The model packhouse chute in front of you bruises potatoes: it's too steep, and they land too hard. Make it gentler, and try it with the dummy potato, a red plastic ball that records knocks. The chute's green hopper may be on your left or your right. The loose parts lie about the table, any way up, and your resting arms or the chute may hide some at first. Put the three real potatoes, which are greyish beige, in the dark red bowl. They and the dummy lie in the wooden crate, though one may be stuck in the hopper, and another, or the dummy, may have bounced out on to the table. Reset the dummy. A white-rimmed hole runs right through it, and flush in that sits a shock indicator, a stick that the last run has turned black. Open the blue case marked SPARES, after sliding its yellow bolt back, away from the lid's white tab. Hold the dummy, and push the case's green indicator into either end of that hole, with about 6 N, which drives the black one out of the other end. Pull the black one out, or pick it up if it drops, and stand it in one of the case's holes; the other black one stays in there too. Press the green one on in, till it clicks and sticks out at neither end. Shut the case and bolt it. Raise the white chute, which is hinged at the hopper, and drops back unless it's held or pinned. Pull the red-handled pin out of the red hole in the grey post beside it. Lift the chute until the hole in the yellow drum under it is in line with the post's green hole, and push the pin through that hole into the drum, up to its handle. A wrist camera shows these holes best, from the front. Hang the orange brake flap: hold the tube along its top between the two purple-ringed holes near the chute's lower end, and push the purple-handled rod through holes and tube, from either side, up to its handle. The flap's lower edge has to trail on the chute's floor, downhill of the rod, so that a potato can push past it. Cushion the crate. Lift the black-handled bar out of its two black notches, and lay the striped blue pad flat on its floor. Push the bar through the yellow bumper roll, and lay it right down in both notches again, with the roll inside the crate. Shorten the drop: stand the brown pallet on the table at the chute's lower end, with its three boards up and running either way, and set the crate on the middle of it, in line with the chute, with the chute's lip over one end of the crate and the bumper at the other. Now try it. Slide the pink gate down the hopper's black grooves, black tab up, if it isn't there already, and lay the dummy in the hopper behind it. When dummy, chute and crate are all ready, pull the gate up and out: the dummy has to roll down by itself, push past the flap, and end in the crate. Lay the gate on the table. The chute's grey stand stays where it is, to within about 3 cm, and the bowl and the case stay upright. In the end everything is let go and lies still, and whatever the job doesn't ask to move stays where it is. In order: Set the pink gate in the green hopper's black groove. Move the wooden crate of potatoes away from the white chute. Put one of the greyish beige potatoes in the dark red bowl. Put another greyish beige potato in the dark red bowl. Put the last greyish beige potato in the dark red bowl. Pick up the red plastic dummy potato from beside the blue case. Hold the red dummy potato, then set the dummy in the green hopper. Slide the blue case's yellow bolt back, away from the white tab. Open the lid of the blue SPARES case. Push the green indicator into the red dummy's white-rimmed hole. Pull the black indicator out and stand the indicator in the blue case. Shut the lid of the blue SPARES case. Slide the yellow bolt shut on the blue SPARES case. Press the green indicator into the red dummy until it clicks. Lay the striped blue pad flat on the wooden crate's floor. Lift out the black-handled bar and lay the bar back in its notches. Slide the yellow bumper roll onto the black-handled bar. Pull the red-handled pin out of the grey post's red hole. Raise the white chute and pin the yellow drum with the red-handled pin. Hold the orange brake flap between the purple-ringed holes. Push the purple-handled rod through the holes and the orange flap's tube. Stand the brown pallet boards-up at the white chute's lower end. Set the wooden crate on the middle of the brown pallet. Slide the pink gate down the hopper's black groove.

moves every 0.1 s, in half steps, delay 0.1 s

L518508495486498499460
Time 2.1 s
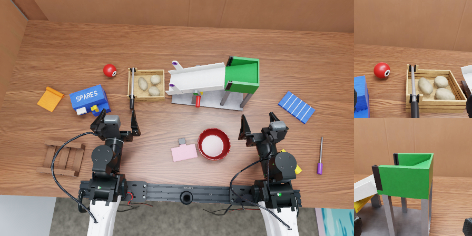C571 R570677314489505599599505511094 L456681320506508599600496494093

L533518490474496498460
L541514487466492496478
L531492488468480494500
L527490490467474492500
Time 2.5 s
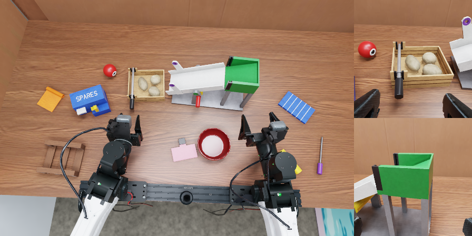C571 R570677314489505599599505511094 L467689317512531594599498488052

L525492490467472492500
L527490492469470488500
L536488495471472484500
L546488497471474482500
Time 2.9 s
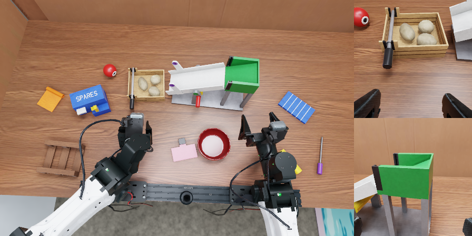C571 R570677314489505599599505511094 L472694314505553585600501494052

L554492496469476482500
L560496496468478480500
L566498493466480478500
L571504489464484479500
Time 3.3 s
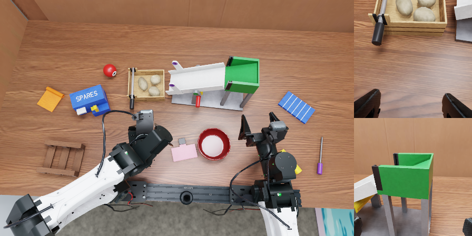C571 R570677314489505599599505511094 L480697311496572569600501504052

L577506486460486479500
L579512484459488481500
L581512484459488481500
L583514482457488481500
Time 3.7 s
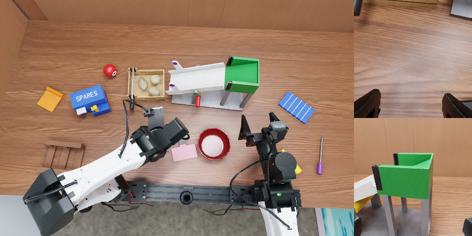C571 R570677314489505599599505511094 L489701309494587550600501510052

L583516480455490483500
L583518480455490483500
L581518478455490485500
L561510484469492486500
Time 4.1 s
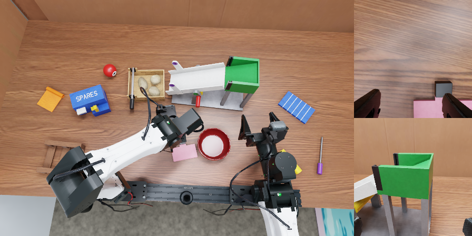C571 R570677314489505599599505511094 L500705306495596527599501514052

L553508486473492488500
L547506489475494490500
L550508492475494492500
L544506493477494492500
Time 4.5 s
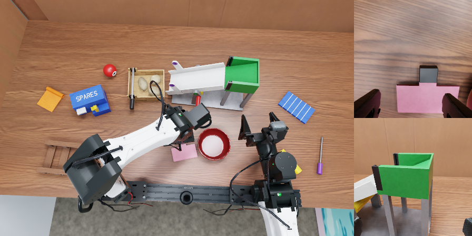C571 R570677314489505599599505511094 L505708304497599515599500516052

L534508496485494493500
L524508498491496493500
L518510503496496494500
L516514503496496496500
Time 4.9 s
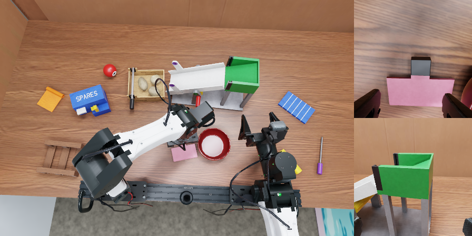C571 R570677314489505599599505511094 L508710302499600507599500516052

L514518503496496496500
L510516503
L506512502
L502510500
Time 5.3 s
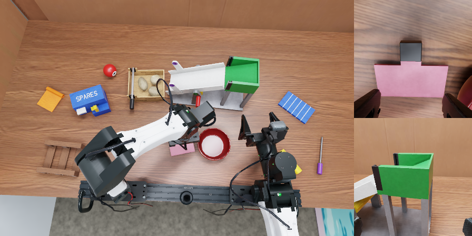C571 R570677314489505599599505511094 L510711303500600507599499517052

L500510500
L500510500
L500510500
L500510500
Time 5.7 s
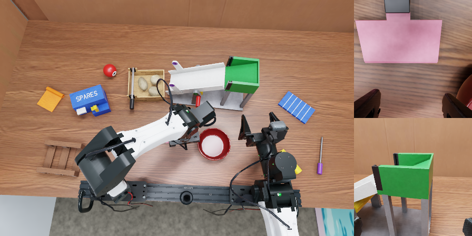C571 R570677314489505599599505511094 L510711303500600507599499517052

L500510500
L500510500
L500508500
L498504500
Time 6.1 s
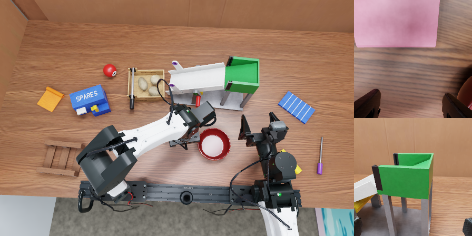C571 R570677314489505599599505511094 L510712302500600506599499517052

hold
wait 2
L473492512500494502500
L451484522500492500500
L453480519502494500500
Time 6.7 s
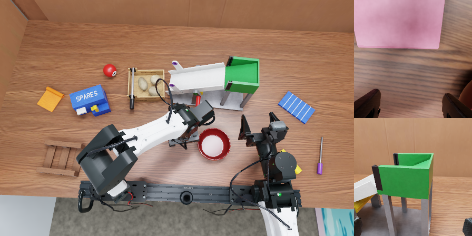C571 R570677314489505599599505511094 L507713304499600504597500522052

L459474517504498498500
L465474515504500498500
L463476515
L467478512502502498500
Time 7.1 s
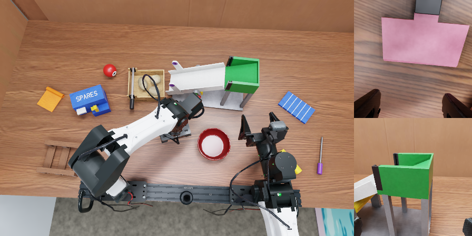C571 R570677314489505599599505511094 L500711307499600505596500527052

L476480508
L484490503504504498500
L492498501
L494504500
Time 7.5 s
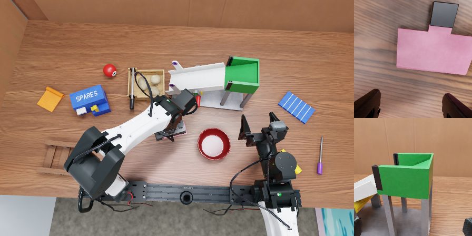C571 R570677314489505599599505511094 L497711308498600504596501528052

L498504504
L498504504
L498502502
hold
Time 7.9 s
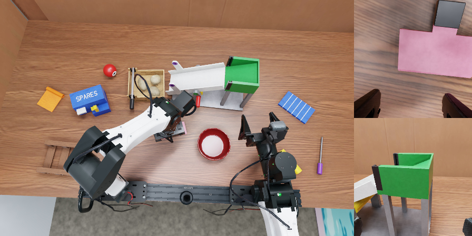C571 R570677314489505599599505511094 L496713308499600505596500528052

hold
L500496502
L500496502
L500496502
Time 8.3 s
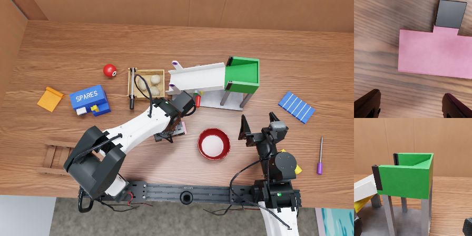C571 R570677314489505599599505511094 L496713308499600505596500527052

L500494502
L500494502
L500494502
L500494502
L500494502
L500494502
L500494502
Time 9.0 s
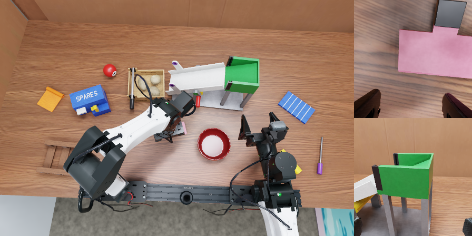C571 R570677314489505599599505511094 L496713308499600505596500526052

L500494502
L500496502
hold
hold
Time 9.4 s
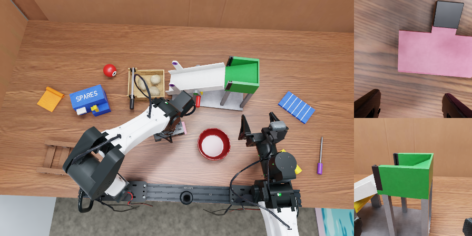C571 R570677314489505599599505511094 L496713308500600505597499526052

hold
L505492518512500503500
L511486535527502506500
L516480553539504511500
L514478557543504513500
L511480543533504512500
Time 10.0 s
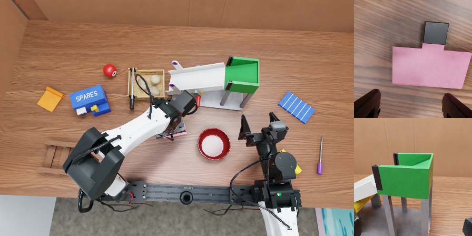C571 R570677314489505599599505511094 L498712314498598519597498524052

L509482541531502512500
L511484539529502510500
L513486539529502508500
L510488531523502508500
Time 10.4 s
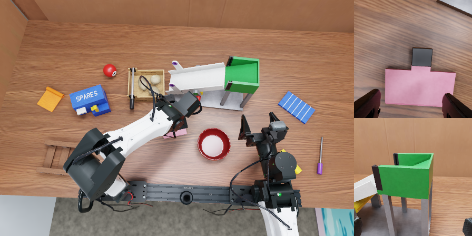C571 R570677314489505599599505511094 L499710319495595531597497523052

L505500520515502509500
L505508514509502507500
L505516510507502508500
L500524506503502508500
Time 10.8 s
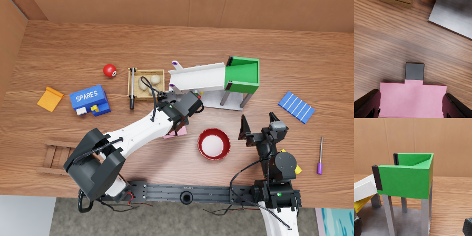C571 R570677314489505599599505511094 L500708324495592539597495523052

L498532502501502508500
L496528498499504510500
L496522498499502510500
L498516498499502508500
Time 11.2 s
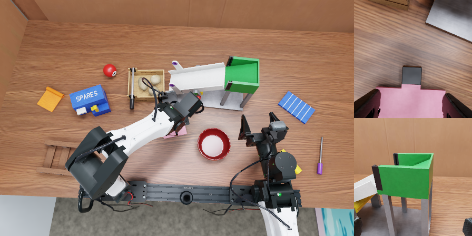C571 R570677314489505599599505511094 L500710324495592540597496522052

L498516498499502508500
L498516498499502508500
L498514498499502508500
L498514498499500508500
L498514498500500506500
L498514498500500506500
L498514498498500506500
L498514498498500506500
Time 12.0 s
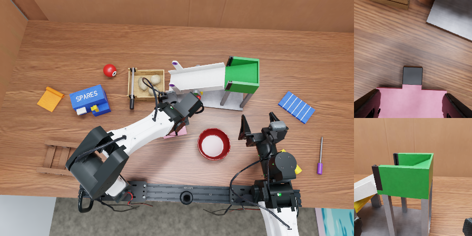C571 R570677314489505599599505511094 L500711324495592540598496522052

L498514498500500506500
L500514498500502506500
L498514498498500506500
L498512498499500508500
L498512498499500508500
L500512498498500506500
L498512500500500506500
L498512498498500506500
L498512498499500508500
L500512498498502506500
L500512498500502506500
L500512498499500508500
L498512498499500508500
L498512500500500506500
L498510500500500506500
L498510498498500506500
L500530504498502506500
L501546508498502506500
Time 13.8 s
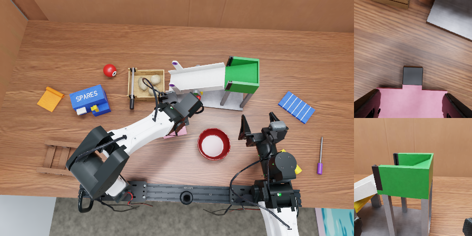C571 R570677314489505599599505511094 L500711324495592540598496521052

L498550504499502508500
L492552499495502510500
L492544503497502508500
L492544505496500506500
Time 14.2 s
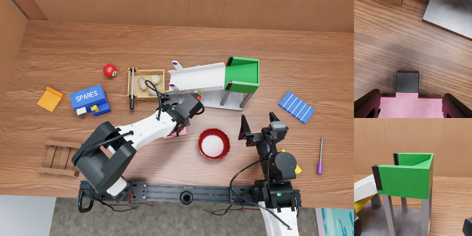C571 R570677314489505599599505511094 L502717325496591540598496520052

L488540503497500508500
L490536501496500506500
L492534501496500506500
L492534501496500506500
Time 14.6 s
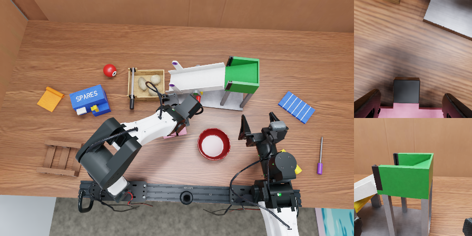C571 R570677314489505599599505511094 L501720327496591541598496520052

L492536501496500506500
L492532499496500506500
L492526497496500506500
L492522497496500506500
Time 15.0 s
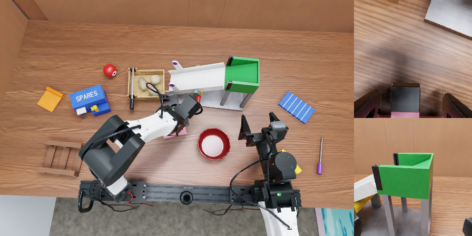C571 R570677314489505599599505511094 L501722327495591541598496520052

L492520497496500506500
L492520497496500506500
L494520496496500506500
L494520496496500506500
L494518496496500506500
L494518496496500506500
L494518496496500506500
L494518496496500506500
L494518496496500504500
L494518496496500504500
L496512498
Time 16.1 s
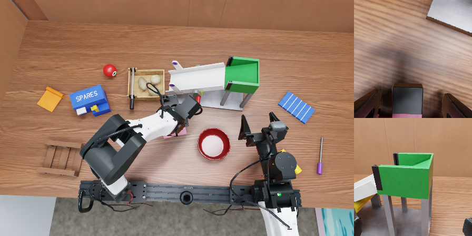C571 R570677314489505599599505511094 L500724327494592540598497520052

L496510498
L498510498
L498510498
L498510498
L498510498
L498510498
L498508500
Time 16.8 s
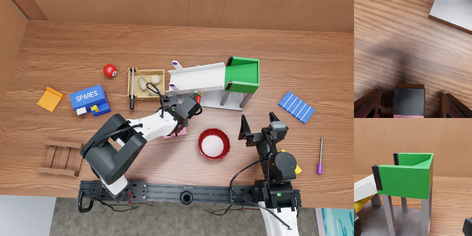C571 R570677314489505599599505511094 L500724327494592539598498520052

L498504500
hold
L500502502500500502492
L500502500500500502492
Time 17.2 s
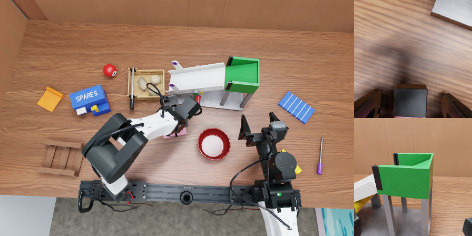C571 R570677314489505599599505511094 L500725327493592539598499520048

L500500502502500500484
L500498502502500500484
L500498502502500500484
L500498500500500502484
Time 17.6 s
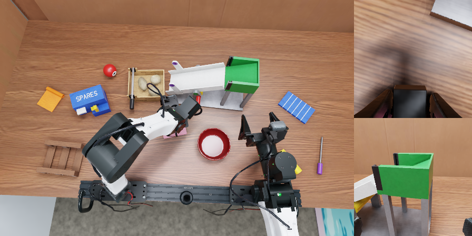C571 R570677314489505599599505511094 L500725327494592539598499520026

L498498500500500502484
L500498500500500500485
L500498500500500500492
L500498500500500502492
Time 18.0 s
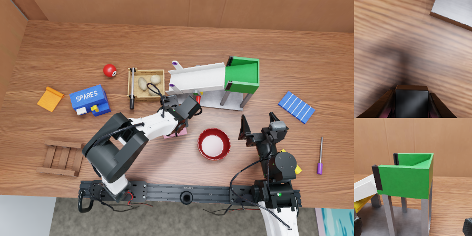C571 R570677314489505599599505511094 L500725327494592539598499520025

L504476506504498498492
L509454511508498495490
L511440511508500493490
L515428517509500491490
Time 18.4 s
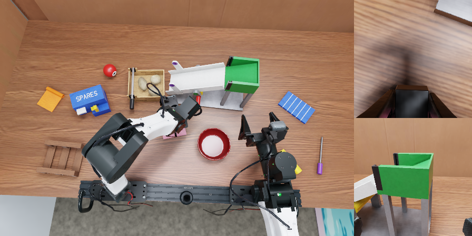C571 R570677314489505599599505511094 L499725325492592537598501520025

L517440519509500491490
L513458515508498495490
L509474509504498498490
L511474511
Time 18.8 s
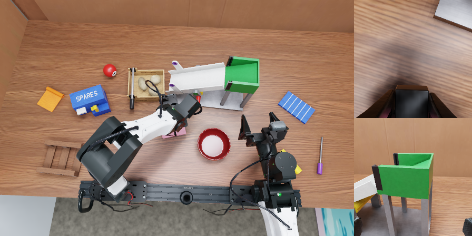C571 R570677314489505599599505511094 L498721325491593537598502519025

L513474515508500495490
L513474515508500495490
L513474515508500495490
L513474515508498495490
L513474515508498495490
L513474515508498495490
L513474515508500495490
L513474515508500495490
L511476513506500496490
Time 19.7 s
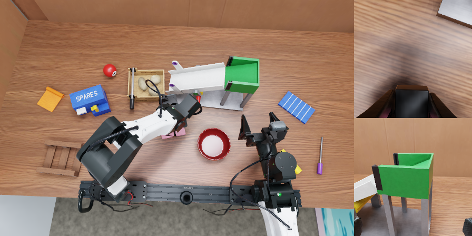C571 R570677314489505599599505511094 L498720325491593537598502519025

L511478513506500496490
L511478513506500496490
L511478511506498496490
L511478511506498496490
L511480511506500496490
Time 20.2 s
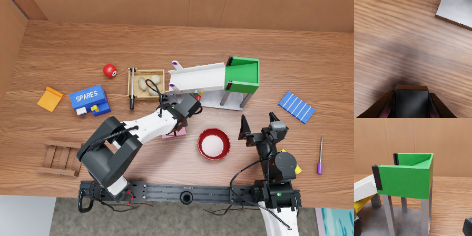C571 R570677314489505599599505511094 L499720325491593537598501519025

L509480511506500496490
L509480511506500496490
L509480511506500496490
L509480511506498496490
L509480511506498496490
L509482509506498496490
L507484508506500498490
L507484508506500498490
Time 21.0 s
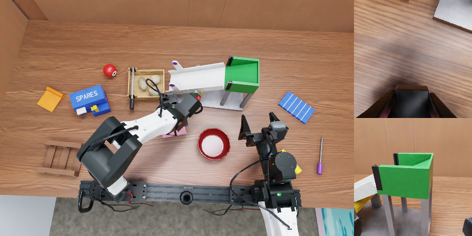C571 R570677314489505599599505511094 L499720326492592537598501520025

L507484508506500498490
L507484508506500498490
L487478489
L472476472504498498490
L465484466
L459502459
L459514459494498504490
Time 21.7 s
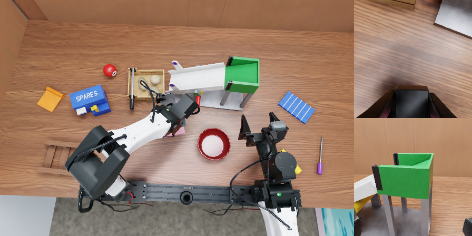C571 R570677314489505599599505511094 L497714324495591541598497520025

L459514459494498504490
L465512464494498504490
L470512468494498504490
L474520474494498502490
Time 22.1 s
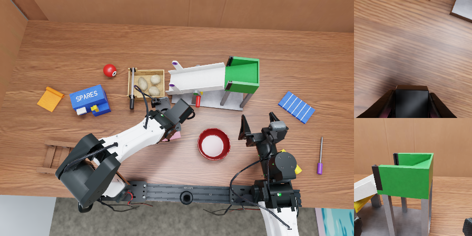C571 R570677314489505599599505511094 L493714320494591541598497520025

L478526478494498502490
L481530481494498502490
L485530485
L485530485
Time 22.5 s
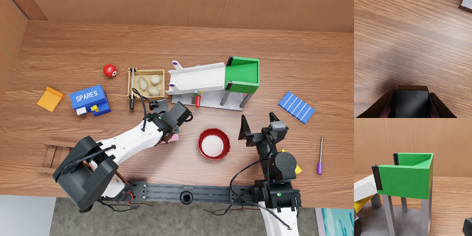C571 R570677314489505599599505511094 L491715318494591541598497520025

L485528485494498504490
L485524485494498504490
L485522485494498504490
L485522485494498504490
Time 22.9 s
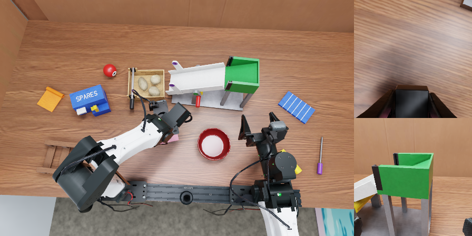C571 R570677314489505599599505511094 L491716318494591541598497520025

L485522487494498504490
L485522487494498504490
L485522487494498504490
L485522487494498504490
L485522487494498504490
L489518489494498502490
L493512492
L496508496
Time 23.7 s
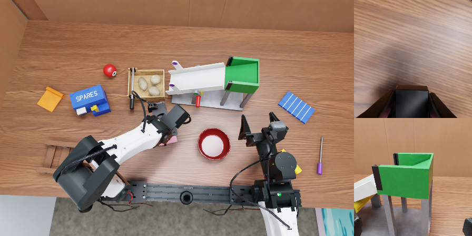C571 R570677314489505599599505511094 L490718317493592539598499520025

L498506496
L498506496
L500506496
L500506496
L500506496
L500506496
L500506496
L500506496
L500506496
L500504496
hold
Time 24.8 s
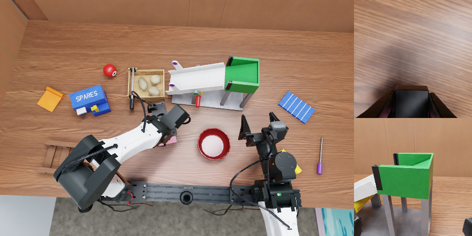C571 R570677314489505599599505511094 L489719316492592539598499521025

hold
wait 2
L502510500492498501490
L502518500488498503490
L502520502484496503490
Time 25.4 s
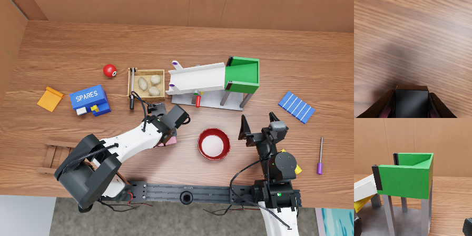C571 R570677314489505599599505511094 L488721315491593535598502521025

L509506507490498499490
L515498513
L517498515
L517502515500500496490
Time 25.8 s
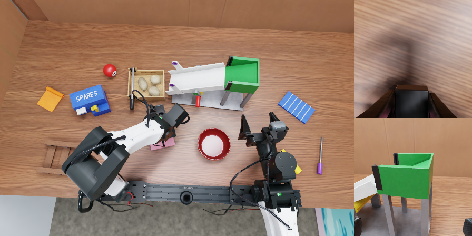C571 R570677314489505599599505511094 L487724315489595529597504523025

L515504513
L513498513
L513498511
L511498509
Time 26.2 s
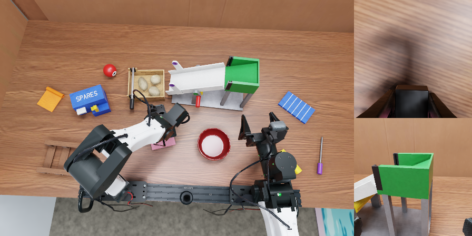C571 R570677314489505599599505511094 L488725315489595529597504523025

L511498509
L511498509
L511498509
L511498509
L511498507
L511498507
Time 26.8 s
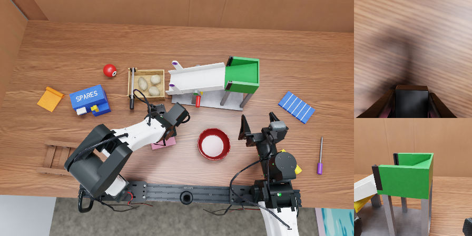C571 R570677314489505599599505511094 L488725316489595529597504523025

L510498505
L508498505500502498520
L508498505500500498520
L508496505500500498513
L508498503
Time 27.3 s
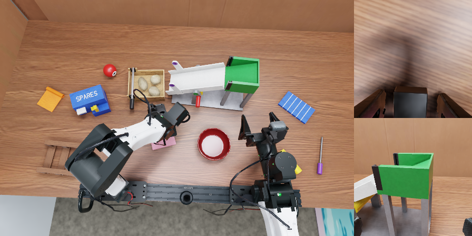C571 R570677314489505599599505511094 L488725316489595529597504523044

L508498503
L508498503
L508498503
L508498503
L514462499504502496500
L522426496508502493500
L522428502509502491500
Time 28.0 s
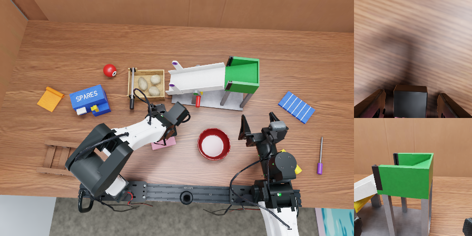C571 R570677314489505599599505511094 L488724315489595527597505524044

L527442514513500487500
L516444503503502492500
L509430489493504492500
L510428501485506487500
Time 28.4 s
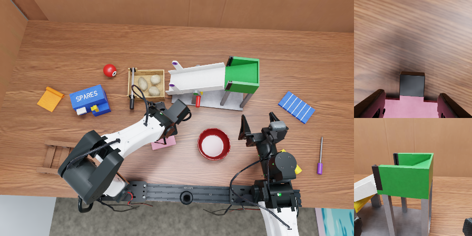C571 R570677314489505599599505511094 L488716313489596525597505524044

L511442513477508482500
L507472514483508485500
L511494507489510491500
L510508499496510494500
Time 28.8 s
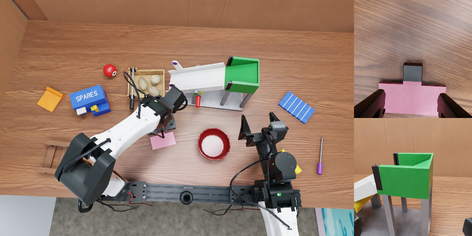C571 R570677314489505599599505511094 L489711315496599516597500524044

L506508502498508496500
L502508504
L498508498
L496506496
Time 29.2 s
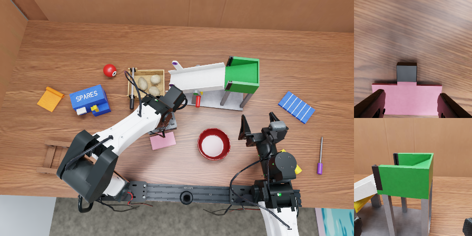C571 R570677314489505599599505511094 L490712316498599515597498522044

L494504494
L494504494
L494504494
L494504494
L494504494
L494504494
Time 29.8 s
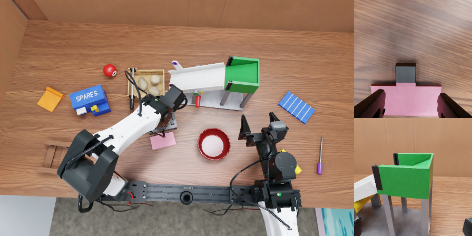C571 R570677314489505599599505511094 L490712315498599515598498521044

L496502496
hold
hold
hold
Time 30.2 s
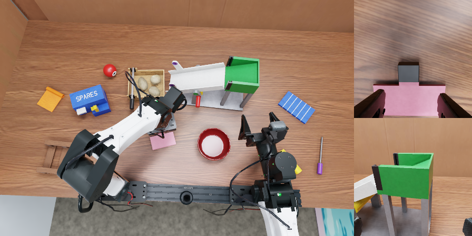C571 R570677314489505599599505511094 L490713315498599514598499520044

hold
L496518500502496502507
L492534501502494502507
L490534497498492502500
L488536499496494504500
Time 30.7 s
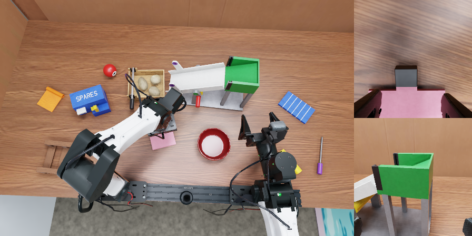C571 R570677314489505599599505511094 L490715315499599516598498520050

L492534501498494504500
L494534500498496504500
L492530499498496504500
L494524498498496504500
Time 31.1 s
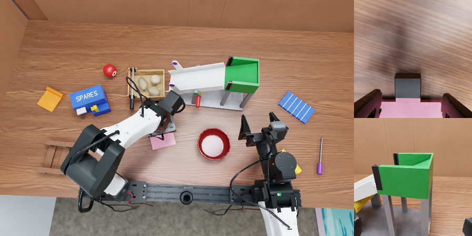C571 R570677314489505599599505511094 L489721315499599515598498522050

L492522501498496504500
L494522500
L494524500
L494520498
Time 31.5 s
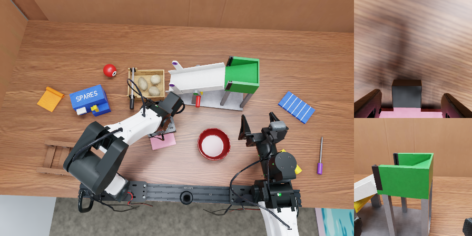C571 R570677314489505599599505511094 L489723316499599515598498522050

L494514498
L494510500
L494508500
L494508500
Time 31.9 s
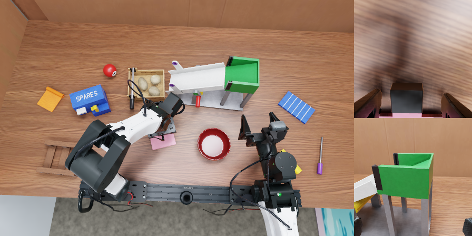C571 R570677314489505599599505511094 L489724316499599515598498522050

L494506500
L494506500
L494506500
L494506500
L494506500
L496506500
L496504500
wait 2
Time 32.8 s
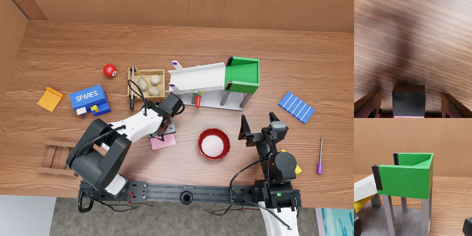C571 R570677314489505599599505511094 L489725315498599514597499522050

L498500500500498502492
L498500500500498502492
L498502500500498502484
L498502500500498502484
L498500500500498502484
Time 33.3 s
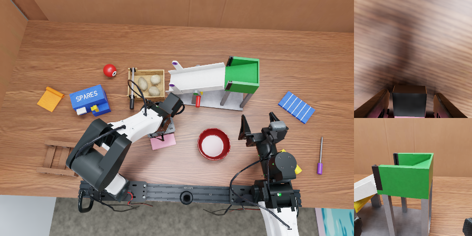C571 R570677314489505599599505511094 L489725315497599514597499523030

L500500500500498500484
L500500500500498500485
L500500500500498500485
L500500500500498500492
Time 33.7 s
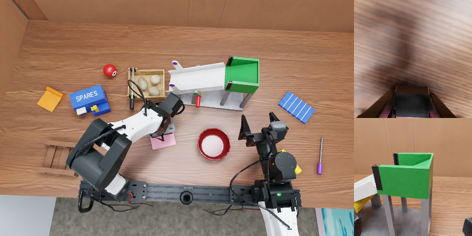C571 R570677314489505599599505511094 L488725315497599514597499523025

L500500500500498500492
L504480506504498498492
L509460511508498495490
L509446513508500495490
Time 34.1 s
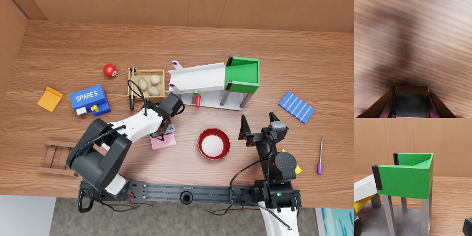C571 R570677314489505599599505511094 L488725315497599514597500524025

L513434519510500493490
L516446521510500493490
L511464515506500496490
L507478510504500498490
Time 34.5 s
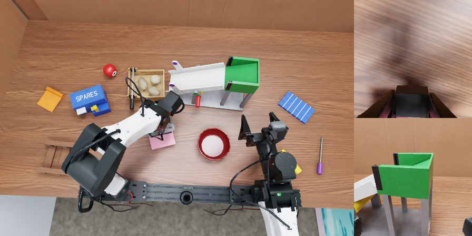C571 R570677314489505599599505511094 L488720314496599513597501524025

L509478513
L511478515506500498490
L511478515506500498490
L513478517508502495490
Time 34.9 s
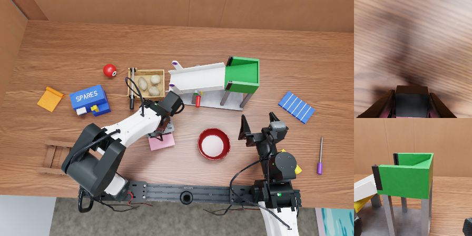C571 R570677314489505599599505511094 L487720314495599512597502524025

L513478517508502495490
L513478515506502496490
L511478515506502496490
L513478517508502495490
L513478517508502495490
L513478517506502496490
L513478515506502496490
L513478517508502495490
L513480517508502495490
L513480517506502496490
L511480515506502496490
L513480515506502496490
L513480515506502496490
L511480515506502496490
L513480515506502496490
L513480515506502496490
L513480515506502496490
L513480517508502495490
L513480517508502495490
L511482513506502496490
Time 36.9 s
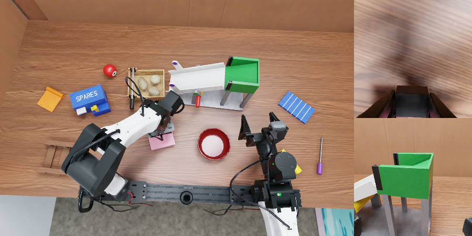C571 R570677314489505599599505511094 L487720314496599513597501524025

L509482511
R488484495496492496500 L524462520513512489490
R475466492492486495500 L538444531523522480490
R467446488491480493500 L549426537530532474490
R461434487493476490500 L557420538534538471490
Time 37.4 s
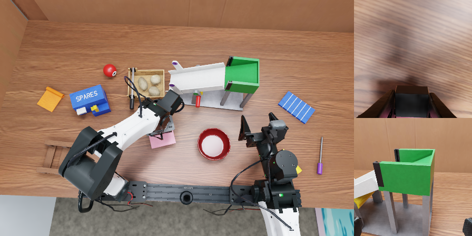C571 R569675314486511598599505513094 L490715317502598521598494519025

R461446487493476490500 L558422530530542472490
R461452489495478490500 L558426526528544472490
R471468492500484494500 L560426524528546472490
R482478495502488496500 L560424524530546472490
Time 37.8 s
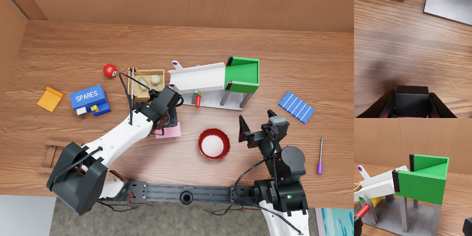C571 R565669312479515596598502521094 L496706322517593533598481502026

R490488497502492496500 L556424522530546472490
R492490497502494496500 L556424522530546472490
R492490497 L556424520530546472490
R494490498 L555422518532546472490
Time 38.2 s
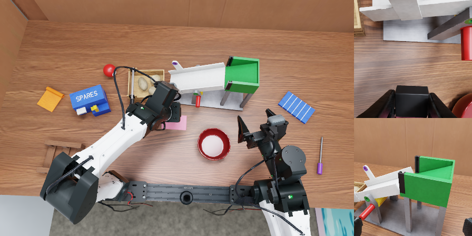C571 R563668312476516596597502524094 L504697327536583542593469480026

R496490498 L557418516532546472490
R496490498 L557416516532548472490
R496490498 L559416516534548471490
R496490498 L562410520536548469490
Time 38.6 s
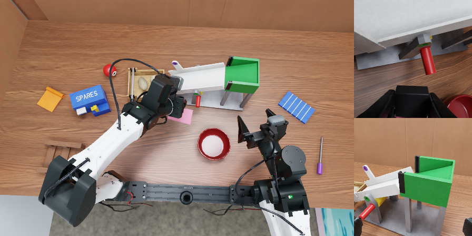C571 R563668312476516596597501524094 L511687332557569545581462457026

R496490498 L563412517536548471490
R496490498 L565416517534548471490
R496490498 L565424517532550474490
R496494498 L565426515532550474490
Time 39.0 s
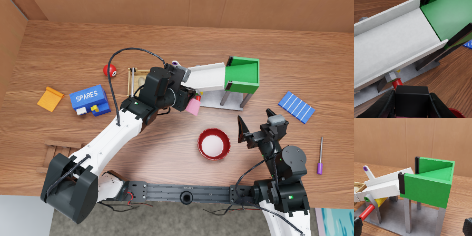C571 R563667312476515596597500524094 L520676337574552543566460436026

R496498498 L565426515534548471490
R496498498 L565424513534548471490
R496498498 L563428513532548472490
R496498500 L563430513534548473490
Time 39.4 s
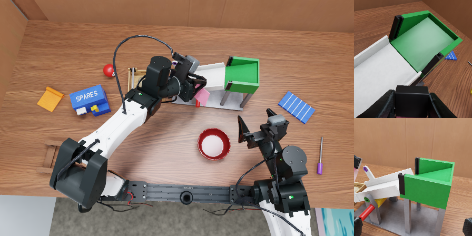C571 R563667312476515596597500524094 L529668343587534535547464419026

R496498500 L563432513534548473490
R496498500 L563432511534548473490
R496498498 L561434512534548473490
R496498498 L557438510534548473490
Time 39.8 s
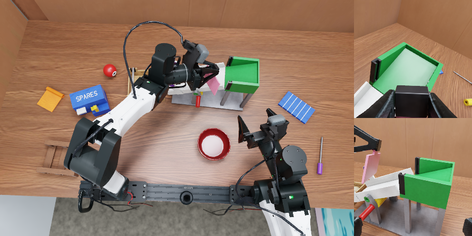C571 R563667312476515596597500524094 L539659348596516522525474407026

R496498498 L555440508532548474490
R496498498 L551444506530546476490
R496498498 L536460497521536484490
R496498498 L532466494517532487490
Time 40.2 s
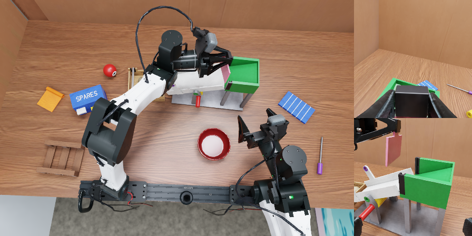C571 R563667312476515596597500525094 L547652353600501505506488401026

L532466496517530487490
L532468498517528487490
L530478494511526489490
L521492490508520493490
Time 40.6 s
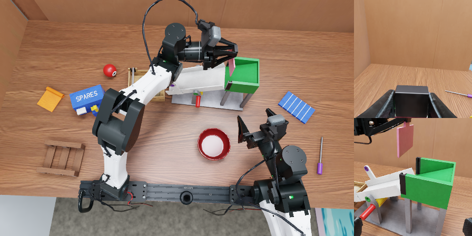C571 R563667312475515596597500525094 L550648355600494497496497400026

L513502489504516498490
L509508487502512498490
L509508489504510498490
L511512489504510500490
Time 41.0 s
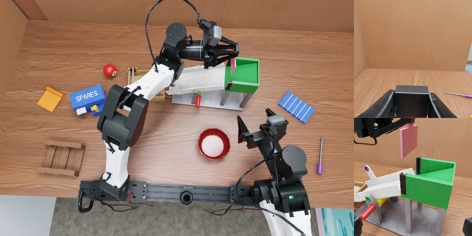C571 R563667312475515596597500525094 L551648356599492492492499400026

L509516491502510500490
L509510489504508500490
L507504489502508500490
L507500489502508500490
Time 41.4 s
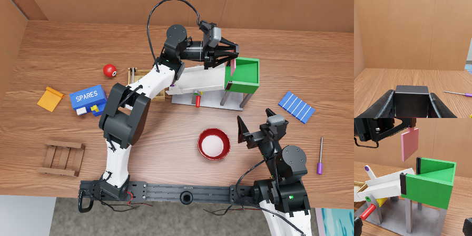C571 R563667312475515596597500525094 L552650356599492491491499400026

L507500489502508500490
L507500489502506500490
L507500489504506500490
L507500489504506500490
L507500489504506500490
L507500489504506500490
L507500489504506500490
L507500491504506500490
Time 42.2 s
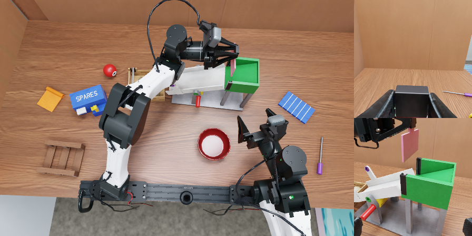C571 R563667312475515596597500525094 L552650356599492491490499400026

L507500491
L508498493
L506494494
L506494494
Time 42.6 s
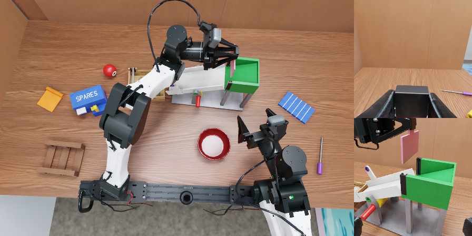C571 R563667312475515596597500525094 L552651355599492489489499401026

L506494494
L506494496
L506494496
L506494496
L506494496
L506494496
L506494496
L504496498
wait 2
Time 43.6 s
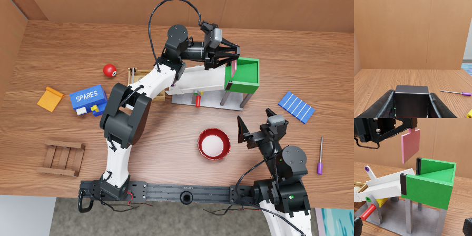C571 R563667312475515596597500525094 L552650355599492488488500401026

hold
L502504498
L504506494
L504510494
L502516496
L500520500
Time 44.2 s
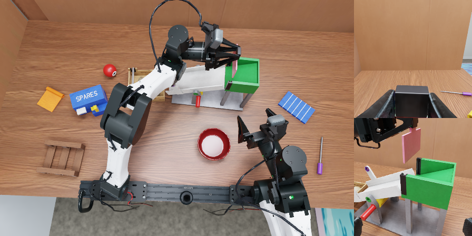C571 R563667312475515596597500525094 L553650354599491487488502401026

L498526500
L498528500
L498530500494500502490
L498532500494500502490
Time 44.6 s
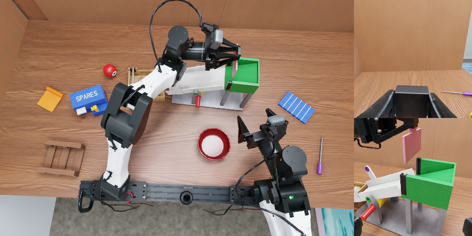C571 R563667312475515596597500525094 L553650354599490487488503401026

L498536500492500505490
L498532498490500505490
L498528498492500505490
L498526498492500505490
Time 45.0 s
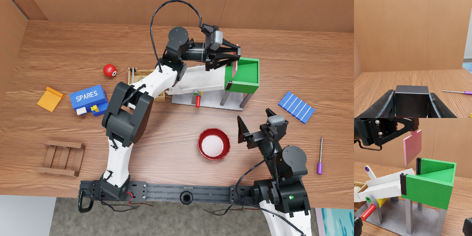C571 R563667312475515596597500525094 L553651354599490487487504401026

L498526498492500505490
L498526498492500505490
L496526498492500505490
L496526498492500505490
L498522498492500503490
L498520500492498503490
L498520500492498503490
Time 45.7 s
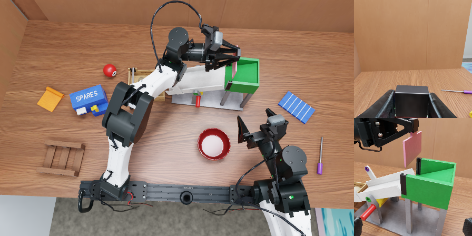C571 R563667312475515596597500525094 L553652354599491487487504401026

L498520500492498503490
L498518498492498503490
L498518498492500503490
L498516500494500502490
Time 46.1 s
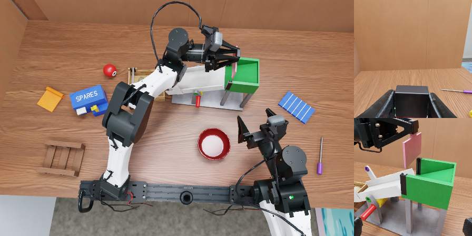C571 R563667312475515596597500525094 L553653354599491487487503401026

L498514500494500502490
L498514500494498502490
L498512500494498502490
L498512500494498502490
L498512500494498502490
L498512500494498502490
L498512498494500502490
L498512498494500502490
L498512500494498502490
L498512500494498502490
L498512500494498502490
L496514498492498503490
L496518498492498503490
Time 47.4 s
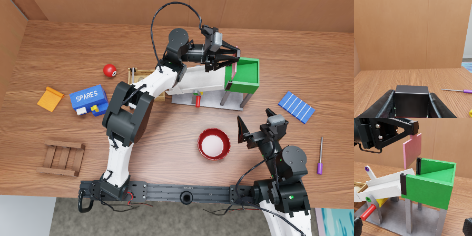C571 R563667312475515596597500525094 L553654354599491487487503401026

L496516498492498503490
L496514498492500503490
L496510498494500502490
L496508500
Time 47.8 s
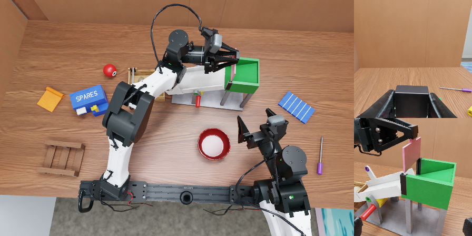C571 R563667312475515596597500525094 L553655354599492487487501401026

L498508500
L498508500494498500490
L496508500
L496510500494498502490
L498510500494498502490
L498508500
L498502500498500500490
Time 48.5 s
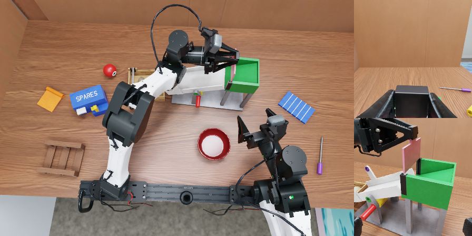C571 R563667312475515596597500525094 L553655354599492487487501401026

L498494502
L498496502
L498494502
L498494502
L498494502
L498494502
L498494502
L498494502
L498494502
L498494502
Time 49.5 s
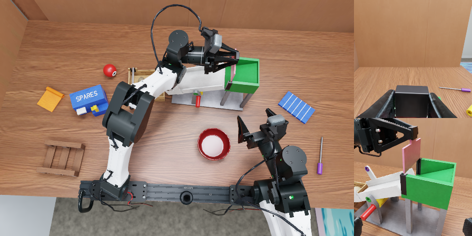C571 R563667312475515596597500525094 L553655354599492487487500401026

L498494502
L498494502
L498494502
L500494500
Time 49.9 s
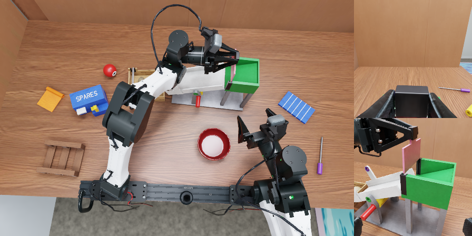C571 R563667312475515596597500525094 L553655354599492487487499401026

L500494500
L500494500
L500494500
L500494500
L500494500
L500494500
L500496500
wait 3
L498500500
L498504500502498498490
L500506500
L500508500
L500514500
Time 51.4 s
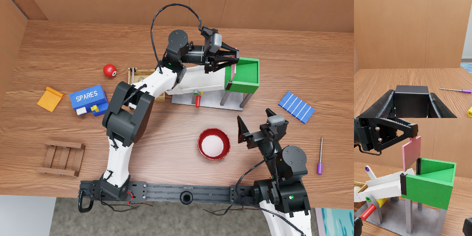C571 R563667312475515596597500525094 L553654354599491487487501401026

L498516500
L498520500
L500522500
L500526500
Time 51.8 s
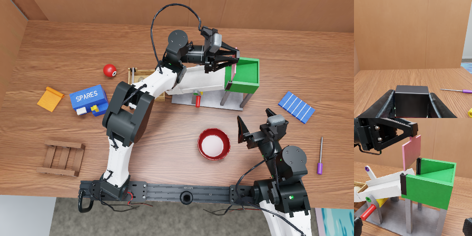C571 R563667312475515596597500525094 L553654354599490487487503401026

L500528502
L498534502494498502490
L498540502494498504490
L500542502494500504490
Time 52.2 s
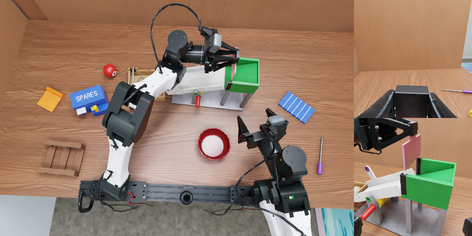C571 R563667312475515596597500525094 L553653354599490487487504401026

L500548502492500505490
L500554502492500505490
L500558500492500505490
L500554500492500505490
L500550498492500505490
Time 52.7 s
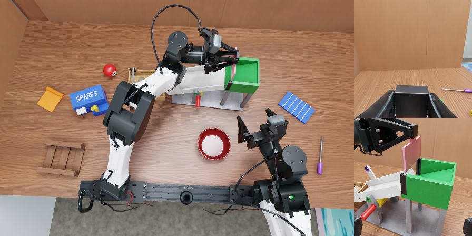C571 R563667312475515596597500525094 L553655354599490487487504401025

L500546498492500505490
L500544498492500505490
L500544500492500505490
L498544500492500505490
L498544500492500505490
L500542498492500505490
L500542498492500505490
L500542498492500505490
L500542498492500505490
L500542500492500505490
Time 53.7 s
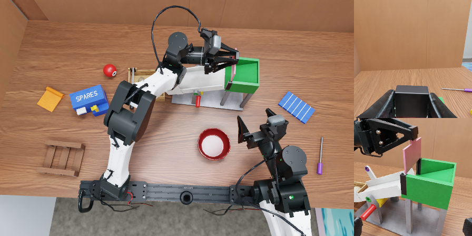C571 R563667312475515596597500525094 L553655354599490486487505401026

L500542500490500505490
L500538500492500505490
L500528500494500504490
L500512500
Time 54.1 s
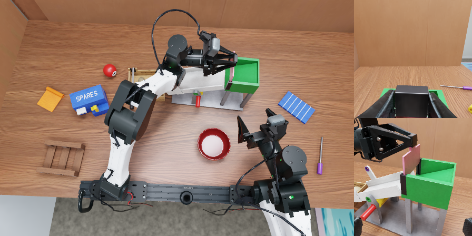C571 R563667312475515596597500525094 L552660354599491487487501401025

L500508498
L500508498
L500508498
L500506498
L500506498
L500506498
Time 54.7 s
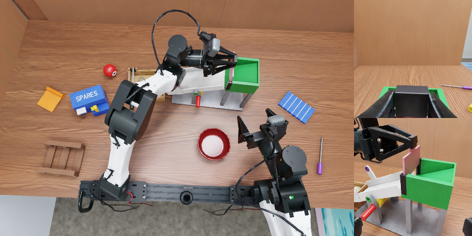C571 R563667312475515596597500525094 L553660354599491487487500401026

L500506498
L500506498
L500504498
hold
hold
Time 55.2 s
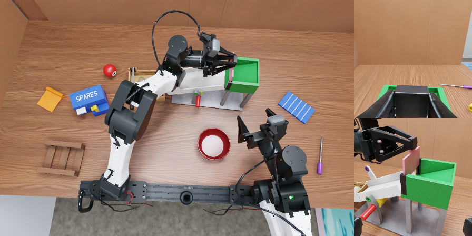C571 R563667312475515596597500525094 L552661354599491488488500401026

hold
L500510500500500500504
L500520500
L500530500
L500540502
L500546502
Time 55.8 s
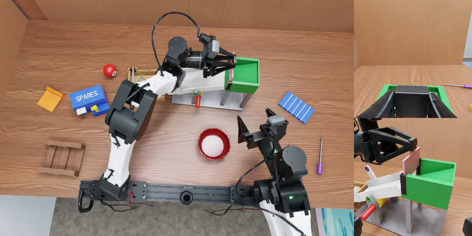C571 R563667312475515596597500525094 L552662354599491488488502401026

L500544502
L500526500
L498522500
L498520500
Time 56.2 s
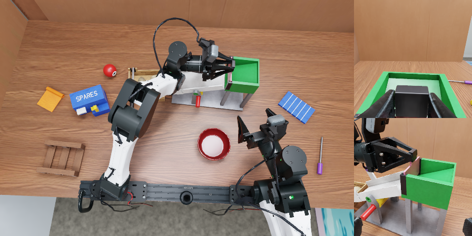C571 R563667312475515596597500525094 L553668354599491488488500401026

L500526500
L500522500
L500522502
L500522502
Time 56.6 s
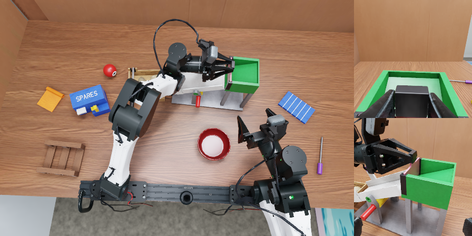C571 R563667312475515596597500525094 L552668354599491488488501401026

L500514500
L500508500
L500508500
L500508502
L500508500
L500508500
L500508502
L500508500
L500508500
L500508502
R518500501486508501500 L500508502498502500520
R534502500474516502500 L500508500498502500520
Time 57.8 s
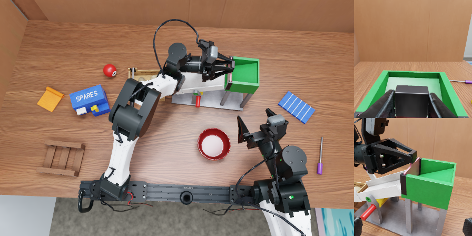C571 R563668311475518595597500525094 L552669354599491488488501401033

R546496501468522500500 L500508500498500500512
R552494502468524502500 L500506500
R546494503472522502500 L482480501502500498500
R540494501476520502500 L466452502506500498500
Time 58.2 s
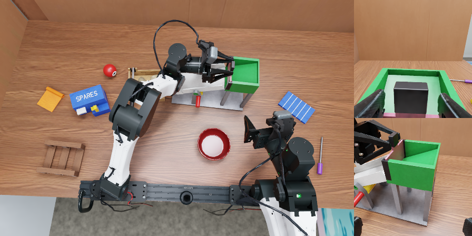C571 R571668311488537592599503512094 L552670354599491488488500401044

R534496502478518502500 L456426501508502495500
R528494502486514501500 L458418501512502495500
R538496503480518501500 L468426498512500493500
R548500500472524500500 L484446495508502495500
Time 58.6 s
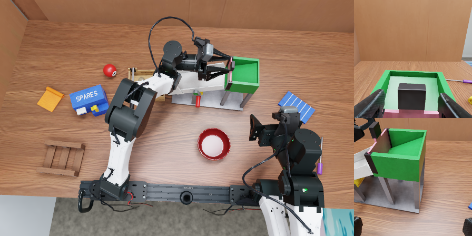C571 R575669310494548588600505505094 L548665354599491488488501401044

R556498502466528500500 L468466494504500506500
R558498502466528498500 L448474496503498514500
R564496501468530496500 L438472497513498515500
R564498499468530496500 L440466496525498510500
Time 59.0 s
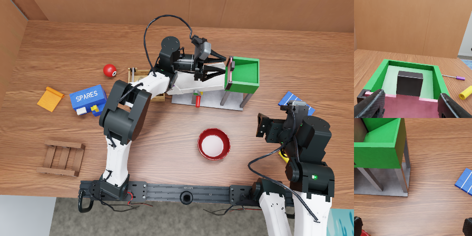C571 R581669310502564577600506493094 L544668354599499489489489401044

R560498498469528494500 L451474494529502510500
R554498498473524494500 L457482493527502510500
R540496499486518495500 L458474495531502508500
R528496500494512494500 L458456501536502505500
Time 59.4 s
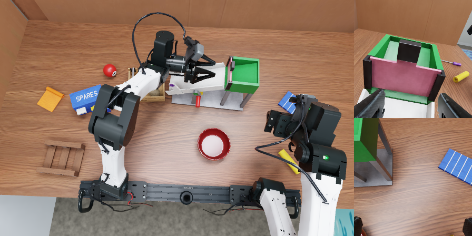C571 R589670310511577563598503480094 L536675353599513489491481402044

R520496499498508496500 L458442505540504505500
R516494497500508496500 L461434509544504503500
R514496497498508496500 L459436511544502505500
R514498497498506496500 L455444511543502507500
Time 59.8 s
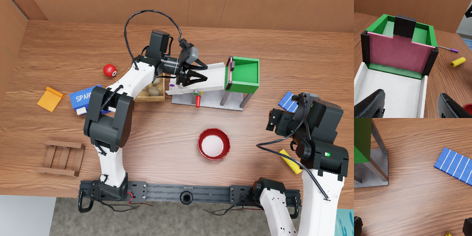C571 R589669310512577563598502479094 L530675351597521487491480402044

R514496499500506498500 L449452514541502513500
R512498499 L443458516543502517500
R512498499 L433468519544502525500
R510498499 L423484518542502531500
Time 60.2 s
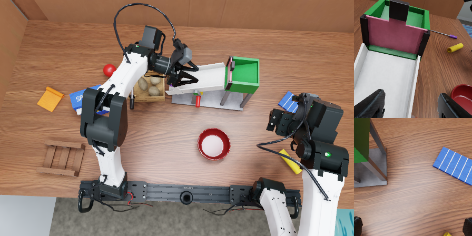C571 R590669310513577563598502478094 L520675348593535486493480402044

R510498499 L443484522540502523500
R510498499 L441496522538502525500
R510498499 L435506517528502532500
R510498499 L443500516526500528500
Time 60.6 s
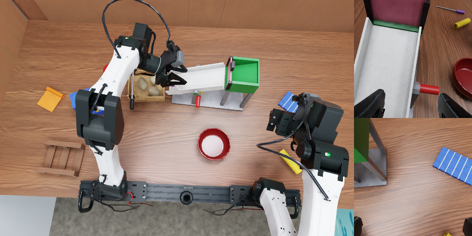C571 R590669310513577563598502478094 L510679348585551488494486401044

R510498499 L437504521526500530500
R510498499 L431512515523500536500
R508498501 L441502516522500528500
R506498502 L437506519522498532500
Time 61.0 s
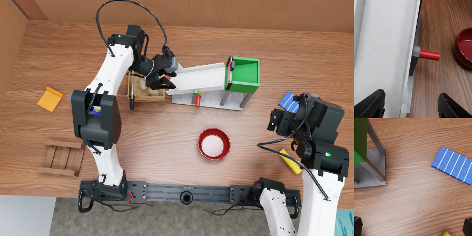C571 R590669310513577563597502477094 L502684348576564489495489401044

R504498502 L433512513521498537500
R504498502 L441506510516498531500
R504498502 L434514505515498535500
R504498502 L428524501513496539500
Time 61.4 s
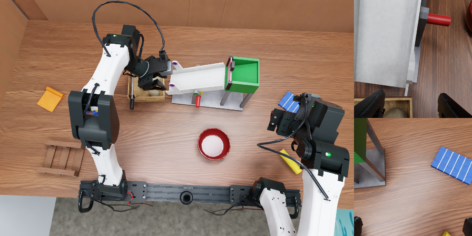C571 R591669310514577563597502477094 L493690349562578492497493400044

R504498502 L438518501512496533500
L434520501513496535500
L430522505513496537500
L438518507512496531500
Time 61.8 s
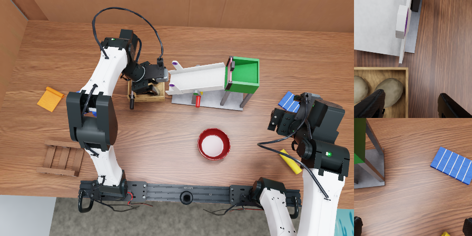C571 R591669310514577562597501477094 L485697346549587492498492400044

L440516508512496529500
L446512508514498527500
L451508510514498525500
L457502509512498521500
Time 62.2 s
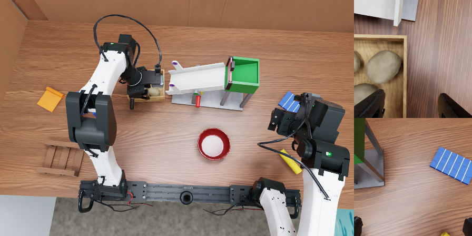C571 R591669310514577562597501476094 L477703345535594493500493400044

L465494511511496515500
L477494512513496511500
L485494513512498505500
L491494511510498503500
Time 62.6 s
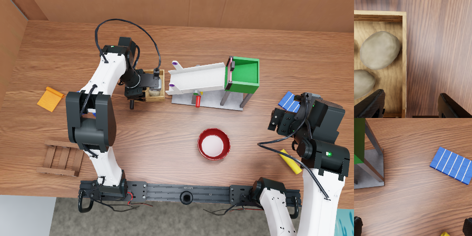C571 R591669310514577562597501476094 L473707345526596494500494400044

L493494513510498501500
L495496512510498501500
L497498510508498501500
L497492510508498499500
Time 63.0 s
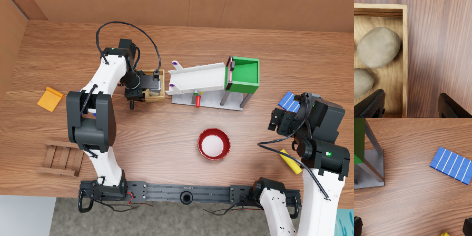C571 R591669310514577562597501476094 L473709345525597495500495400044

L499488510508498499500
L499486512508498499500
L499486512508498499500
L499486512508498499500
L499486512508498499500
L499486512508498499500
L499484512508498499500
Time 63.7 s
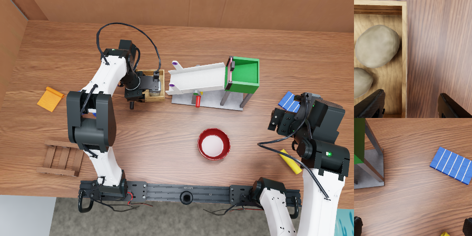C571 R591669310514577562597501476094 L472710346525597496500496400044

L499486508506498500500
L500486506
L501486508506498498500
L500486506
L500486506
L500486506
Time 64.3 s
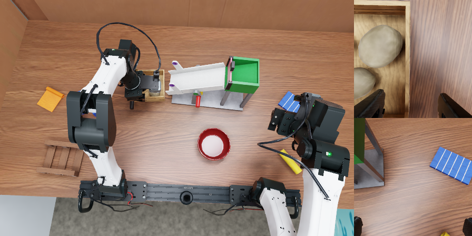C571 R591669310514577562597501476094 L472709346525597497500497400044

L500486506
L500486506
L500486506
L500486506
L500488504
L500492504
L500496502
hold
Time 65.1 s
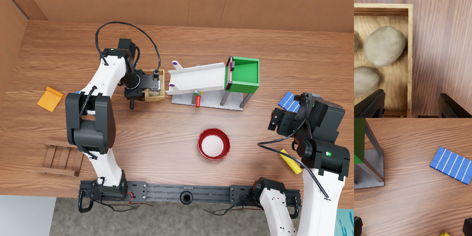C571 R591669310514577562597501476094 L472708346525597499500498400044

hold
L500498502500498500494
L500498502500498500494
L500498502500498500488
L500498502500498500488
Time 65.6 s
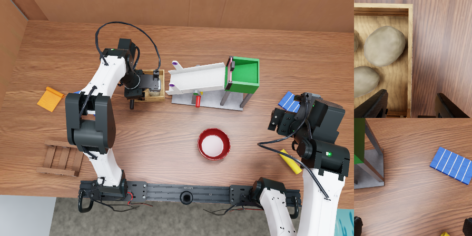C571 R591669310514577562597501476094 L472708346525597499500498400035

L500498502500498500492
hold
hold
hold
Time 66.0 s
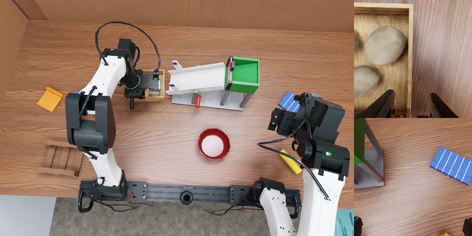C571 R591669310514577562597501476094 L472708346525597499501498400027

hold
L502518504
L506534506
L506540502
L507550487494500500500
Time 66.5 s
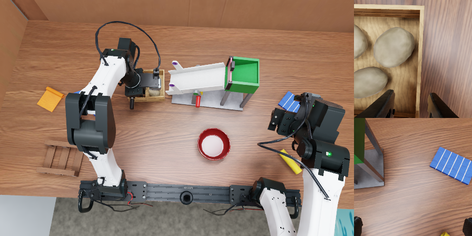C571 R591669310514577562597501476094 L473709349525597503502502400027

L507554485492500501500
L507554483490500501500
L507552483490500501500
L505552484488502501500
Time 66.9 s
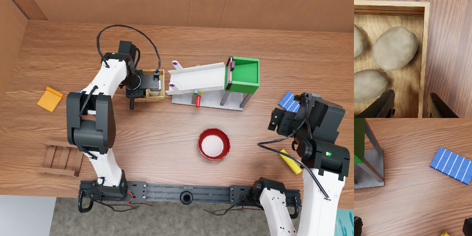C571 R591669310514577562597501476094 L473712350526597505503505400027

L507552481488502501500
L507552483488502501500
L509550481488502501500
L509548481488502501500
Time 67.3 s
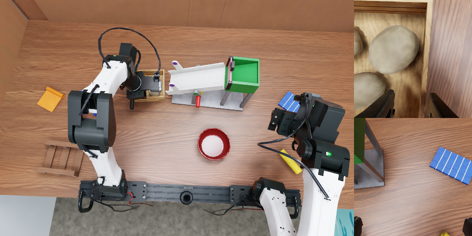C571 R591669310514577562597501476094 L473715350526597505504504400027

L509542481488502501500
L509538481488504501500
L509534481490504501500
L509534483490504501500
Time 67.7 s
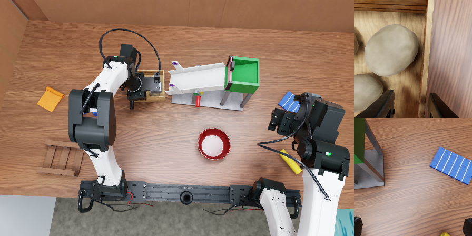C571 R591669310514577562597501476094 L473716349526597505504504400027

L509534483490504501500
L509532483490504501500
L509532483490504501500
L509532483490504501500
L509532483490504501500
L509532483490504501500
L507528483492502501500
L503516490
L502506496
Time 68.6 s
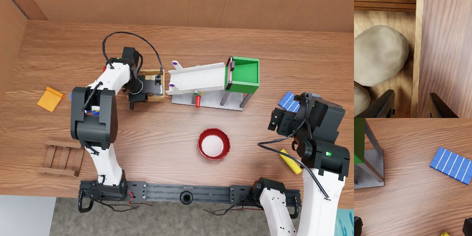C571 R591669310514577562597501476094 L474720347525597501503500400027

hold
hold
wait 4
L502502500498500500473
L500500500498500500474
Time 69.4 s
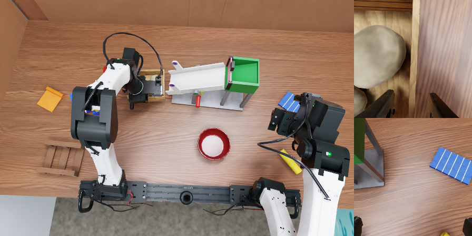C571 R591669310514577562597501476094 L474720347525597500503499400008

L500498500500500500493
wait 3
L500476506504500500498
L501452512508500499498
L501440516510500499498
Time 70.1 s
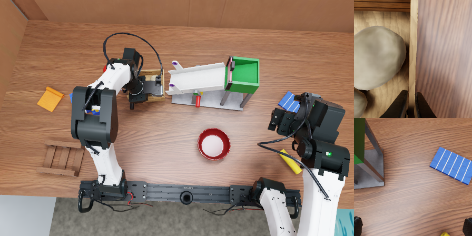C571 R591669310514577562597501476094 L474721347525597500503499400004

L501428518512500499498
L501436520512500499498
L502446522512502499498
L502454524512502499498
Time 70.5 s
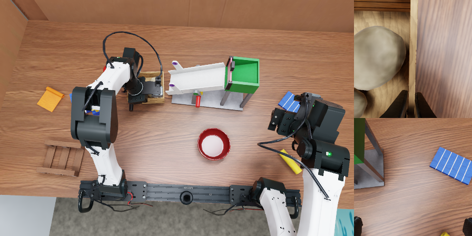C571 R591669310514577562597501476094 L474719344525597495503494400004

L504454528514502499498
L504456530516502499498
L504456530516502499498
L502456530516500499498
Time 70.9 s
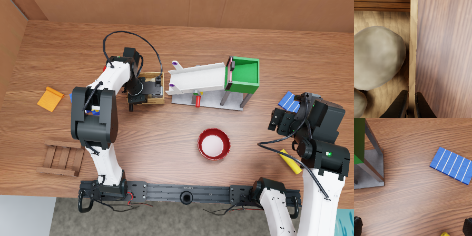C571 R591669310514577562597501476094 L474718344525597494503493400004

L502458532516500499498
L502458532516500499498
L502456532516500499498
L502456532516500499498
L502456532516500499498
L502456532516500499498
L502456532516500499498
L502462528514500499498
L501470516512502499498
L501478510508502499498
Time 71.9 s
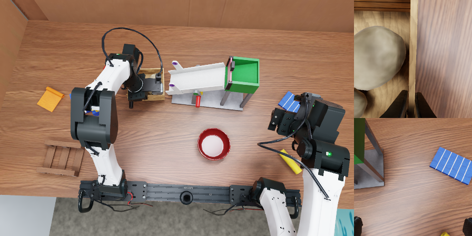C571 R591669310514577562597501476094 L474715347525597498503497400004

L498486504
L500488504
L500488504
L500488504
L500488504
L500488504
L500488504
L500488504
L500488504
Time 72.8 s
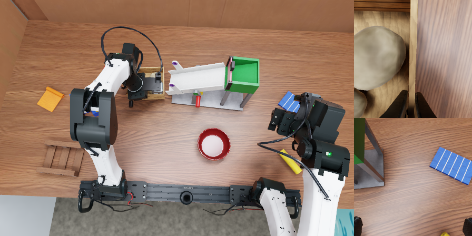C571 R591669310514577562597501476094 L474714347525597499503498400004

L500490504
L500494502
hold
hold
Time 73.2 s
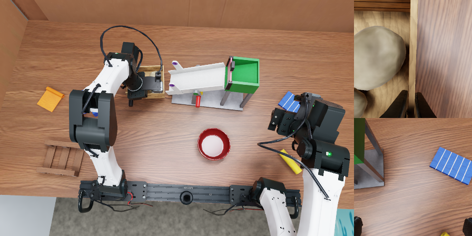C571 R591669310514577562597501476094 L474713347525597500503499400004

hold
L490488475
L480476449
L482482451
L477488437
L473498426492498501498
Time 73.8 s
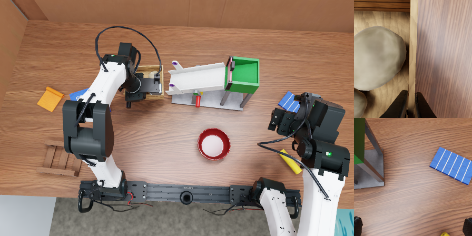C571 R591669310514577562597501476094 L473706343525597504501503400004

L465496410490498501498
L461486411492498501498
L462486415492500501498
L464488414492502501498
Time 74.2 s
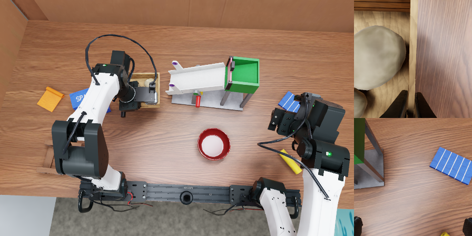C571 R591669310514577562597501476094 L469700329525597503501502400004

L465482406492510499498
L468474396492518499498
L492488424492530499498
L519506461494540498498
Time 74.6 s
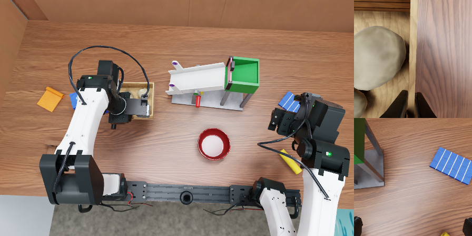C571 R591669310514577562597501476094 L464692315524597501494502400004

L547542481492546499498
L563560479488548499498
L549562480486534501498
L539572461482526501498
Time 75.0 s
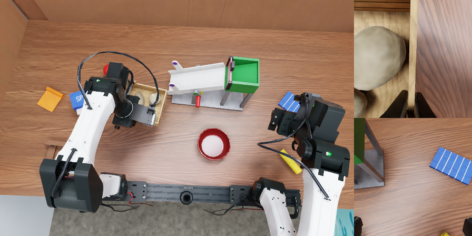C571 R591669310514577562597501476094 L473694314524597498470505405004

L536576447484522501498
L536578439484522503498
L528570440484518503498
L518556449488514503498
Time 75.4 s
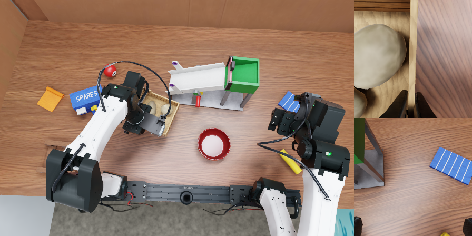C571 R591669310514577562597501476094 L479703308523597492457503410004

L513548453490510503498
L507544457490506503498
L504538466490504503498
L500538472488500503498
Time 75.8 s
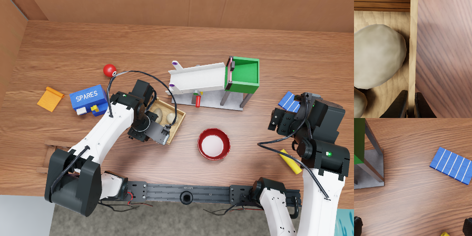C571 R591669310514577562597501476094 L482707304522597491451503413004

L498540476488498503498
L496542476488498503498
L494544472488498503498
L494546472486498503498
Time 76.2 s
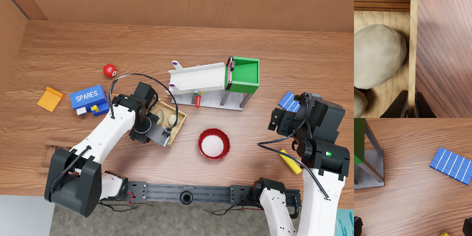C571 R591669310514577562597501476094 L483709304523597492451504413004

L494542472486498503498
L494536474486498503498
L494532474486498503498
L494532476486498503498
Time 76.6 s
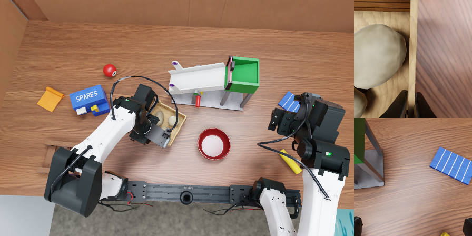C571 R591669310514577562597501476094 L482710304523597492451504413004

L494530476486498503498
L494530476486498503498
L494530474486498503498
L494530474486498503498
L494530474486498503498
L494530476486498503498
L494530476486498503498
L497526480486498503498
L497522482488498503498
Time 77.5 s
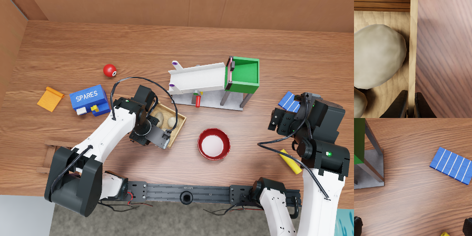C571 R591669310514577562597501476094 L482711303522597491451503413004

L497522482488498503498
L497520484488498503498
L497520484488496503498
L497520484488496503498
L497520484490496503498
L497520484490498503498
L497520484490498503498
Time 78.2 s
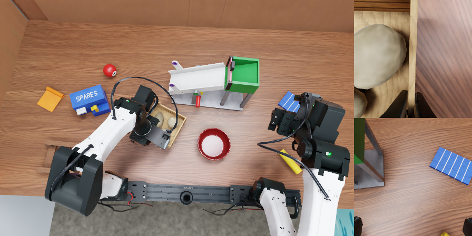C571 R591669310514577562597501476094 L482711303522597491451503413004

L497520484490498503498
L497520484490498503498
L497520484490498503498
L495520484490498503498
L495518486490498503498
L497512492494498500498
L500508494
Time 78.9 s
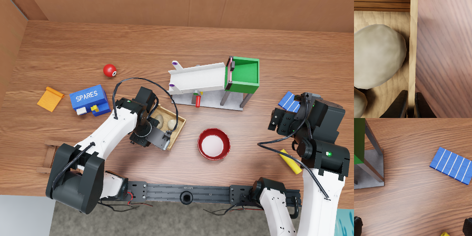C571 R591669310514577562597501476094 L482713302521597488451500413004

L500506494
L498516494
L498526496
L498530494
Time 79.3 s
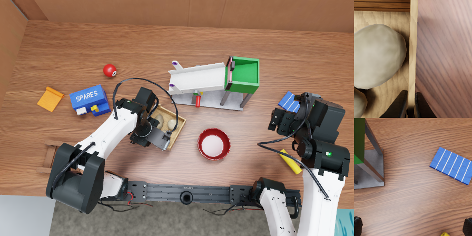C571 R591669310514577562597501476094 L482714302522597489451501413004

L495528492
L495520492
L496520494
L496522494
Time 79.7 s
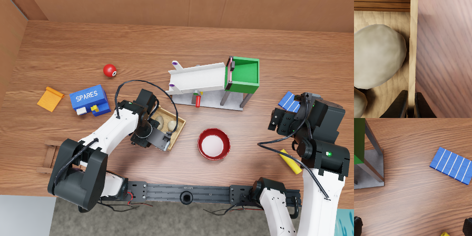C571 R591669310514577562597501476094 L482717302521597489451501413004

L496524494
L495520492
L496514494
L498510494
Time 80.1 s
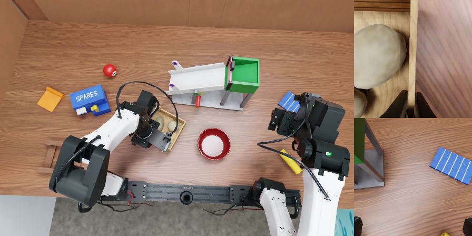C571 R591669310514577562597501476094 L482719302521597488451500413004

L498508494
L496508494
L496508494
L496508494
L496508494
L496508494
L498506494
L498506494
L498506494
L498506496
L498506496
L498504496
L500504496
L500504496
L500504496
L498504496
L498504496
L498504496
L500504496
L500504496
L500502498
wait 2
L500502498498500500520
L500502498498500500520
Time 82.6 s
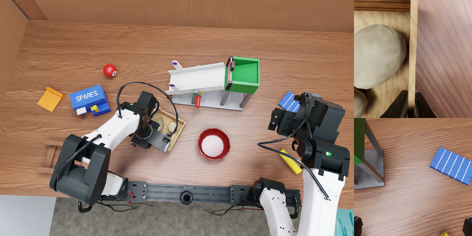C571 R591669310514577562597501476094 L482720301521597487451499413007

L500502498498500500514
hold
hold
hold
hold
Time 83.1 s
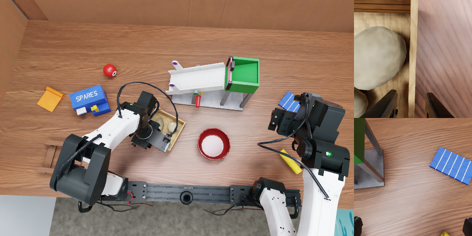C571 R591669310514577562597501476094 L482720301521597487451499413023

hold
L493462509504500498500
L487422519508500497500
L494426529514500495500
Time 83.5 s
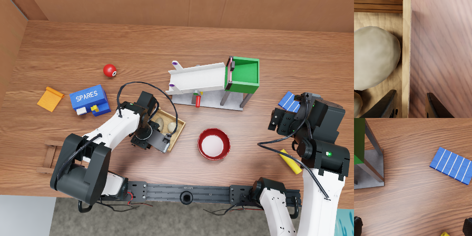C571 R591669310514577562597501476094 L480717299520597483451495413023

L503450536518502493500
L504452534512496505500
L505432546509488515500
L515432569516482525500
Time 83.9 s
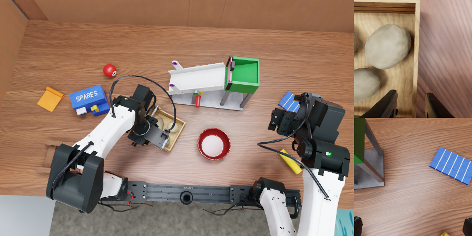C571 R591669310514577562597501476094 L481708304520597489452500412023

L519452573516478531500
L512474555512476531500
L505496546510476529500
L503506540510480525500
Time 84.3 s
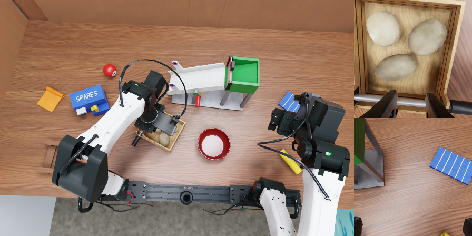C571 R591669310514577562597501476094 L485703313509599495459499409023

L503514536510484521500
L500506528509488515500
L500504524511490511500
L499504520511494507500
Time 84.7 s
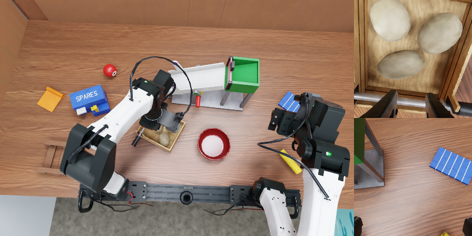C571 R591669310514577562597501476094 L486706316501600495464496407023

L499508516508496505500
L497512508504498506500
L496518504502498506500
L494520500502498506500
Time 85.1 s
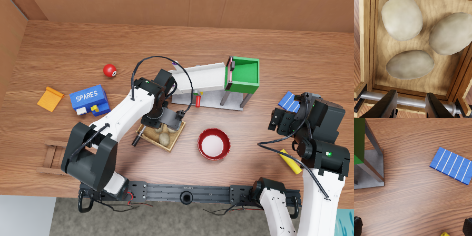C571 R591669310514577562597501476094 L487707318502600499465500406023

L492518497501498508500
L490512495499498508500
L492508495501498508500
L492506497500498506500
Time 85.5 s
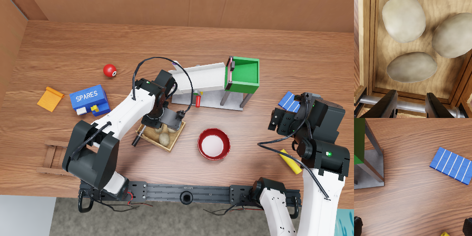C571 R591669310514577562597501476094 L487708318502600499465499406023

L492506497500498506500
L492506497500500506500
L492506497500500506500
L492506497500498506500
L492506497500498506500
L492506497500498506500
L492506497500500506500
L492506497500498506500
L492506497
L494506496
L494504496
L494504496
L494504496
L494504496
L494504496
L494504496
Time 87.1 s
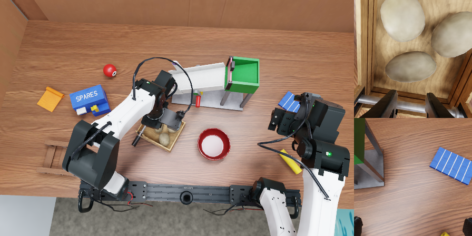C571 R591669310514577562597501476094 L486709318501600498466499406023

L496502498
hold
hold
hold
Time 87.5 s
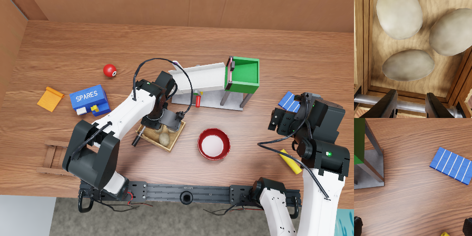C571 R591669310514577562597501476094 L485709318499600499466498406023

L500500500500502500540
L500500500500502500540
L500500500500502500532
L500500500500502500514
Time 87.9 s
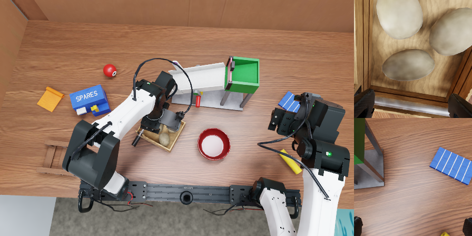C571 R591669310514577562597501476094 L485709318499600499466498406069

L500500500500502500507
hold
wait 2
L504504502506500498500
L506506504512500497500
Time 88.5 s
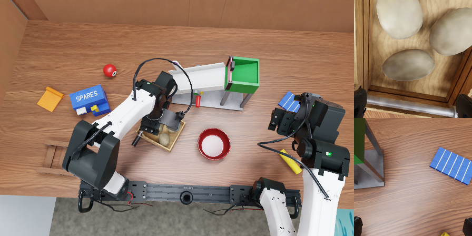C571 R591669310514577562597501476094 L486709318499600499466499406075

L506508502514500495500
L504502502518500495500
L504502504516498495500
L502506502514498495500
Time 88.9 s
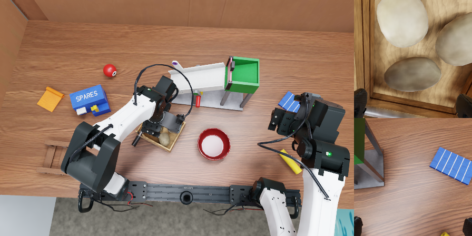C571 R591669310514577562597501476094 L487713318501600505465505407075

L500514502510498497500
L498516500506496498500
L500516502
L500518502
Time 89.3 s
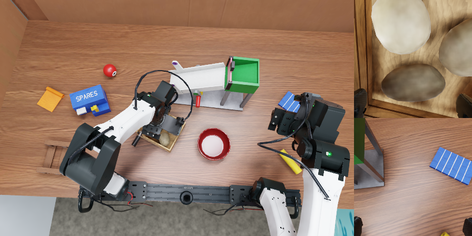C571 R591669310514577562597501476094 L487717318503599510464510407075

L500512500
L498516498
L498518500
L498520498
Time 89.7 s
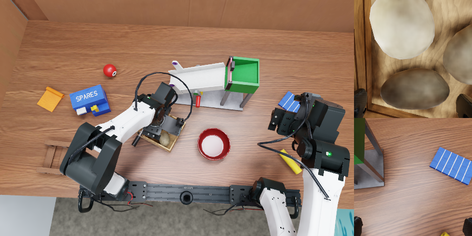C571 R591669310514577562597501476094 L487719319504599511465512407075

L498514498
L498514500
L500516500
L498520498
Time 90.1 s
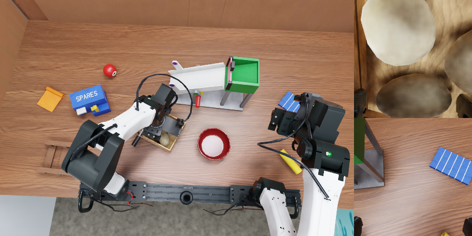C571 R591669310514577562597501476094 L487721319504599511465512407075

L498514498
L498508498
hold
hold
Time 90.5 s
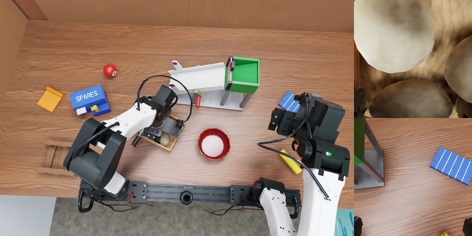C571 R591669310514577562597501476094 L487723318503599511465511407075

hold
L498502500500498500495
L498502500500498500495
L498502500498498500492
L500500500500498500492
L500500502500498500492
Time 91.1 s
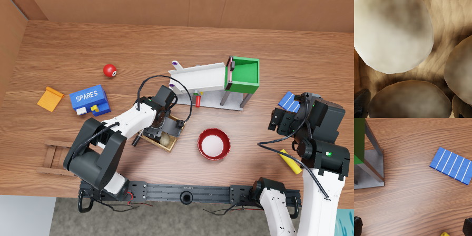C571 R591669310514577562597501476094 L487723318503599511465511407065

L500500502500498500492
L500500500500498500492
L500500500500498500495
L500500500500498500495
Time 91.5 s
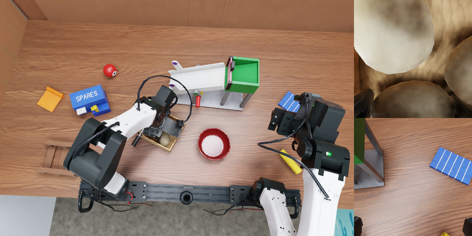C571 R591669310514577562597501476094 L487723318503599511465511407063

L502474506504500498506
L507448512508500495500
L507428516508500495500
L514410525512500493500
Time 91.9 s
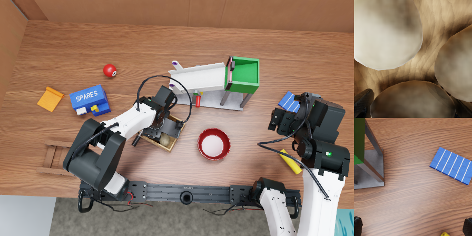C571 R591669310514577562597501476094 L486722317502600508465508407063

L514428525512500493500
L509452517506500496500
L507470512
L509472515506500496500
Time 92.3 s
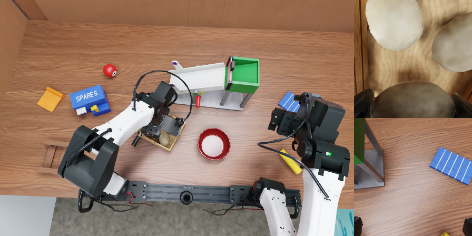C571 R591669310514577562597501476094 L486715317501600508465508407063

L511474519508500495500
L511474517508500495500
L511474519508500495500
L511474517508500495500
L511474517508500495500
L511474517508500495500
L511474517508498495500
L509474517508498495500
L509478515506500496500
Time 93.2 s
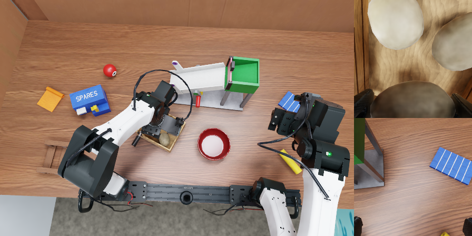C571 R591669310514577562597501476094 L486715317502600508466508407063

L507480514506500496500
L507480514506500496500
L507482512506500496500
L507482514506500496500
L507482512506500496500
L507482512506500496500
L507482512506500496500
L507482512506500496500
L507482512
L505482512
L505486508
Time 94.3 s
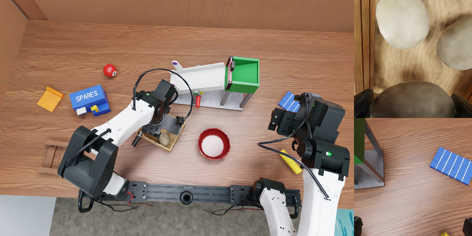C571 R591669310514577562597501476094 L487713318502599510466510407063

L502494504
hold
hold
L525486490
L551474482500498500500
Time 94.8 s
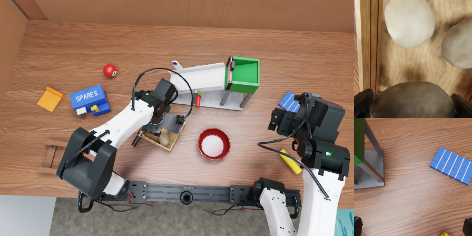C571 R591669310514577562597501476094 L488712318503599511466511407063

L553474484
L557478484502490500500
L559484480500488502500
L572484475498488502500
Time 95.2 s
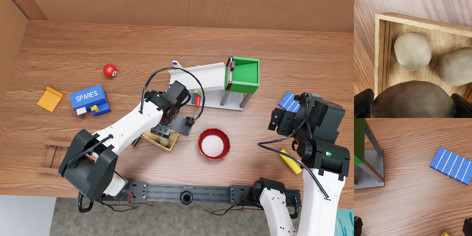C571 R591669310514577562597501476094 L499706315505599512464513407063

L553494482498488502500
L553502480498488502500
L557502478496488504500
L572500473496488504500
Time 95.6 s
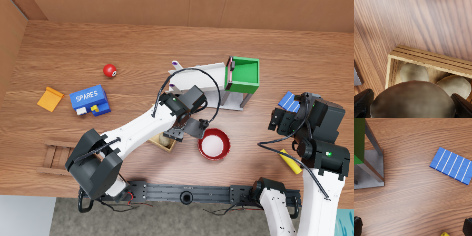C571 R591669310514577562597501476094 L509703311505599512467513407063

L555504482498488504500
L555508482498488504500
L561512480498488506500
L570514475498490504500
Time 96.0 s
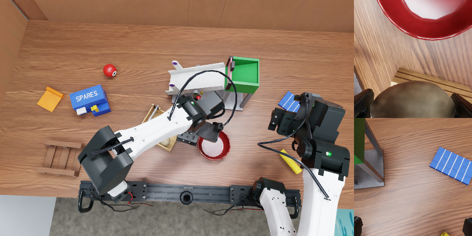C571 R591669310514577562597501476094 L520702307505599512469512406063

L551516482498490504500
L539516485500490504500
L533516488498490506500
L535518487498492506500
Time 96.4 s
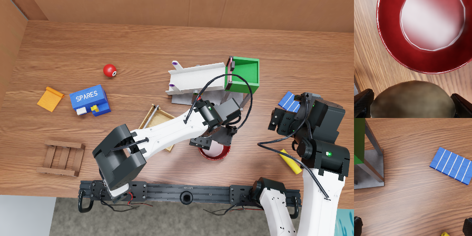C571 R591669310514577562597501476094 L530701304506599512472513405063

L531518490498494506500
L525520492500494506500
L516518495500496506500
L508524497500496506500
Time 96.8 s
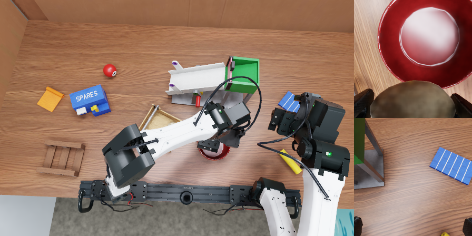C571 R591669310514577562597501476094 L534702302506599511473513404063

L504528500500496506500
L506532498498498506500
L506536496498498506500
L508536497
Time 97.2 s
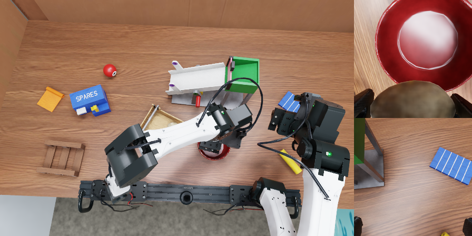C571 R591669310514577562597501476094 L535703301505599511475512404063

L506532498500500506500
L500530498498500506500
L498526498500500506500
L498524498500500506500
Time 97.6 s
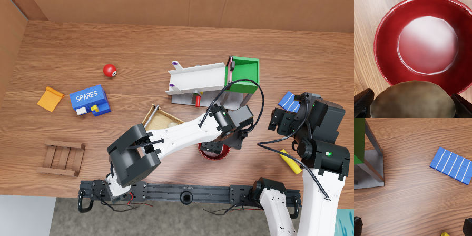C571 R591669310514577562597501476094 L536704301506599511475512404063

L496526498499500508500
L496526498499498508500
L496524498499498508500
L496524500498498506500
L496522500500500506500
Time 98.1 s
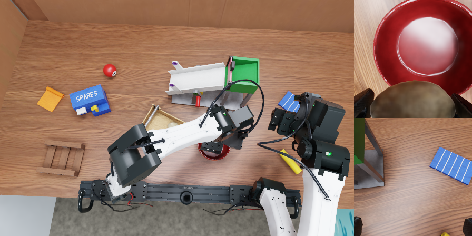C571 R591669310514577562597501476094 L537704301505599511475512404063

L496522498500500506500
L496522498500500506500
L496522498498500506500
L496522498498500506500
L496522500500500506500
L496522500500500506500
L496522500500500506500
L496522498498500506500
L496522498498500506500
L496522500500500506500
L496522500500500506500
L494522500500500506500
L496522498498500506500
L496522498498500506500
L496522500498500506500
L496522500500500506500
L496522500500500506500
L496548498501500508500
L498572496499500510500
L491574493497500512500
L479582489495500516500
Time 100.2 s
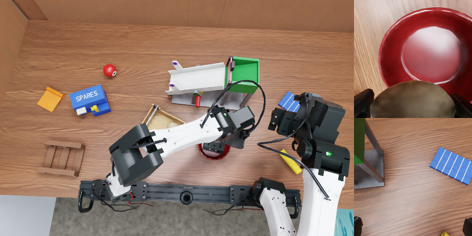C571 R591669310514577562597501476094 L539708302507599512475513404063

L479576491497500514500
L479574491499500514500
L475570490497500516500
L475564490497500514500
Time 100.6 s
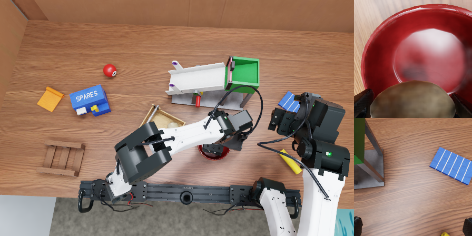C571 R591669310514577562597501476094 L539715301505599512474513404063

L477558492497498512500
L477556492499498512500
L477550492499500512500
L477544492497500512500
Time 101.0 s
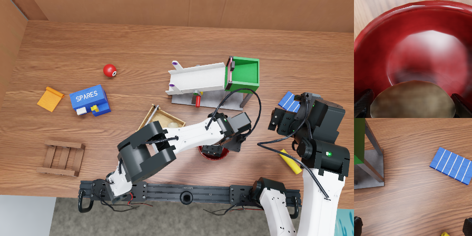C571 R591669310514577562597501476094 L539718301505599512475513404063

L477538492497500512500
L483528491497500508500
L487520493498500506500
L485520493498500506500
L485520493498500506500
L485520493498500506500
L485520493498500506500
L485520493498500506500
L485520493498500506500
L488518495
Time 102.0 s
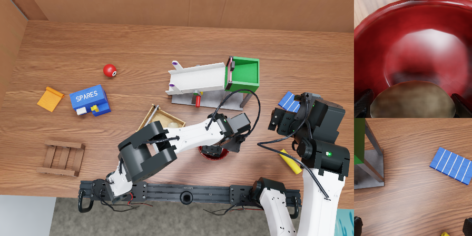C571 R591669310514577562597501476094 L538719301504599512475513404063

L492514497
L494510498
L496510498
L496510498
L496510498
L496510498
L496510498
L496510498
L496508498
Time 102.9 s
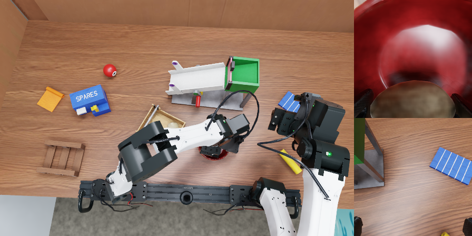C571 R591669310514577562597501476094 L537720301503599511475512404063

L498508498
L498504498
hold
hold
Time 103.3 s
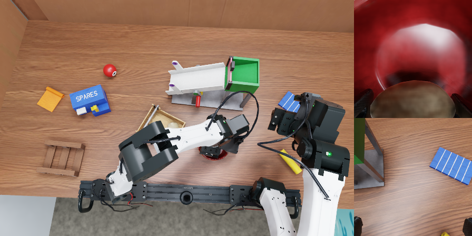C571 R591669310514577562597501476094 L537720300503599511474511404063

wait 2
L500502500500500500514
L500502500500500500511
L500502500500500500505
hold
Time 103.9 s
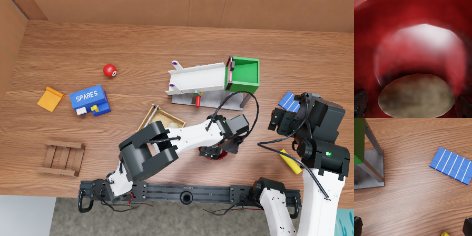C571 R591669310514577562597501476094 L537720300503599511474512404074

hold
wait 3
L504454502502500498500
L508408505504500494500
L511366509505498488500
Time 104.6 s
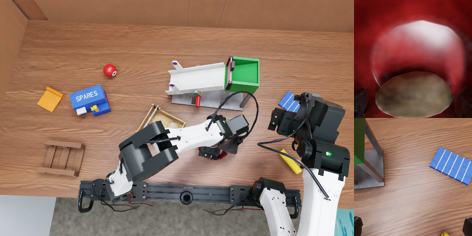C571 R591669310514577562597501476094 L535720300500600510474510404074

L519332517508496477500
L521364516508496475500
L521412516509496479500
L483458519503486480500
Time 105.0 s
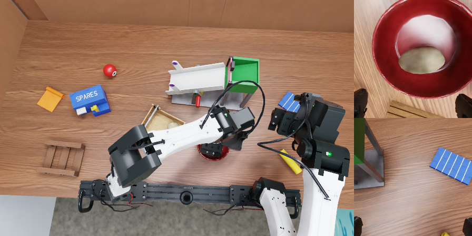C571 R591669310514577562597501476094 L536703300504599512475512404074

L450474526498476476500
L445474522496478476500
L440472524494474472500
L437480521494472470500
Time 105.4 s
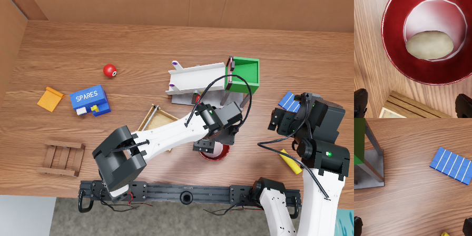C571 R591669310514577562597501476094 L528702304511599513487514402074

L445482514492476475500
L445484514492476473500
L441488516492474469500
L445488512492478475500
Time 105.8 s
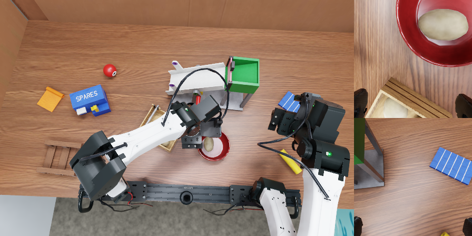C571 R591669310514577562597501476094 L517703307520597513503512401074

L445484514492476471500
L443484518494474466500
L453484513494480472500
L455484511496480470500
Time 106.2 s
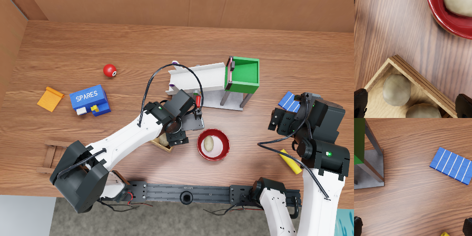C571 R591669310514577562597501476094 L507704310528595513518508402074

L455484513498480468500
L453484513498482470500
L469492512498488472500
L483502509498492476500
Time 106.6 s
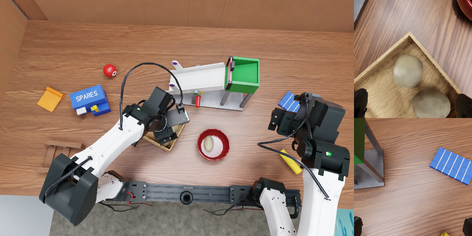C571 R591669310514577562597501476094 L499705313537592516533504406074

L486508507499494480500
L492500505501498484500
L500498504501500486500
L506500504503504490500
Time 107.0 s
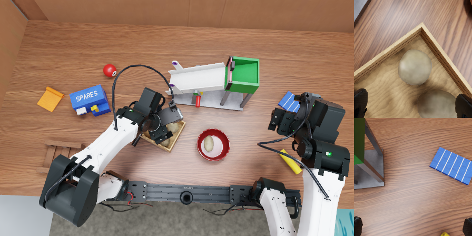C571 R591669310514577562597501476094 L496708314542589517538500408074

L508502501501504492500
L508506501500504494500
L508508501500504494500
L508510499500502494500
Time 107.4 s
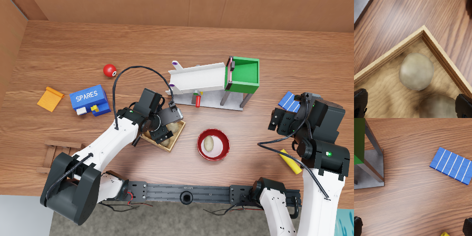C571 R591669310514577562597501476094 L496710315543588518538500408074

L508504497500502494500
L506498498
L504494500
L504494500
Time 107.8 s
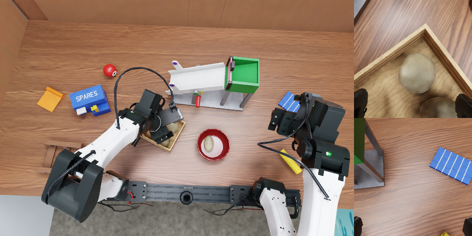C571 R591669310514577562597501476094 L497712315544588518538500408074

L504492500
L504494498
L504494498
L504492498
L506492500
L506492500
L504492500
L504492500
L504492500
L504492500
L506492500
L506492500
L504492500
L502494502
L502494502
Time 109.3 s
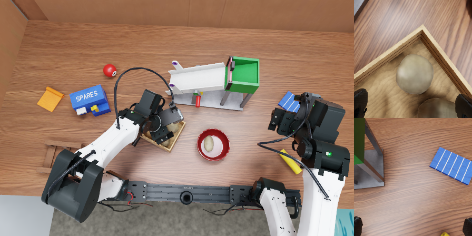C571 R591669310514577562597501476094 L497711315545588517538499407074

L504494500
L502494502
L502494502
L502494502
L502494502
L502494502
L502494502502502498495
L502494502502502498495
L500494502502502500492
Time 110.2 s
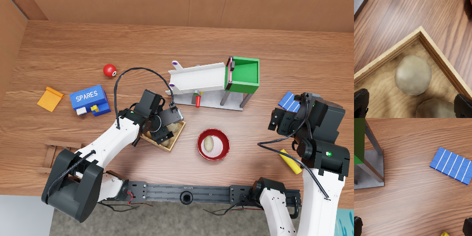C571 R591669310514577562597501476094 L497711315545588517537498407070

L500494502502500500492
L500494504502500500492
L500494504502500500492
L500494504502500500493
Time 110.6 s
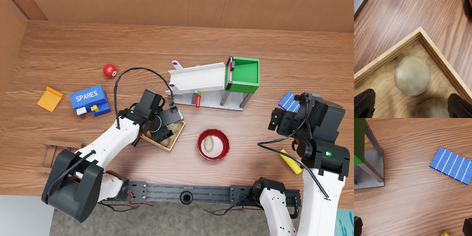C571 R591669310514577562597501476094 L497711315545587517537498407058

L500494504
L500494504
L500496504
L500494504
L502498502502506500500
L504502502502512500500
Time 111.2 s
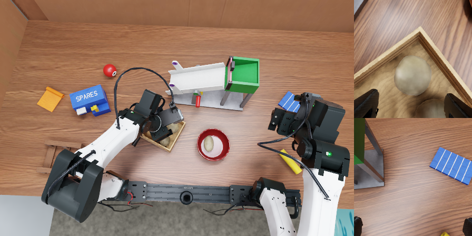C571 R591669310514577562597501476094 L497711315545587517537499407055

L508508501502518500500
L510514503502520500500
L511520507502514500500
L513520511504510498500
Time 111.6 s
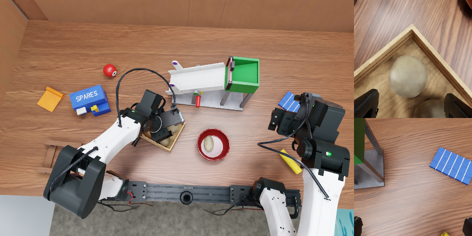C571 R591669310514577562597501476094 L498714314546588513529499404055

L513524509
L510530501
L506528494
L501530490494502502500
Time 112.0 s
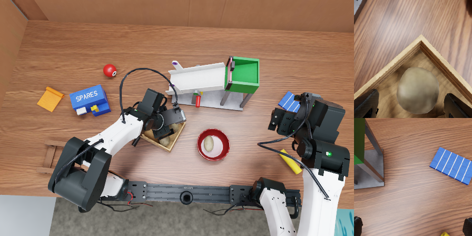C571 R591669310514577562597501476094 L500716317548586515529501404055

L503528492
L505530492
L503524488
L503526488
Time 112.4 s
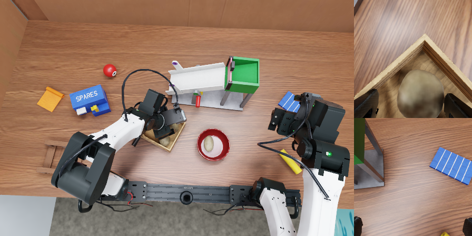C571 R591669310514577562597501476094 L501718318548586515528501404055

L503528490
L505530490
L503526488
L501520488
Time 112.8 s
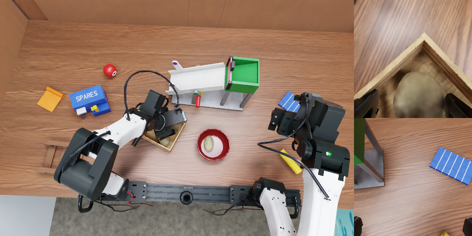C571 R591669310514577562597501476094 L501721318548586515528501404055

L499514488
L499514488
L499514488
L499514488
L499514488
L499512490
L499512492
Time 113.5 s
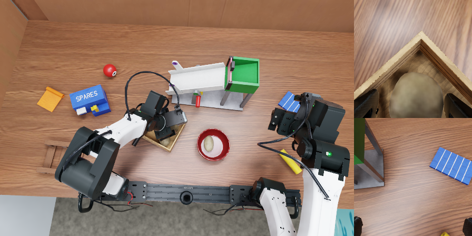C571 R591669310514577562597501476094 L501721317548587514527501404055

L500510494
L500510494
L500508494
L500508494
L500508494
L500508494
L500508494
L500508494
L498506496
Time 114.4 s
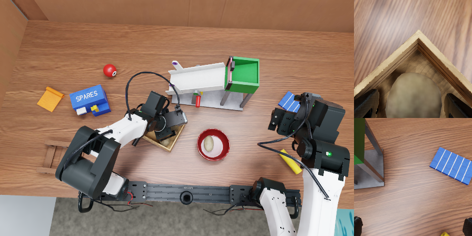C571 R591669310514577562597501476094 L502722317548587514527500404055

L498506496
L498506496
L498506496
L496504496
L496504496
L496504496
L496504496
L496504496
L496504496500500502495
L496504498500500502495
L496504498500500502492
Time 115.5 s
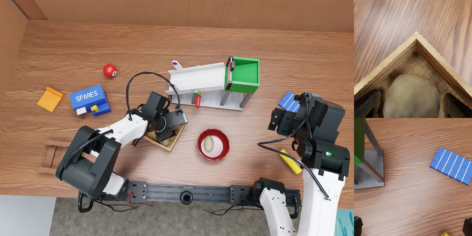C571 R591669310514577562597501476094 L502722316548587513527499404051

L496504500500500502492
L496504500500500502492
L494504500500500502492
L494504502500500502492
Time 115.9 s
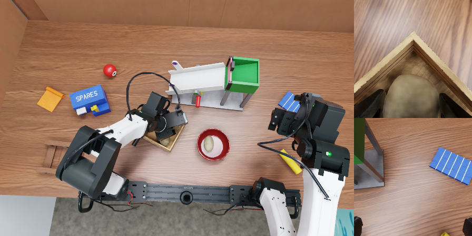C571 R591669310514577562597501476094 L502722316548587513527499404043

L494504502500500502495
L494504500500500502495
L496476506504500502506
L501450512508500499500
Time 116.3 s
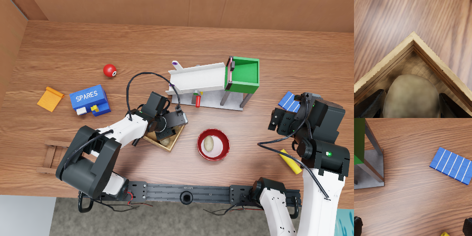C571 R591669310514577562597501476094 L502722316548587513527499404043

L501428516510500497500
L508412527514500495500
L512424531514500495500
L512444527512500495500
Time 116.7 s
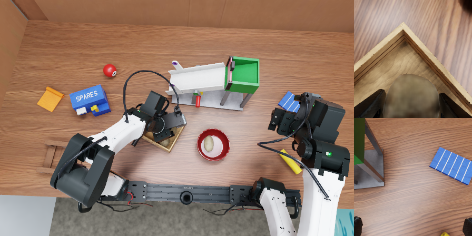C571 R591669310514577562597501476094 L500716313546588510528496404043

L510462523510500495500
L512464523510500495500
L512464527512500495500
L512462527512500493500
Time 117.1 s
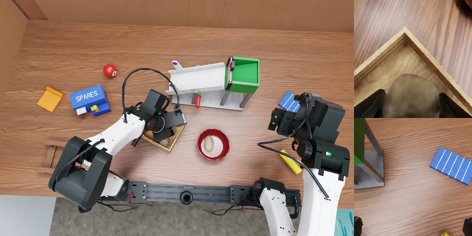C571 R591669310514577562597501476094 L500716313545589509528495404043

L514462527512500493500
L514462527512500493500
L514462527512500493500
L514462527512500493500
L514462527512500493500
L512468523510500493500
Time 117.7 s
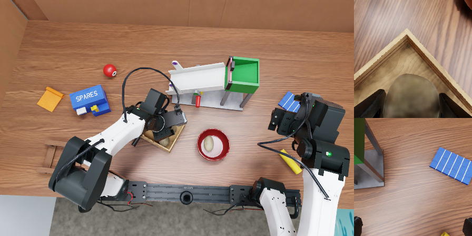C571 R591669310514577562597501476094 L501714315546588511528497404043

L507480514506500496500
L502490506
L500494502
L502494504
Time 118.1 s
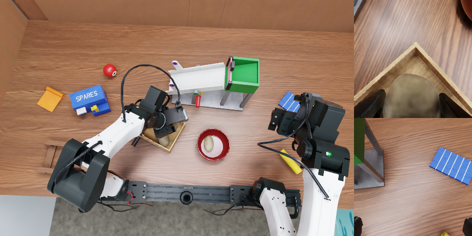C571 R591669310514577562597501476094 L501712316547588512528499404043

L502494504
L502494504
L502494504
L502494504
L502494504
L502494504
L500496502
hold
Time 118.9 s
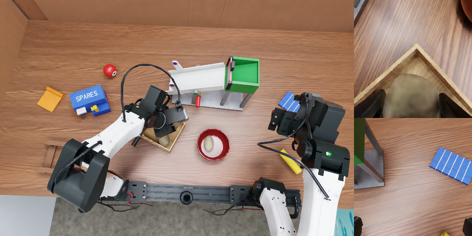C571 R591669310514577562597501476094 L502712316547587513528499404043

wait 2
L508474495500508500500
L514450493500514500500
L543448489506518496500
L571460481508524493500
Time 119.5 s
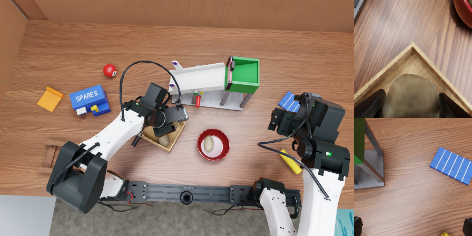C571 R591669310514577562597501476094 L502707316546588510526498403043

L574482467502524498500
L574492467498518500500
L574504465494516502500
L570512467494514504500
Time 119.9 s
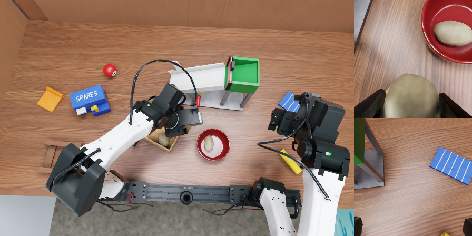C571 R591669310514577562597501476094 L515701311551586507511502401043

L570514469496512504500
L574514471498512504500
L574516475498510504500
L574518475498510504500
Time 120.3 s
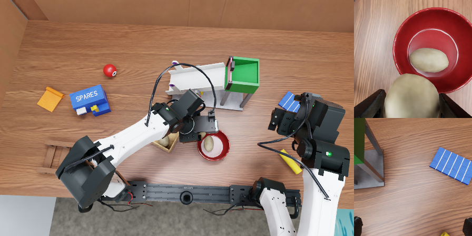C571 R591669310514577562597501476094 L528700304551586500500500400043

L568518475498510504500
L563518477498508504500
L553518484500506506500
L543520489500504506500
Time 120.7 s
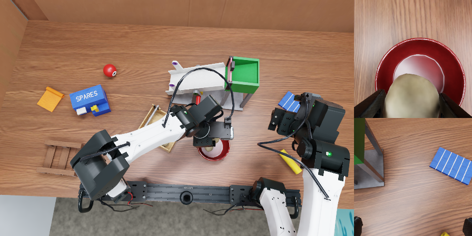C571 R591669310514577562597501476094 L540700299551586495491500400043

L535522491500504506500
L527522492
L522522494500502504500
L516526497
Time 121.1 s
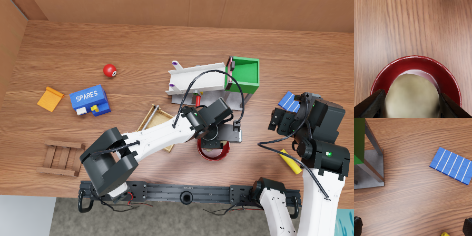C571 R591669310514577562597501476094 L545701297551586494488500401043

L512532499
L510536497
L508540497498500506500
L504540496499500508500
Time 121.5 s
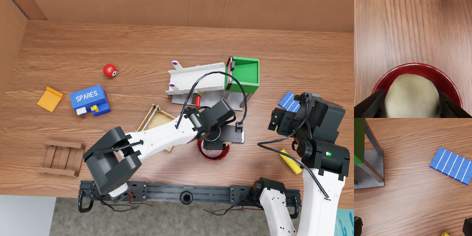C571 R591669310514577562597501476094 L547702297552585494487501401043

L500538496499500508500
L500530496499500508500
L500528498498500506500
L500528498498498506500
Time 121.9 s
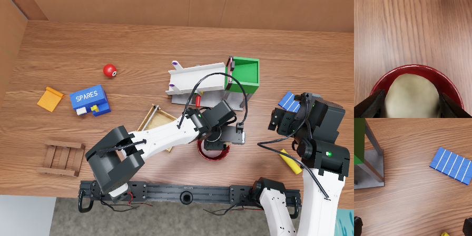C571 R591669310514577562597501476094 L548703297552585493487500401043

L498528498500498506500
L498526498500500506500
L498528498499500508500
L496528496499500508500
L498528498499500508500
L498526498498500506500
L498526498498500506500
L496526498498500506500
L498526498498500506500
L498526496498500506500
L498526498498500506500
L496526498498500506500
L498526498498500506500
L498526496498500506500
L498526498498500506500
L498526498498500506500
L498526498498500506500
L496526496498500506500
L498526498498500506500
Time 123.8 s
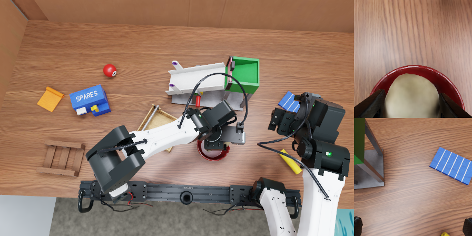C571 R591669310514577562597501476094 L548703297552585493487500401043

L498522498500500506500
L498520498
L498518498
L498518498
L496546494
L495570490500500506500
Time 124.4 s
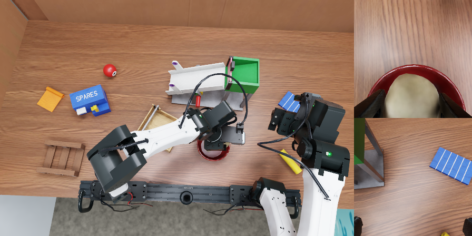C571 R591669310514577562597501476094 L549704298553585494487502401043

L485574485497500510500
L475580482495498514500
L479570487497498510500
L481566489497498510500
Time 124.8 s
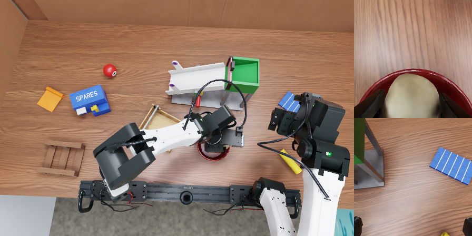C571 R591669310514577562597501476094 L549711297552585494486502401043

L479564489497498512500
L479550489497498510500
L479546489497498508500
L481542489497498508500
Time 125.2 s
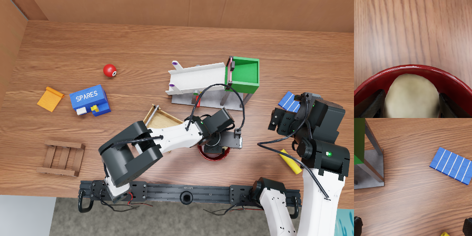C571 R591669310514577562597501476094 L549717297551586495486502401043

L481544489497498508500
L481544489497498508500
L481538489497498508500
L481532489497498508500
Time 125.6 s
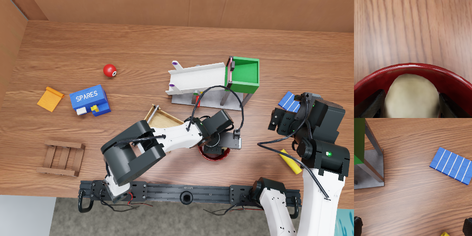C571 R591669310514577562597501476094 L549720297551586495487502401043

L483522491496500506500
L485514493496500504500
L487514493
L487514491
L487514491
L487514493
L485514491
L487514491
L487514493
L487514493
L487514493
L487514493
L487514491
L487514493
L487512493
L487512493
L487512493
L487512493
L489512493
L489512493
L492508495
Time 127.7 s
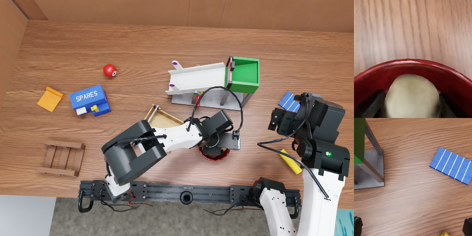C571 R591669310514577562597501476094 L548720296550586494487501401043

L492508497
L492508497
L494508494
L494506494
L494506496
L494506496
L494506496498500502514
L494506496498500502511
L494506496498500502505
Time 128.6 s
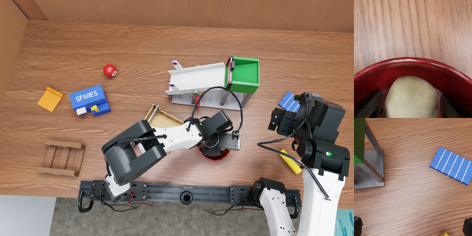C571 R591669310514577562597501476094 L548721296550586494487501401054

L494506496
L494506496
L494506496
L494506496
L496504498
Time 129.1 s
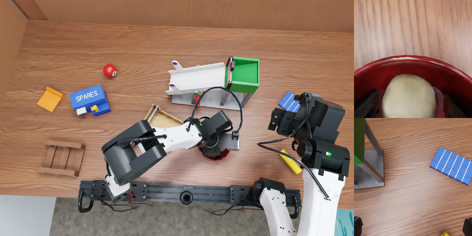C571 R591669310514577562597501476094 L548721296549587494487501401054

L502454502502500496500
L508406505503500492500
L513360509505496488500
L523328518507494483500
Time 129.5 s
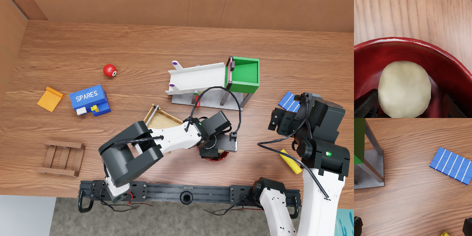C571 R591669310514577562597501476094 L544716294544589491487497401054

L528366520509494481500
L527418518507496483500
L495464514498484498500
L471476516488470507500
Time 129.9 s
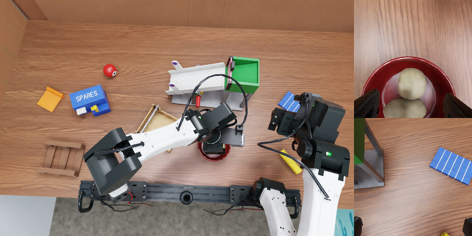C571 R591669310514577562597501476094 L545703295548588493488499401054

L462476523487458509500
L456474533487452511500
L450478534487450513500
L448482534487448515500
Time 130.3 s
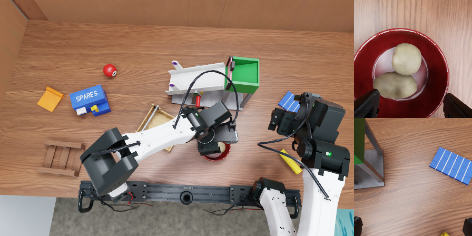C571 R591669310514577562597501476094 L537704295539591490506487401054

L450478534489448513500
L452474534491448513500
L450474534493448513500
L450476536493448513500
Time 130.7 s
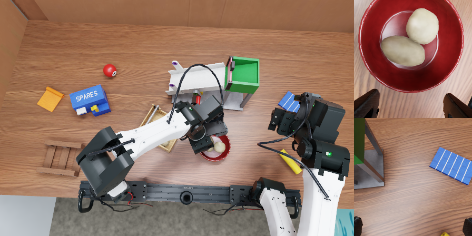C571 R591669310514577562597501476094 L526704297529595488534478409054

L450476536493448513500
L450478536493448513500
L450476536493450513500
L450476536493450513500
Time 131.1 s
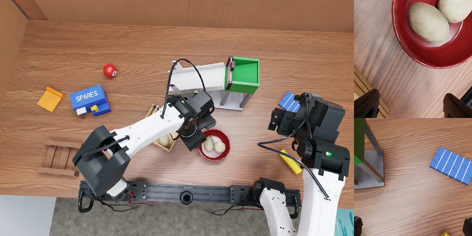C571 R591669310514577562597501476094 L518704299523596486555475420054

L451476538495450512500
L455474539495450512500
L455476539495452514500
L455478539495452514500
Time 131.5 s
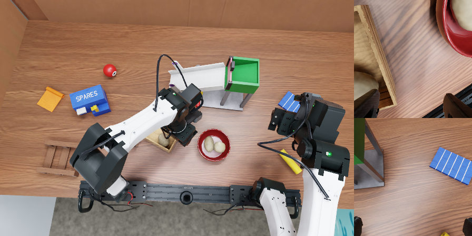C571 R591669310514577562597501476094 L507704301516597480577475442054

L453484538495452516500
L449488538493452519500
L448490536493452519500
L449494538491454521500
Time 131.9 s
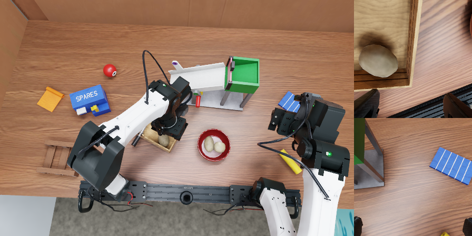C571 R591669310514577562597501476094 L498703303512596475591479464054

L466494531497468514500
L476508528501474512500
L480516524501478510500
L475522520499478512500
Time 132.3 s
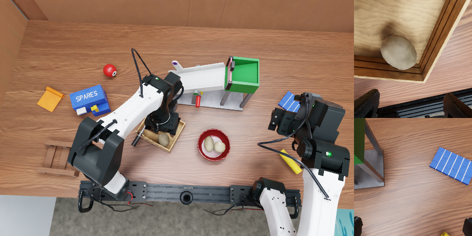C571 R591669310515577562597501476094 L494703305510595472596484479054

L479518514499484510500
L485520509501492508500
L490522507502496506500
L490526505502496506500
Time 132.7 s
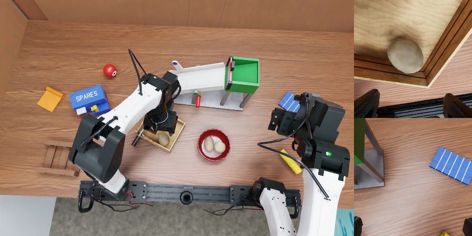C571 R591669310515577562597501476094 L493705306510595471598485484054

L490526503502496506500
L490524503502496506500
L492524503501498508500
L492518505500498506500
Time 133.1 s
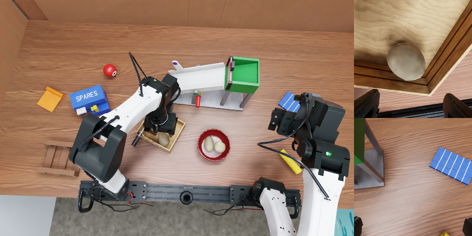C571 R591669310514577562597501476094 L493708305510595472598485485054

L492514505502498506500
L492508505502498506500
L492506505502500506500
L492506507502500506500
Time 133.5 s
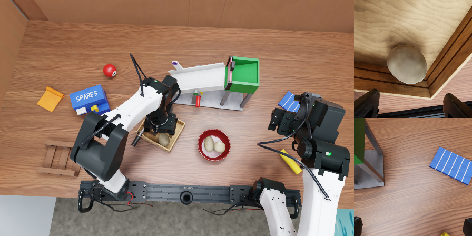C571 R591669310515577562597501476094 L492710305509595471598486485054

L493506509504500506500
L493506509504500506500
L492506507502500506500
L492506507
L493506509
L495506508
L495506508504500504500
L495506508504500504500
L492504507
L492504507
L492504507
L494504506
L494504506
L494504506
L494504506
L494504506
L494504506
L494504504
L496504502
L498502502
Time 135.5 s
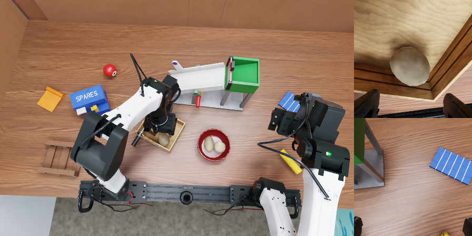C571 R591669310515577562597501476094 L492710306508596472598487485054

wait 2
L498504500500492504500
L498504500500488506500
L498506500499482508500
L498506498499480508500
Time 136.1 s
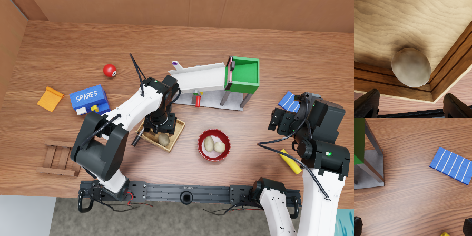C571 R591669310515577562597501476094 L492710306508596473599489489054

L500506498499478508500
L500506498499478508500
L500506498499480510500
L500506496499480510500
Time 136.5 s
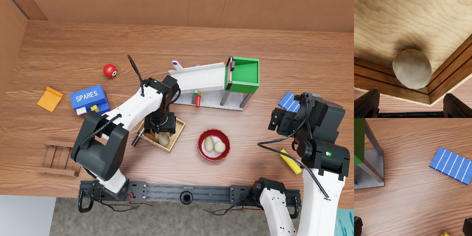C571 R591669310515577562597501476094 L491711306508596473600492500054

L502506496499480510500
L502506496501480510500
L502508496501480510500
L502510496499480510500
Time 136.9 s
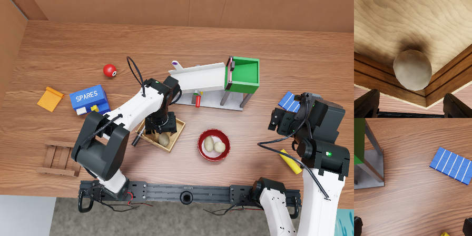C571 R591669310515577562597501476094 L492711306506596474599497510054

L502518494499484508500
L501528492498488506500
L501534490498494504500
L501534488
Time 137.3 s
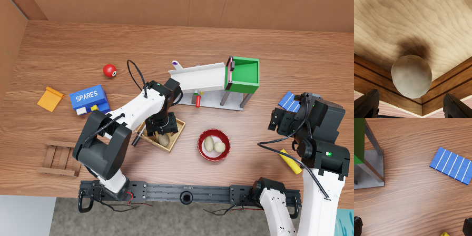C571 R591669310515577562597501476094 L492715306506596474598499517054

L501522490
L501518490
L504518494
L501522492
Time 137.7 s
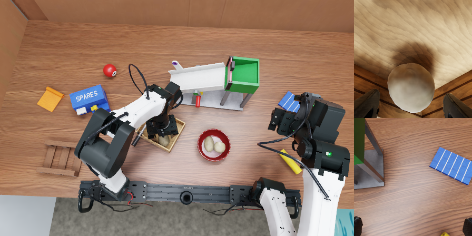C571 R591669310515577562597501476094 L492718305506596474598499518054

L501516492
L501514492
L504516494
L501520492
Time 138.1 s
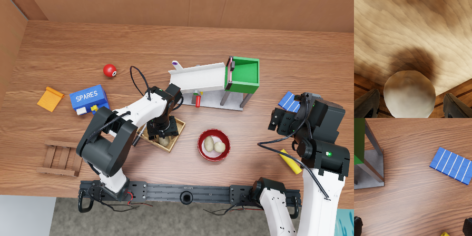C571 R591669310515577562597501476094 L493721304506596474598499518054

L501516490
L499510492
L499506492
L499504492
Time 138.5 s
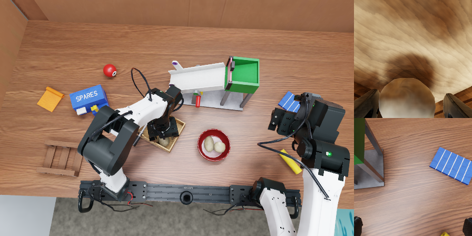C571 R591669310515577562597501476094 L493722304506597474598499518054

L500504494
L500504494
L500504494
L500504494
L500504494
L500504494
L500504494
L500502496
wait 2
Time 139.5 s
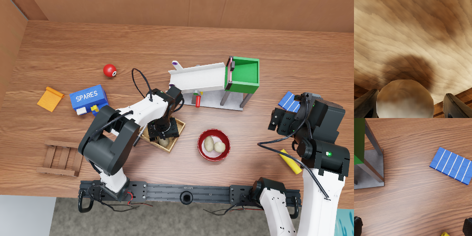C571 R591669310515577562597501476094 L493723304505596474598499518054

hold
L500502498500500500495
L500502498500500500495
L500500498500500500492
L500500500500500500492
L502500500500500500492
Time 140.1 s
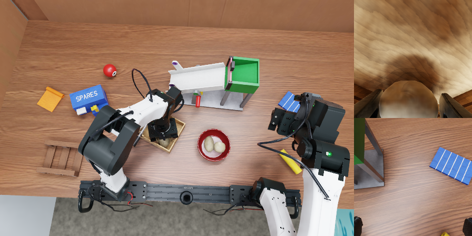C571 R591669310515577562597501476094 L493723303505596474598500518043

L502498502502500500492
L502498502502500500492
L502498502500500500495
L502498502500500500506
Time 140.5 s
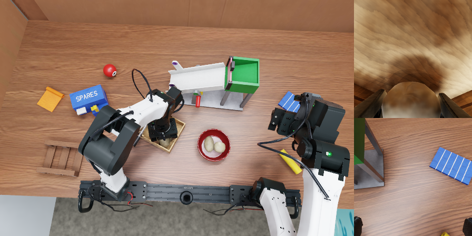C571 R591669310515577562597501476094 L493723303505596474598500518042

L507474510506500496500
L509450515510500493500
L509432513510500493500
L516416521511500491500
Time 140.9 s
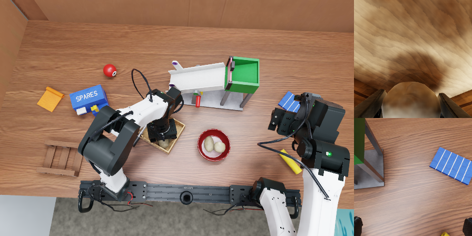C571 R591669310515577562597501476094 L491720301503596472598502518042

L516432523510500493500
L511454517506500496500
L509470513506500496500
L511474515508500493500
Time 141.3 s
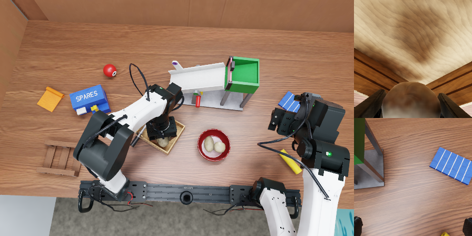C571 R591669310515577562597501476094 L491715301502596471598503518042

L513476517510500493500
L513476517510500493500
L513476519510500493500
L513476519508500493500
L513476519508500493500
L513476519510500493500
L511478517510500493500
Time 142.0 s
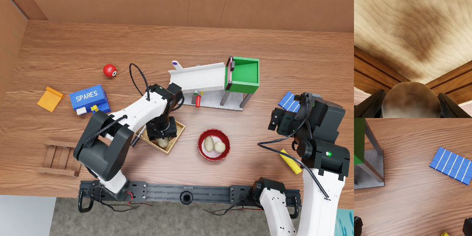C571 R591669310515577562597501476094 L491715302502596471598503518042

L511478517508500493500
L511478517508500493500
L511478517508500493500
L511478517508500493500
L511478517510500493500
L509480515508500495500
L509480513508500495500
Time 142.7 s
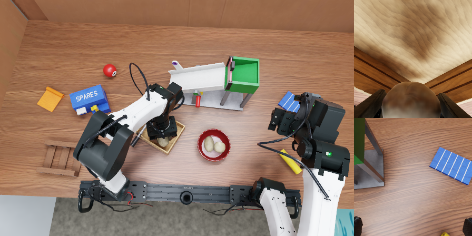C571 R591669310515577562597501476094 L492714302503596472598502518042

L509480513508500495500
L509482513508500493500
L509482513508500493500
L509482513508500493500
L509482513508500495500
L509482513508500495500
L507484512506500496500
L507486510506500496500
L507486510506500496500
L530468504506498496500
L554450496506494496500
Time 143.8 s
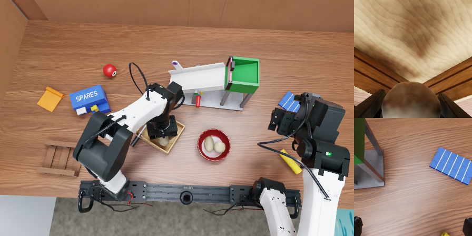C571 R591669310515577562597501476094 L492713302503596472598502518042

L576448492506490496500
L585456488506486496500
L589466483502482494500
L589474477498480496500
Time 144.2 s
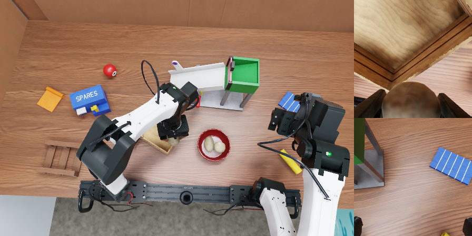C571 R591669310515577562597501476094 L505706301505597477598500519042

L588484476494480498500
L588490474494480500500
L590494475494480500500
L586496476494480498500
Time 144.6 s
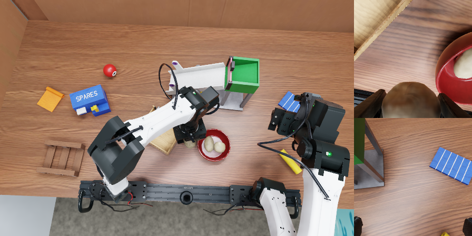C571 R591669310515577562597501476094 L519703297507597478597499524042

L579500478494480498500
L553502484494484500500
L547502487494486500500
L545502491496490498500
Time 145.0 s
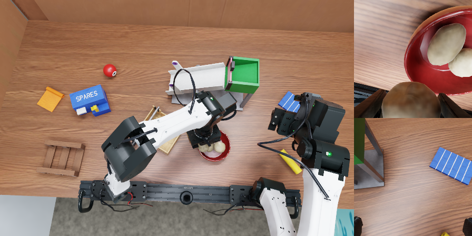C571 R591669310515577562597501476094 L529703294507597477595500531042

L545502489496492498500
L541502489496492498500
L535502491496492498500
L530508494496494498500
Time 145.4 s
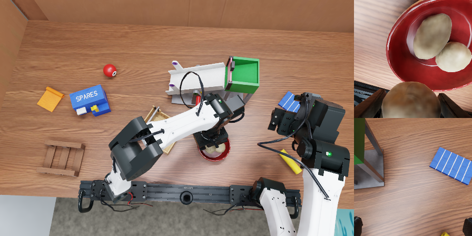C571 R591669310515577562597501476094 L534704293508597478594500534042

L524514494496496498500
L520518495
L520518495
L518518495
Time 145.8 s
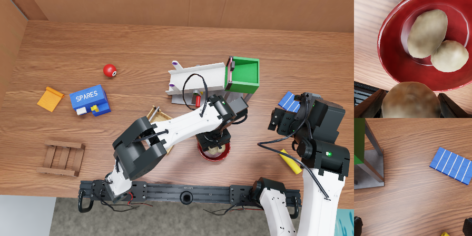C571 R591669310515577562597501476094 L536705292508597478594500535042

L514514495
L510510495
L510508495
L510508495
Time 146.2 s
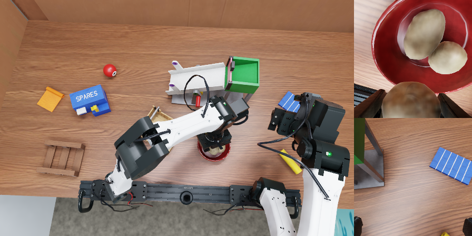C571 R591669310515577562597501476094 L537706292508597477594500535042

L508506495
L508504495
L508504495
L506504496
L506504498
L506504498
L506504498
L506504498
L506504498
L506502498
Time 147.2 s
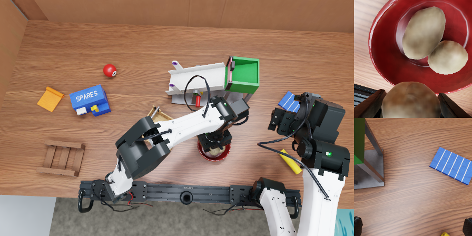C571 R591669310515577562597501476094 L537707292508597476594501535042

L504500498
L504498500
L504498500
hold
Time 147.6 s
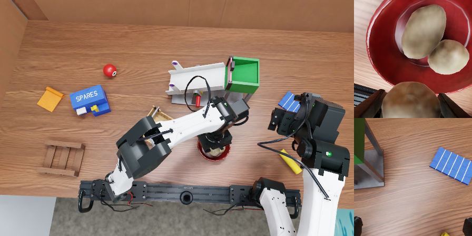C571 R591669310515577562597501476094 L537707292508597476594501535042

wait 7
L500512502
L502524500
L498530498
L490532495
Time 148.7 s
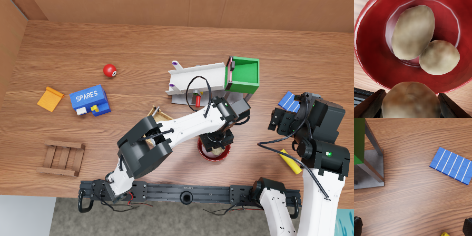C571 R591669310515577562597501476094 L540708293511597477594497535042

L483530491496498506500
L479532489496498506500
L479532489496500506500
L479532487495500508500
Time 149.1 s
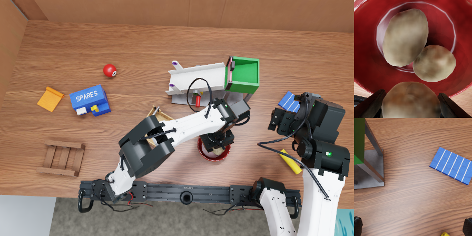C571 R591669310515577562597501476094 L541711293513597478593496536042

L479532489495500508500
L479528489497500508500
L479522489496500506500
L479518489496500506500
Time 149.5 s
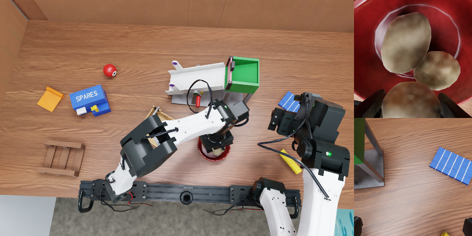C571 R591669310515577562597501476094 L541713293512597478593497536042

L479516489496500506500
L479514489496500506500
L479514489496500506500
L479514489496500506500
L481512489496500506500
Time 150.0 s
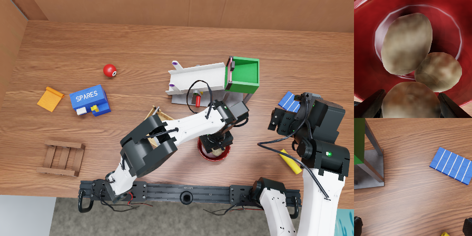C571 R591669310515577562597501476094 L540714293512597477593497536042

L485508493
L492502497
L492502497
L494502496
L494502496
L494502498
L494502496
L494502498
L494502498
L494502496
L494502498
L494502496
L494502498
L494502498
L494502496
L494502496
L494502496
L494502496
L494502496498500502514
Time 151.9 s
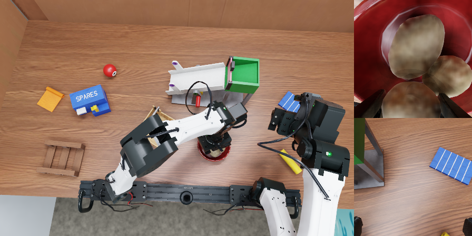C571 R591669310515577562597501476094 L539715292510597476593499536042

L494500498498500502511
L496500500500500500505
hold
hold
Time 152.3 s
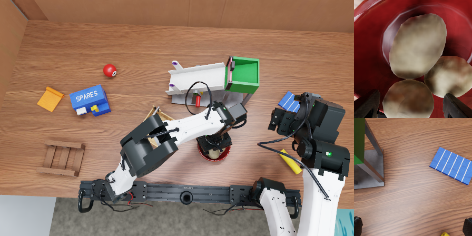C571 R591669310515577562597501476094 L538715292510597476593500536053

hold
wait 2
L502452502502500498500
L506408506506500494500
L509366513507502489500
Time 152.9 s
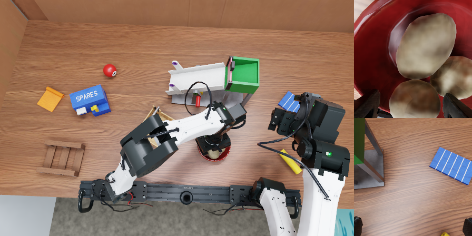C571 R591669310515577562597501476094 L536713290505596473593505536053

L516338523513502481500
L516378523513502481500
L515430519511502485500
L486472531510508493500
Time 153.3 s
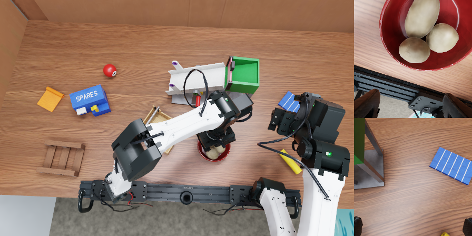C571 R591669310515577562597501476094 L537695291511597477593498535053

L457482549510514497500
L439484565514518497500
L444484554514516497500
L440486553516520497500
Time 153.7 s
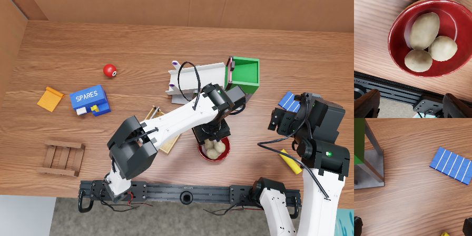C571 R591669310515577562597501476094 L531695298510597478595497531053

L434490555516522499500
L424494564516522501500
L440494555516520499500
L440494553516522499500
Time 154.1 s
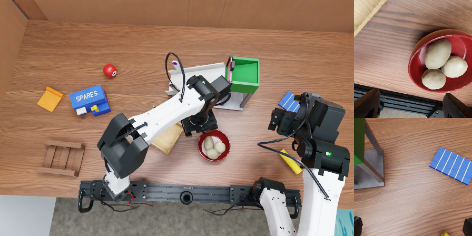C571 R591669310515577562597501476094 L522696304509598480597496525053

L434494555516522499500
L427494566518522501500
L442494554516520501500
L442492554516522499500
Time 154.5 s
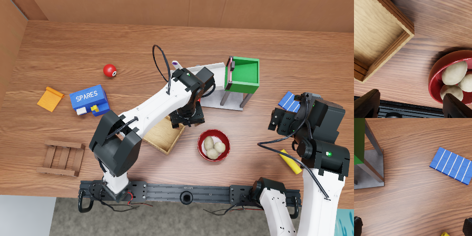C571 R591669310515577562597501476094 L511697312507598483599496517053

L436492557518524499500
L425490566520524499500
L440488553518522499500
L440488553516522501500
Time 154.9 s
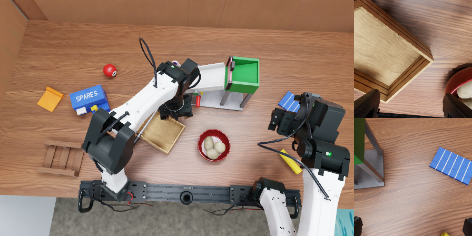C571 R591669310515577562597501476094 L502698320507599488599494509053

L434488555518524501500
L425490566518524501500
L438490551516522501500
L440490551516522501500
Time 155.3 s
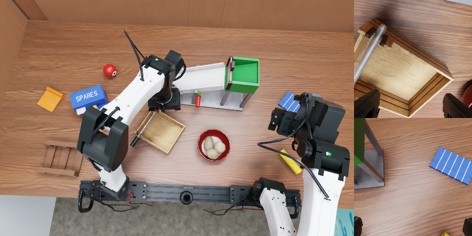C571 R591669310515577562597501476094 L493698328507599492600493501053

L436490555518524501500
L422490562518524503500
L437490549514522503500
L440492551514522503500
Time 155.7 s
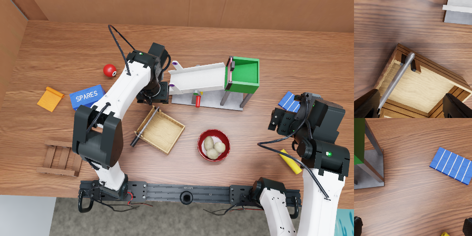C571 R591669310515577562597501476094 L483698335508600496599492492053

L436492559516524503500
L425492570518524503500
L440492559514520503500
L442494562514522503500
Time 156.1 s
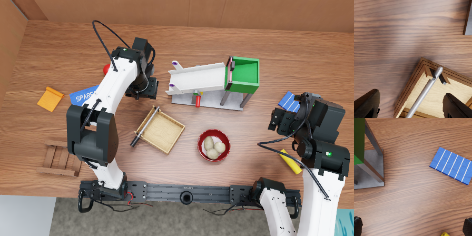C571 R591669310515577562597501476094 L474699341509600501598492484053

L439494567514524503500
L427494575516524503500
L442492562514520503500
L442492562514522503500
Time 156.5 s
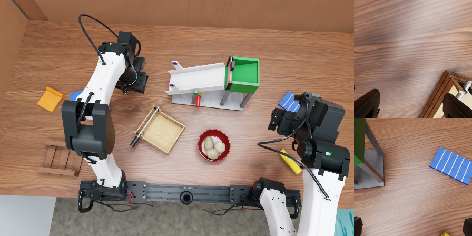C571 R591669310515577562597501476094 L464699349508600505597493476053

L439492567516522501500
L427492575518524501500
L442492558514520501500
L446492558514522499500
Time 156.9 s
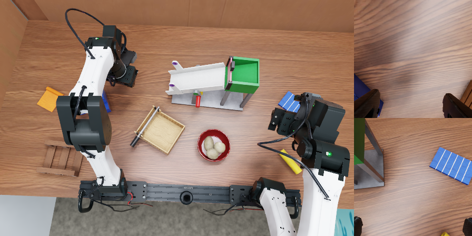C571 R591669310515577562597501476094 L456700356508599509595495469053

L445492564514522499500
L431494573516524499500
L444496558512520499500
L446496554512520499500
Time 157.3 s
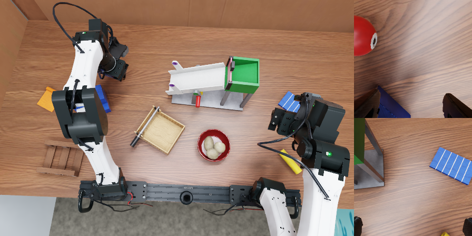C571 R591669310515577562597501476094 L447700364510599513592496461053

L442494560514522499500
L436494563514522497500
L447496546510518497500
L461506539510516499500
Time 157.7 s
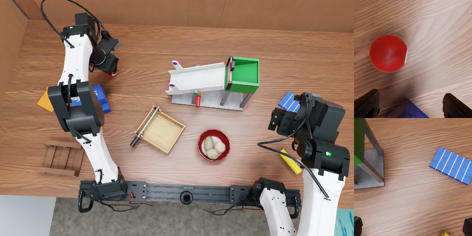C571 R591669310515577562597501476094 L438700372511598518589498454053

L473512536510514499500
L474516534508512499500
L474516534508510497500
L478514528508506499500
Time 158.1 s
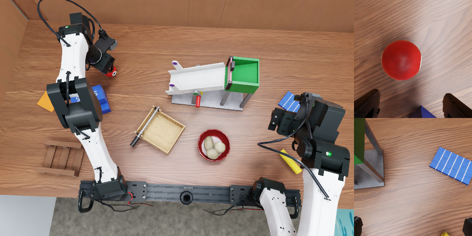C571 R591669310515577562597501476094 L434704376513598518585498448053

L486510525508504499500
L489510519506502500500
L491516515
L493522513
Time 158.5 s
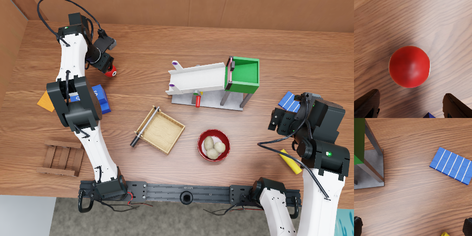C571 R591669310515577562597501476094 L433705378512597521585500447053

L495528508
L496524504
L496522500
L496518500
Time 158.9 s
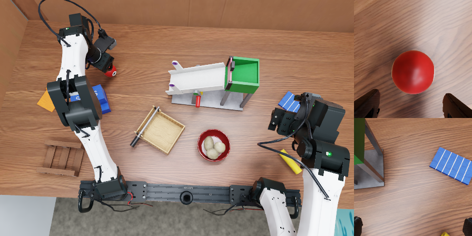C571 R591669310515577562597501476094 L433706379512597522585501447053

L496516500
L496516500
L496514502
L496514502
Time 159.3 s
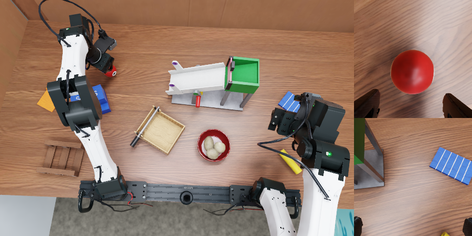C571 R591669310515577562597501476094 L433707379512597521585501447053

L496514502
L496514502
L496514502
L496514502
L496512502
L496506500
L494500502
L494498502
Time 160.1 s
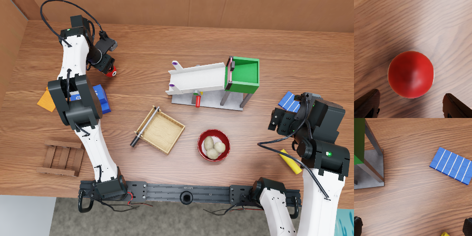C571 R591669310515577562597501476094 L433709379513597520585500447053

L494498502
L494498502
L494498502
L494498502
L494498502
L496498502
L496498502
L496498502
L496498502
L498498502
L498496502
hold
L500496502
L500496502502500500523
L500496502502500500523
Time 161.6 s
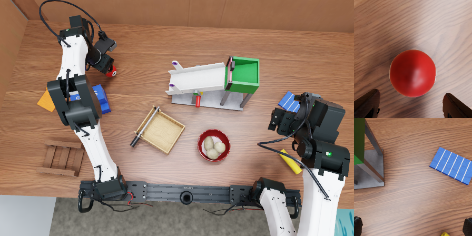C571 R591669310515577562597501476094 L433709379513597521585499447064

L500496502500500500512
hold
hold
L500496500
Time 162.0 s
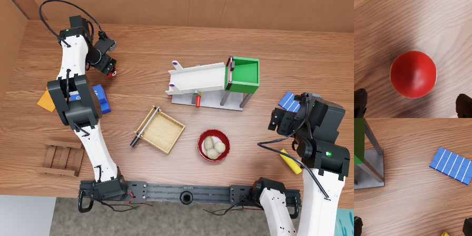C571 R591669310515577562597501476094 L433709379514597521585499447075

L500514504
L502530506
L504534504
L506542496
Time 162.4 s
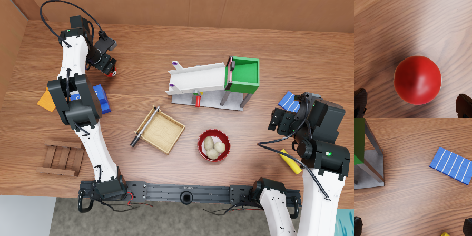C571 R591669310515577562597501476094 L432711381513597522585501447075

L508540495
L508536495
L510532493
L510526495
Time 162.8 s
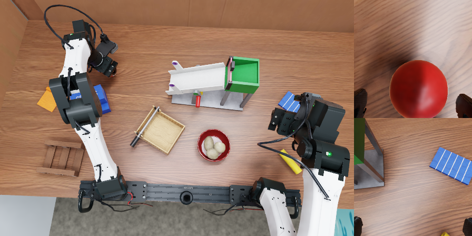C571 R591669310515577562597501476094 L432716381513597522585500447075

L510526495
L510526495
L512528495
L512524495
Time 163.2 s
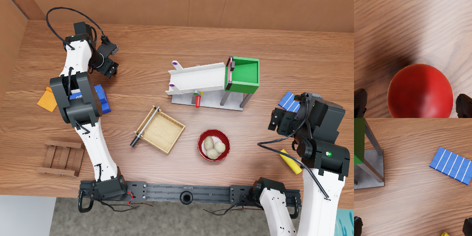C571 R591669310515577562597501476094 L432719382513597522585501447075

L510518493
L510512493
L510510495
L510508495
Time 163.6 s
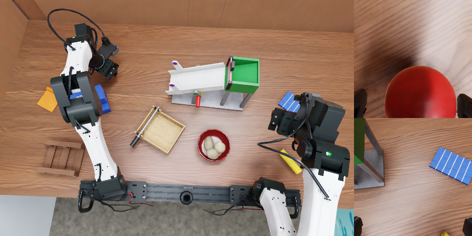C571 R591669310515577562597501476094 L432720381514597522585500447075

L510508495
L508508495
L508508495
L510508495
L510508495
L510508495
L508508495
L508508495
L506508496
L506508496
L506508496
L504506496
L504502498
hold
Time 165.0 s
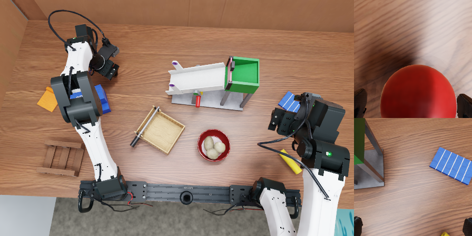C571 R591669310515577562597501476094 L432721381514597521585499447075

hold
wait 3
L502500500500502500495
L500500500500500500495
L500500500500500500492
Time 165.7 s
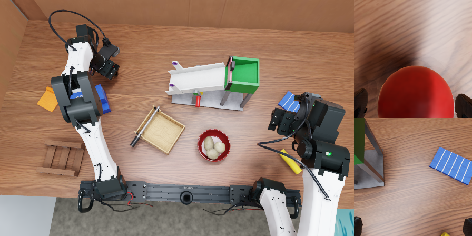C571 R591669310515577562597501476094 L433721381514597521585499447071

L500500500500500500492
L500500500500500500492
L500500500500500500492
L500500500500500500492
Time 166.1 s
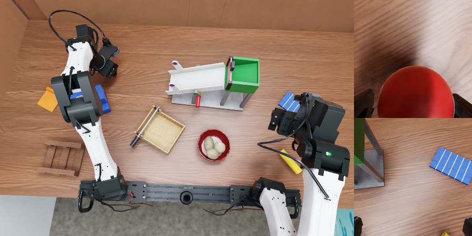C571 R591669310515577562597501476094 L433721381514597521585499447061

L500500500500500500492
L498500500500500500492
L498500500500500500492
L498500500500500500495
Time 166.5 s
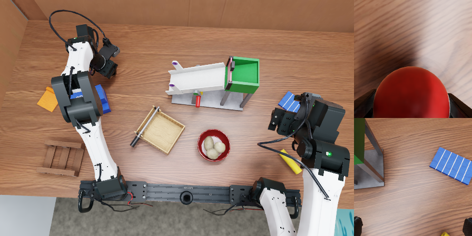C571 R591669310515577562597501476094 L433721381514597521585499447054

L498500500502500500495
L496468504506500502506
L497436508508500501500
L497416508508500501500
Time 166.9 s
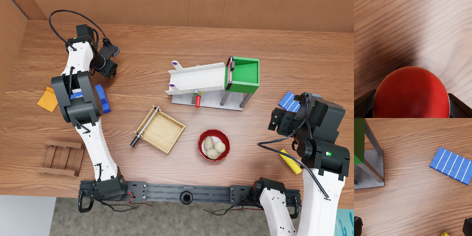C571 R591669310515577562597501476094 L433721381514597520585499447054

L495396512512500503500
L494406525516500503500
L494424523514500503500
L495436518512500503500
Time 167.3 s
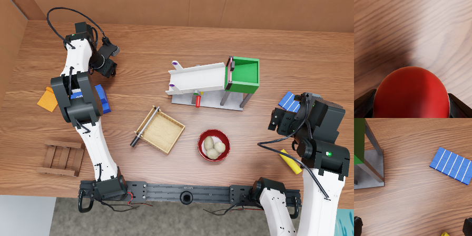C571 R591669310515577562597501476094 L433718379515598516585496447054

L495442518512500503500
L495444518512500503500
L493446521514500503500
L493446521514500503500
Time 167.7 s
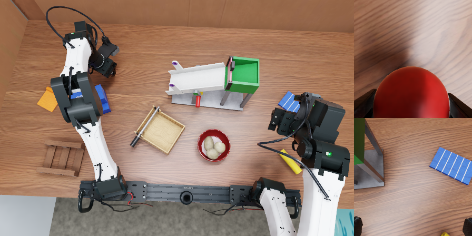C571 R591669310515577562597501476094 L433717378515598515585495447054

L495446520514500503500
L493448521514500503500
L493448521514500503500
L495446520514500503500
L495448520514500503500
L493446521514500503500
L493446521514500503500
L495448520514500503500
L493448521514500503500
L495446520514500503500
L495448520514500503500
L493448521514500503500
L493448521514500503500
L495446520514500503500
L493446521514500503500
L493448521514500503500
L493446521514500503500
L493446521514500503500
L493446521514500503500
L495446520514500503500
L495448520514500503500
L495452516512500503500
L495452516512500503500
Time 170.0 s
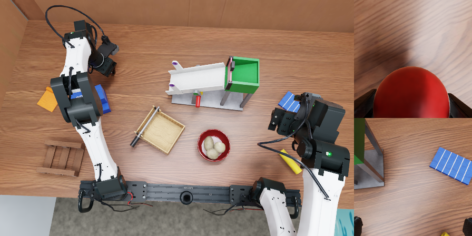C571 R591669310515577562597501476094 L433716379515598516585496447054

L495452516512500503500
R474506502495492508486 L518448495518510497500
R446510504493486519486 L538442475524518492500
R446510506493486519493 L544442467521520490500
R438504508496484522500 L555442462521526486500
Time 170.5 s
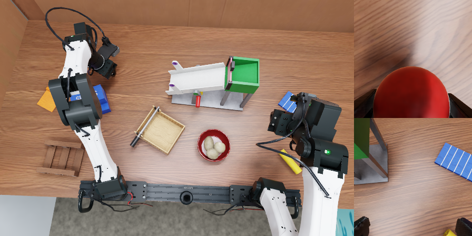C571 R587671310508580560598504481080 L436713375517596520583497444054

R432504507494482527500 L565450457523530482500
R428504507494482529500 L568456449521530482500
R424502510494482531500 L572454447523532480500
R422500508494480531500 L576450446525534480500
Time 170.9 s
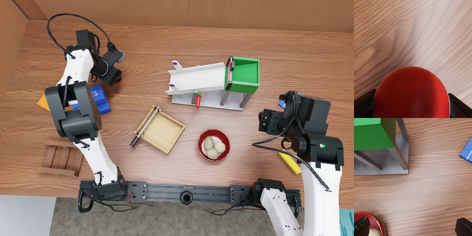C571 R579674311496582557598513488080 L443711368525594525577497436054

R424500508494482531500 L572452447525534480500
R422500508492480531500 L574452446527534480500
R420498508492480533500 L576454444526536478500
R422498510494480532500 L574456444524534478500
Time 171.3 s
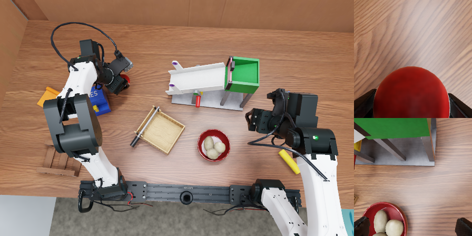C571 R567677311477584549596527497080 L454707358537588529565498424054

R421494510496480532500 L576456444524534478500
R418498508494480532500 L576458444524534478500
R420502506492480531500 L574460444524534478500
R422506502490480533500 L574458442524534478500
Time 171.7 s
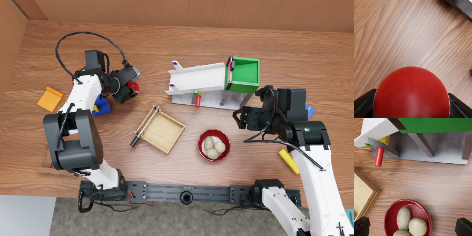C571 R556677314461581544591540506080 L465704349549582531554500416054

R420510500488480533500 L576458440524534478500
R421514496486480531500 L574458442524534478500
R421518494484478531500 L574460440524534476500
R421518492484478531500 L574462436524534476500
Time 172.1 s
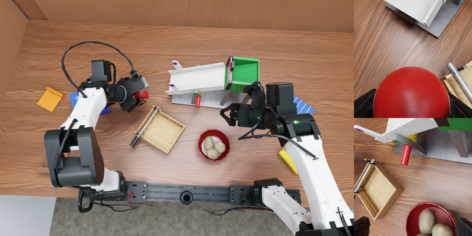C571 R545678316447576537584552513080 L475700340560574530541504409054

R423516492484478531500 L572462437522534476500
R421516490484478531500 L574462436524534476500
R421516490484476531500 L574462436524534474500
R425516485482478529500 L569466435520532476500
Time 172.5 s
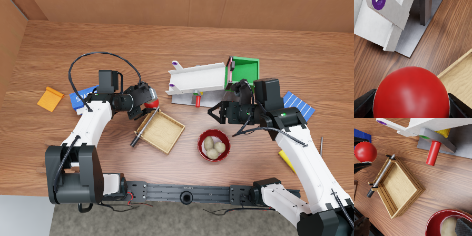C571 R536680317435570529576562519080 L484697332569567528529510405054

R419516486480476534500 L569466433520532476500
R415516486480474534500 L567468435520532476500
R429516483480478530500 L556472444515526479500
R436514479480480526500 L539484457509520483500
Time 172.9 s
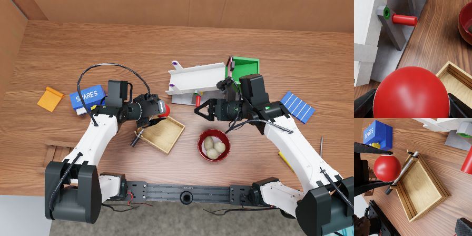C571 R523683319422560517562575524080 L495694322579557523514519403054

R442510480484482523500 L526494470507514485500
R447510482484482521500 L520500474505510488500
R457512481483484517500 L516498477503510490500
R467510482487488515500 L515494479501508492500
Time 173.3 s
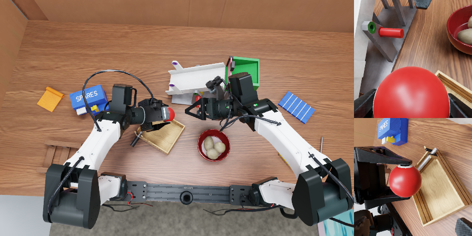C571 R516683319416553510554580525080 L497695320581555521511521403054

R471508484491490511500 L511490485501506492500
R475510482491492509500 L509488487501506492500
R475514482490492505500 L507488487501504492500
R477516484490494505500 L507488487501506492500
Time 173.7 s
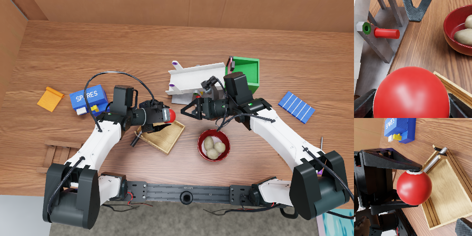C571 R512684319413550506549583525080 L498696319582554520510521403054

R477516486490494505500 L507488487501506492500
R481514485490494505500 L507488489501506492500
R485514483490496503500 L507488489501504492500
R489510483492496503500 L507488489501504492500
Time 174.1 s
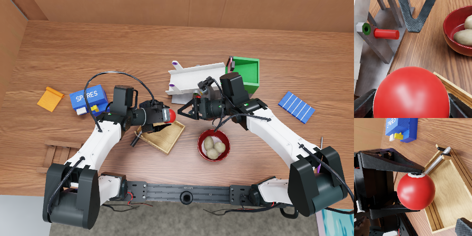C571 R510685319413549505548584525080 L498696319582554520510521403054

R491510485494496502500 L507488489502504494500
R493508486494496502500 L507488487502506494500
R493508486494496502500 L505488490502506494500
R493508484494494502500 L505488490502504494500
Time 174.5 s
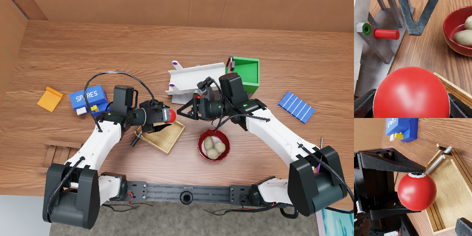C571 R509685318413548505548584524080 L498696319582554520510521403054

R493508484494494500500 L505488490504504494500
R493508486496494502500 L505488490504504494500
R493508486496494502500 L505488490504506494500
R493508486496494502500 L505488490502504494500
R493508486496494502500 L505488492504504494500
R493508486496494502500 L505488492504504494500
R493508486496494502500 L505488492502506494500
R493508484496494502500 L505488490502506494500
R495508486496496500500 L505488492504504494500
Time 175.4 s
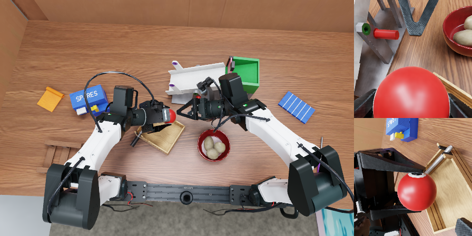C571 R509686318412548504547585524080 L498696319582554520510520403054

R497504490 L507488491504504494500
R498502494 L505488492504504494500
R498502494 L505488490502504494500
R498502494 L505488490502504494500
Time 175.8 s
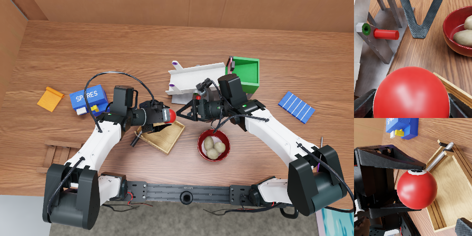C571 R509686317412548503547585524080 L498696319582554520510521403054

R498502494 L505488492502504494500
R498502496 L505488490502504494500
R500502496 L505488490502504494500
L505488492502504494500
R500502496 L505488492502504494500
L505488490502504494500
R486514501 L505488490502504494500
R472524506 L505488492502504494500
R460534507 L505488490502504494500
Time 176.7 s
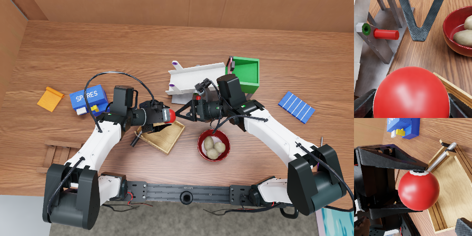C571 R507686317412547502546585525080 L498696319582554520510521403054

R462538505494502496500 L505488490502504494500
R468534506494504496500 L505488492502504494500
R482524507496506494500 L505488492502504494500
R486520507496508494500 L505488492504504494500
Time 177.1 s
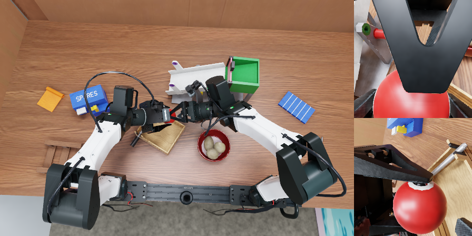C571 R500691317411546499545586525080 L498696319582554520510521403054

R485516509498508496500 L505488492502504494500
R485518509498506496500 L505488490502504494500
R486520507498506496500 L505488490502504494500
R490516507500506496500 L505488490502504494500
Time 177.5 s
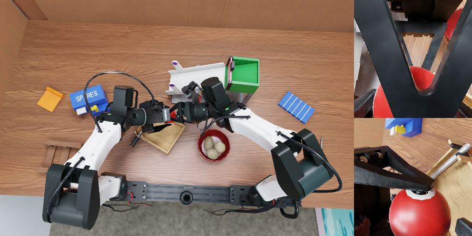C571 R497693317411546500545586524080 L498696319582554520510521403054

R490514507500506496500 L505488492504504494500
R490518507500506496500 L505488490502504494500
R489518509498506496500 L505490492502504494500
R494516506498506494500 L505492492502504494500
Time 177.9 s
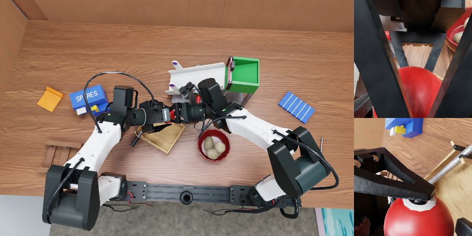C571 R495693317411546500545586525080 L498695319582553520510521403054

R499510508500506496500 L505494492502504494500
R501504510502506496500 L505494492502504494500
R501504510 L505494492500504496500
R501504508 L503492492500504496500
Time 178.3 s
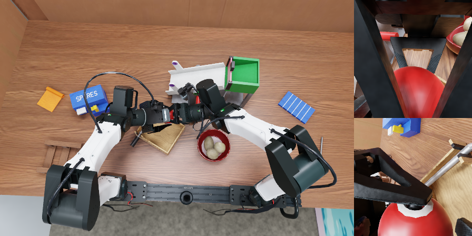C571 R494694317412547500546586524080 L498695319582553520510521403054

R501504508 L504492494502504496500
R501504508 L504492494502504496500
R503504508 L506492494502504496500
R503504508 L506492496502504496500
R503504508 L504492494502504496500
R503504508 L504492494502504496500
R503504508 L504492496502504496500
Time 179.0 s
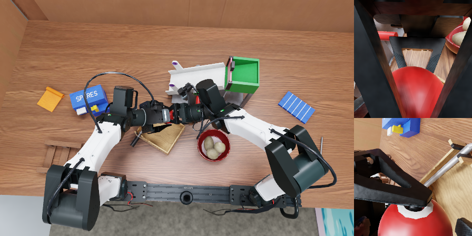C571 R494695317412547500546586524080 L498695318582553520510521403054

R501504508 L504492496502504496500
R500502506 L506490496502504496500
L504492494502504496500
L504492496502504496500
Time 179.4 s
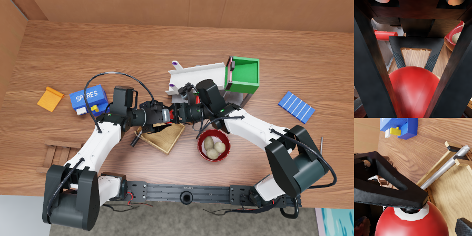C571 R494695318412548502547585523080 L498695318582553520510521403054

L504492494502504496500
L504492496502504496500
L504492496502504496500
L506492494502504496500
L504490496502504496500
L504492496502504496500
L506492496502504496500
L504490496502504496500
L504490496502504496500
R500498500500500502494 L504492496502504496500
R500498502500500502494 L506490496504504496500
R500498500500500500488 L504490496504504496500
R500498500500500500488 L504492496502504496500
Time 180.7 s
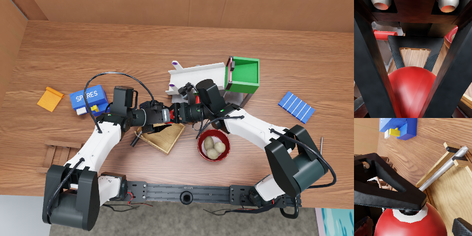C571 R494695318412548502547585523070 L498695318582553520510521403054

R500498500500500500488 L504490496502504496500
R500498500500498500488 L506490496504504496500
R500498500500500500488 L504490496504504496500
R502500502500500500488 L506490496504504494500
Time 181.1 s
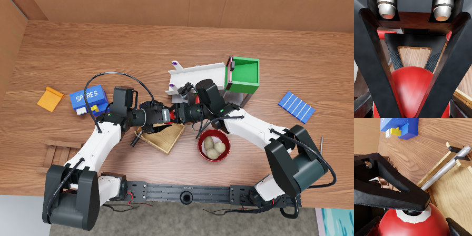C571 R494695318412548502547585523056 L498695318582553520510520403054

R502500502500500500494 L506490496504504494500
R502502502500500500494 L506490496504504494500
R502502502500500500494 L506490496504504494500
R502502502500500500504 L506490496504504496500
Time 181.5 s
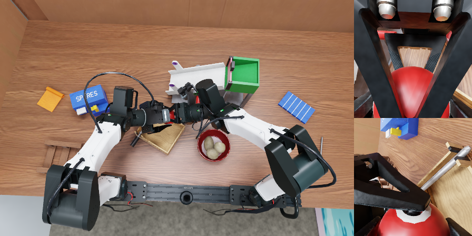C571 R494695318412548502547585523056 L498696318582553520510520403054

L506490496502504496500
L504490496504504494500
L506490496504504494500
L506490496504504496500
L506490496502504496500
L506490496504504494500
L506490496504504494500
L506490496502504496500
L506488496504504496500
L506488496504504496500
L506488496504504496500
L506488496504504494500
L506488496504504496500
L506488496504504496500
L506488496504504494500
L506488496504504496500
L506488496504504496500
L506488496504504494500
L506488496504504494500
L506488496504504496500
L506488496504504496500
L506488496504504496500
L506488498504504494500
L506488496504504494516
L506488496504504496516
L504490496502504496509
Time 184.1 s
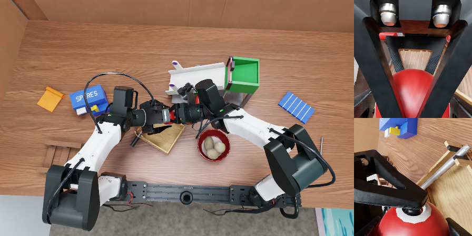C571 R494696318413548501547585523056 L499695318583552520510521403069

R500492500 L502496498
R500490500
R500492500
R500492500
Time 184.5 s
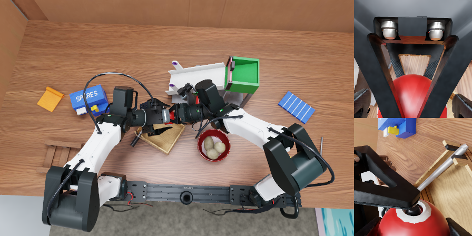C571 R494696318413549501547585523056 L499694318584551519509521403069

R500492500
R500492500 L476476496506500500500
R500492500 L449452494510500499500
R500492500 L432436501518496499500
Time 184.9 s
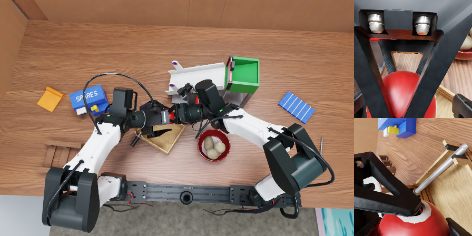C571 R494696318412548500547585523056 L496693315583553517510516402069

R500492504 L426438505520496499500
R500492502 L453456509520498499500
R500492502 L477470516522502498500
R500492502 L475488514514488499500
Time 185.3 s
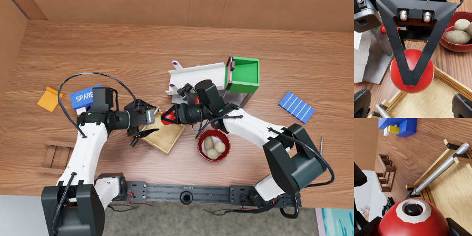C571 R494696318412548500547585523056 L487688314583552521513519403069

R500492502 L455498517504470498500
R500492502 L443512514498458496500
R500492502 L440528506485452493500
R500492502 L440532506481450491500
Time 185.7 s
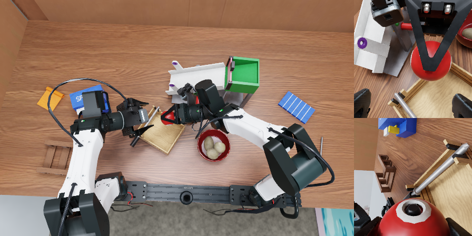C571 R494696318412548501547585523056 L480687318579549538529525408069

R500494500 L440532506479448491500
L438532507479448491500
L436532509481446491500
L437532511483444493500
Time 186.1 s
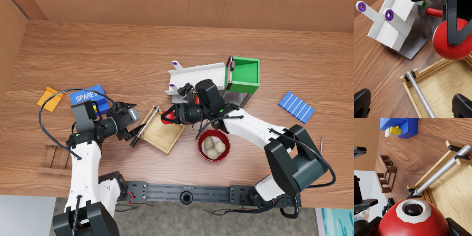C571 R494695318412548501547585524056 L471690319569547554552520417069

L436532509481444491500
L434532509481444491500
L432534509481442491500
L432534509481442491500
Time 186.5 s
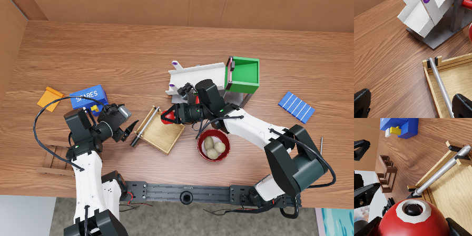C571 R494695318412548501547585524056 L462692321555547569572516432069

L430534509481440491500
L426534509483440489500
L424536508483438489500
L424536506483438489500
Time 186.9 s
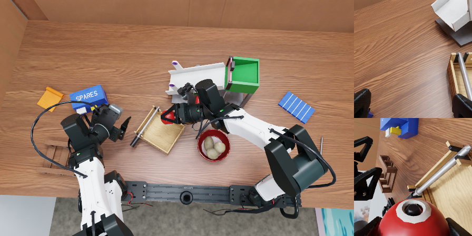C571 R494695318412548501547585524056 L453694324538548579587511452069

L424534506483438491500
L422534506485438491500
L420536504485436491500
L420538502485434491500
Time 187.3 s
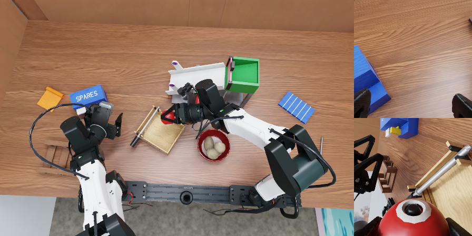C571 R494695318412548501547585524056 L444696326519550585597506475069

L420538502485434491500
L420538500485434491500
L422542498485436491500
L441534494490452495500
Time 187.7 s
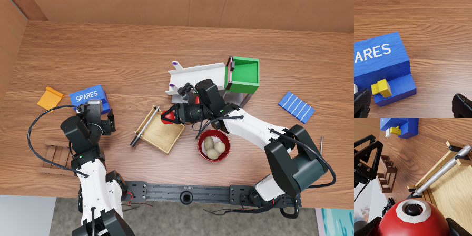C571 R494695318412548501547585524056 L433699328496552585600503503069

L447532492490456495500
L453532491490460495500
L456526495492462497500
L462522495494466498500
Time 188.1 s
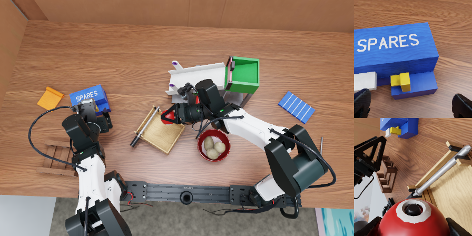C571 R494695318412548501547585523056 L428702328485556581598500519069

L468520494496472500500
L471522492496478500500
L477528490494480498500
L481534489494482498500
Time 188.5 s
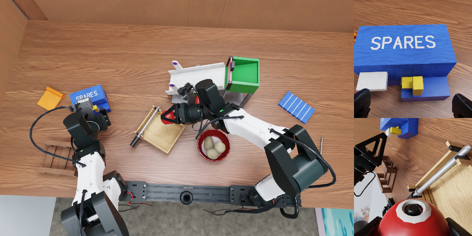C571 R494695318412548501547585523056 L425703329479556580597499526069

L481534489494484500500
L485528487494486500500
L489522487494488500500
L489514489496490500500
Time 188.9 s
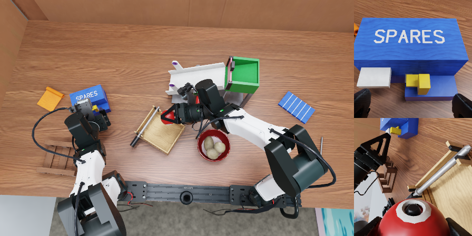C571 R494695318412548501547585523056 L424706329476557579596499529069

L491514489496490500500
L491514489496490500500
L491514489496490500500
L491514489496492502500
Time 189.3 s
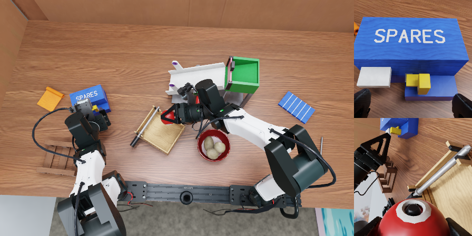C571 R494695318412548501547585523056 L424706329476557579595499530069

L491514491496492502500
L491514491496492502500
L491514489496492502500
L491514489496492500500
L491514489496492500500
L491514489496492502500
L489514489496492502500
L489514489494492502500
L489514489494492502500
L489512489496492502500
L489512489496492502500
L489514489494492502500
L489514489494492502500
L489512489496492502500
L489512489496492502500
L489512489496492502500
L489512489494492502500
L489514489494492502500
L491512491496492502500
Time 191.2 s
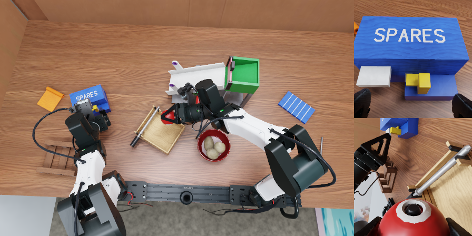C571 R494695318412548501547585523056 L424706329476557579595499530069

L493512490496494500500
L493512490496494500495
L493510492496494500495
L493510492496494500492
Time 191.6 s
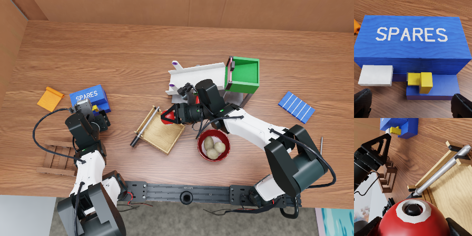C571 R494695318412548501547585523056 L423706328475557578595499531065

L493510492496494500492
L493510492496494500492
L493510492496494500492
L493510492496494500492
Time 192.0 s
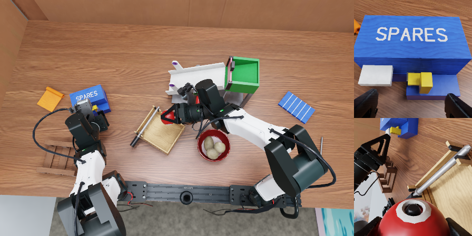C571 R494695318412548501547585523056 L423707328475557578595499531053

L495510492498494500492
L498508494498496500492
L498504498498498500492
L500500500500500500492
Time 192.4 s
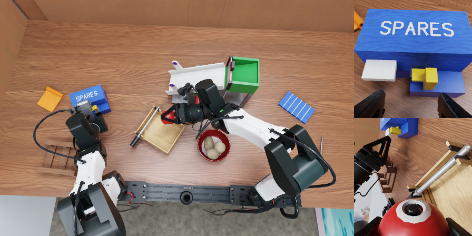C571 R494695318412548501547585523056 L423708327473558577594500533043

L500498502500500500492
L500498502500500500492
L500498502502500500492
L500498502502500500492
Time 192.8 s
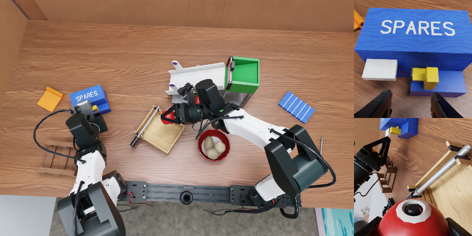C571 R494695318412548501547585523056 L423708327473559576594500533029

L500498502500500500492
L500498502500500500492
L500498502502500500492
L500498502502500500492
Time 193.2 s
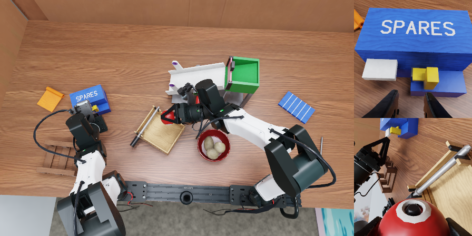C571 R494695318412548501547585523056 L423708327473559576594500533019

L500498502500500500493
L500498502500500500494
L500498502502500500495
L500498502502500500495
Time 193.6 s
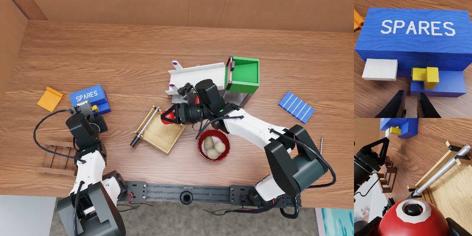C571 R494695318412548501547585523056 L423708327473559576594500533005

hold
hold
hold
hold
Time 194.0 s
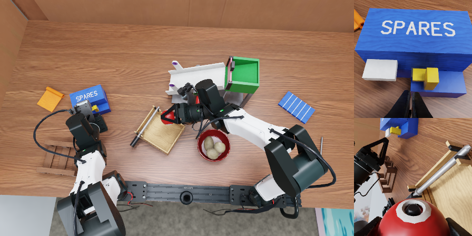C571 R494695318412548501547585523056 L423708327473558577594500533000

L497510514
L492520529
L492528531
L492522531
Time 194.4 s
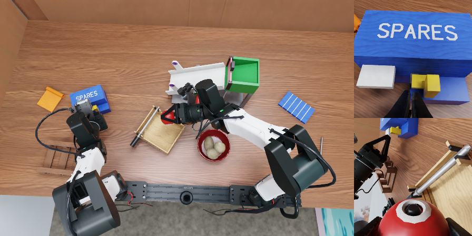C571 R494695318412548501547585523056 L422712330474559576594499533000

L506504530
L520494531
L526484532506498504500
L528488530506496504500
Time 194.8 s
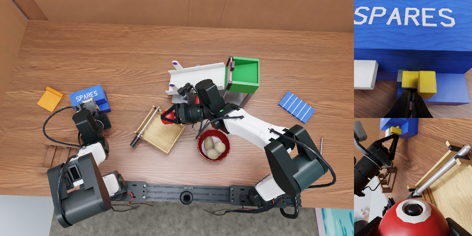C571 R494695318412548501547585523056 L426715333474560576595500532000

L524488526504496502500
L520490523504494500500
L507488518504494500500
L499486516504496500500
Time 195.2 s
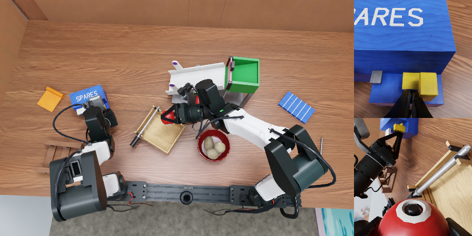C571 R494695318412548501547585523056 L430716334474560575594500533000

L478482504
L463480493
L446486480
L444494472504506504500
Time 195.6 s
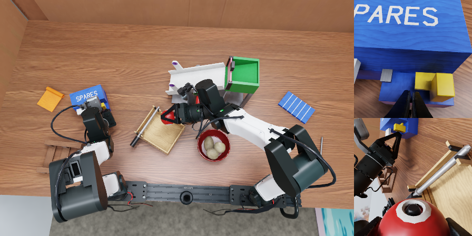C571 R494695318412548501547585523056 L426715333471560575593499536000

L448512472502510504500
L454520479502512504500
L470524498498514502500
L483522513498514500500
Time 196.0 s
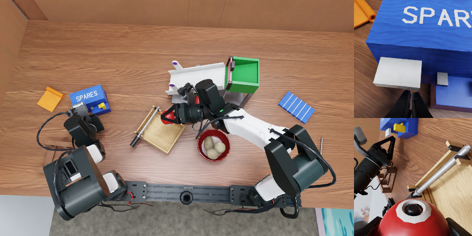C571 R494695318412548501547585523056 L415716328468558575592500539000

L492482523500514500500
L488446527504510502500
L481408541511508507500
L474392554515506511500
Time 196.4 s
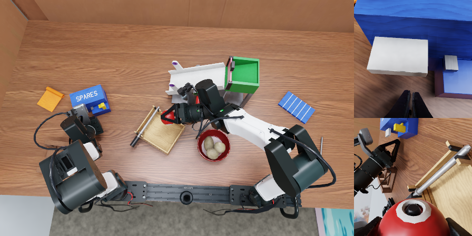C571 R494695318412548501547585523056 L415717329474563573594498535000

L472400562511504507500
L471404568506504506500
L464406579498502504500
L464414585492502503500
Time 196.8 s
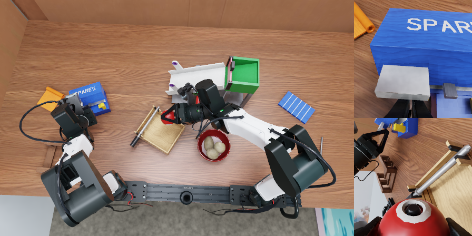C571 R494695318412548501547585523056 L412709334475566571594498534000

L464434585486500499500
L466452581482500497500
L469466570484498499500
L474480560488498499500
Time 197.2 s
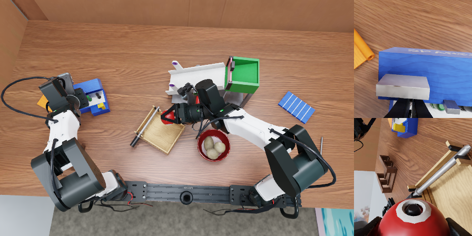C571 R494695318412548501547585523056 L408700348479575563594499533000

L483490535492498501500
L487492519
L504488500488500497500
L517480491481500493500
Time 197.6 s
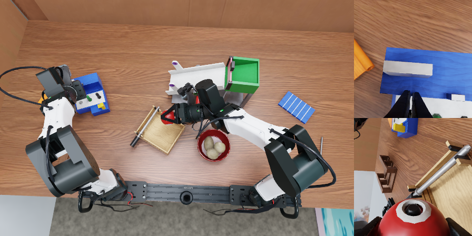C571 R494695318412548501547585523056 L407702349480580556594499534000

L527470490477500494500
L528462494480500495500
L516462501488498499500
L510464503490498499500
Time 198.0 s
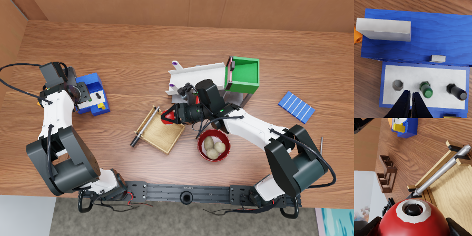C571 R494695318412548501547585523056 L413701345487589543595499533000

L510470499490498499500
L510472501490498499500
L508476505492498499500
L505478508
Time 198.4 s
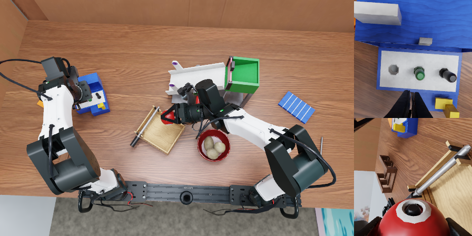C571 R494695318412548501547585523056 L416699342489593534594499533000

L503480508496498500500
L504478504494500498500
L506478506494500498500
L505478508496500500500
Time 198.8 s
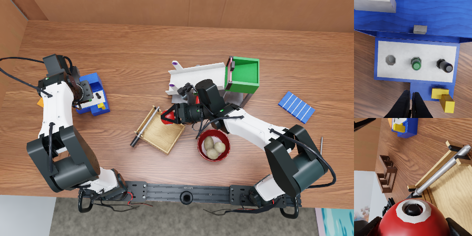C571 R494695318412548501547585523056 L418699340491595529594499534000

L501480512
L497482512
L495484512
L497484512
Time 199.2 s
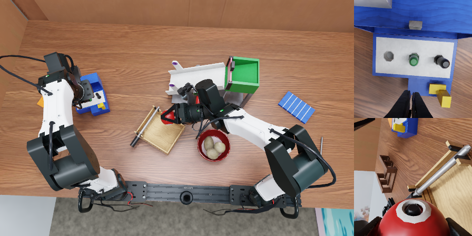C571 R494695318412548501547585523056 L419698340491596527594499534000

L497484512
L497484512
L495484512
L497484512
L497488510
L498490506
L496490506
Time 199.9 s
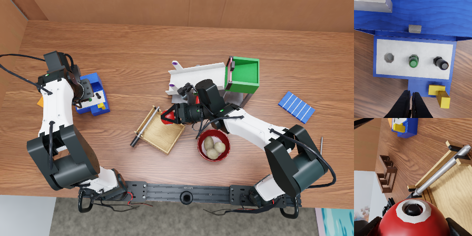C571 R494695318412548501547585523056 L419698341491596528594499534000

L496490506
L496490506
L496490506
L496490506
L496492506
L498496504
hold
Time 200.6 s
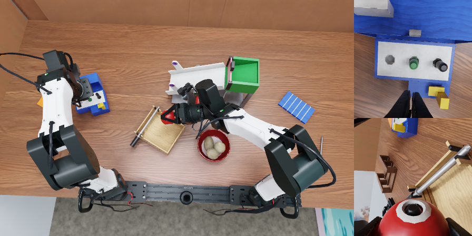C571 R494695318412548501547585523056 L418696341490595529594500534000

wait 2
L500454502504500502530
L498408504508500503530
L497416510512500505516
L497444510514500505500
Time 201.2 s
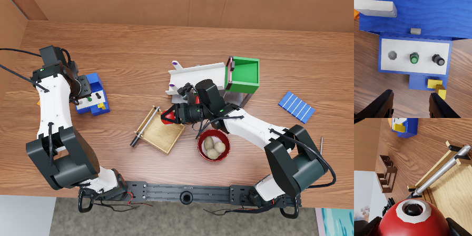C571 R494695318412548501547585523056 L418688342490595529594500534030

L500464498506490496500
L500464494499480488500
L496472500501466484500
L494496506498458478500
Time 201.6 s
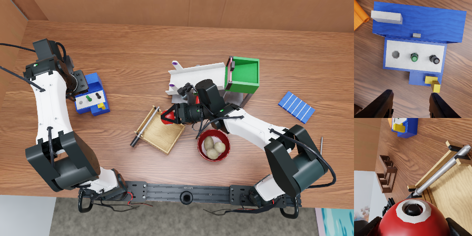C571 R494695318412548501547585523056 L418682342490595528592498540030

L498518500496454472500
L498522500496452470500
L496512498498450472500
L494506500500450472500
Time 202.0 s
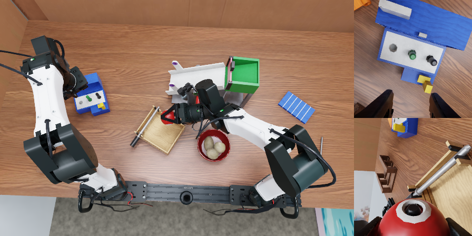C571 R494695318412548501547585523056 L418686341495597522582491557030

L494504500500448472500
L494504500500448472500
L496506502500448472500
L496508502500448472500
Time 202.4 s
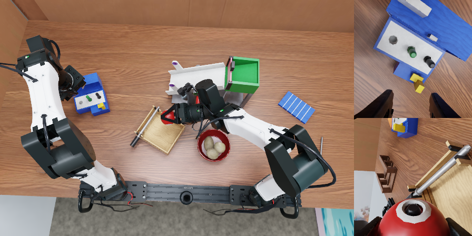C571 R494695318412548501547585523056 L417687341502598520562483577030

L496508500500448472500
L496508500500448472500
L496508500500450472500
L498508500500450470500
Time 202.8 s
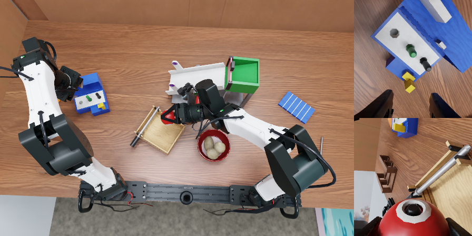C571 R494695318412548501547585523056 L416688341508598520539479589030

L498508500498450470500
L498508500498448470500
L498508500500448472500
L496508500500448472500
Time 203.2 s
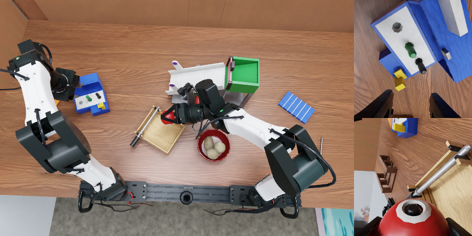C571 R494695318412548501547585523056 L415690342514597521514477596030

L498510496498448470500
L500514496496448468500
L500518498496448468500
L500518498496450468500
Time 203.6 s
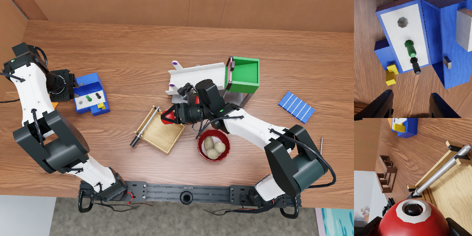C571 R494695318412548501547585523056 L415690342519595524491478597030

L502520496496450468500
L502522494496448468500
L503526492496448466500
L505524490493448464500
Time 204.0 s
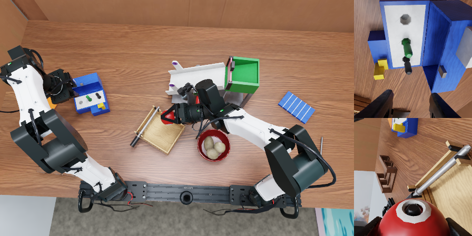C571 R494695318412548501547585523056 L413691343523593529463481591030

L505524490493448464500
L505524492496450466500
L507526491494450466500
L507526489493450464500
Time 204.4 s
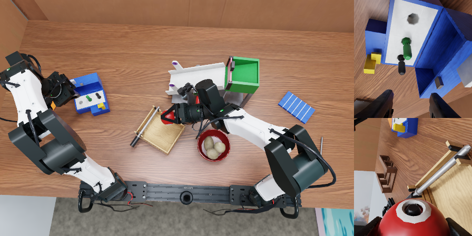C571 R494695318412548501547585523056 L413694343527590533441488580030

L509524491496462472500
L512526493496474478500
L514524493497484484500
L512524493499490488500
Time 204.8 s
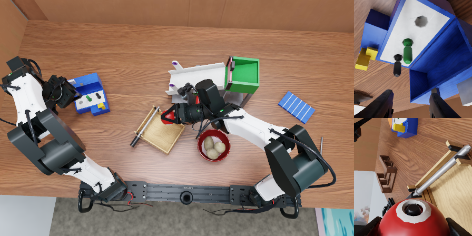C571 R494695318412548501547585523056 L413696343529589536429494571030

L514528493499492488500
L516526493499496488500
L515520491497496488500
L513516491497498490500
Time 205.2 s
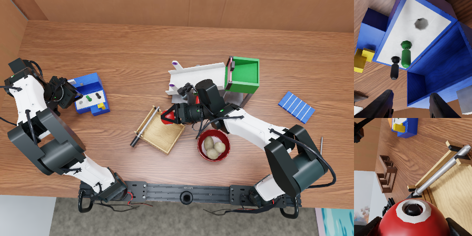C571 R494695318412548501547585523056 L413698344529588538427494568030

L513516491497498490500
L511516489497498490500
L511516489499498490500
L511516489499498492500
L513516491499498492500
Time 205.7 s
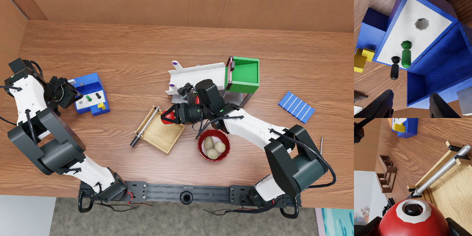C571 R494695318412548501547585523056 L413698344529588538427495568030

L513514489497498490500
L511512489497498490500
L511512489499498492500
L511512491499500492500
L513512489497500492500
L511512491497500492500
L511512489499498492500
L509512491499498492500
L511512489497498492500
L511512489497500492500
L511512489499498492500
L511512489499498492500
L511512489497500492500
L511512489499500492500
L511512491499500492500
L511512491499500492500
L511512491499500492500
L520534495499500488500
L528554500499498486500
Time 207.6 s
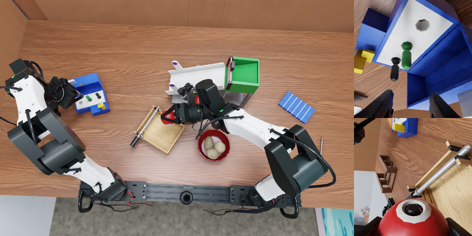C571 R494695318412548501547585523056 L413699344529588538427495568030

L526548498497498486500
L528548496495498486500
L528542500497500488500
L530544498497500488500
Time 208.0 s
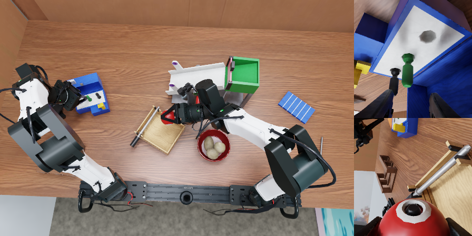C571 R494695318412548501547585523056 L414706345531587538426497567030

L528538494497500488500
L524532496497500490500
L522528498497500492500
L522528498497500492500
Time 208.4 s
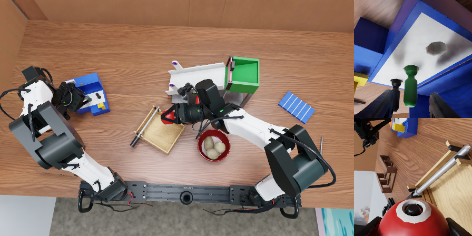C571 R494695318412548501547585523056 L416711345533586538426498567030

L520522495497500492500
L518516493497500492500
L508506497498500496500
L500500502500500500500
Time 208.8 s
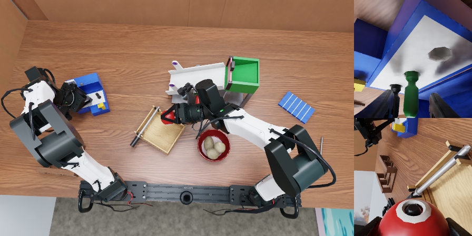C571 R494695318412548501547585523056 L417712346533586538426499567030

L500500504
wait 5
L500500502500500500495
L500500502500500500495
L500498502500500500495
L498498502500500502495
L498498502500500502495
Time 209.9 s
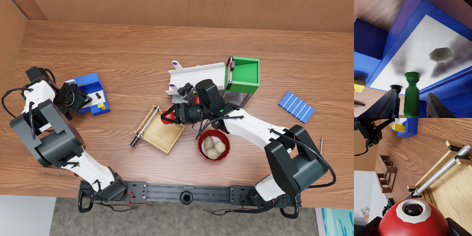C571 R494695318412548501547585523056 L417712346533586538426499567023

L500500500500500500495
L498498500500500500495
L498498500500500500495
L498498500500500500495
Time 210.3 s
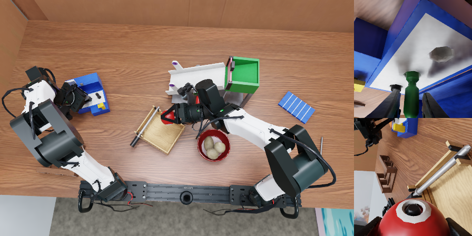C571 R494695318412548501547585523056 L417712346533587538426499567016

L500500500500500500495
L500500500500500500495
L500500500500500500495
L500500500500500500495
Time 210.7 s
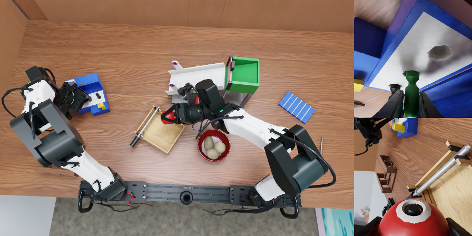C571 R494695318412548501547585523056 L417712346533586538426499567011

L500500500500500500495
L500500500500500500495
L500498500500500500508
L500496500
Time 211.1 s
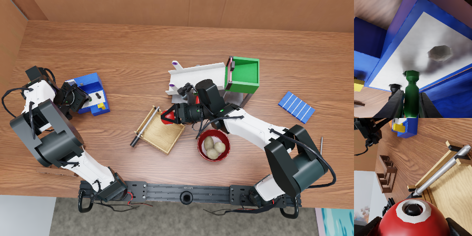C571 R494695318412548501547585523056 L417712346533586538426499567011

L500494500
L498492500
L498488502
L498486502
L498484502
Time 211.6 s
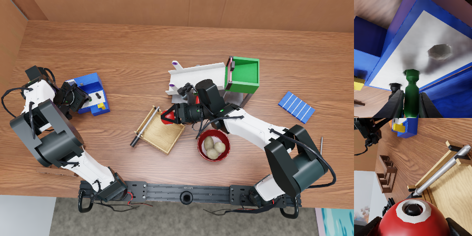C571 R494695318412548501547585523056 L417712346533587537426500567011

L498484502
L498480502
L498478502
L498474502
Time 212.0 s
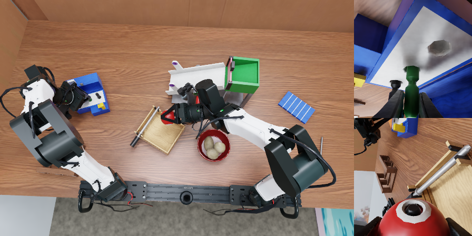C571 R494695318412548501547585523056 L417711346534587537426500567011

L498472502
L498468502
L498464502
L498456502504500504500
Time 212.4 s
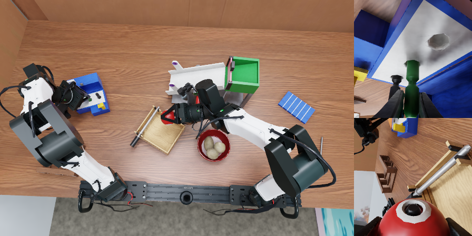C571 R494695318412548501547585523056 L417709346534587536426502567011

L498450502506500504500
L496456502506500506500
L496462504508500505500
L498470502506500506500
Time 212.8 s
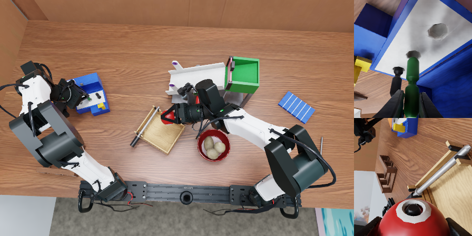C571 R494695318412548501547585523056 L417706346534587536426502567011

L500472500506500504500
L498472500506500504500
L498472502506500504500
L498472502506500506500
L498474502506500506500
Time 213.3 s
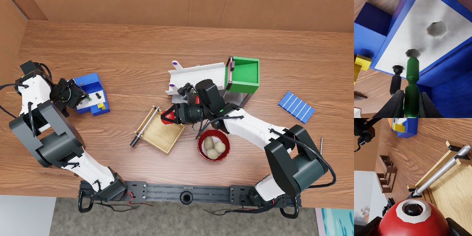C571 R494695318412548501547585523056 L417706346535587536426502567011

L500474500506500504500
L500474500506500504500
R511492513493510490490 L491450491519508507490
R522484526485522481490 L483426481531518506490
R529466544484532477490 L502416476543528507491
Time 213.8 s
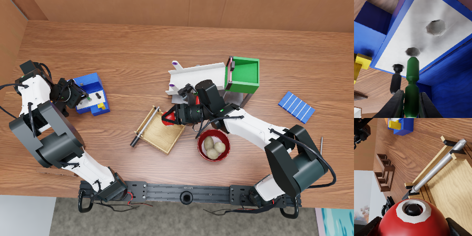C571 R496698316416554499553583515056 L417703345535586537428500569011

R529446564490538479490 L516420477551532508491
R531444568490540477490 L546434475551536506491
R535452564488540473490 L562448471548538502491
R537456563486542473490 L568456471548536502491
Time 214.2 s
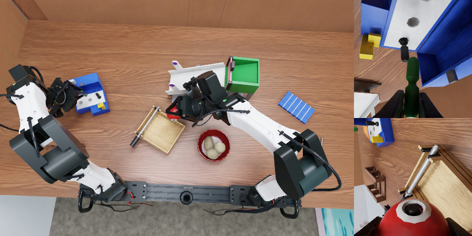C571 R501692323425566506566575497056 L421693342539578549439481577011

R537458565488542473490 L570456473548536502491
R537462563486544471490 L580458472548536502491
R539472563484544469490 L588462476548536502491
R539482561480544467490 L594466473548536500491
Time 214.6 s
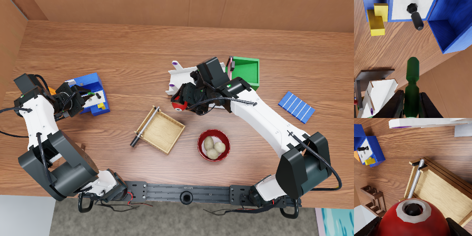C571 R506683329438578512575563478056 L430689339545567559453462579011

R541484563480544467490 L602466472548538500491
R541482563482544467490 L602468472546538499491
R543482563484544467490 L602468470546538499491
R543482561484544467490 L602470470546538499491
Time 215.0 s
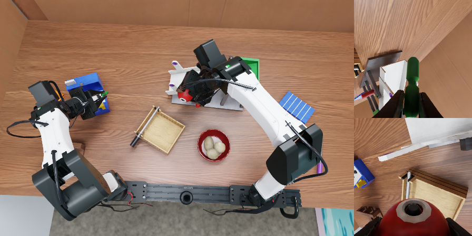C571 R511679335454588511578546457056 L444684337555554564468443575011

R542484559484544467490 L602470469544536499491
R527490544488538473490 L600472465542536499491
R514494527492530478490 L600474463540536497491
R509502515495522484490 L598478463538534497491
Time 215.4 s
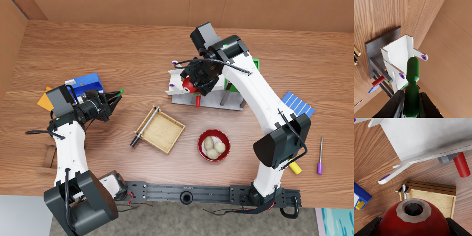C571 R515675340468594509574531441056 L459680334565540565484424563011

R507506514497514490490 L597480461536534495491
R503512510497508492490 L593482459534534496491
R503514508497506492490 L591486459532532496491
R502514506498506494490 L591488459530532496491
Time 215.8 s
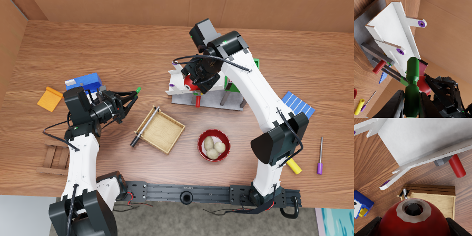C571 R516674341470595510572530438056 L472675332575528561495412546011

R502512506500504494490 L589490457528532496491
R502512506500504494490 L587492460528530498491
R502512506500504494490 L580496464526528500491
R502512506500504494490 L552504472516518501491
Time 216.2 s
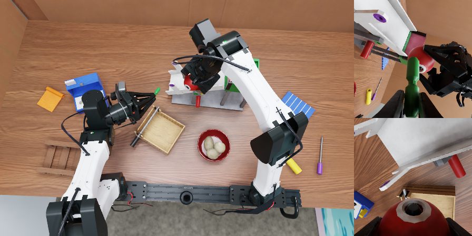C571 R516674341470595510572529437056 L490670327587514548502403524011

R502512506500504494490 L541510481512512501491
R502512506500504494490 L537512483512510503491
R500512504498502494490 L537510483512510503491
R498510504 L529512486512508503491
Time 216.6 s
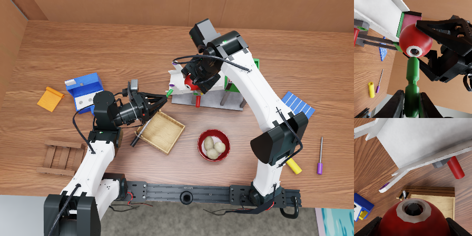C571 R517675342471595510572529436056 L497669325590510542504401516011

R496506502 L517514489510504503491
L514518495506502504491
R498496498 L512516497504502504491
R498498498 L514516501504502504491
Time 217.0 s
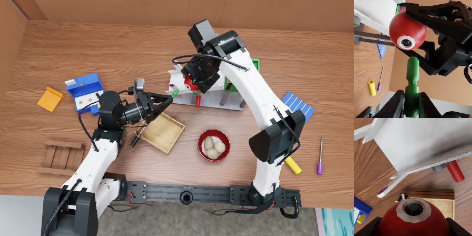C571 R517676342473596510572527436056 L501669325592509538505401513011

R498498498 L512508503508500503491
R498498498 L512504505510500501491
R498498498 L510500505510500501491
R498498498 L506502502506500502491
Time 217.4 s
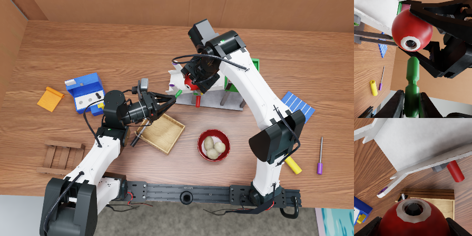C571 R517676342473596510572527436056 L504670326592509537505401511011

R498498498 L502498500506498502491
R498498498 L500494500508498501491
L498494500508498501491
L498494498508498501491
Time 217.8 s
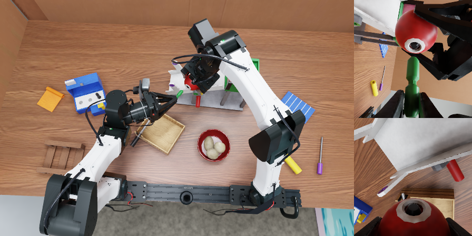C571 R517676342473596510572527436056 L504671326592510537506401512011

L498494498508500501491
L498494498508500501491
L498494498508500501491
L498494498508500501491
L500494498508500501491
L500494498508500501491
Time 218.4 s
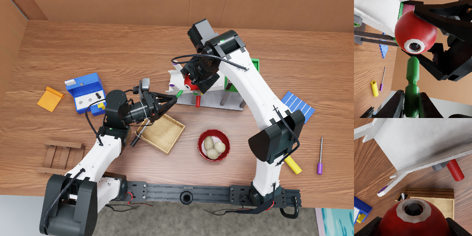C571 R516676342473596510572527436056 L504671326592510537506401511011

L498494498
L498494498
L500494498
L498494498
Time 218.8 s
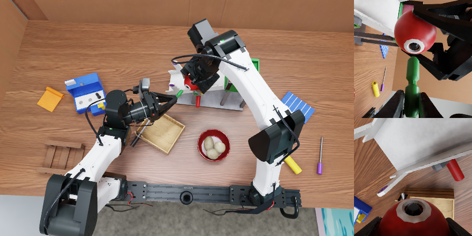C571 R517676342473596510572527436056 L504671326592510537507401510011

L498494498
L498494498
L498494498
L500494498
L500494498
L498494498
L500494498
L500494498
L500496498
L500496498
L502500500504502498491
L506506502506504494491
L510514503502504496491
L510528499490506499491
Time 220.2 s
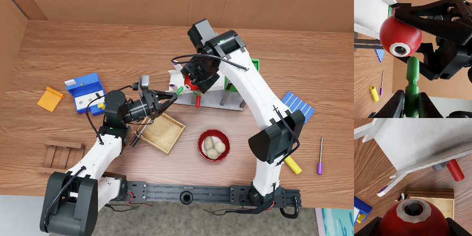C571 R517676342473596510572527436056 L504668327592505538505400501011

L512526495488504499491
L510518497490504499491
L510516499492504499491
L510514503492502499491
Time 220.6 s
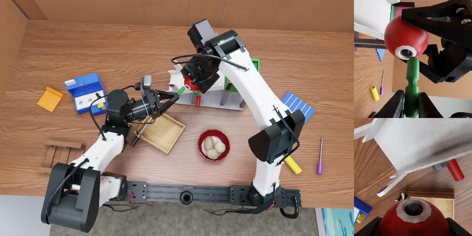C571 R517676342473596509572527436056 L506671328593505537504400503011

L512510503494502498491
L510506505494502500491
L506504506
L505500508
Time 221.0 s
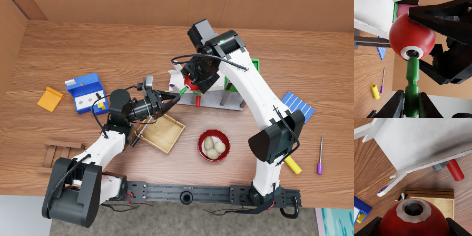C571 R517676342473596509572527436056 L507672328593506535505400505011

L504500506
L504502504
L504502504
L504502504
L504502504
L504502504
L502502504
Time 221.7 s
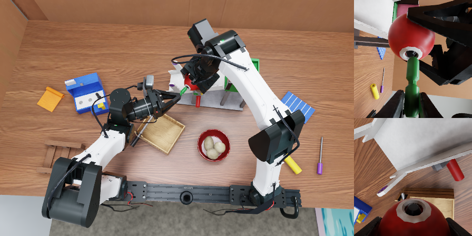C571 R517676342473596509572527436056 L507671328593506535505400505011

L502502504
L500502504
hold
hold
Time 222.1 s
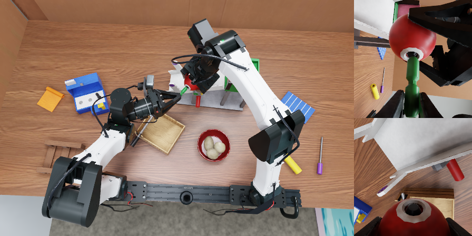C571 R517676342473596509572527436056 L507672328593506535505400505011

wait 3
R494500494498500502504 L500500502498498498504
R489500487496498502500
R485498481494496504500
R482498477494496506500 L500500502
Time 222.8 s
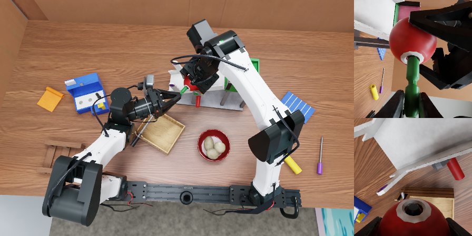C571 R516676342473596509572527436056 L507672329593506536504400506011

R478496474493494509500 L500498504502498500500
R473498466489492509500 L500498504
R469496462489492509500 L500498506
R467496462489492511500 L500498506502496500500
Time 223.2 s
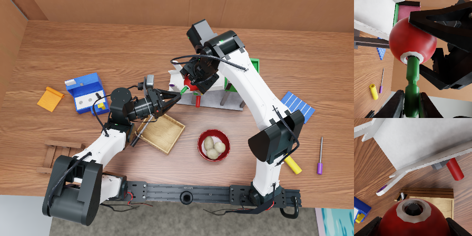C571 R516676341474596509572526436056 L507672329593506535504400507011

R463494461489490513500 L499498508
R461494455487490515500 L499498510502494500500
R456492451485488515500 L499496512502492502500
R454492449483488515500 L497496512502492502500
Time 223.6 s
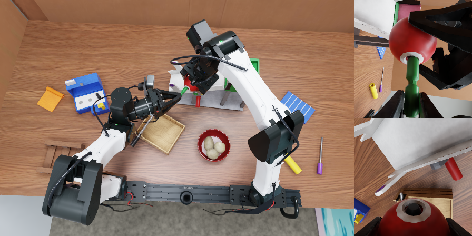C571 R516676341474596509573525436056 L508672329594506535504400507011

R456492451485488517500 L497496514504492502500
R453492455485488517500 L495494516504492500500
R453492455485488517500 L495494516504490502500
R453492455487488519500 L495496516504490502500
R453492455485488519500 L495496516504490502500
R453492455485488517500 L495496516504490502500
R453492455485488519500 L495496516504490502500
R453492455485488519500 L495496516504490502500
R453492455485488519500 L495496516504490502500
R453492455485488519500 L495496516504490502500
R448492450485488519500 L493494519504490502500
R446490446483486519500 L493494521504488502500
R446490444484486521500 L493494521504488502500
R446490446484486521500 L493494521504488502500
R446490446484486521500 L493494521504488502500
R446490446484486521500 L493494521504488502500
R446490446484486521500 L493494521504488502500
R446490446484486521500 L493494521504488502500
R446492446484486521500 L493494521504488502500
R446490446484486521500 L493494521504488502500
R446490446484486521500 L493494521504488502500
R446490446484486521500 L493494521504488502500
R446492446484486521500 L493494521504488502500
R441490440482484521500 L494494523504488502500
R439490434480484522500 L494494523504488502500
R439490434480484524500 L494494523504488502500
R439490436480484524500 L494494523504488502500
R439490436480484524500 L494494525504486502500
R439490436480484524500 L494494525504486502500
R439490436480484524500 L494494525504486502500
R439490436480484524500 L494494525504486502500
R439490436480484524500 L494494525504486502500
R439490436480484524500 L494494525504486502500
R439490436480484524500 L494494525504486502500
R439490436480484524500 L494494525504486502500
R439490436480484524500 L494494525504486502500
R457492459487490517500 L500496526504490502500
R470494478493494515500 L506496528504492500500
R473494482495494512500 L508496527504492500500
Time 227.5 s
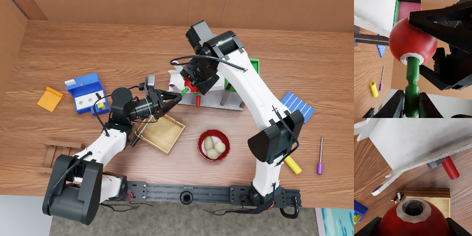C571 R517676341476597509573524436056 L508672328594506534504400507011

R473496482493494515500 L510496531504492500500
R473494484493496517500 L512496533502490502500
R475496486493496515500 L513494537504490502500
R481496489495496510500 L512496531504492500500
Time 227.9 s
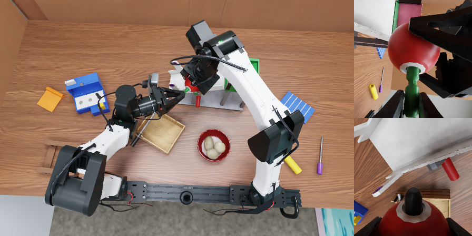C571 R517676341475597509573525436056 L511673331594507534504400507011

R483496489497496510500 L510496529504492500500
R483496489497496510500 L510496529502492500500
R483498489497498510500 L510494527502494500500
R481496487495498510500 L510496527502494500500
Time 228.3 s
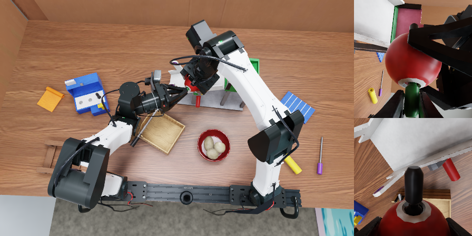C571 R517676341476597510573525436056 L513673334594506534504400507011

R483498485495496510500 L505496520502494500500
R479498482493496511500 L503494518502494500500
R476496480493494513500 L501494516502494500500
R477496482493496513500 L501494516502494500500
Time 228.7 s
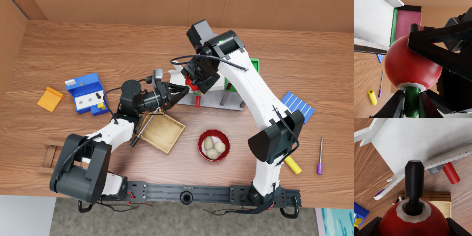C571 R518676342476597511573525436056 L514673335594506534504400507011

R481498485495496510500 L499494512502494500500
R483498489495498510500 L499494510
R487498493497498508500 L498494506
R492498499499500508500 L496496504502496500500
R492498499499500508500 L496496504
R492498499499500508500 L496496504
R492498499499500508500 L496496504
R492498499499500508500 L496496502
R492500497498500506500 L498496502
R494500494496500506500 L498496500
R495500492 L498496498
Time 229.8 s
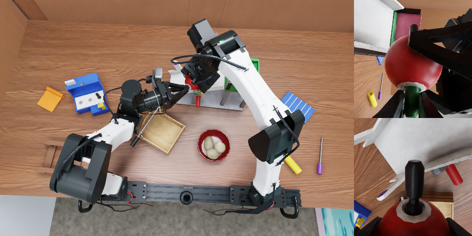C571 R517676343475596511572526436056 L514673336593506535504400506011

R495500492 L498496498
R495500492 L498496498
R495500492 L500496498
R495500492 L500496498
R495498492 L500496498
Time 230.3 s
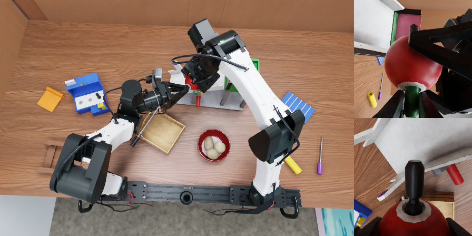C571 R517676343474596511572527435056 L514673336593507536504400507011

R495498492 L500496498
R495498492 L500494498
R495498492 L500496498
R495498492 L500494498
R495498492 L500496498
R495498492 L500496498
R495498492 L500496498
R497498492 L500496498
R498498494 L500494498502500500520
R496498494 L500496498502500500520
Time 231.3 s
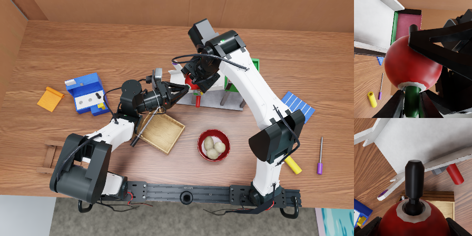C571 R517676342473596510571527435056 L514673336593507536504400507018

R500496496 L500494496502502500512
R504496500 L500496496
R504496500 L500494496
R504496500504498496500 L500494496
R504496500504498496500 L487494481
R504496500 L474492468
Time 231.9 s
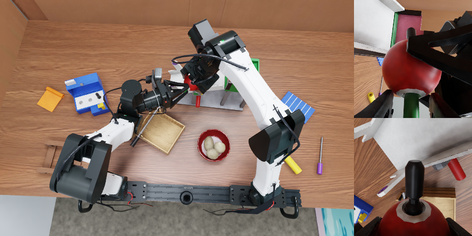C571 R516676342471595509571527435056 L514673336593507536504400507030

R504496502504498496500 L476494468
R508496503504500494500 L473502464
R513498507506502494500 L473512462
R515498509506502494500 L471510460
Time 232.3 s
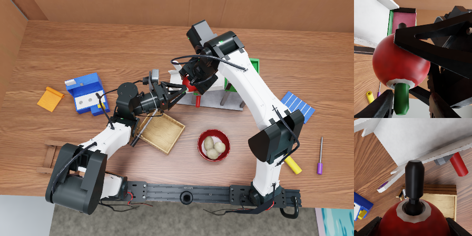C571 R515676341470595508571527436056 L511670333593505537504400505030

R515498509506502494500 L479512465
R515496509506502494500 L482512469498506502500
R515496509506502494500 L484516469498506502500
R515496511506502494500 L482516469
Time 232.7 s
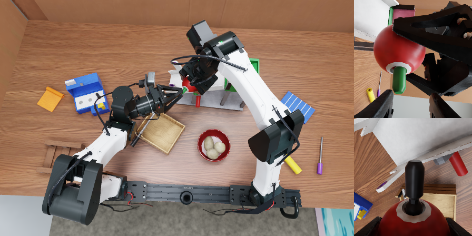C571 R515677341470595507571527435056 L508669330593505537503400505030

R515496511506502494500 L482518469496506502500
R515496511519458489500 L486518473496504502500
R515496511531416484500 L490518479
R515496511543380481500 L493520482
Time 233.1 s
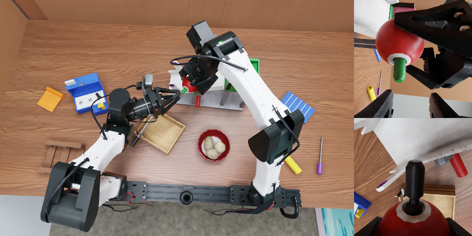C571 R515677341470595507576528442056 L507669329593505537503400505030

R515496511549360478500 L495520482496506502500
R515496511551352478500 L495520482496506502500
R515496511553348478500 L493520484
R515496511553344478500 L493520484
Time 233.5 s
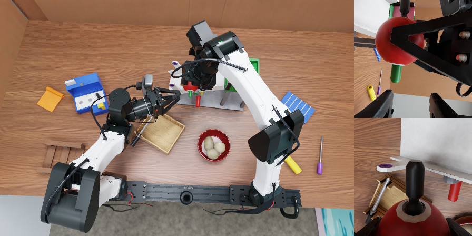C571 R515677341471595507595528514056 L507669328593505537503400505030

R515496511553344478500 L493520484
R513496511553344478500 L495520484
R513494511555344478500 L495520484
R515494511555344478500 L493520484
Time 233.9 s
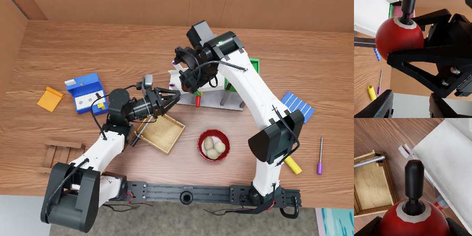C571 R515677340471596507559512579056 L507669328593505537503400505030

R515496511554342476500 L493520484
R515496511554342476500 L493520484
R515496511554342476500 L493520484
R515496511554344476500 L493520484
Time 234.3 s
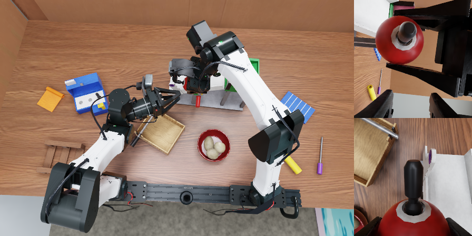C571 R515677340472596507489489599056 L506670328593505537504400505030

R515494511555344478500 L497514486
R515496511546390475500 L502508496
R515496509540434471500 L506504504
R517492509528468478500 L506502504
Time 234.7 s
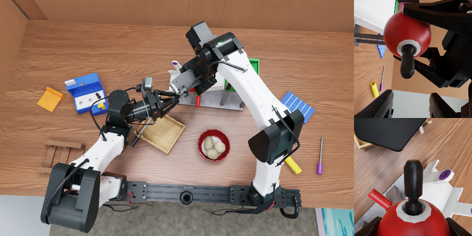C571 R515678340474596510435475571056 L506671327593506535504400506030

R519488511521486482500 L504502504
R523488518515494489500 L504502504
R521490516513498489500 L504502504
R519490517511498491500 L504502504
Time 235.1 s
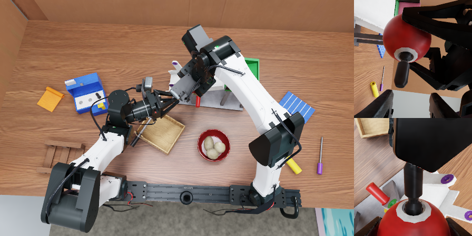C571 R515677340477596513430474566056 L506671327593506535504400506030

R517490515511498491500 L504502504
R517490515512498493500 L504502504
R517490515510498493500 L504500504
R517490515510500493500 L502498504
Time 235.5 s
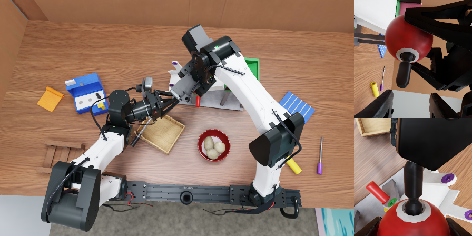C571 R515677340477596513429474566056 L506672327593507535505400507030

R515490515510500493500 L502496504
R517490515510500493500 L502496504
R517490515510500493500 L502496504
R517490515510500493500 L500496504
R517490515510500493500 L500496504
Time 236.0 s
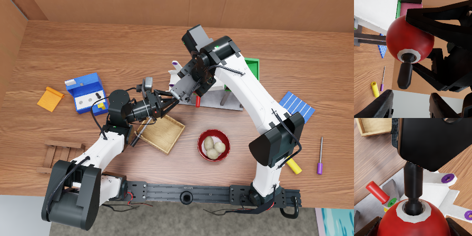C571 R515677340477596513429474566056 L506672327593507535505400507030

R517490515510500493500 L500496504
R515490513510500493500 L502496502
R511490511508500495500 L502496502
R507490510506500498500 L502496502
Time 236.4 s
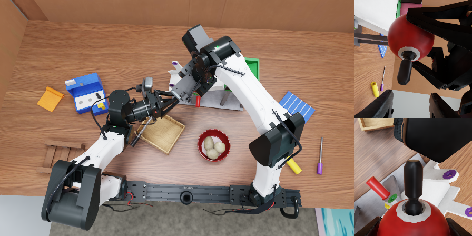C571 R516677340479597515428475565056 L506672327593507535505400507030

R505492508 L500496504
R505492508 L500496504
R504492506 L500496504
R502492506 L500496504
R502492506 L500496504
R502492506 L500496502
R502492506 L500496502
R502492506 L504500506508500493500
R502492506 L509506509513502489500
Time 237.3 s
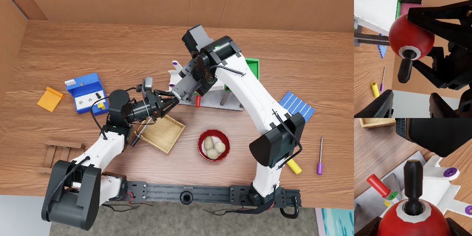C571 R517677341480597515428475565056 L506670328593503536503400501030

R502492506 L515524509503502488500
R502492506 L518538505489504491500
R502492506 L518532505487504493500
R500492504 L514524505488502495500
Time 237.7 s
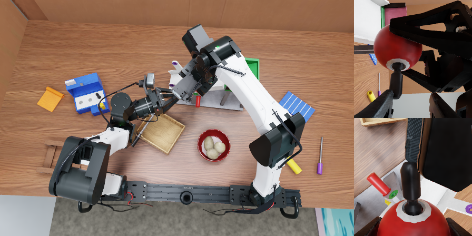C571 R517677341481597516428475564056 L508672331594495534497400493030

R496492502 L515518507490500497500
R496494500 L515510509492500497500
R496494500 L515504513494498498500
R496496500 L511498515
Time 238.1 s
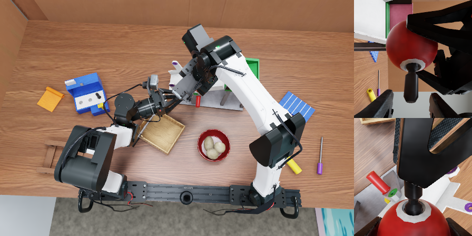C571 R517677341481597517428475564056 L510675331595496532497400497030

R496496500 L507492516
R496496500 L505496512
R496496500 L505498510
R496496500 L505498510
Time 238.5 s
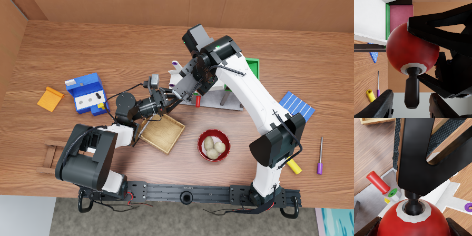C571 R517677341481597517428475564056 L511675331594495533496400496030

R496496500 L505496508
R496496500 L505496508
R498498500 L505496508
L505496508
L505496508
L505496508
L505496508
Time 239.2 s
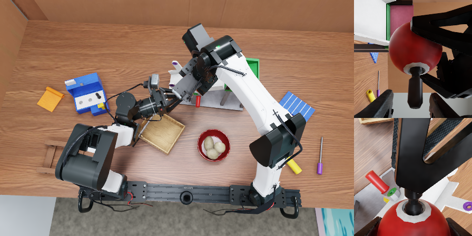C571 R517676341481597517428474564056 L511675331594496533496400497030

L503496508
L502498506
hold
hold
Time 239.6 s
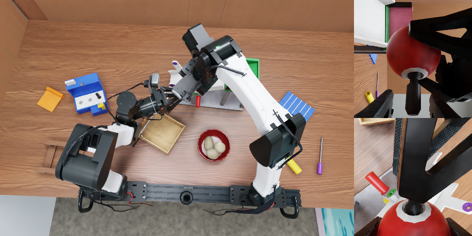C571 R517676341480597517428474564056 L511674332594495534496400497030

hold
L500496504500500500500
L503492508502502500500
L502492506
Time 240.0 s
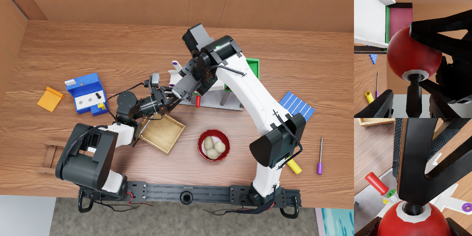C571 R517676341480596517428474564056 L512674333594495534496400498030

L500496504
hold
hold
hold
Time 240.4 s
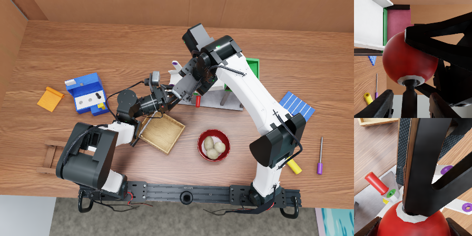C571 R516676341480596517428474564056 L512673334594495534496400497030

hold
L498500498502500500495
L498500498502500500495
L500500498502500500495
L500500498502500500495
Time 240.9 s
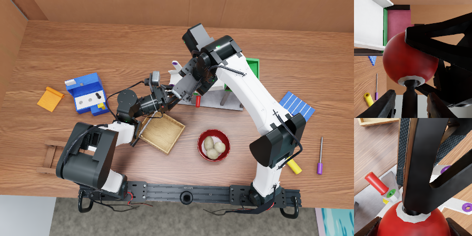C571 R516676341480596517428474564056 L512673334594495534496400497025

L498500498502500500495
L498498498502500500495
L498500498502500500495
L498498498502500500495
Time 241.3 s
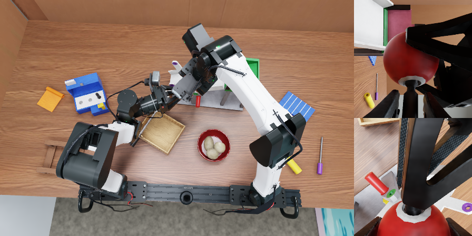C571 R516676341480596517428474564056 L512673334594495534496400497018

L498498498502500500495
L500498498502500500495
L500498498502500500495
L498498498502500500495
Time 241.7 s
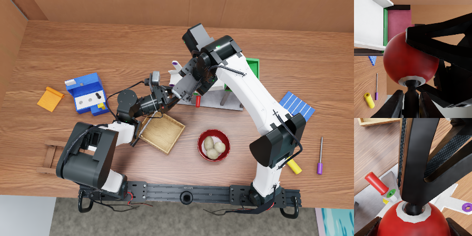C571 R516676341480596517428474564056 L512673334594495534496400497012

L498498498502500500495
L500498498502500500495
L498498498502500500495
L498498496502500500508
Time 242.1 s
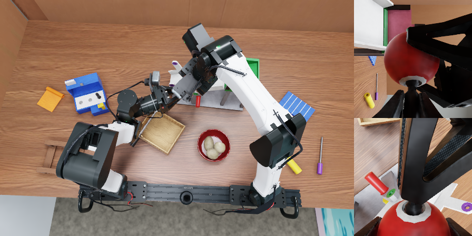C571 R516676341480596517428474564056 L512673334594495534496400497011

L496500494
L494500494
L493500490
L493500488
L491500485
L491500483
L488500479
L484500475
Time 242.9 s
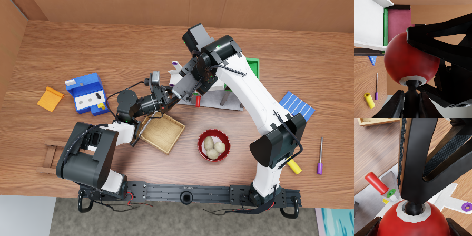C571 R517676341480596517428474564056 L512674334594495534496400497011

L482500473
L480500473
L480500473
L478500470
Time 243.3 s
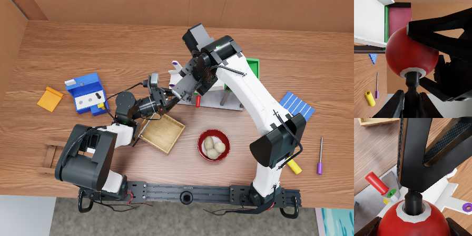C571 R517676341480597517428474564056 L510674332594495534496400497011

L478500470
L480500471
L480500473
L480500473
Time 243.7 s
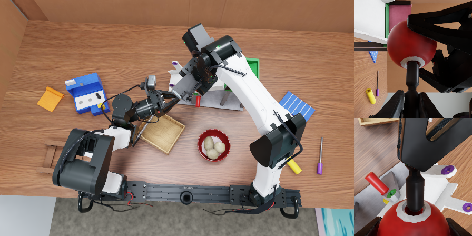C571 R517676341480597517428474564056 L508674330594495534496400497011

L480500471
L482500469
L486502475
L488502479
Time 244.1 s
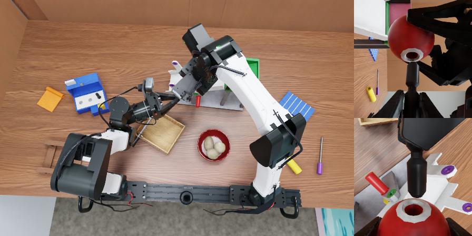C571 R517676341480597517428474564056 L506673328594495534496400496011

L491502483
L491502485
L491502485
L491502485
L491502485
L491502485
L491502485
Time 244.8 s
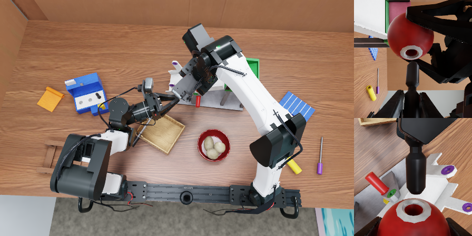C571 R517676341480597517428474564056 L506674327594495533496400496011

L495500488
L497500492
L498500496
hold
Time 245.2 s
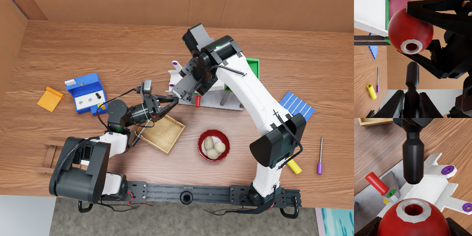C571 R517676341480597517428474564056 L505674326594495533496400496011

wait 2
L474508504486492503505
L451516510474484506500
L435516513468480506500
L433512513472480506500
L435512513474482506500
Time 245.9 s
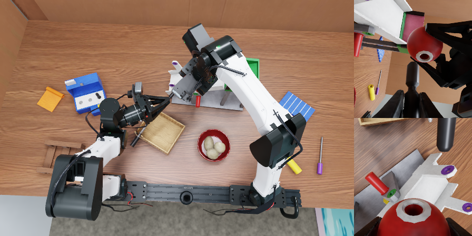C571 R517676341480597517428474564056 L495678328590506544498402518011

L439508514478484508500
L441500518481486509500
L440488524487486509500
L438484527491486511500
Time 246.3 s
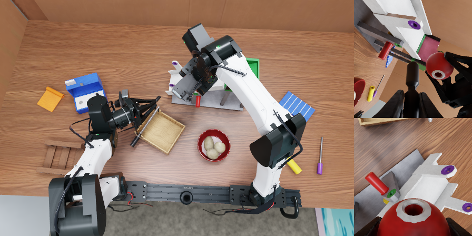C571 R517676341480597517428474564056 L483684328583521551497409542011

L436488527489486511500
L432492527485484513500
L428494529485484515500
L422500532481484515500
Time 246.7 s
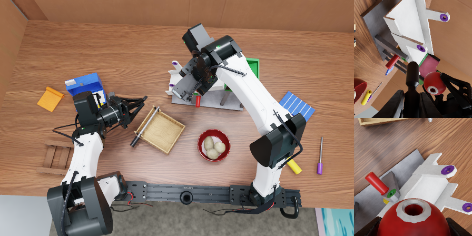C571 R517676341480597517428474564056 L474685330578531555493417556011

L418508534477482518500
L418510534477482520500
L416512534475480520500
L414516532473480520500
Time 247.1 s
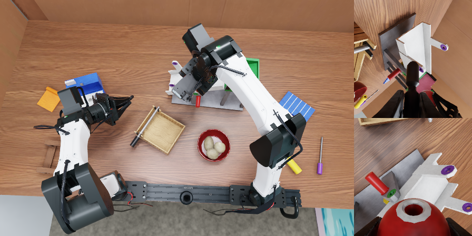C571 R517676341480597517428474564056 L460687333569546556489431572011

L412520530469480518500
L412522528467480518500
L412524528465480519500
L412524526463480517500
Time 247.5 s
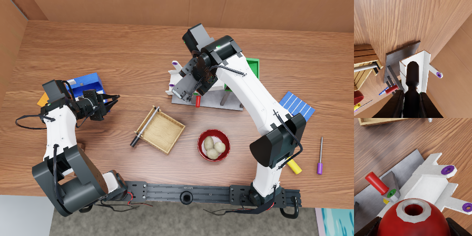C571 R517676341480596517428474564056 L447690336560561553483446582011

L410526525461478517500
L407526523461476515500
L407526521459476515500
L409528519457474513500
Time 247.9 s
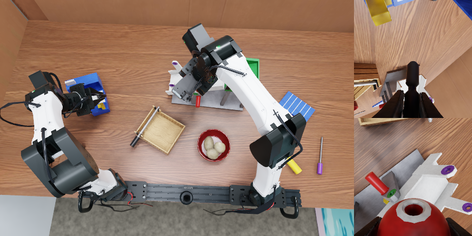C571 R517676341480596517428474564056 L436693339551572547477459588011

L409530519455474513500
L409532517455474513500
L411532515457474513500
L433526511467480512500
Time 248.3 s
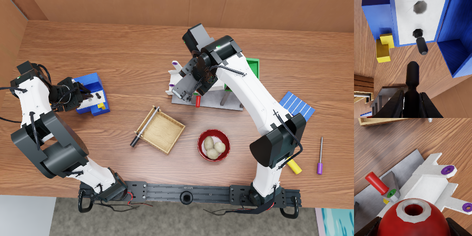C571 R517676341480596517428474564056 L423696341543583535467478592011

L442524508471482510500
L448520506473484508500
L448522506475486508500
L454522505476488508500
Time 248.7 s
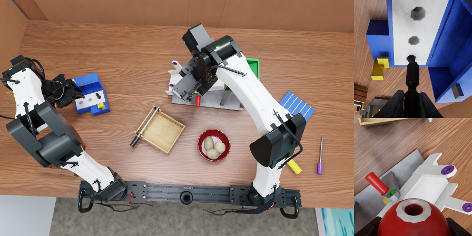C571 R517676341480596517428474564056 L415698343537589527460489591011

L466518502480490505500
L474520502486492505500
L480524501488494503500
L482526501488496503500
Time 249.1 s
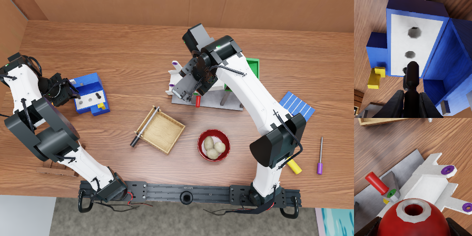C571 R517676341480596517428474564056 L411700343534591522456495589011

L482528503490496503500
L480528503490496503500
L484522503492498503500
L484520503492498503500
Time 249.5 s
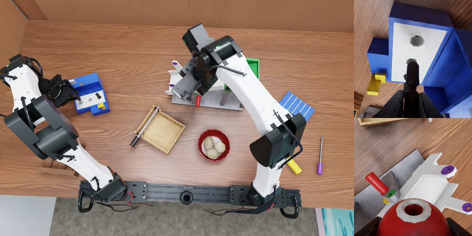C571 R517676341480596517428474564056 L411703343535592520455498589011

L486514505494498504500
L486512505496498504500
L486512505
L490510503
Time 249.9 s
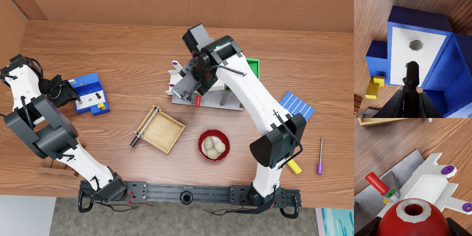C571 R517676341480596517428474564056 L410703343534592520454498589011

L490510501494500502500
L490510501494500502500
L490510503
L488522501494500500500
L490530501494500498500
L490530499494500498500
L492532499494500498500
L496534498494502496500
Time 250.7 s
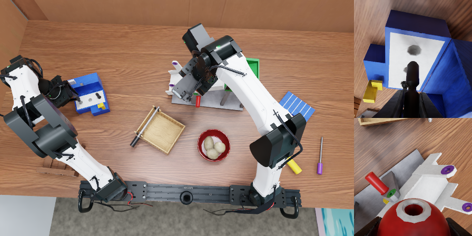C571 R517676341480596517428474564056 L409705343534592520454498589011

L500538496492502497500
L502536494492502497500
L501528492492502497500
L502516494494502498500
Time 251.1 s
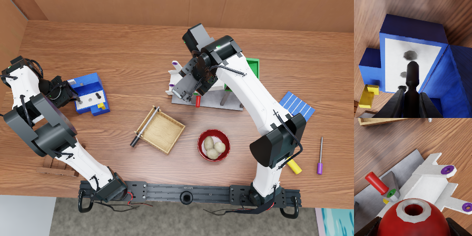C571 R517676341480596517428474564056 L408706344534592520454498589011

L500508496496502500500
L500508494
L500508494
L500508494
L502508496
L500508496
L500508496
L500508496
L500508496
L500508496
L500508496496500500500
L500508496
L500508498
L500508496
L500508496
L500508496
L500508496
L500508496
L500508496
L500506496
L500504498
L500506498
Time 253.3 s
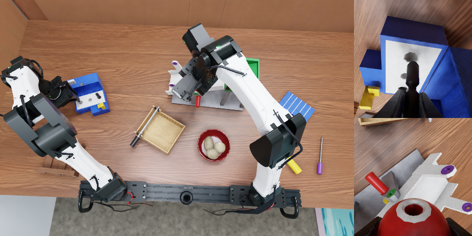C571 R517676341480596517428474564056 L408707343533592520454498589011

L500508498
L502510500
L502512498
L502512498
L502514498
L500514500
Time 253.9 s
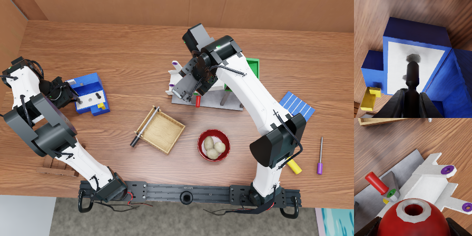C571 R517676341480596517428474564056 L408707343533592519454498589011

L502516500
L500516500
L502516498
L502516498
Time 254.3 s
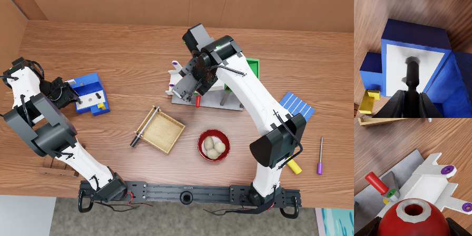C571 R517676341480596517428474564056 L408708343533592519454498589011

L502516498
L500514500
L500512500
L500510500
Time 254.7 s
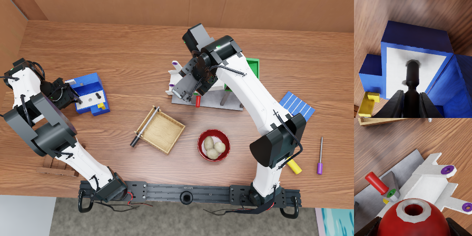C571 R517676341480596517428474564056 L408709343534592519454499589011

L500508500
L500508500
L500506500
L500504500
hold
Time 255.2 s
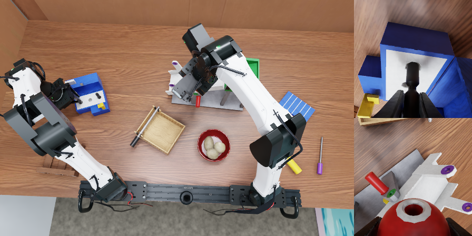C571 R517676341480596517428474564056 L408710343534592519454499589011

L500504500500500498508
L498502500
L498508500
L496512500
L496516500
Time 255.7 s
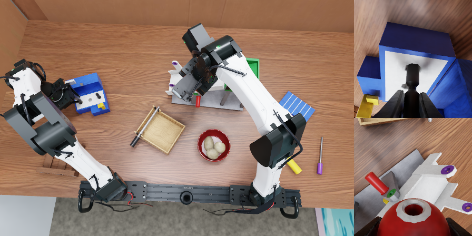C571 R517676341480596517428474564056 L409711343535592518453500589011

L498510498
L498504498
hold
hold
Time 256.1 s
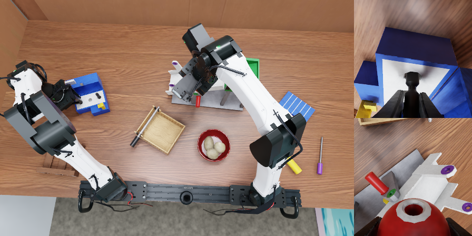C571 R517676341480596517428474564056 L409713343535592518454500589011

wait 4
L498498498502500500516
L498498498502500500516
L500498500500500500509
L502496504
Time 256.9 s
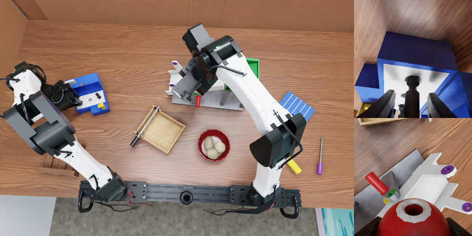C571 R517676341480596517428474564056 L408713342535592519453500588026

L504496504
L504496504
L504496504
L504496504
L503450508504500502500
L501404510508502505500
L495406516513502507500
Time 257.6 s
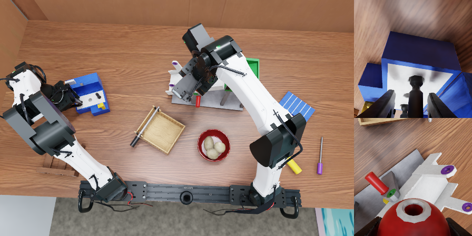C571 R517676341480596517428474564056 L409711341537592515453504588026

L488424525517500511500
L495412516513506511500
L501390510509512509500
L495394516513526517500
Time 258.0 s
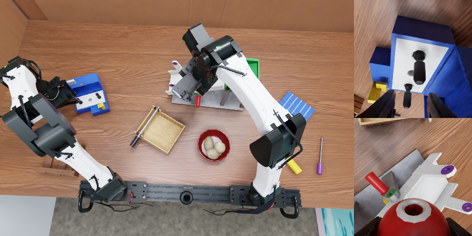C571 R517676341480596517428474564056 L408703341536592516454502589026

L494418523518538523500
L497440516516546525500
L501448518514552525500
L501452520516554525500
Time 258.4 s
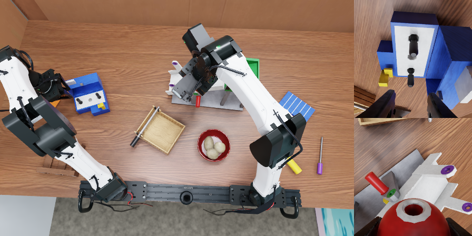C571 R517676341480596517428474564056 L406693342531594515468496595026

L500458522516556527500
L499468520514556525500
L502470522512556525500
L500476522512556525500
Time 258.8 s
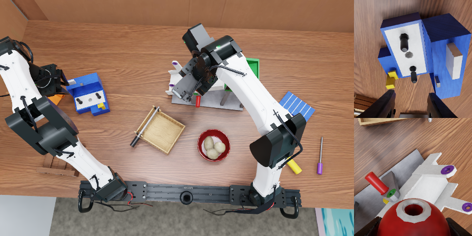C571 R517676341480596517428474564056 L406688344524596513497487599026

L500480522512556525500
L500484522512556525500
L500482524512554525500
L498480528514556527500
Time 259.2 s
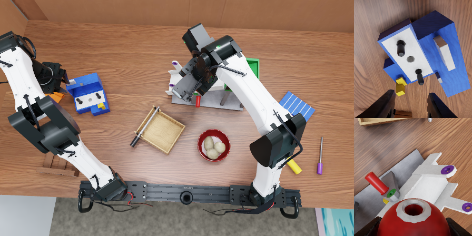C571 R517676341480596517428474564056 L406688346517598511524485596026

L498480530514556527500
L498478530514556527500
L498478528512556527500
L500480526512556527500
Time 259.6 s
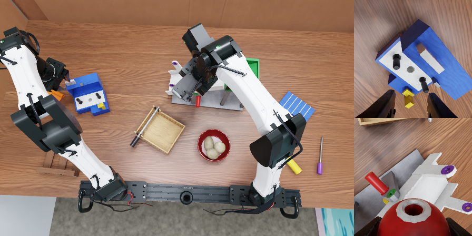C571 R517676341480596517428474564056 L404689349510599513549484586026

L500480526512556525500
L502484526512556525500
L504486526510556525500
L506488526510556525500
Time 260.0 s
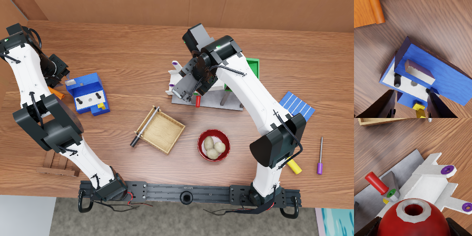C571 R517676341480596517428474564056 L402690353502599516571487570026

L506488528512556525500
L506488526510556525500
L506484524510556525500
L506486530512548521500
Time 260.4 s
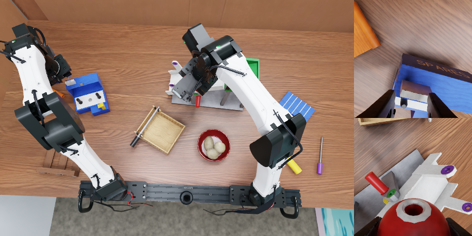C571 R517676341480596517428474564056 L401693357496598520587493549026

L506490532509538517500
L508490529507530514500
L510494525505524512500
L512500521505516508500
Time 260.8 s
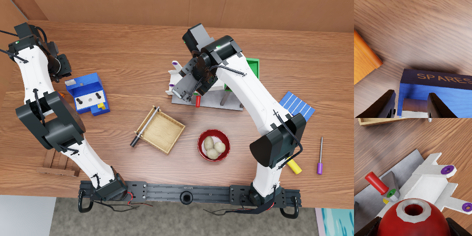C571 R517676341480596517428474564056 L399693361493597524593498536026

L511508517502512504500
L513514513500508500500
L513518513500506500500
L515522513
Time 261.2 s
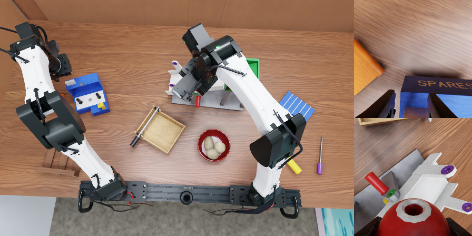C571 R517676341480596517428474564056 L399694362491596527595499533026

L515520511
L515514509
L517508509
L517504509
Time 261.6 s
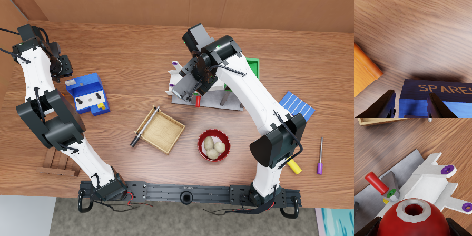C571 R517676341480596517428474564056 L399697363492596526595499532026

L515502509
L515502509
L515502511
L515502511
L515502511
L515502511
L515500511
L515500511
L513500509
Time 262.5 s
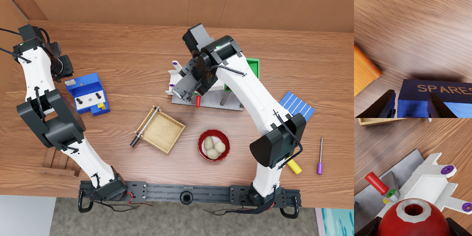C571 R517676341480596517428474564056 L399697363492596526595499532026

L511500507
L509498507
L509500507
L509500507
L509500507
L509498507
L509500507
L508498505
L506498506
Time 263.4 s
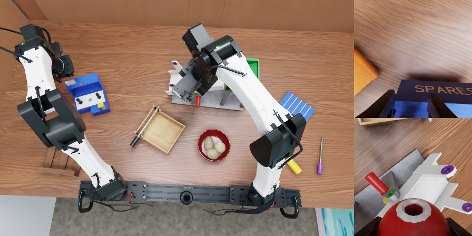C571 R517676341480596517428474564056 L400697363492596526595499531026

L506498506
L506498506
L506498506
L504498504
L504498504
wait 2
L502498502500500500495
L502498502500500500495
L500498502500500500495
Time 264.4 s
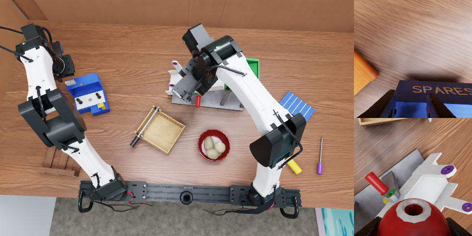C571 R517676341480596517428474564056 L400697364492596526595499531024

L500498502500500500495
L500498502500500500495
L500498502500500500495
L500496502502500500495
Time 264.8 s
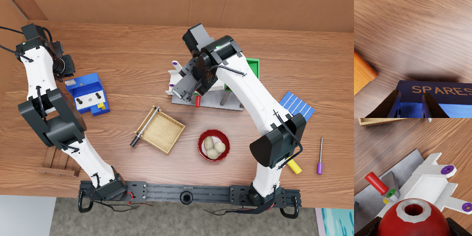C571 R517676341480596517428474564056 L401697364492596526595499531016

L500496502502500500495
L500496500500500500495
L498496500500500502495
L498496500502500502495
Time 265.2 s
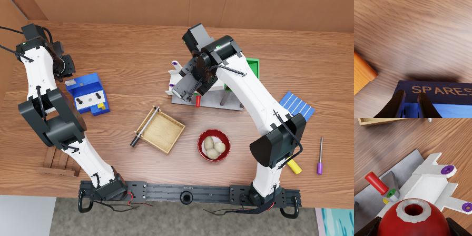C571 R517676341480596517428474564056 L401697364492596526595499531008

L500496502502500500495
hold
hold
hold
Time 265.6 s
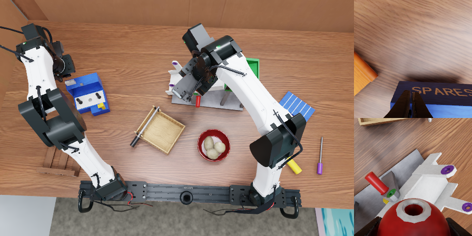C571 R517676341480596517428474564056 L400697364492596526595499531000

L502508496500500500508
L505520492
L505520492
L505508490
L509490479504500502500
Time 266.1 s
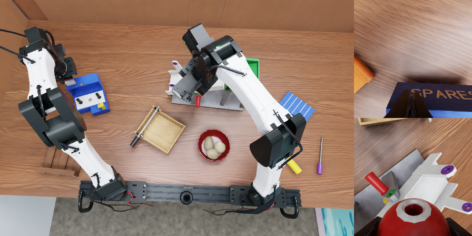C571 R517676341480596517428474564056 L401701363493596525595499531000

L513486461506500504500
L520476440510500505500
L524472422510500503500
L526486416512500501500
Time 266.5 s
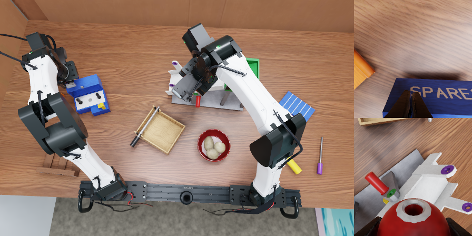C571 R517676341480596517428474564056 L403700359490595530595501530000

L526498418512502501500
L520508420514500501500
L517510425516500503500
L517516431518500503500
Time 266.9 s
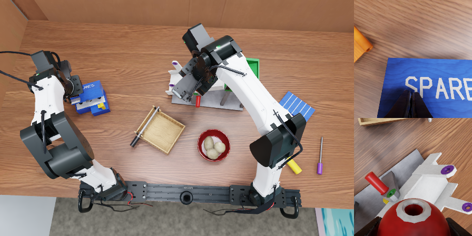C571 R517676341480596517428474564056 L408702346487592538596501530000

L517522435520500503500
L516530443518500501500
L514536447518500501500
L511540459512502499500
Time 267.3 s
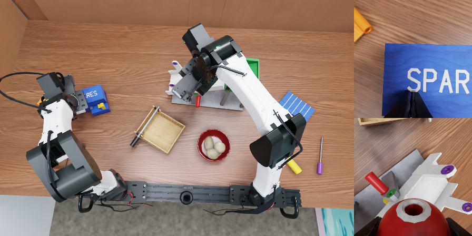C571 R517676341480596517428474564056 L409706339484586548595502530000

L513554459
L511552461493500492500
L511552461487498491500
L511552461485498491500
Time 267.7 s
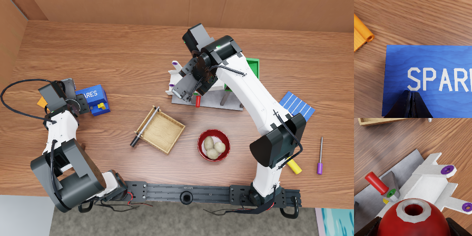C571 R517676341480596517428474564056 L409705339482580557596502529000

L511552461483498491500
L521538458483498489500
L529524456483498489500
L547514460485498491500
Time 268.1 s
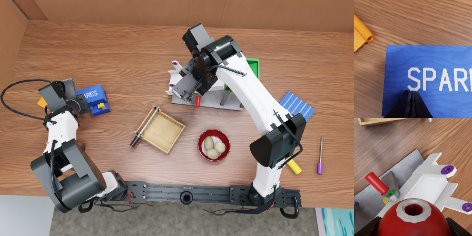C571 R517676341480596517428474564056 L410705338482580556596502528000

L562508465487496493500
L573508483492496495500
L564492503500494498500
L559486510504490500500
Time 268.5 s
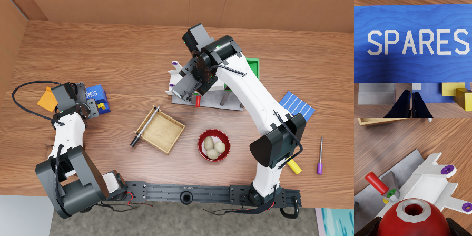C571 R517676341480596517428474564056 L422708335486586550597501525000

L559490508504488498500
L555492508502488498500
L551494508502488500500
L541492507502488500500
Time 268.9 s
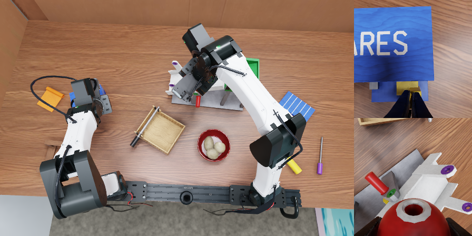C571 R517676341480596517428474564056 L433708338487586550597500524000

L531492506504488500500
L512492501504488500500
L500492500502488500500
L492508499502490500500
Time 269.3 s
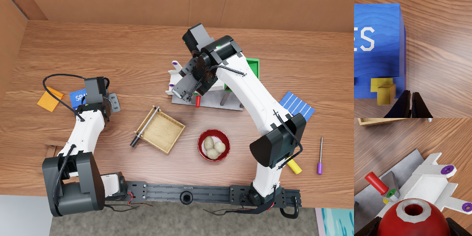C571 R517676341480596517428474564056 L438708339486585550596500527000

L490522499502494500500
L492534495
L491542487
L493528486
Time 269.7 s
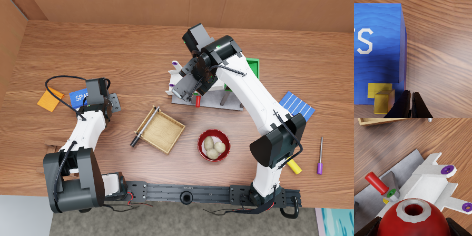C571 R517676341480596517428474564056 L437711340485585551596500528000

L495514490
L481506487
L467506486
L469506486
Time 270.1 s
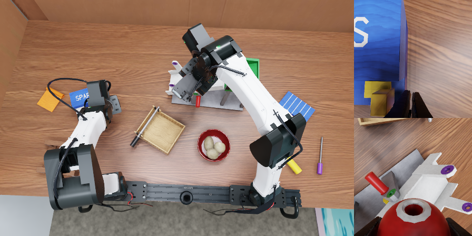C571 R517676341480596517428474564056 L436713339485585550596500529000

L473504486
L475506486
L473504486
L475504488
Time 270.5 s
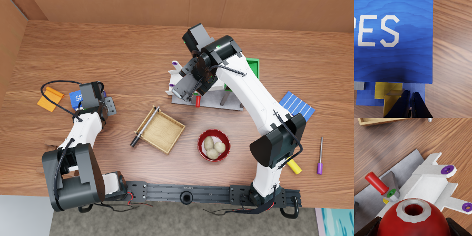C571 R517676341480596517428474564056 L432713338484585550596501529000

L483502489
L483502489
L483504489
L479504487
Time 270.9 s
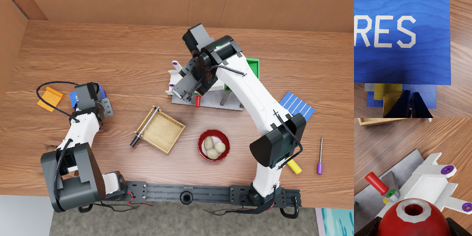C571 R517676341480596517428474564056 L429714337484585550596501529000

L483504487
L487504489
L493502490
L493502492
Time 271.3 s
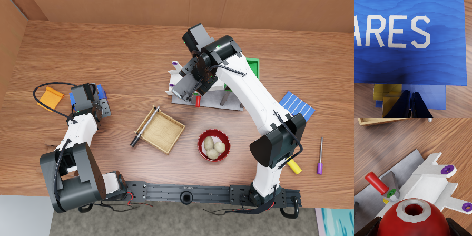C571 R517676341480596517428474564056 L427714337484585550596501529000

L493502492
L493502492
L493502492
L493502492
L495502492
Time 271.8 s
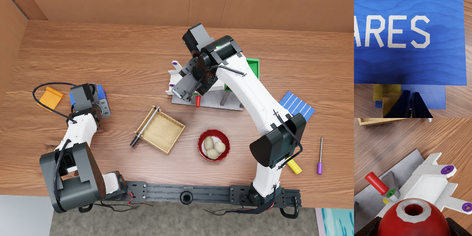C571 R517676341480596517428474564056 L428714337486585551596499528000

L495502492
L496500494
L494498496
L494498496
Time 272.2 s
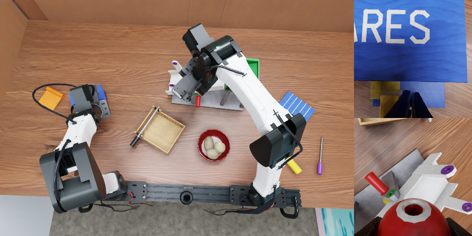C571 R517676341480596517428474564056 L428715336487585550596498528000

L494498496
L494498496
L494496496
L494496496
L494498496
L494498496
L494498496
L494496496
L494496496
L494496498
L494496498
L494496498
L494496498
R494496494503500510500 L494466500504498504500
R489494491505500520500 L494436504506498504500
R489490481504498526500 L493408513510498505500
R494478478502500522500 L494416529514500505500
R490468475506498532500 L494436532516500505500
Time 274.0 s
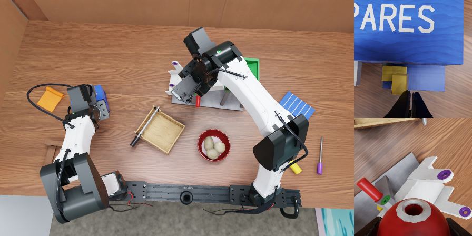C571 R515678341473594519430467563056 L427707334485585550596500529000

R482470473509496539500 L500466522510502501500
R481470463507492546500 L517450511508514497500
R479468459505490548500 L532426506510526495500
R477468458504486550500 L547412509518540495500
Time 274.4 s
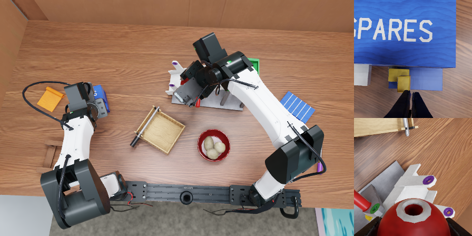C571 R512675339454585526437448557056 L428704331486586548596500527000

R475470456504482550500 L559414516524550492500
R473470454503480548500 L569426509521556488500
R472470452505476548500 L573430507519558487500
R472468452505474548500 L575422507523560488500
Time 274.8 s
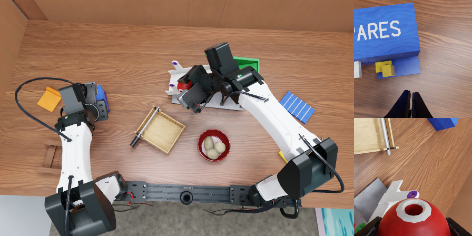C571 R508672336434570526447431549056 L435696329501584554600495506000

R474468452505474548500 L575418509527560488500
R474468450507472546500 L577416506527560488500
R476468448507470546500 L577416504527562486500
R478468447505468544500 L576416502527562486500
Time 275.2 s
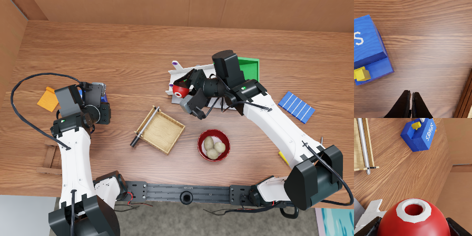C571 R504669332417551522459416536056 L445689327520580556597490480000

R478470445505468542500 L576414502529562486500
R480472445505466540500 L578414500531562488500
R482472443505466538500 L578412498531562488500
R482474445505464538500 L580412496531562486500
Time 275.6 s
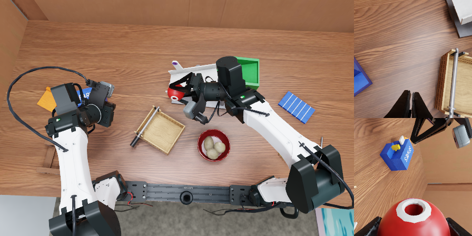C571 R500666329407533515471407523056 L452682325537576554590487457000

R484476445505464536500 L580412496531562486500
R484486445500462530500 L580416494531562484500
R482500447498460524500 L584418492529562484500
R482508449499458520500 L584420492529562484500
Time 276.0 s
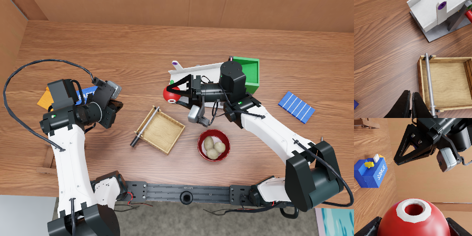C571 R497659323400509500491401505056 L462673322556568547573487433000

R482508449501458518500 L583420490529562484500
R485522453497464510500 L581420490529562482500
R487536457490472503500 L577422488527560482500
R492536467488480499500 L560434496525546484500
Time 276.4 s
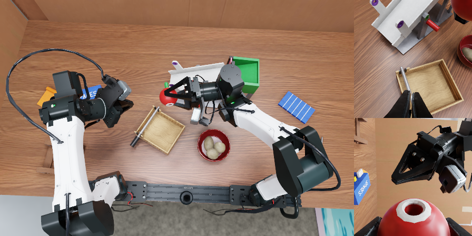C571 R495659320401500484501400496056 L472665319570562534551489415000

R494526474490486497500 L554440496525540486500
R497518480490492497500 L552444494521536486500
R497514482492494497500 L552446494517534485500
R495514484492494497500 L546450495515530485500
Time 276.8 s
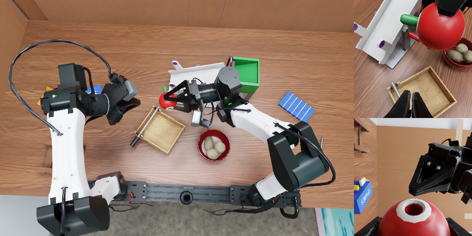C571 R495661318402500481501400497056 L477660318576559528538494408000

R495514484492496497500 L538458497513524487500
R495512486492496497500 L536466499511518487500
R495512486492496497500 L536470501509516487500
R495512486494496498500 L538474501507514487500
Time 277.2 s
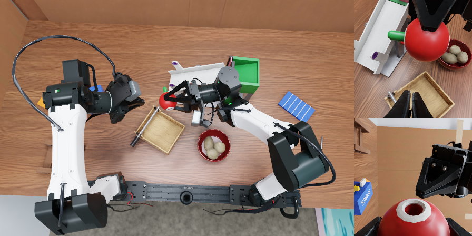C571 R495661318402500480500400498056 L480658317579557522529497404000

R495512486494496498500 L538476503507512487500
R495512486494496498500 L538478501503512488500
R495514486492496497500 L536480495499510486500
R495514486492496497500 L530482496499508486500
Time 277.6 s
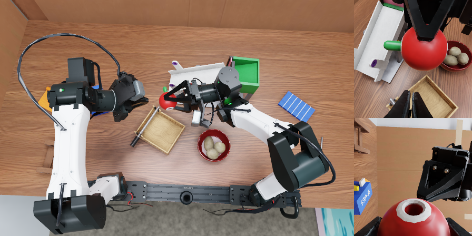C571 R495660318402500480501400497056 L483658318580556521525501403000

R495514486492496497500 L524482496497506488500
R495514486492496497500 L524484492497506488500
R495514486492496497500 L522484492497506488500
R495514486492496497500 L522484492497506488500
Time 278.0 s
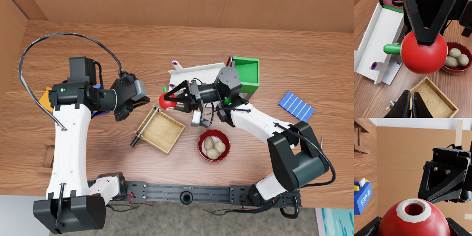C571 R495661318402500480501400497056 L483658318580556522526501403000

R495514486492496497500 L522484492497506488500
R497512488494496498500 L522484492497506488500
R499508492 L522484492497508488500
R500504496 L522484492497508488500
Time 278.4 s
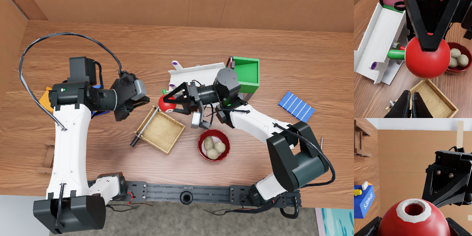C571 R494662317402500479500400500056 L483658318580556522526500403000

L522484494499508488500
L522484494499508488500
L522484492499508488500
L522484492499508488500
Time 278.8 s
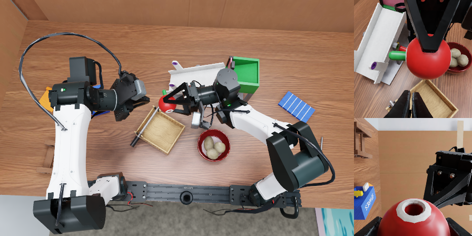C571 R494662316402500479500400501056 L483658318580556522526500403000

L522484492499508488500
L522484492499508488500
L522484492499508488500
L518486495497506490500
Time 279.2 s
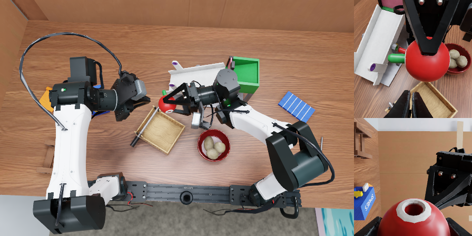C571 R494662316402500478500400501056 L485657318582554520524500403000

L512490497498504494500
L506494500
L502496502
L502496502
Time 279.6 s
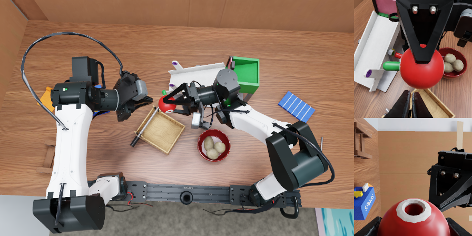C571 R494662316402500478500400501056 L486656317583552519523499403000

L502496502
L502494502
L502496502
L502494502
L502494502500500498540
L502494502500500498540
L502496502500500500540
L502496502500500500540
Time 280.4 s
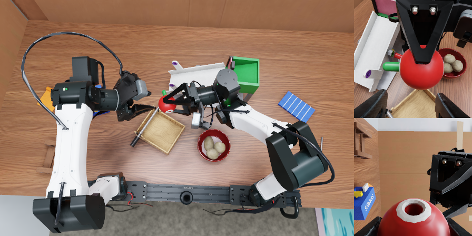C571 R494662316402500478500400501056 L486656317584552519522499403050

L502496502498500500540
L500496502498500500524
L500496502500500500509
L500496502
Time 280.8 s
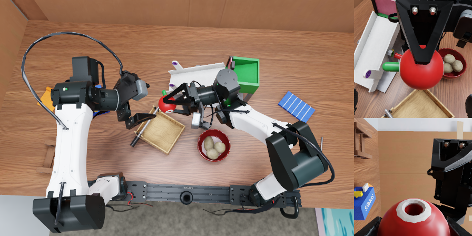C571 R494662316402500478500400501056 L486656317584552519522499403092

L500496502
L500496502
L500496502
L520508505500498500500
L537518507
L534522500492496501500
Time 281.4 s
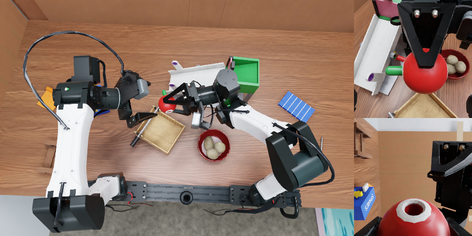C571 R494662316402500478500400501056 L489657319584550519520504402093

L528524496488492501500
L524522502490492503500
L522524500490492503500
L516522501492492505500
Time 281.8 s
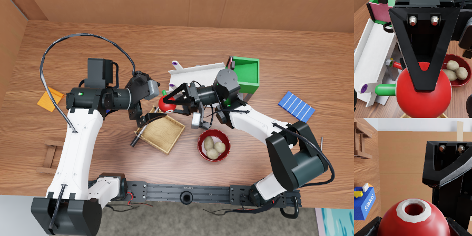C571 R494662316402500478500400501056 L495659319585549518520501402093

L512520501492492505500
L510516501494494504500
L510516501496494504500
L510516503498494504500
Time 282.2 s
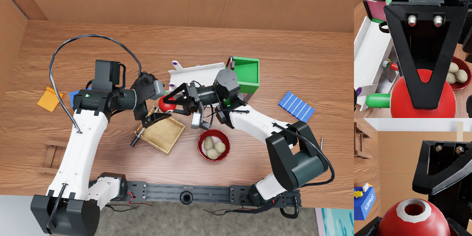C571 R494662316402500478500400501056 L498661320585550518521499402093

L508516503498494504500
L504512502498494504500
L500508500498494504500
L496506500498494504500
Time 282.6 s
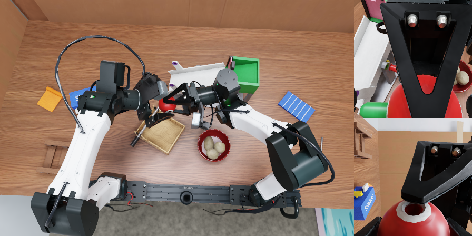C571 R494662316402500478500400501056 L499663320585550518522498402093

L496504500500496504500
L496504500
L496504500
L496504500
L496504500
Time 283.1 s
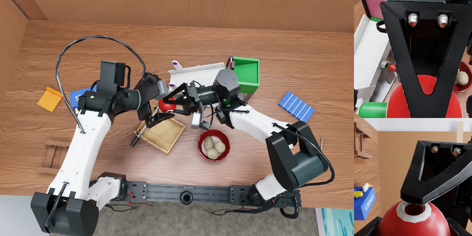C571 R494662316402500478500400501056 L499663320584550518522498403093

L496504500
hold
hold
L500502498500498500493
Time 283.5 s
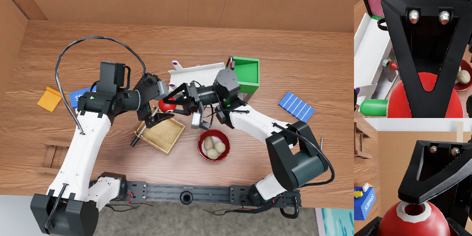C571 R494662316402500478500400501056 L499663320584551519523499403093

L502500496500498500493
L502500494500500500486
L502498494500500500486
L502500494498500500486
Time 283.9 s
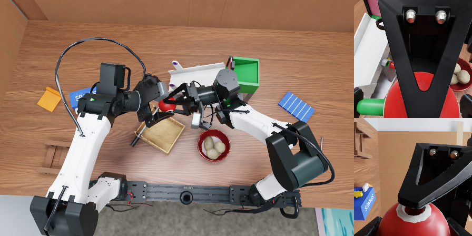C571 R494662316403500477500400501056 L499663320583552520524499403076

L503500492498500500486
R500500504 L504500494498500500486
L502500498498500500486
L500500500500500500486
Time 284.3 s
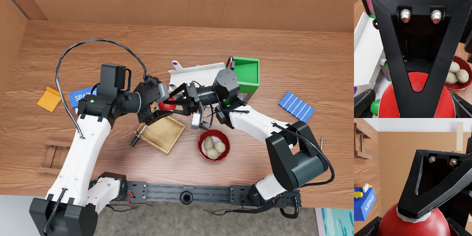C571 R494662316402500479500400501056 L499663318583552519523499403056

L500500502500500500486
L500498502500498500486
L498498502500498500493
L498500502500498500493
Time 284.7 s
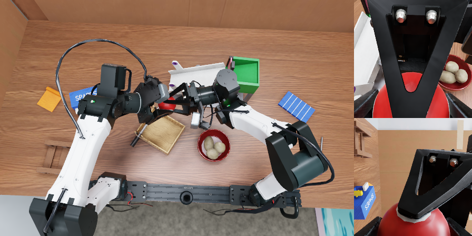C571 R494662317402500479500400501056 L499663318583552519523499403053

L498500502500498498493
L498498502
L500498504
L500498504
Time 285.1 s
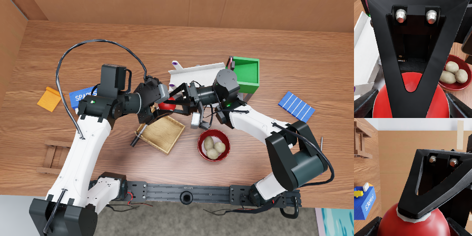C571 R494663316402500479500400501056 L499663318583552519523499403053

hold
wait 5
L498498502500500500524
L500498502500500500524
L500500498498502500515
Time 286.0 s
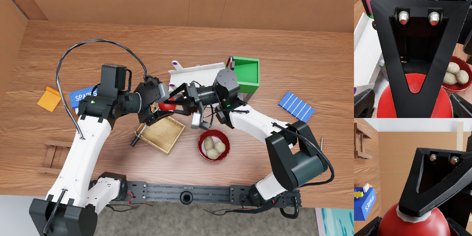C571 R494663316403500477500400501056 L499663318583551520524499403076

R498498506
R498498506
R498498506
R498498506
R498498506
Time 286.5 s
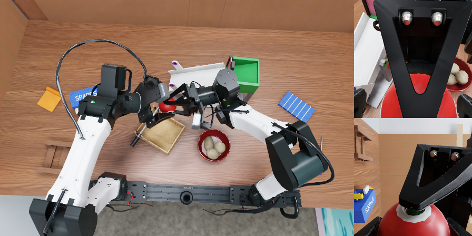C571 R494663316403500477500400501056 L499664318583552519524498403077

R498498506 L479476493506502500500
R498498506 L459454487510502499500
R498498504 L455440493518502499500
R498498504 L447440492522502496500
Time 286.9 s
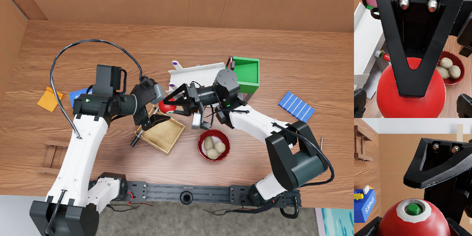C571 R494663316403500477500400501056 L494661316583553518525494403077

R498498504 L437450485516502497500
R515496513490514497500 L453460491518502499500
R532492522477522494500 L480470505524506498500
R544488523469528490500 L480506499506498496500
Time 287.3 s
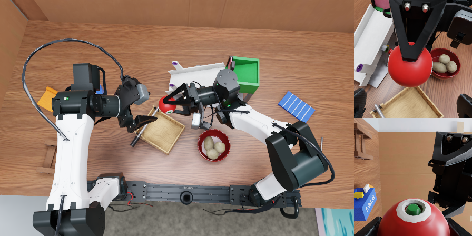C571 R495663316402501480498400505056 L486656313583552520526496404077

R550484530467532490500 L465536492487488493500
R540486525473526494500 L465546489481486491500
R540490525473526494500 L465558483477484490500
R544494525467528492500 L461564481475482488500
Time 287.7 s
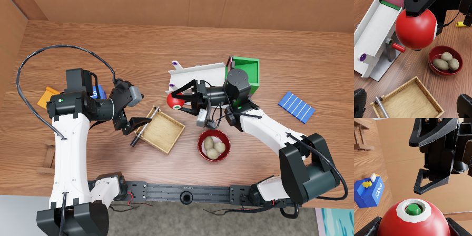C571 R501661320400504494495402519056 L481662313583551523534488407077

R540492523471524494500 L466558480477484490500
R542488523473526494500 L466558480477486490500
R544492525469526492500 L464562479475482488500
R540490523475524494500 L469556482477484490500
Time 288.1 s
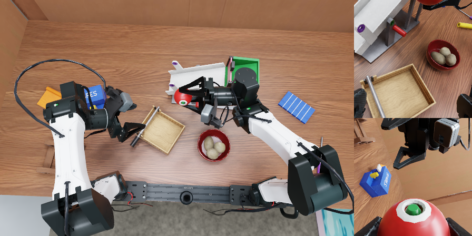C571 R508661323401509506494407536056 L474672310583550524543471415077

R540484523476524496500 L466558478477484490500
R544482527473528494500 L460562475475482490500
R538478523480524495500 L468554478479486493500
R538468527482524497500 L466556476480486495500
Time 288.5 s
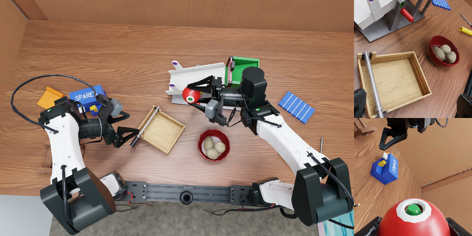C571 R513662326403516516494413550056 L469679307583548526549457424077

R542464531478526496500 L462562473475484494500
R538466527482522497500 L468558472477486494500
R540462527486524497500 L470562470476486496500
R542466527480526495500 L464566469474484496500
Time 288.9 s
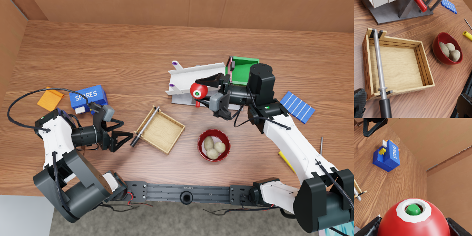C571 R520661329407524527498422563056 L462688305583548530554445436077

R536466525484522497500 L470558472478488496500
R540462529484524497500 L468560468475488494500
R546464529478528496500 L463566467473486494500
R556462532473534494500 L465566466471486494500
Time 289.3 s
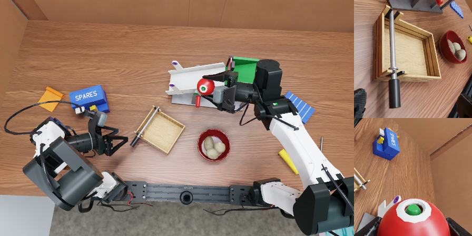C571 R525661332411532533502431572056 L456696302582547533558436449077

R557458534473534494500 L473558466474488496500
R559460536473536494500 L488538473482494497500
R557462536473536494500 L498522478488498499500
R557470538469536494500 L505512484492502499500
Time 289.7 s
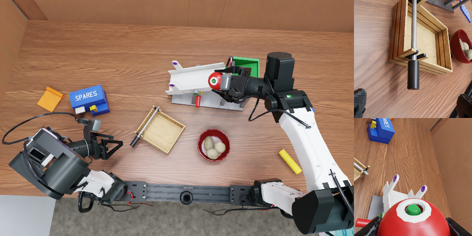C571 R535657336422545543514446583056 L451704299581549534559430460077

R559478540467536492500 L505510488492502499500
R559482542465536492500 L505508488494500498500
R559480542467538492500 L503508488494500500500
R557480540467538492500 L503508488494500500500
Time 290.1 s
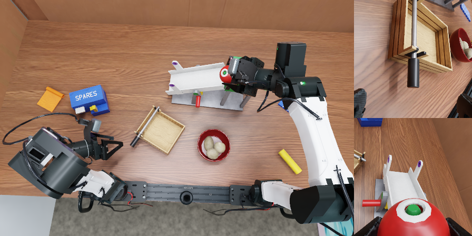C571 R544656341434559546527462589056 L451704299581549533559430460077

R557482538467538492500 L503508490494500500500
R553488538467538492500 L505508490
R551492536467538492500 L505508490
R547498535467540492500 L505506490
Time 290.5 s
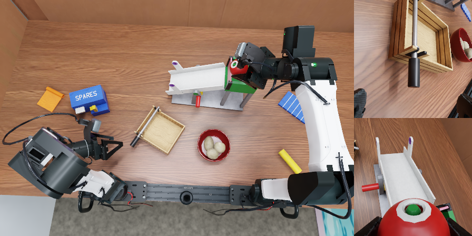C571 R551655345446572543540477589056 L451704299580549533559430460077

R545502535467540492500 L505506488
R545504533465542492500 L505506490
R545506533465542492500 L505506490
R543510533467542492500 L505506488
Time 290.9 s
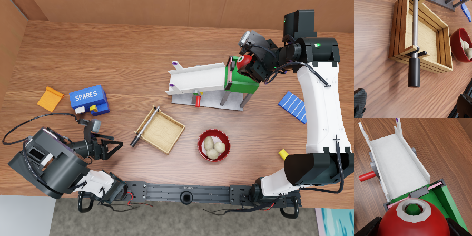C571 R556656348458582538553489584056 L451704299580549533559430460077

R538512531467542492500 L505506490
R526524526469540492500 L505506490
R512530523473536494500 L505506488
R505532516476532496500 L505506488
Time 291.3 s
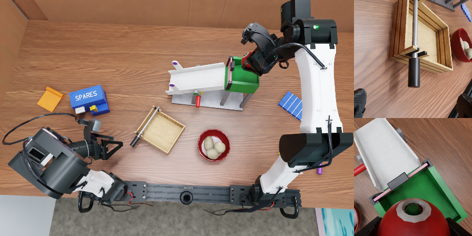C571 R562659352469591529568499573056 L451704299580549533559430460077

R497520510484522499500 L505506490
R493514509490514501500 L505506490
R492512505494510500500 L505506490
R490514505494508502500 L505506490
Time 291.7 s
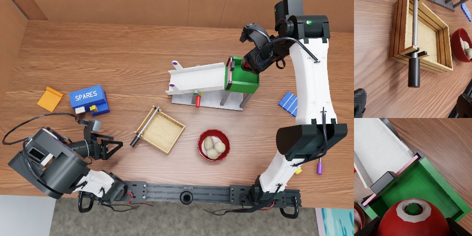C571 R563663353475594525575503566056 L451704299580549533559430460077

R488520505494506502500 L505506490
R490526505492506503500 L503506490
R490530503490504503500 L502504494
R490524503492504503500 L500502496
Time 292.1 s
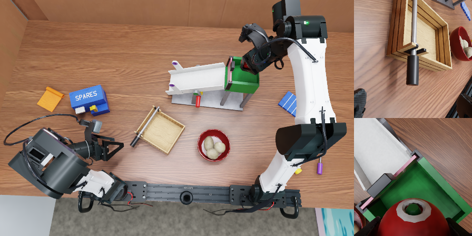C571 R563664353476594524577503563056 L452705298581549532559429461077

R490520503494502502500
R490516503494502502500
R490514503494500504500
R490514503
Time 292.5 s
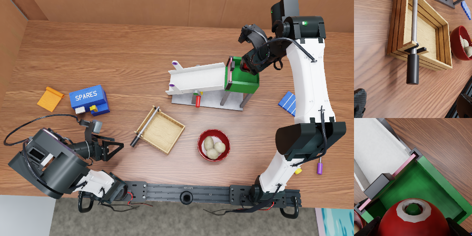C571 R563665353477594523578504563056 L452705298581550532559429462077

R490514503
R490512503
R490512503
R490512503
R490512503
R490512503
R490510501
R490504501
R490500499
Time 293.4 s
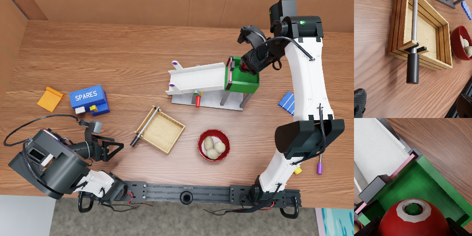C571 R562667354477595522578505562056 L452705298581550532559429462077

R492498499
R492500499
R492500499
R492500499
R492500499
R492500499
R494500498
R496500500
hold
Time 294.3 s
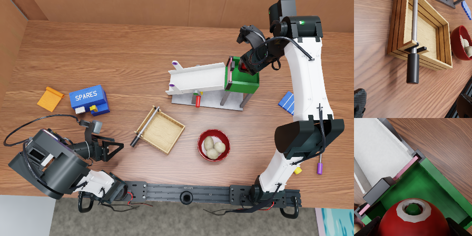C571 R562666354475594522578506563056 L452705298581550532559429462077

hold
hold
R500516500
R500530500500502500500
R500528496
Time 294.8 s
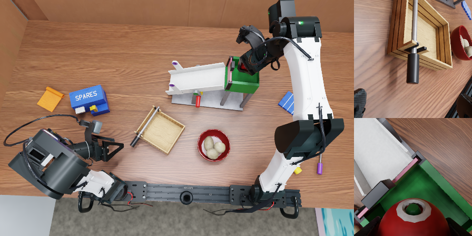C571 R561670355475595521578507562056 L452705298581550532559429462077

R501512492
R502500494506502500500
R501496492508500499500
R501490492508500499500
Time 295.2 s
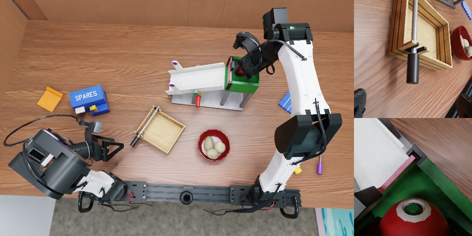C571 R561677355475595518578509562056 L452705298581550532559429462077

R501482492508500499500
R503486492506500500500
R504492494506500498500
R504496494506500498500
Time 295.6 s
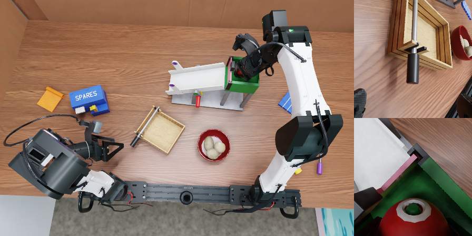C571 R561677354474595520578508562056 L452705298581550532559429462077

R506496494
R507494491
R507494491
R509494491
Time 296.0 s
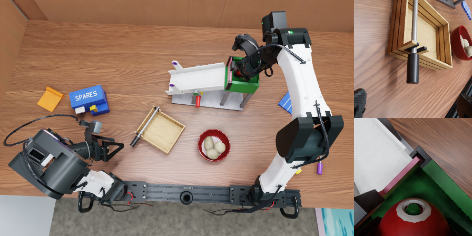C571 R560677355474594521578508562056 L452705298581550532559429462077

R509494491
R509494491
R509494491
R509494491
R508494493
R508494495
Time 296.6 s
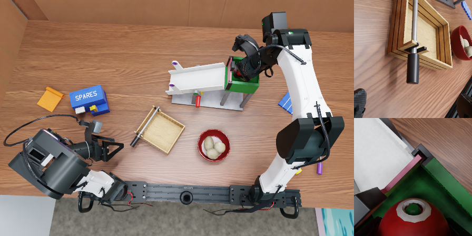C571 R560677354473594521578508562056 L452705298581550532559429462077

R508494497
R508494497
R508494499
R508494499
R508494499
R506494500
R506494500
R506494500
R506494500
R506494500
R506494500
R506494500
R504494500
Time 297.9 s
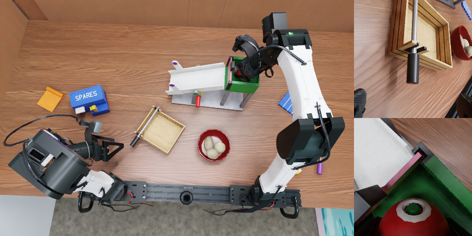C571 R560677354474594521578507562056 L452705298581550532559429462077

R502496500
R502496500
hold
hold
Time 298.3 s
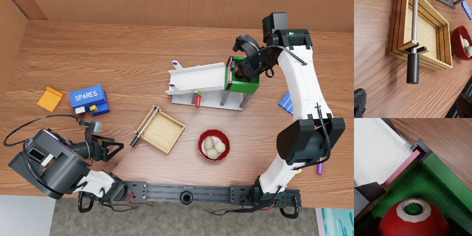C571 R561677354475594522578506562056 L452705298581550532559429462077

hold
hold
hold
R498498500500500502514 L512508503500500500493
R498498500500500502509 L524518504500498500493
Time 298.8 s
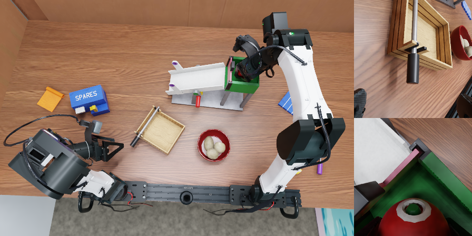C571 R561677354476595522578506562060 L452706298580550532560430461074

L532518506498498496486
L535512508498498494486
R498470502502500502500 L523502508500498494486
R498440502506500502500 L515496507500498494486
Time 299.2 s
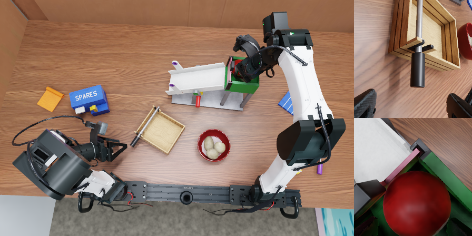C571 R561676352476595520578507562065 L455709298579552532561430462055

R499414510512500501500 L509494507502498494486
R499436514512500501500 L508496505502500496492
R499472516506500502500 L508496505
R499500512 L506496506
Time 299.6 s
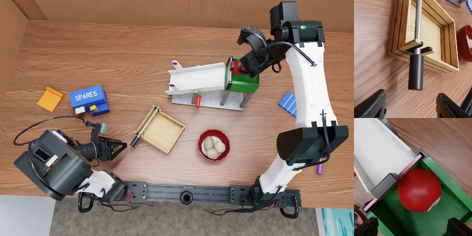C571 R561665352475594526578503562065 L456709298579551533561430463041

R524492498496498498500 L506496506
R547482485494496496500 L506496506
R550484494496496496500 L506496506
R558508498496494494500 L506496506
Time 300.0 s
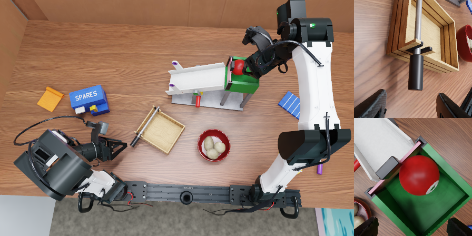C571 R565661348477594523579504561065 L456709298579551533561429463041

R564530495493490492500 L506496506
R577544486489490491500 L506496506
R561542486489490491500 L504496504
R557544486489488491500 L502498504
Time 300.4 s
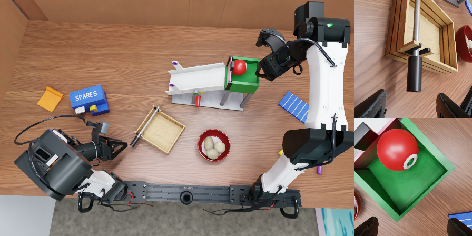C571 R577663346480596520578503562065 L456709299580550533560429462041

R561548486489488491500
R573556483489488491500
R561546490493490492500
R560548496495488490500
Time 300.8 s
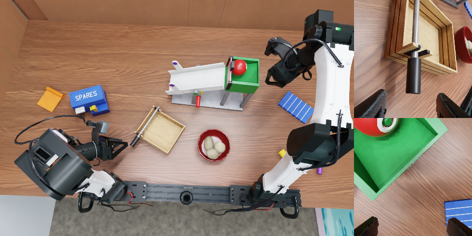C571 R587670343483598513577505564065 L456709299580550533560429462041

R562552499495488490500
R572562497493488490500
R558552498493490492500
R556560498491490493500
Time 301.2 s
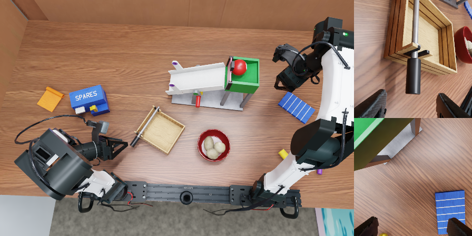C571 R596675342487598512575502566065 L456709299580550533560429462041

R560570502491488493500
R572582499487490491500
R558572498488490495500
R556572498488490495500
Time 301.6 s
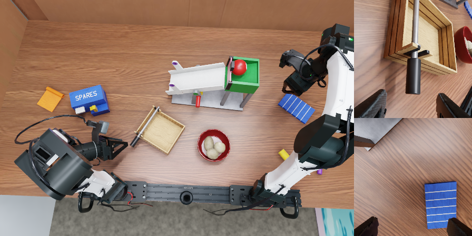C571 R605682341491599510573500568065 L456709299580550533560429462041

R562574497489490493500
R572584495487490493500
R556574492486490495500
R556576492486490495500
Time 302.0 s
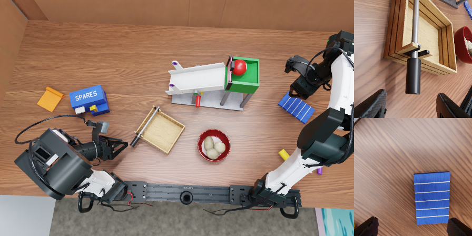C571 R614690341495600507572499570065 L456709299580550533559429462041

R560576496488490495500
R568584493487490493500
R549572490486492497500
R541566489488492497500
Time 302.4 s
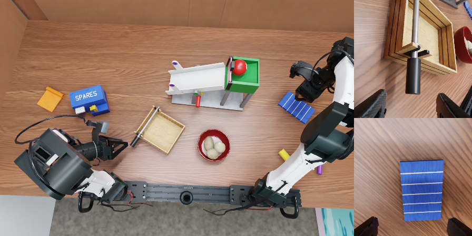C571 R623697340499600505570498572065 L456709299580550533559429462041

R538560493490492497500
R540562493490494497500
R535562489488494499500
R527556490488494501500
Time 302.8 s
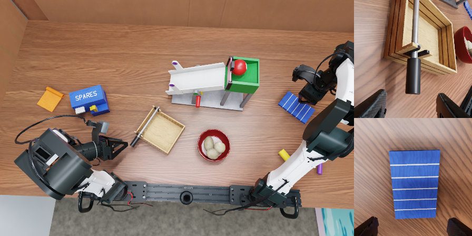C571 R628701340502600503568497573065 L456709299580550533559429462041

R518554493490496501500
R512552495492496503500
R510552495492496503500
R508554493492498503500
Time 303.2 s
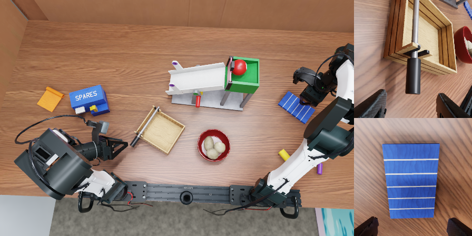C571 R630704340502600503567497574065 L456709299580550533559429462041

R508556493492498503500
R507554491492498505500
R507548491492498505500
R505542492492498505500
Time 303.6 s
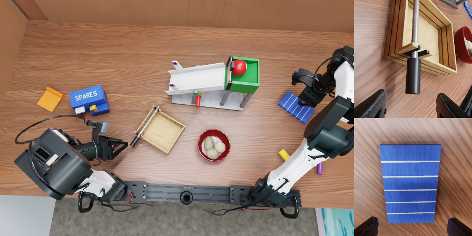C571 R630707340502600503567497574065 L456709299580550533559429462041

R506540494492498503500
R506538494492498503500
R506538494492498503500
R504538494492498503500
R504538494492498505500
R504538494492498505500
R504538496492498505500
R504538494492498503500
R506536494492498503500
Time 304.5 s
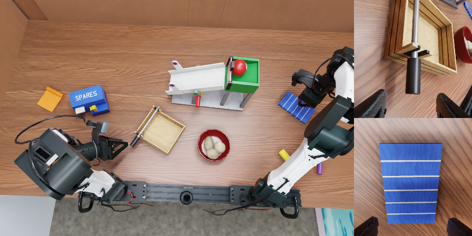C571 R630707340502600502567497574065 L456709299580550533559429462041

R506534494494498502500
R504534496494498502500
R504534496494498502500
R504532496494498502500
R504532494494498502500
R504532496494498502500
R504532496494498502500
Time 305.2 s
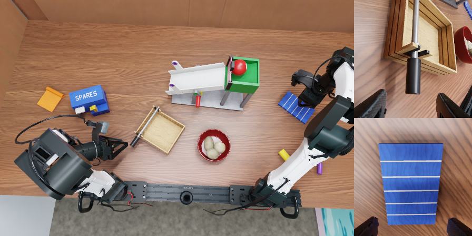C571 R630708340502600502567497574065 L456709299580550533559429462041

R504532496494498502500
R506532496494498502500
R504532496494498502500
R504530496494498502500
R504530496494498502500
R506532496494498502500
R506532496494498502500
R504532496494498502529 L508504499
R504532496494498502529 L516510501
R508548493492500505514 L524512500
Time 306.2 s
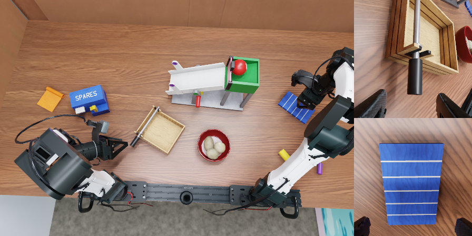C571 R630708340502600502567497574093 L456710300579551533561431460041

R507564491492502505500 L532512496496498494500
R507580487490502505500 L536512493495496492500
R505588484486502507500 L536512493496496494500
R503582486488500507500 L536510493496496494500
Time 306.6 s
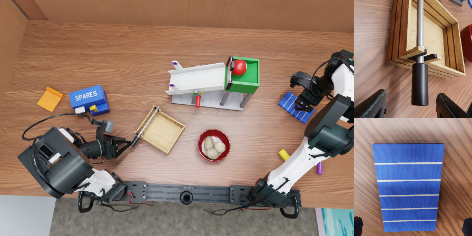C571 R631712340502600502567497574093 L459712301580551533560431460041

R505574488490500505500 L534510496496496494500
R503568488492500505500 L532510496493496492500
R503566488492500505500 L532510494493496492500
R501566486492500505500 L525504490493494492500
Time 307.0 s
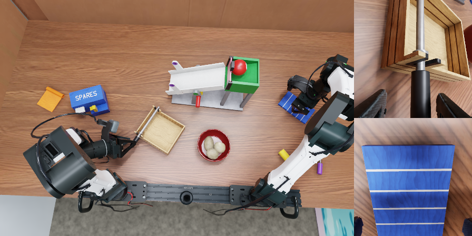C571 R631719340501600501568498574093 L463715302580551532560432459041

R501564486492500505500 L519498489493494492500
R501558486490500505500 L511496489496496496500
R501548486490500503500 L509498491
R503542488492500503500 L509498491
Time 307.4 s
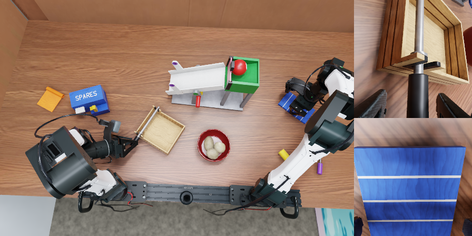C571 R631723340501600500568500574093 L464715302580550533560430462041

R501532490 L509498489
R499524492496500502500 L509498489
R500518494 L509500489
R500514494498498500500 L509500489
R502512496 L509500489
R502512496 L509500489
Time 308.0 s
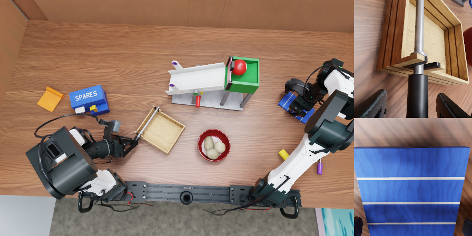C571 R631724339500600500568500574093 L464715302580550533560430462041

R502510498 L509500489
R502510498 L507498491
R502510498 L504498496
R502510498
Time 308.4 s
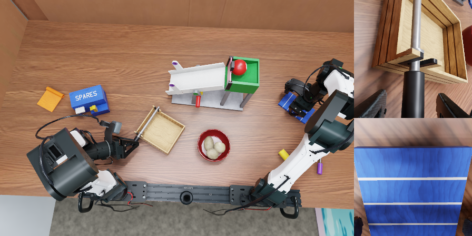C571 R631724339500600500568500574093 L465715301580550533560429462041

R502510498
R502510498
R502508498
R502506498
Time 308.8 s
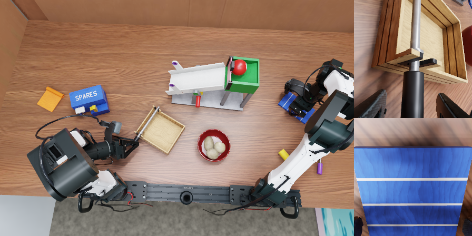C571 R631724339501600500567499574093 L465715301580550533560429462041

R500506498
R500506498
R500506498
R500506498
R500506498
R500506498
R500506498
R502504498
R500504498
R502504500
R502504500
R502504500
hold
R502504500
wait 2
R502504500498502500495 L500500500500500500495
R502504500498502500495 L500500500500500500495
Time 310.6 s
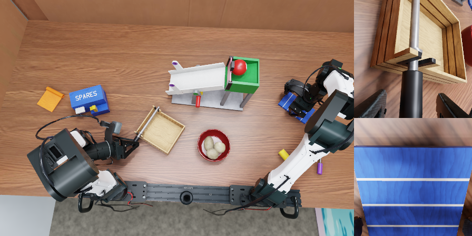C571 R631725339501600500567500574091 L466715300580550533560429462039

R500504500500500500494 L500500500500500500494
R500502500500500500494 L500500500500500500494
R500500500500502502494 L500500500500500500494
R500502500500500502494 L500500500500500500494
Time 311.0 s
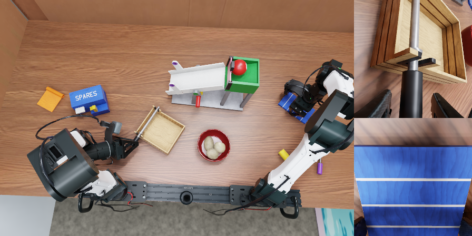C571 R631725339501600499567500574082 L466715300580550533560429462031

R500500500500500500494 L500500500500500500494
R500500500500500500494 L500500500500500500494
R500502500500500500495 L500500500500500500494
R500500500500500500495 L500500500500500500494
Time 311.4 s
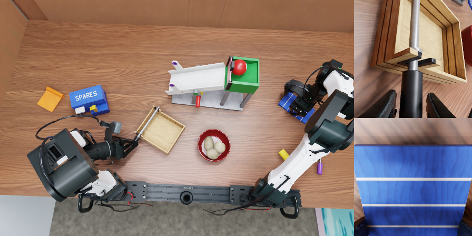C571 R631725339501600499567500574080 L466715300580550533560429462022

R500502500500500500507 L500500500500500500494
L500500500500500500494
L500500500500500500494
L500500500500500500494
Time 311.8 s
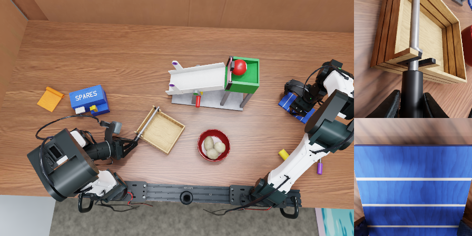C571 R631725339501600499567500574080 L466715300580550533560429462017

L500500500500500500495
L500500500500500500495
R502476506504500498500 L496482504504500502507
R507452512508500495500 L493466509508500505500
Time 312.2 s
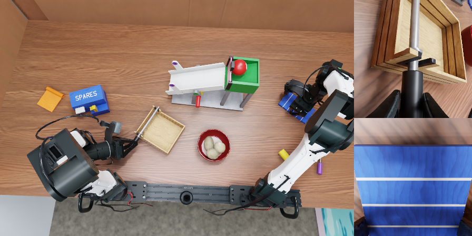C571 R631725339501600499567500574080 L466715300581550532559428463017

R507440512508500495500 L491452513508500505500
R507428514508500495500 L489448517508500505500
R507438512508500495500 L489460517506500504500
R507452510506500496500 L491474515504500502500
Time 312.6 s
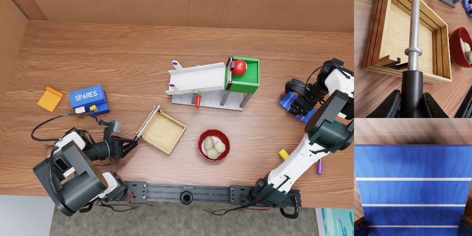C571 R631722339500600498567501574080 L466707299580550533560429462017

R502466504504500498500 L493484511502500500500
R502470504 L493488511
R502470506 L491490515
R504470506 L489490515
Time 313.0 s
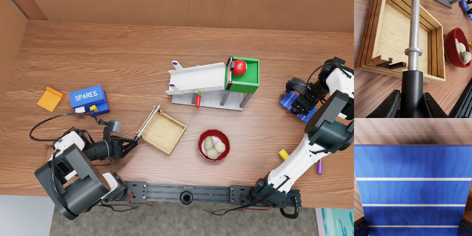C571 R631721339500600498567502574080 L467706299581549532559428464017

R504470506 L489492515
R504470506 L489492515
R504470506 L489492517
R504470506 L489492517
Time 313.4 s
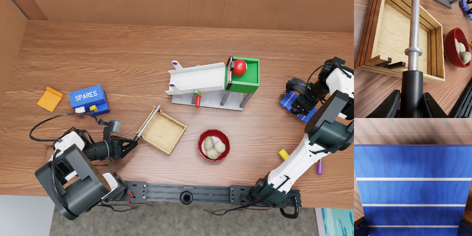C571 R630721338500600497567502574080 L467706298581549532558427464017

R505472508 L489492517
R505474508 L489492517
R504482506 L489492517
R502490502 L491494513
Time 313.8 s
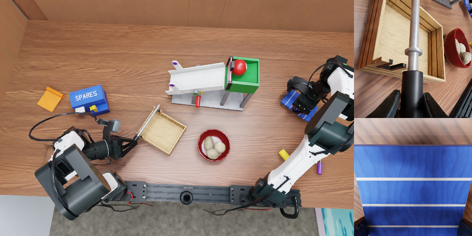C571 R631719339501600499567500574080 L467706299581550532559428463017

R500494502 L493494511
R500494502 L493494511
R500494502 L493494511
R500494502 L493494511
R500494502 L493494511
R500494502 L495496508
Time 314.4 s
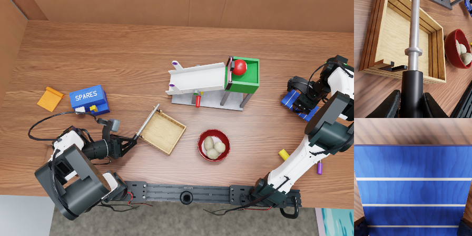C571 R631718339501600499567500574080 L466706300580550533559429462017

R500494502 L498498504
R500494502
hold
hold
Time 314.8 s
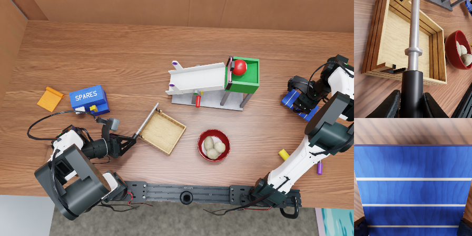C571 R631718339501600500567499574080 L466705300580550533559429462017

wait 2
R486474497 L482496521
R469450494498500500500 L463494541
R472448498 L465494539
R466442506504498498500 L467500537
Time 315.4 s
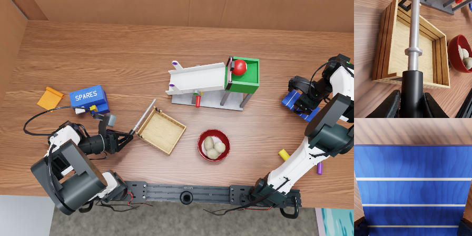C571 R629711337501600499567500574080 L461704306580550533560430461017

R456442503 L463502537
R446436500 L453504546
R460450507 L464506533
R462450507502500500500 L468508528
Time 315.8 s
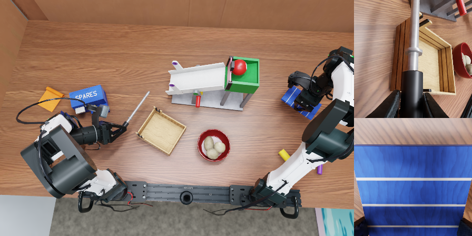C571 R623700336501600499565500576080 L455703313580550533559429461017

R456448501 L470510526
R448438500 L464510531
R460450507 L471510520
R460448507506500500500 L475512516
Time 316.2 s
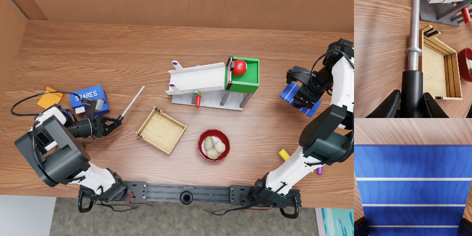C571 R617690335501600499564500577080 L451703319580549533559430461017

R456448501 L479514512
R448438500504500500500 L475516516
R458450505508500499500 L481514509
R458450505510500499500 L488512503
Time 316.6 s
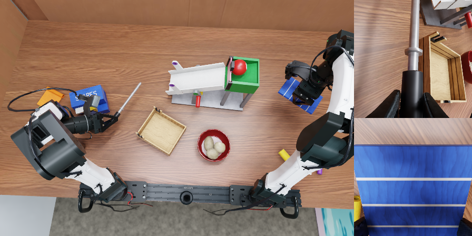C571 R611680334502600501563498577080 L448704322580549534559430461017

R452448501510500501500 L494510494
R444440500512500501500 L496512494
R454454503512500501500 L496512494
R448458502512502501500 L496512494
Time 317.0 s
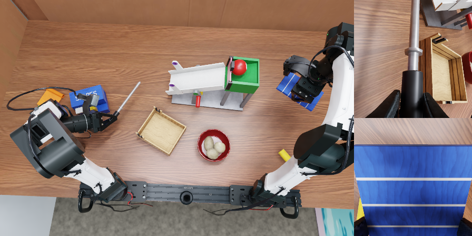C571 R606671333504600506562492578080 L447704322580549533559430461017

R436462501510502503500 L494512494
R424456498512500505500 L494512494
R442466500512502505500 L496512494
R436474499511502507500 L496512494
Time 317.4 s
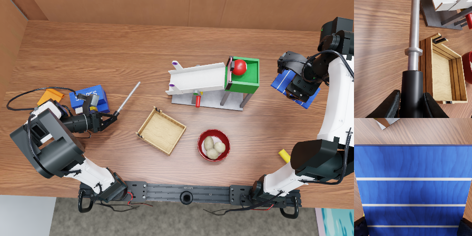C571 R596662331505599515560485578080 L447704322580549534559430461017

R423484496507502508500 L496512494
R405486493505500510500 L496512494
R427494493503502510500 L496512494
R429506489497504510500 L496512494
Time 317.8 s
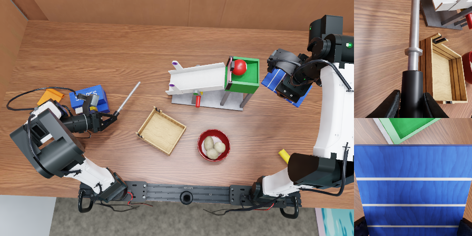C571 R585656330504597522559480579080 L447704322580549533559429461017

R421518488493504513500 L496510494
R405522485491502513500 L498506496
R425522487491504511500 L498504496
R425520487491504511500
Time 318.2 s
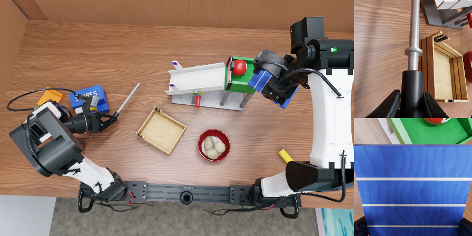C571 R574655328500597523558481579080 L447705322581549533559429461017

R419522484489504511500
R404524481489502511500
R427522483489504511500
R427522483489506511500
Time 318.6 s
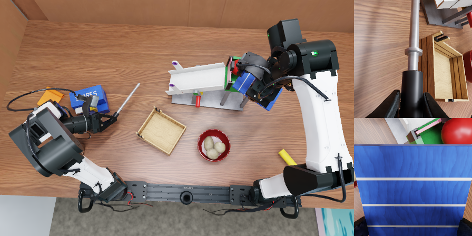C571 R562655326497597522556484581080 L447705321581549533559429461017

R420522482489506511500
R404522479489504511500
R425522485489504509500
R425524487489506509500
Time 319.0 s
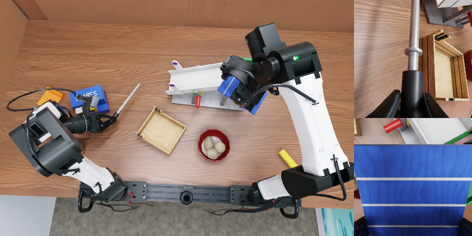C571 R552655324493597521556486582080 L447705321581550532559429462017

R417526490489504509500
R401528487489502509500
R419528496490504507500
R420536500488506505500
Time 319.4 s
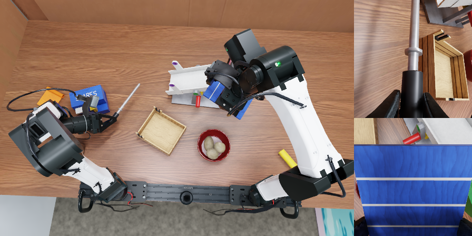C571 R541656320490598519555489583080 L447705321581550532559429462017

R416542498486506503500
R402550497484502501500
R422546500486504501500
R428554499484504497500
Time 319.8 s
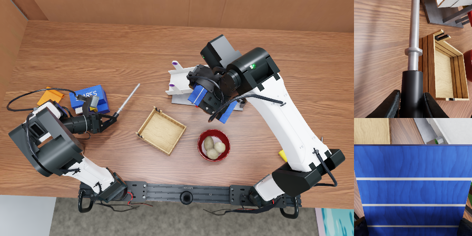C571 R528660318490598514554493584080 L447705321581550532559429462017

R427562495484504495500
R415574492479502493500
R433566495483502493500
R438570497485504493500
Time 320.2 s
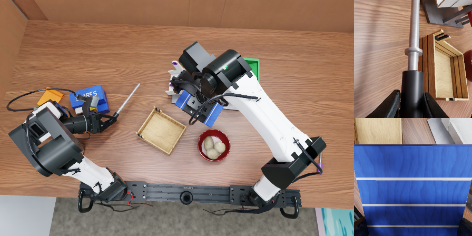C571 R520666317493599509554497584080 L447705321581550532559429462017

R435574495485504493500
R429590491483502491500
R443580492483502491500
R447580490485502493500
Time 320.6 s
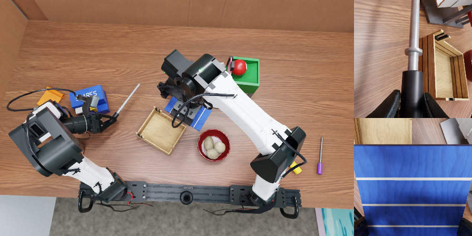C571 R511675316496600503553499585080 L447705321581550532559429462017

R443584488488502495500
R435598483487500493500
R450592478485500491500
R454598477485502491500
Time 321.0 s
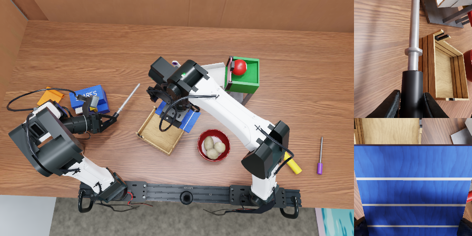C571 R503683316496600503552500585080 L447705321581550532559429462017

R450598480487502493500
R446606476487500493500
R462594473485500491500
R470588472487502491500
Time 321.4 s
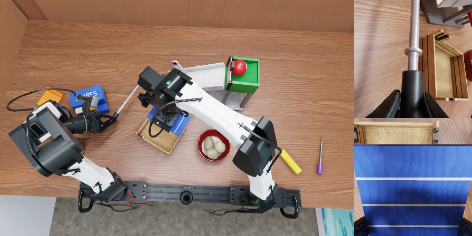C571 R497691315496600502552500586080 L447705321581550532559429462017

R470580476489502493500
R468582476489502493500
R474582476487502491500
R482572477487502491500
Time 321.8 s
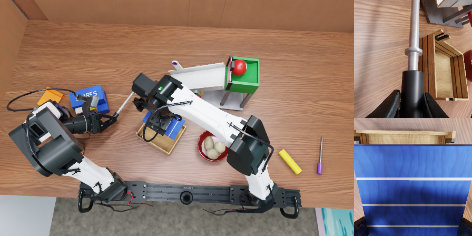C571 R492697315496600502551500586080 L447705321581550532559429462017

R488568479489502493500
R488564479490500495500
R492566476489500493500
R494566476489500493500
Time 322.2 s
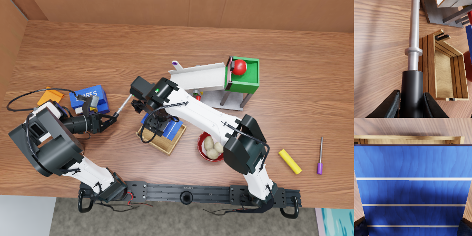C571 R491700315496600502552500586080 L447705321581550532559429462017

R494568476489500493500
R494568476487500491500
R496562476487500491500
R496556476489500493500
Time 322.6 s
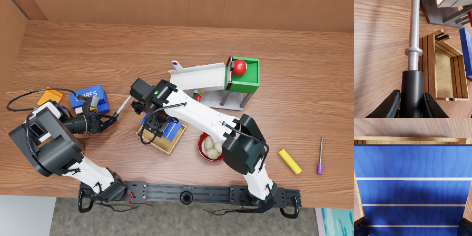C571 R490703315496600502552500586080 L447705321581550532559429462017

R494550476489500493500
R496548476489500493500
R496546478489502493500
R496546478489502493500
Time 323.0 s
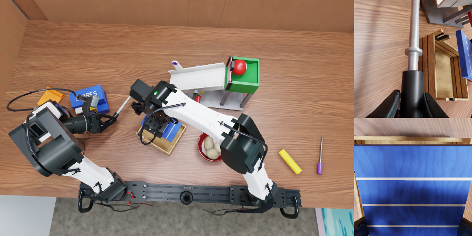C571 R490704314496600502551500586080 L447705321581550532559429462017

R496546478489502493500
R496546478489500493500
R496546478489500493500
R497540480492500495500
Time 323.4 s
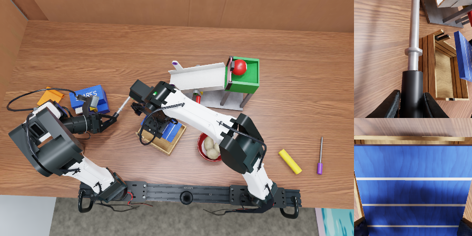C571 R490705314498600500552501586080 L447705321581550532559429462017

R499532484494500496500
R499530484494500496500
R499528484494500496500
R499526486494500496500
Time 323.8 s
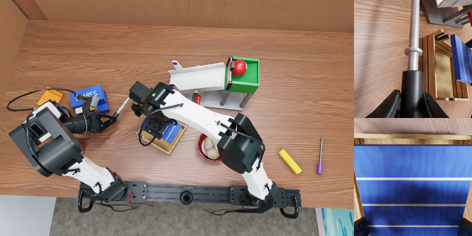C571 R490706313498600500552501586080 L447705321581550532559429462017

R499526486494500496500
R499526486494500496500
R499526486494500496500
R499526486494500496500
R497524486494500496500
R499520490
R500510496
R500504498
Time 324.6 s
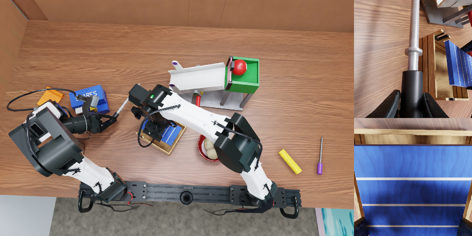C571 R490709312499600498552502586080 L447705321581550532559429462017

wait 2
R500504500
R498526500502502498500
R498544500
R502542498502502494500
R508540497502502494500
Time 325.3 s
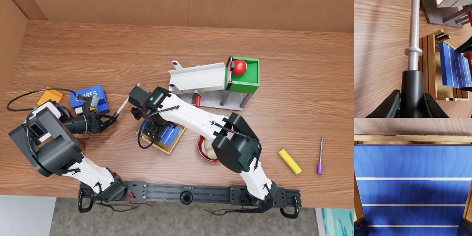C571 R489714311499600497552503585080 L447705321581550532559429462017

R504532502
R504530502
R504526502
R506524502
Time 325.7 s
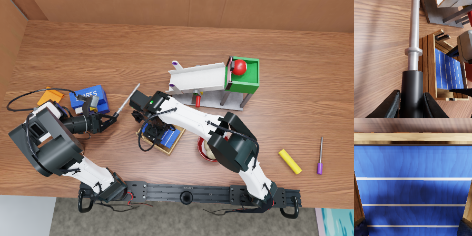C571 R489718311499600498553503585080 L447705321581550532559429462017

R506522504
R504522504
R504522504
R506520504
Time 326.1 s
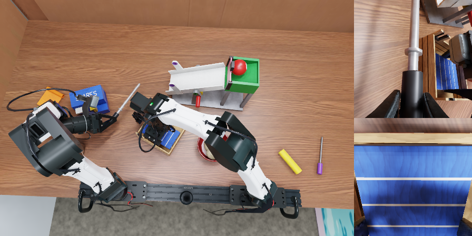C571 R489721311499600498553503585080 L447705321581550532559429462017

R506514504
R504508504
R504504504
R504504504
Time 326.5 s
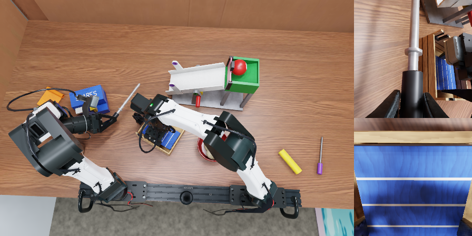C571 R489723311499600497553503585080 L447705321581550532559429462017

R504504504
R504504504
R504504504
R504504504
R504504504
R502502504
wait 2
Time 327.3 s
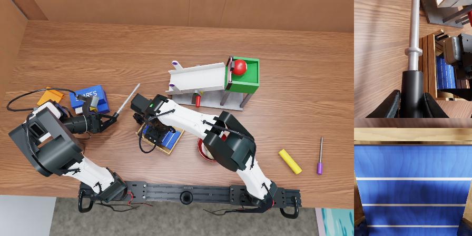C571 R489723311500600498553501585080 L447705321581550532559429462017

hold
hold
R500498502502500500514
R500498502502500500514
R500498500500500500508
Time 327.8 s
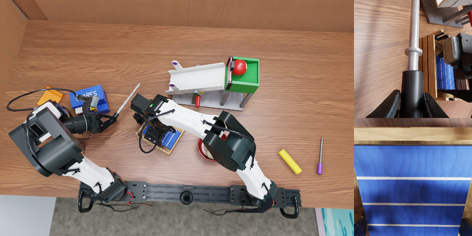C571 R490723311501600499553501585093 L447705321581550532559429462017

hold
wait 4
R494454502502500504500
R490408505505500508500
R494370506507500510500
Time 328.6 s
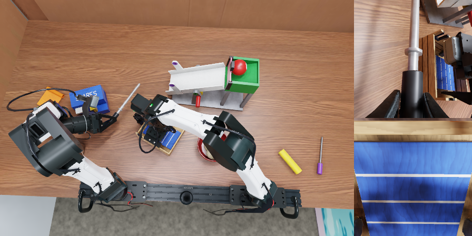C571 R491721311504600497553501585093 L447705321581550532559429462017

R495344508509500513500
R493374511509500515500
R487418513509500515500
R524460502502504506500
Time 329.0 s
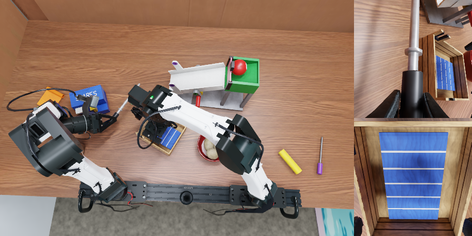C571 R490705311500600499553500585093 L447705321581550532559429462017

R558476492498506498500
R583478486496508496500
R566474495498508498500
R568476499496508500500
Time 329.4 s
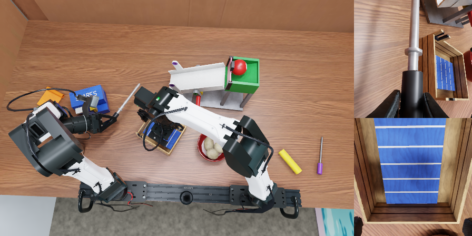C571 R499705308505600496555501583093 L447705321581550532559429462017

R576482492496508498500
R591486487494508496500
R568482493
R566484493496504500500
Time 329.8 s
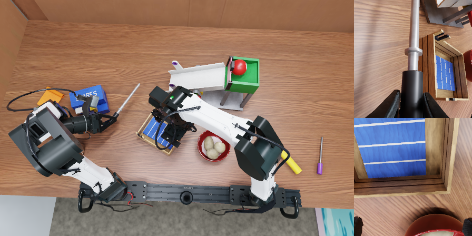C571 R510706306509599492559501580093 L447705321581550532559429462017

R572488491496504498500
R585492488494506496500
R566488493
R566486493496502500500
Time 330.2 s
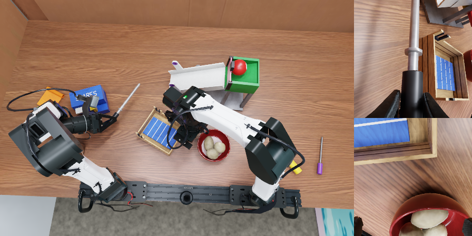C571 R522707304513598488563502578093 L447705321581550532559429462017

R576486490496502498500
R589488487496504496500
R566486491
R568486491498502498500
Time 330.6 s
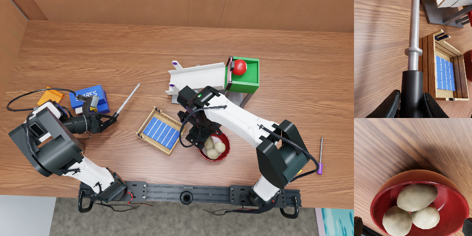C571 R533707302515598484566503575093 L447705321581550532559429462017

R577488488498502496500
R595490485496504494500
R569488489
R569490489498500496500
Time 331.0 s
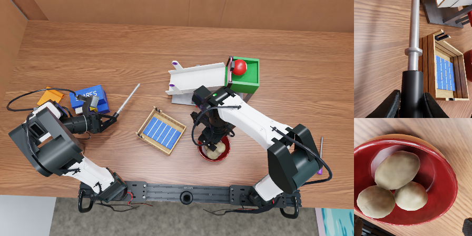C571 R545707300517596480570503572093 L447705321581550532559429462017

R577492486496502496500
R593492483494504494500
R569490487
R569492485498498496500
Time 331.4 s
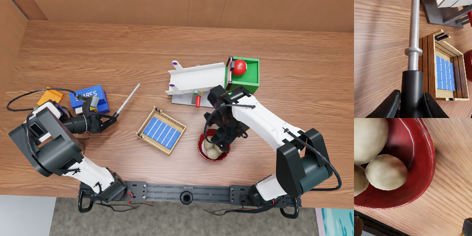C571 R557707298519595476573503568093 L447705321581550532559429462017

R577492482496500494500
R593494479495502492500
R569492485498498494500
R571492485496496494500
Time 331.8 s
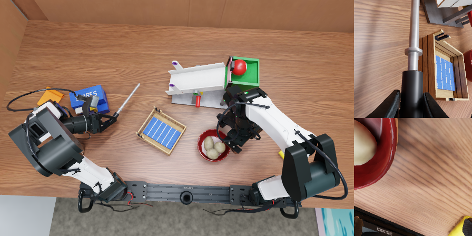C571 R568708295521594472576502565093 L447705321581550532559429462017

R579492482496498494500
R595494477493502492500
R569492481496498494500
R569492481494496494500
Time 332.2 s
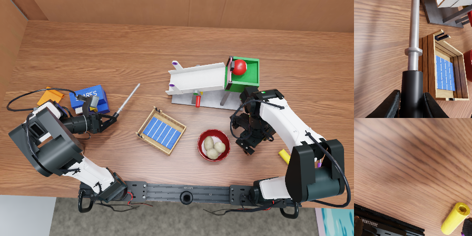C571 R578708294523592469578502562093 L447705321581550532559429462017

R577494480494498494500
R592494475493500492500
R569494481496496494500
R569494483496494494500
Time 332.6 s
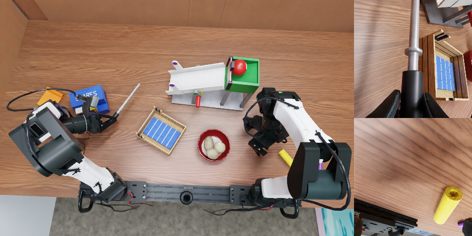C571 R590708291524590464581502559093 L447705321581550532559429462017

R575496483495496492500
R585498480493500492500
R561498484494496494500
R553500484494494494500
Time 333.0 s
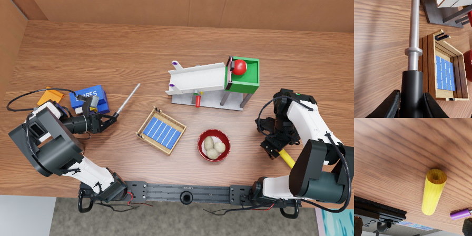C571 R602708288526588461583500556093 L447705321581550532559429462017

R547502485494496496500
R549502482492498497500
R543502483492498497500
R533502488494496496500
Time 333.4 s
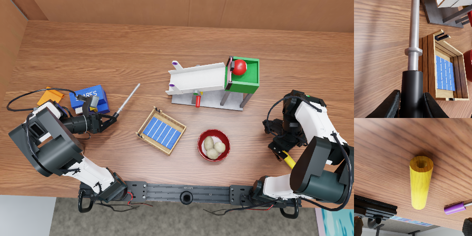C571 R608709287528587459583500556093 L447705321581550532559429462017

R525506490
R519510489
R515514485
R513516483
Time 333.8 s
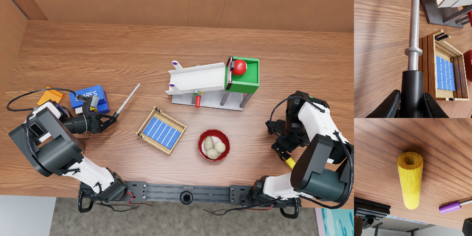C571 R610710287530587460582498557093 L447705321581550532559429462017

R513516483
R511512483
R509508485
R507504487
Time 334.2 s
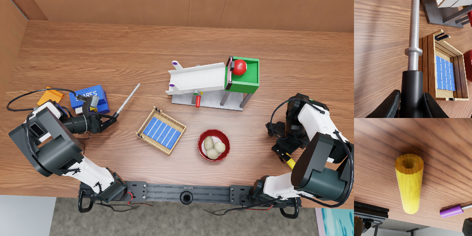C571 R611712286530586459582499557093 L447705321581550532559429462017

R507502489
R507500489
R507500489
R507500489
R507500489
R507500489
R505500492
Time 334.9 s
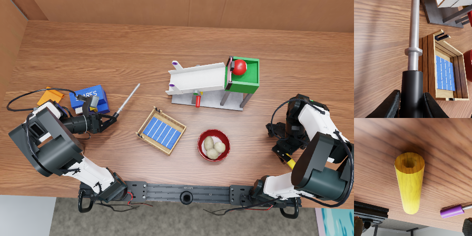C571 R612712285529586458582499557093 L447705321581550532559429462017

R504500496
hold
hold
hold
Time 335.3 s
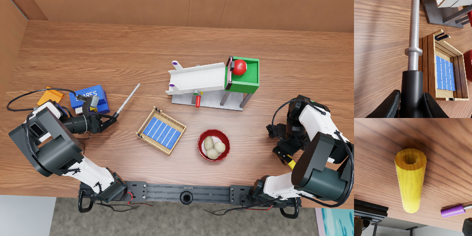C571 R612712285530586458582500558093 L447705321581550532559429462017

R500500502502502500495
R500500502502502500495
R500498502502502500494
R500498500500502500494
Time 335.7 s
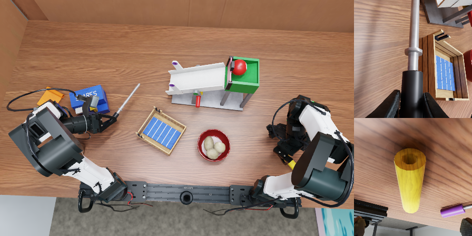C571 R612712285530586458582500557087 L447705321581550532559429462017

R498498502500502500494
R498498502502500500494
R500500504502500500494
R500500502502500500494
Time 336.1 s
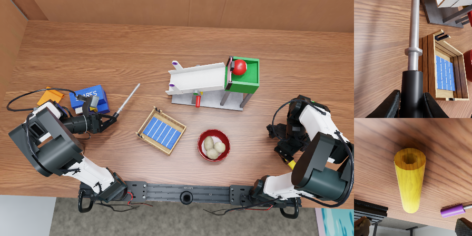C571 R612712285530586458582500557078 L447705321581550532559429462017

R498498502500500500494
R498498500500502500494
R498498502502502500494
R500500502502502500494
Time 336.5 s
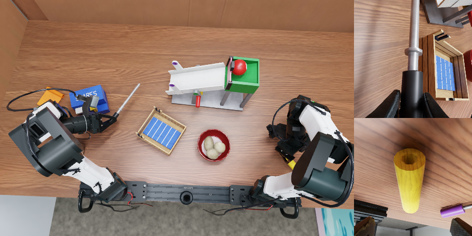C571 R612713285530586458582500557069 L447705321581550532559429462017

R500498502502502500494
R498498500500502500494
R498498502500500500494
R498498502502500500494
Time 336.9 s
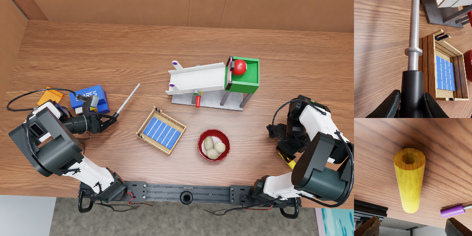C571 R612713285530586458582500557061 L447705321581550532559429462017

R498498502502500500494
R498498502502500500494
R498498502500500500495
hold
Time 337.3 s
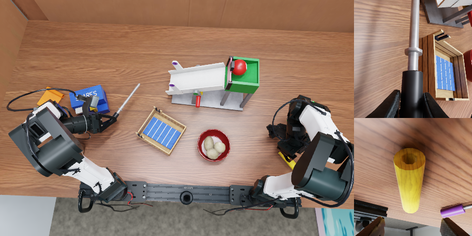C571 R612713285530586458582500557051 L447705321581550532559429462017

hold
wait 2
R502518496
R501534492502502500500
R501534486
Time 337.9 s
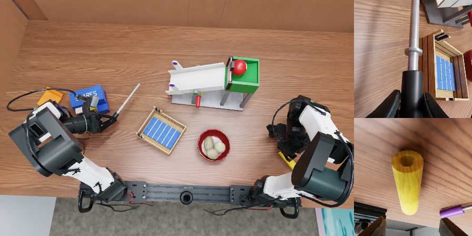C571 R613715285530586460582498557051 L447705321581550532559429462017

R501532480494502502500
R503528484
R503528484
R503524486
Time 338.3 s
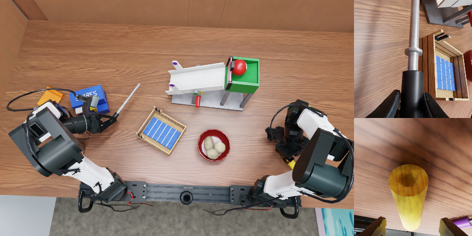C571 R613719283530586459583499556051 L447705321581550532559429462017

R503520488
R503518488
R503518488
R503518488
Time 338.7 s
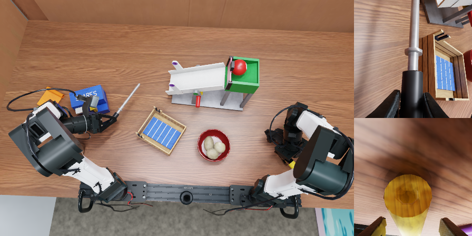C571 R613722282530586459583499556051 L447705321581550532559429462017

R503516488
R501510490
R499506492
R500504494
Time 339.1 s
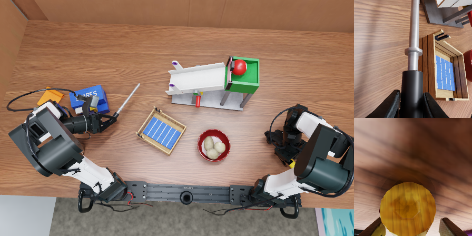C571 R614724282529586458583499556051 L447705321581550532559429462017

R500504494
R500504494
R500504494
R500502494
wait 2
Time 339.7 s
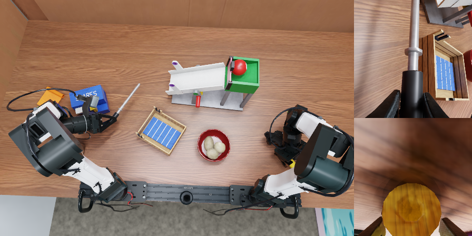C571 R614724281529586458582500557051 L447705321581550532559429462017

R500500500500500500495
R500500500500500500495
R500500500500500500492
R500500500500500500492
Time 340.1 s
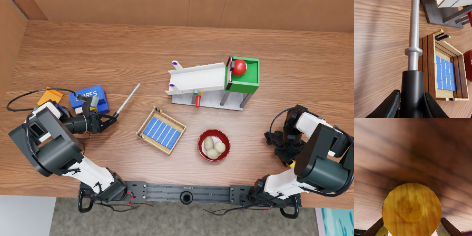C571 R614724281529586458582500557043 L447705321581550532559429462017

R500500500500500500492
R500500500500500500492
R500500500500500500492
R500500500500500500492
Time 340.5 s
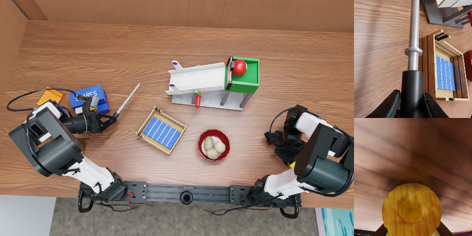C571 R614724281529586458582500557030 L447705321581550532559429462017

R500500500500500500492
R500500500500500500492
R500500500500500500492
R500500500500500500495
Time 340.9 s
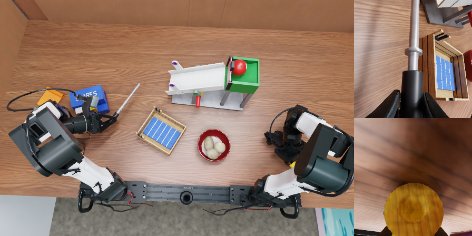C571 R614724281529586458582500557026 L447705321581550532559429462017

R500500500500500500495
R504484506504500500506
R507468514508500497500
R507456516510500495500
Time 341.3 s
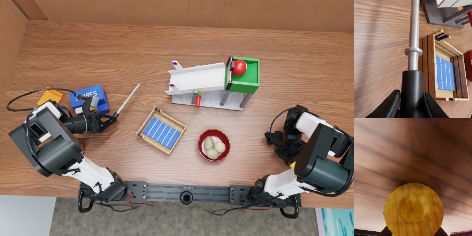C571 R614724281529586457582500557026 L447705321581550532559429462017

R507446520512500495500
R505458514506500498500
R503472508502500500500
R500484506
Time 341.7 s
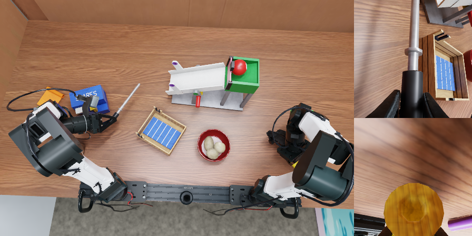C571 R614719280529586457582501557026 L447705321581550532559429462017

R503486510
R505486512
R505486512
R505486512
R505486512
R505486512
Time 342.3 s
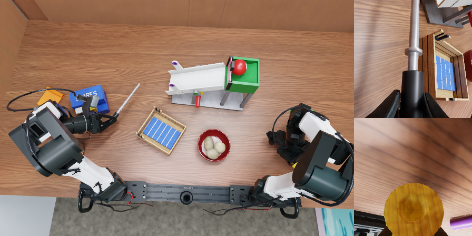C571 R613719280529585457582501557026 L447705321581550532559429462017

R505488512
R503492508
R500496504
hold
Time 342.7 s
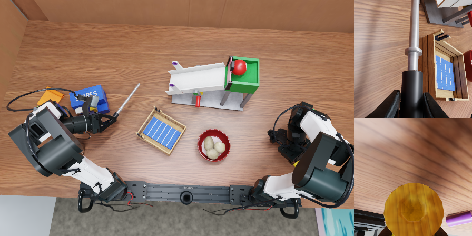C571 R614717281529586458582499557026 L447705321581550532559429462017

hold
hold
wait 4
R471482508501508508500 L519480485508508503500
R441466514503516514500 L536462467519514507500
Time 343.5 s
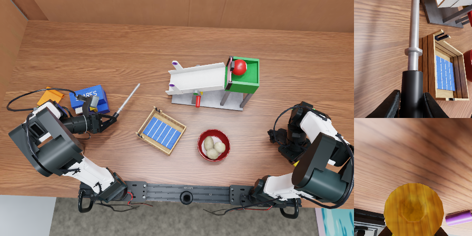C571 R613716280528586456583502556026 L447705321581549532559429462017

R424460526509522517500 L547450458527520510500
R416462532515526517500 L547448460531522512500
R414464530513530519500 L547454462531522510500
R432476525511526515500 L540468471525518506500
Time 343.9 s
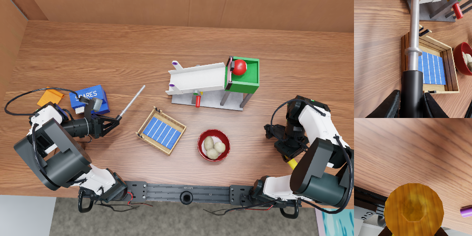C571 R602707283517588456586509550026 L453697315581549531558436450017

R430478525511526515500 L538472473523518506500
R421472522509526517500 L540470473523518506500
R414464524509528519500 L544466469523518506500
R429472521509524515500 L534472475520516505500
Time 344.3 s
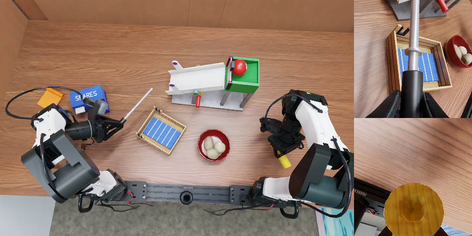C571 R594703285507590457589513543026 L457693311582549530556443441017

R427472521507526518500 L531482486514512503500
R419466520505526520500 L532488496512510501500
R410460525508528522500 L536486499510508501500
R425470519507524518500 L530488500506504500500
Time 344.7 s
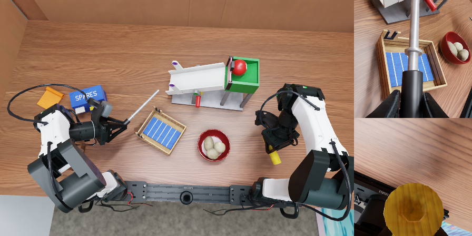C571 R582696288495592460592520534026 L461689310582549529554450432017

R423470518505526520500 L522492496
R419464518504526522500 L514496495
R409458521506528524500 L512500495
R425466517505524520500 L512500495
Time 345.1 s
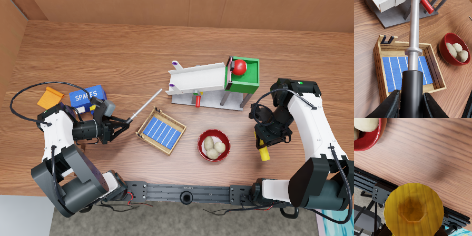C571 R572690291484592465593527526026 L462688310582549529554450432017

R423464516503524520500 L512500495
R417460516502526522500 L512500495
R407454519504528524500 L512500495
R425464514502524522500 L508498495
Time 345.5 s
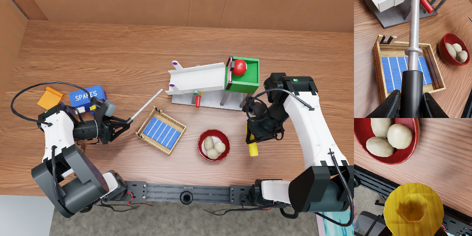C571 R562684294473592471592533519026 L463688310583549528553450432017

R423462514500524522500 L504498498
R419458514498526522500
R407450517498526524500
R425460512498524522500
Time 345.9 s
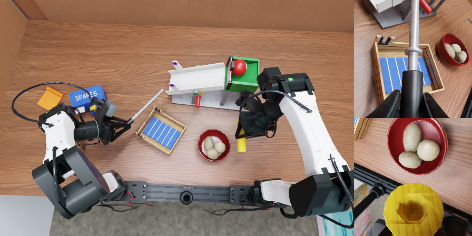C571 R553679296464590475591540513026 L464688310583548529553450432017

R423462518498526522500
R418462528498526524500
R408458535500528528500
R426468523496524524500
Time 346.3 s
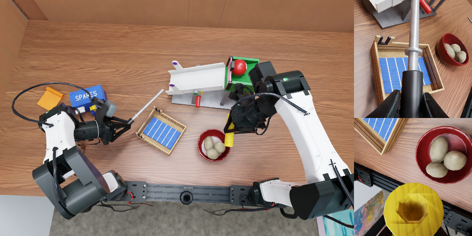C571 R541672300452586483587549505026 L464688310583548529553450432017

R430476529492524525500
R425480544494524527500
R418480556496526528500
R436488535489520521500
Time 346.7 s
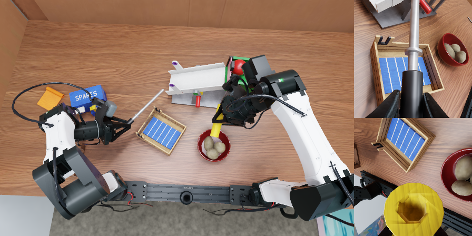C571 R531668308441581494581559498026 L464688310583548529553450432017

R443498538485520521500
R442504554492520523500
R435510567492522525500
R447512542485516519500
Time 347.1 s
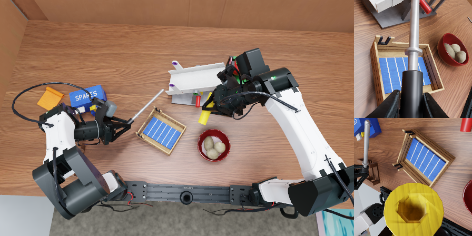C571 R525667316434575502575566493026 L464688310583548529553450432017

R451520540483516519500
R447522550487516521500
R444530558488518523500
R454536533479512518500
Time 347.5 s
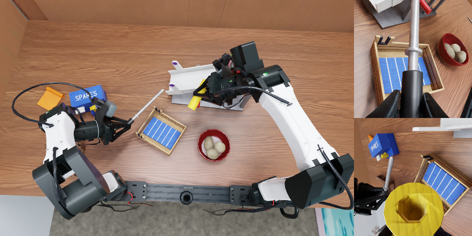C571 R518666330426566513565575489026 L464688310583548529553450432017

R454540533479512518500
R449538544483514519500
R447540550485514521500
R460544527479510514500
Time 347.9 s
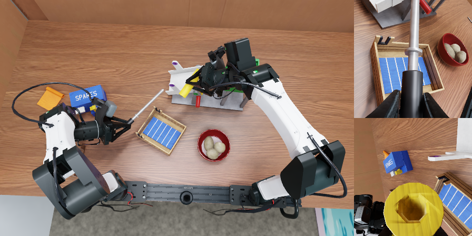C571 R512668340422559520557581485026 L464688310583548529553450432017

R463544521479510512500
R461538521483508513500
R463538521485506513500
R469544514483506509500
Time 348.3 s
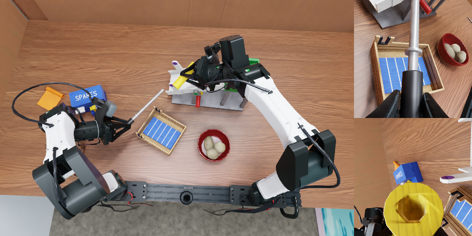C571 R508669347419553525550584481026 L464688310583548529553450432017

R471542508482504507500
R474544502484502505500
R478546500486500505500
R480550497488500503500
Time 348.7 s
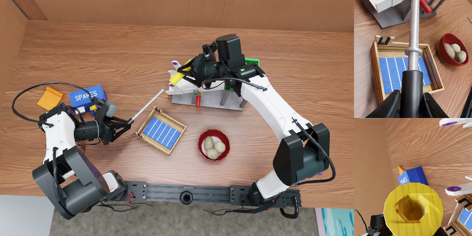C571 R507670350418551526546586478026 L464688310583548529553450432017

R480552495488500503500
R480552495488500503500
R482548495488498501500
R483544491488498499500
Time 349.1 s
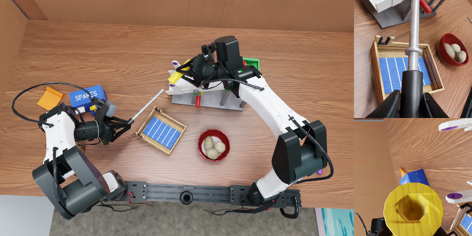C571 R506673351418550527545587478026 L464688310583548529553450432017

R485538491490498499500
R485534489490498501500
R485534491490498501500
R485534489490498501500
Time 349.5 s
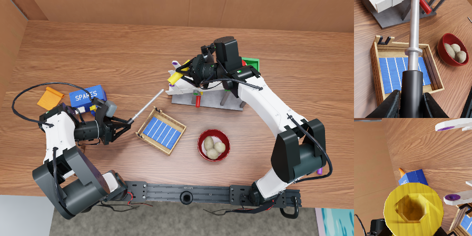C571 R506673351418550527545586477026 L464688310583548529553450432017

R485534489490498499500
R487536489490496499500
R487534489490496499500
R485534489492496499500
R485534489492496499500
R487534489492496499500
R487534489492496499500
R487534489490496499500
R487534489492496499500
R487534489492496499500
R485534489492496499500
R485534489492496499500
R487534489492496499500
R487534489492496499500
R487534489492496499500
R487534489492496499500
R487534489492496499500
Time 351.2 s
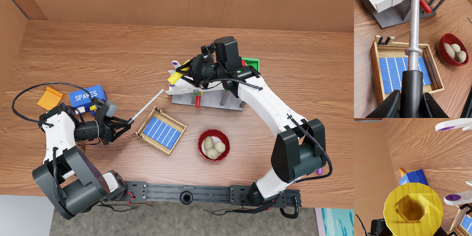C571 R505674351418550527545586477026 L464688310583548529553450432017

R487530491492498501500
R492520495
R496508496
hold
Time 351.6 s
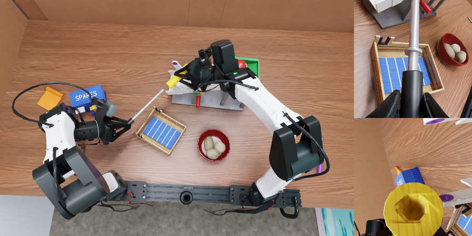C571 R504678350418551525545585475026 L464688310583548529553450432017

hold
hold
hold
L506504506502502498500
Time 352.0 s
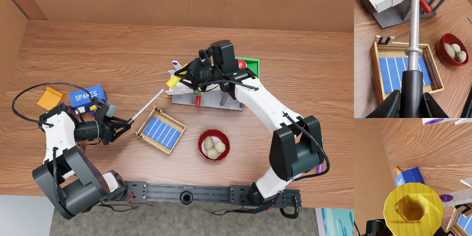C571 R504678350418551525545585474026 L464688310583548529553450432017

L509506509
L511508513504502496500
L507506510
L509504509
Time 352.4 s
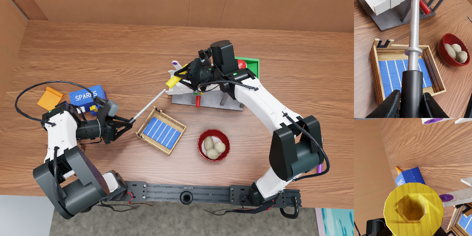C571 R504678350418551525545585474026 L465689311583547528551452429017

L511502511
L511500513
L507500510
L502500506
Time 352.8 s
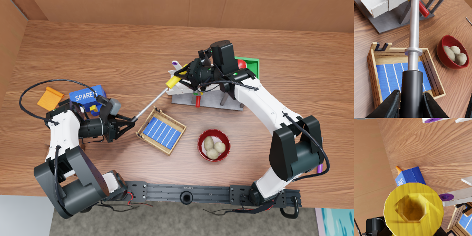C571 R504678350417551524545585474026 L467689312584547527551451429017

L500500504
hold
hold
hold
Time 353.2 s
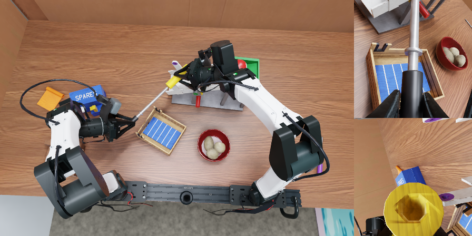C571 R504678350417551524545586474026 L467689312584546527551449430017

hold
hold
hold
hold
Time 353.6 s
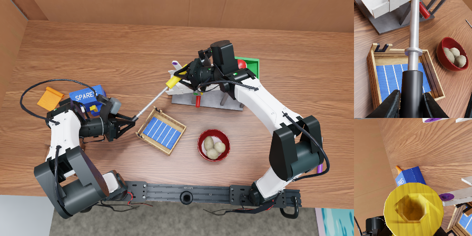C571 R504678350417551524545586474026 L467689312584546528551449430017

L500498502
L502496502
L502496504
L502496504
L502496504
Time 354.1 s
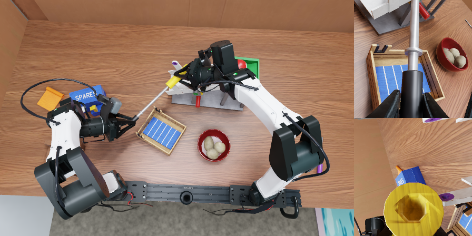C571 R504678350417551524545586474026 L468689313584546528551450430017

L502496506
L500498506
L500498504
L500498504
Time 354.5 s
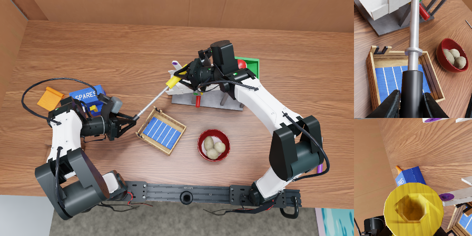C571 R504678350417551524545586474026 L468688313584546528551449430017

L502496506
L502496506
L502496506
L500498506
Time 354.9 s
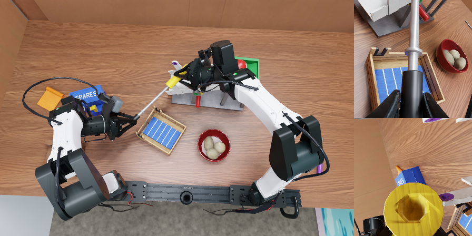C571 R504678350417551524545586474026 L469688314584546528551450430017

L500498504
L500498504
hold
hold
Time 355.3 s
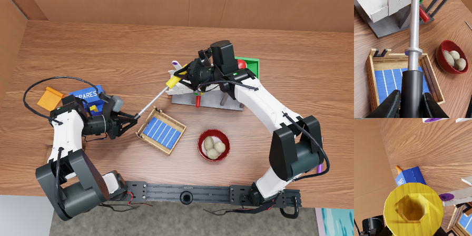C571 R504678350417551524545586474026 L469688314584546528551449430017

hold
hold
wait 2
L500498504500502502505
L502498504
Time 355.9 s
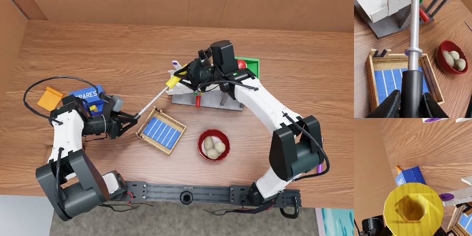C571 R504678350417551524545586474026 L469688314584546528551449430017

L515494519
L528490532
L539486535
L543484535490496497500
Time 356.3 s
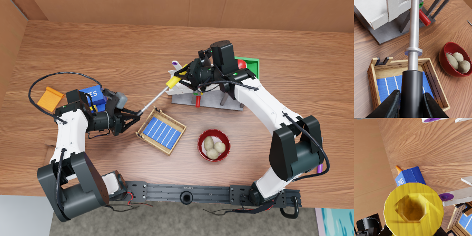C571 R504678350417551524545585474026 L473688319584547528550454427017

L543484533488496495500
L545484533488496495500
L545484535490496495500
L543482535490496497500
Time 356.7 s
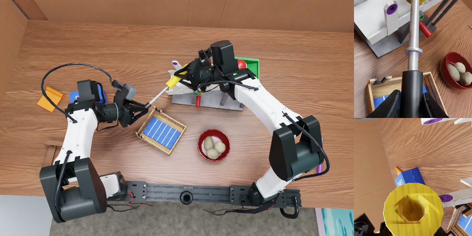C571 R504678350418551525545585474026 L479686324584547528550453428017

R498496498 L530486524490496497500
R498496498 L526486524492498499500
R498496498 L524488526
R498496500 L524488528
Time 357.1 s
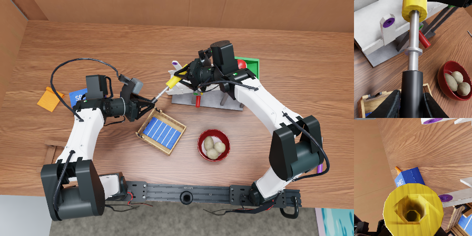C571 R504678350418551525545585474026 L484685328584547528551450430017

L520490525
L518492523
L516492523
L516494523
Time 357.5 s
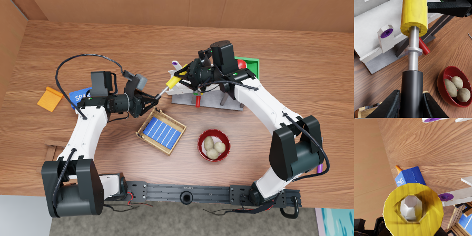C571 R504678350417551524545586474026 L488684331584547528551449431017

L516494523
L516494523
L511494519
L507496516
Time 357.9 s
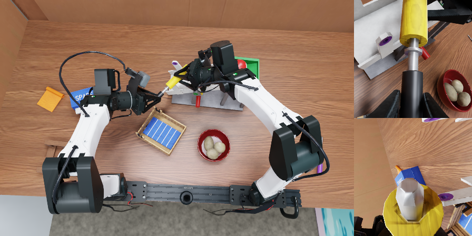C571 R504678350417551524545585474026 L489683332584547527551449431017

L505496512
L503498512
L503496512
L503498512
L503496512
L503496512
L503496512
L503496512
L503498512
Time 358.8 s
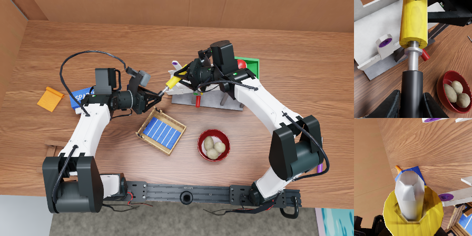C571 R504678350417551524545586474026 L490683333584547528551449431017

L503498510
L502500506
L500500504
hold
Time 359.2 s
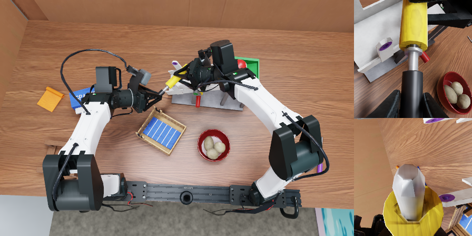C571 R504678350417551524545586474026 L490683334584547527551449431017

L500500504
hold
L500500504
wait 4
R500500498500500498522
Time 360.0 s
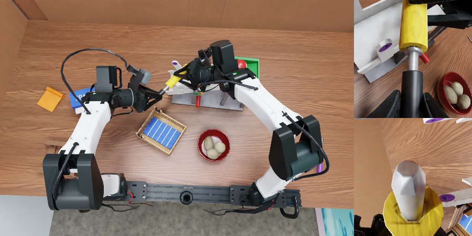C571 R504678350417551524545586474026 L490683334584547527551449431017

R500500500500500498522
R500500500500500500512
hold
R502504498
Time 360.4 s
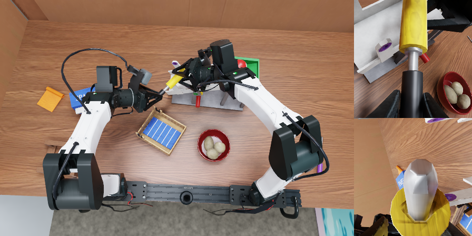C571 R504677350417551524545586474047 L491683334584547527551449431017

R502504498
R502504498
R502504498
R522482492504500500500
R539458487506500502500
R555438482510498501500
R545440489514498503500
R528456496514498503500
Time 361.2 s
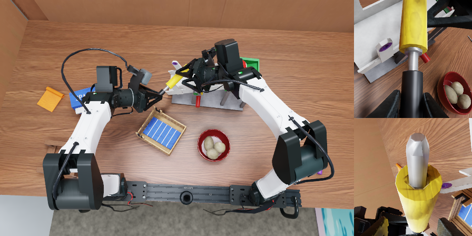C571 R507674348417551524545585472047 L491683334584547527551449431017

R529454492511500491500 L482500477500494502500
R543438489510504477500 L466502452498490506500
R542430499519504481500 L468502448498492506500
R552434504530506478500 L462508441499490508500
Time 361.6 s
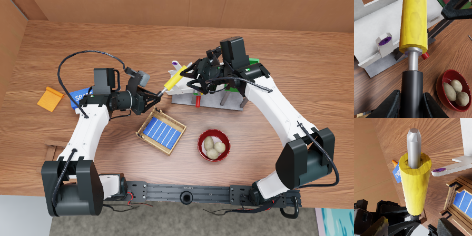C571 R511669344420556521549582470047 L488681331583548529553449432017

R566464495526508472500 L455518433495490508500
R576480490521508464500 L448522420495488510500
R560480500520506472500 L464518444501492508500
R562480499524506472500 L468528446501492510500
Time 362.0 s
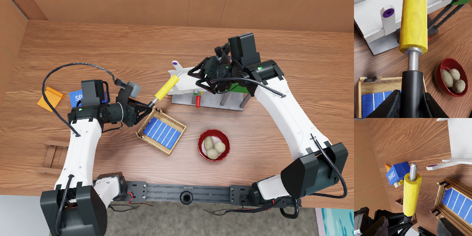C571 R518663341428565526560576475047 L480681320578553534560451437017

R572484493522508470500 L463540437497490510500
R583488484519508464500 L454550423493486513500
R568490491518506471500 L468538446499492510500
R573496489518506471500 L472546452499494510500
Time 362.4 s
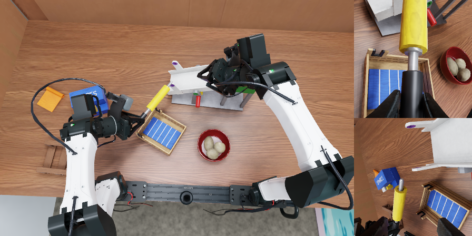C571 R526662338436571531567570477047 L475685312573557537566452443017

R587500482518508467500 L472560448497492508500
R598500473519508462500 L469572438493490511500
R602506467517508461500 L476572448495492510500
R604514464515508457500 L483570457497494508500
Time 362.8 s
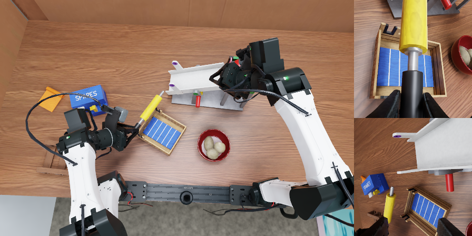C571 R536660334447575538575563480047 L469692305568561541572455448017

R604520464513508457500 L487568461496496506500
R604522464513506457500 L494562470496498504500
R606522464513506457500 L499556480
R602524463511506457500 L503550482
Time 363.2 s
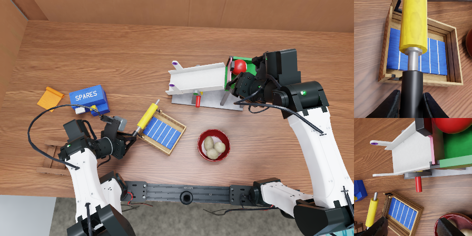C571 R551660328463581546585550481047 L466701302563565543576459449017

R601526461511506455500 L505538482
R603528458509506455500 L507526481494498496500
R603530458509506455500 L509518485496498496500
R603532458507506455500 L509518485496498496500
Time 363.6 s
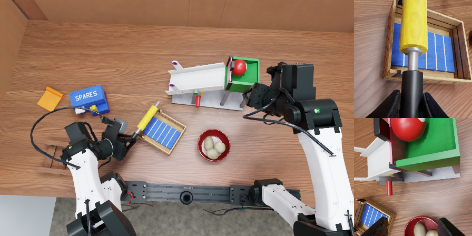C571 R564662322479582554591536481047 L466704301563565543576460449017

R601532457507506455500 L509518485494498494500
R597532459507506455500 L509518485494498494500
R588528464505504460500 L509516485494498494500
R576526470503504464500 L509516485494498494500
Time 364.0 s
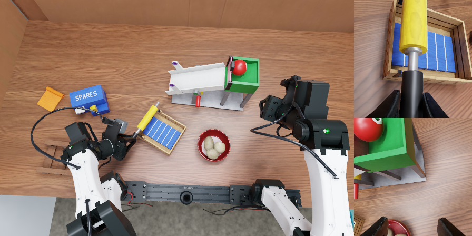C571 R577665315496581559595521478047 L466704301563565543576460449017

R564524475502502470500 L509516485494498494500
R554524476500502474500 L509516485494498494500
R543520481500502478500 L509516485494498494500
R537520483499502482500 L509516485494498494500
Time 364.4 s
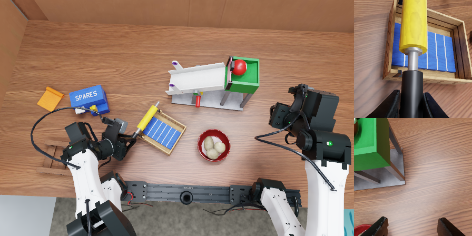C571 R584666313505579561597511478047 L466704301563565542576460449017

R535520485499504484500 L507512487494498496500
R535520485497504484500 L504506494
R533518486497504484500 L502502496
R533518486497504486500 L502502498
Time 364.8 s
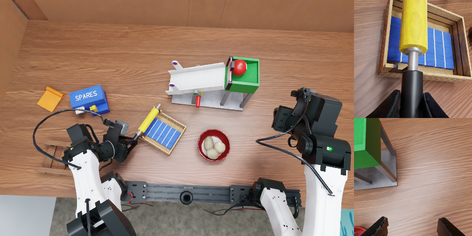C571 R587667311509578562597507478047 L466706300563565541576458450017

R533518486499504486500
R527518488497504488500
R519516489497502490500
R517516491495502492500 L502502498
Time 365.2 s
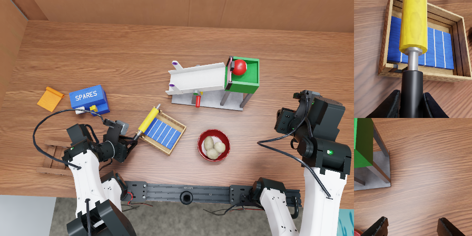C571 R589667311511577563597504477047 L467706299563565541576458450017

R517516491495504492500
R516516493496504494500
R516516493496504494500
R516516493496504494500
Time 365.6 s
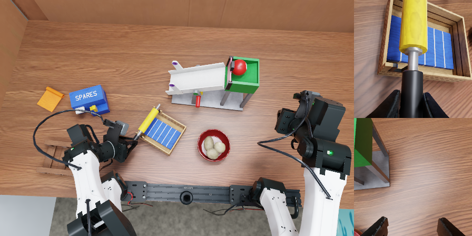C571 R589667310512577563597504477047 L467706299563565541576457451017

R516516493496504494500
R516516493496504494500
R516516493496504494500
R512512493498502494500
R508506495
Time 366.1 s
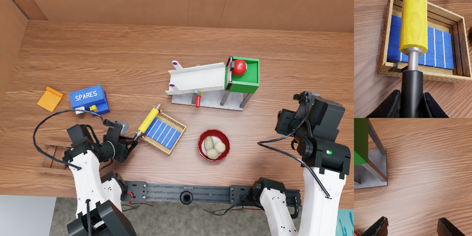C571 R590669310513577562597502477047 L467706299563565541576457451017

R504502498
hold
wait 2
L500506500
L498512500
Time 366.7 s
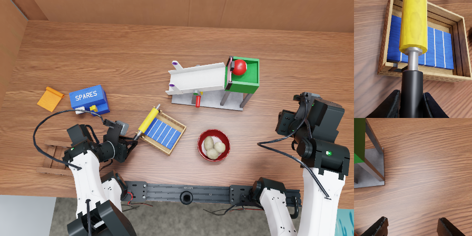C571 R591669310514577562597501476047 L467706299563565541576458451017

L500516498
L500516498
L500516498
L500516498
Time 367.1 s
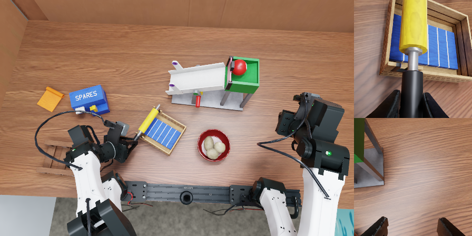C571 R591669310515577562597501476047 L466708300563565542576459451017

L500518498
L500518498
L502518496
L500518496
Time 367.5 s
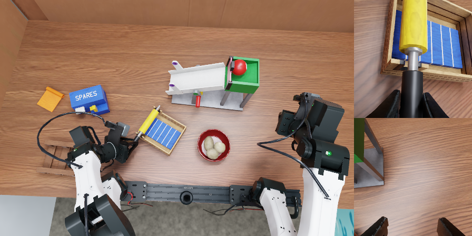C571 R591669310515577562597501476047 L466711300563565542576458451017

L500516498
L500516498
L500518498
L500518498
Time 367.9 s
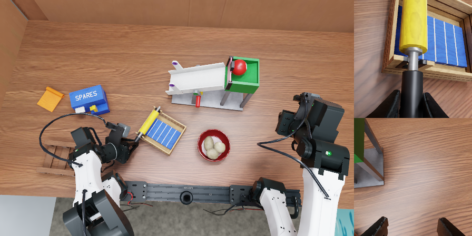C571 R591669310515577562597501476047 L466713300563565542576459451017

L502512496
L502506496
L500504498
L500504498
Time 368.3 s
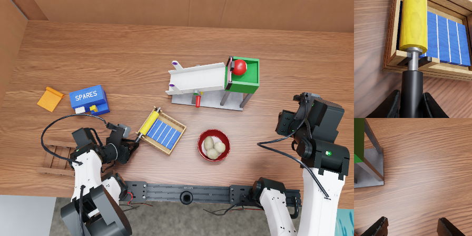C571 R591669310515577562597501476047 L466715300563565542576458451017

L500504498
hold
R474508506502500498495 L500502498500500498520
R449516514504498494495 L500502498500500498520
R429524515505500492495 L500502498500500498512
R431526515507506491500
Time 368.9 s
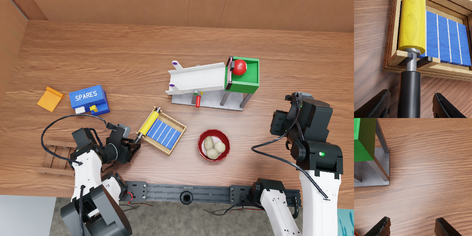C571 R583672312512576564599497484041 L466715300563565542576458451036

R457518509506514494500
R461516511508516493500 L498474502504500500500
R451518518510514493500 L496446504506500502500
R443526518507510491500 L493430513510500505500
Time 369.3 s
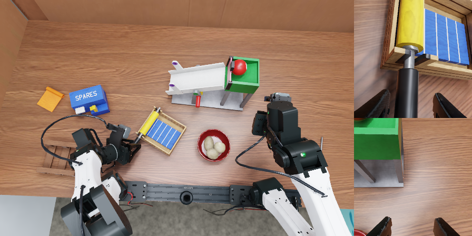C571 R571674314514572568599494486040 L468714297564566540575455453036

R443526516507512491500 L486440527517500509500
R439522518511512491500 L489464521510500505500
R435520519513510491500 L495480510
R435522521513510491500 L501466520506508500500
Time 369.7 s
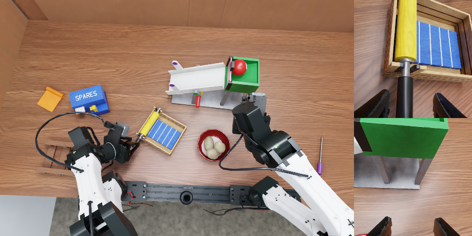C571 R559680317517570569599489488040 L466708299562565544577461450036

R433522519513510491500 L508450531508514499500
R431520519513508491500 L513436539510518499500
R427514521516506493500 L521444543510522497500
R422504528518504495500 L523454546510524497500
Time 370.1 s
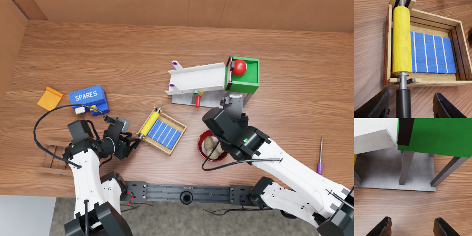C571 R547687319521567571598481488040 L468702303565564541572463441036

R416498530520504495500 L526464548510526495500
R414498528520502495500 L526462556514528497500
R414502528520502497500 L528460558516530497500
R424500526518502497500 L526460554516530499500
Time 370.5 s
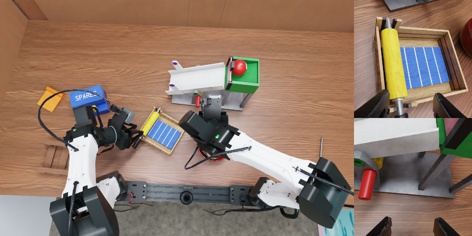C571 R534691323523562574597476489040 L472699310572562532562463431036

R424502526518502497500 L530458560520534499500
R420504528518500497500 L533456570524540500500
R444510530516500499500 L538454575528544500500
R472516530512502499500 L540454575530546500500
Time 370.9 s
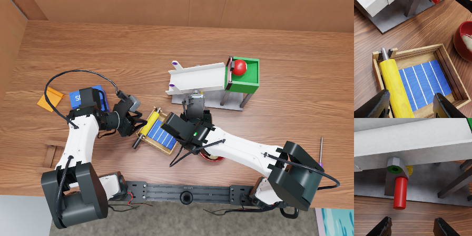C571 R523695328524558578596475489040 L477694321577559523548469418036

R489506519508502499500 L541454573530548498500
R497504510504500496500 L542454575530548498500
R502500506504502494500 L542456577532548498500
R504502504502502494500 L542456575534548498500
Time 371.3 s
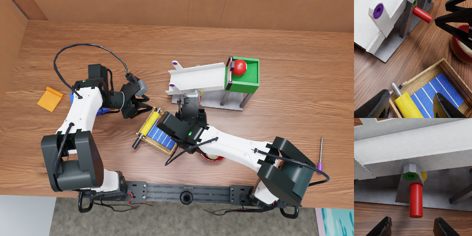C571 R521696329523556580597477489040 L482689330581557511530476408036

R504502504502502494500 L542458575534548498500
R502502504 L539462571534546498500
R502502504 L532472552528536498500
R502502504 L529478544526532498500
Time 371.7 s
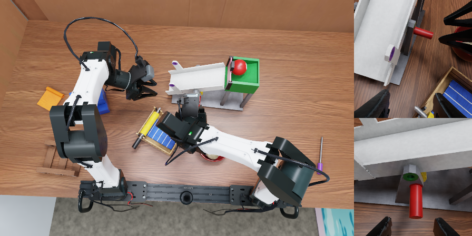C571 R521696329523556580597477489040 L488684342582557498506488401036

R502502504 L527480538522528496500
R502502504 L527482540520526497500
L524486532516524497500
R500496502 L520488525514518499500
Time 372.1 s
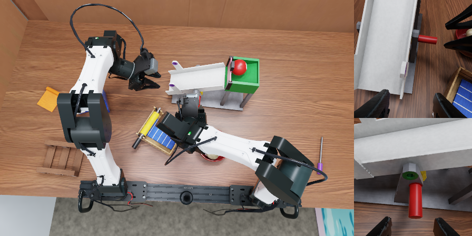C571 R521697329524556580596475489040 L490682347582556492495494400036

R500494502 L519496517512512499500
R498494502 L519502509508508499500
R498494502 L521508507504506500500
R496494502 L523512506502506500500
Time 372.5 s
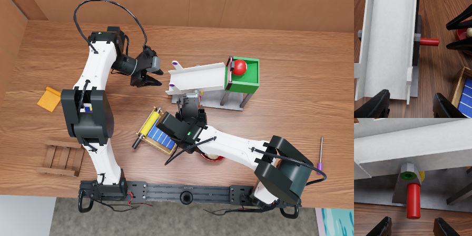C571 R522697330525555580596474488040 L492681349582556491489499401036

R496494502 L522516504
R496494502 L518518503
R496494502 L514514499
R496494502 L510514497494502500500
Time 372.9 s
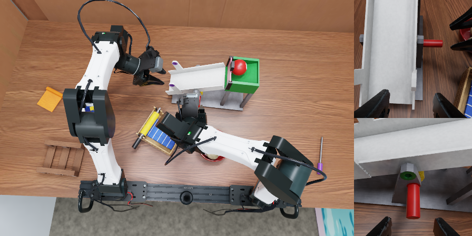C571 R522696330525555580596474488040 L494682350582557491488502401036

R496496502 L510514497494502500500
L510514497494502500500
L510514497494502500500
L510514497494502500500
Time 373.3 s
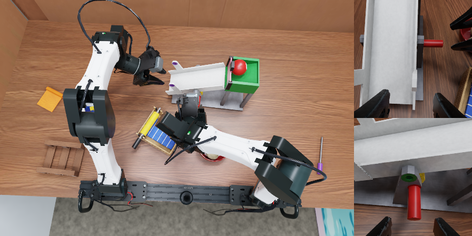C571 R522696330525555580596474488040 L494682350582557491488502401036

L508514495494502500500
L506510498494500500500
L504504498
L502502498
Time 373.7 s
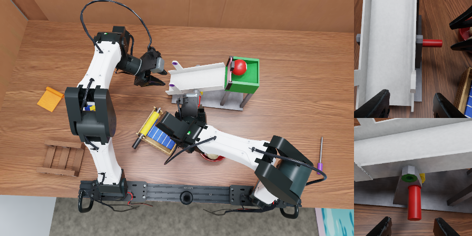C571 R521696330525555580596474488040 L495683350582557490487501401036

L502502498
L502502498
L502502498
L502502498
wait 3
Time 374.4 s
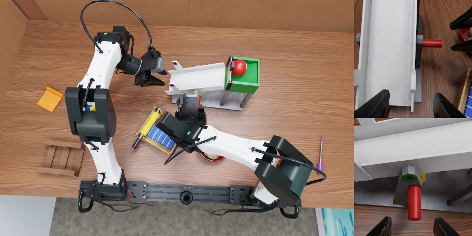C571 R521696330525555580596474488040 L495683350582557489487500401036

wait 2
R507514510 L512516499500502498495
R511526519498502500500 L522528498500502498495
R513528517 L522526496498502498494
R515536511494498496500 L520522495
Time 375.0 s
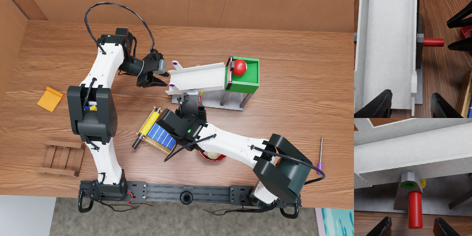C571 R522696333525554580596476486040 L497686349582557489486500401031

R511536507496496498500 L516516499
R514540505494496496500 L516514499
R514540499492496495500 L514512499
R512536497492496495500 L510508499
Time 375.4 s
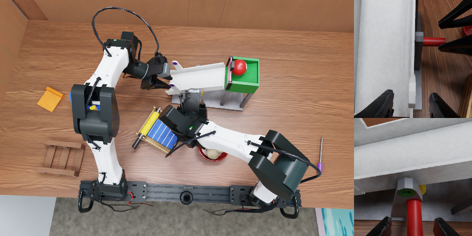C571 R524699336526553580596476484040 L500690349582557488486500401029

R508534497492496497500 L510508499
R508534499492496497500 L512508499
R510534499492496499500 L512510499
R510530497494496498500 L508506499
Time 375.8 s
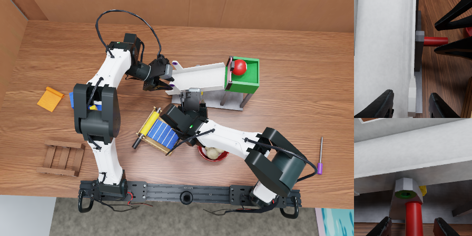C571 R524701338527554580596476484040 L502693349582557488486499401029

R507528491494494496500 L504500500
R505524490494494496500
R505522490492496497500 L502496502
R503522490494496498500 L502496502
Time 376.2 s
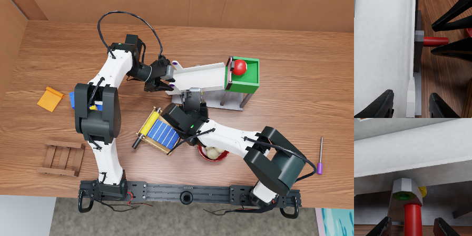C571 R525702338526553580596476485040 L502693348582556488486499401029

R503520490494496498500 L502496502
R503520490494496498500 L502496502
R503520490494496498500 L502496502
R503520490494496498500
R503520490494496498500
R503520490494496498500
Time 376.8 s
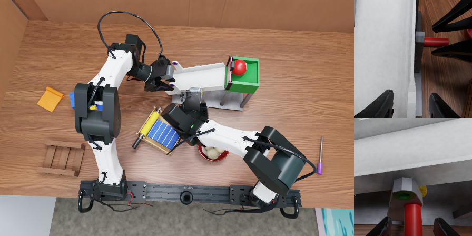C571 R525703338526554580596475485040 L502693349582556488486499401029

R501516492494498500500
R500510494
R500504496
hold
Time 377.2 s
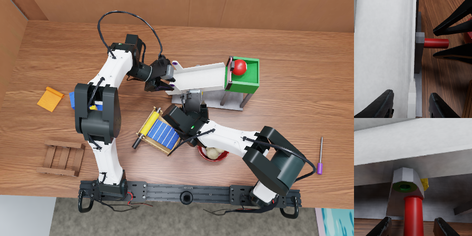C571 R525704337526555579596475487040 L502693349582556488486499401029

hold
hold
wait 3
R502502498500500500495 L500500500500500500495
R500500500500500500495 L500500500500500500495
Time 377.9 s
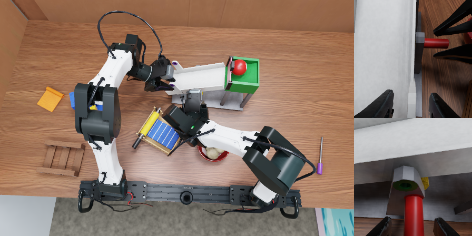C571 R525705337526556579596474487038 L502693349582556488486499401027

R500500500500500500495 L500500500500500500495
R500498500502500500495 L500500500500500500495
R498498500502500500495 L500500500500500500495
R500498500502500500495 L500500500500500500495
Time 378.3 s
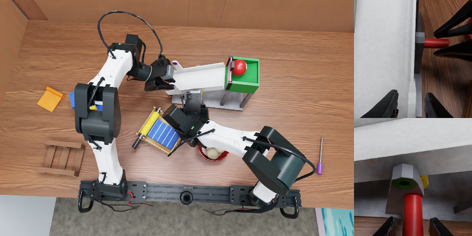C571 R525705337526556579596474487031 L502693349582556488486499401021

R498498502502500502495 L500500500500500500495
R498498502502500502495 L500500500500500500495
R498496502502500502495 L500500500500500500495
R498496502502500502495 L500500500500500500495
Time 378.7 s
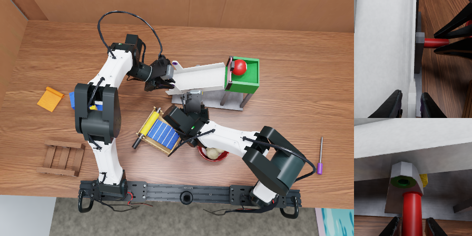C571 R525705336526556579596474487023 L502693349582556488486499401013

R498496502502500502495 L500500500500500500495
R496496502502500502495 L500500500500500500495
R496496502502500502495 L500500500500500500495
R496496502502500502495 L500500500500500500495
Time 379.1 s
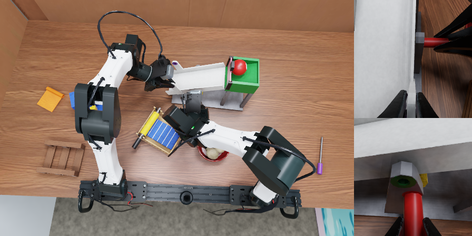C571 R525705336526556579596474487018 L502693349582556488486499401006

R498496502502500502495 L500500500500500500495
R498496502502500502495 L500500500500500500495
R494496478502500502508 L500500500500500500508
R493496460
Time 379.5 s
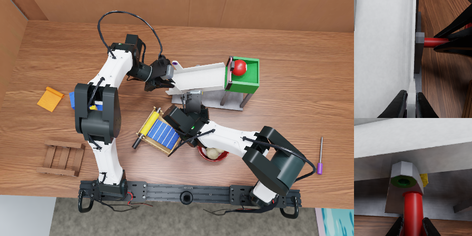C571 R525705336526556579596474487017 L502693349582556488486499401006

R494496450
R495494460
R496492466
R496490468
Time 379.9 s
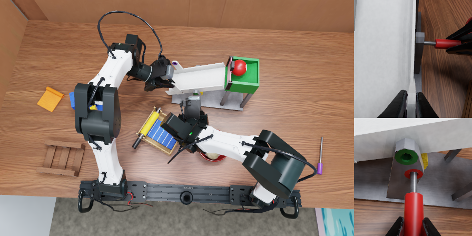C571 R525706330526556578596473488017 L502693349582556488486499401006

R496490468
R496488472
R496488476
R496486478504502504500
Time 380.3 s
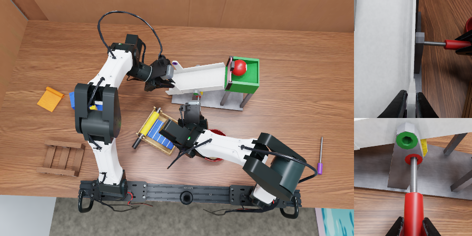C571 R524707326526557578595472488017 L502693349582556488486499401006

R494482478506500504500
R493480480506500506500
R493478488508500505500
R496478494508502505500
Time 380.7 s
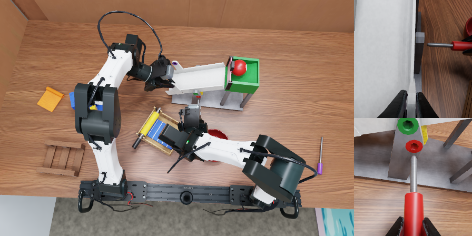C571 R524708323526558577595472488017 L502693349582556488486499401006

R496478498508502505500
R496478498508500503500
R496478498508500503500
R496478498508500503500
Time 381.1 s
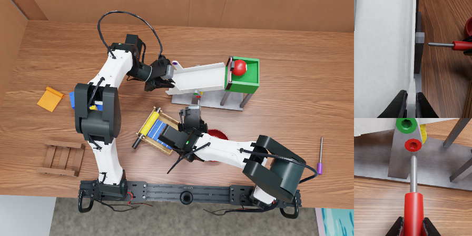C571 R524708323526558577595473488017 L502693349582556488486499401006

R494478498508500503500
R494478498508500503500
R494478498508500503500
R496478498508500501500
R496478498508500501500
R494476498508500501500
R494478498508500501500
R494476500508500503500
R494476500508500503500
R494476500508500503500
R494476500508500503500
R494476500508500503500
R494476500508500503500
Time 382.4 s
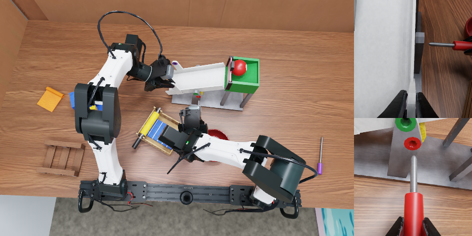C571 R524708323526558577595473488017 L502693349582556488486499401006

R494480500508500503500
R496484502
R498492502
R498494502
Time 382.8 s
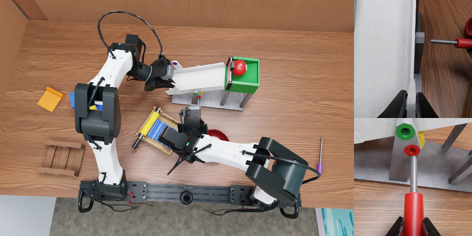C571 R524706322526556579596474487017 L502693349582556488486499401006

R498496502
R498496500
R490482501494502500506 L498480500503500514500
R482468503486504503500 L498460500504500526500
R471464508487506509500 L498450504506498530500
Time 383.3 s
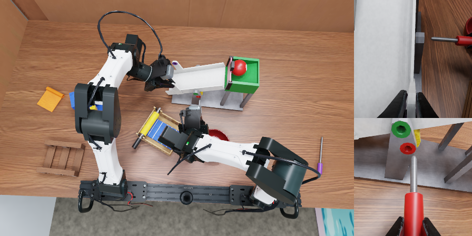C571 R525704322530557576594469487017 L502692349580558487486498401006

R467474510491504515500 L498450504508498529500
R476490506491504513500 L500454504508496525500
R484496503491504509500 L500458504508496522500
R484496505490504507500 L500460504507496520500
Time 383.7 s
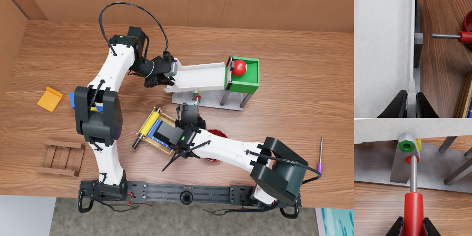C571 R522700322528561574595472487017 L502688349573567488486498401006

R484498507492504507500 L502460504507496516500
R486504507492502507500 L502460504507496516500
R490508505494502504500 L502458504507496516500
R492510505494502502500 L502462504507496512500
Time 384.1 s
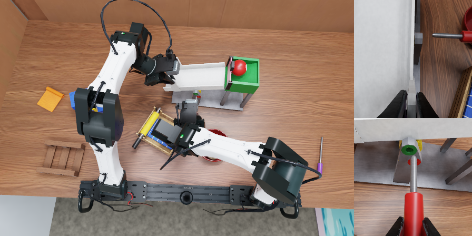C571 R521698322528562573596474486017 L502686349569571488486497401006

R492510505 L502468504507496510500
R492510505 L502472504506496506500
R492510505 L502472504506498506500
R492510505 L502472504506498504500
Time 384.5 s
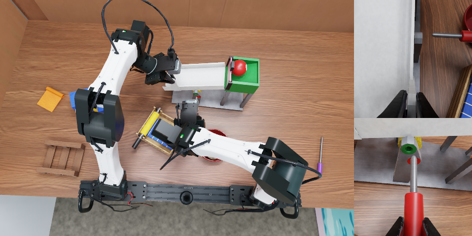C571 R521698322528563573596474486017 L502685349567573488486497401007

R492510507 L502472504506498504500
R492510507 L502474504506498504500
R492510505 L502474504506498504500
R492510505 L502474504506498504500
R490510505 L502474504506498504500
R492510507 L502474504506498504500
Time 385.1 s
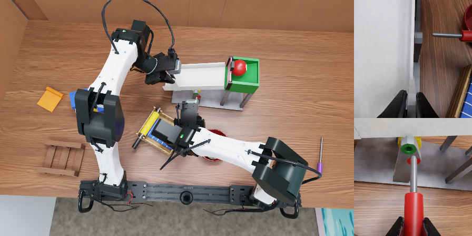C571 R521698322528563573596474486017 L502685349566574488486497401007

R492510507 L502476504506498502500
R492510507 L500480504
R492510505 L500482502
R492510505 L500484502
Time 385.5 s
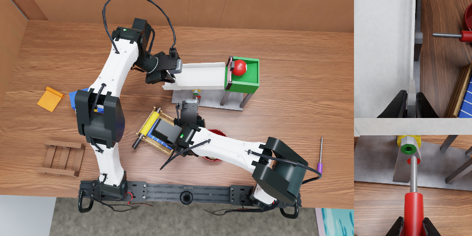C571 R521698322528563573596474486017 L502684349565575489486497401006

R492510505 L500484502
R492510507 L500484502
R492510507 L500484502
R494510504 L500484502
R494508504 L500484502
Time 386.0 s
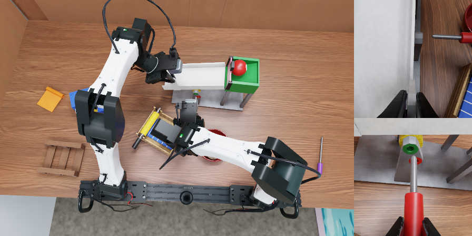C571 R520698322527563573596474486017 L502684349565575489486497401006

R496508504 L500486502
R496508504 L500486502
R496508504 L500486502
R496508504 L500486502
R496508504 L500486502
R499510510 L500486502502500500500
R499510516 L502486500502500504500
R503508520 L502488502500500506500
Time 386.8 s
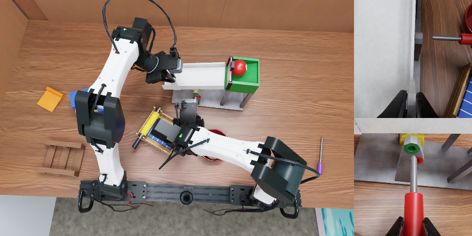C571 R520699322528564572596474486017 L503683349564576489486498401006

R499506516 L500492502
R497506510 L500496502
R495506508
R495506508 L500504502
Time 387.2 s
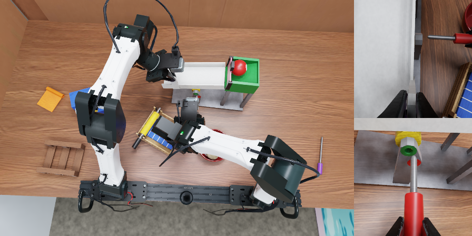C571 R521699324528564572596475485017 L503681349562578490486498401006

R497504508 L500504502
R497504508 L500504502
R497504508 L500504502
R497504508 L500504502
R497504508 L500504502
R496504506 L500504502
R496502502 L500504502
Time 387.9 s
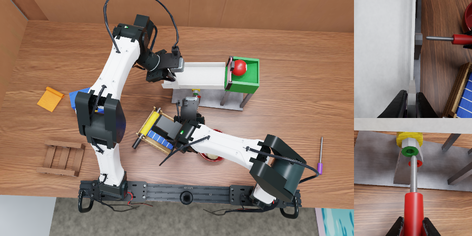C571 R521699324528564571596474485017 L503681349562578490486498401006

R496500502 L500504502
L500504502
L500504502
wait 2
L500504500
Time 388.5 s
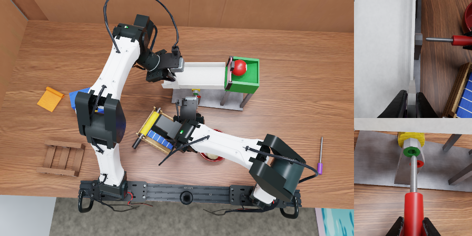C571 R520699324528564571596474486017 L503681349562578490486498401006

L502504500
L502504500
L502504500
L502504500
L502506500
L500506500
L500504500
L502506498
R500502502 L500504500
R500502504500498500500 L498506500500500496500
R502502504 L498504500
R504502502 L500506498
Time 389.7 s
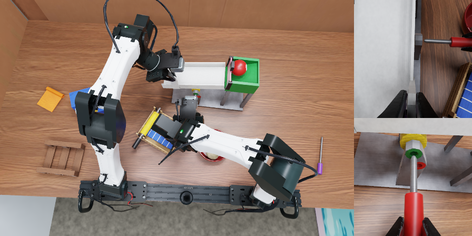C571 R520699325527564572596475486017 L503681349562578490486498401006

R506502502 L500506498
R504502502 L500506498
R504502502 L500506496
R504502502 L500506496
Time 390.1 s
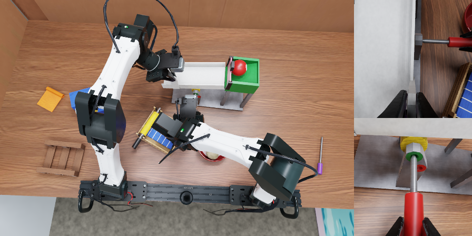C571 R520699326527564572596475487017 L503681349562578490486498401006

R504502502 L500506496
R502502502 L500506496
R502502502 L500506496
R502502504 L500504496
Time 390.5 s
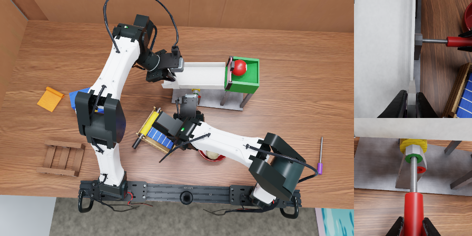C571 R520699327527564572596475487017 L503681349563577490486498401006

R502502504
R502502504
hold
hold
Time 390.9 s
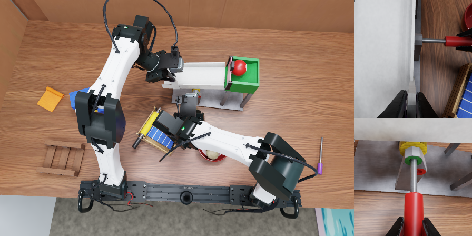C571 R521700328527564572596475487017 L503681349563577490486498401006

hold
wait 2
R500500502500500500508 L500500498
R500500504 L500500500
R502500506
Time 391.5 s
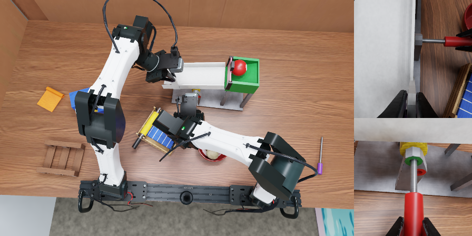C571 R521700328527564572596474487017 L503682349563577490486498401006

R501500508
R501500508
R501500508
R501500508
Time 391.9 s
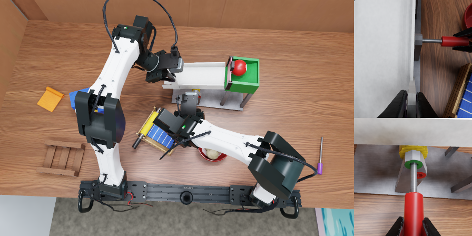C571 R521700329527564572596475487017 L503682349563577490486498401006

R501500508
R501500518
R504500526
R504500522
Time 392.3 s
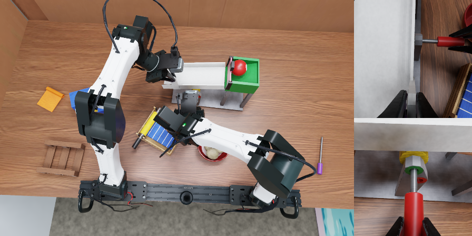C571 R521700332527564572596475486017 L503682349563577490486498401006

R503500518
R501500518
R501500520
R501500514
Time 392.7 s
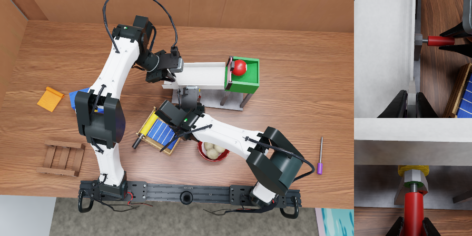C571 R522700335527564572596475486017 L503682349563577490486498401006

R501500512
R501500514
R501498512
R501498508
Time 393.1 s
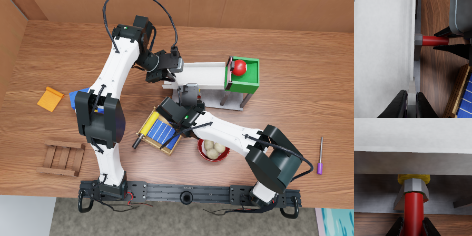C571 R522700337527564572596474487017 L503682349563577490486498401006

R501498508
R500498506
R500498502
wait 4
R500498502500500502520 L500498502500500498540
R500498502500500502520 L500498502500500498540
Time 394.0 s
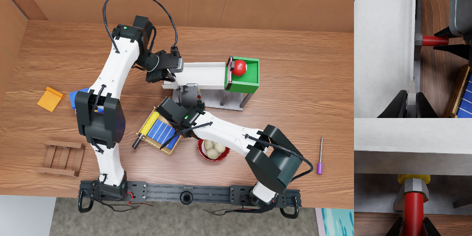C571 R522700337527564572596474487026 L503681349565576490486498401025

R498500500500500500510 L496506500500500502540
R496500498 L492512501500500506540
R496500496 L490514501501500508538
R498502496 L488516499499500508519
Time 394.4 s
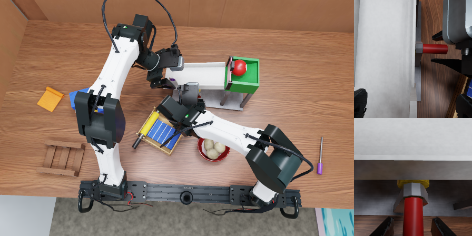C571 R522699338527564572596475486036 L504679349567574490486499401089

R500502496 L488516499499500508505
R500502496 L488516501501500508500
R498502496 L488516501501500510500
R498502496 L488516501501500510500
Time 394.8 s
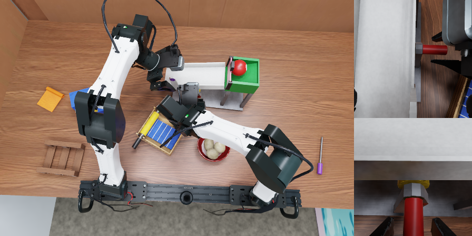C571 R522699338527564572596475486036 L504679349567573489486499401093

R500502496 L488516501501500510500
R500502494 L488516501501500510500
R488470473502498504500 L468480504505500510500
R476436452505498508500 L448442506511500507500
R477438458507500510500 L453450513513500507500
R474444476511500515500 L465480515513500507500
R492452478503504508500 L452506503505496508500
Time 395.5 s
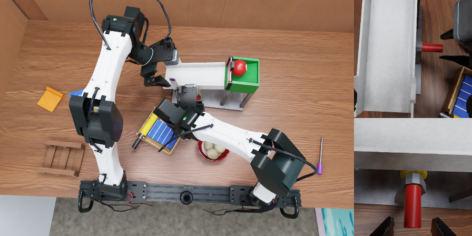C571 R520694334525565572596476488036 L500670350567574492487501401093

R502452470492506499500 L426516499501488510500
R496442468490506501500 L404518497499482510500
R506456466486506505500 L397518489499480510500
R525478458480506505500 L401516485501482510500
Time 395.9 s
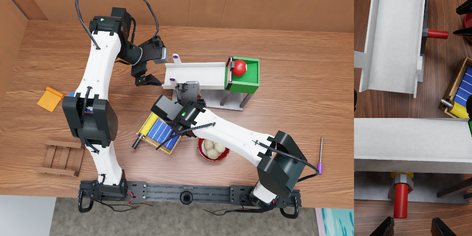C571 R522687330531569565594470487036 L488673351567574497497499400093

R541488455474506504500 L401518483499482512500
R530484466482506507500 L427518483499488512500
R538482467483506509500 L427522483499488512500
R547484460479506510500 L420524482499486512500
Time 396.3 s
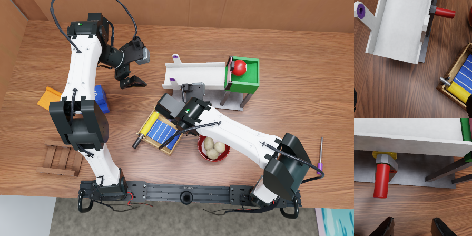C571 R528687325534576555594466489036 L477674351567574502507497400093

R561486453473508508500 L404524481499480512500
R547492460478504506500 L425520483501486512500
R553502454476502506500 L427518483501486512500
R566510445472500506500 L422518482501486512500
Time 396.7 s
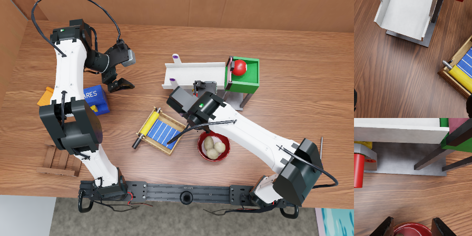C571 R535685322533583545594469488036 L465676351566575508517496402093

R582508438468502506500 L406518481499482512500
R558504450476498506500 L426516481499488512500
R556508448477496510500 L428518479499488512500
R564512441475496512500 L424522479499486512500
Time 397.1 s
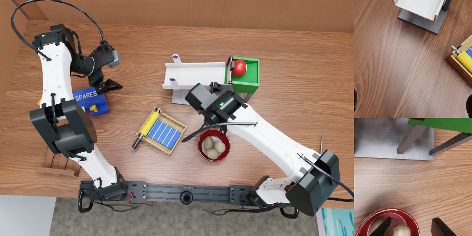C571 R546685316531589535595472488036 L453677351564575515527496404093

R578510436475498514500 L408526479497480512500
R552506446481494511500 L428524479497486512500
R552510446481492511500 L430528479495488510500
R558514442481494515500 L426534479495486510500
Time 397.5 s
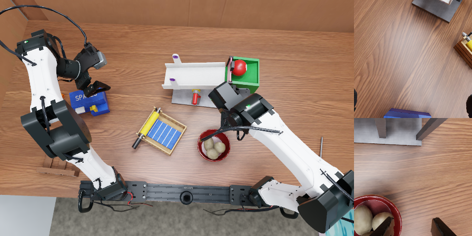C571 R557684311525593527597478488036 L442678350561576523538497407093

R573514434481494517500 L410540478493482511500
R548512446485492515500 L430540481493486509500
R542514447487488515500 L432550481490486507500
R546518445487490517500 L429556483488484507500
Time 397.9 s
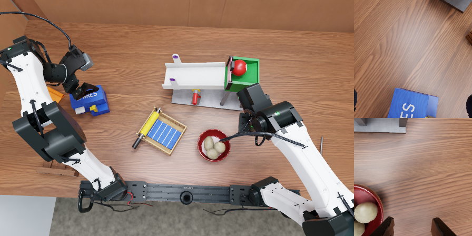C571 R568684305518595523598485486036 L431679350557577530546500411093

R556516440489490519500 L414562480488480507500
R533514452491488515500 L434556479486486505500
R523518456493484515500 L436556477486486505500
R525522456493486517500 L430560479488484505500
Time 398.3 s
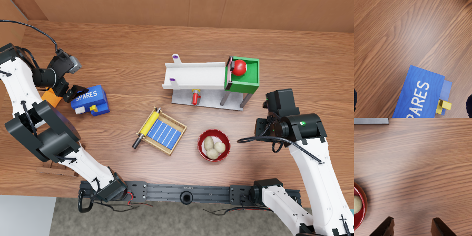C571 R578684300511597522599492485036 L419684349553577535555500417093

R533520452497488518500 L414564480488480507500
R515518461497486514500 L436554479486484505500
R509520465499484514500 L438554480486484505500
R511524465499486516500 L429552485488480505500
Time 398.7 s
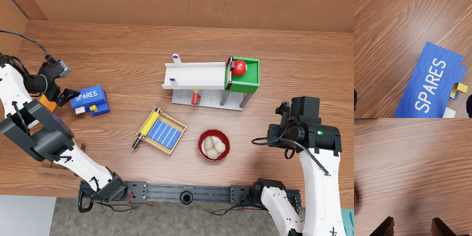C571 R586685296507597524599497484036 L409689349549578539563500422093

R519524462501488516500 L412556482488476505500
R504520472501486514500 L431546483488480505500
R500520474503484514500 L431544485488482507500
R504522474505486516500 L425544487490480507500
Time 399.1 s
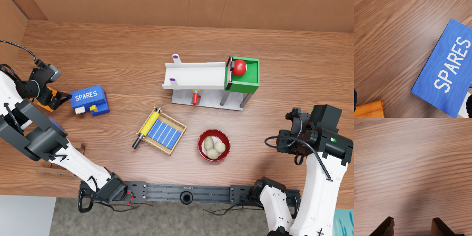C571 R592686292504597525598500483036 L399694348545578543570499429093

R512526469507488516500 L411552484490476507500
R498522478507486514500 L430548481488480505500
R501522482511484513500 L433546483488480505500
R509524481513488513500 L427546487490480505500
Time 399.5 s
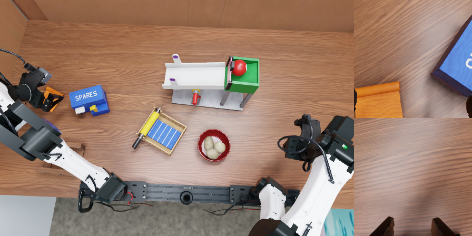C571 R598688288500596528598505482036 L387699348539579547578499437093

R515528479515490513500 L417550484490476505500
R524534478521488511500 L414558480488474503500
R534538475527488510500 L416560482486474503500
R519532485523486508500 L439548484488480503500
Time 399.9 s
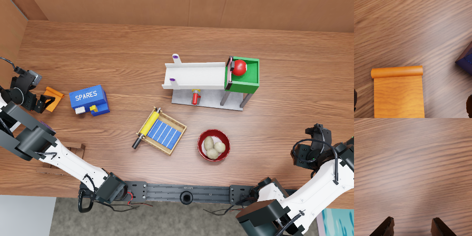C571 R607691282500594535597509476036 L375705348533579552584500446093

R519532491526484504500 L463548489488488503500
R527534490532488500500 L481548491488492503500
R535538483532492502500 L488550497490494505500
R535538485534492498500 L493544492488496503500
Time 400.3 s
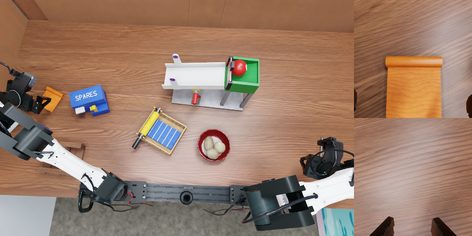C571 R616697276500590544596512476036 L370708349529579554587502450093

R539536487537494491500 L501542484486496499500
R539536489539496489500 L505542480486498497500
R539536489539498487500 L505540480486498497500
R542534493539500485500 L505540482486498497500
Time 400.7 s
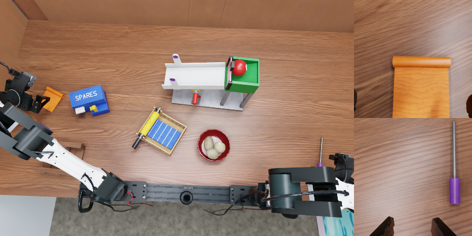C571 R628704270507583556596509474036 L369708349528579554587503451093

R536528495537500485500 L505538482486498499500
R528524502535502487500 L505538482486498499500
R521518507531502488500 L505536480486498499500
R513514511527502490500 L505536480488498499500
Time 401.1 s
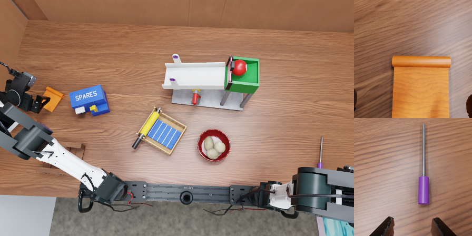C571 R636708266516575564596503472036 L369709349528579554587502451093

R507512514525502492500 L505536482488498499500
R499508516522502494500 L505536482486498499500
R491510521518500499500 L505536482486498499500
R486510525516500503500 L505536482488498499500
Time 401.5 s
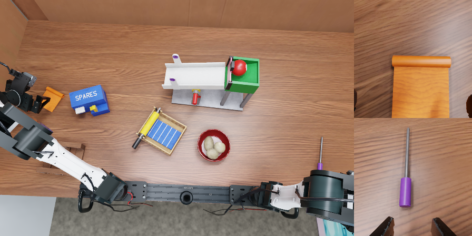C571 R641711264523570568595498470036 L369709349528579554587502451093

R484514527514500505500 L505534482488498499500
R482516529514500505500 L505536480488498499500
R480516532513500507500 L505536482488498499500
R478514532513500509500 L507536481488500499500
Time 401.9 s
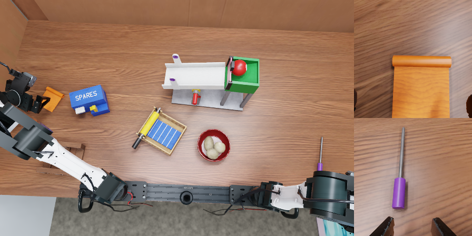C571 R643713264526568568595494470036 L369709349528579554587503451093

R476510532513500511500 L507534481488500499500
R476506530513500511500 L507534481488500499500
R476504530513498511500 L505534482488498499500
R476502528513498509500 L505534482488500499500
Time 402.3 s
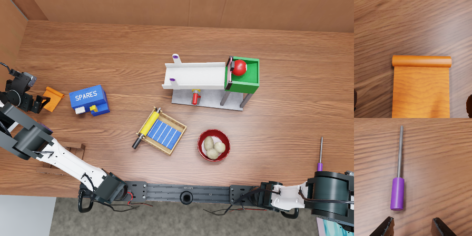C571 R643714265526568568595495469036 L369709349528579554587503451093

R476502528513498509500 L507534481488500499500
R476502528513498509500 L505534482488500499500
R476502528513498509500 L507534481488500499500
R476502528513498509500 L507534481488500499500
R476502528513498509500 L507534481488500499500
R476502528513498509500 L507534481488500499500
R482500521511498507500 L507534481488500499500
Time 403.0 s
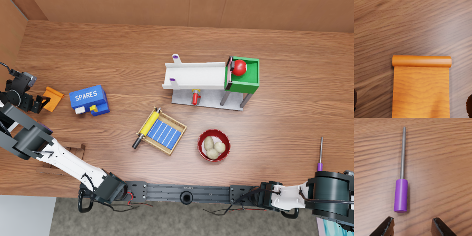C571 R641715267524567570595498469036 L370710349528580554587502451093

R489498513506498504500 L505530484488500499500
R494498506 L501522488492500499500
R494500504 L501514492
R494500504 L502508496
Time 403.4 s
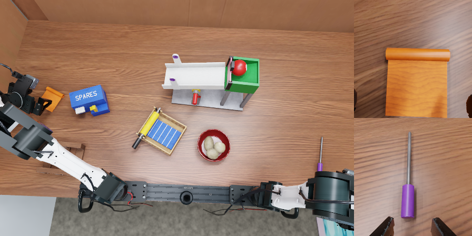C571 R641714268524565572595499469036 L370712348528581551588500452093

R494500504 L502506498
R494500504 L502506498
R494500504 L502506496
R494500504 L500506496
R496500502 L502506496
R496500502 L502506498
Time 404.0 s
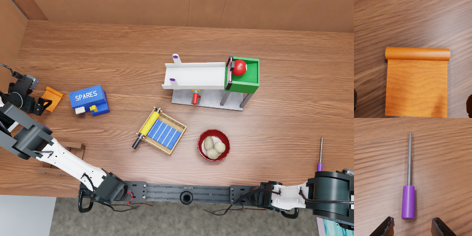C571 R640714268523565572595500470036 L370713347528582550588500452093

L502506498
L502506498
L502506498
L502506496
L500506498
L500504498
L500504498
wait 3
R498508504 L506510502
R495516508 L510520503
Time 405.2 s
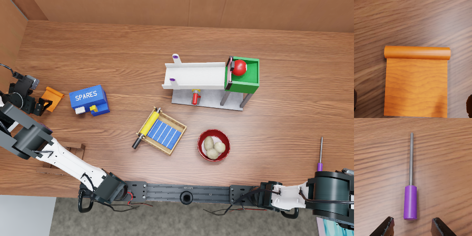C571 R640715269522565572595501470036 L370713347528582550588499452093

R497522512 L512528503
R505524514 L509526507
R507526514 L509526511
R505528514 L511528515
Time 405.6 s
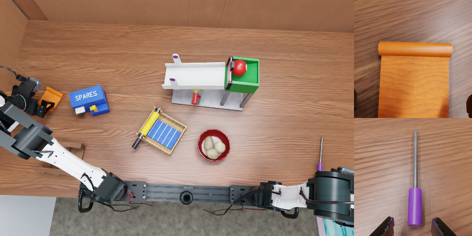C571 R640718271523565573596499471036 L370718347528582550588500452093

R503522508500504506500 L513522511
R502520506500504506500 L513520511
R506518506 L509518511
R506520506 L509520511
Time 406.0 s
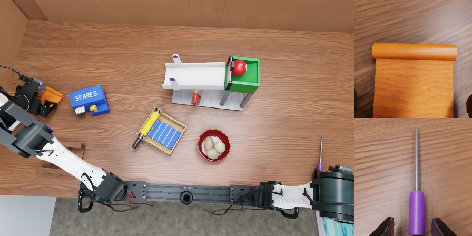C571 R640721273522565573596500470036 L371721348528582550587500451093

R504516504 L511516507
R504516504 L511516507
R506518504 L509516509
R506520504 L509518511
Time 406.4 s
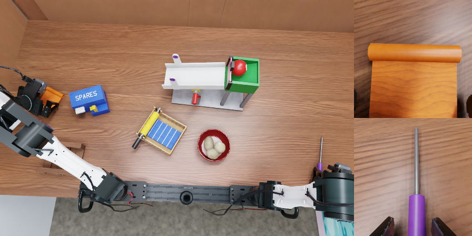C571 R640722274522564573595501470036 L372723349528582550587500451093

R504518502 L511516509
R502512500 L509510507
R504508498 L506506506
R504508496 L504504506
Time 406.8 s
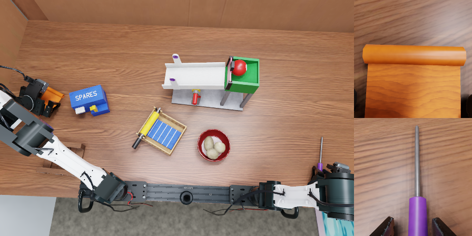C571 R640724275522564573595502470036 L372725350528582550587499451093

R506508496 L504504506
R506508496 L504502506
R506508496 L504502506
R506508496 L504502506
R506508496 L504502506
R504506496 L504502506
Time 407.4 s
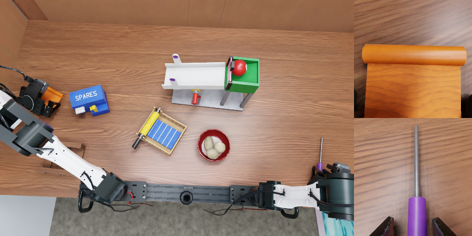C571 R641724275522564573595502470036 L372725350528582550587499451093

R502504496 L504502506
R502502496 L504502506
R502502496 L506502506
R502502496 L504502502
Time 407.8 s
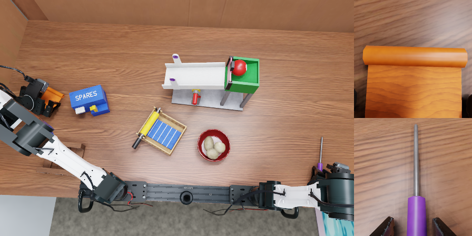C571 R641724275522564573595502470036 L372725350528582550588499452093

R502502496
R502502496
R502502496
R502502496
R502502496
R502502496
R502502498
R502502498
R502502498
R502502498
R502502498
R502502498
R502502498498500498495 L502502498498498500495
R502502498498500500495 L502502500498498500495
R498502500500500500493 L504502498498500498493
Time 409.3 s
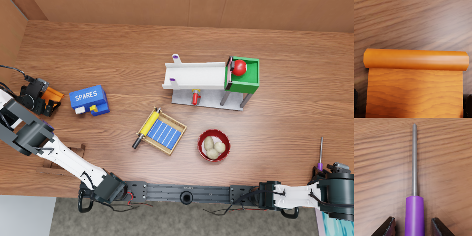C571 R641724275523565573595501470033 L372725351528582551588500452090

R498500500500500500493 L504502496496500500493
R498500500500500500493 L502500498498500500493
R498502500500498500493 L502500498498500500493
R498500500500498500493 L500500498496500500493
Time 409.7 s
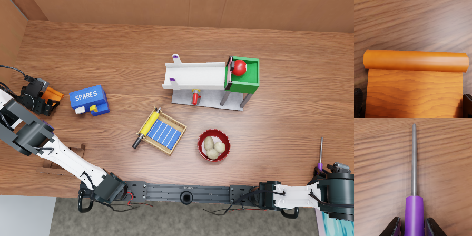C571 R641724275523565573595501469021 L372725351528581551588500452080

R498500500500498500493 L500500496496500500493
R498502500498500500493 L500500498496500502493
R498502500498500500493 L500500498496500502495
R498500500500500500495 L500500496496500502495
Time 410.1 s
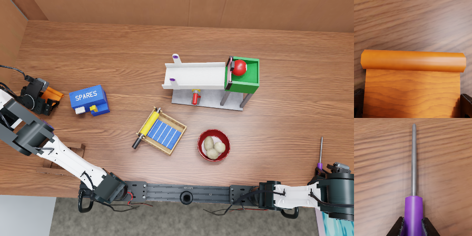C571 R641724275523565573595501469016 L372725351528581551588500452077

R498500500500498500495 L500502496496500502506
R506482498498498496506 L496474500500500504500
R512464497497498492500 L490448505503500508500
R516450497497500490500 L490436505503500508500
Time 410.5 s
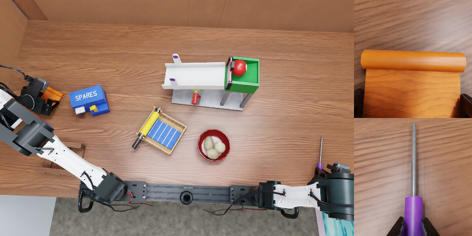C571 R641724275522566572595501469016 L373725351528581551588499452077

R518442499501498488500 L488424505503500510500
R512452505505498492500 L483432509505500512500
R509466507508498495500 L479440514507502514500
R505476508508498497500 L479446516509502511500
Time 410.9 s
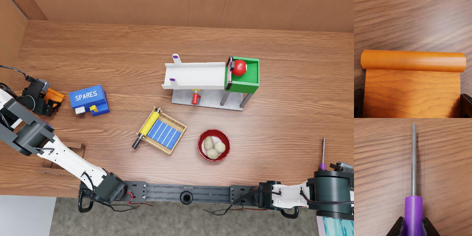C571 R641720274523568570595500469016 L375724349531582547588493453077

R505478510508498497500 L479450516509502511500
R507478510510496495500 L479450518509502511500
R509476509510496495500 L477450518509502513500
R509476509510496495500 L477450518509502513500
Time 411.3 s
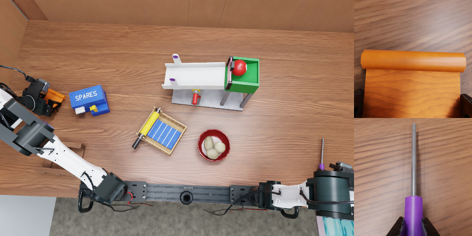C571 R640720274522569569595502468016 L375724348532583546588492453077

R511476509510498493500 L475450518511502513500
R511476509510498493500 L475450518511502513500
R509476509510498495500 L475450518511502513500
R509476509510496493500 L475450518511502513500
R509476509510496493500 L475450518511502513500
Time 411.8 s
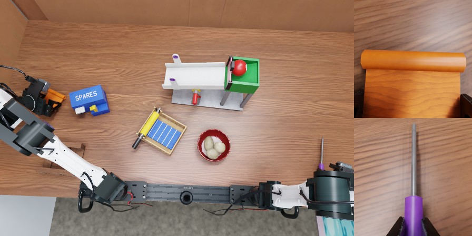C571 R640720274522569569595502468016 L375723349532583547588493453077

R511476509510496493500 L481456515509502511500
R511476509510498493500 L487464511507502510500
R511476509510498493500 L492472507504502506500
R509476509510498495500 L494480504504502504500
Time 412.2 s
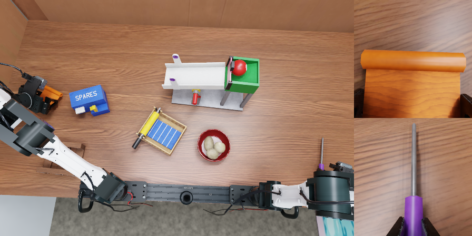C571 R640720274522569569595502468016 L373720350529582548588496453077

R509476509510496495500 L494482504504502504500
R509476509510496493500 L494484504504502506500
R513476509510498493500 L496484504504502504500
R513476509510498493500 L496484502
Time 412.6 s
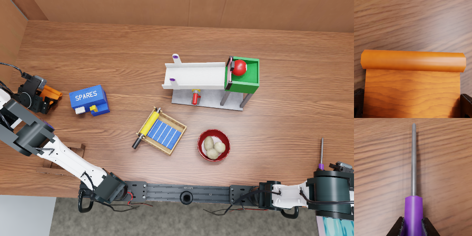C571 R640720274521569569595502468016 L373720350529582548588497453077

R511478509510498493500 L496484502
R511476509510496493500 L496484504504502504500
R511476509510496493500 L496484504504502504500
R511476509510496493500 L496484504504502504500
R511476509510498493500 L496484504504502504500
R513476509510498493500 L496484504504502504500
R511478509510498493500 L496484504
R511476509510496493500 L496486504
R511476509510496493500 L496490502
R511476509510496493500 L498496500
R511476509510498493500 L500500500
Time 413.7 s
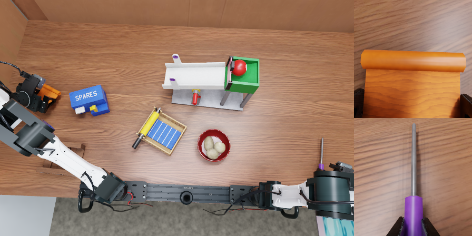C571 R640720274521569569595502468016 L372718351528582550588499452077

R513476509510498493500
R511476509510498493500
R522450526510496493500 L520476505502506496500
R531424544510496493500 L539450511504514494500
R547388565509498491500 L560416526507522491500
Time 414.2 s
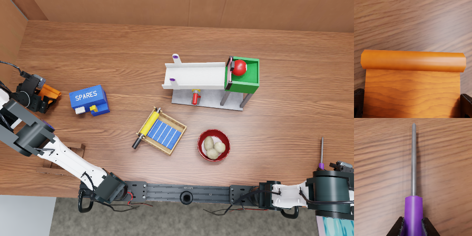C571 R640719275521569570595502470016 L374717350530582548587496451077

R554370574510502495500 L571394537513530491500
R554364578510504499500 L577384542518534493500
R554364578510504501500 L577388540522534496500
R548364579510504501500 L579394538528536502500
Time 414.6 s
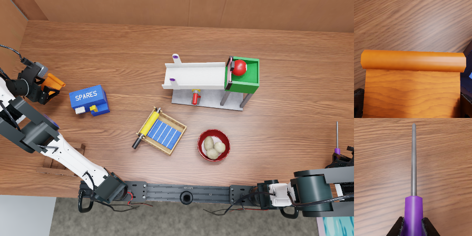C571 R649699288521568570596499472016 L387697355543579544577494437077

R544362579510504501500 L583396536532536506500
R508368578510504501500 L593404533534538506500
R475374576508504501500 L604414528532540506500
R438410553506504504500 L604440521526536498500
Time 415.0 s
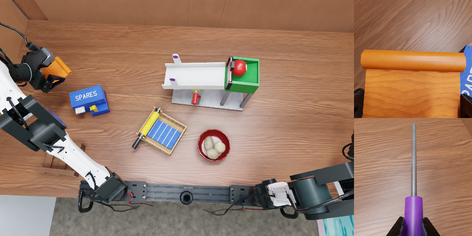C571 R651682300521568570596500472016 L401680360548573548563509423077

R426434531506504502500 L599466511516532493500
R417460516506502504500 L592490503507528487500
R430486509505500508500 L566508501501518486500
R428498505501498512500 L570514499497518484500
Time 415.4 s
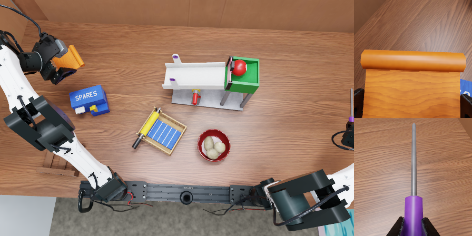C571 R640673304523567571596498471016 L416672363556569546549517415077

R420502504497496516500 L578514494493518480500
R406500505495494516500 L592514493490522479500
R428494505499494510500 L574512497491518483500
R428496505495494512500 L572514497493516482500
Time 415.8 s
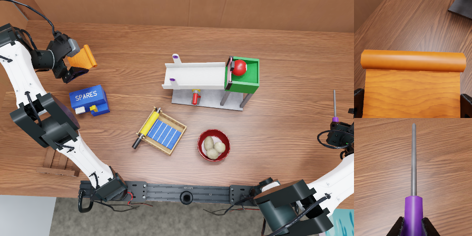C571 R628674304517572568596503473016 L428672362565566537541512409077

R420502504489492517500 L576516496491518481500
R408502503487492519500 L590516495488520479500
R434494503493494513500 L572516497491516481500
R434492503489496511500 L570520497491516481500
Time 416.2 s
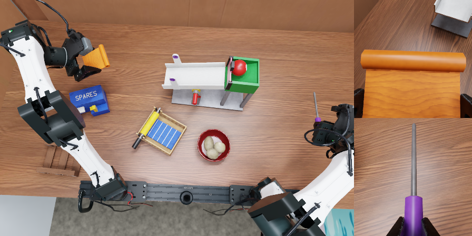C571 R615676305507578562597509477016 L440671363572563529531508405077

R424496502485494513500 L576524494489516481500
R414492502481494513500 L590526495489520481500
R444482504491498509500 L572526495489516483500
R448478506492502505500 L570522495489514483500
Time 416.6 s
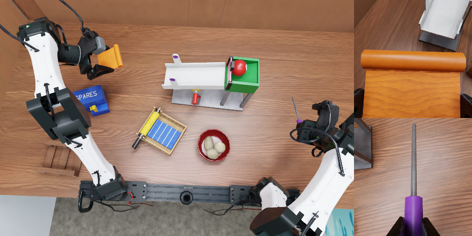C571 R602679304498586551597514480016 L452670362578559521521507403077

R438480505488502503500 L574524495489516483500
R422482504486500503500 L588526496487518481500
R450480504492506503500 L570528495487514483500
R456482503494510500500 L568530497487514483500
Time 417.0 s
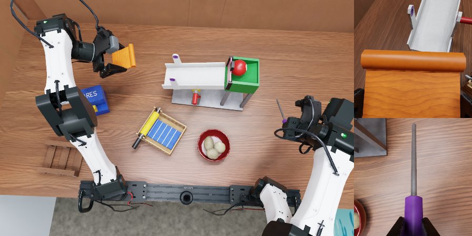C571 R591679304495590542598514483016 L464669362582555513512506401077

R450482504494508498500 L572534497485514485500
R436484503492506499500 L586536498485518483500
R458482501496508498500 L568538499485514485500
R460482503498512496500 L564542503483514485500
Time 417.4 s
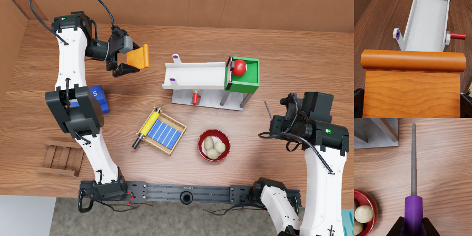C571 R581679304496593536598510484016 L477668360586552505502506400077

R450484504498510494500 L569542507485514485500
R440486504496510494500 L579542510487518487500
R434488503497514492500 L583536508487518487500
R430488505499516490500 L577534508489516487500
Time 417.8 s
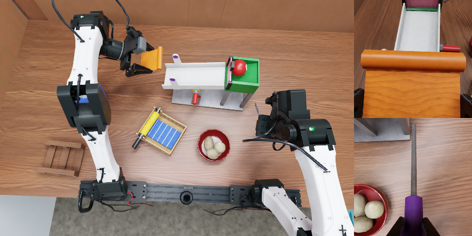C571 R572680304500594533599506485016 L486670360587548497494505400077

R438488507503516492500 L561536508487512489500
R438488508507518491500 L539546509485506491500
R434486509511518491500 L521556509485502493500
R424486510513516491500 L511566509484500495500
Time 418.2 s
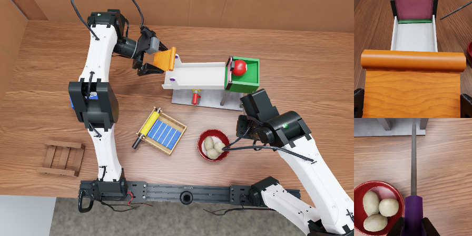C571 R558681304507594532599498485016 L495670361589545491486507401078

R452486507512518493500 L508564505482500495500
R453486509516518495500 L508560501480500495500
R441484510520514497500 L508556499480500495500
R422486510522510496500 L506552500482500497500
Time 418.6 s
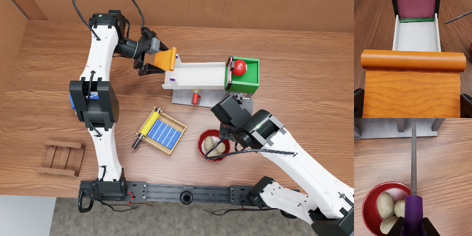C571 R549681304512593536598494482016 L496672361589545491486507401078

R441486512520512499500 L506552500482500497500
R439486514524512504500 L506552502482500497500
R429484517529510506500 L506552500482500497500
R413484514531508508500 L506552500482500497500
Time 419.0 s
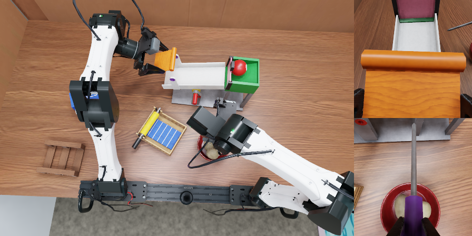C571 R538682304515589543598493481016 L496672361589544491486507401078

R435484515527508506500 L506552502482500497500
R435484515529508510500 L506552502482500497500
R427482515533506514500 L506550502482500497500
R413484514535504517500 L506550502482500497500
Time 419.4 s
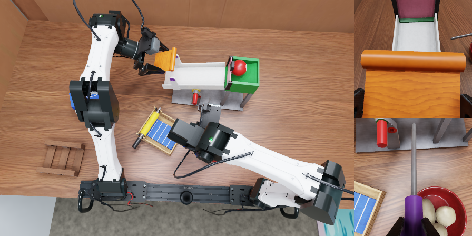C571 R526682305513583554598498480016 L496672361589544491486507401078

R413486514536504519500 L506550502482500497500
R413484516536502521500 L506550502482500497500
R423482514532502520500 L506550502482498497500
R437482513527500518500 L504544500484500497500
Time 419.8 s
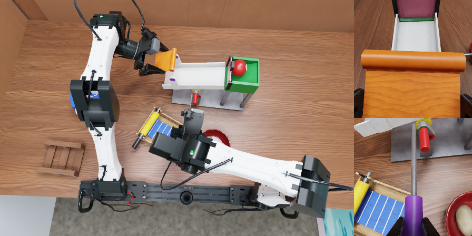C571 R509683306503573569598513482016 L496674361589544490486505401078

R447482512525500518500 L504534498486500499500
R455484511521500515500 L504530500488500499500
R468494506517500509500 L504530500488498499500
R476500506512500505500 L504528500488498499500
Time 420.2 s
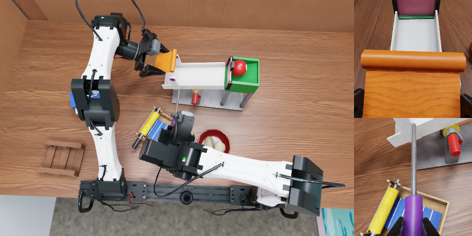C571 R500681307494564576595526485016 L496675361589544490486505401078

R486500503508500501500 L504528498488498499500
R492504507506500500500 L504526498488500499500
R491504511506500500500 L502526498488500499500
R491506513506498500500 L502524500490500499500
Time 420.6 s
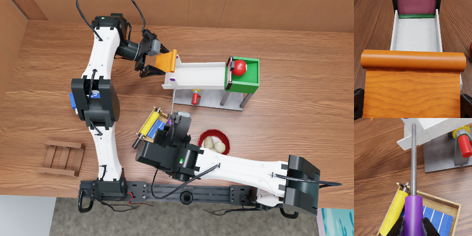C571 R497680308492561579594531486016 L496675361589544490487505401078

R493508515506498500500 L502524500490500499500
R495508516506498498500 L502524500490500499500
R501506514504498494500 L502524500490500499500
R505506510503498492500 L502522500492500499500
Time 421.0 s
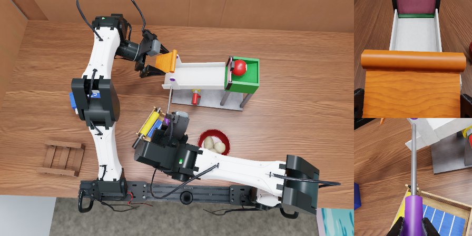C571 R495680309488559580593535488016 L496676361589544489487503401078

R507508510501500490500 L502518500492500499500
R507506510501500492500 L502516500492498499500
R507506508501500492500 L502516500494500498500
R509504507501500492500 L502516500494500498500
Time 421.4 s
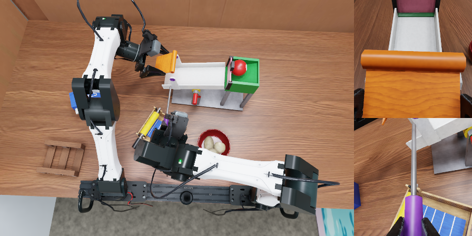C571 R495681309489559580593534488016 L496676361589544489487503401078

R507504508501500492500 L502516500494500498500
R507504508501500492500 L502516500494500498500
R507504508501500492500 L502516500494500498500
R507504508501500492500 L502516500494500498500
R507504508501500492500 L502516500494500498500
R507502508 L502516500494500498500
R507500508 L502516500494500498500
R504498506 L502512500
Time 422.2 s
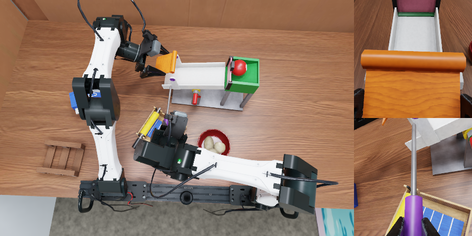C571 R495681309490559580594532489016 L496677362590543488487501401078

R504498504 L502506498
R504498504
R502498504
R502498504
R502498504 L502504498
R502498504
R502500504
R502498502
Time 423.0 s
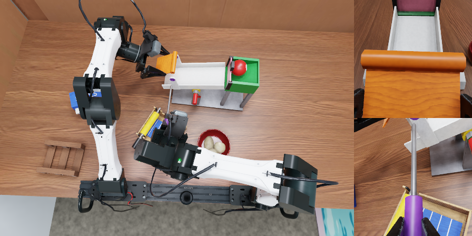C571 R495681310490559580594531489016 L496678362590543488486501401078

hold
hold
hold
hold
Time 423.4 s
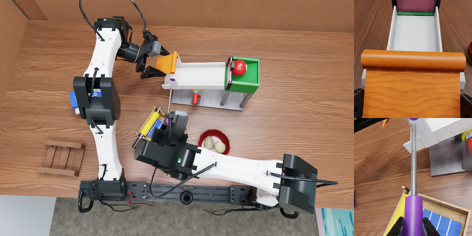C571 R496681310491559580595531488016 L497678361590543488486500401078

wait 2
R501498508500500498500 L500510500500500502500
R501498516500500494500 L500518500498500506500
R499498514500500494500 L500516500
R495496512500500494500 L498516500
R493494511500498494500 L496520500
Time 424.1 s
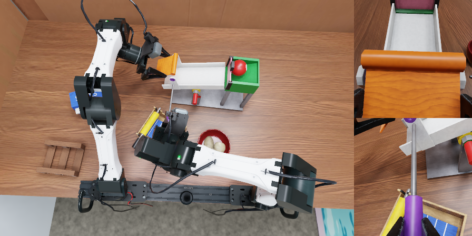C571 R497682311494559580595527488016 L497680361590543487486499401078

R495492514502500496500 L496522500
R495492512502500496500 L496518500
R495494508 L496518500
R492492505 L496520502
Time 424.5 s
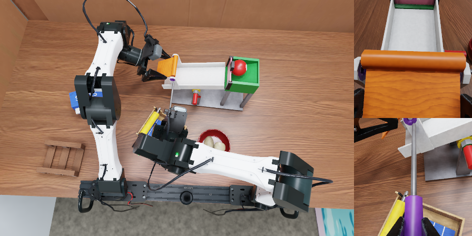C571 R497682313496560580596523488016 L497683361590543487486499401078

R494492502 L496516502
R494492502 L496512502
R494492502 L496508500
R494494502 L496508500
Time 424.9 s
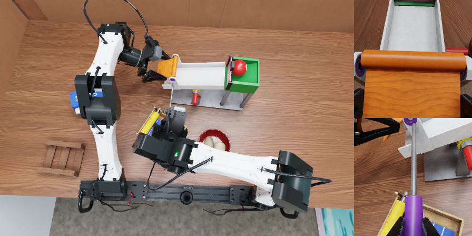C571 R497682313496560580597523488016 L497684361590543487486499401078

R494492502 L496506502
R494494502 L496506502
R494494502 L496504502
R494496502 L496504502
R494496502 L496504502
R496496502 L496504502
R496496502 L496504502
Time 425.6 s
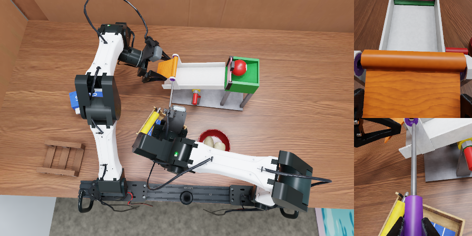C571 R497682313496559580596523488016 L497684361589543487486498401078

R496496502 L496504502
R496496502 L496502502
R496496502
R496496502
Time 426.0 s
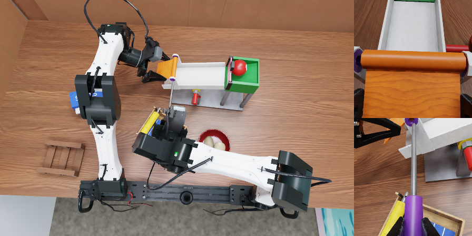C571 R497682313496559580597523488016 L497685361589544487486498401078

R496496500
R496498500
hold
hold
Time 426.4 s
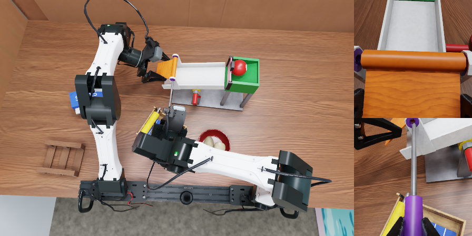C571 R496681314496559580596524488016 L497685361588545487486498401078

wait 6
R498498502 L500498504502498500500
L498500504
R498498504
R500500504
R500500506
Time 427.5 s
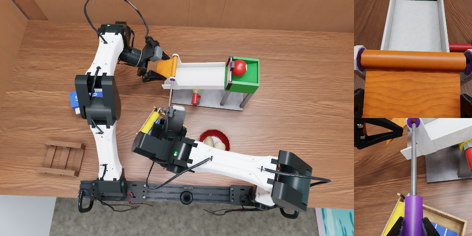C571 R496681314496559581596524488016 L497685362589545488487499401078

R500500506
R500502506
R500502506
R500502504
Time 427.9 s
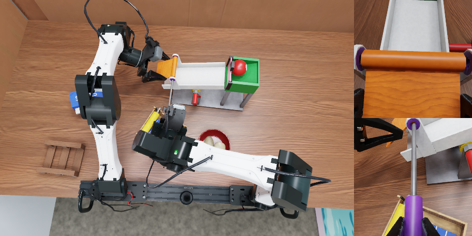C571 R496681315496559581596524488016 L497686361589545488487498401078

R500502504 L502496498
R500502504 L502494500
R500502506 L500494500
R500502506 L500494500
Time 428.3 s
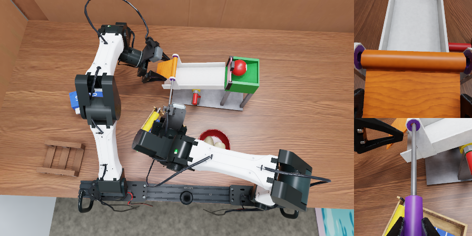C571 R496681315496559581596523488016 L497686361589545487487498401078

R500502506 L500494500
R500500504 L500494500
L500494500
L500494500
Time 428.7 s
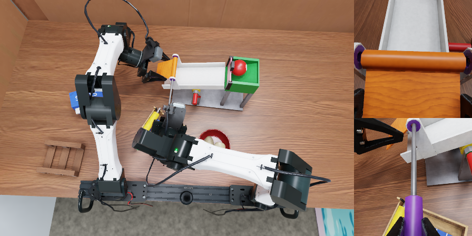C571 R496681316496559581596523488016 L497686361589545487487498401078

L500494500
L500494500
L500494500
L500494500
L500494500
L500494500
L500494500
L500494500
L500494500
L500494500
L500494500
L500494500
L502494500
L500494500
L500494500
L500494500
L500494500
L500494500
L500494500
L500494500
L500496500
L500496500
R500502502498498500508 L500496500502500500508
R500502504 L500494500
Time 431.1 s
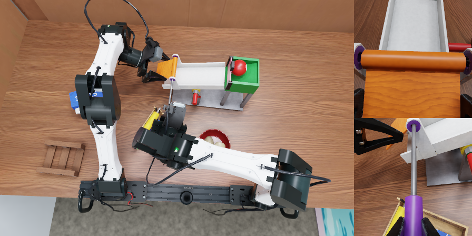C571 R496681316496559581596524488016 L497686361589545488487498401078

R502502506 L500496498
R502502506
R503502508
R503502512
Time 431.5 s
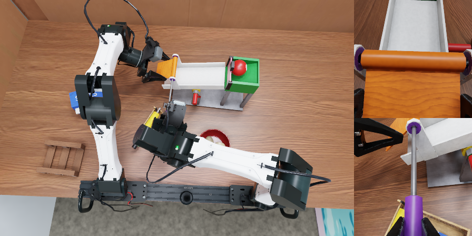C571 R496681318495559580596524488016 L497685361589545488487499401078

R503504508
R502504504
R500504498
R502504498
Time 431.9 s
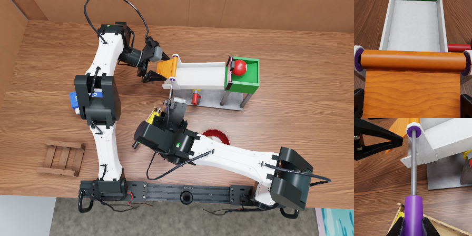C571 R496681319495559580596524488016 L497685361589545488487499401078

R500504498
R500504498
R500504498
R500504498
R500504498
R500504498
R500504498
R500504498
R500504498
R500504498
R500504498
R500504498
R500504498
R500504498
R500502498
hold
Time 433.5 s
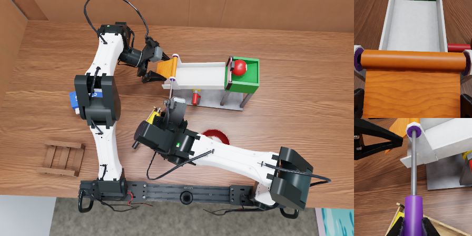C571 R497681319495560580596523488016 L497685361588545488487499401078

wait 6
R500502502 L500500502
R500502504
R501502516
R504500528
R505502536
R505502536
R505502538
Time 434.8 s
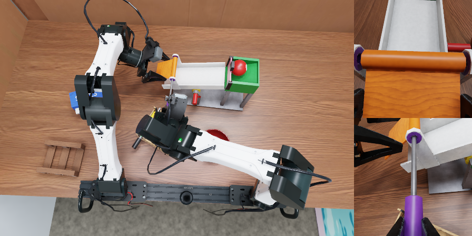C571 R497681324494560580596525488016 L497685361588545488487499401078

R505504540
R505504542
R503502542
R503502542
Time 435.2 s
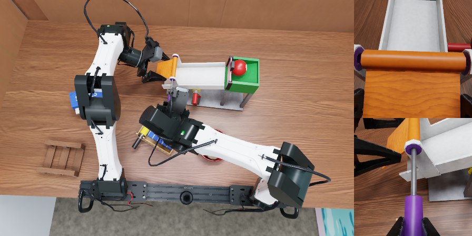C571 R498681329494560580596525489016 L497685361588545488487499401078

R501500544
R501500540
R500500532
R500500526
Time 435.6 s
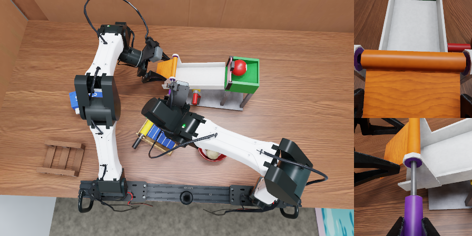C571 R499681334494560580596524489016 L497685361588545488487499401078

R498500524
R498500524
R498500522
R498500522
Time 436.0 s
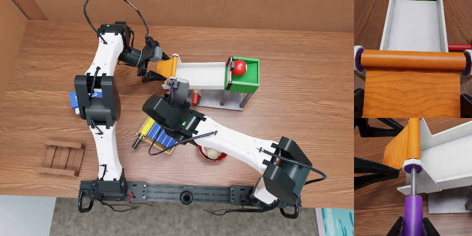C571 R499681335494560580597524489016 L497685361588545488487499401078

R498500522
R498500522
R498500522
R500500528
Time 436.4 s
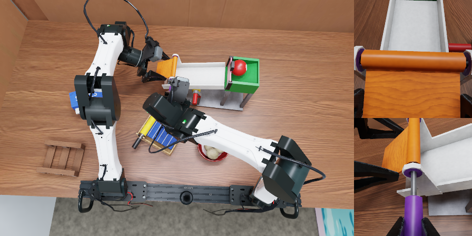C571 R499681336494560580597524489016 L497685361588545488487500401078

R500500532
R500500534
R500500530
R500500530
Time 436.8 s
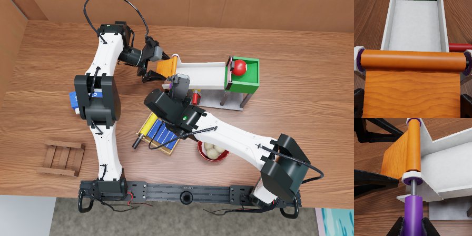C571 R499681339494560580596524489016 L497685361588545488487500401078

R500500530
R500500528
R500500522
R499502516
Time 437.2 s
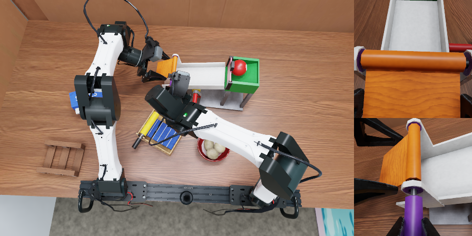C571 R500681341494560580597524489016 L497685361588545488487500401078

R497500514
R499500514
R497500514
R497500514
R499500514
R497500514
R497502514
R499500514
R499500514
R497500514
R497500514
R499500514
R499500514
R497500514
R497500514
R497500514
R499500514
R499500514
R499500510
R499500508
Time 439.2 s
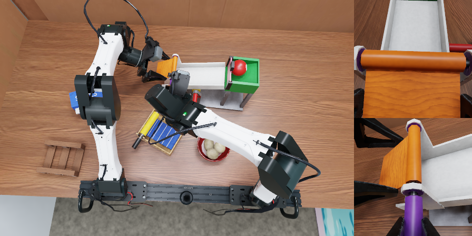C571 R500681342494560580597524489016 L497685362589545488487500401078

R499500508
R499500508
R499500508
R499500508
R498500506
R498500504
hold
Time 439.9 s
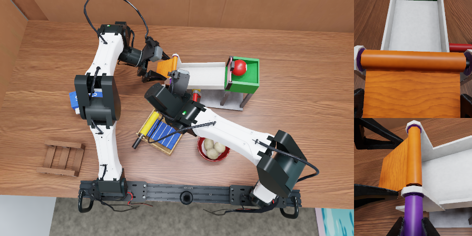C571 R500681343495560580597523488016 L497685362589545488487500401078

hold
hold
hold
R498500500500500502520 L500498500500500500516
R498498500500500502520 L500498500502500500516
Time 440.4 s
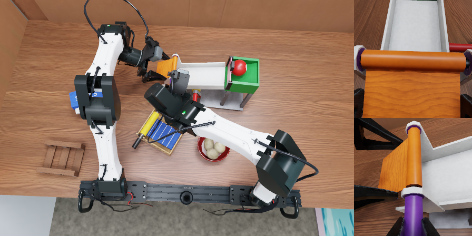C571 R499682343495560580597523488025 L497685361589545488487499401084

R500498500500500502510 L498500500502500500509
R500494500
R500494500
R500494500 L498504498
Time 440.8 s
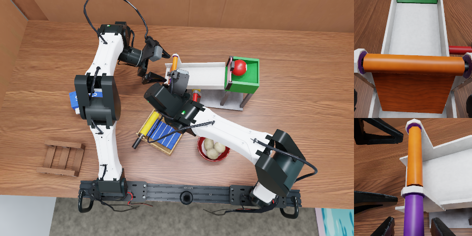C571 R499682343495560580597523488035 L497685362589543488487500401093

R500494500 L498504498
R500494500 L498504498
R502458472502500506500 L470476502508500503500
R504424446505500510500 L442448504514500505500
R504424452507502510500 L447454510518500505500
R496428468511502513500 L461482515518500505500
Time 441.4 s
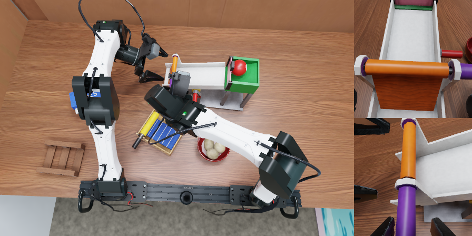C571 R500680339495562578597522489035 L493679361589543489488500401093

R528456474506504506500 L470508500505500510500
R559476462500506498500 L465512492497496514500
R579478452498504496500 L457514491493492519500
R589486455496506494500 L453518483488488523500
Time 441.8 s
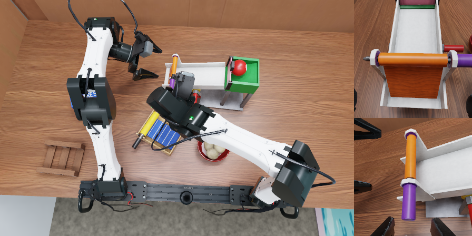C571 R504673335494561579596524489035 L489678362589545491489503401093

R593498461493506492500 L456518475482484525500
R598508467491506491500 L460512471478482528500
R576510474493504492500 L468504476482486523500
R574510473493500492500 L466508476484484523500
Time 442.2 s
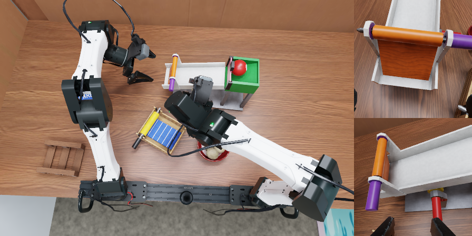C571 R518671330498563578596522484035 L484681359585553493496493400093

R580514470491500491500 L464514475484480523500
R596514465487500489500 L458516469482476525500
R572510471491498491500 L464508475484480523500
R570508471491498491500 L466506474484478523500
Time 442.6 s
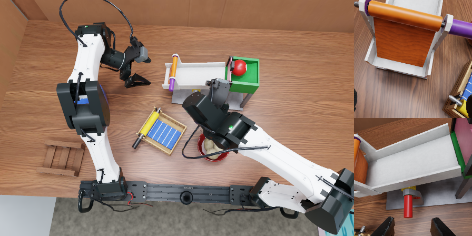C571 R530671327502565576596519482035 L480683356580559496505486401093

R576512468489496489500 L464508475486478525500
R590512465489498489500 L460508469484474525500
R568510471491496493500 L462504475488478523500
R568512469491496491500 L462506475486476523500
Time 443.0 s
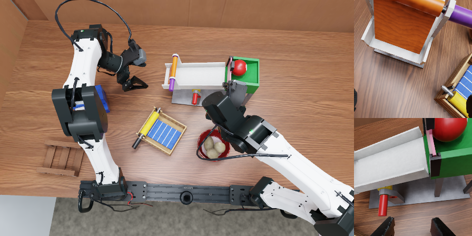C571 R542669324504567574597516480035 L476684353575566499516481403093

R574516467487496489500 L462510475486476523500
R588516464487496489500 L460512471484472525500
R564512469491496493500 L464508477487478521500
R562516467489494491500 L464508475488476523500
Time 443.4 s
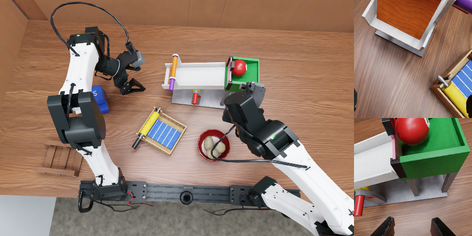C571 R555668321508569572596513477035 L473685351569572502527477406093

R568520467485494489500 L462510475488474523500
R582518464485494489500 L458512471486470525500
R556516468489492493500 L462508477489476521500
R554518466487488493500 L462510475490474523500
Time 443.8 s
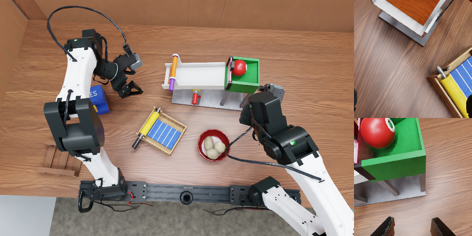C571 R568667318512571569596510474035 L469687348563578506538475411093

R560522466485490491500 L460512473490470523500
R573520463483490491500 L456512469488466525500
R542520471487488493500 L462508477489474521500
R538518471488484495500 L458512473490470523500
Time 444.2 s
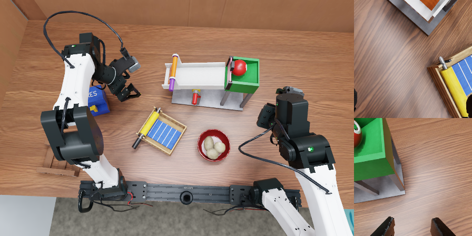C571 R580667315517573566595504470035 L466687345556583509550476417093

R546518471488486497500 L452518469490462527500
R540516473490488497500 L456514469490466523500
R526512478492484497500 L452510469490462525500
R524510478492484499500 L447516466490456527500
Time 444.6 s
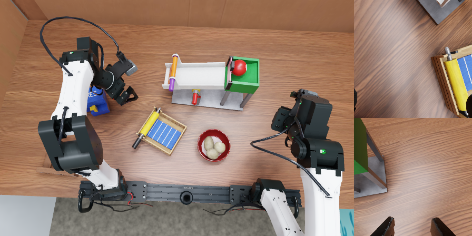C571 R589668312518576563595502470035 L462689342548587513561477424093

R515508483494488498500 L441520460490450531500
R497504490496486500500 L439518458490444531500
R486502495498488500500 L437518460490442531500
R490502495498492502500 L435520459490440531500
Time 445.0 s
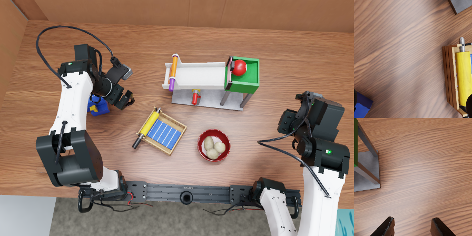C571 R592669310517577561596500473035 L456691337533592520580484442093

R492500495500494502500 L433520459492440529500
R492500495 L433520459494440529500
R492500495 L433518459496438528500
R492500495 L435518459498438528500
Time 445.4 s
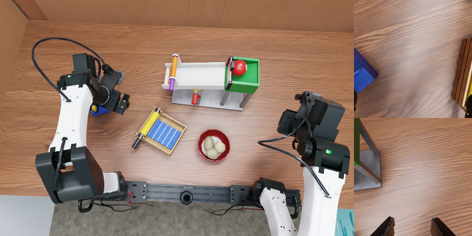C571 R592669310517577561597500474035 L450693333520595524592491461093

R494500494 L433518459500438528500
R494500494 L433518459502438528500
R492500495 L433518457502436528500
R494500494 L433518457504436528500
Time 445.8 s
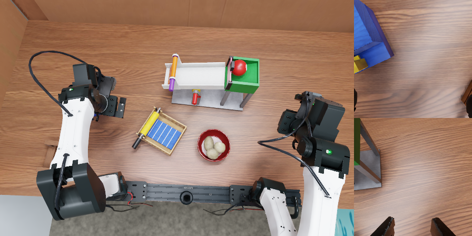C571 R592669310516577562597500474035 L443695327502596529599501489093

R494500494 L433516459506436528500
R494500494 L433514457506436528500
R494500494 L433514457508436527500
R494500494 L435514457510436527500
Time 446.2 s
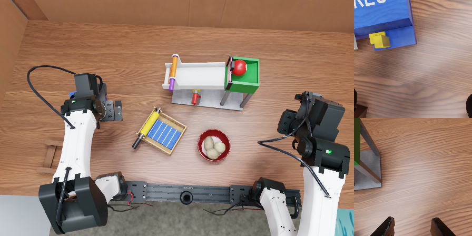C571 R592669310516577562597500475035 L436698323486594531598510516093

R494502494 L435512457512438527500
R496500496 L435512455514438527500
R498500496 L435510455516438527500
R498500496 L434510453516438527500
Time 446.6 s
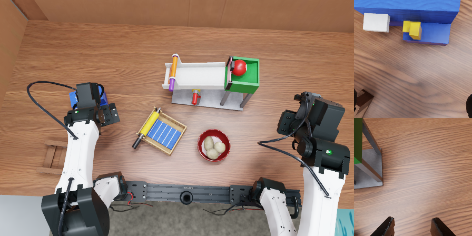C571 R592669310515577561597501475035 L431700319472591532591515538093

L434508453518438527500
L434508453518438527500
L434508451520438527500
L436508451520438527500
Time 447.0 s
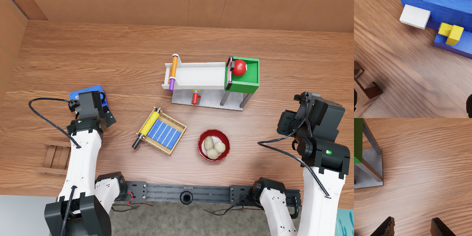C571 R591669310515578561597501476035 L424702314455584531575517564093

L436506449520438529500
L436506449522438528500
L436504447522440528500
L438502444524440528500
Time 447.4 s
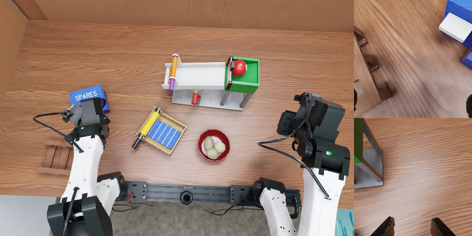C571 R591669310515577562597501476035 L417704310442577527556514582093

L440502444524442530500
L440502444524442530500
L442502444522444528500
L448504446520448527500
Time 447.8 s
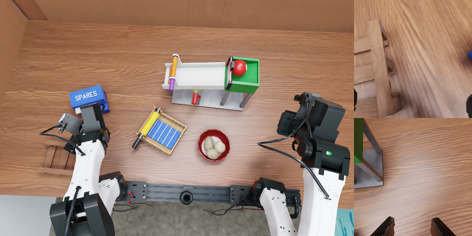C571 R591669309515577562597501476035 L411705306430568522533504594093

L456506449514456525500
L463508455508468522500
L467508462501476518500
L471510464497482514500
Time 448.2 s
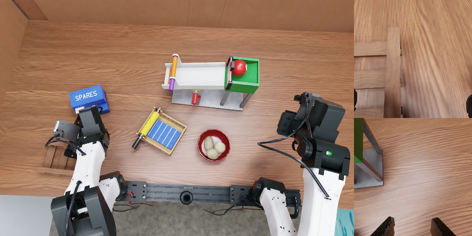C571 R591669309515577562597501476035 L406706304424562518521497598093

L475514466495484512500
L478514468493486511500
L480514467491488511500
L482510469491490511500
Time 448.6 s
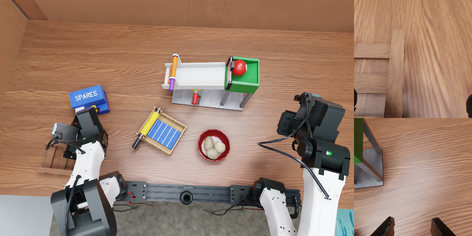C571 R591669309515577562597501476035 L404708303422561516516495598093

L488506469491492511500
L490504471491492509500
L490502471491492509500
L490502473493492509500
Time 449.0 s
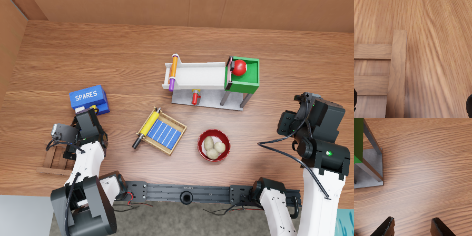C571 R591669309515577562597501476035 L403709303422560516517495599093

L490502473493492509500
L490502473493492509500
L490502473493492509500
L490502473493492509500
L492502473493492509500
L492502475493492509500
L492502475493492509500
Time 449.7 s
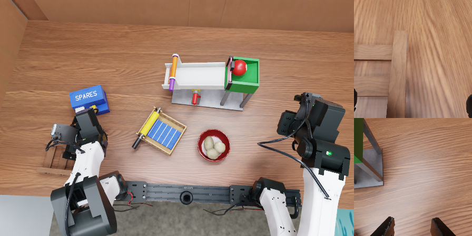C571 R591669309515577562597501476035 L403709302422560516517496599093

L492502475493492509500
L492502475493492509500
L492502475493492509500
L492500476495492508500
L493498482496494506500
L493496490498494506500
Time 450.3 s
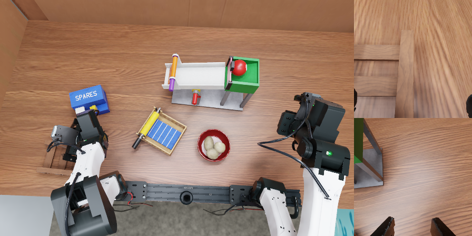C571 R591669309515577562597501476035 L403710300420559512515499599093

L496496494
L496496494
L496496496
L498496496
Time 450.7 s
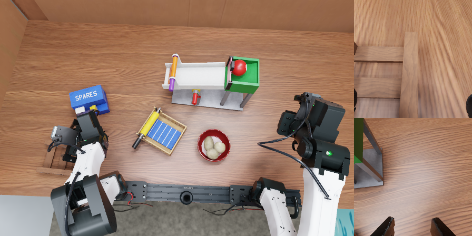C571 R591669309515577562597501476035 L402710300419558511514500599093

L498498496
L498498498
L498498496
L498498496500498502495
L498498496500498502495
L498498496500498502495
L498498496500498502495
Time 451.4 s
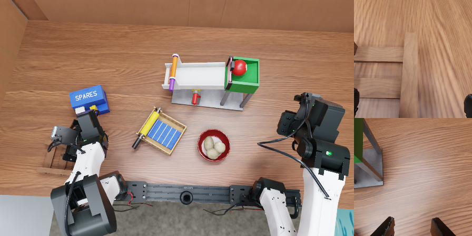C571 R591669309515577562597501476035 L402710300419558511514500599088

L498498496500498502495
L498498498502498502495
L498498498502500500495
L500498498500500500495
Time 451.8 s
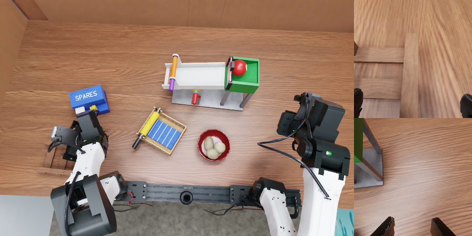C571 R591669309515577562597501476035 L402709299419558511513500599082

L500498498500500500495
L500498500502500500495
L500498500502500500495
L500498500502500500495
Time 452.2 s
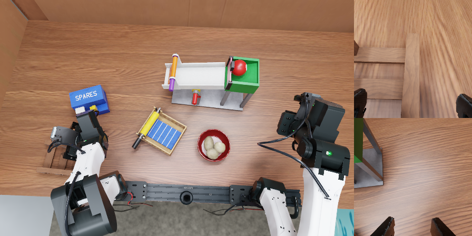C571 R591669309515577562597501476035 L402710299419558511513500599074

L500498502502500500495
L500498502502500500495
L500498500502500500495
L500498500500500500495
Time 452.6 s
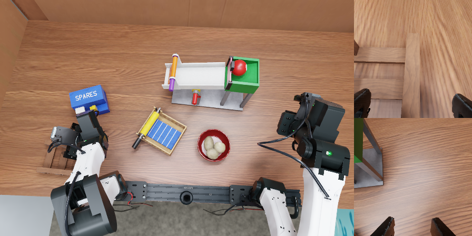C571 R591669309515577562597501476035 L402710299419558511513500599067

L500498502500500500495
L500498502502500500495
L500498502502500500495
L500498502500500500495
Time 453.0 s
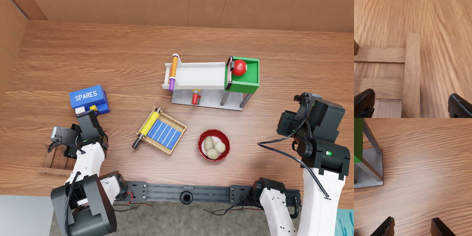C571 R591669309515577562597501476035 L402710299419558511513500599061

L500498502500500500495
L500498502502500500495
L500498502502500500495
L500498502500500500495
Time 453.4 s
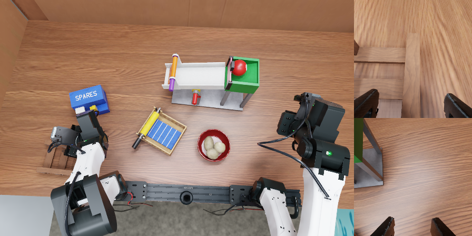C571 R591669309515577562597501476035 L402710299419558511513500599053

L500498502500500500495
L500498502502500500495
hold
hold
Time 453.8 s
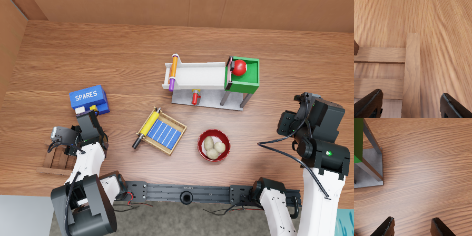C571 R591669309515577562597501476035 L402710299419558511513500599047

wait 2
L488512501
L480524501
L484532497494500498500
L490538495488504495500
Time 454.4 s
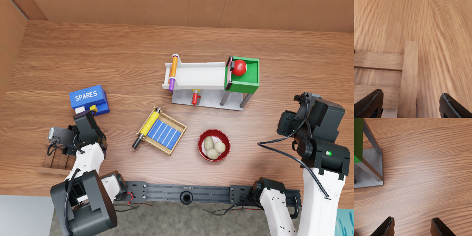C571 R591669309515577562597501476035 L399711299417555511510496599047

L490534499492506495500
L490532501492506495500
L494530500492506495500
L496526502492506495500
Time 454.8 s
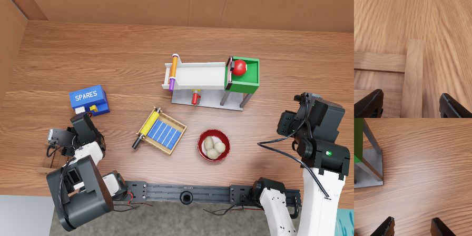C571 R591669309515577562597501476035 L396714300417555510510497599047

L498526500494506494500
L496526500494506494500
L496526500494506494500
L498522502494506494500
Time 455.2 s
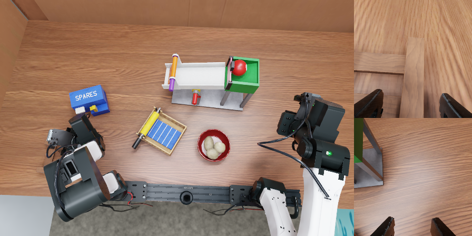C571 R591669309515577562597501476035 L395716300417555510510497599047

L502518502494506494500
L504514502496504494500
L504510502498504496500
L504510502498504496500
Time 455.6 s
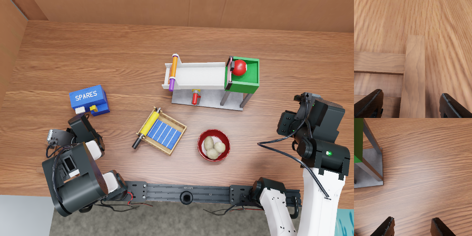C571 R591669309515577562597501476035 L394717299418556510511499599047

L504510502498504496500
L504510502498504496500
L504510502498504496500
L504510502498504496500
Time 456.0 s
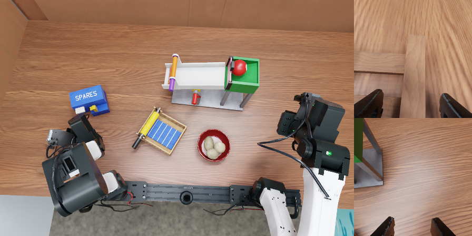C571 R591669309515577562597501476035 L394717299417556510511498599047

L504510502498504496500
L504510502498504496500
L504510502496504496500
L504510502496504496500
L504510504498504496500
L504510504498504496500
L504510504498504496500
L504510504498504496500
L504508502498504496500
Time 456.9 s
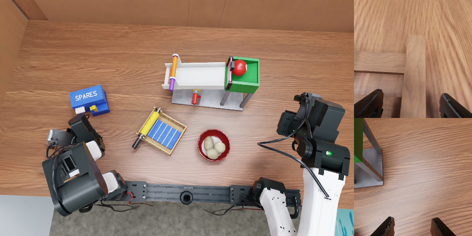C571 R591669309515577562597501476035 L394718299417556510511498599047

L504508502498504496500
L502504502
L502504502
hold
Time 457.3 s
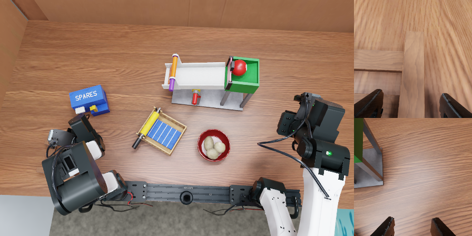C571 R591669309515577562597501476035 L395718300418557511512499599047

L500502500498500498492
L500502500498500498492
L500502500498500498484
L500502502500500498484
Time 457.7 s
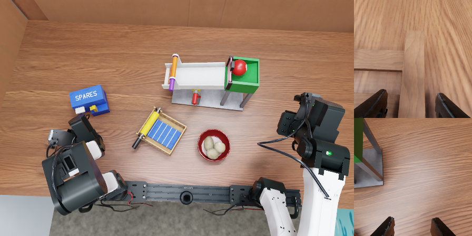C571 R591669309515577562597501476035 L395718300418557510512499599033

L500502502500500498484
L500502502498500498484
L500502500498500498487
L500502502500502498488
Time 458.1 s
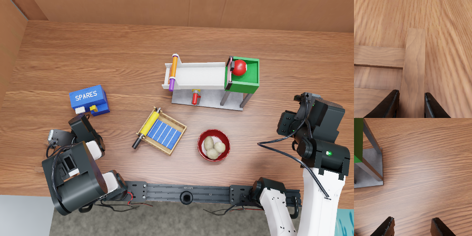C571 R591669309515577562597501476035 L395718299418557510512499599019

L500502502500502498493
L500502502500502498493
L499482508502502500492
L495462512506502502490
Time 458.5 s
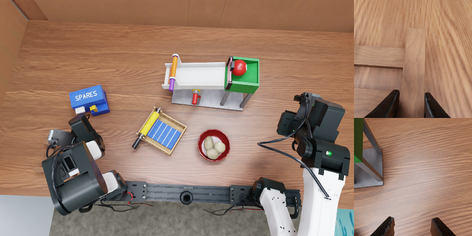C571 R591669309515577562597501476035 L395718299418557510512499599018

L493448515508500503490
L489438521510500505490
L489448519508500505490
L491464515504500504490
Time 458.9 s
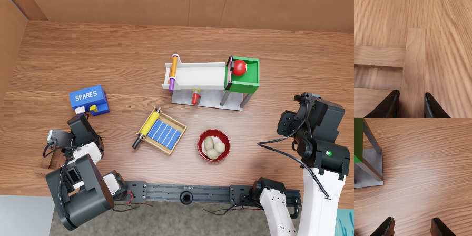C571 R591669309515577562597501476035 L396715298419558510513501599018

L493476511
L491476515
L489474517506498504490
L489474517506498504490
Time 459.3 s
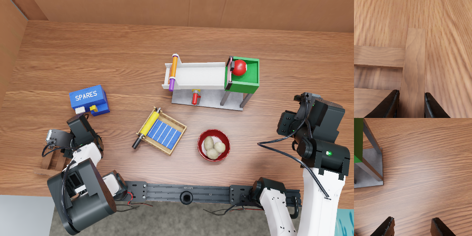C571 R591669309515577562597501476035 L396715297420559509513503599018

L487472519508498505490
L487470521508500505490
L487472519508500505490
L487472519508498505490
L487472519508498505490
L487472519508498505490
L487472519508498505490
L487472519508498505490
L487472519508498505490
L487472517508498505490
L487472517508498505490
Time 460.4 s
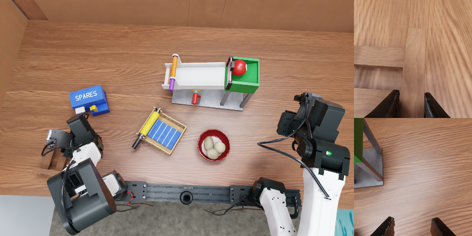C571 R591669309515577562597501476035 L396714298420560509513503599018

L489476513506498506490
L491480511506498506490
L491480511506498504490
L491480511506498504490
L491480511506498504490
L493482511506498504490
L493482511506498504490
L493482509506498504490
L493482509506498504490
L493482511506498504490
L493482509504498504490
L493482509504498504490
L484468521518506497490
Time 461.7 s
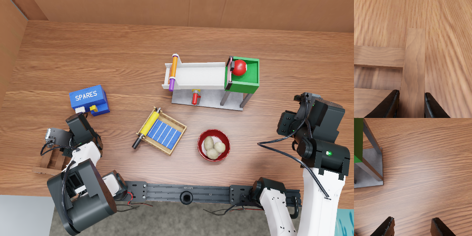C571 R591669309515577561597501476035 L396714298420559509513502599018

L476454534529512488490
L471444548539518481490
L474442560540526477490
L479446564540530475490
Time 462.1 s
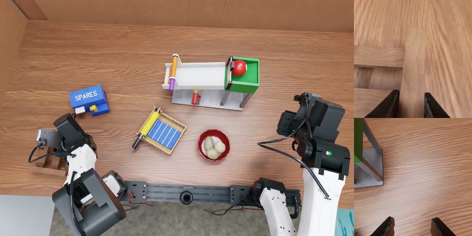C571 R591669309515577561597501476035 L392709300424563518513488598018

L483444565542534475490
L483444567544534477490
L483442569546536477490
L485444571546536477490
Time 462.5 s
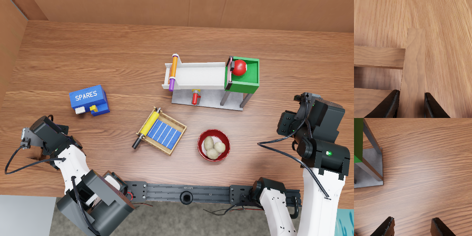C571 R591669309515577561597501476035 L387702306437567539519464591018

L485448571546536475490
L487454571546538473490
L487452569546536473490
L487452569548536472490
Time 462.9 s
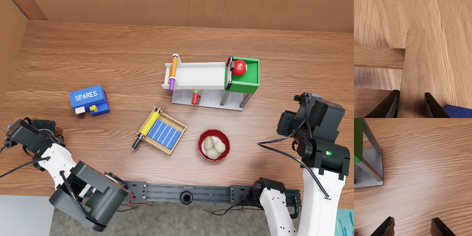C571 R591669309515577561597501476035 L382697313452565559523444580018

L487452569550534474490
L483454569550532474490
L483454567550532472490
L483454565550532472490
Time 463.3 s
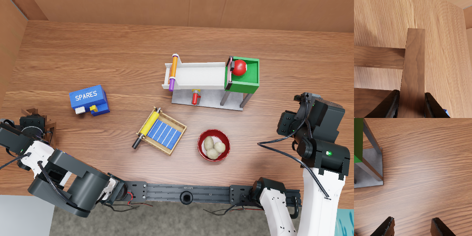C571 R591669309515577561597501476035 L378695321466557575522428566018

L483456563550532472490
L483460563550532470490
L484464561550532470490
L484468559548532468490
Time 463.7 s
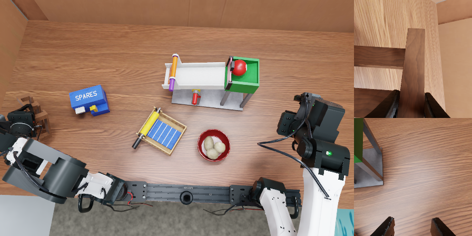C571 R591669309515577561597501476035 L371692331483540590519411542018

L486472555548532464490
L486474553546532465490
L491478547539530463490
L500482532528526466490
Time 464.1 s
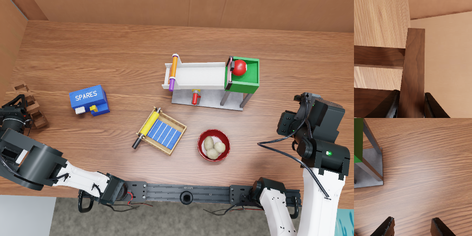C571 R591669309515577561597501476035 L365690339496518598513403519018

L504484526522524468490
L502484526522524474490
L500488526520522476490
L507498518510518475490
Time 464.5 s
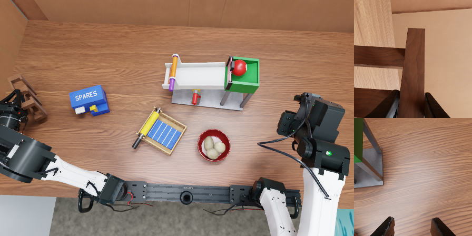C571 R591669309515577561597501476035 L362689343504505600507400505018

L513506511504516478490
L511504511503514488490
L507506512506512494490
L505510512506510496490
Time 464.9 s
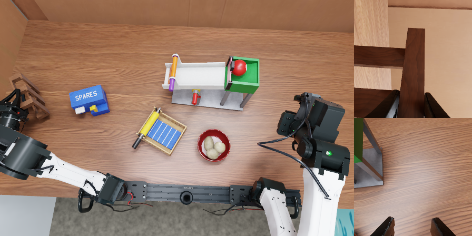C571 R591669309515577561597501476035 L363690343507503600498400503018

L505512510504510494490
L507508510502510494490
L507500508502510498490
L507494508502508500490
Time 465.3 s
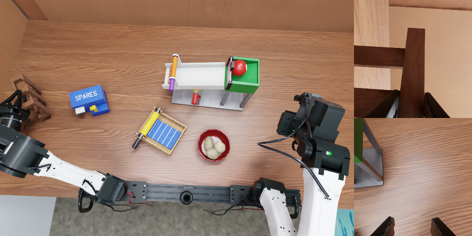C571 R591669309515577561597501476035 L362693343508502600495400502018

L507494508502508502490
L507496508502508502490
L507496508502508502490
L507496508502508502490
L507496508502508502490
L507496508502508502490
L509496507502508500490
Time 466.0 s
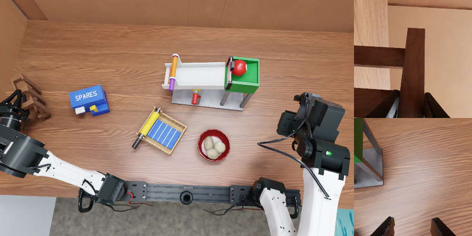C571 R591669309515577561597501476035 L362692344508501600496400502018

L508498505502506500490
L506498506500506500490
L506500506
L506498506
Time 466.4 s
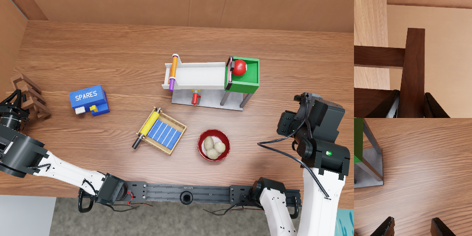C571 R591669309515577561597501476035 L362693344509501600495400502018

L506496506502506502490
L506496506502506502490
L506496506502506502490
L506498506
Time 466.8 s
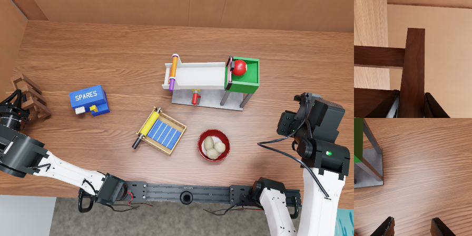C571 R591669309515577561597501476035 L362692344509501600496400501018

L506498506
L506498506
L506498506
L504498506
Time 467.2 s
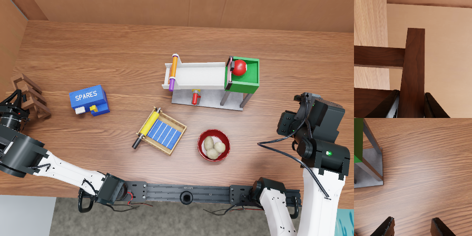C571 R591669309515577561597501476035 L362692344510501600496400501018

L504500506
L504500506
L504500504
L504500504
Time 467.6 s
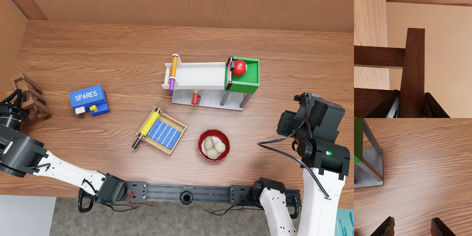C571 R591669309515577561597501476035 L363692344511501599496400501018

L502500504
L502500504
L504510504
L504518504
L504522504498502500490
L504522506
L504514506
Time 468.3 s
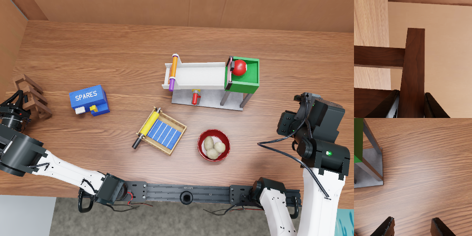C571 R591669309515577561597501476035 L363695344511501599495400501018

L504514504
L504516504
L504518504
L502514504
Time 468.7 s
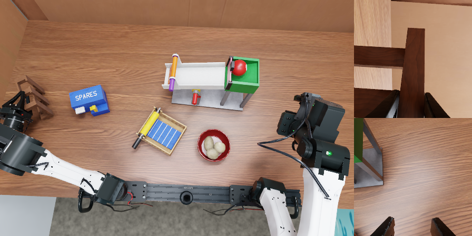C571 R591669309515577561597501476035 L363697344511501599495400502018

L502508504
L502504504
L504504504
L504504504
L502504504
L502504504
L504504504
L502504504
L502504504
L504504504
L502504504
L504504504
L504504504
L502504504
L502504504
L504504504
L502504504
L502504504
L504504504
L504504504
L502504504
L502504504
L504504504
L502504504
L502504504
L504504504500500504533
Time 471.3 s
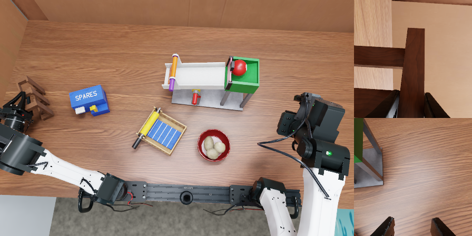C571 R591669309515577561597501476035 L363698344512501599495400502018

L504504504500500504533
L502506502500500504521
L502506502
L500506472
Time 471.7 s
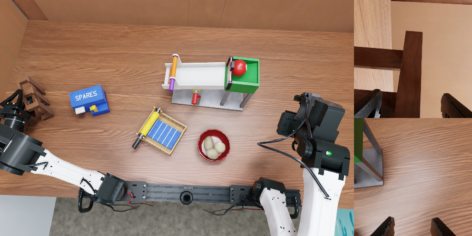C571 R591669309515577561597501476035 L363697344512501599496400501050

L496508442
L498508444
L500508444
L507506453
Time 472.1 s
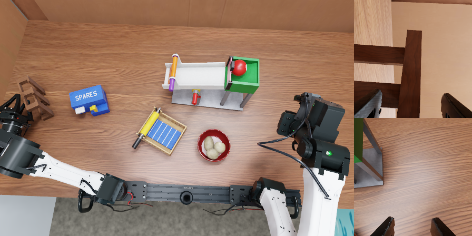C571 R591669309515577561597501476035 L361697339512500599497400501050

L510498443
L505488429
L505466435494496502500
L511442453493496509500
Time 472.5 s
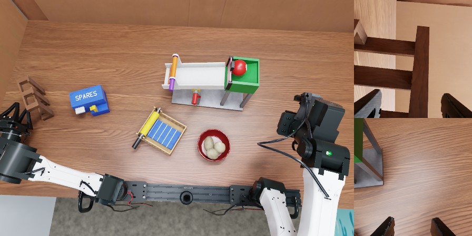C571 R591669309515577561597501476035 L361700330511503599487401504050

L516424471492494525500
L515426479491492535500
L508436477483486535500
L500440476475478536500
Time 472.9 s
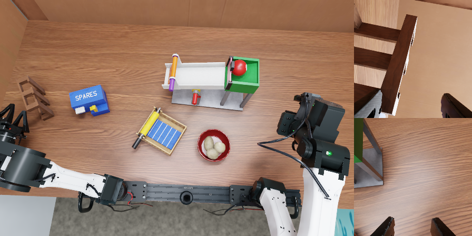C571 R591669309515577561597501476035 L365691327511511599485402512050

L495442480469474540500
L489444485463472543500
L491458491459470537500
L492470495456470531500
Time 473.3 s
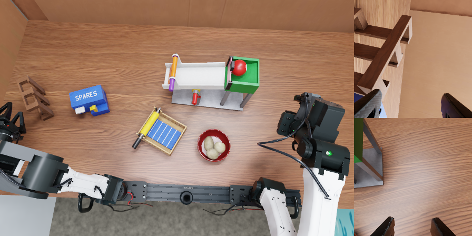C571 R591669309515577561597501476035 L366683324497528596493404528050

L496480504454470527500
L494488506454470525500
L493490509454468523500
L492492507454466523500
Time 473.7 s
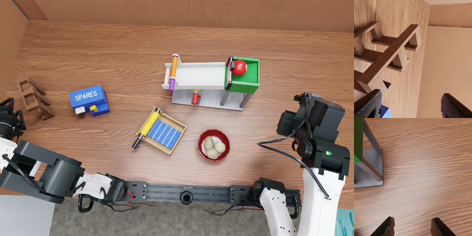C571 R591669309515577561597501476035 L368682327484548586497412548050

L492492507453464521500
L492490503453462519500
L490490501453460519500
L488488497453460521500
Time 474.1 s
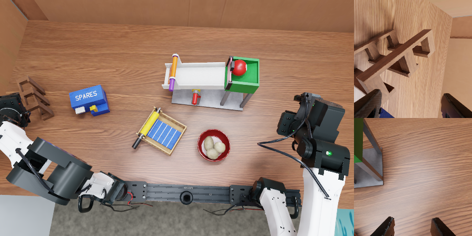C571 R591669309515577561597501476035 L370683332471565570496426567050

L488486495453458521500
L487482493455458521500
L488486495455458521500
L485496493453458521500
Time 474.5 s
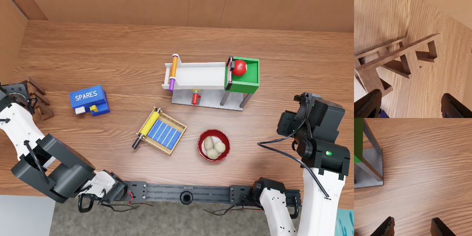C571 R591669309515577561597501476035 L372681335458576550491442581050

L487506493451458520500
L487504493453458519500
L488502499455458521500
L486504507456458523500
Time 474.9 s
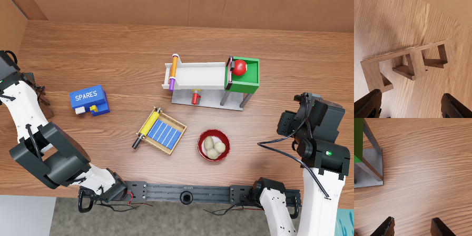C571 R591669309515577561597501476035 L374683339449583524481462591050

L489512511456460523500
L489516515458460525500
L489518517460462525500
L489518521460462527500
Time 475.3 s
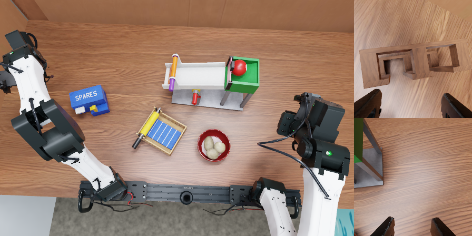C571 R591669309515577561597501476035 L376688344444583495469485594050

L492518523466466527500
L492518527472470528500
L489522519482478525500
L489526511492486523500
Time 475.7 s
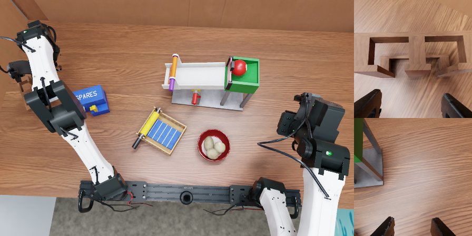C571 R591669309515577561597501476035 L377693350441576473457499590050

L490524499493490517500
L492518495491494513500
L494514494491498511500
L492514495491500509500
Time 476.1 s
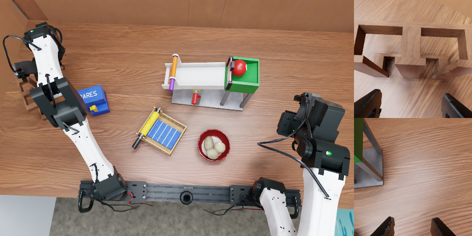C571 R591669309515577561597501476035 L376698351440574470453498588050

L489512491491500509500
L489516487491500509500
L489520483488500507500
L488526475484500505500
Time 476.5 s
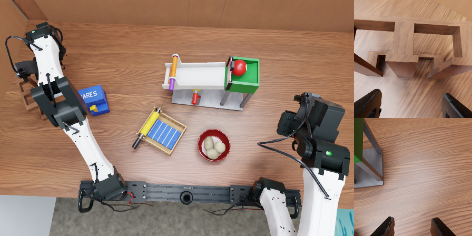C571 R591669309515577561597501476035 L376699352439574472453495588050

L488522473484500505500
L490518475484500505500
L492512475484502505500
L492508476486502505500
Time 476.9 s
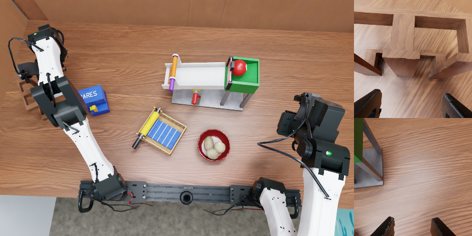C571 R591669309515577561597501476035 L375701352439574472453495588050

L492506476484502505500
L492500476486502505500
L492500478486502505500
L492500476486502505500
L492498476486502505500
L492498476486502505500
L492498478486502505500
L492498476486502505500
L492498478486500505500
L492498476486500505500
L493498480488502507500
L491498481488502507500
L492498476486502505500
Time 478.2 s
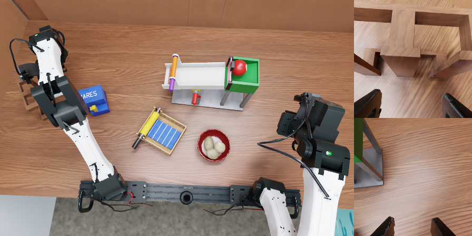C571 R591669309515577561597501476035 L375702352439574472454495588050

L492496476486500505500
L492496478486500505500
L493496480488502505500
L491496481488502507500
L493496480488502505500
L492496478486500505500
L492496478486500505500
L491496481488500507500
L491496483488502507500
L491496481488502507500
L493496480486502505500
L492496478486500505500
L491496481488500507500
L491496483488502507500
L491496483488502507500
L493496480488502505500
L492496478486500505500
L492496478486500505500
L491496483488502507500
L491496483488502507500
L491496481488502507500
L493496480488500505500
L493496480488500505500
L491496481488502505500
L491496483488502507500
L491496481488502507500
L492496478488500505500
L492496478486500505500
L492496478486500505500
L488496475488502507500
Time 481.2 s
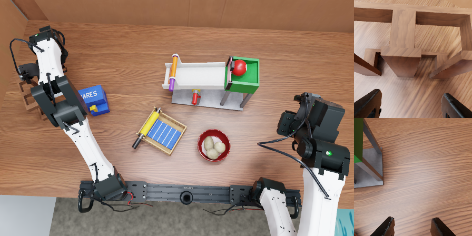C571 R591669309515577561597501476035 L376702352439574472454496588050

L484496471488502507500
L485494465486502505500
L485484465488500505500
L484478469490500507500
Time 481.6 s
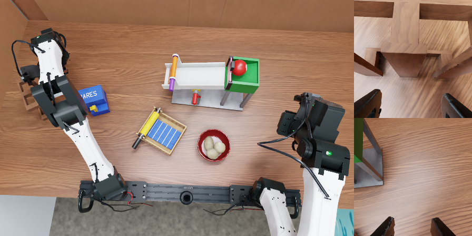C571 R591669309515577561597501476035 L376705351439574471454498589050

L486476477492500507500
L491476483492500507500
L493476486492500507500
L493476492495500508500
L491478493495500508500
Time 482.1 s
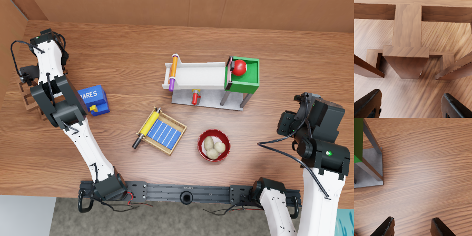C571 R591669309515577561597501476035 L375704351439574471454498589050

L491484489493500509500
L491486487492500507500
L491486485492500507500
L491488485492500507500
L491488485492500507500
L491488485492500507500
L491488485492500507500
L491486485492500507500
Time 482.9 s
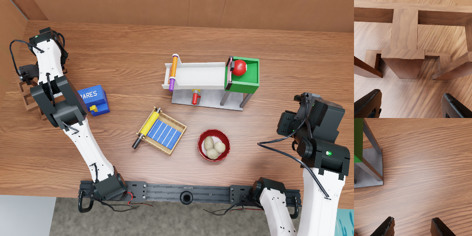C571 R591669309515577561597501476035 L375703351439574471454497589050

L493488486492500507500
L497490490492500505500
L497492490494500504500
L496492494
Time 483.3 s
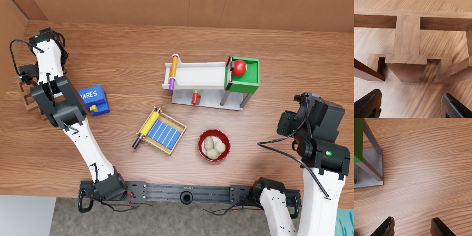C571 R591669309515577561597501476035 L375703350438572469454498589050

L496494496
L496494496
L496494496
L496494496
L496494496
L496494496
L498496496
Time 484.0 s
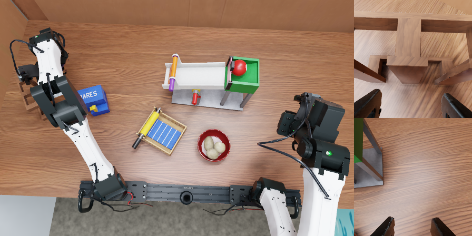C571 R591669309515577561597501476035 L374702350437571469454499589050

L498496496
hold
hold
hold
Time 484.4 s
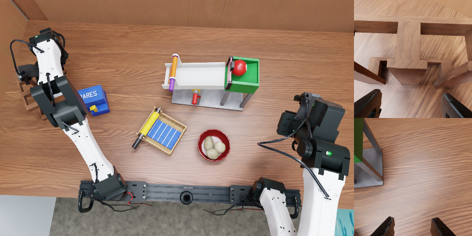C571 R591669309515577561597501476035 L374702350437571469454499589050

L491514491
L485528485
L486528479
L484522475
L482514479
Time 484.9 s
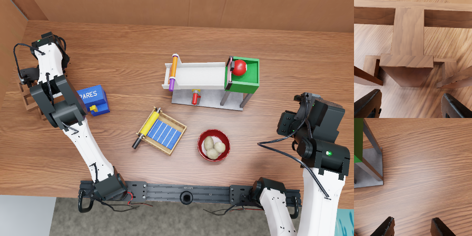C571 R591669309515577561597501476035 L373708349437571468454498589050

L485512483
L487508485
L487504485
L489506485
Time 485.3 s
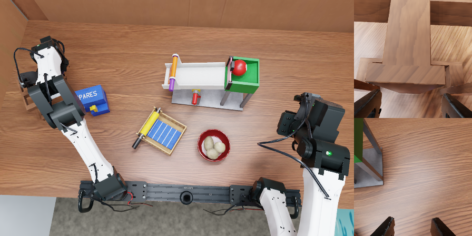C571 R591669309515577561597501476035 L371711348437571468454498589050

L489506485
L489506485
L489504487
L493500486
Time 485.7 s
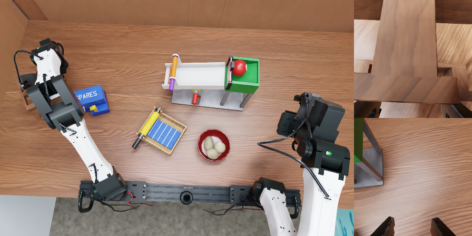C571 R591669309515577561597501476035 L370713347437571468454498589050

L495496488
L495496490
L495494490
L495494490
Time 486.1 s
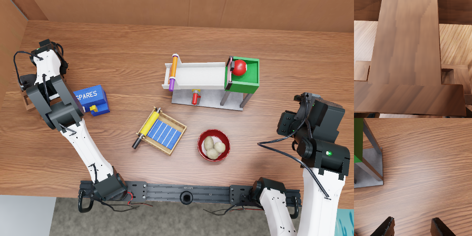C571 R591669309515577561597501476035 L370713347437571468454498589050

L495494490
L495494490
L495494490
L495494492
L498490496
L500490498
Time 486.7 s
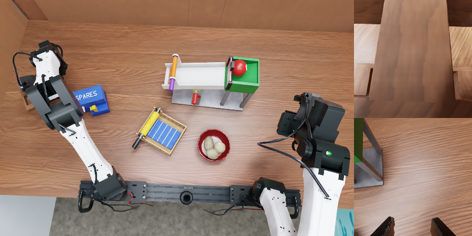C571 R591669309515577561597501476035 L369714346437571467454500589050

L500490500
L500488500
L498488500
L498488500
L498488500
L498488500
L498488500
L498488500
L498490500
L500492500
hold
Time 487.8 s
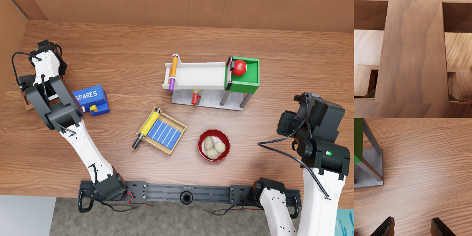C571 R591669309515577561597501476035 L369712346437571468454499589050

hold
hold
hold
L500502498498500500460
L500502500498500500460
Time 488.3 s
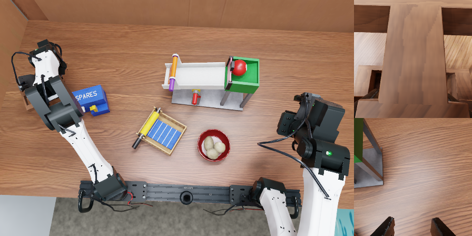C571 R591669309515577561597501476035 L369712346437571468454499589030

L500502500500500500471
L500502500500500500474
L500502500500500498474
L500502500500500500474
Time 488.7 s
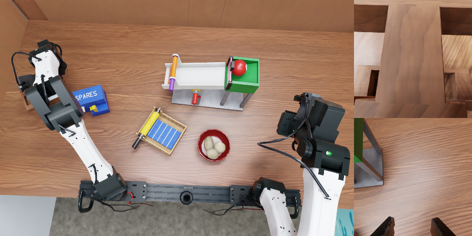C571 R591669309515577561597501476035 L369712346437571468454499589028

L498476504504500502490
L496450506506500504490
L497438508508500503490
L495430510508500503490
L495450512508500503490
L495474510504500502490
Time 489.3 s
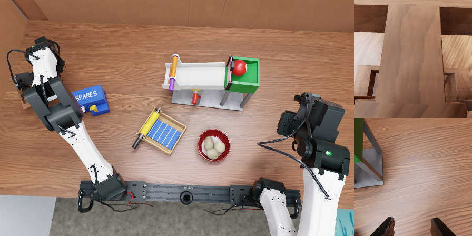C571 R591669309515577561597501476035 L369706345437571469454498589028

L498492506500500500490
L496496506
L497498510
L497498510
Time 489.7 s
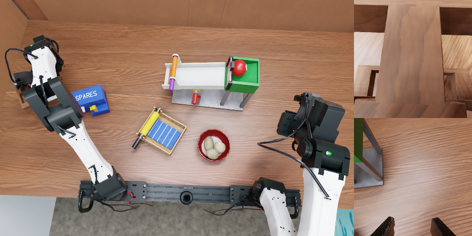C571 R591669309515577561597501476035 L369705345437571468454500589028

L497498510
L497498510
L497498510
L497498510
L497500508
L498504504
L500508502
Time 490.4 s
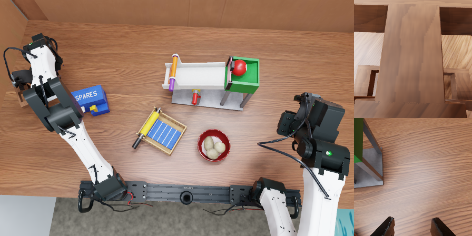C571 R591669309515577561597501476035 L369704346436571469454497589028

L500510502
L500510502
L500510502
L500512500
L500512500
L500512500
L500512500
L500512500
L500512500
L500512500
L500512500
L500512500
L500510500
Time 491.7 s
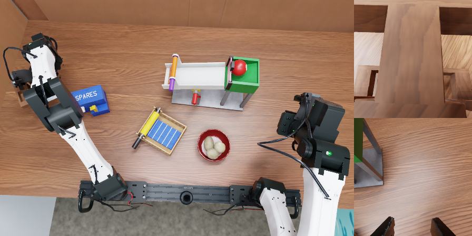C571 R591669309515577561597501476035 L369704346436571469454498589028

L500508500
hold
hold
hold
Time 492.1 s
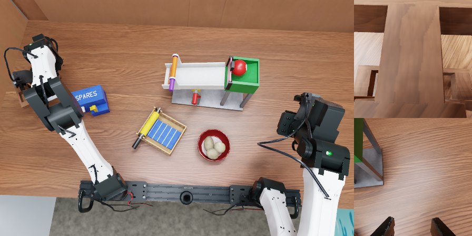C571 R591669309515577561597501476035 L369705346436571469454498589028

L525478506501502488490
L549456508504506476490
L570436521516512467490
L584422528525516464490
L603404535533520461490
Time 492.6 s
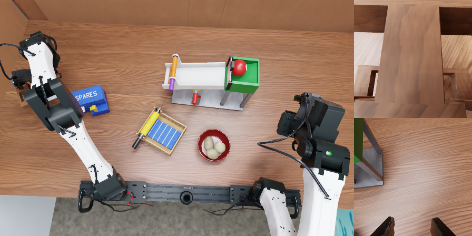C571 R591669309515577561597501476035 L374702344446577467455506589028

L611386540539522461490
L609398538539520463490
L607420532535520463490
L594444525528518468490
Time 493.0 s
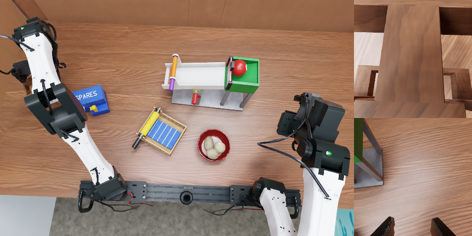C571 R591669309515577561597501476035 L389688349461591485465500594028

L598454523526518466490
L604456521524520466490
L597458517522518468490
L603466515520518466490
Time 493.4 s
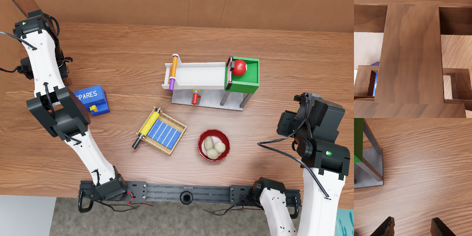C571 R591669309515577561597501476035 L401684353474596497471495596028

L609476512515520463490
L605482506511520465490
L611484508511520463490
L615482508511520461490
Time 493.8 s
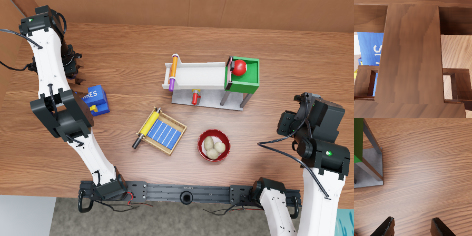C571 R591669309515577561597501476035 L413683356488599504478494597028

L609480504511518463490
L613480504511520461490
L617482506511520457490
L607484504511520461490
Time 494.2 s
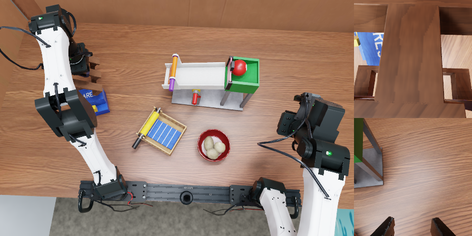C571 R591669309515577561597501476035 L426684359504600507485494599028

L611490504507520457490
L612496502503520456490
L598496503503516460490
L600512503499516456490
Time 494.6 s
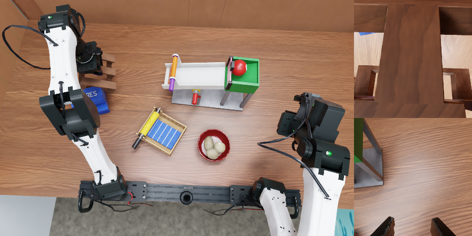C571 R591669309515577561597501476035 L438684361519598508491494599028

L602530503493518452490
L592536501491516459490
L594548501489516457490
L596548501491516455490
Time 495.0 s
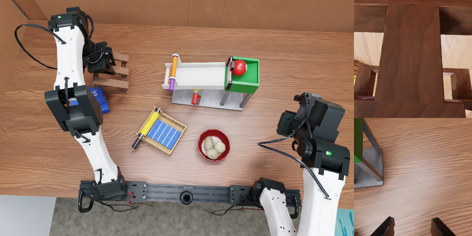C571 R591669309515577561597501476035 L449689362536593503498497600028

L588544500493514456490
L590550499491514455490
L592550499491514453490
L588548500491514455490
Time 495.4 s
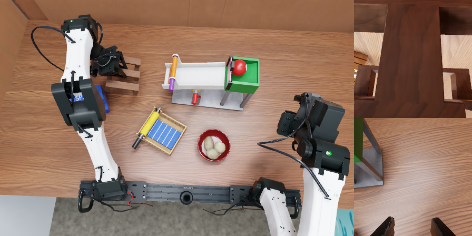C571 R591669309515577561597501476035 L457696363549587498503501600028

L584544498495512458490
L574534497499510462490
L568524495500508466490
L562520492498506468490
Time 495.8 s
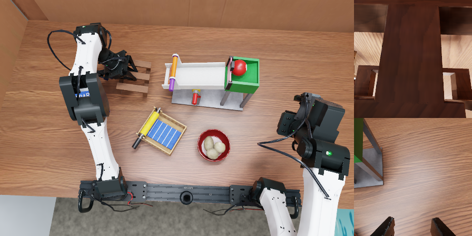C571 R591669309515577561597501476035 L466704365561579494509501600028

L554514492498506472490
L549512488496504476490
L545510489497502480490
L545512487497502482490
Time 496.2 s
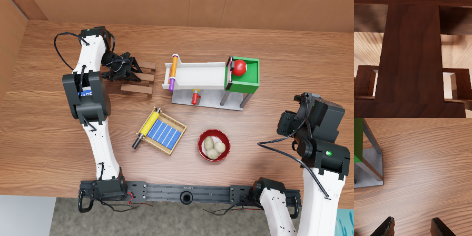C571 R591669309515577561597501476035 L469707365565575494511499599028

L543510487495502482490
L543508487495502484490
L541508487495502484490
L537508485495500484490
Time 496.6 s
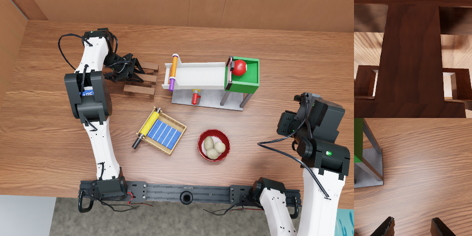C571 R591669309515577561597501476035 L471709366566575494512498599028

L533504486493500484490
L531500486493498484490
L529498488495498486490
L529498488493500486490
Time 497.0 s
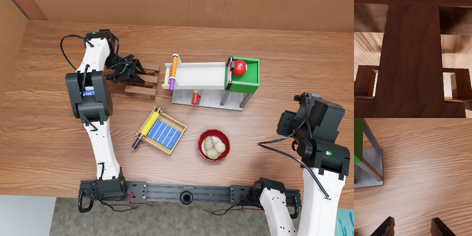C571 R591669309515577561597501476035 L472710365566574494512498599028

L529494486493500486490
L529494490495500486490
L529494490495500486490
L539492487495500486490
L547492485495500486490
L551490482495498486490
L545486481493498486490
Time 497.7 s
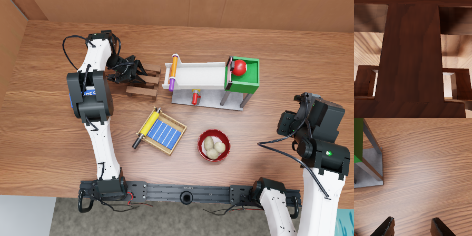C571 R591669309515577561597501476035 L474711365566574493513498599028

L535478483495498486490
L529474490499498486490
L522476492499498486490
L516476495499498486490
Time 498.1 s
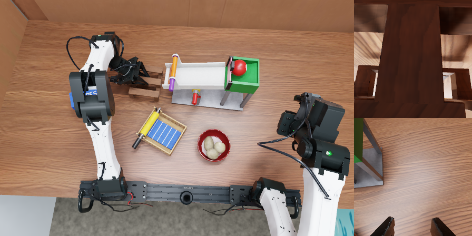C571 R591669309515577561597501476035 L476713364566574491513500599028

L514476497499498486490
L512478497499498486490
L508478501501498486490
L508478503503498486490
L510480505503498486490
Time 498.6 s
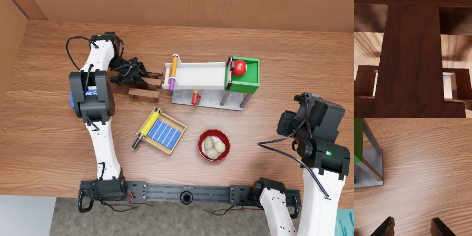C571 R591669309515577561597501476035 L475712363567574491513501599028

L512480503501498488490
L514480503501498488490
L514482503501498486490
L514484501501498486490
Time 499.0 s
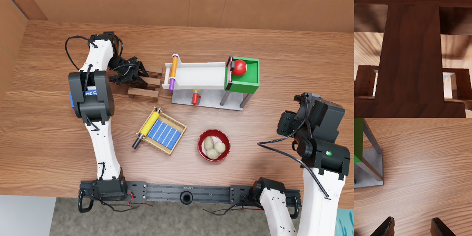C571 R591669309515577561597501476035 L475712364567574491513500599028

L514484501501498486490
L514484501501498486490
L514484501501498486490
L514484501501498486490
L512486501499498488490
L510490499499498492490
L506492500
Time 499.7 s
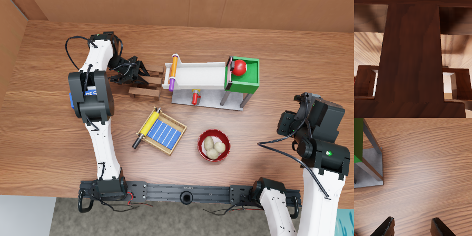C571 R591669309515577561597501476035 L476711364570571491513500599028

L504494500
L502496500
L502496500
L512508499
L522516496
L524518494
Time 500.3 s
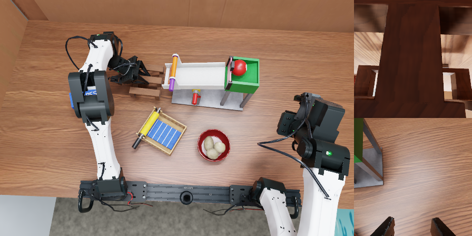C571 R591669309515577561597501476035 L476711365570571493512497599028

L525520484494498498490
L527518484494500498490
L531516482492500499490
L531512486494500498490
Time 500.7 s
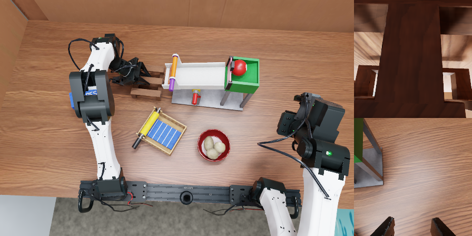C571 R591669309515577561597501476035 L478714365570571494512497599028

L525510486494500498490
L525510484494500498490
L525512486494500498490
L527514484494500498490
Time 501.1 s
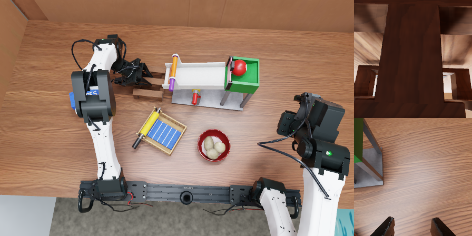C571 R591669309515577561597501476035 L479715365570571494512497599028

L525510486494500498490
L521506484492500499490
L517504487494500498490
L515504487
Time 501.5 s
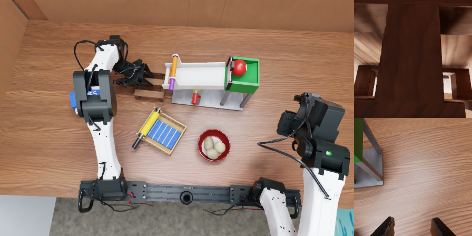C571 R591669309515577561597501476035 L480716365570571494512497599028

L515504487
L517504487494500498490
L515504487494500498490
L517504487494500498490
L515504487
L515504487
L515504487
L515504487
L517504487
L515502489
L510498493
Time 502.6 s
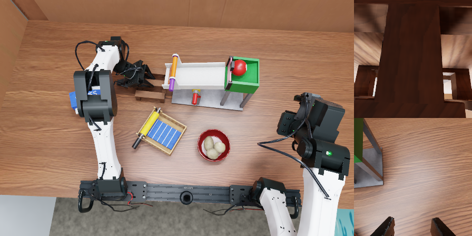C571 R591669309515577561597501476035 L482717363571570492512500599028

L506498496
L504498498
L504498498
L504498498500500500520
L504498498500500500520
L504498498500500500517
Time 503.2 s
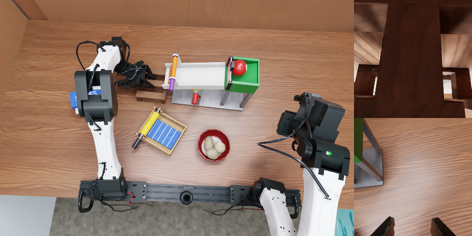C571 R591669309515577561597501476035 L482717363571570492512500599046

L502498498
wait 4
L478464504504500502500
L453426511508500501500
L457428519512500501500
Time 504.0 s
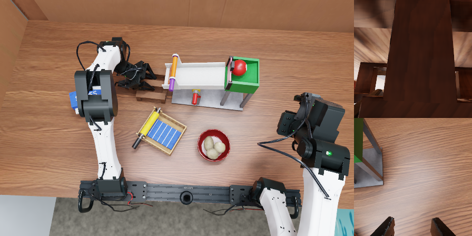C571 R591669309515577561597501476035 L482715361571569488512505599046

L464444533522500502500
L473462492519506509500
L479466455515512515500
L476466442513514519500
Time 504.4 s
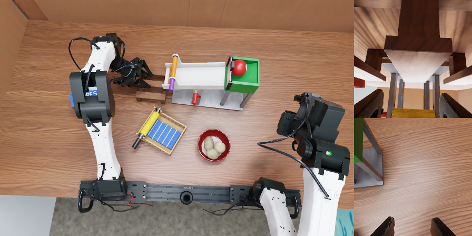C571 R591669309515577561597501476035 L479710361571570491512501599046

L481474435516516523500
L485488427514518525500
L488496417510520527500
L493496438510518523500
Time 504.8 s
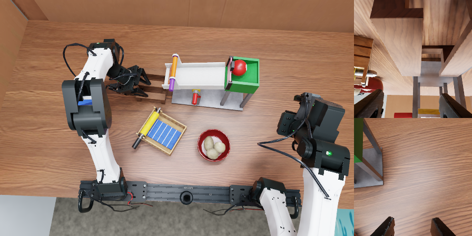C571 R591669309515577561597501476035 L477706347563577488519499598046

L493496438510518523500
L493498432512518523500
L494496418510520525500
L494494440510516521500
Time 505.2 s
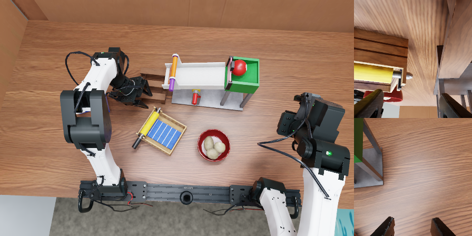C571 R591669309515577561597501476035 L479706334555582485528499596046

L492494442512516523500
L491496434512516525500
L494494418512518527500
L492492444512514523500
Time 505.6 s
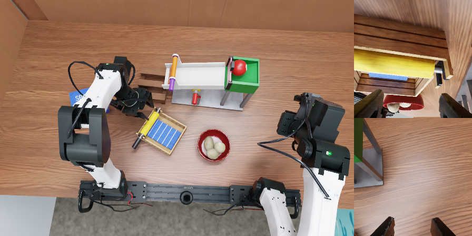C571 R591669309515577561597501476035 L480705322546587484537498593046

L490496445510512523500
L489500437508512525500
L491498426508514527500
L489496453508510522500
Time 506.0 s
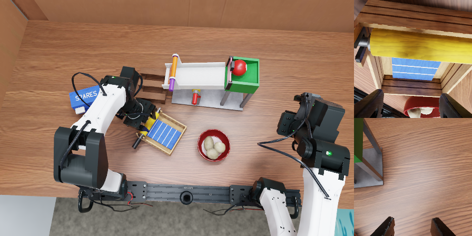C571 R591669309515577561597501476035 L481703311537592485545497589046

L487500461507506520500
L487504459505506520500
L489502459505506520500
L488500467505504518500
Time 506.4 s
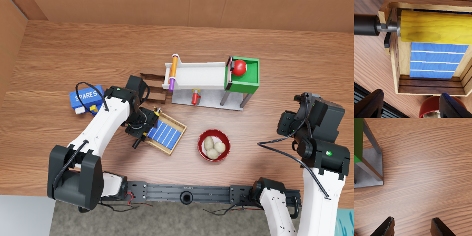C571 R591669309515577561597501476035 L482703304531594487549496587046

L486502475503502516500
L485510483501502514500
L487516491501500512500
L487518493503500510500
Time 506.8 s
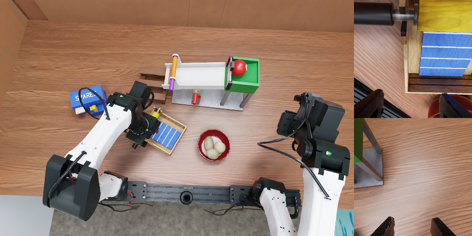C571 R591669309515577561597501476035 L482703300528595486551498586046

L490518495503500510500
L490518499503500508500
L492516501503500508500
L490512501503500508500
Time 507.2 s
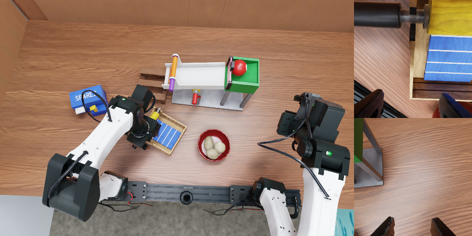C571 R591669309515577561597501476035 L482706299526595486551499586046

L490508501503500508500
L488504503503500508500
L488504505503500508500
L490504505503502508500
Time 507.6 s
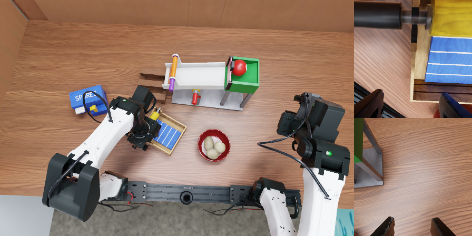C571 R591669309515577561597501476035 L482707299526596486551499586046

L490502505502502506500
L490502505502500506500
L490502505502500506500
L488504505503500508500
L488504505503500508500
L488504505503500508500
L490502505502500506500
L490502505502500506500
L490502503502500506500
L492502503
L492502503
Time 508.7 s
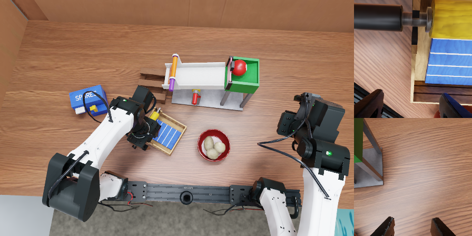C571 R591669309515577561597501476035 L482707299525596486551500586046

L492502503
L492502503
L494502502
L494502502
L494502502
L494502502
L494502502
L494502502
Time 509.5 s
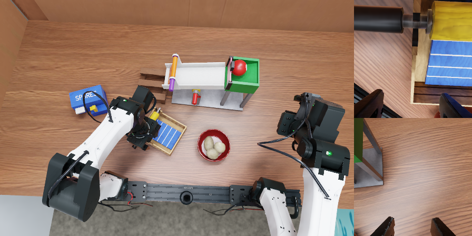C571 R591669309515577561597501476035 L481707299524596486551500586046

L496500502
hold
hold
L498500500500502500480
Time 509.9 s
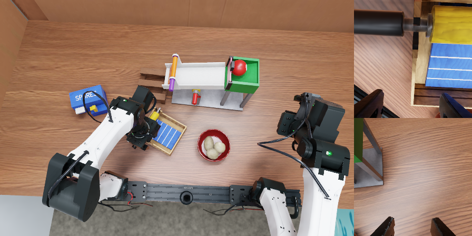C571 R591669309515577561597501476035 L481707299523596487551500586046

L498500500500502500480
L500500500500502500490
hold
hold
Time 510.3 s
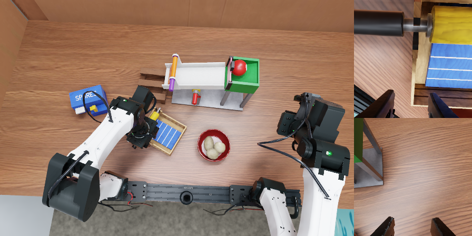C571 R591669309515577561597501476035 L481707299523596487551500586027

hold
L502520500
L504538500
L502538494
L499538490
L501532492
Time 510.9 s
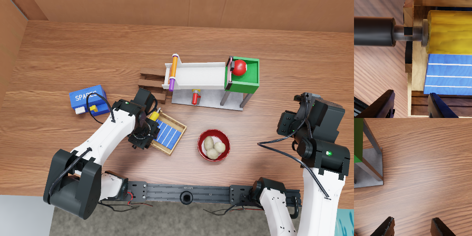C571 R591669309515577561597501476035 L482712300524596488551498586027

L501532492
L501528492
L501524492
L499522492
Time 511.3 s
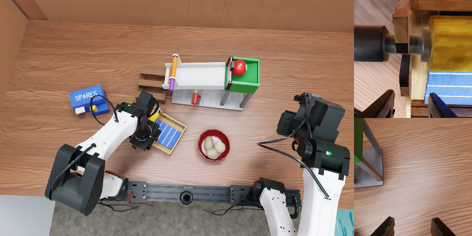C571 R591669309515577561597501476035 L483716299523596488552498585027

L500522494
L500524494
L499520492
L499514492
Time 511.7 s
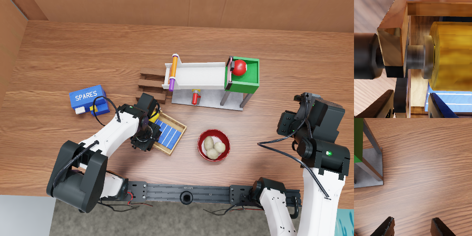C571 R591669309515577561597501476035 L483719299523596488552498585027

L500508494
L500506496
L498506496
L498506496
L498506496
L498506496
L498506496
L498506498
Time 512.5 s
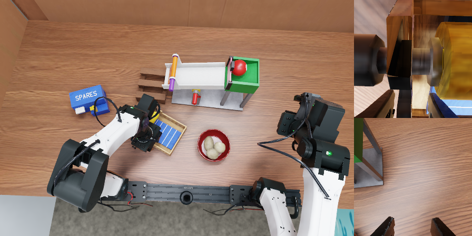C571 R591669309515577561597501476035 L483720298523596487552499585027

L500504498
hold
hold
L500500500502500500473
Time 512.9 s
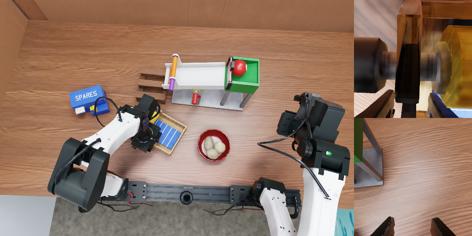C571 R591669309515577561597501476035 L483720298523596486552500586027

L500500500502500500473
L500500500500500500493
hold
hold
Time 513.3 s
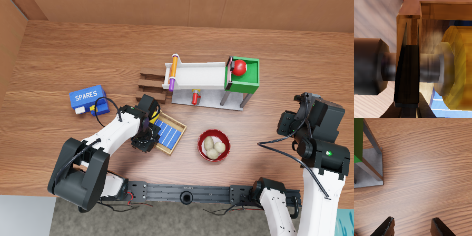C571 R591669309515577561597501476035 L483720298523596487552500586004

hold
L502482506504500498498
L505464512508500497498
L505450516510500495498
L507440520512500495498
L512448525512500495498
L512462521508500495498
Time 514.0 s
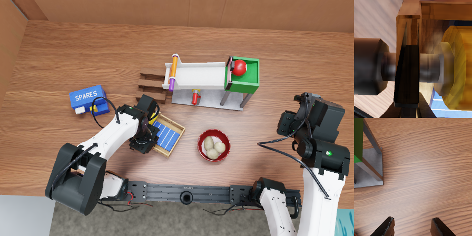C571 R591669309515577561597501476035 L481717296521597485551502586004

L511472517506500496498
L511476519508500495498
L514476523510500493498
L514476523510500493498
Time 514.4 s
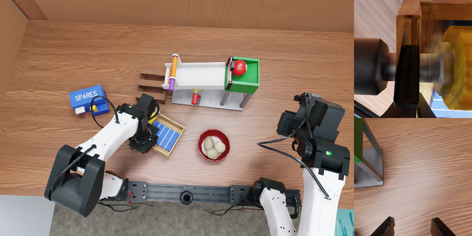C571 R591669309515577561597501476035 L481716296520597484551504586004

L514476523510502493498
L514476523510502493498
L514476523510502493498
L514476523510502493498
L514476523510502493498
L511478519508502493498
L509486509506500496498
L504490504
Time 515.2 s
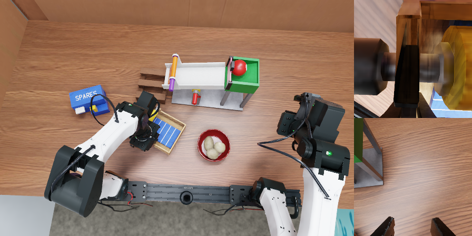C571 R591669309515577561597501476035 L482714298521597487551500586004

L504492502
L504494502
L504494502
L504494502
L504494502
L504494502
L504494502
L504494502
L504496502
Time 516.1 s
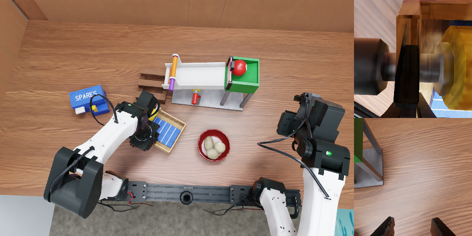C571 R591669309515577561597501476035 L482713298522597488551499586004

hold
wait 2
L481480517500496498498
L459462537498492498498
L434440563502486496498
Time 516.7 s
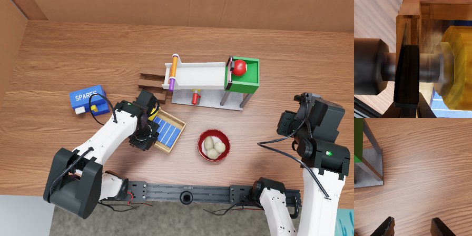C571 R591669309515577561597501476035 L481711299522597487550501587004

L420432580504486496498
L412432583500488496498
L412436585498490496498
L432452581500492496498
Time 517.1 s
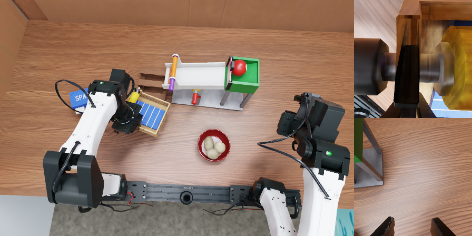C571 R591669309515577561597501476035 L466696313525596490537500593004

L450466578502492496498
L463474573498492496498
L472486552496492496498
L484496559496490494498
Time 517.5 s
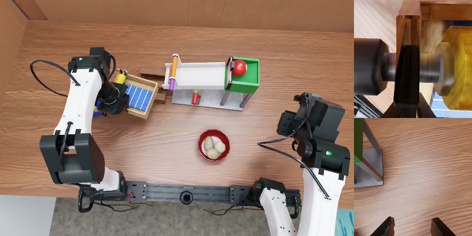C571 R591669309515577561597501476035 L459688326526596494532498595004

L495500567494488494498
L500502582494486494498
L499506562494486496498
L512518557494484496498
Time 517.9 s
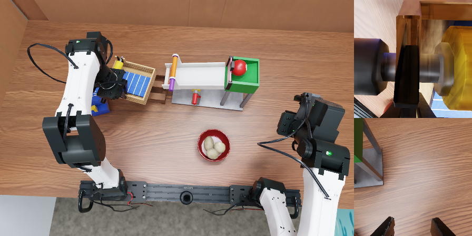C571 R591669309515577561597501476035 L459687338528596495529497596004

L524530558494482494498
L533540566492480495498
L530536548492484495498
L528542530492484497498
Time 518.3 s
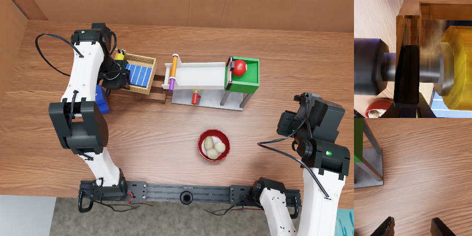C571 R591669309515577561597501476035 L462689345530595495522498597004

L525544516494486496498
L527550510494486496498
L524556496488488497498
L515554487484490497498
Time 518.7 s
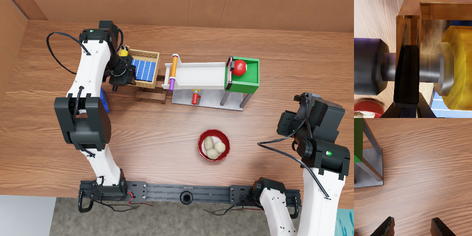C571 R591669309515577561597501476035 L466692351531595500517494598004

L509552487486492497498
L505552488488494499498
L505552486488496499498
L505552484488498499498
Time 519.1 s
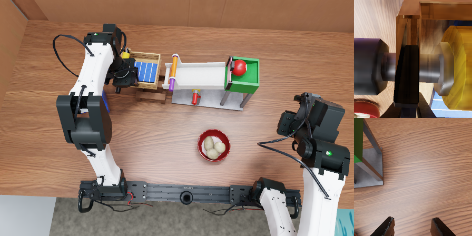C571 R591669309515577561597501476035 L468696351532595500514495599004

L505550484488498499498
L505550484488498499498
L503544484488498499498
L503540486488498499498
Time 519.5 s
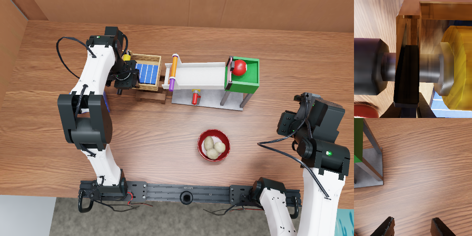C571 R591669309515577561597501476035 L468698351532595500514495599004

L501536486488498499498
L501536486488498499498
L501536486488498499498
L501536486488498499498
L501536486488498499498
L501530488490498499498
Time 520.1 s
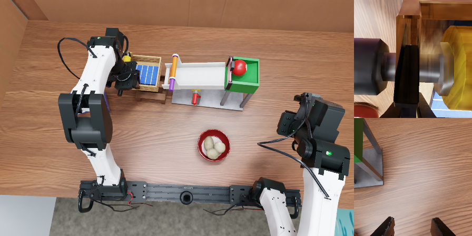C571 R591669309515577561597501476035 L468701350532595497513498599004

L501516492
L500504498
hold
hold
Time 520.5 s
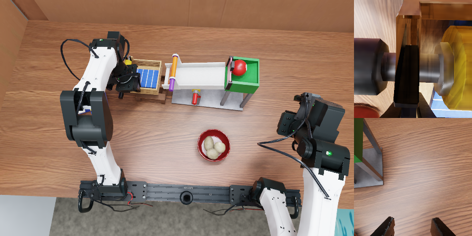C571 R591669309515577561597501476035 L469703349532595495512501599004

L506508498502500504498
L512514497504500506498
L514514493503502508498
L510508493503500510498
L502500500505500510498
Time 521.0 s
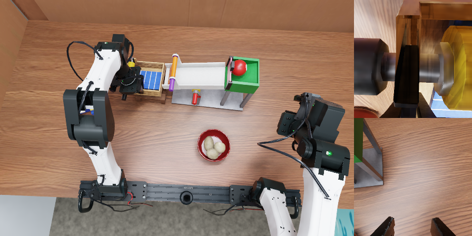C571 R591669309515577561597501476035 L472706348531595495513500599004

L496502500505498508498
L492504501505498508498
L492508499505500508498
L492504499505500508498
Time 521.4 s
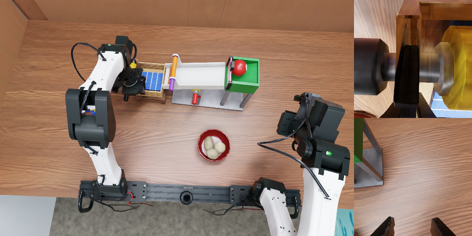C571 R591669309515577561597501476035 L472708348530595496513500599004

L494498500504500506498
L492494501504500506498
L492492499502500506498
L492492499502500506498
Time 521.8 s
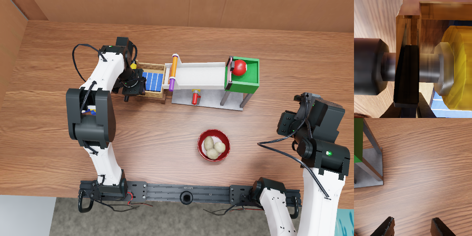C571 R591669309515577561597501476035 L472709348530595497513500599004

L492492499502500506498
L492492499502500506498
L492492499502500506498
L494492498
L494492500
L494492500
L496492500
L496492500
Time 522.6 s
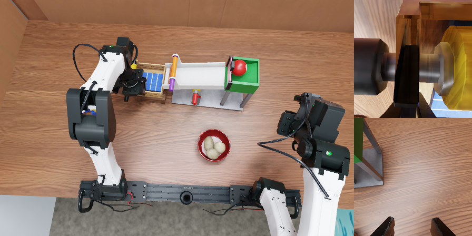C571 R591669309515577561597501476035 L472709348528596497513500599004

L496492500
L496492500
L502492500
L510492497
L518492497
L524492496
L524492498
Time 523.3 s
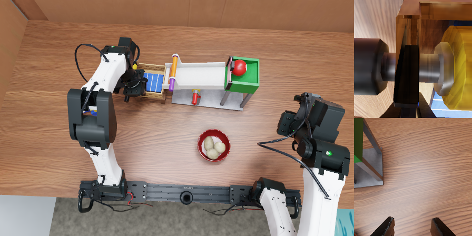C571 R591669309515577561597501476035 L473709348526596496513500599004

L524494498
L524494500
L524492500
L520492501
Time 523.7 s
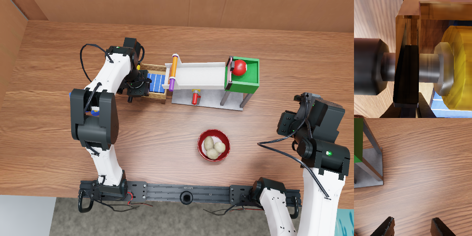C571 R591669309515577561597501476035 L476709347526596496513500599004

L518494501
L520494501
L518494501
L514492501
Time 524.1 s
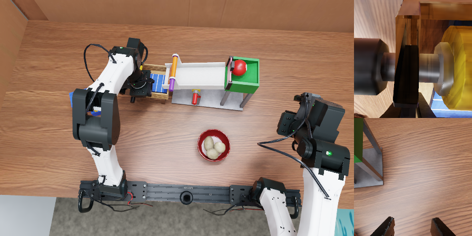C571 R591669309515577561597501476035 L479709347526596496513500599004

L508492501
L506494502
L506492502
L506498502
L506502502
L506502502
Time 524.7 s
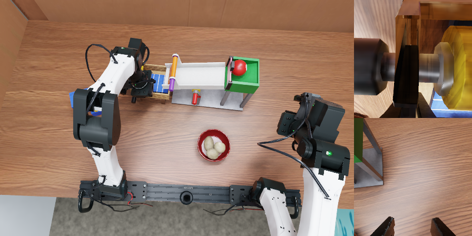C571 R591669309515577561597501476035 L479709347526596497512500599004

L506500502
L504500502
L504500502
L504500502
L504500502
L504500500
L504500500
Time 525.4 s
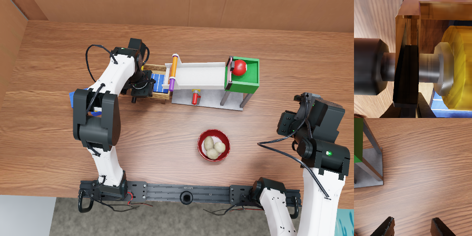C571 R591669309515577561597501476035 L479709347526596497512499599004

L504500500
L504500500
L504500500
L504500500
L504500500
L504500500
L504500500
L504500500
L504500500
L504500500
L504500500
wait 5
R479492520498498500500 L502500500500500500520
R459484541 L502500500500500500520
R446474556498498500500 L500500498500500502514
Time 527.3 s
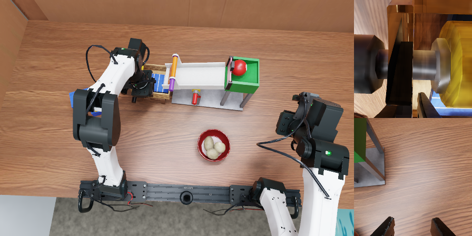C571 R587669312512578561598501480035 L481709347529596498513498599022

R450470560 L490502497
R454466559502508498500 L486504497499498508500
R454464557504508498500 L484474499501498508500
R454460559504508498500 L484442501505498508500
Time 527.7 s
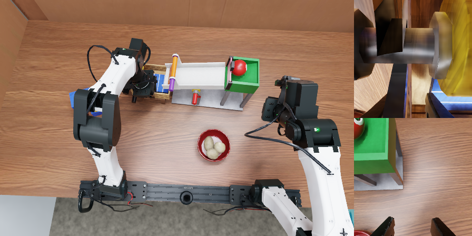C571 R577666322509580559599500484035 L482709347530595498513498599023

R452464558502506500500 L485414509511498507500
R471474540502506500500 L487424521514498505500
R469476538502506500500 L483428515513500509500
R459470545502504498500 L476434502507504512500
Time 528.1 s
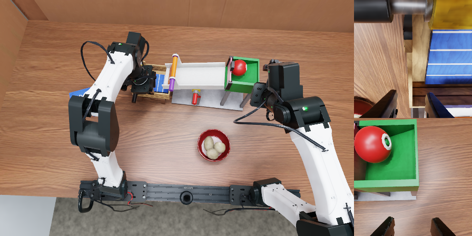C571 R570663330509581558599501484035 L482698347531595501513495599023

R446466556502502498500 L474426500509506515500
R444470560500502498500 L477440510511504513500
R446470560500502500500 L477462514511502513500
R452472554 L477486510507500514500
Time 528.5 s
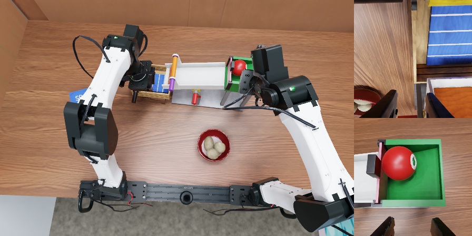C571 R561659338507581558599500487035 L482690346531595502516493598023

R452476552502500500500 L462490495510510523500
R448478554 L447484482516522531500
R463498547 L434482469521530539500
R481520536 L427488463521534541500
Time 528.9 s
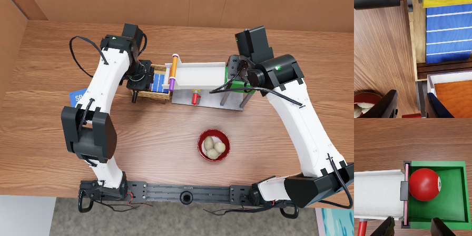C571 R551656348506582557599501489035 L479686344526596506525487596023

R495518520 L425492463519536545500
R501512510 L425494467519538545500
R502514504 L424490469521538545500
R502514504 L424486469523538544500
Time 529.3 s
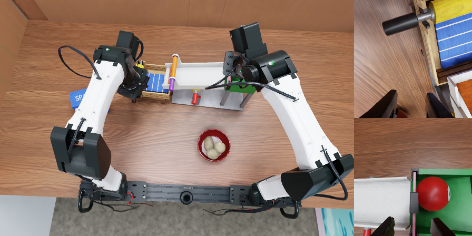C571 R551657350505581559599502489035 L473684338517598512542482589023

R502514504 L424482469523538544500
R502514504 L422482470523538546500
R502514504 L422484470523536546500
R502514504 L420484470521536547500
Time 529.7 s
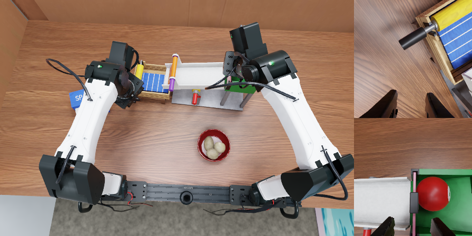C571 R551657350506581559599502488035 L466680331506596527565475572023

R502512502 L421482468521536547500
R500506500 L420482470519534547500
L417482468519532547500
L418484470519532547500
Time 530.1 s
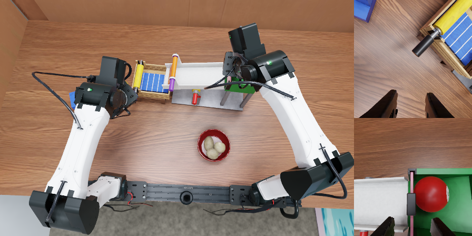C571 R551659350507581558599500487035 L461676326501592539580476555023

L419484468519532545500
L423486467517532545500
L438492476509522537500
L446496480504518534500
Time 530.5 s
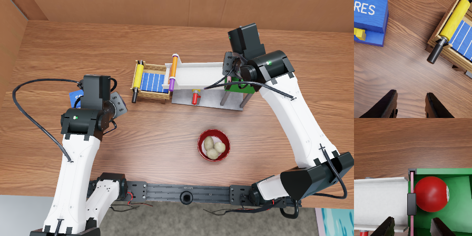C571 R551658350507581558599500487035 L452672321496584555592482534023

L451500484504516530500
L451500482504514528500
L457498483504512524500
L467502488499506518500
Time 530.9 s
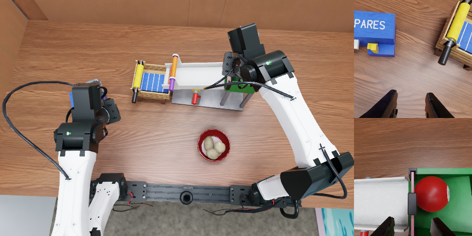C571 R551658350507581558599500487035 L448670319494580560596489525023

L471506490497506516500
L469506490497504516500
L465504489499504516500
L465502487501504516500
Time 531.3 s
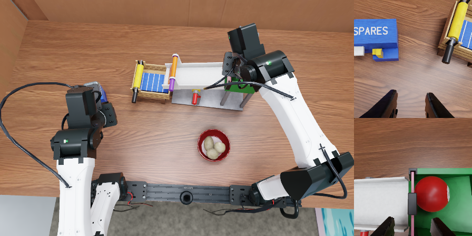C571 R551658350507581558599500487035 L447669317494578562598493518023

L469502488499504514500
L475506492497500512500
L480510495495498508500
L478512498494494506500
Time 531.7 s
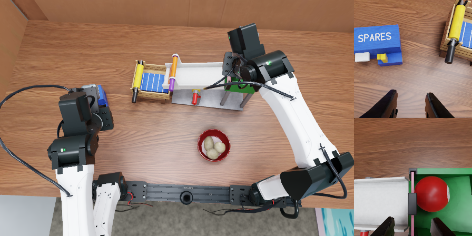C571 R551658350507581558599500487035 L445667316494575566599496513023

L478512498492492507500
L478510498492490507500
L476510498492490507500
L476510498492490507500
L478510498492490507500
L476510498492490507500
L476510498492490507500
L478510498492490507500
L478510498492490507500
L476510498492490507500
L476510498492490507500
L478510498492490507500
L476510498492490507500
L476510498492490507500
L478510498492490507500
L478510498492490507500
L476510498492490507500
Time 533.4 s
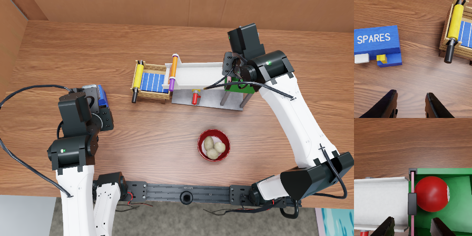C571 R551658350507581558599500487035 L445668316495575566599496512023

L476510498492490507500
L476510498492490507500
L478510498492490507500
L478510498492488507500
L478508498494490506500
L480508497494490504500
L480508497494490506500
R501518508 L480508497494490506500
R499534516 L478508498494490506500
R501534512 L480508497494490504500
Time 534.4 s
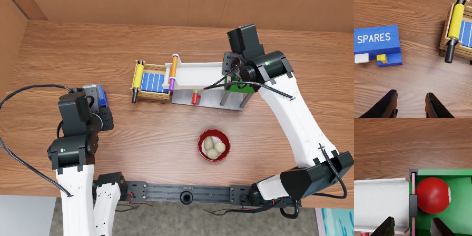C571 R551660351507581559599501487035 L445668316495575566599496512023

R505532512 L480508497494490504500
R507524512 L480508497494490504500
R507522512 L480508495494490506500
R507522510498500498500 L478508498494490506500
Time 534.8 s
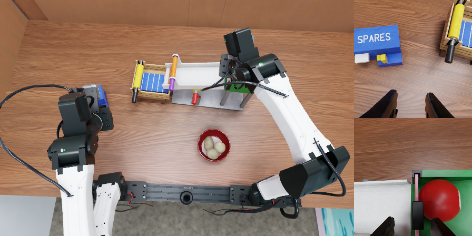C571 R550665353507581558599500487035 L445668316495575566599496512023

R507518508 L478508498494490506500
R509516509 L480508497494490506500
R509514509 L480508497494490506500
R511516509 L480508497494490504500
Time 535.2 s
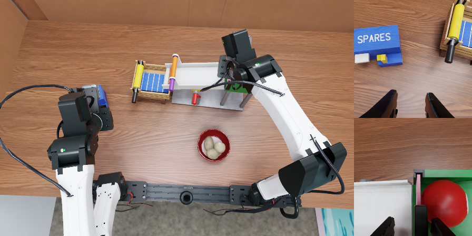C571 R549668354507581558599500487035 L445668316495575566599496512023

R511514507 L480508497494490504500
R512508505 L480508497494490506500
R512502505 L480508497494490506500
R512500505 L480508497494490506500
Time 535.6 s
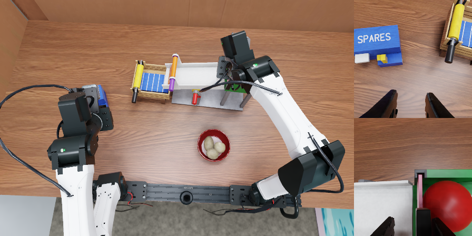C571 R549670355507581558599500487035 L445668316495575566599496512023

R512500505 L480508497494490504500
R512500505 L480508497494490504500
R512500505 L480508497494490506500
R512500505 L480508497494490506500
R508500503 L480508497494490506500
L480508497494490504500
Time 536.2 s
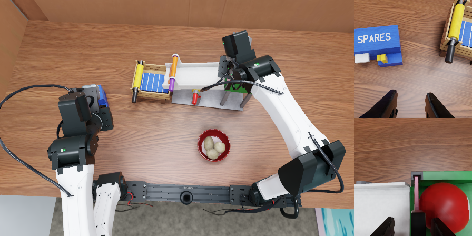C571 R550670355508581558599500487035 L445668316495575566599496512023

L480508497494490504500
L480508497494492506500
L480508497494490506500
L480508497494490506500
L480508497494490506500
L480508497494490504500
L480508497494490504500
L480508497494490506500
L480508497494490506500
L480508497494490506500
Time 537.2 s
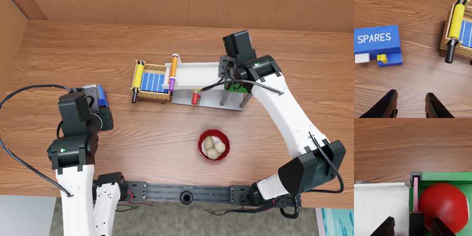C571 R551670355508581558599500487035 L445668316495575566599496512023

L480508497494492506500
L480508497494492504500
L480508497494490504500
L480508497494490506500
L482508497494492506500
L482508497494492506500
R500500500500500500495 L482508497494492504500
R500500500500500500495 L482508497494492504500
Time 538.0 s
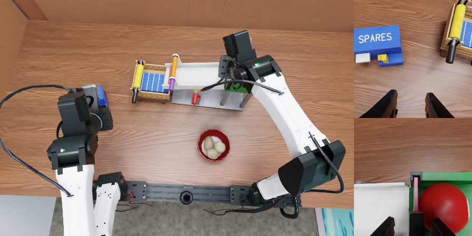C571 R551670355508581558599500487033 L445668316494575566599497512023

R500500500500500500495 L482508497494492506500
R498500500500498500495 L482508497494492506500
R498498500500498500495 L482508497494492506500
R496498498500498500495 L482508497494492506500
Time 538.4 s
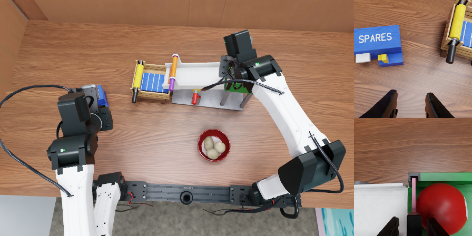C571 R551670356508581558599500487026 L445668316494575566599497513023

R496498498500498500495 L482508497494492506500
R496496498502498500495 L484508497494492504500
R496496498502498500495 L488506497496494502500
R496496498502498500495 L492504497496496502500
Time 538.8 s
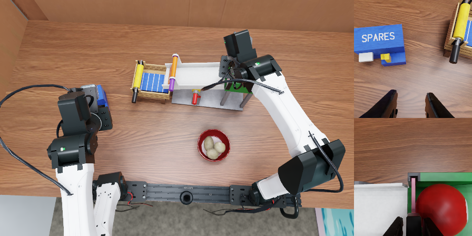C571 R551671356508582557599499487018 L443668316492576565599498514023

R496496498502498500495 L494504496
R496496498502498500495 L496502498
R496496498502498500495 L496502498
R498496496500498500495 L496502498
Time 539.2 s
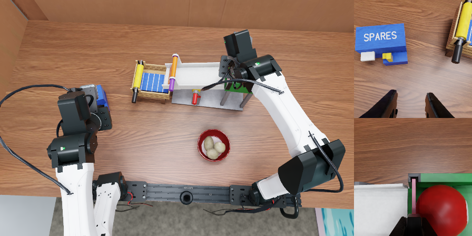C571 R551670356508581558599499487012 L443669316491576564599499515023

R496496496500500500495
R496496496500500500495
R498496496500500500495
R498488496500500500508
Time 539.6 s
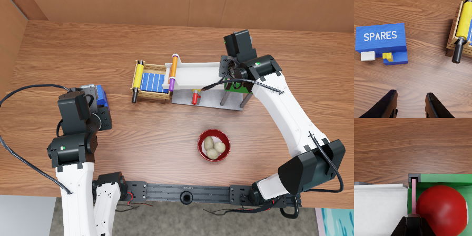C571 R551670356508581558599499488011 L443669316491576564599499515023

R496480496
R496470496
R496462498
R498460498
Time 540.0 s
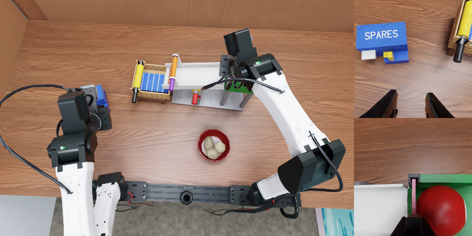C571 R551669356508582557599499487011 L443669316491577564599499516023

R496460498
R496464498
R496468498
R496472498
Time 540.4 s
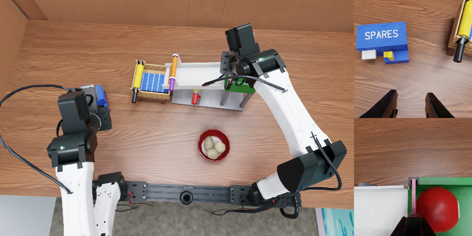C571 R551665356508582557599499487011 L443669316491577564599499516023

R496472498
R496472498
R496472498
R498472498
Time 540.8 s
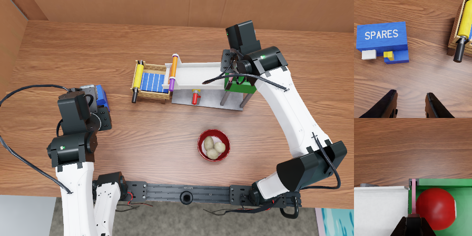C571 R551662356508582557599499488011 L443669316491577563599499516023

R498472498
R498472498
R498472498
R496474498
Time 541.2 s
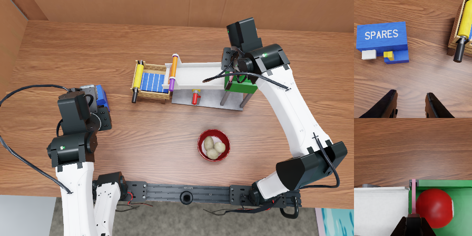C571 R551660356508582557599499488011 L443669316491577563599499516023

R498474498
R498474498
R498472498
R498472500
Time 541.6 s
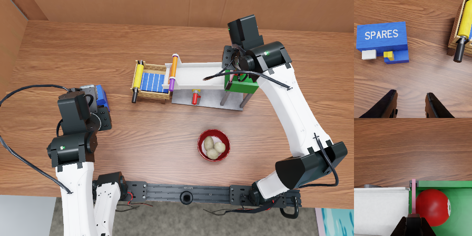C571 R551658356508582557599499488011 L443669316491577563599499516023

R498474500
R498474502
R498474500
R498474500
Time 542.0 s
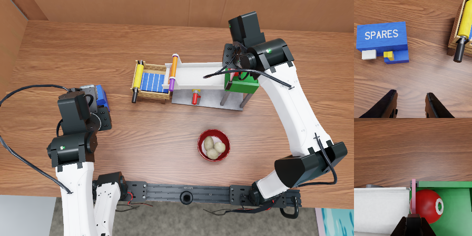C571 R551656356507582557599499488011 L443669316491577563599499516023

R500474500
R498474502
R498472502
R498472500
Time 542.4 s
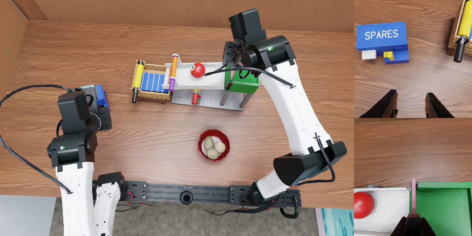C571 R551654356508582557599499488011 L443669316490577564599499516023

R500472500
R500466500
R500460500
R498458500
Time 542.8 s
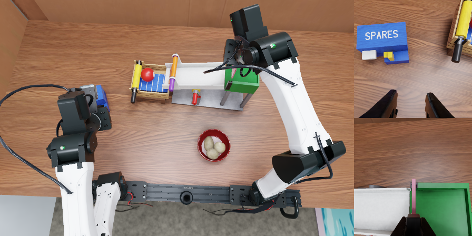C571 R551650355508582556599499488011 L443669316490577564599499516023

R498458502
R500458502
R500458500
R500468500
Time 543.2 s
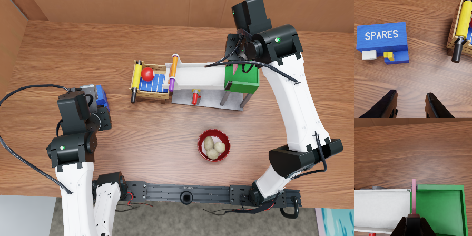C571 R551645355508582556599499488011 L443669316490577564599499516023

R500478500
R500488500
R500492498
R500490498
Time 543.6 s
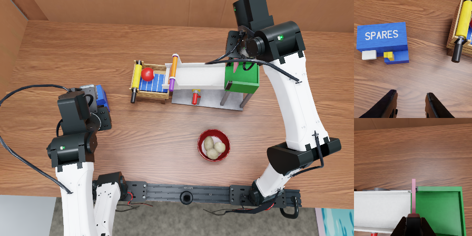C571 R551644356507582557599500488011 L443669316490577564599499516023

R502490498
R502490498
R500490498
R502490498
R502490498
R502490498
R500490498
R500490498
R502490498
R502490498
R502490498
R500490496
R502490496
R502490498
R502490498
R502490496
R502490498
R502490498
R502490498
R502490498
R518490521505508510505
R534490548505514518500
R534490548505514520500
R530496554508514524500
R528496558510514531500
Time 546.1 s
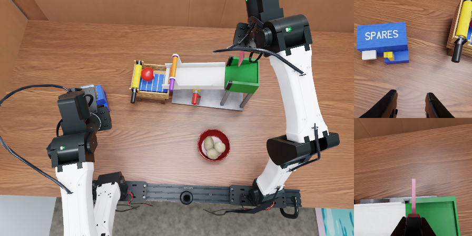C571 R557644363506581558598506481011 L443669316490577564599499516023

R530492556512516531500
R536504554508518533500
R536512554509520537500
R531512546507518536500
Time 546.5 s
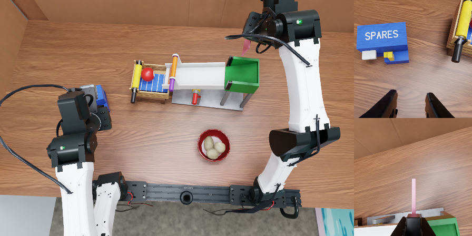C571 R564645372502579562595519474011 L443669316490577564599499516023

R535530536505518536500
R535550534503518538500
R532552522499516536500
R535542508500516534500
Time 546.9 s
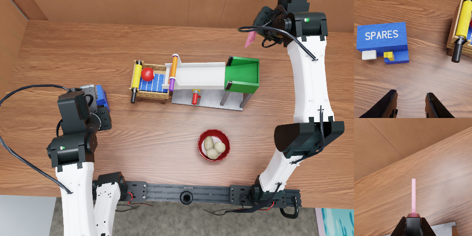C571 R574653381496576564586535463011 L443669316490577564599499516023

R532540506505516536500
R536548499505516536500
R521520490504512528500
R521512488508512527500
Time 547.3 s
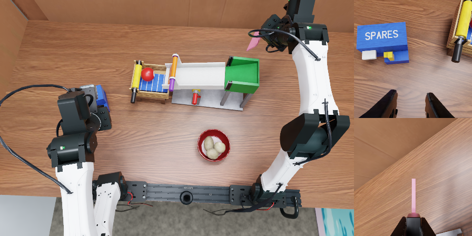C571 R582666384492576564577546455011 L443669316490577564599499516023

R522510494514512529500
R536528493512516531500
R525522488506512528500
R523526490506512528500
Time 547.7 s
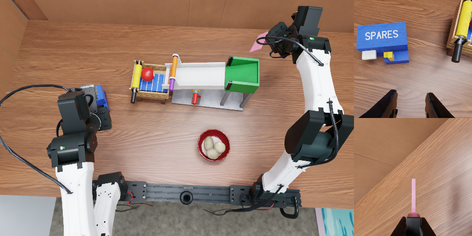C571 R589673384489572569567556452011 L443669316490577564599499516023

R524524498512510527500
R534538498512514531500
R525528492508510525500
R524532492506510528500
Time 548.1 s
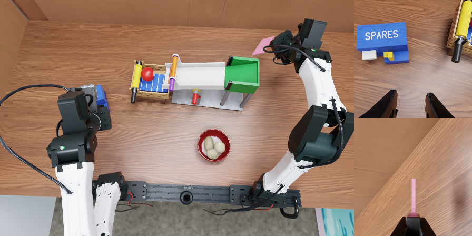C571 R595680385486566574559565452011 L443669316490577564599499516023

R524540500508510529500
R534558500506512532500
R526558496500508528500
R524570496498508528500
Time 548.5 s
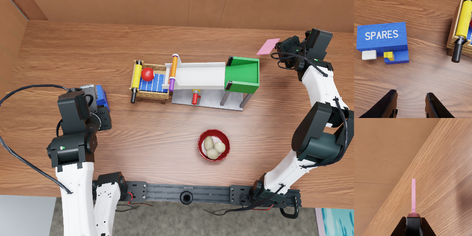C571 R602685386485559579549574454011 L443669316490577564599499516023

R526566502504508530500
R532572502504508532500
R520562495498506526500
R512554493498504524500
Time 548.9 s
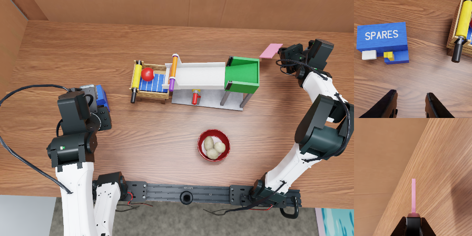C571 R610697387483555582537580453011 L443669316490577564599499516023

R508540499504502522500
R512540499503504520500
R512546495497504520500
R506538494497502518500
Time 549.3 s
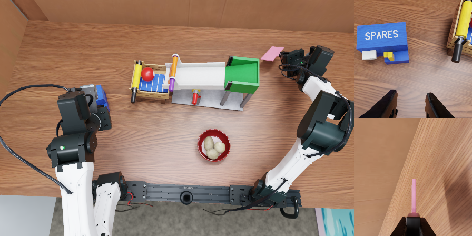C571 R613702388482552584530584455011 L443669316490577564599499516023

R498528496499500514500
R496524496499500510500
R494526496499500510500
R494530494499500510500
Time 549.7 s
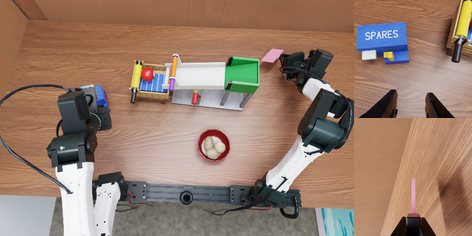C571 R614704388481550584528585455011 L443669316490577564599499516023

R494532494497500510500
R495530492497500508500
R496522494499498508500
R496514494499498508500
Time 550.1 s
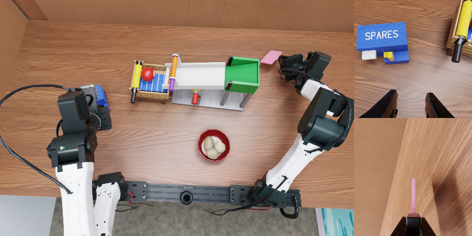C571 R614708388481550584527585455011 L443669316490577564599499516023

R494512494498498506500
R494510494498500506500
R492510495498500506500
R492510497498500506500
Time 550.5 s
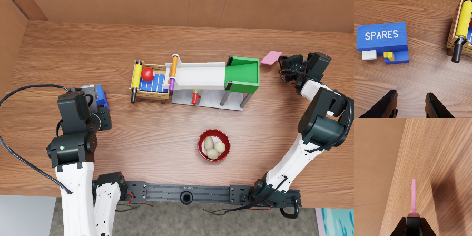C571 R615708388481550584526585455011 L443669316490577564599499516023

R494508496498500506500
R494508496498498506500
R494508496498498506500
R494508496498498506500
R494508496498498506500
R494508496
R494508496
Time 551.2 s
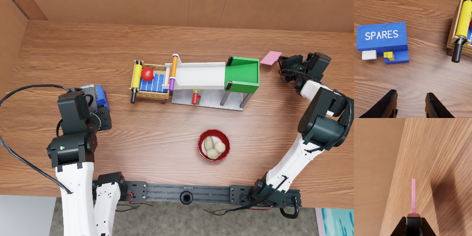C571 R614708388480550584526586455011 L443669316490577564599499516023

R496506496
R498504498
R498504498
R500504498
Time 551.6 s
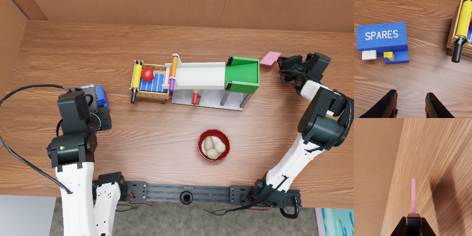C571 R614709388479550584524586455011 L443669316490577564599499516023

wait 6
R500512498
R500520498500502500500
R500524498
R500522498
R500514502
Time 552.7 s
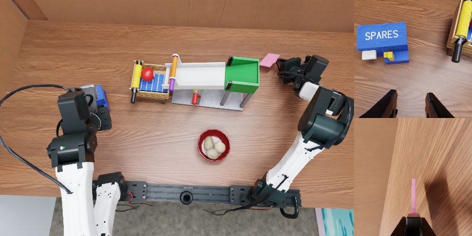C571 R614712387479550584524586455011 L443669316490577564599499516023

R502510502
R502512502
R500516502
R500514500
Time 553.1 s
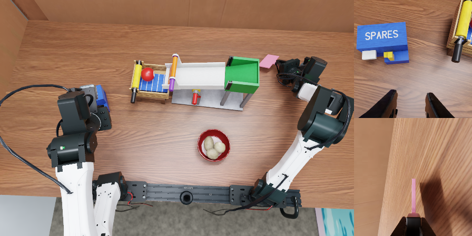C571 R614714387479550584524586455011 L443669316490577564599499516023

R502508500
hold
R502498502
R502496502
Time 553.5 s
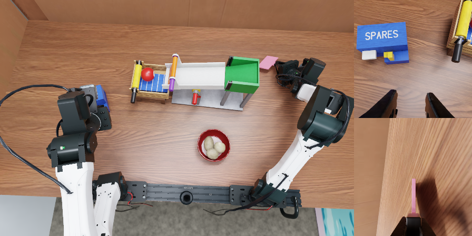C571 R614716387479550584524586455011 L443669316490577564599499516023

R502498502
R502498502
R502498502
R502498502
R502498502
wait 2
R502498502500502498532
R502498502500502498532
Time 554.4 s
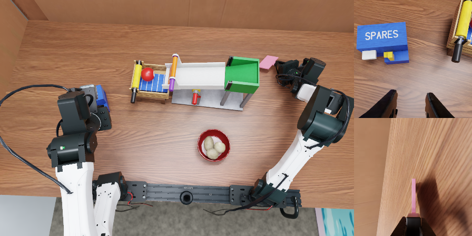C571 R614715387479550584524586455025 L443669316490577564599499516023

R500498502500502498517
hold
hold
hold
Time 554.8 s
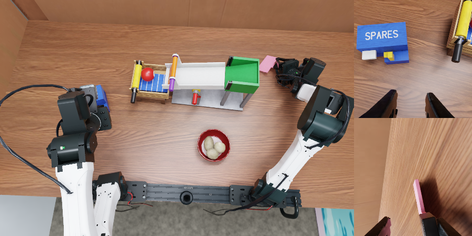C571 R614715387479550584524586455042 L443669316490577564599499516023

hold
hold
R505474486502500498500
R512448469506500496500
R513426463510498493500
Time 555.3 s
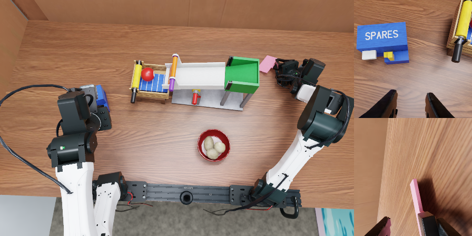C571 R613718385479552583523585453042 L443669316490577564599499516023

R521398462511498491500
R517398465512496493500
R508412465510494493500
R502434470508492495500
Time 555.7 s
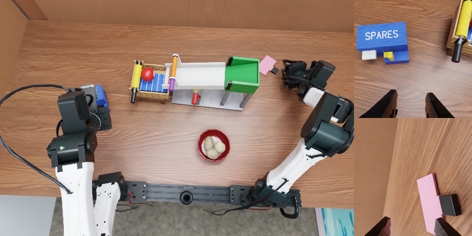C571 R617706379483550585523586454042 L443669316490577564599499516023

R497454482506492496500
R497464490506492496500
R493460488502494500500
R493452484500494500500
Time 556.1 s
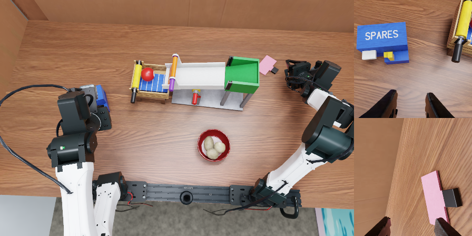C571 R617704376482551584523585453042 L443669316490577564599499516023

R495444488502494500500
R500438496508494497500
R502438502510494495500
R502436504510494495500
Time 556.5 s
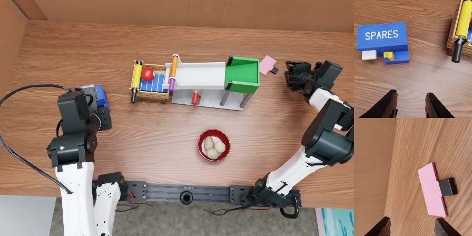C571 R616703374481554582521584450042 L443669316490577564599499516023

R502432506512494495500
R505426510514494493500
R505426510514494493500
R505434510514494493500
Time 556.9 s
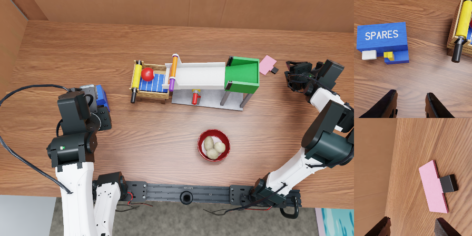C571 R616701374480555581521584449042 L443669316490577564599499516023

R505440510514494493500
R505444508512494493500
R505446508512494493500
R505444508512494493500
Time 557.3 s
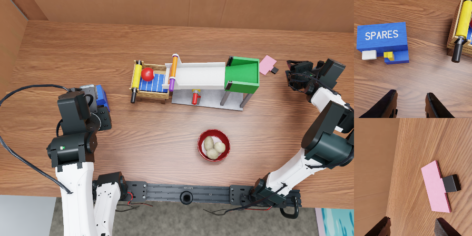C571 R616700374480554582521584449042 L443669316490577564599499516023

R505444510514494493500
R505444510514494493500
R505444510514494493500
R505444510514494493500
R505444510514494493500
R505444510514494493500
R505452508512494495500
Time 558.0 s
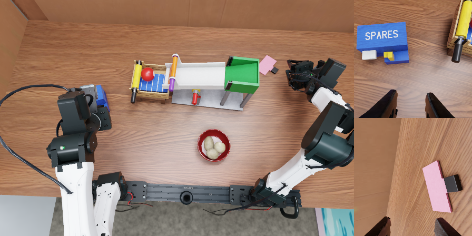C571 R616697374480552583522585452042 L443669316490577564599499516023

R500470504506496498500
R498492500
R498502498
hold
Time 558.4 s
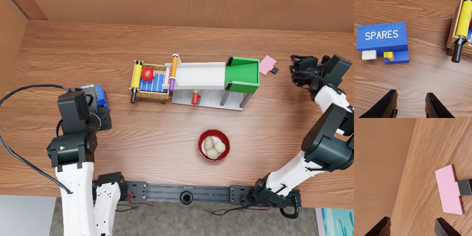C571 R617693375480550584524586455042 L443669316490577564599499516023

hold
hold
hold
hold
hold
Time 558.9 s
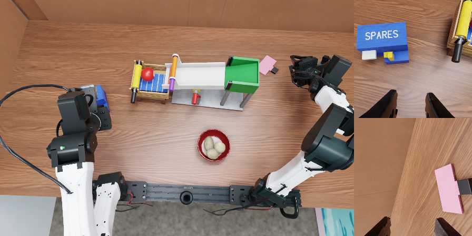C571 R617693375480550584524586454042 L443669316490577564599499516023

hold
hold
hold
hold
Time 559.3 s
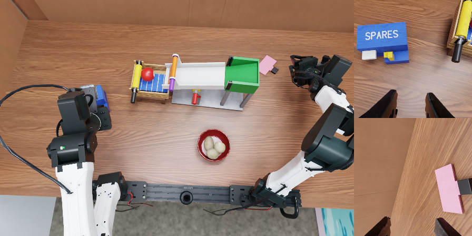C571 R617693375479550584524586454042 L443669316490577564599499516023

hold
hold
hold
hold
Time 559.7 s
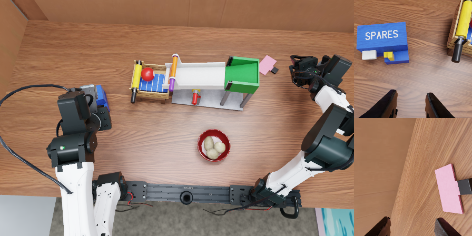C571 R617693375479550584524586454042 L443669316490577564599499516023

done
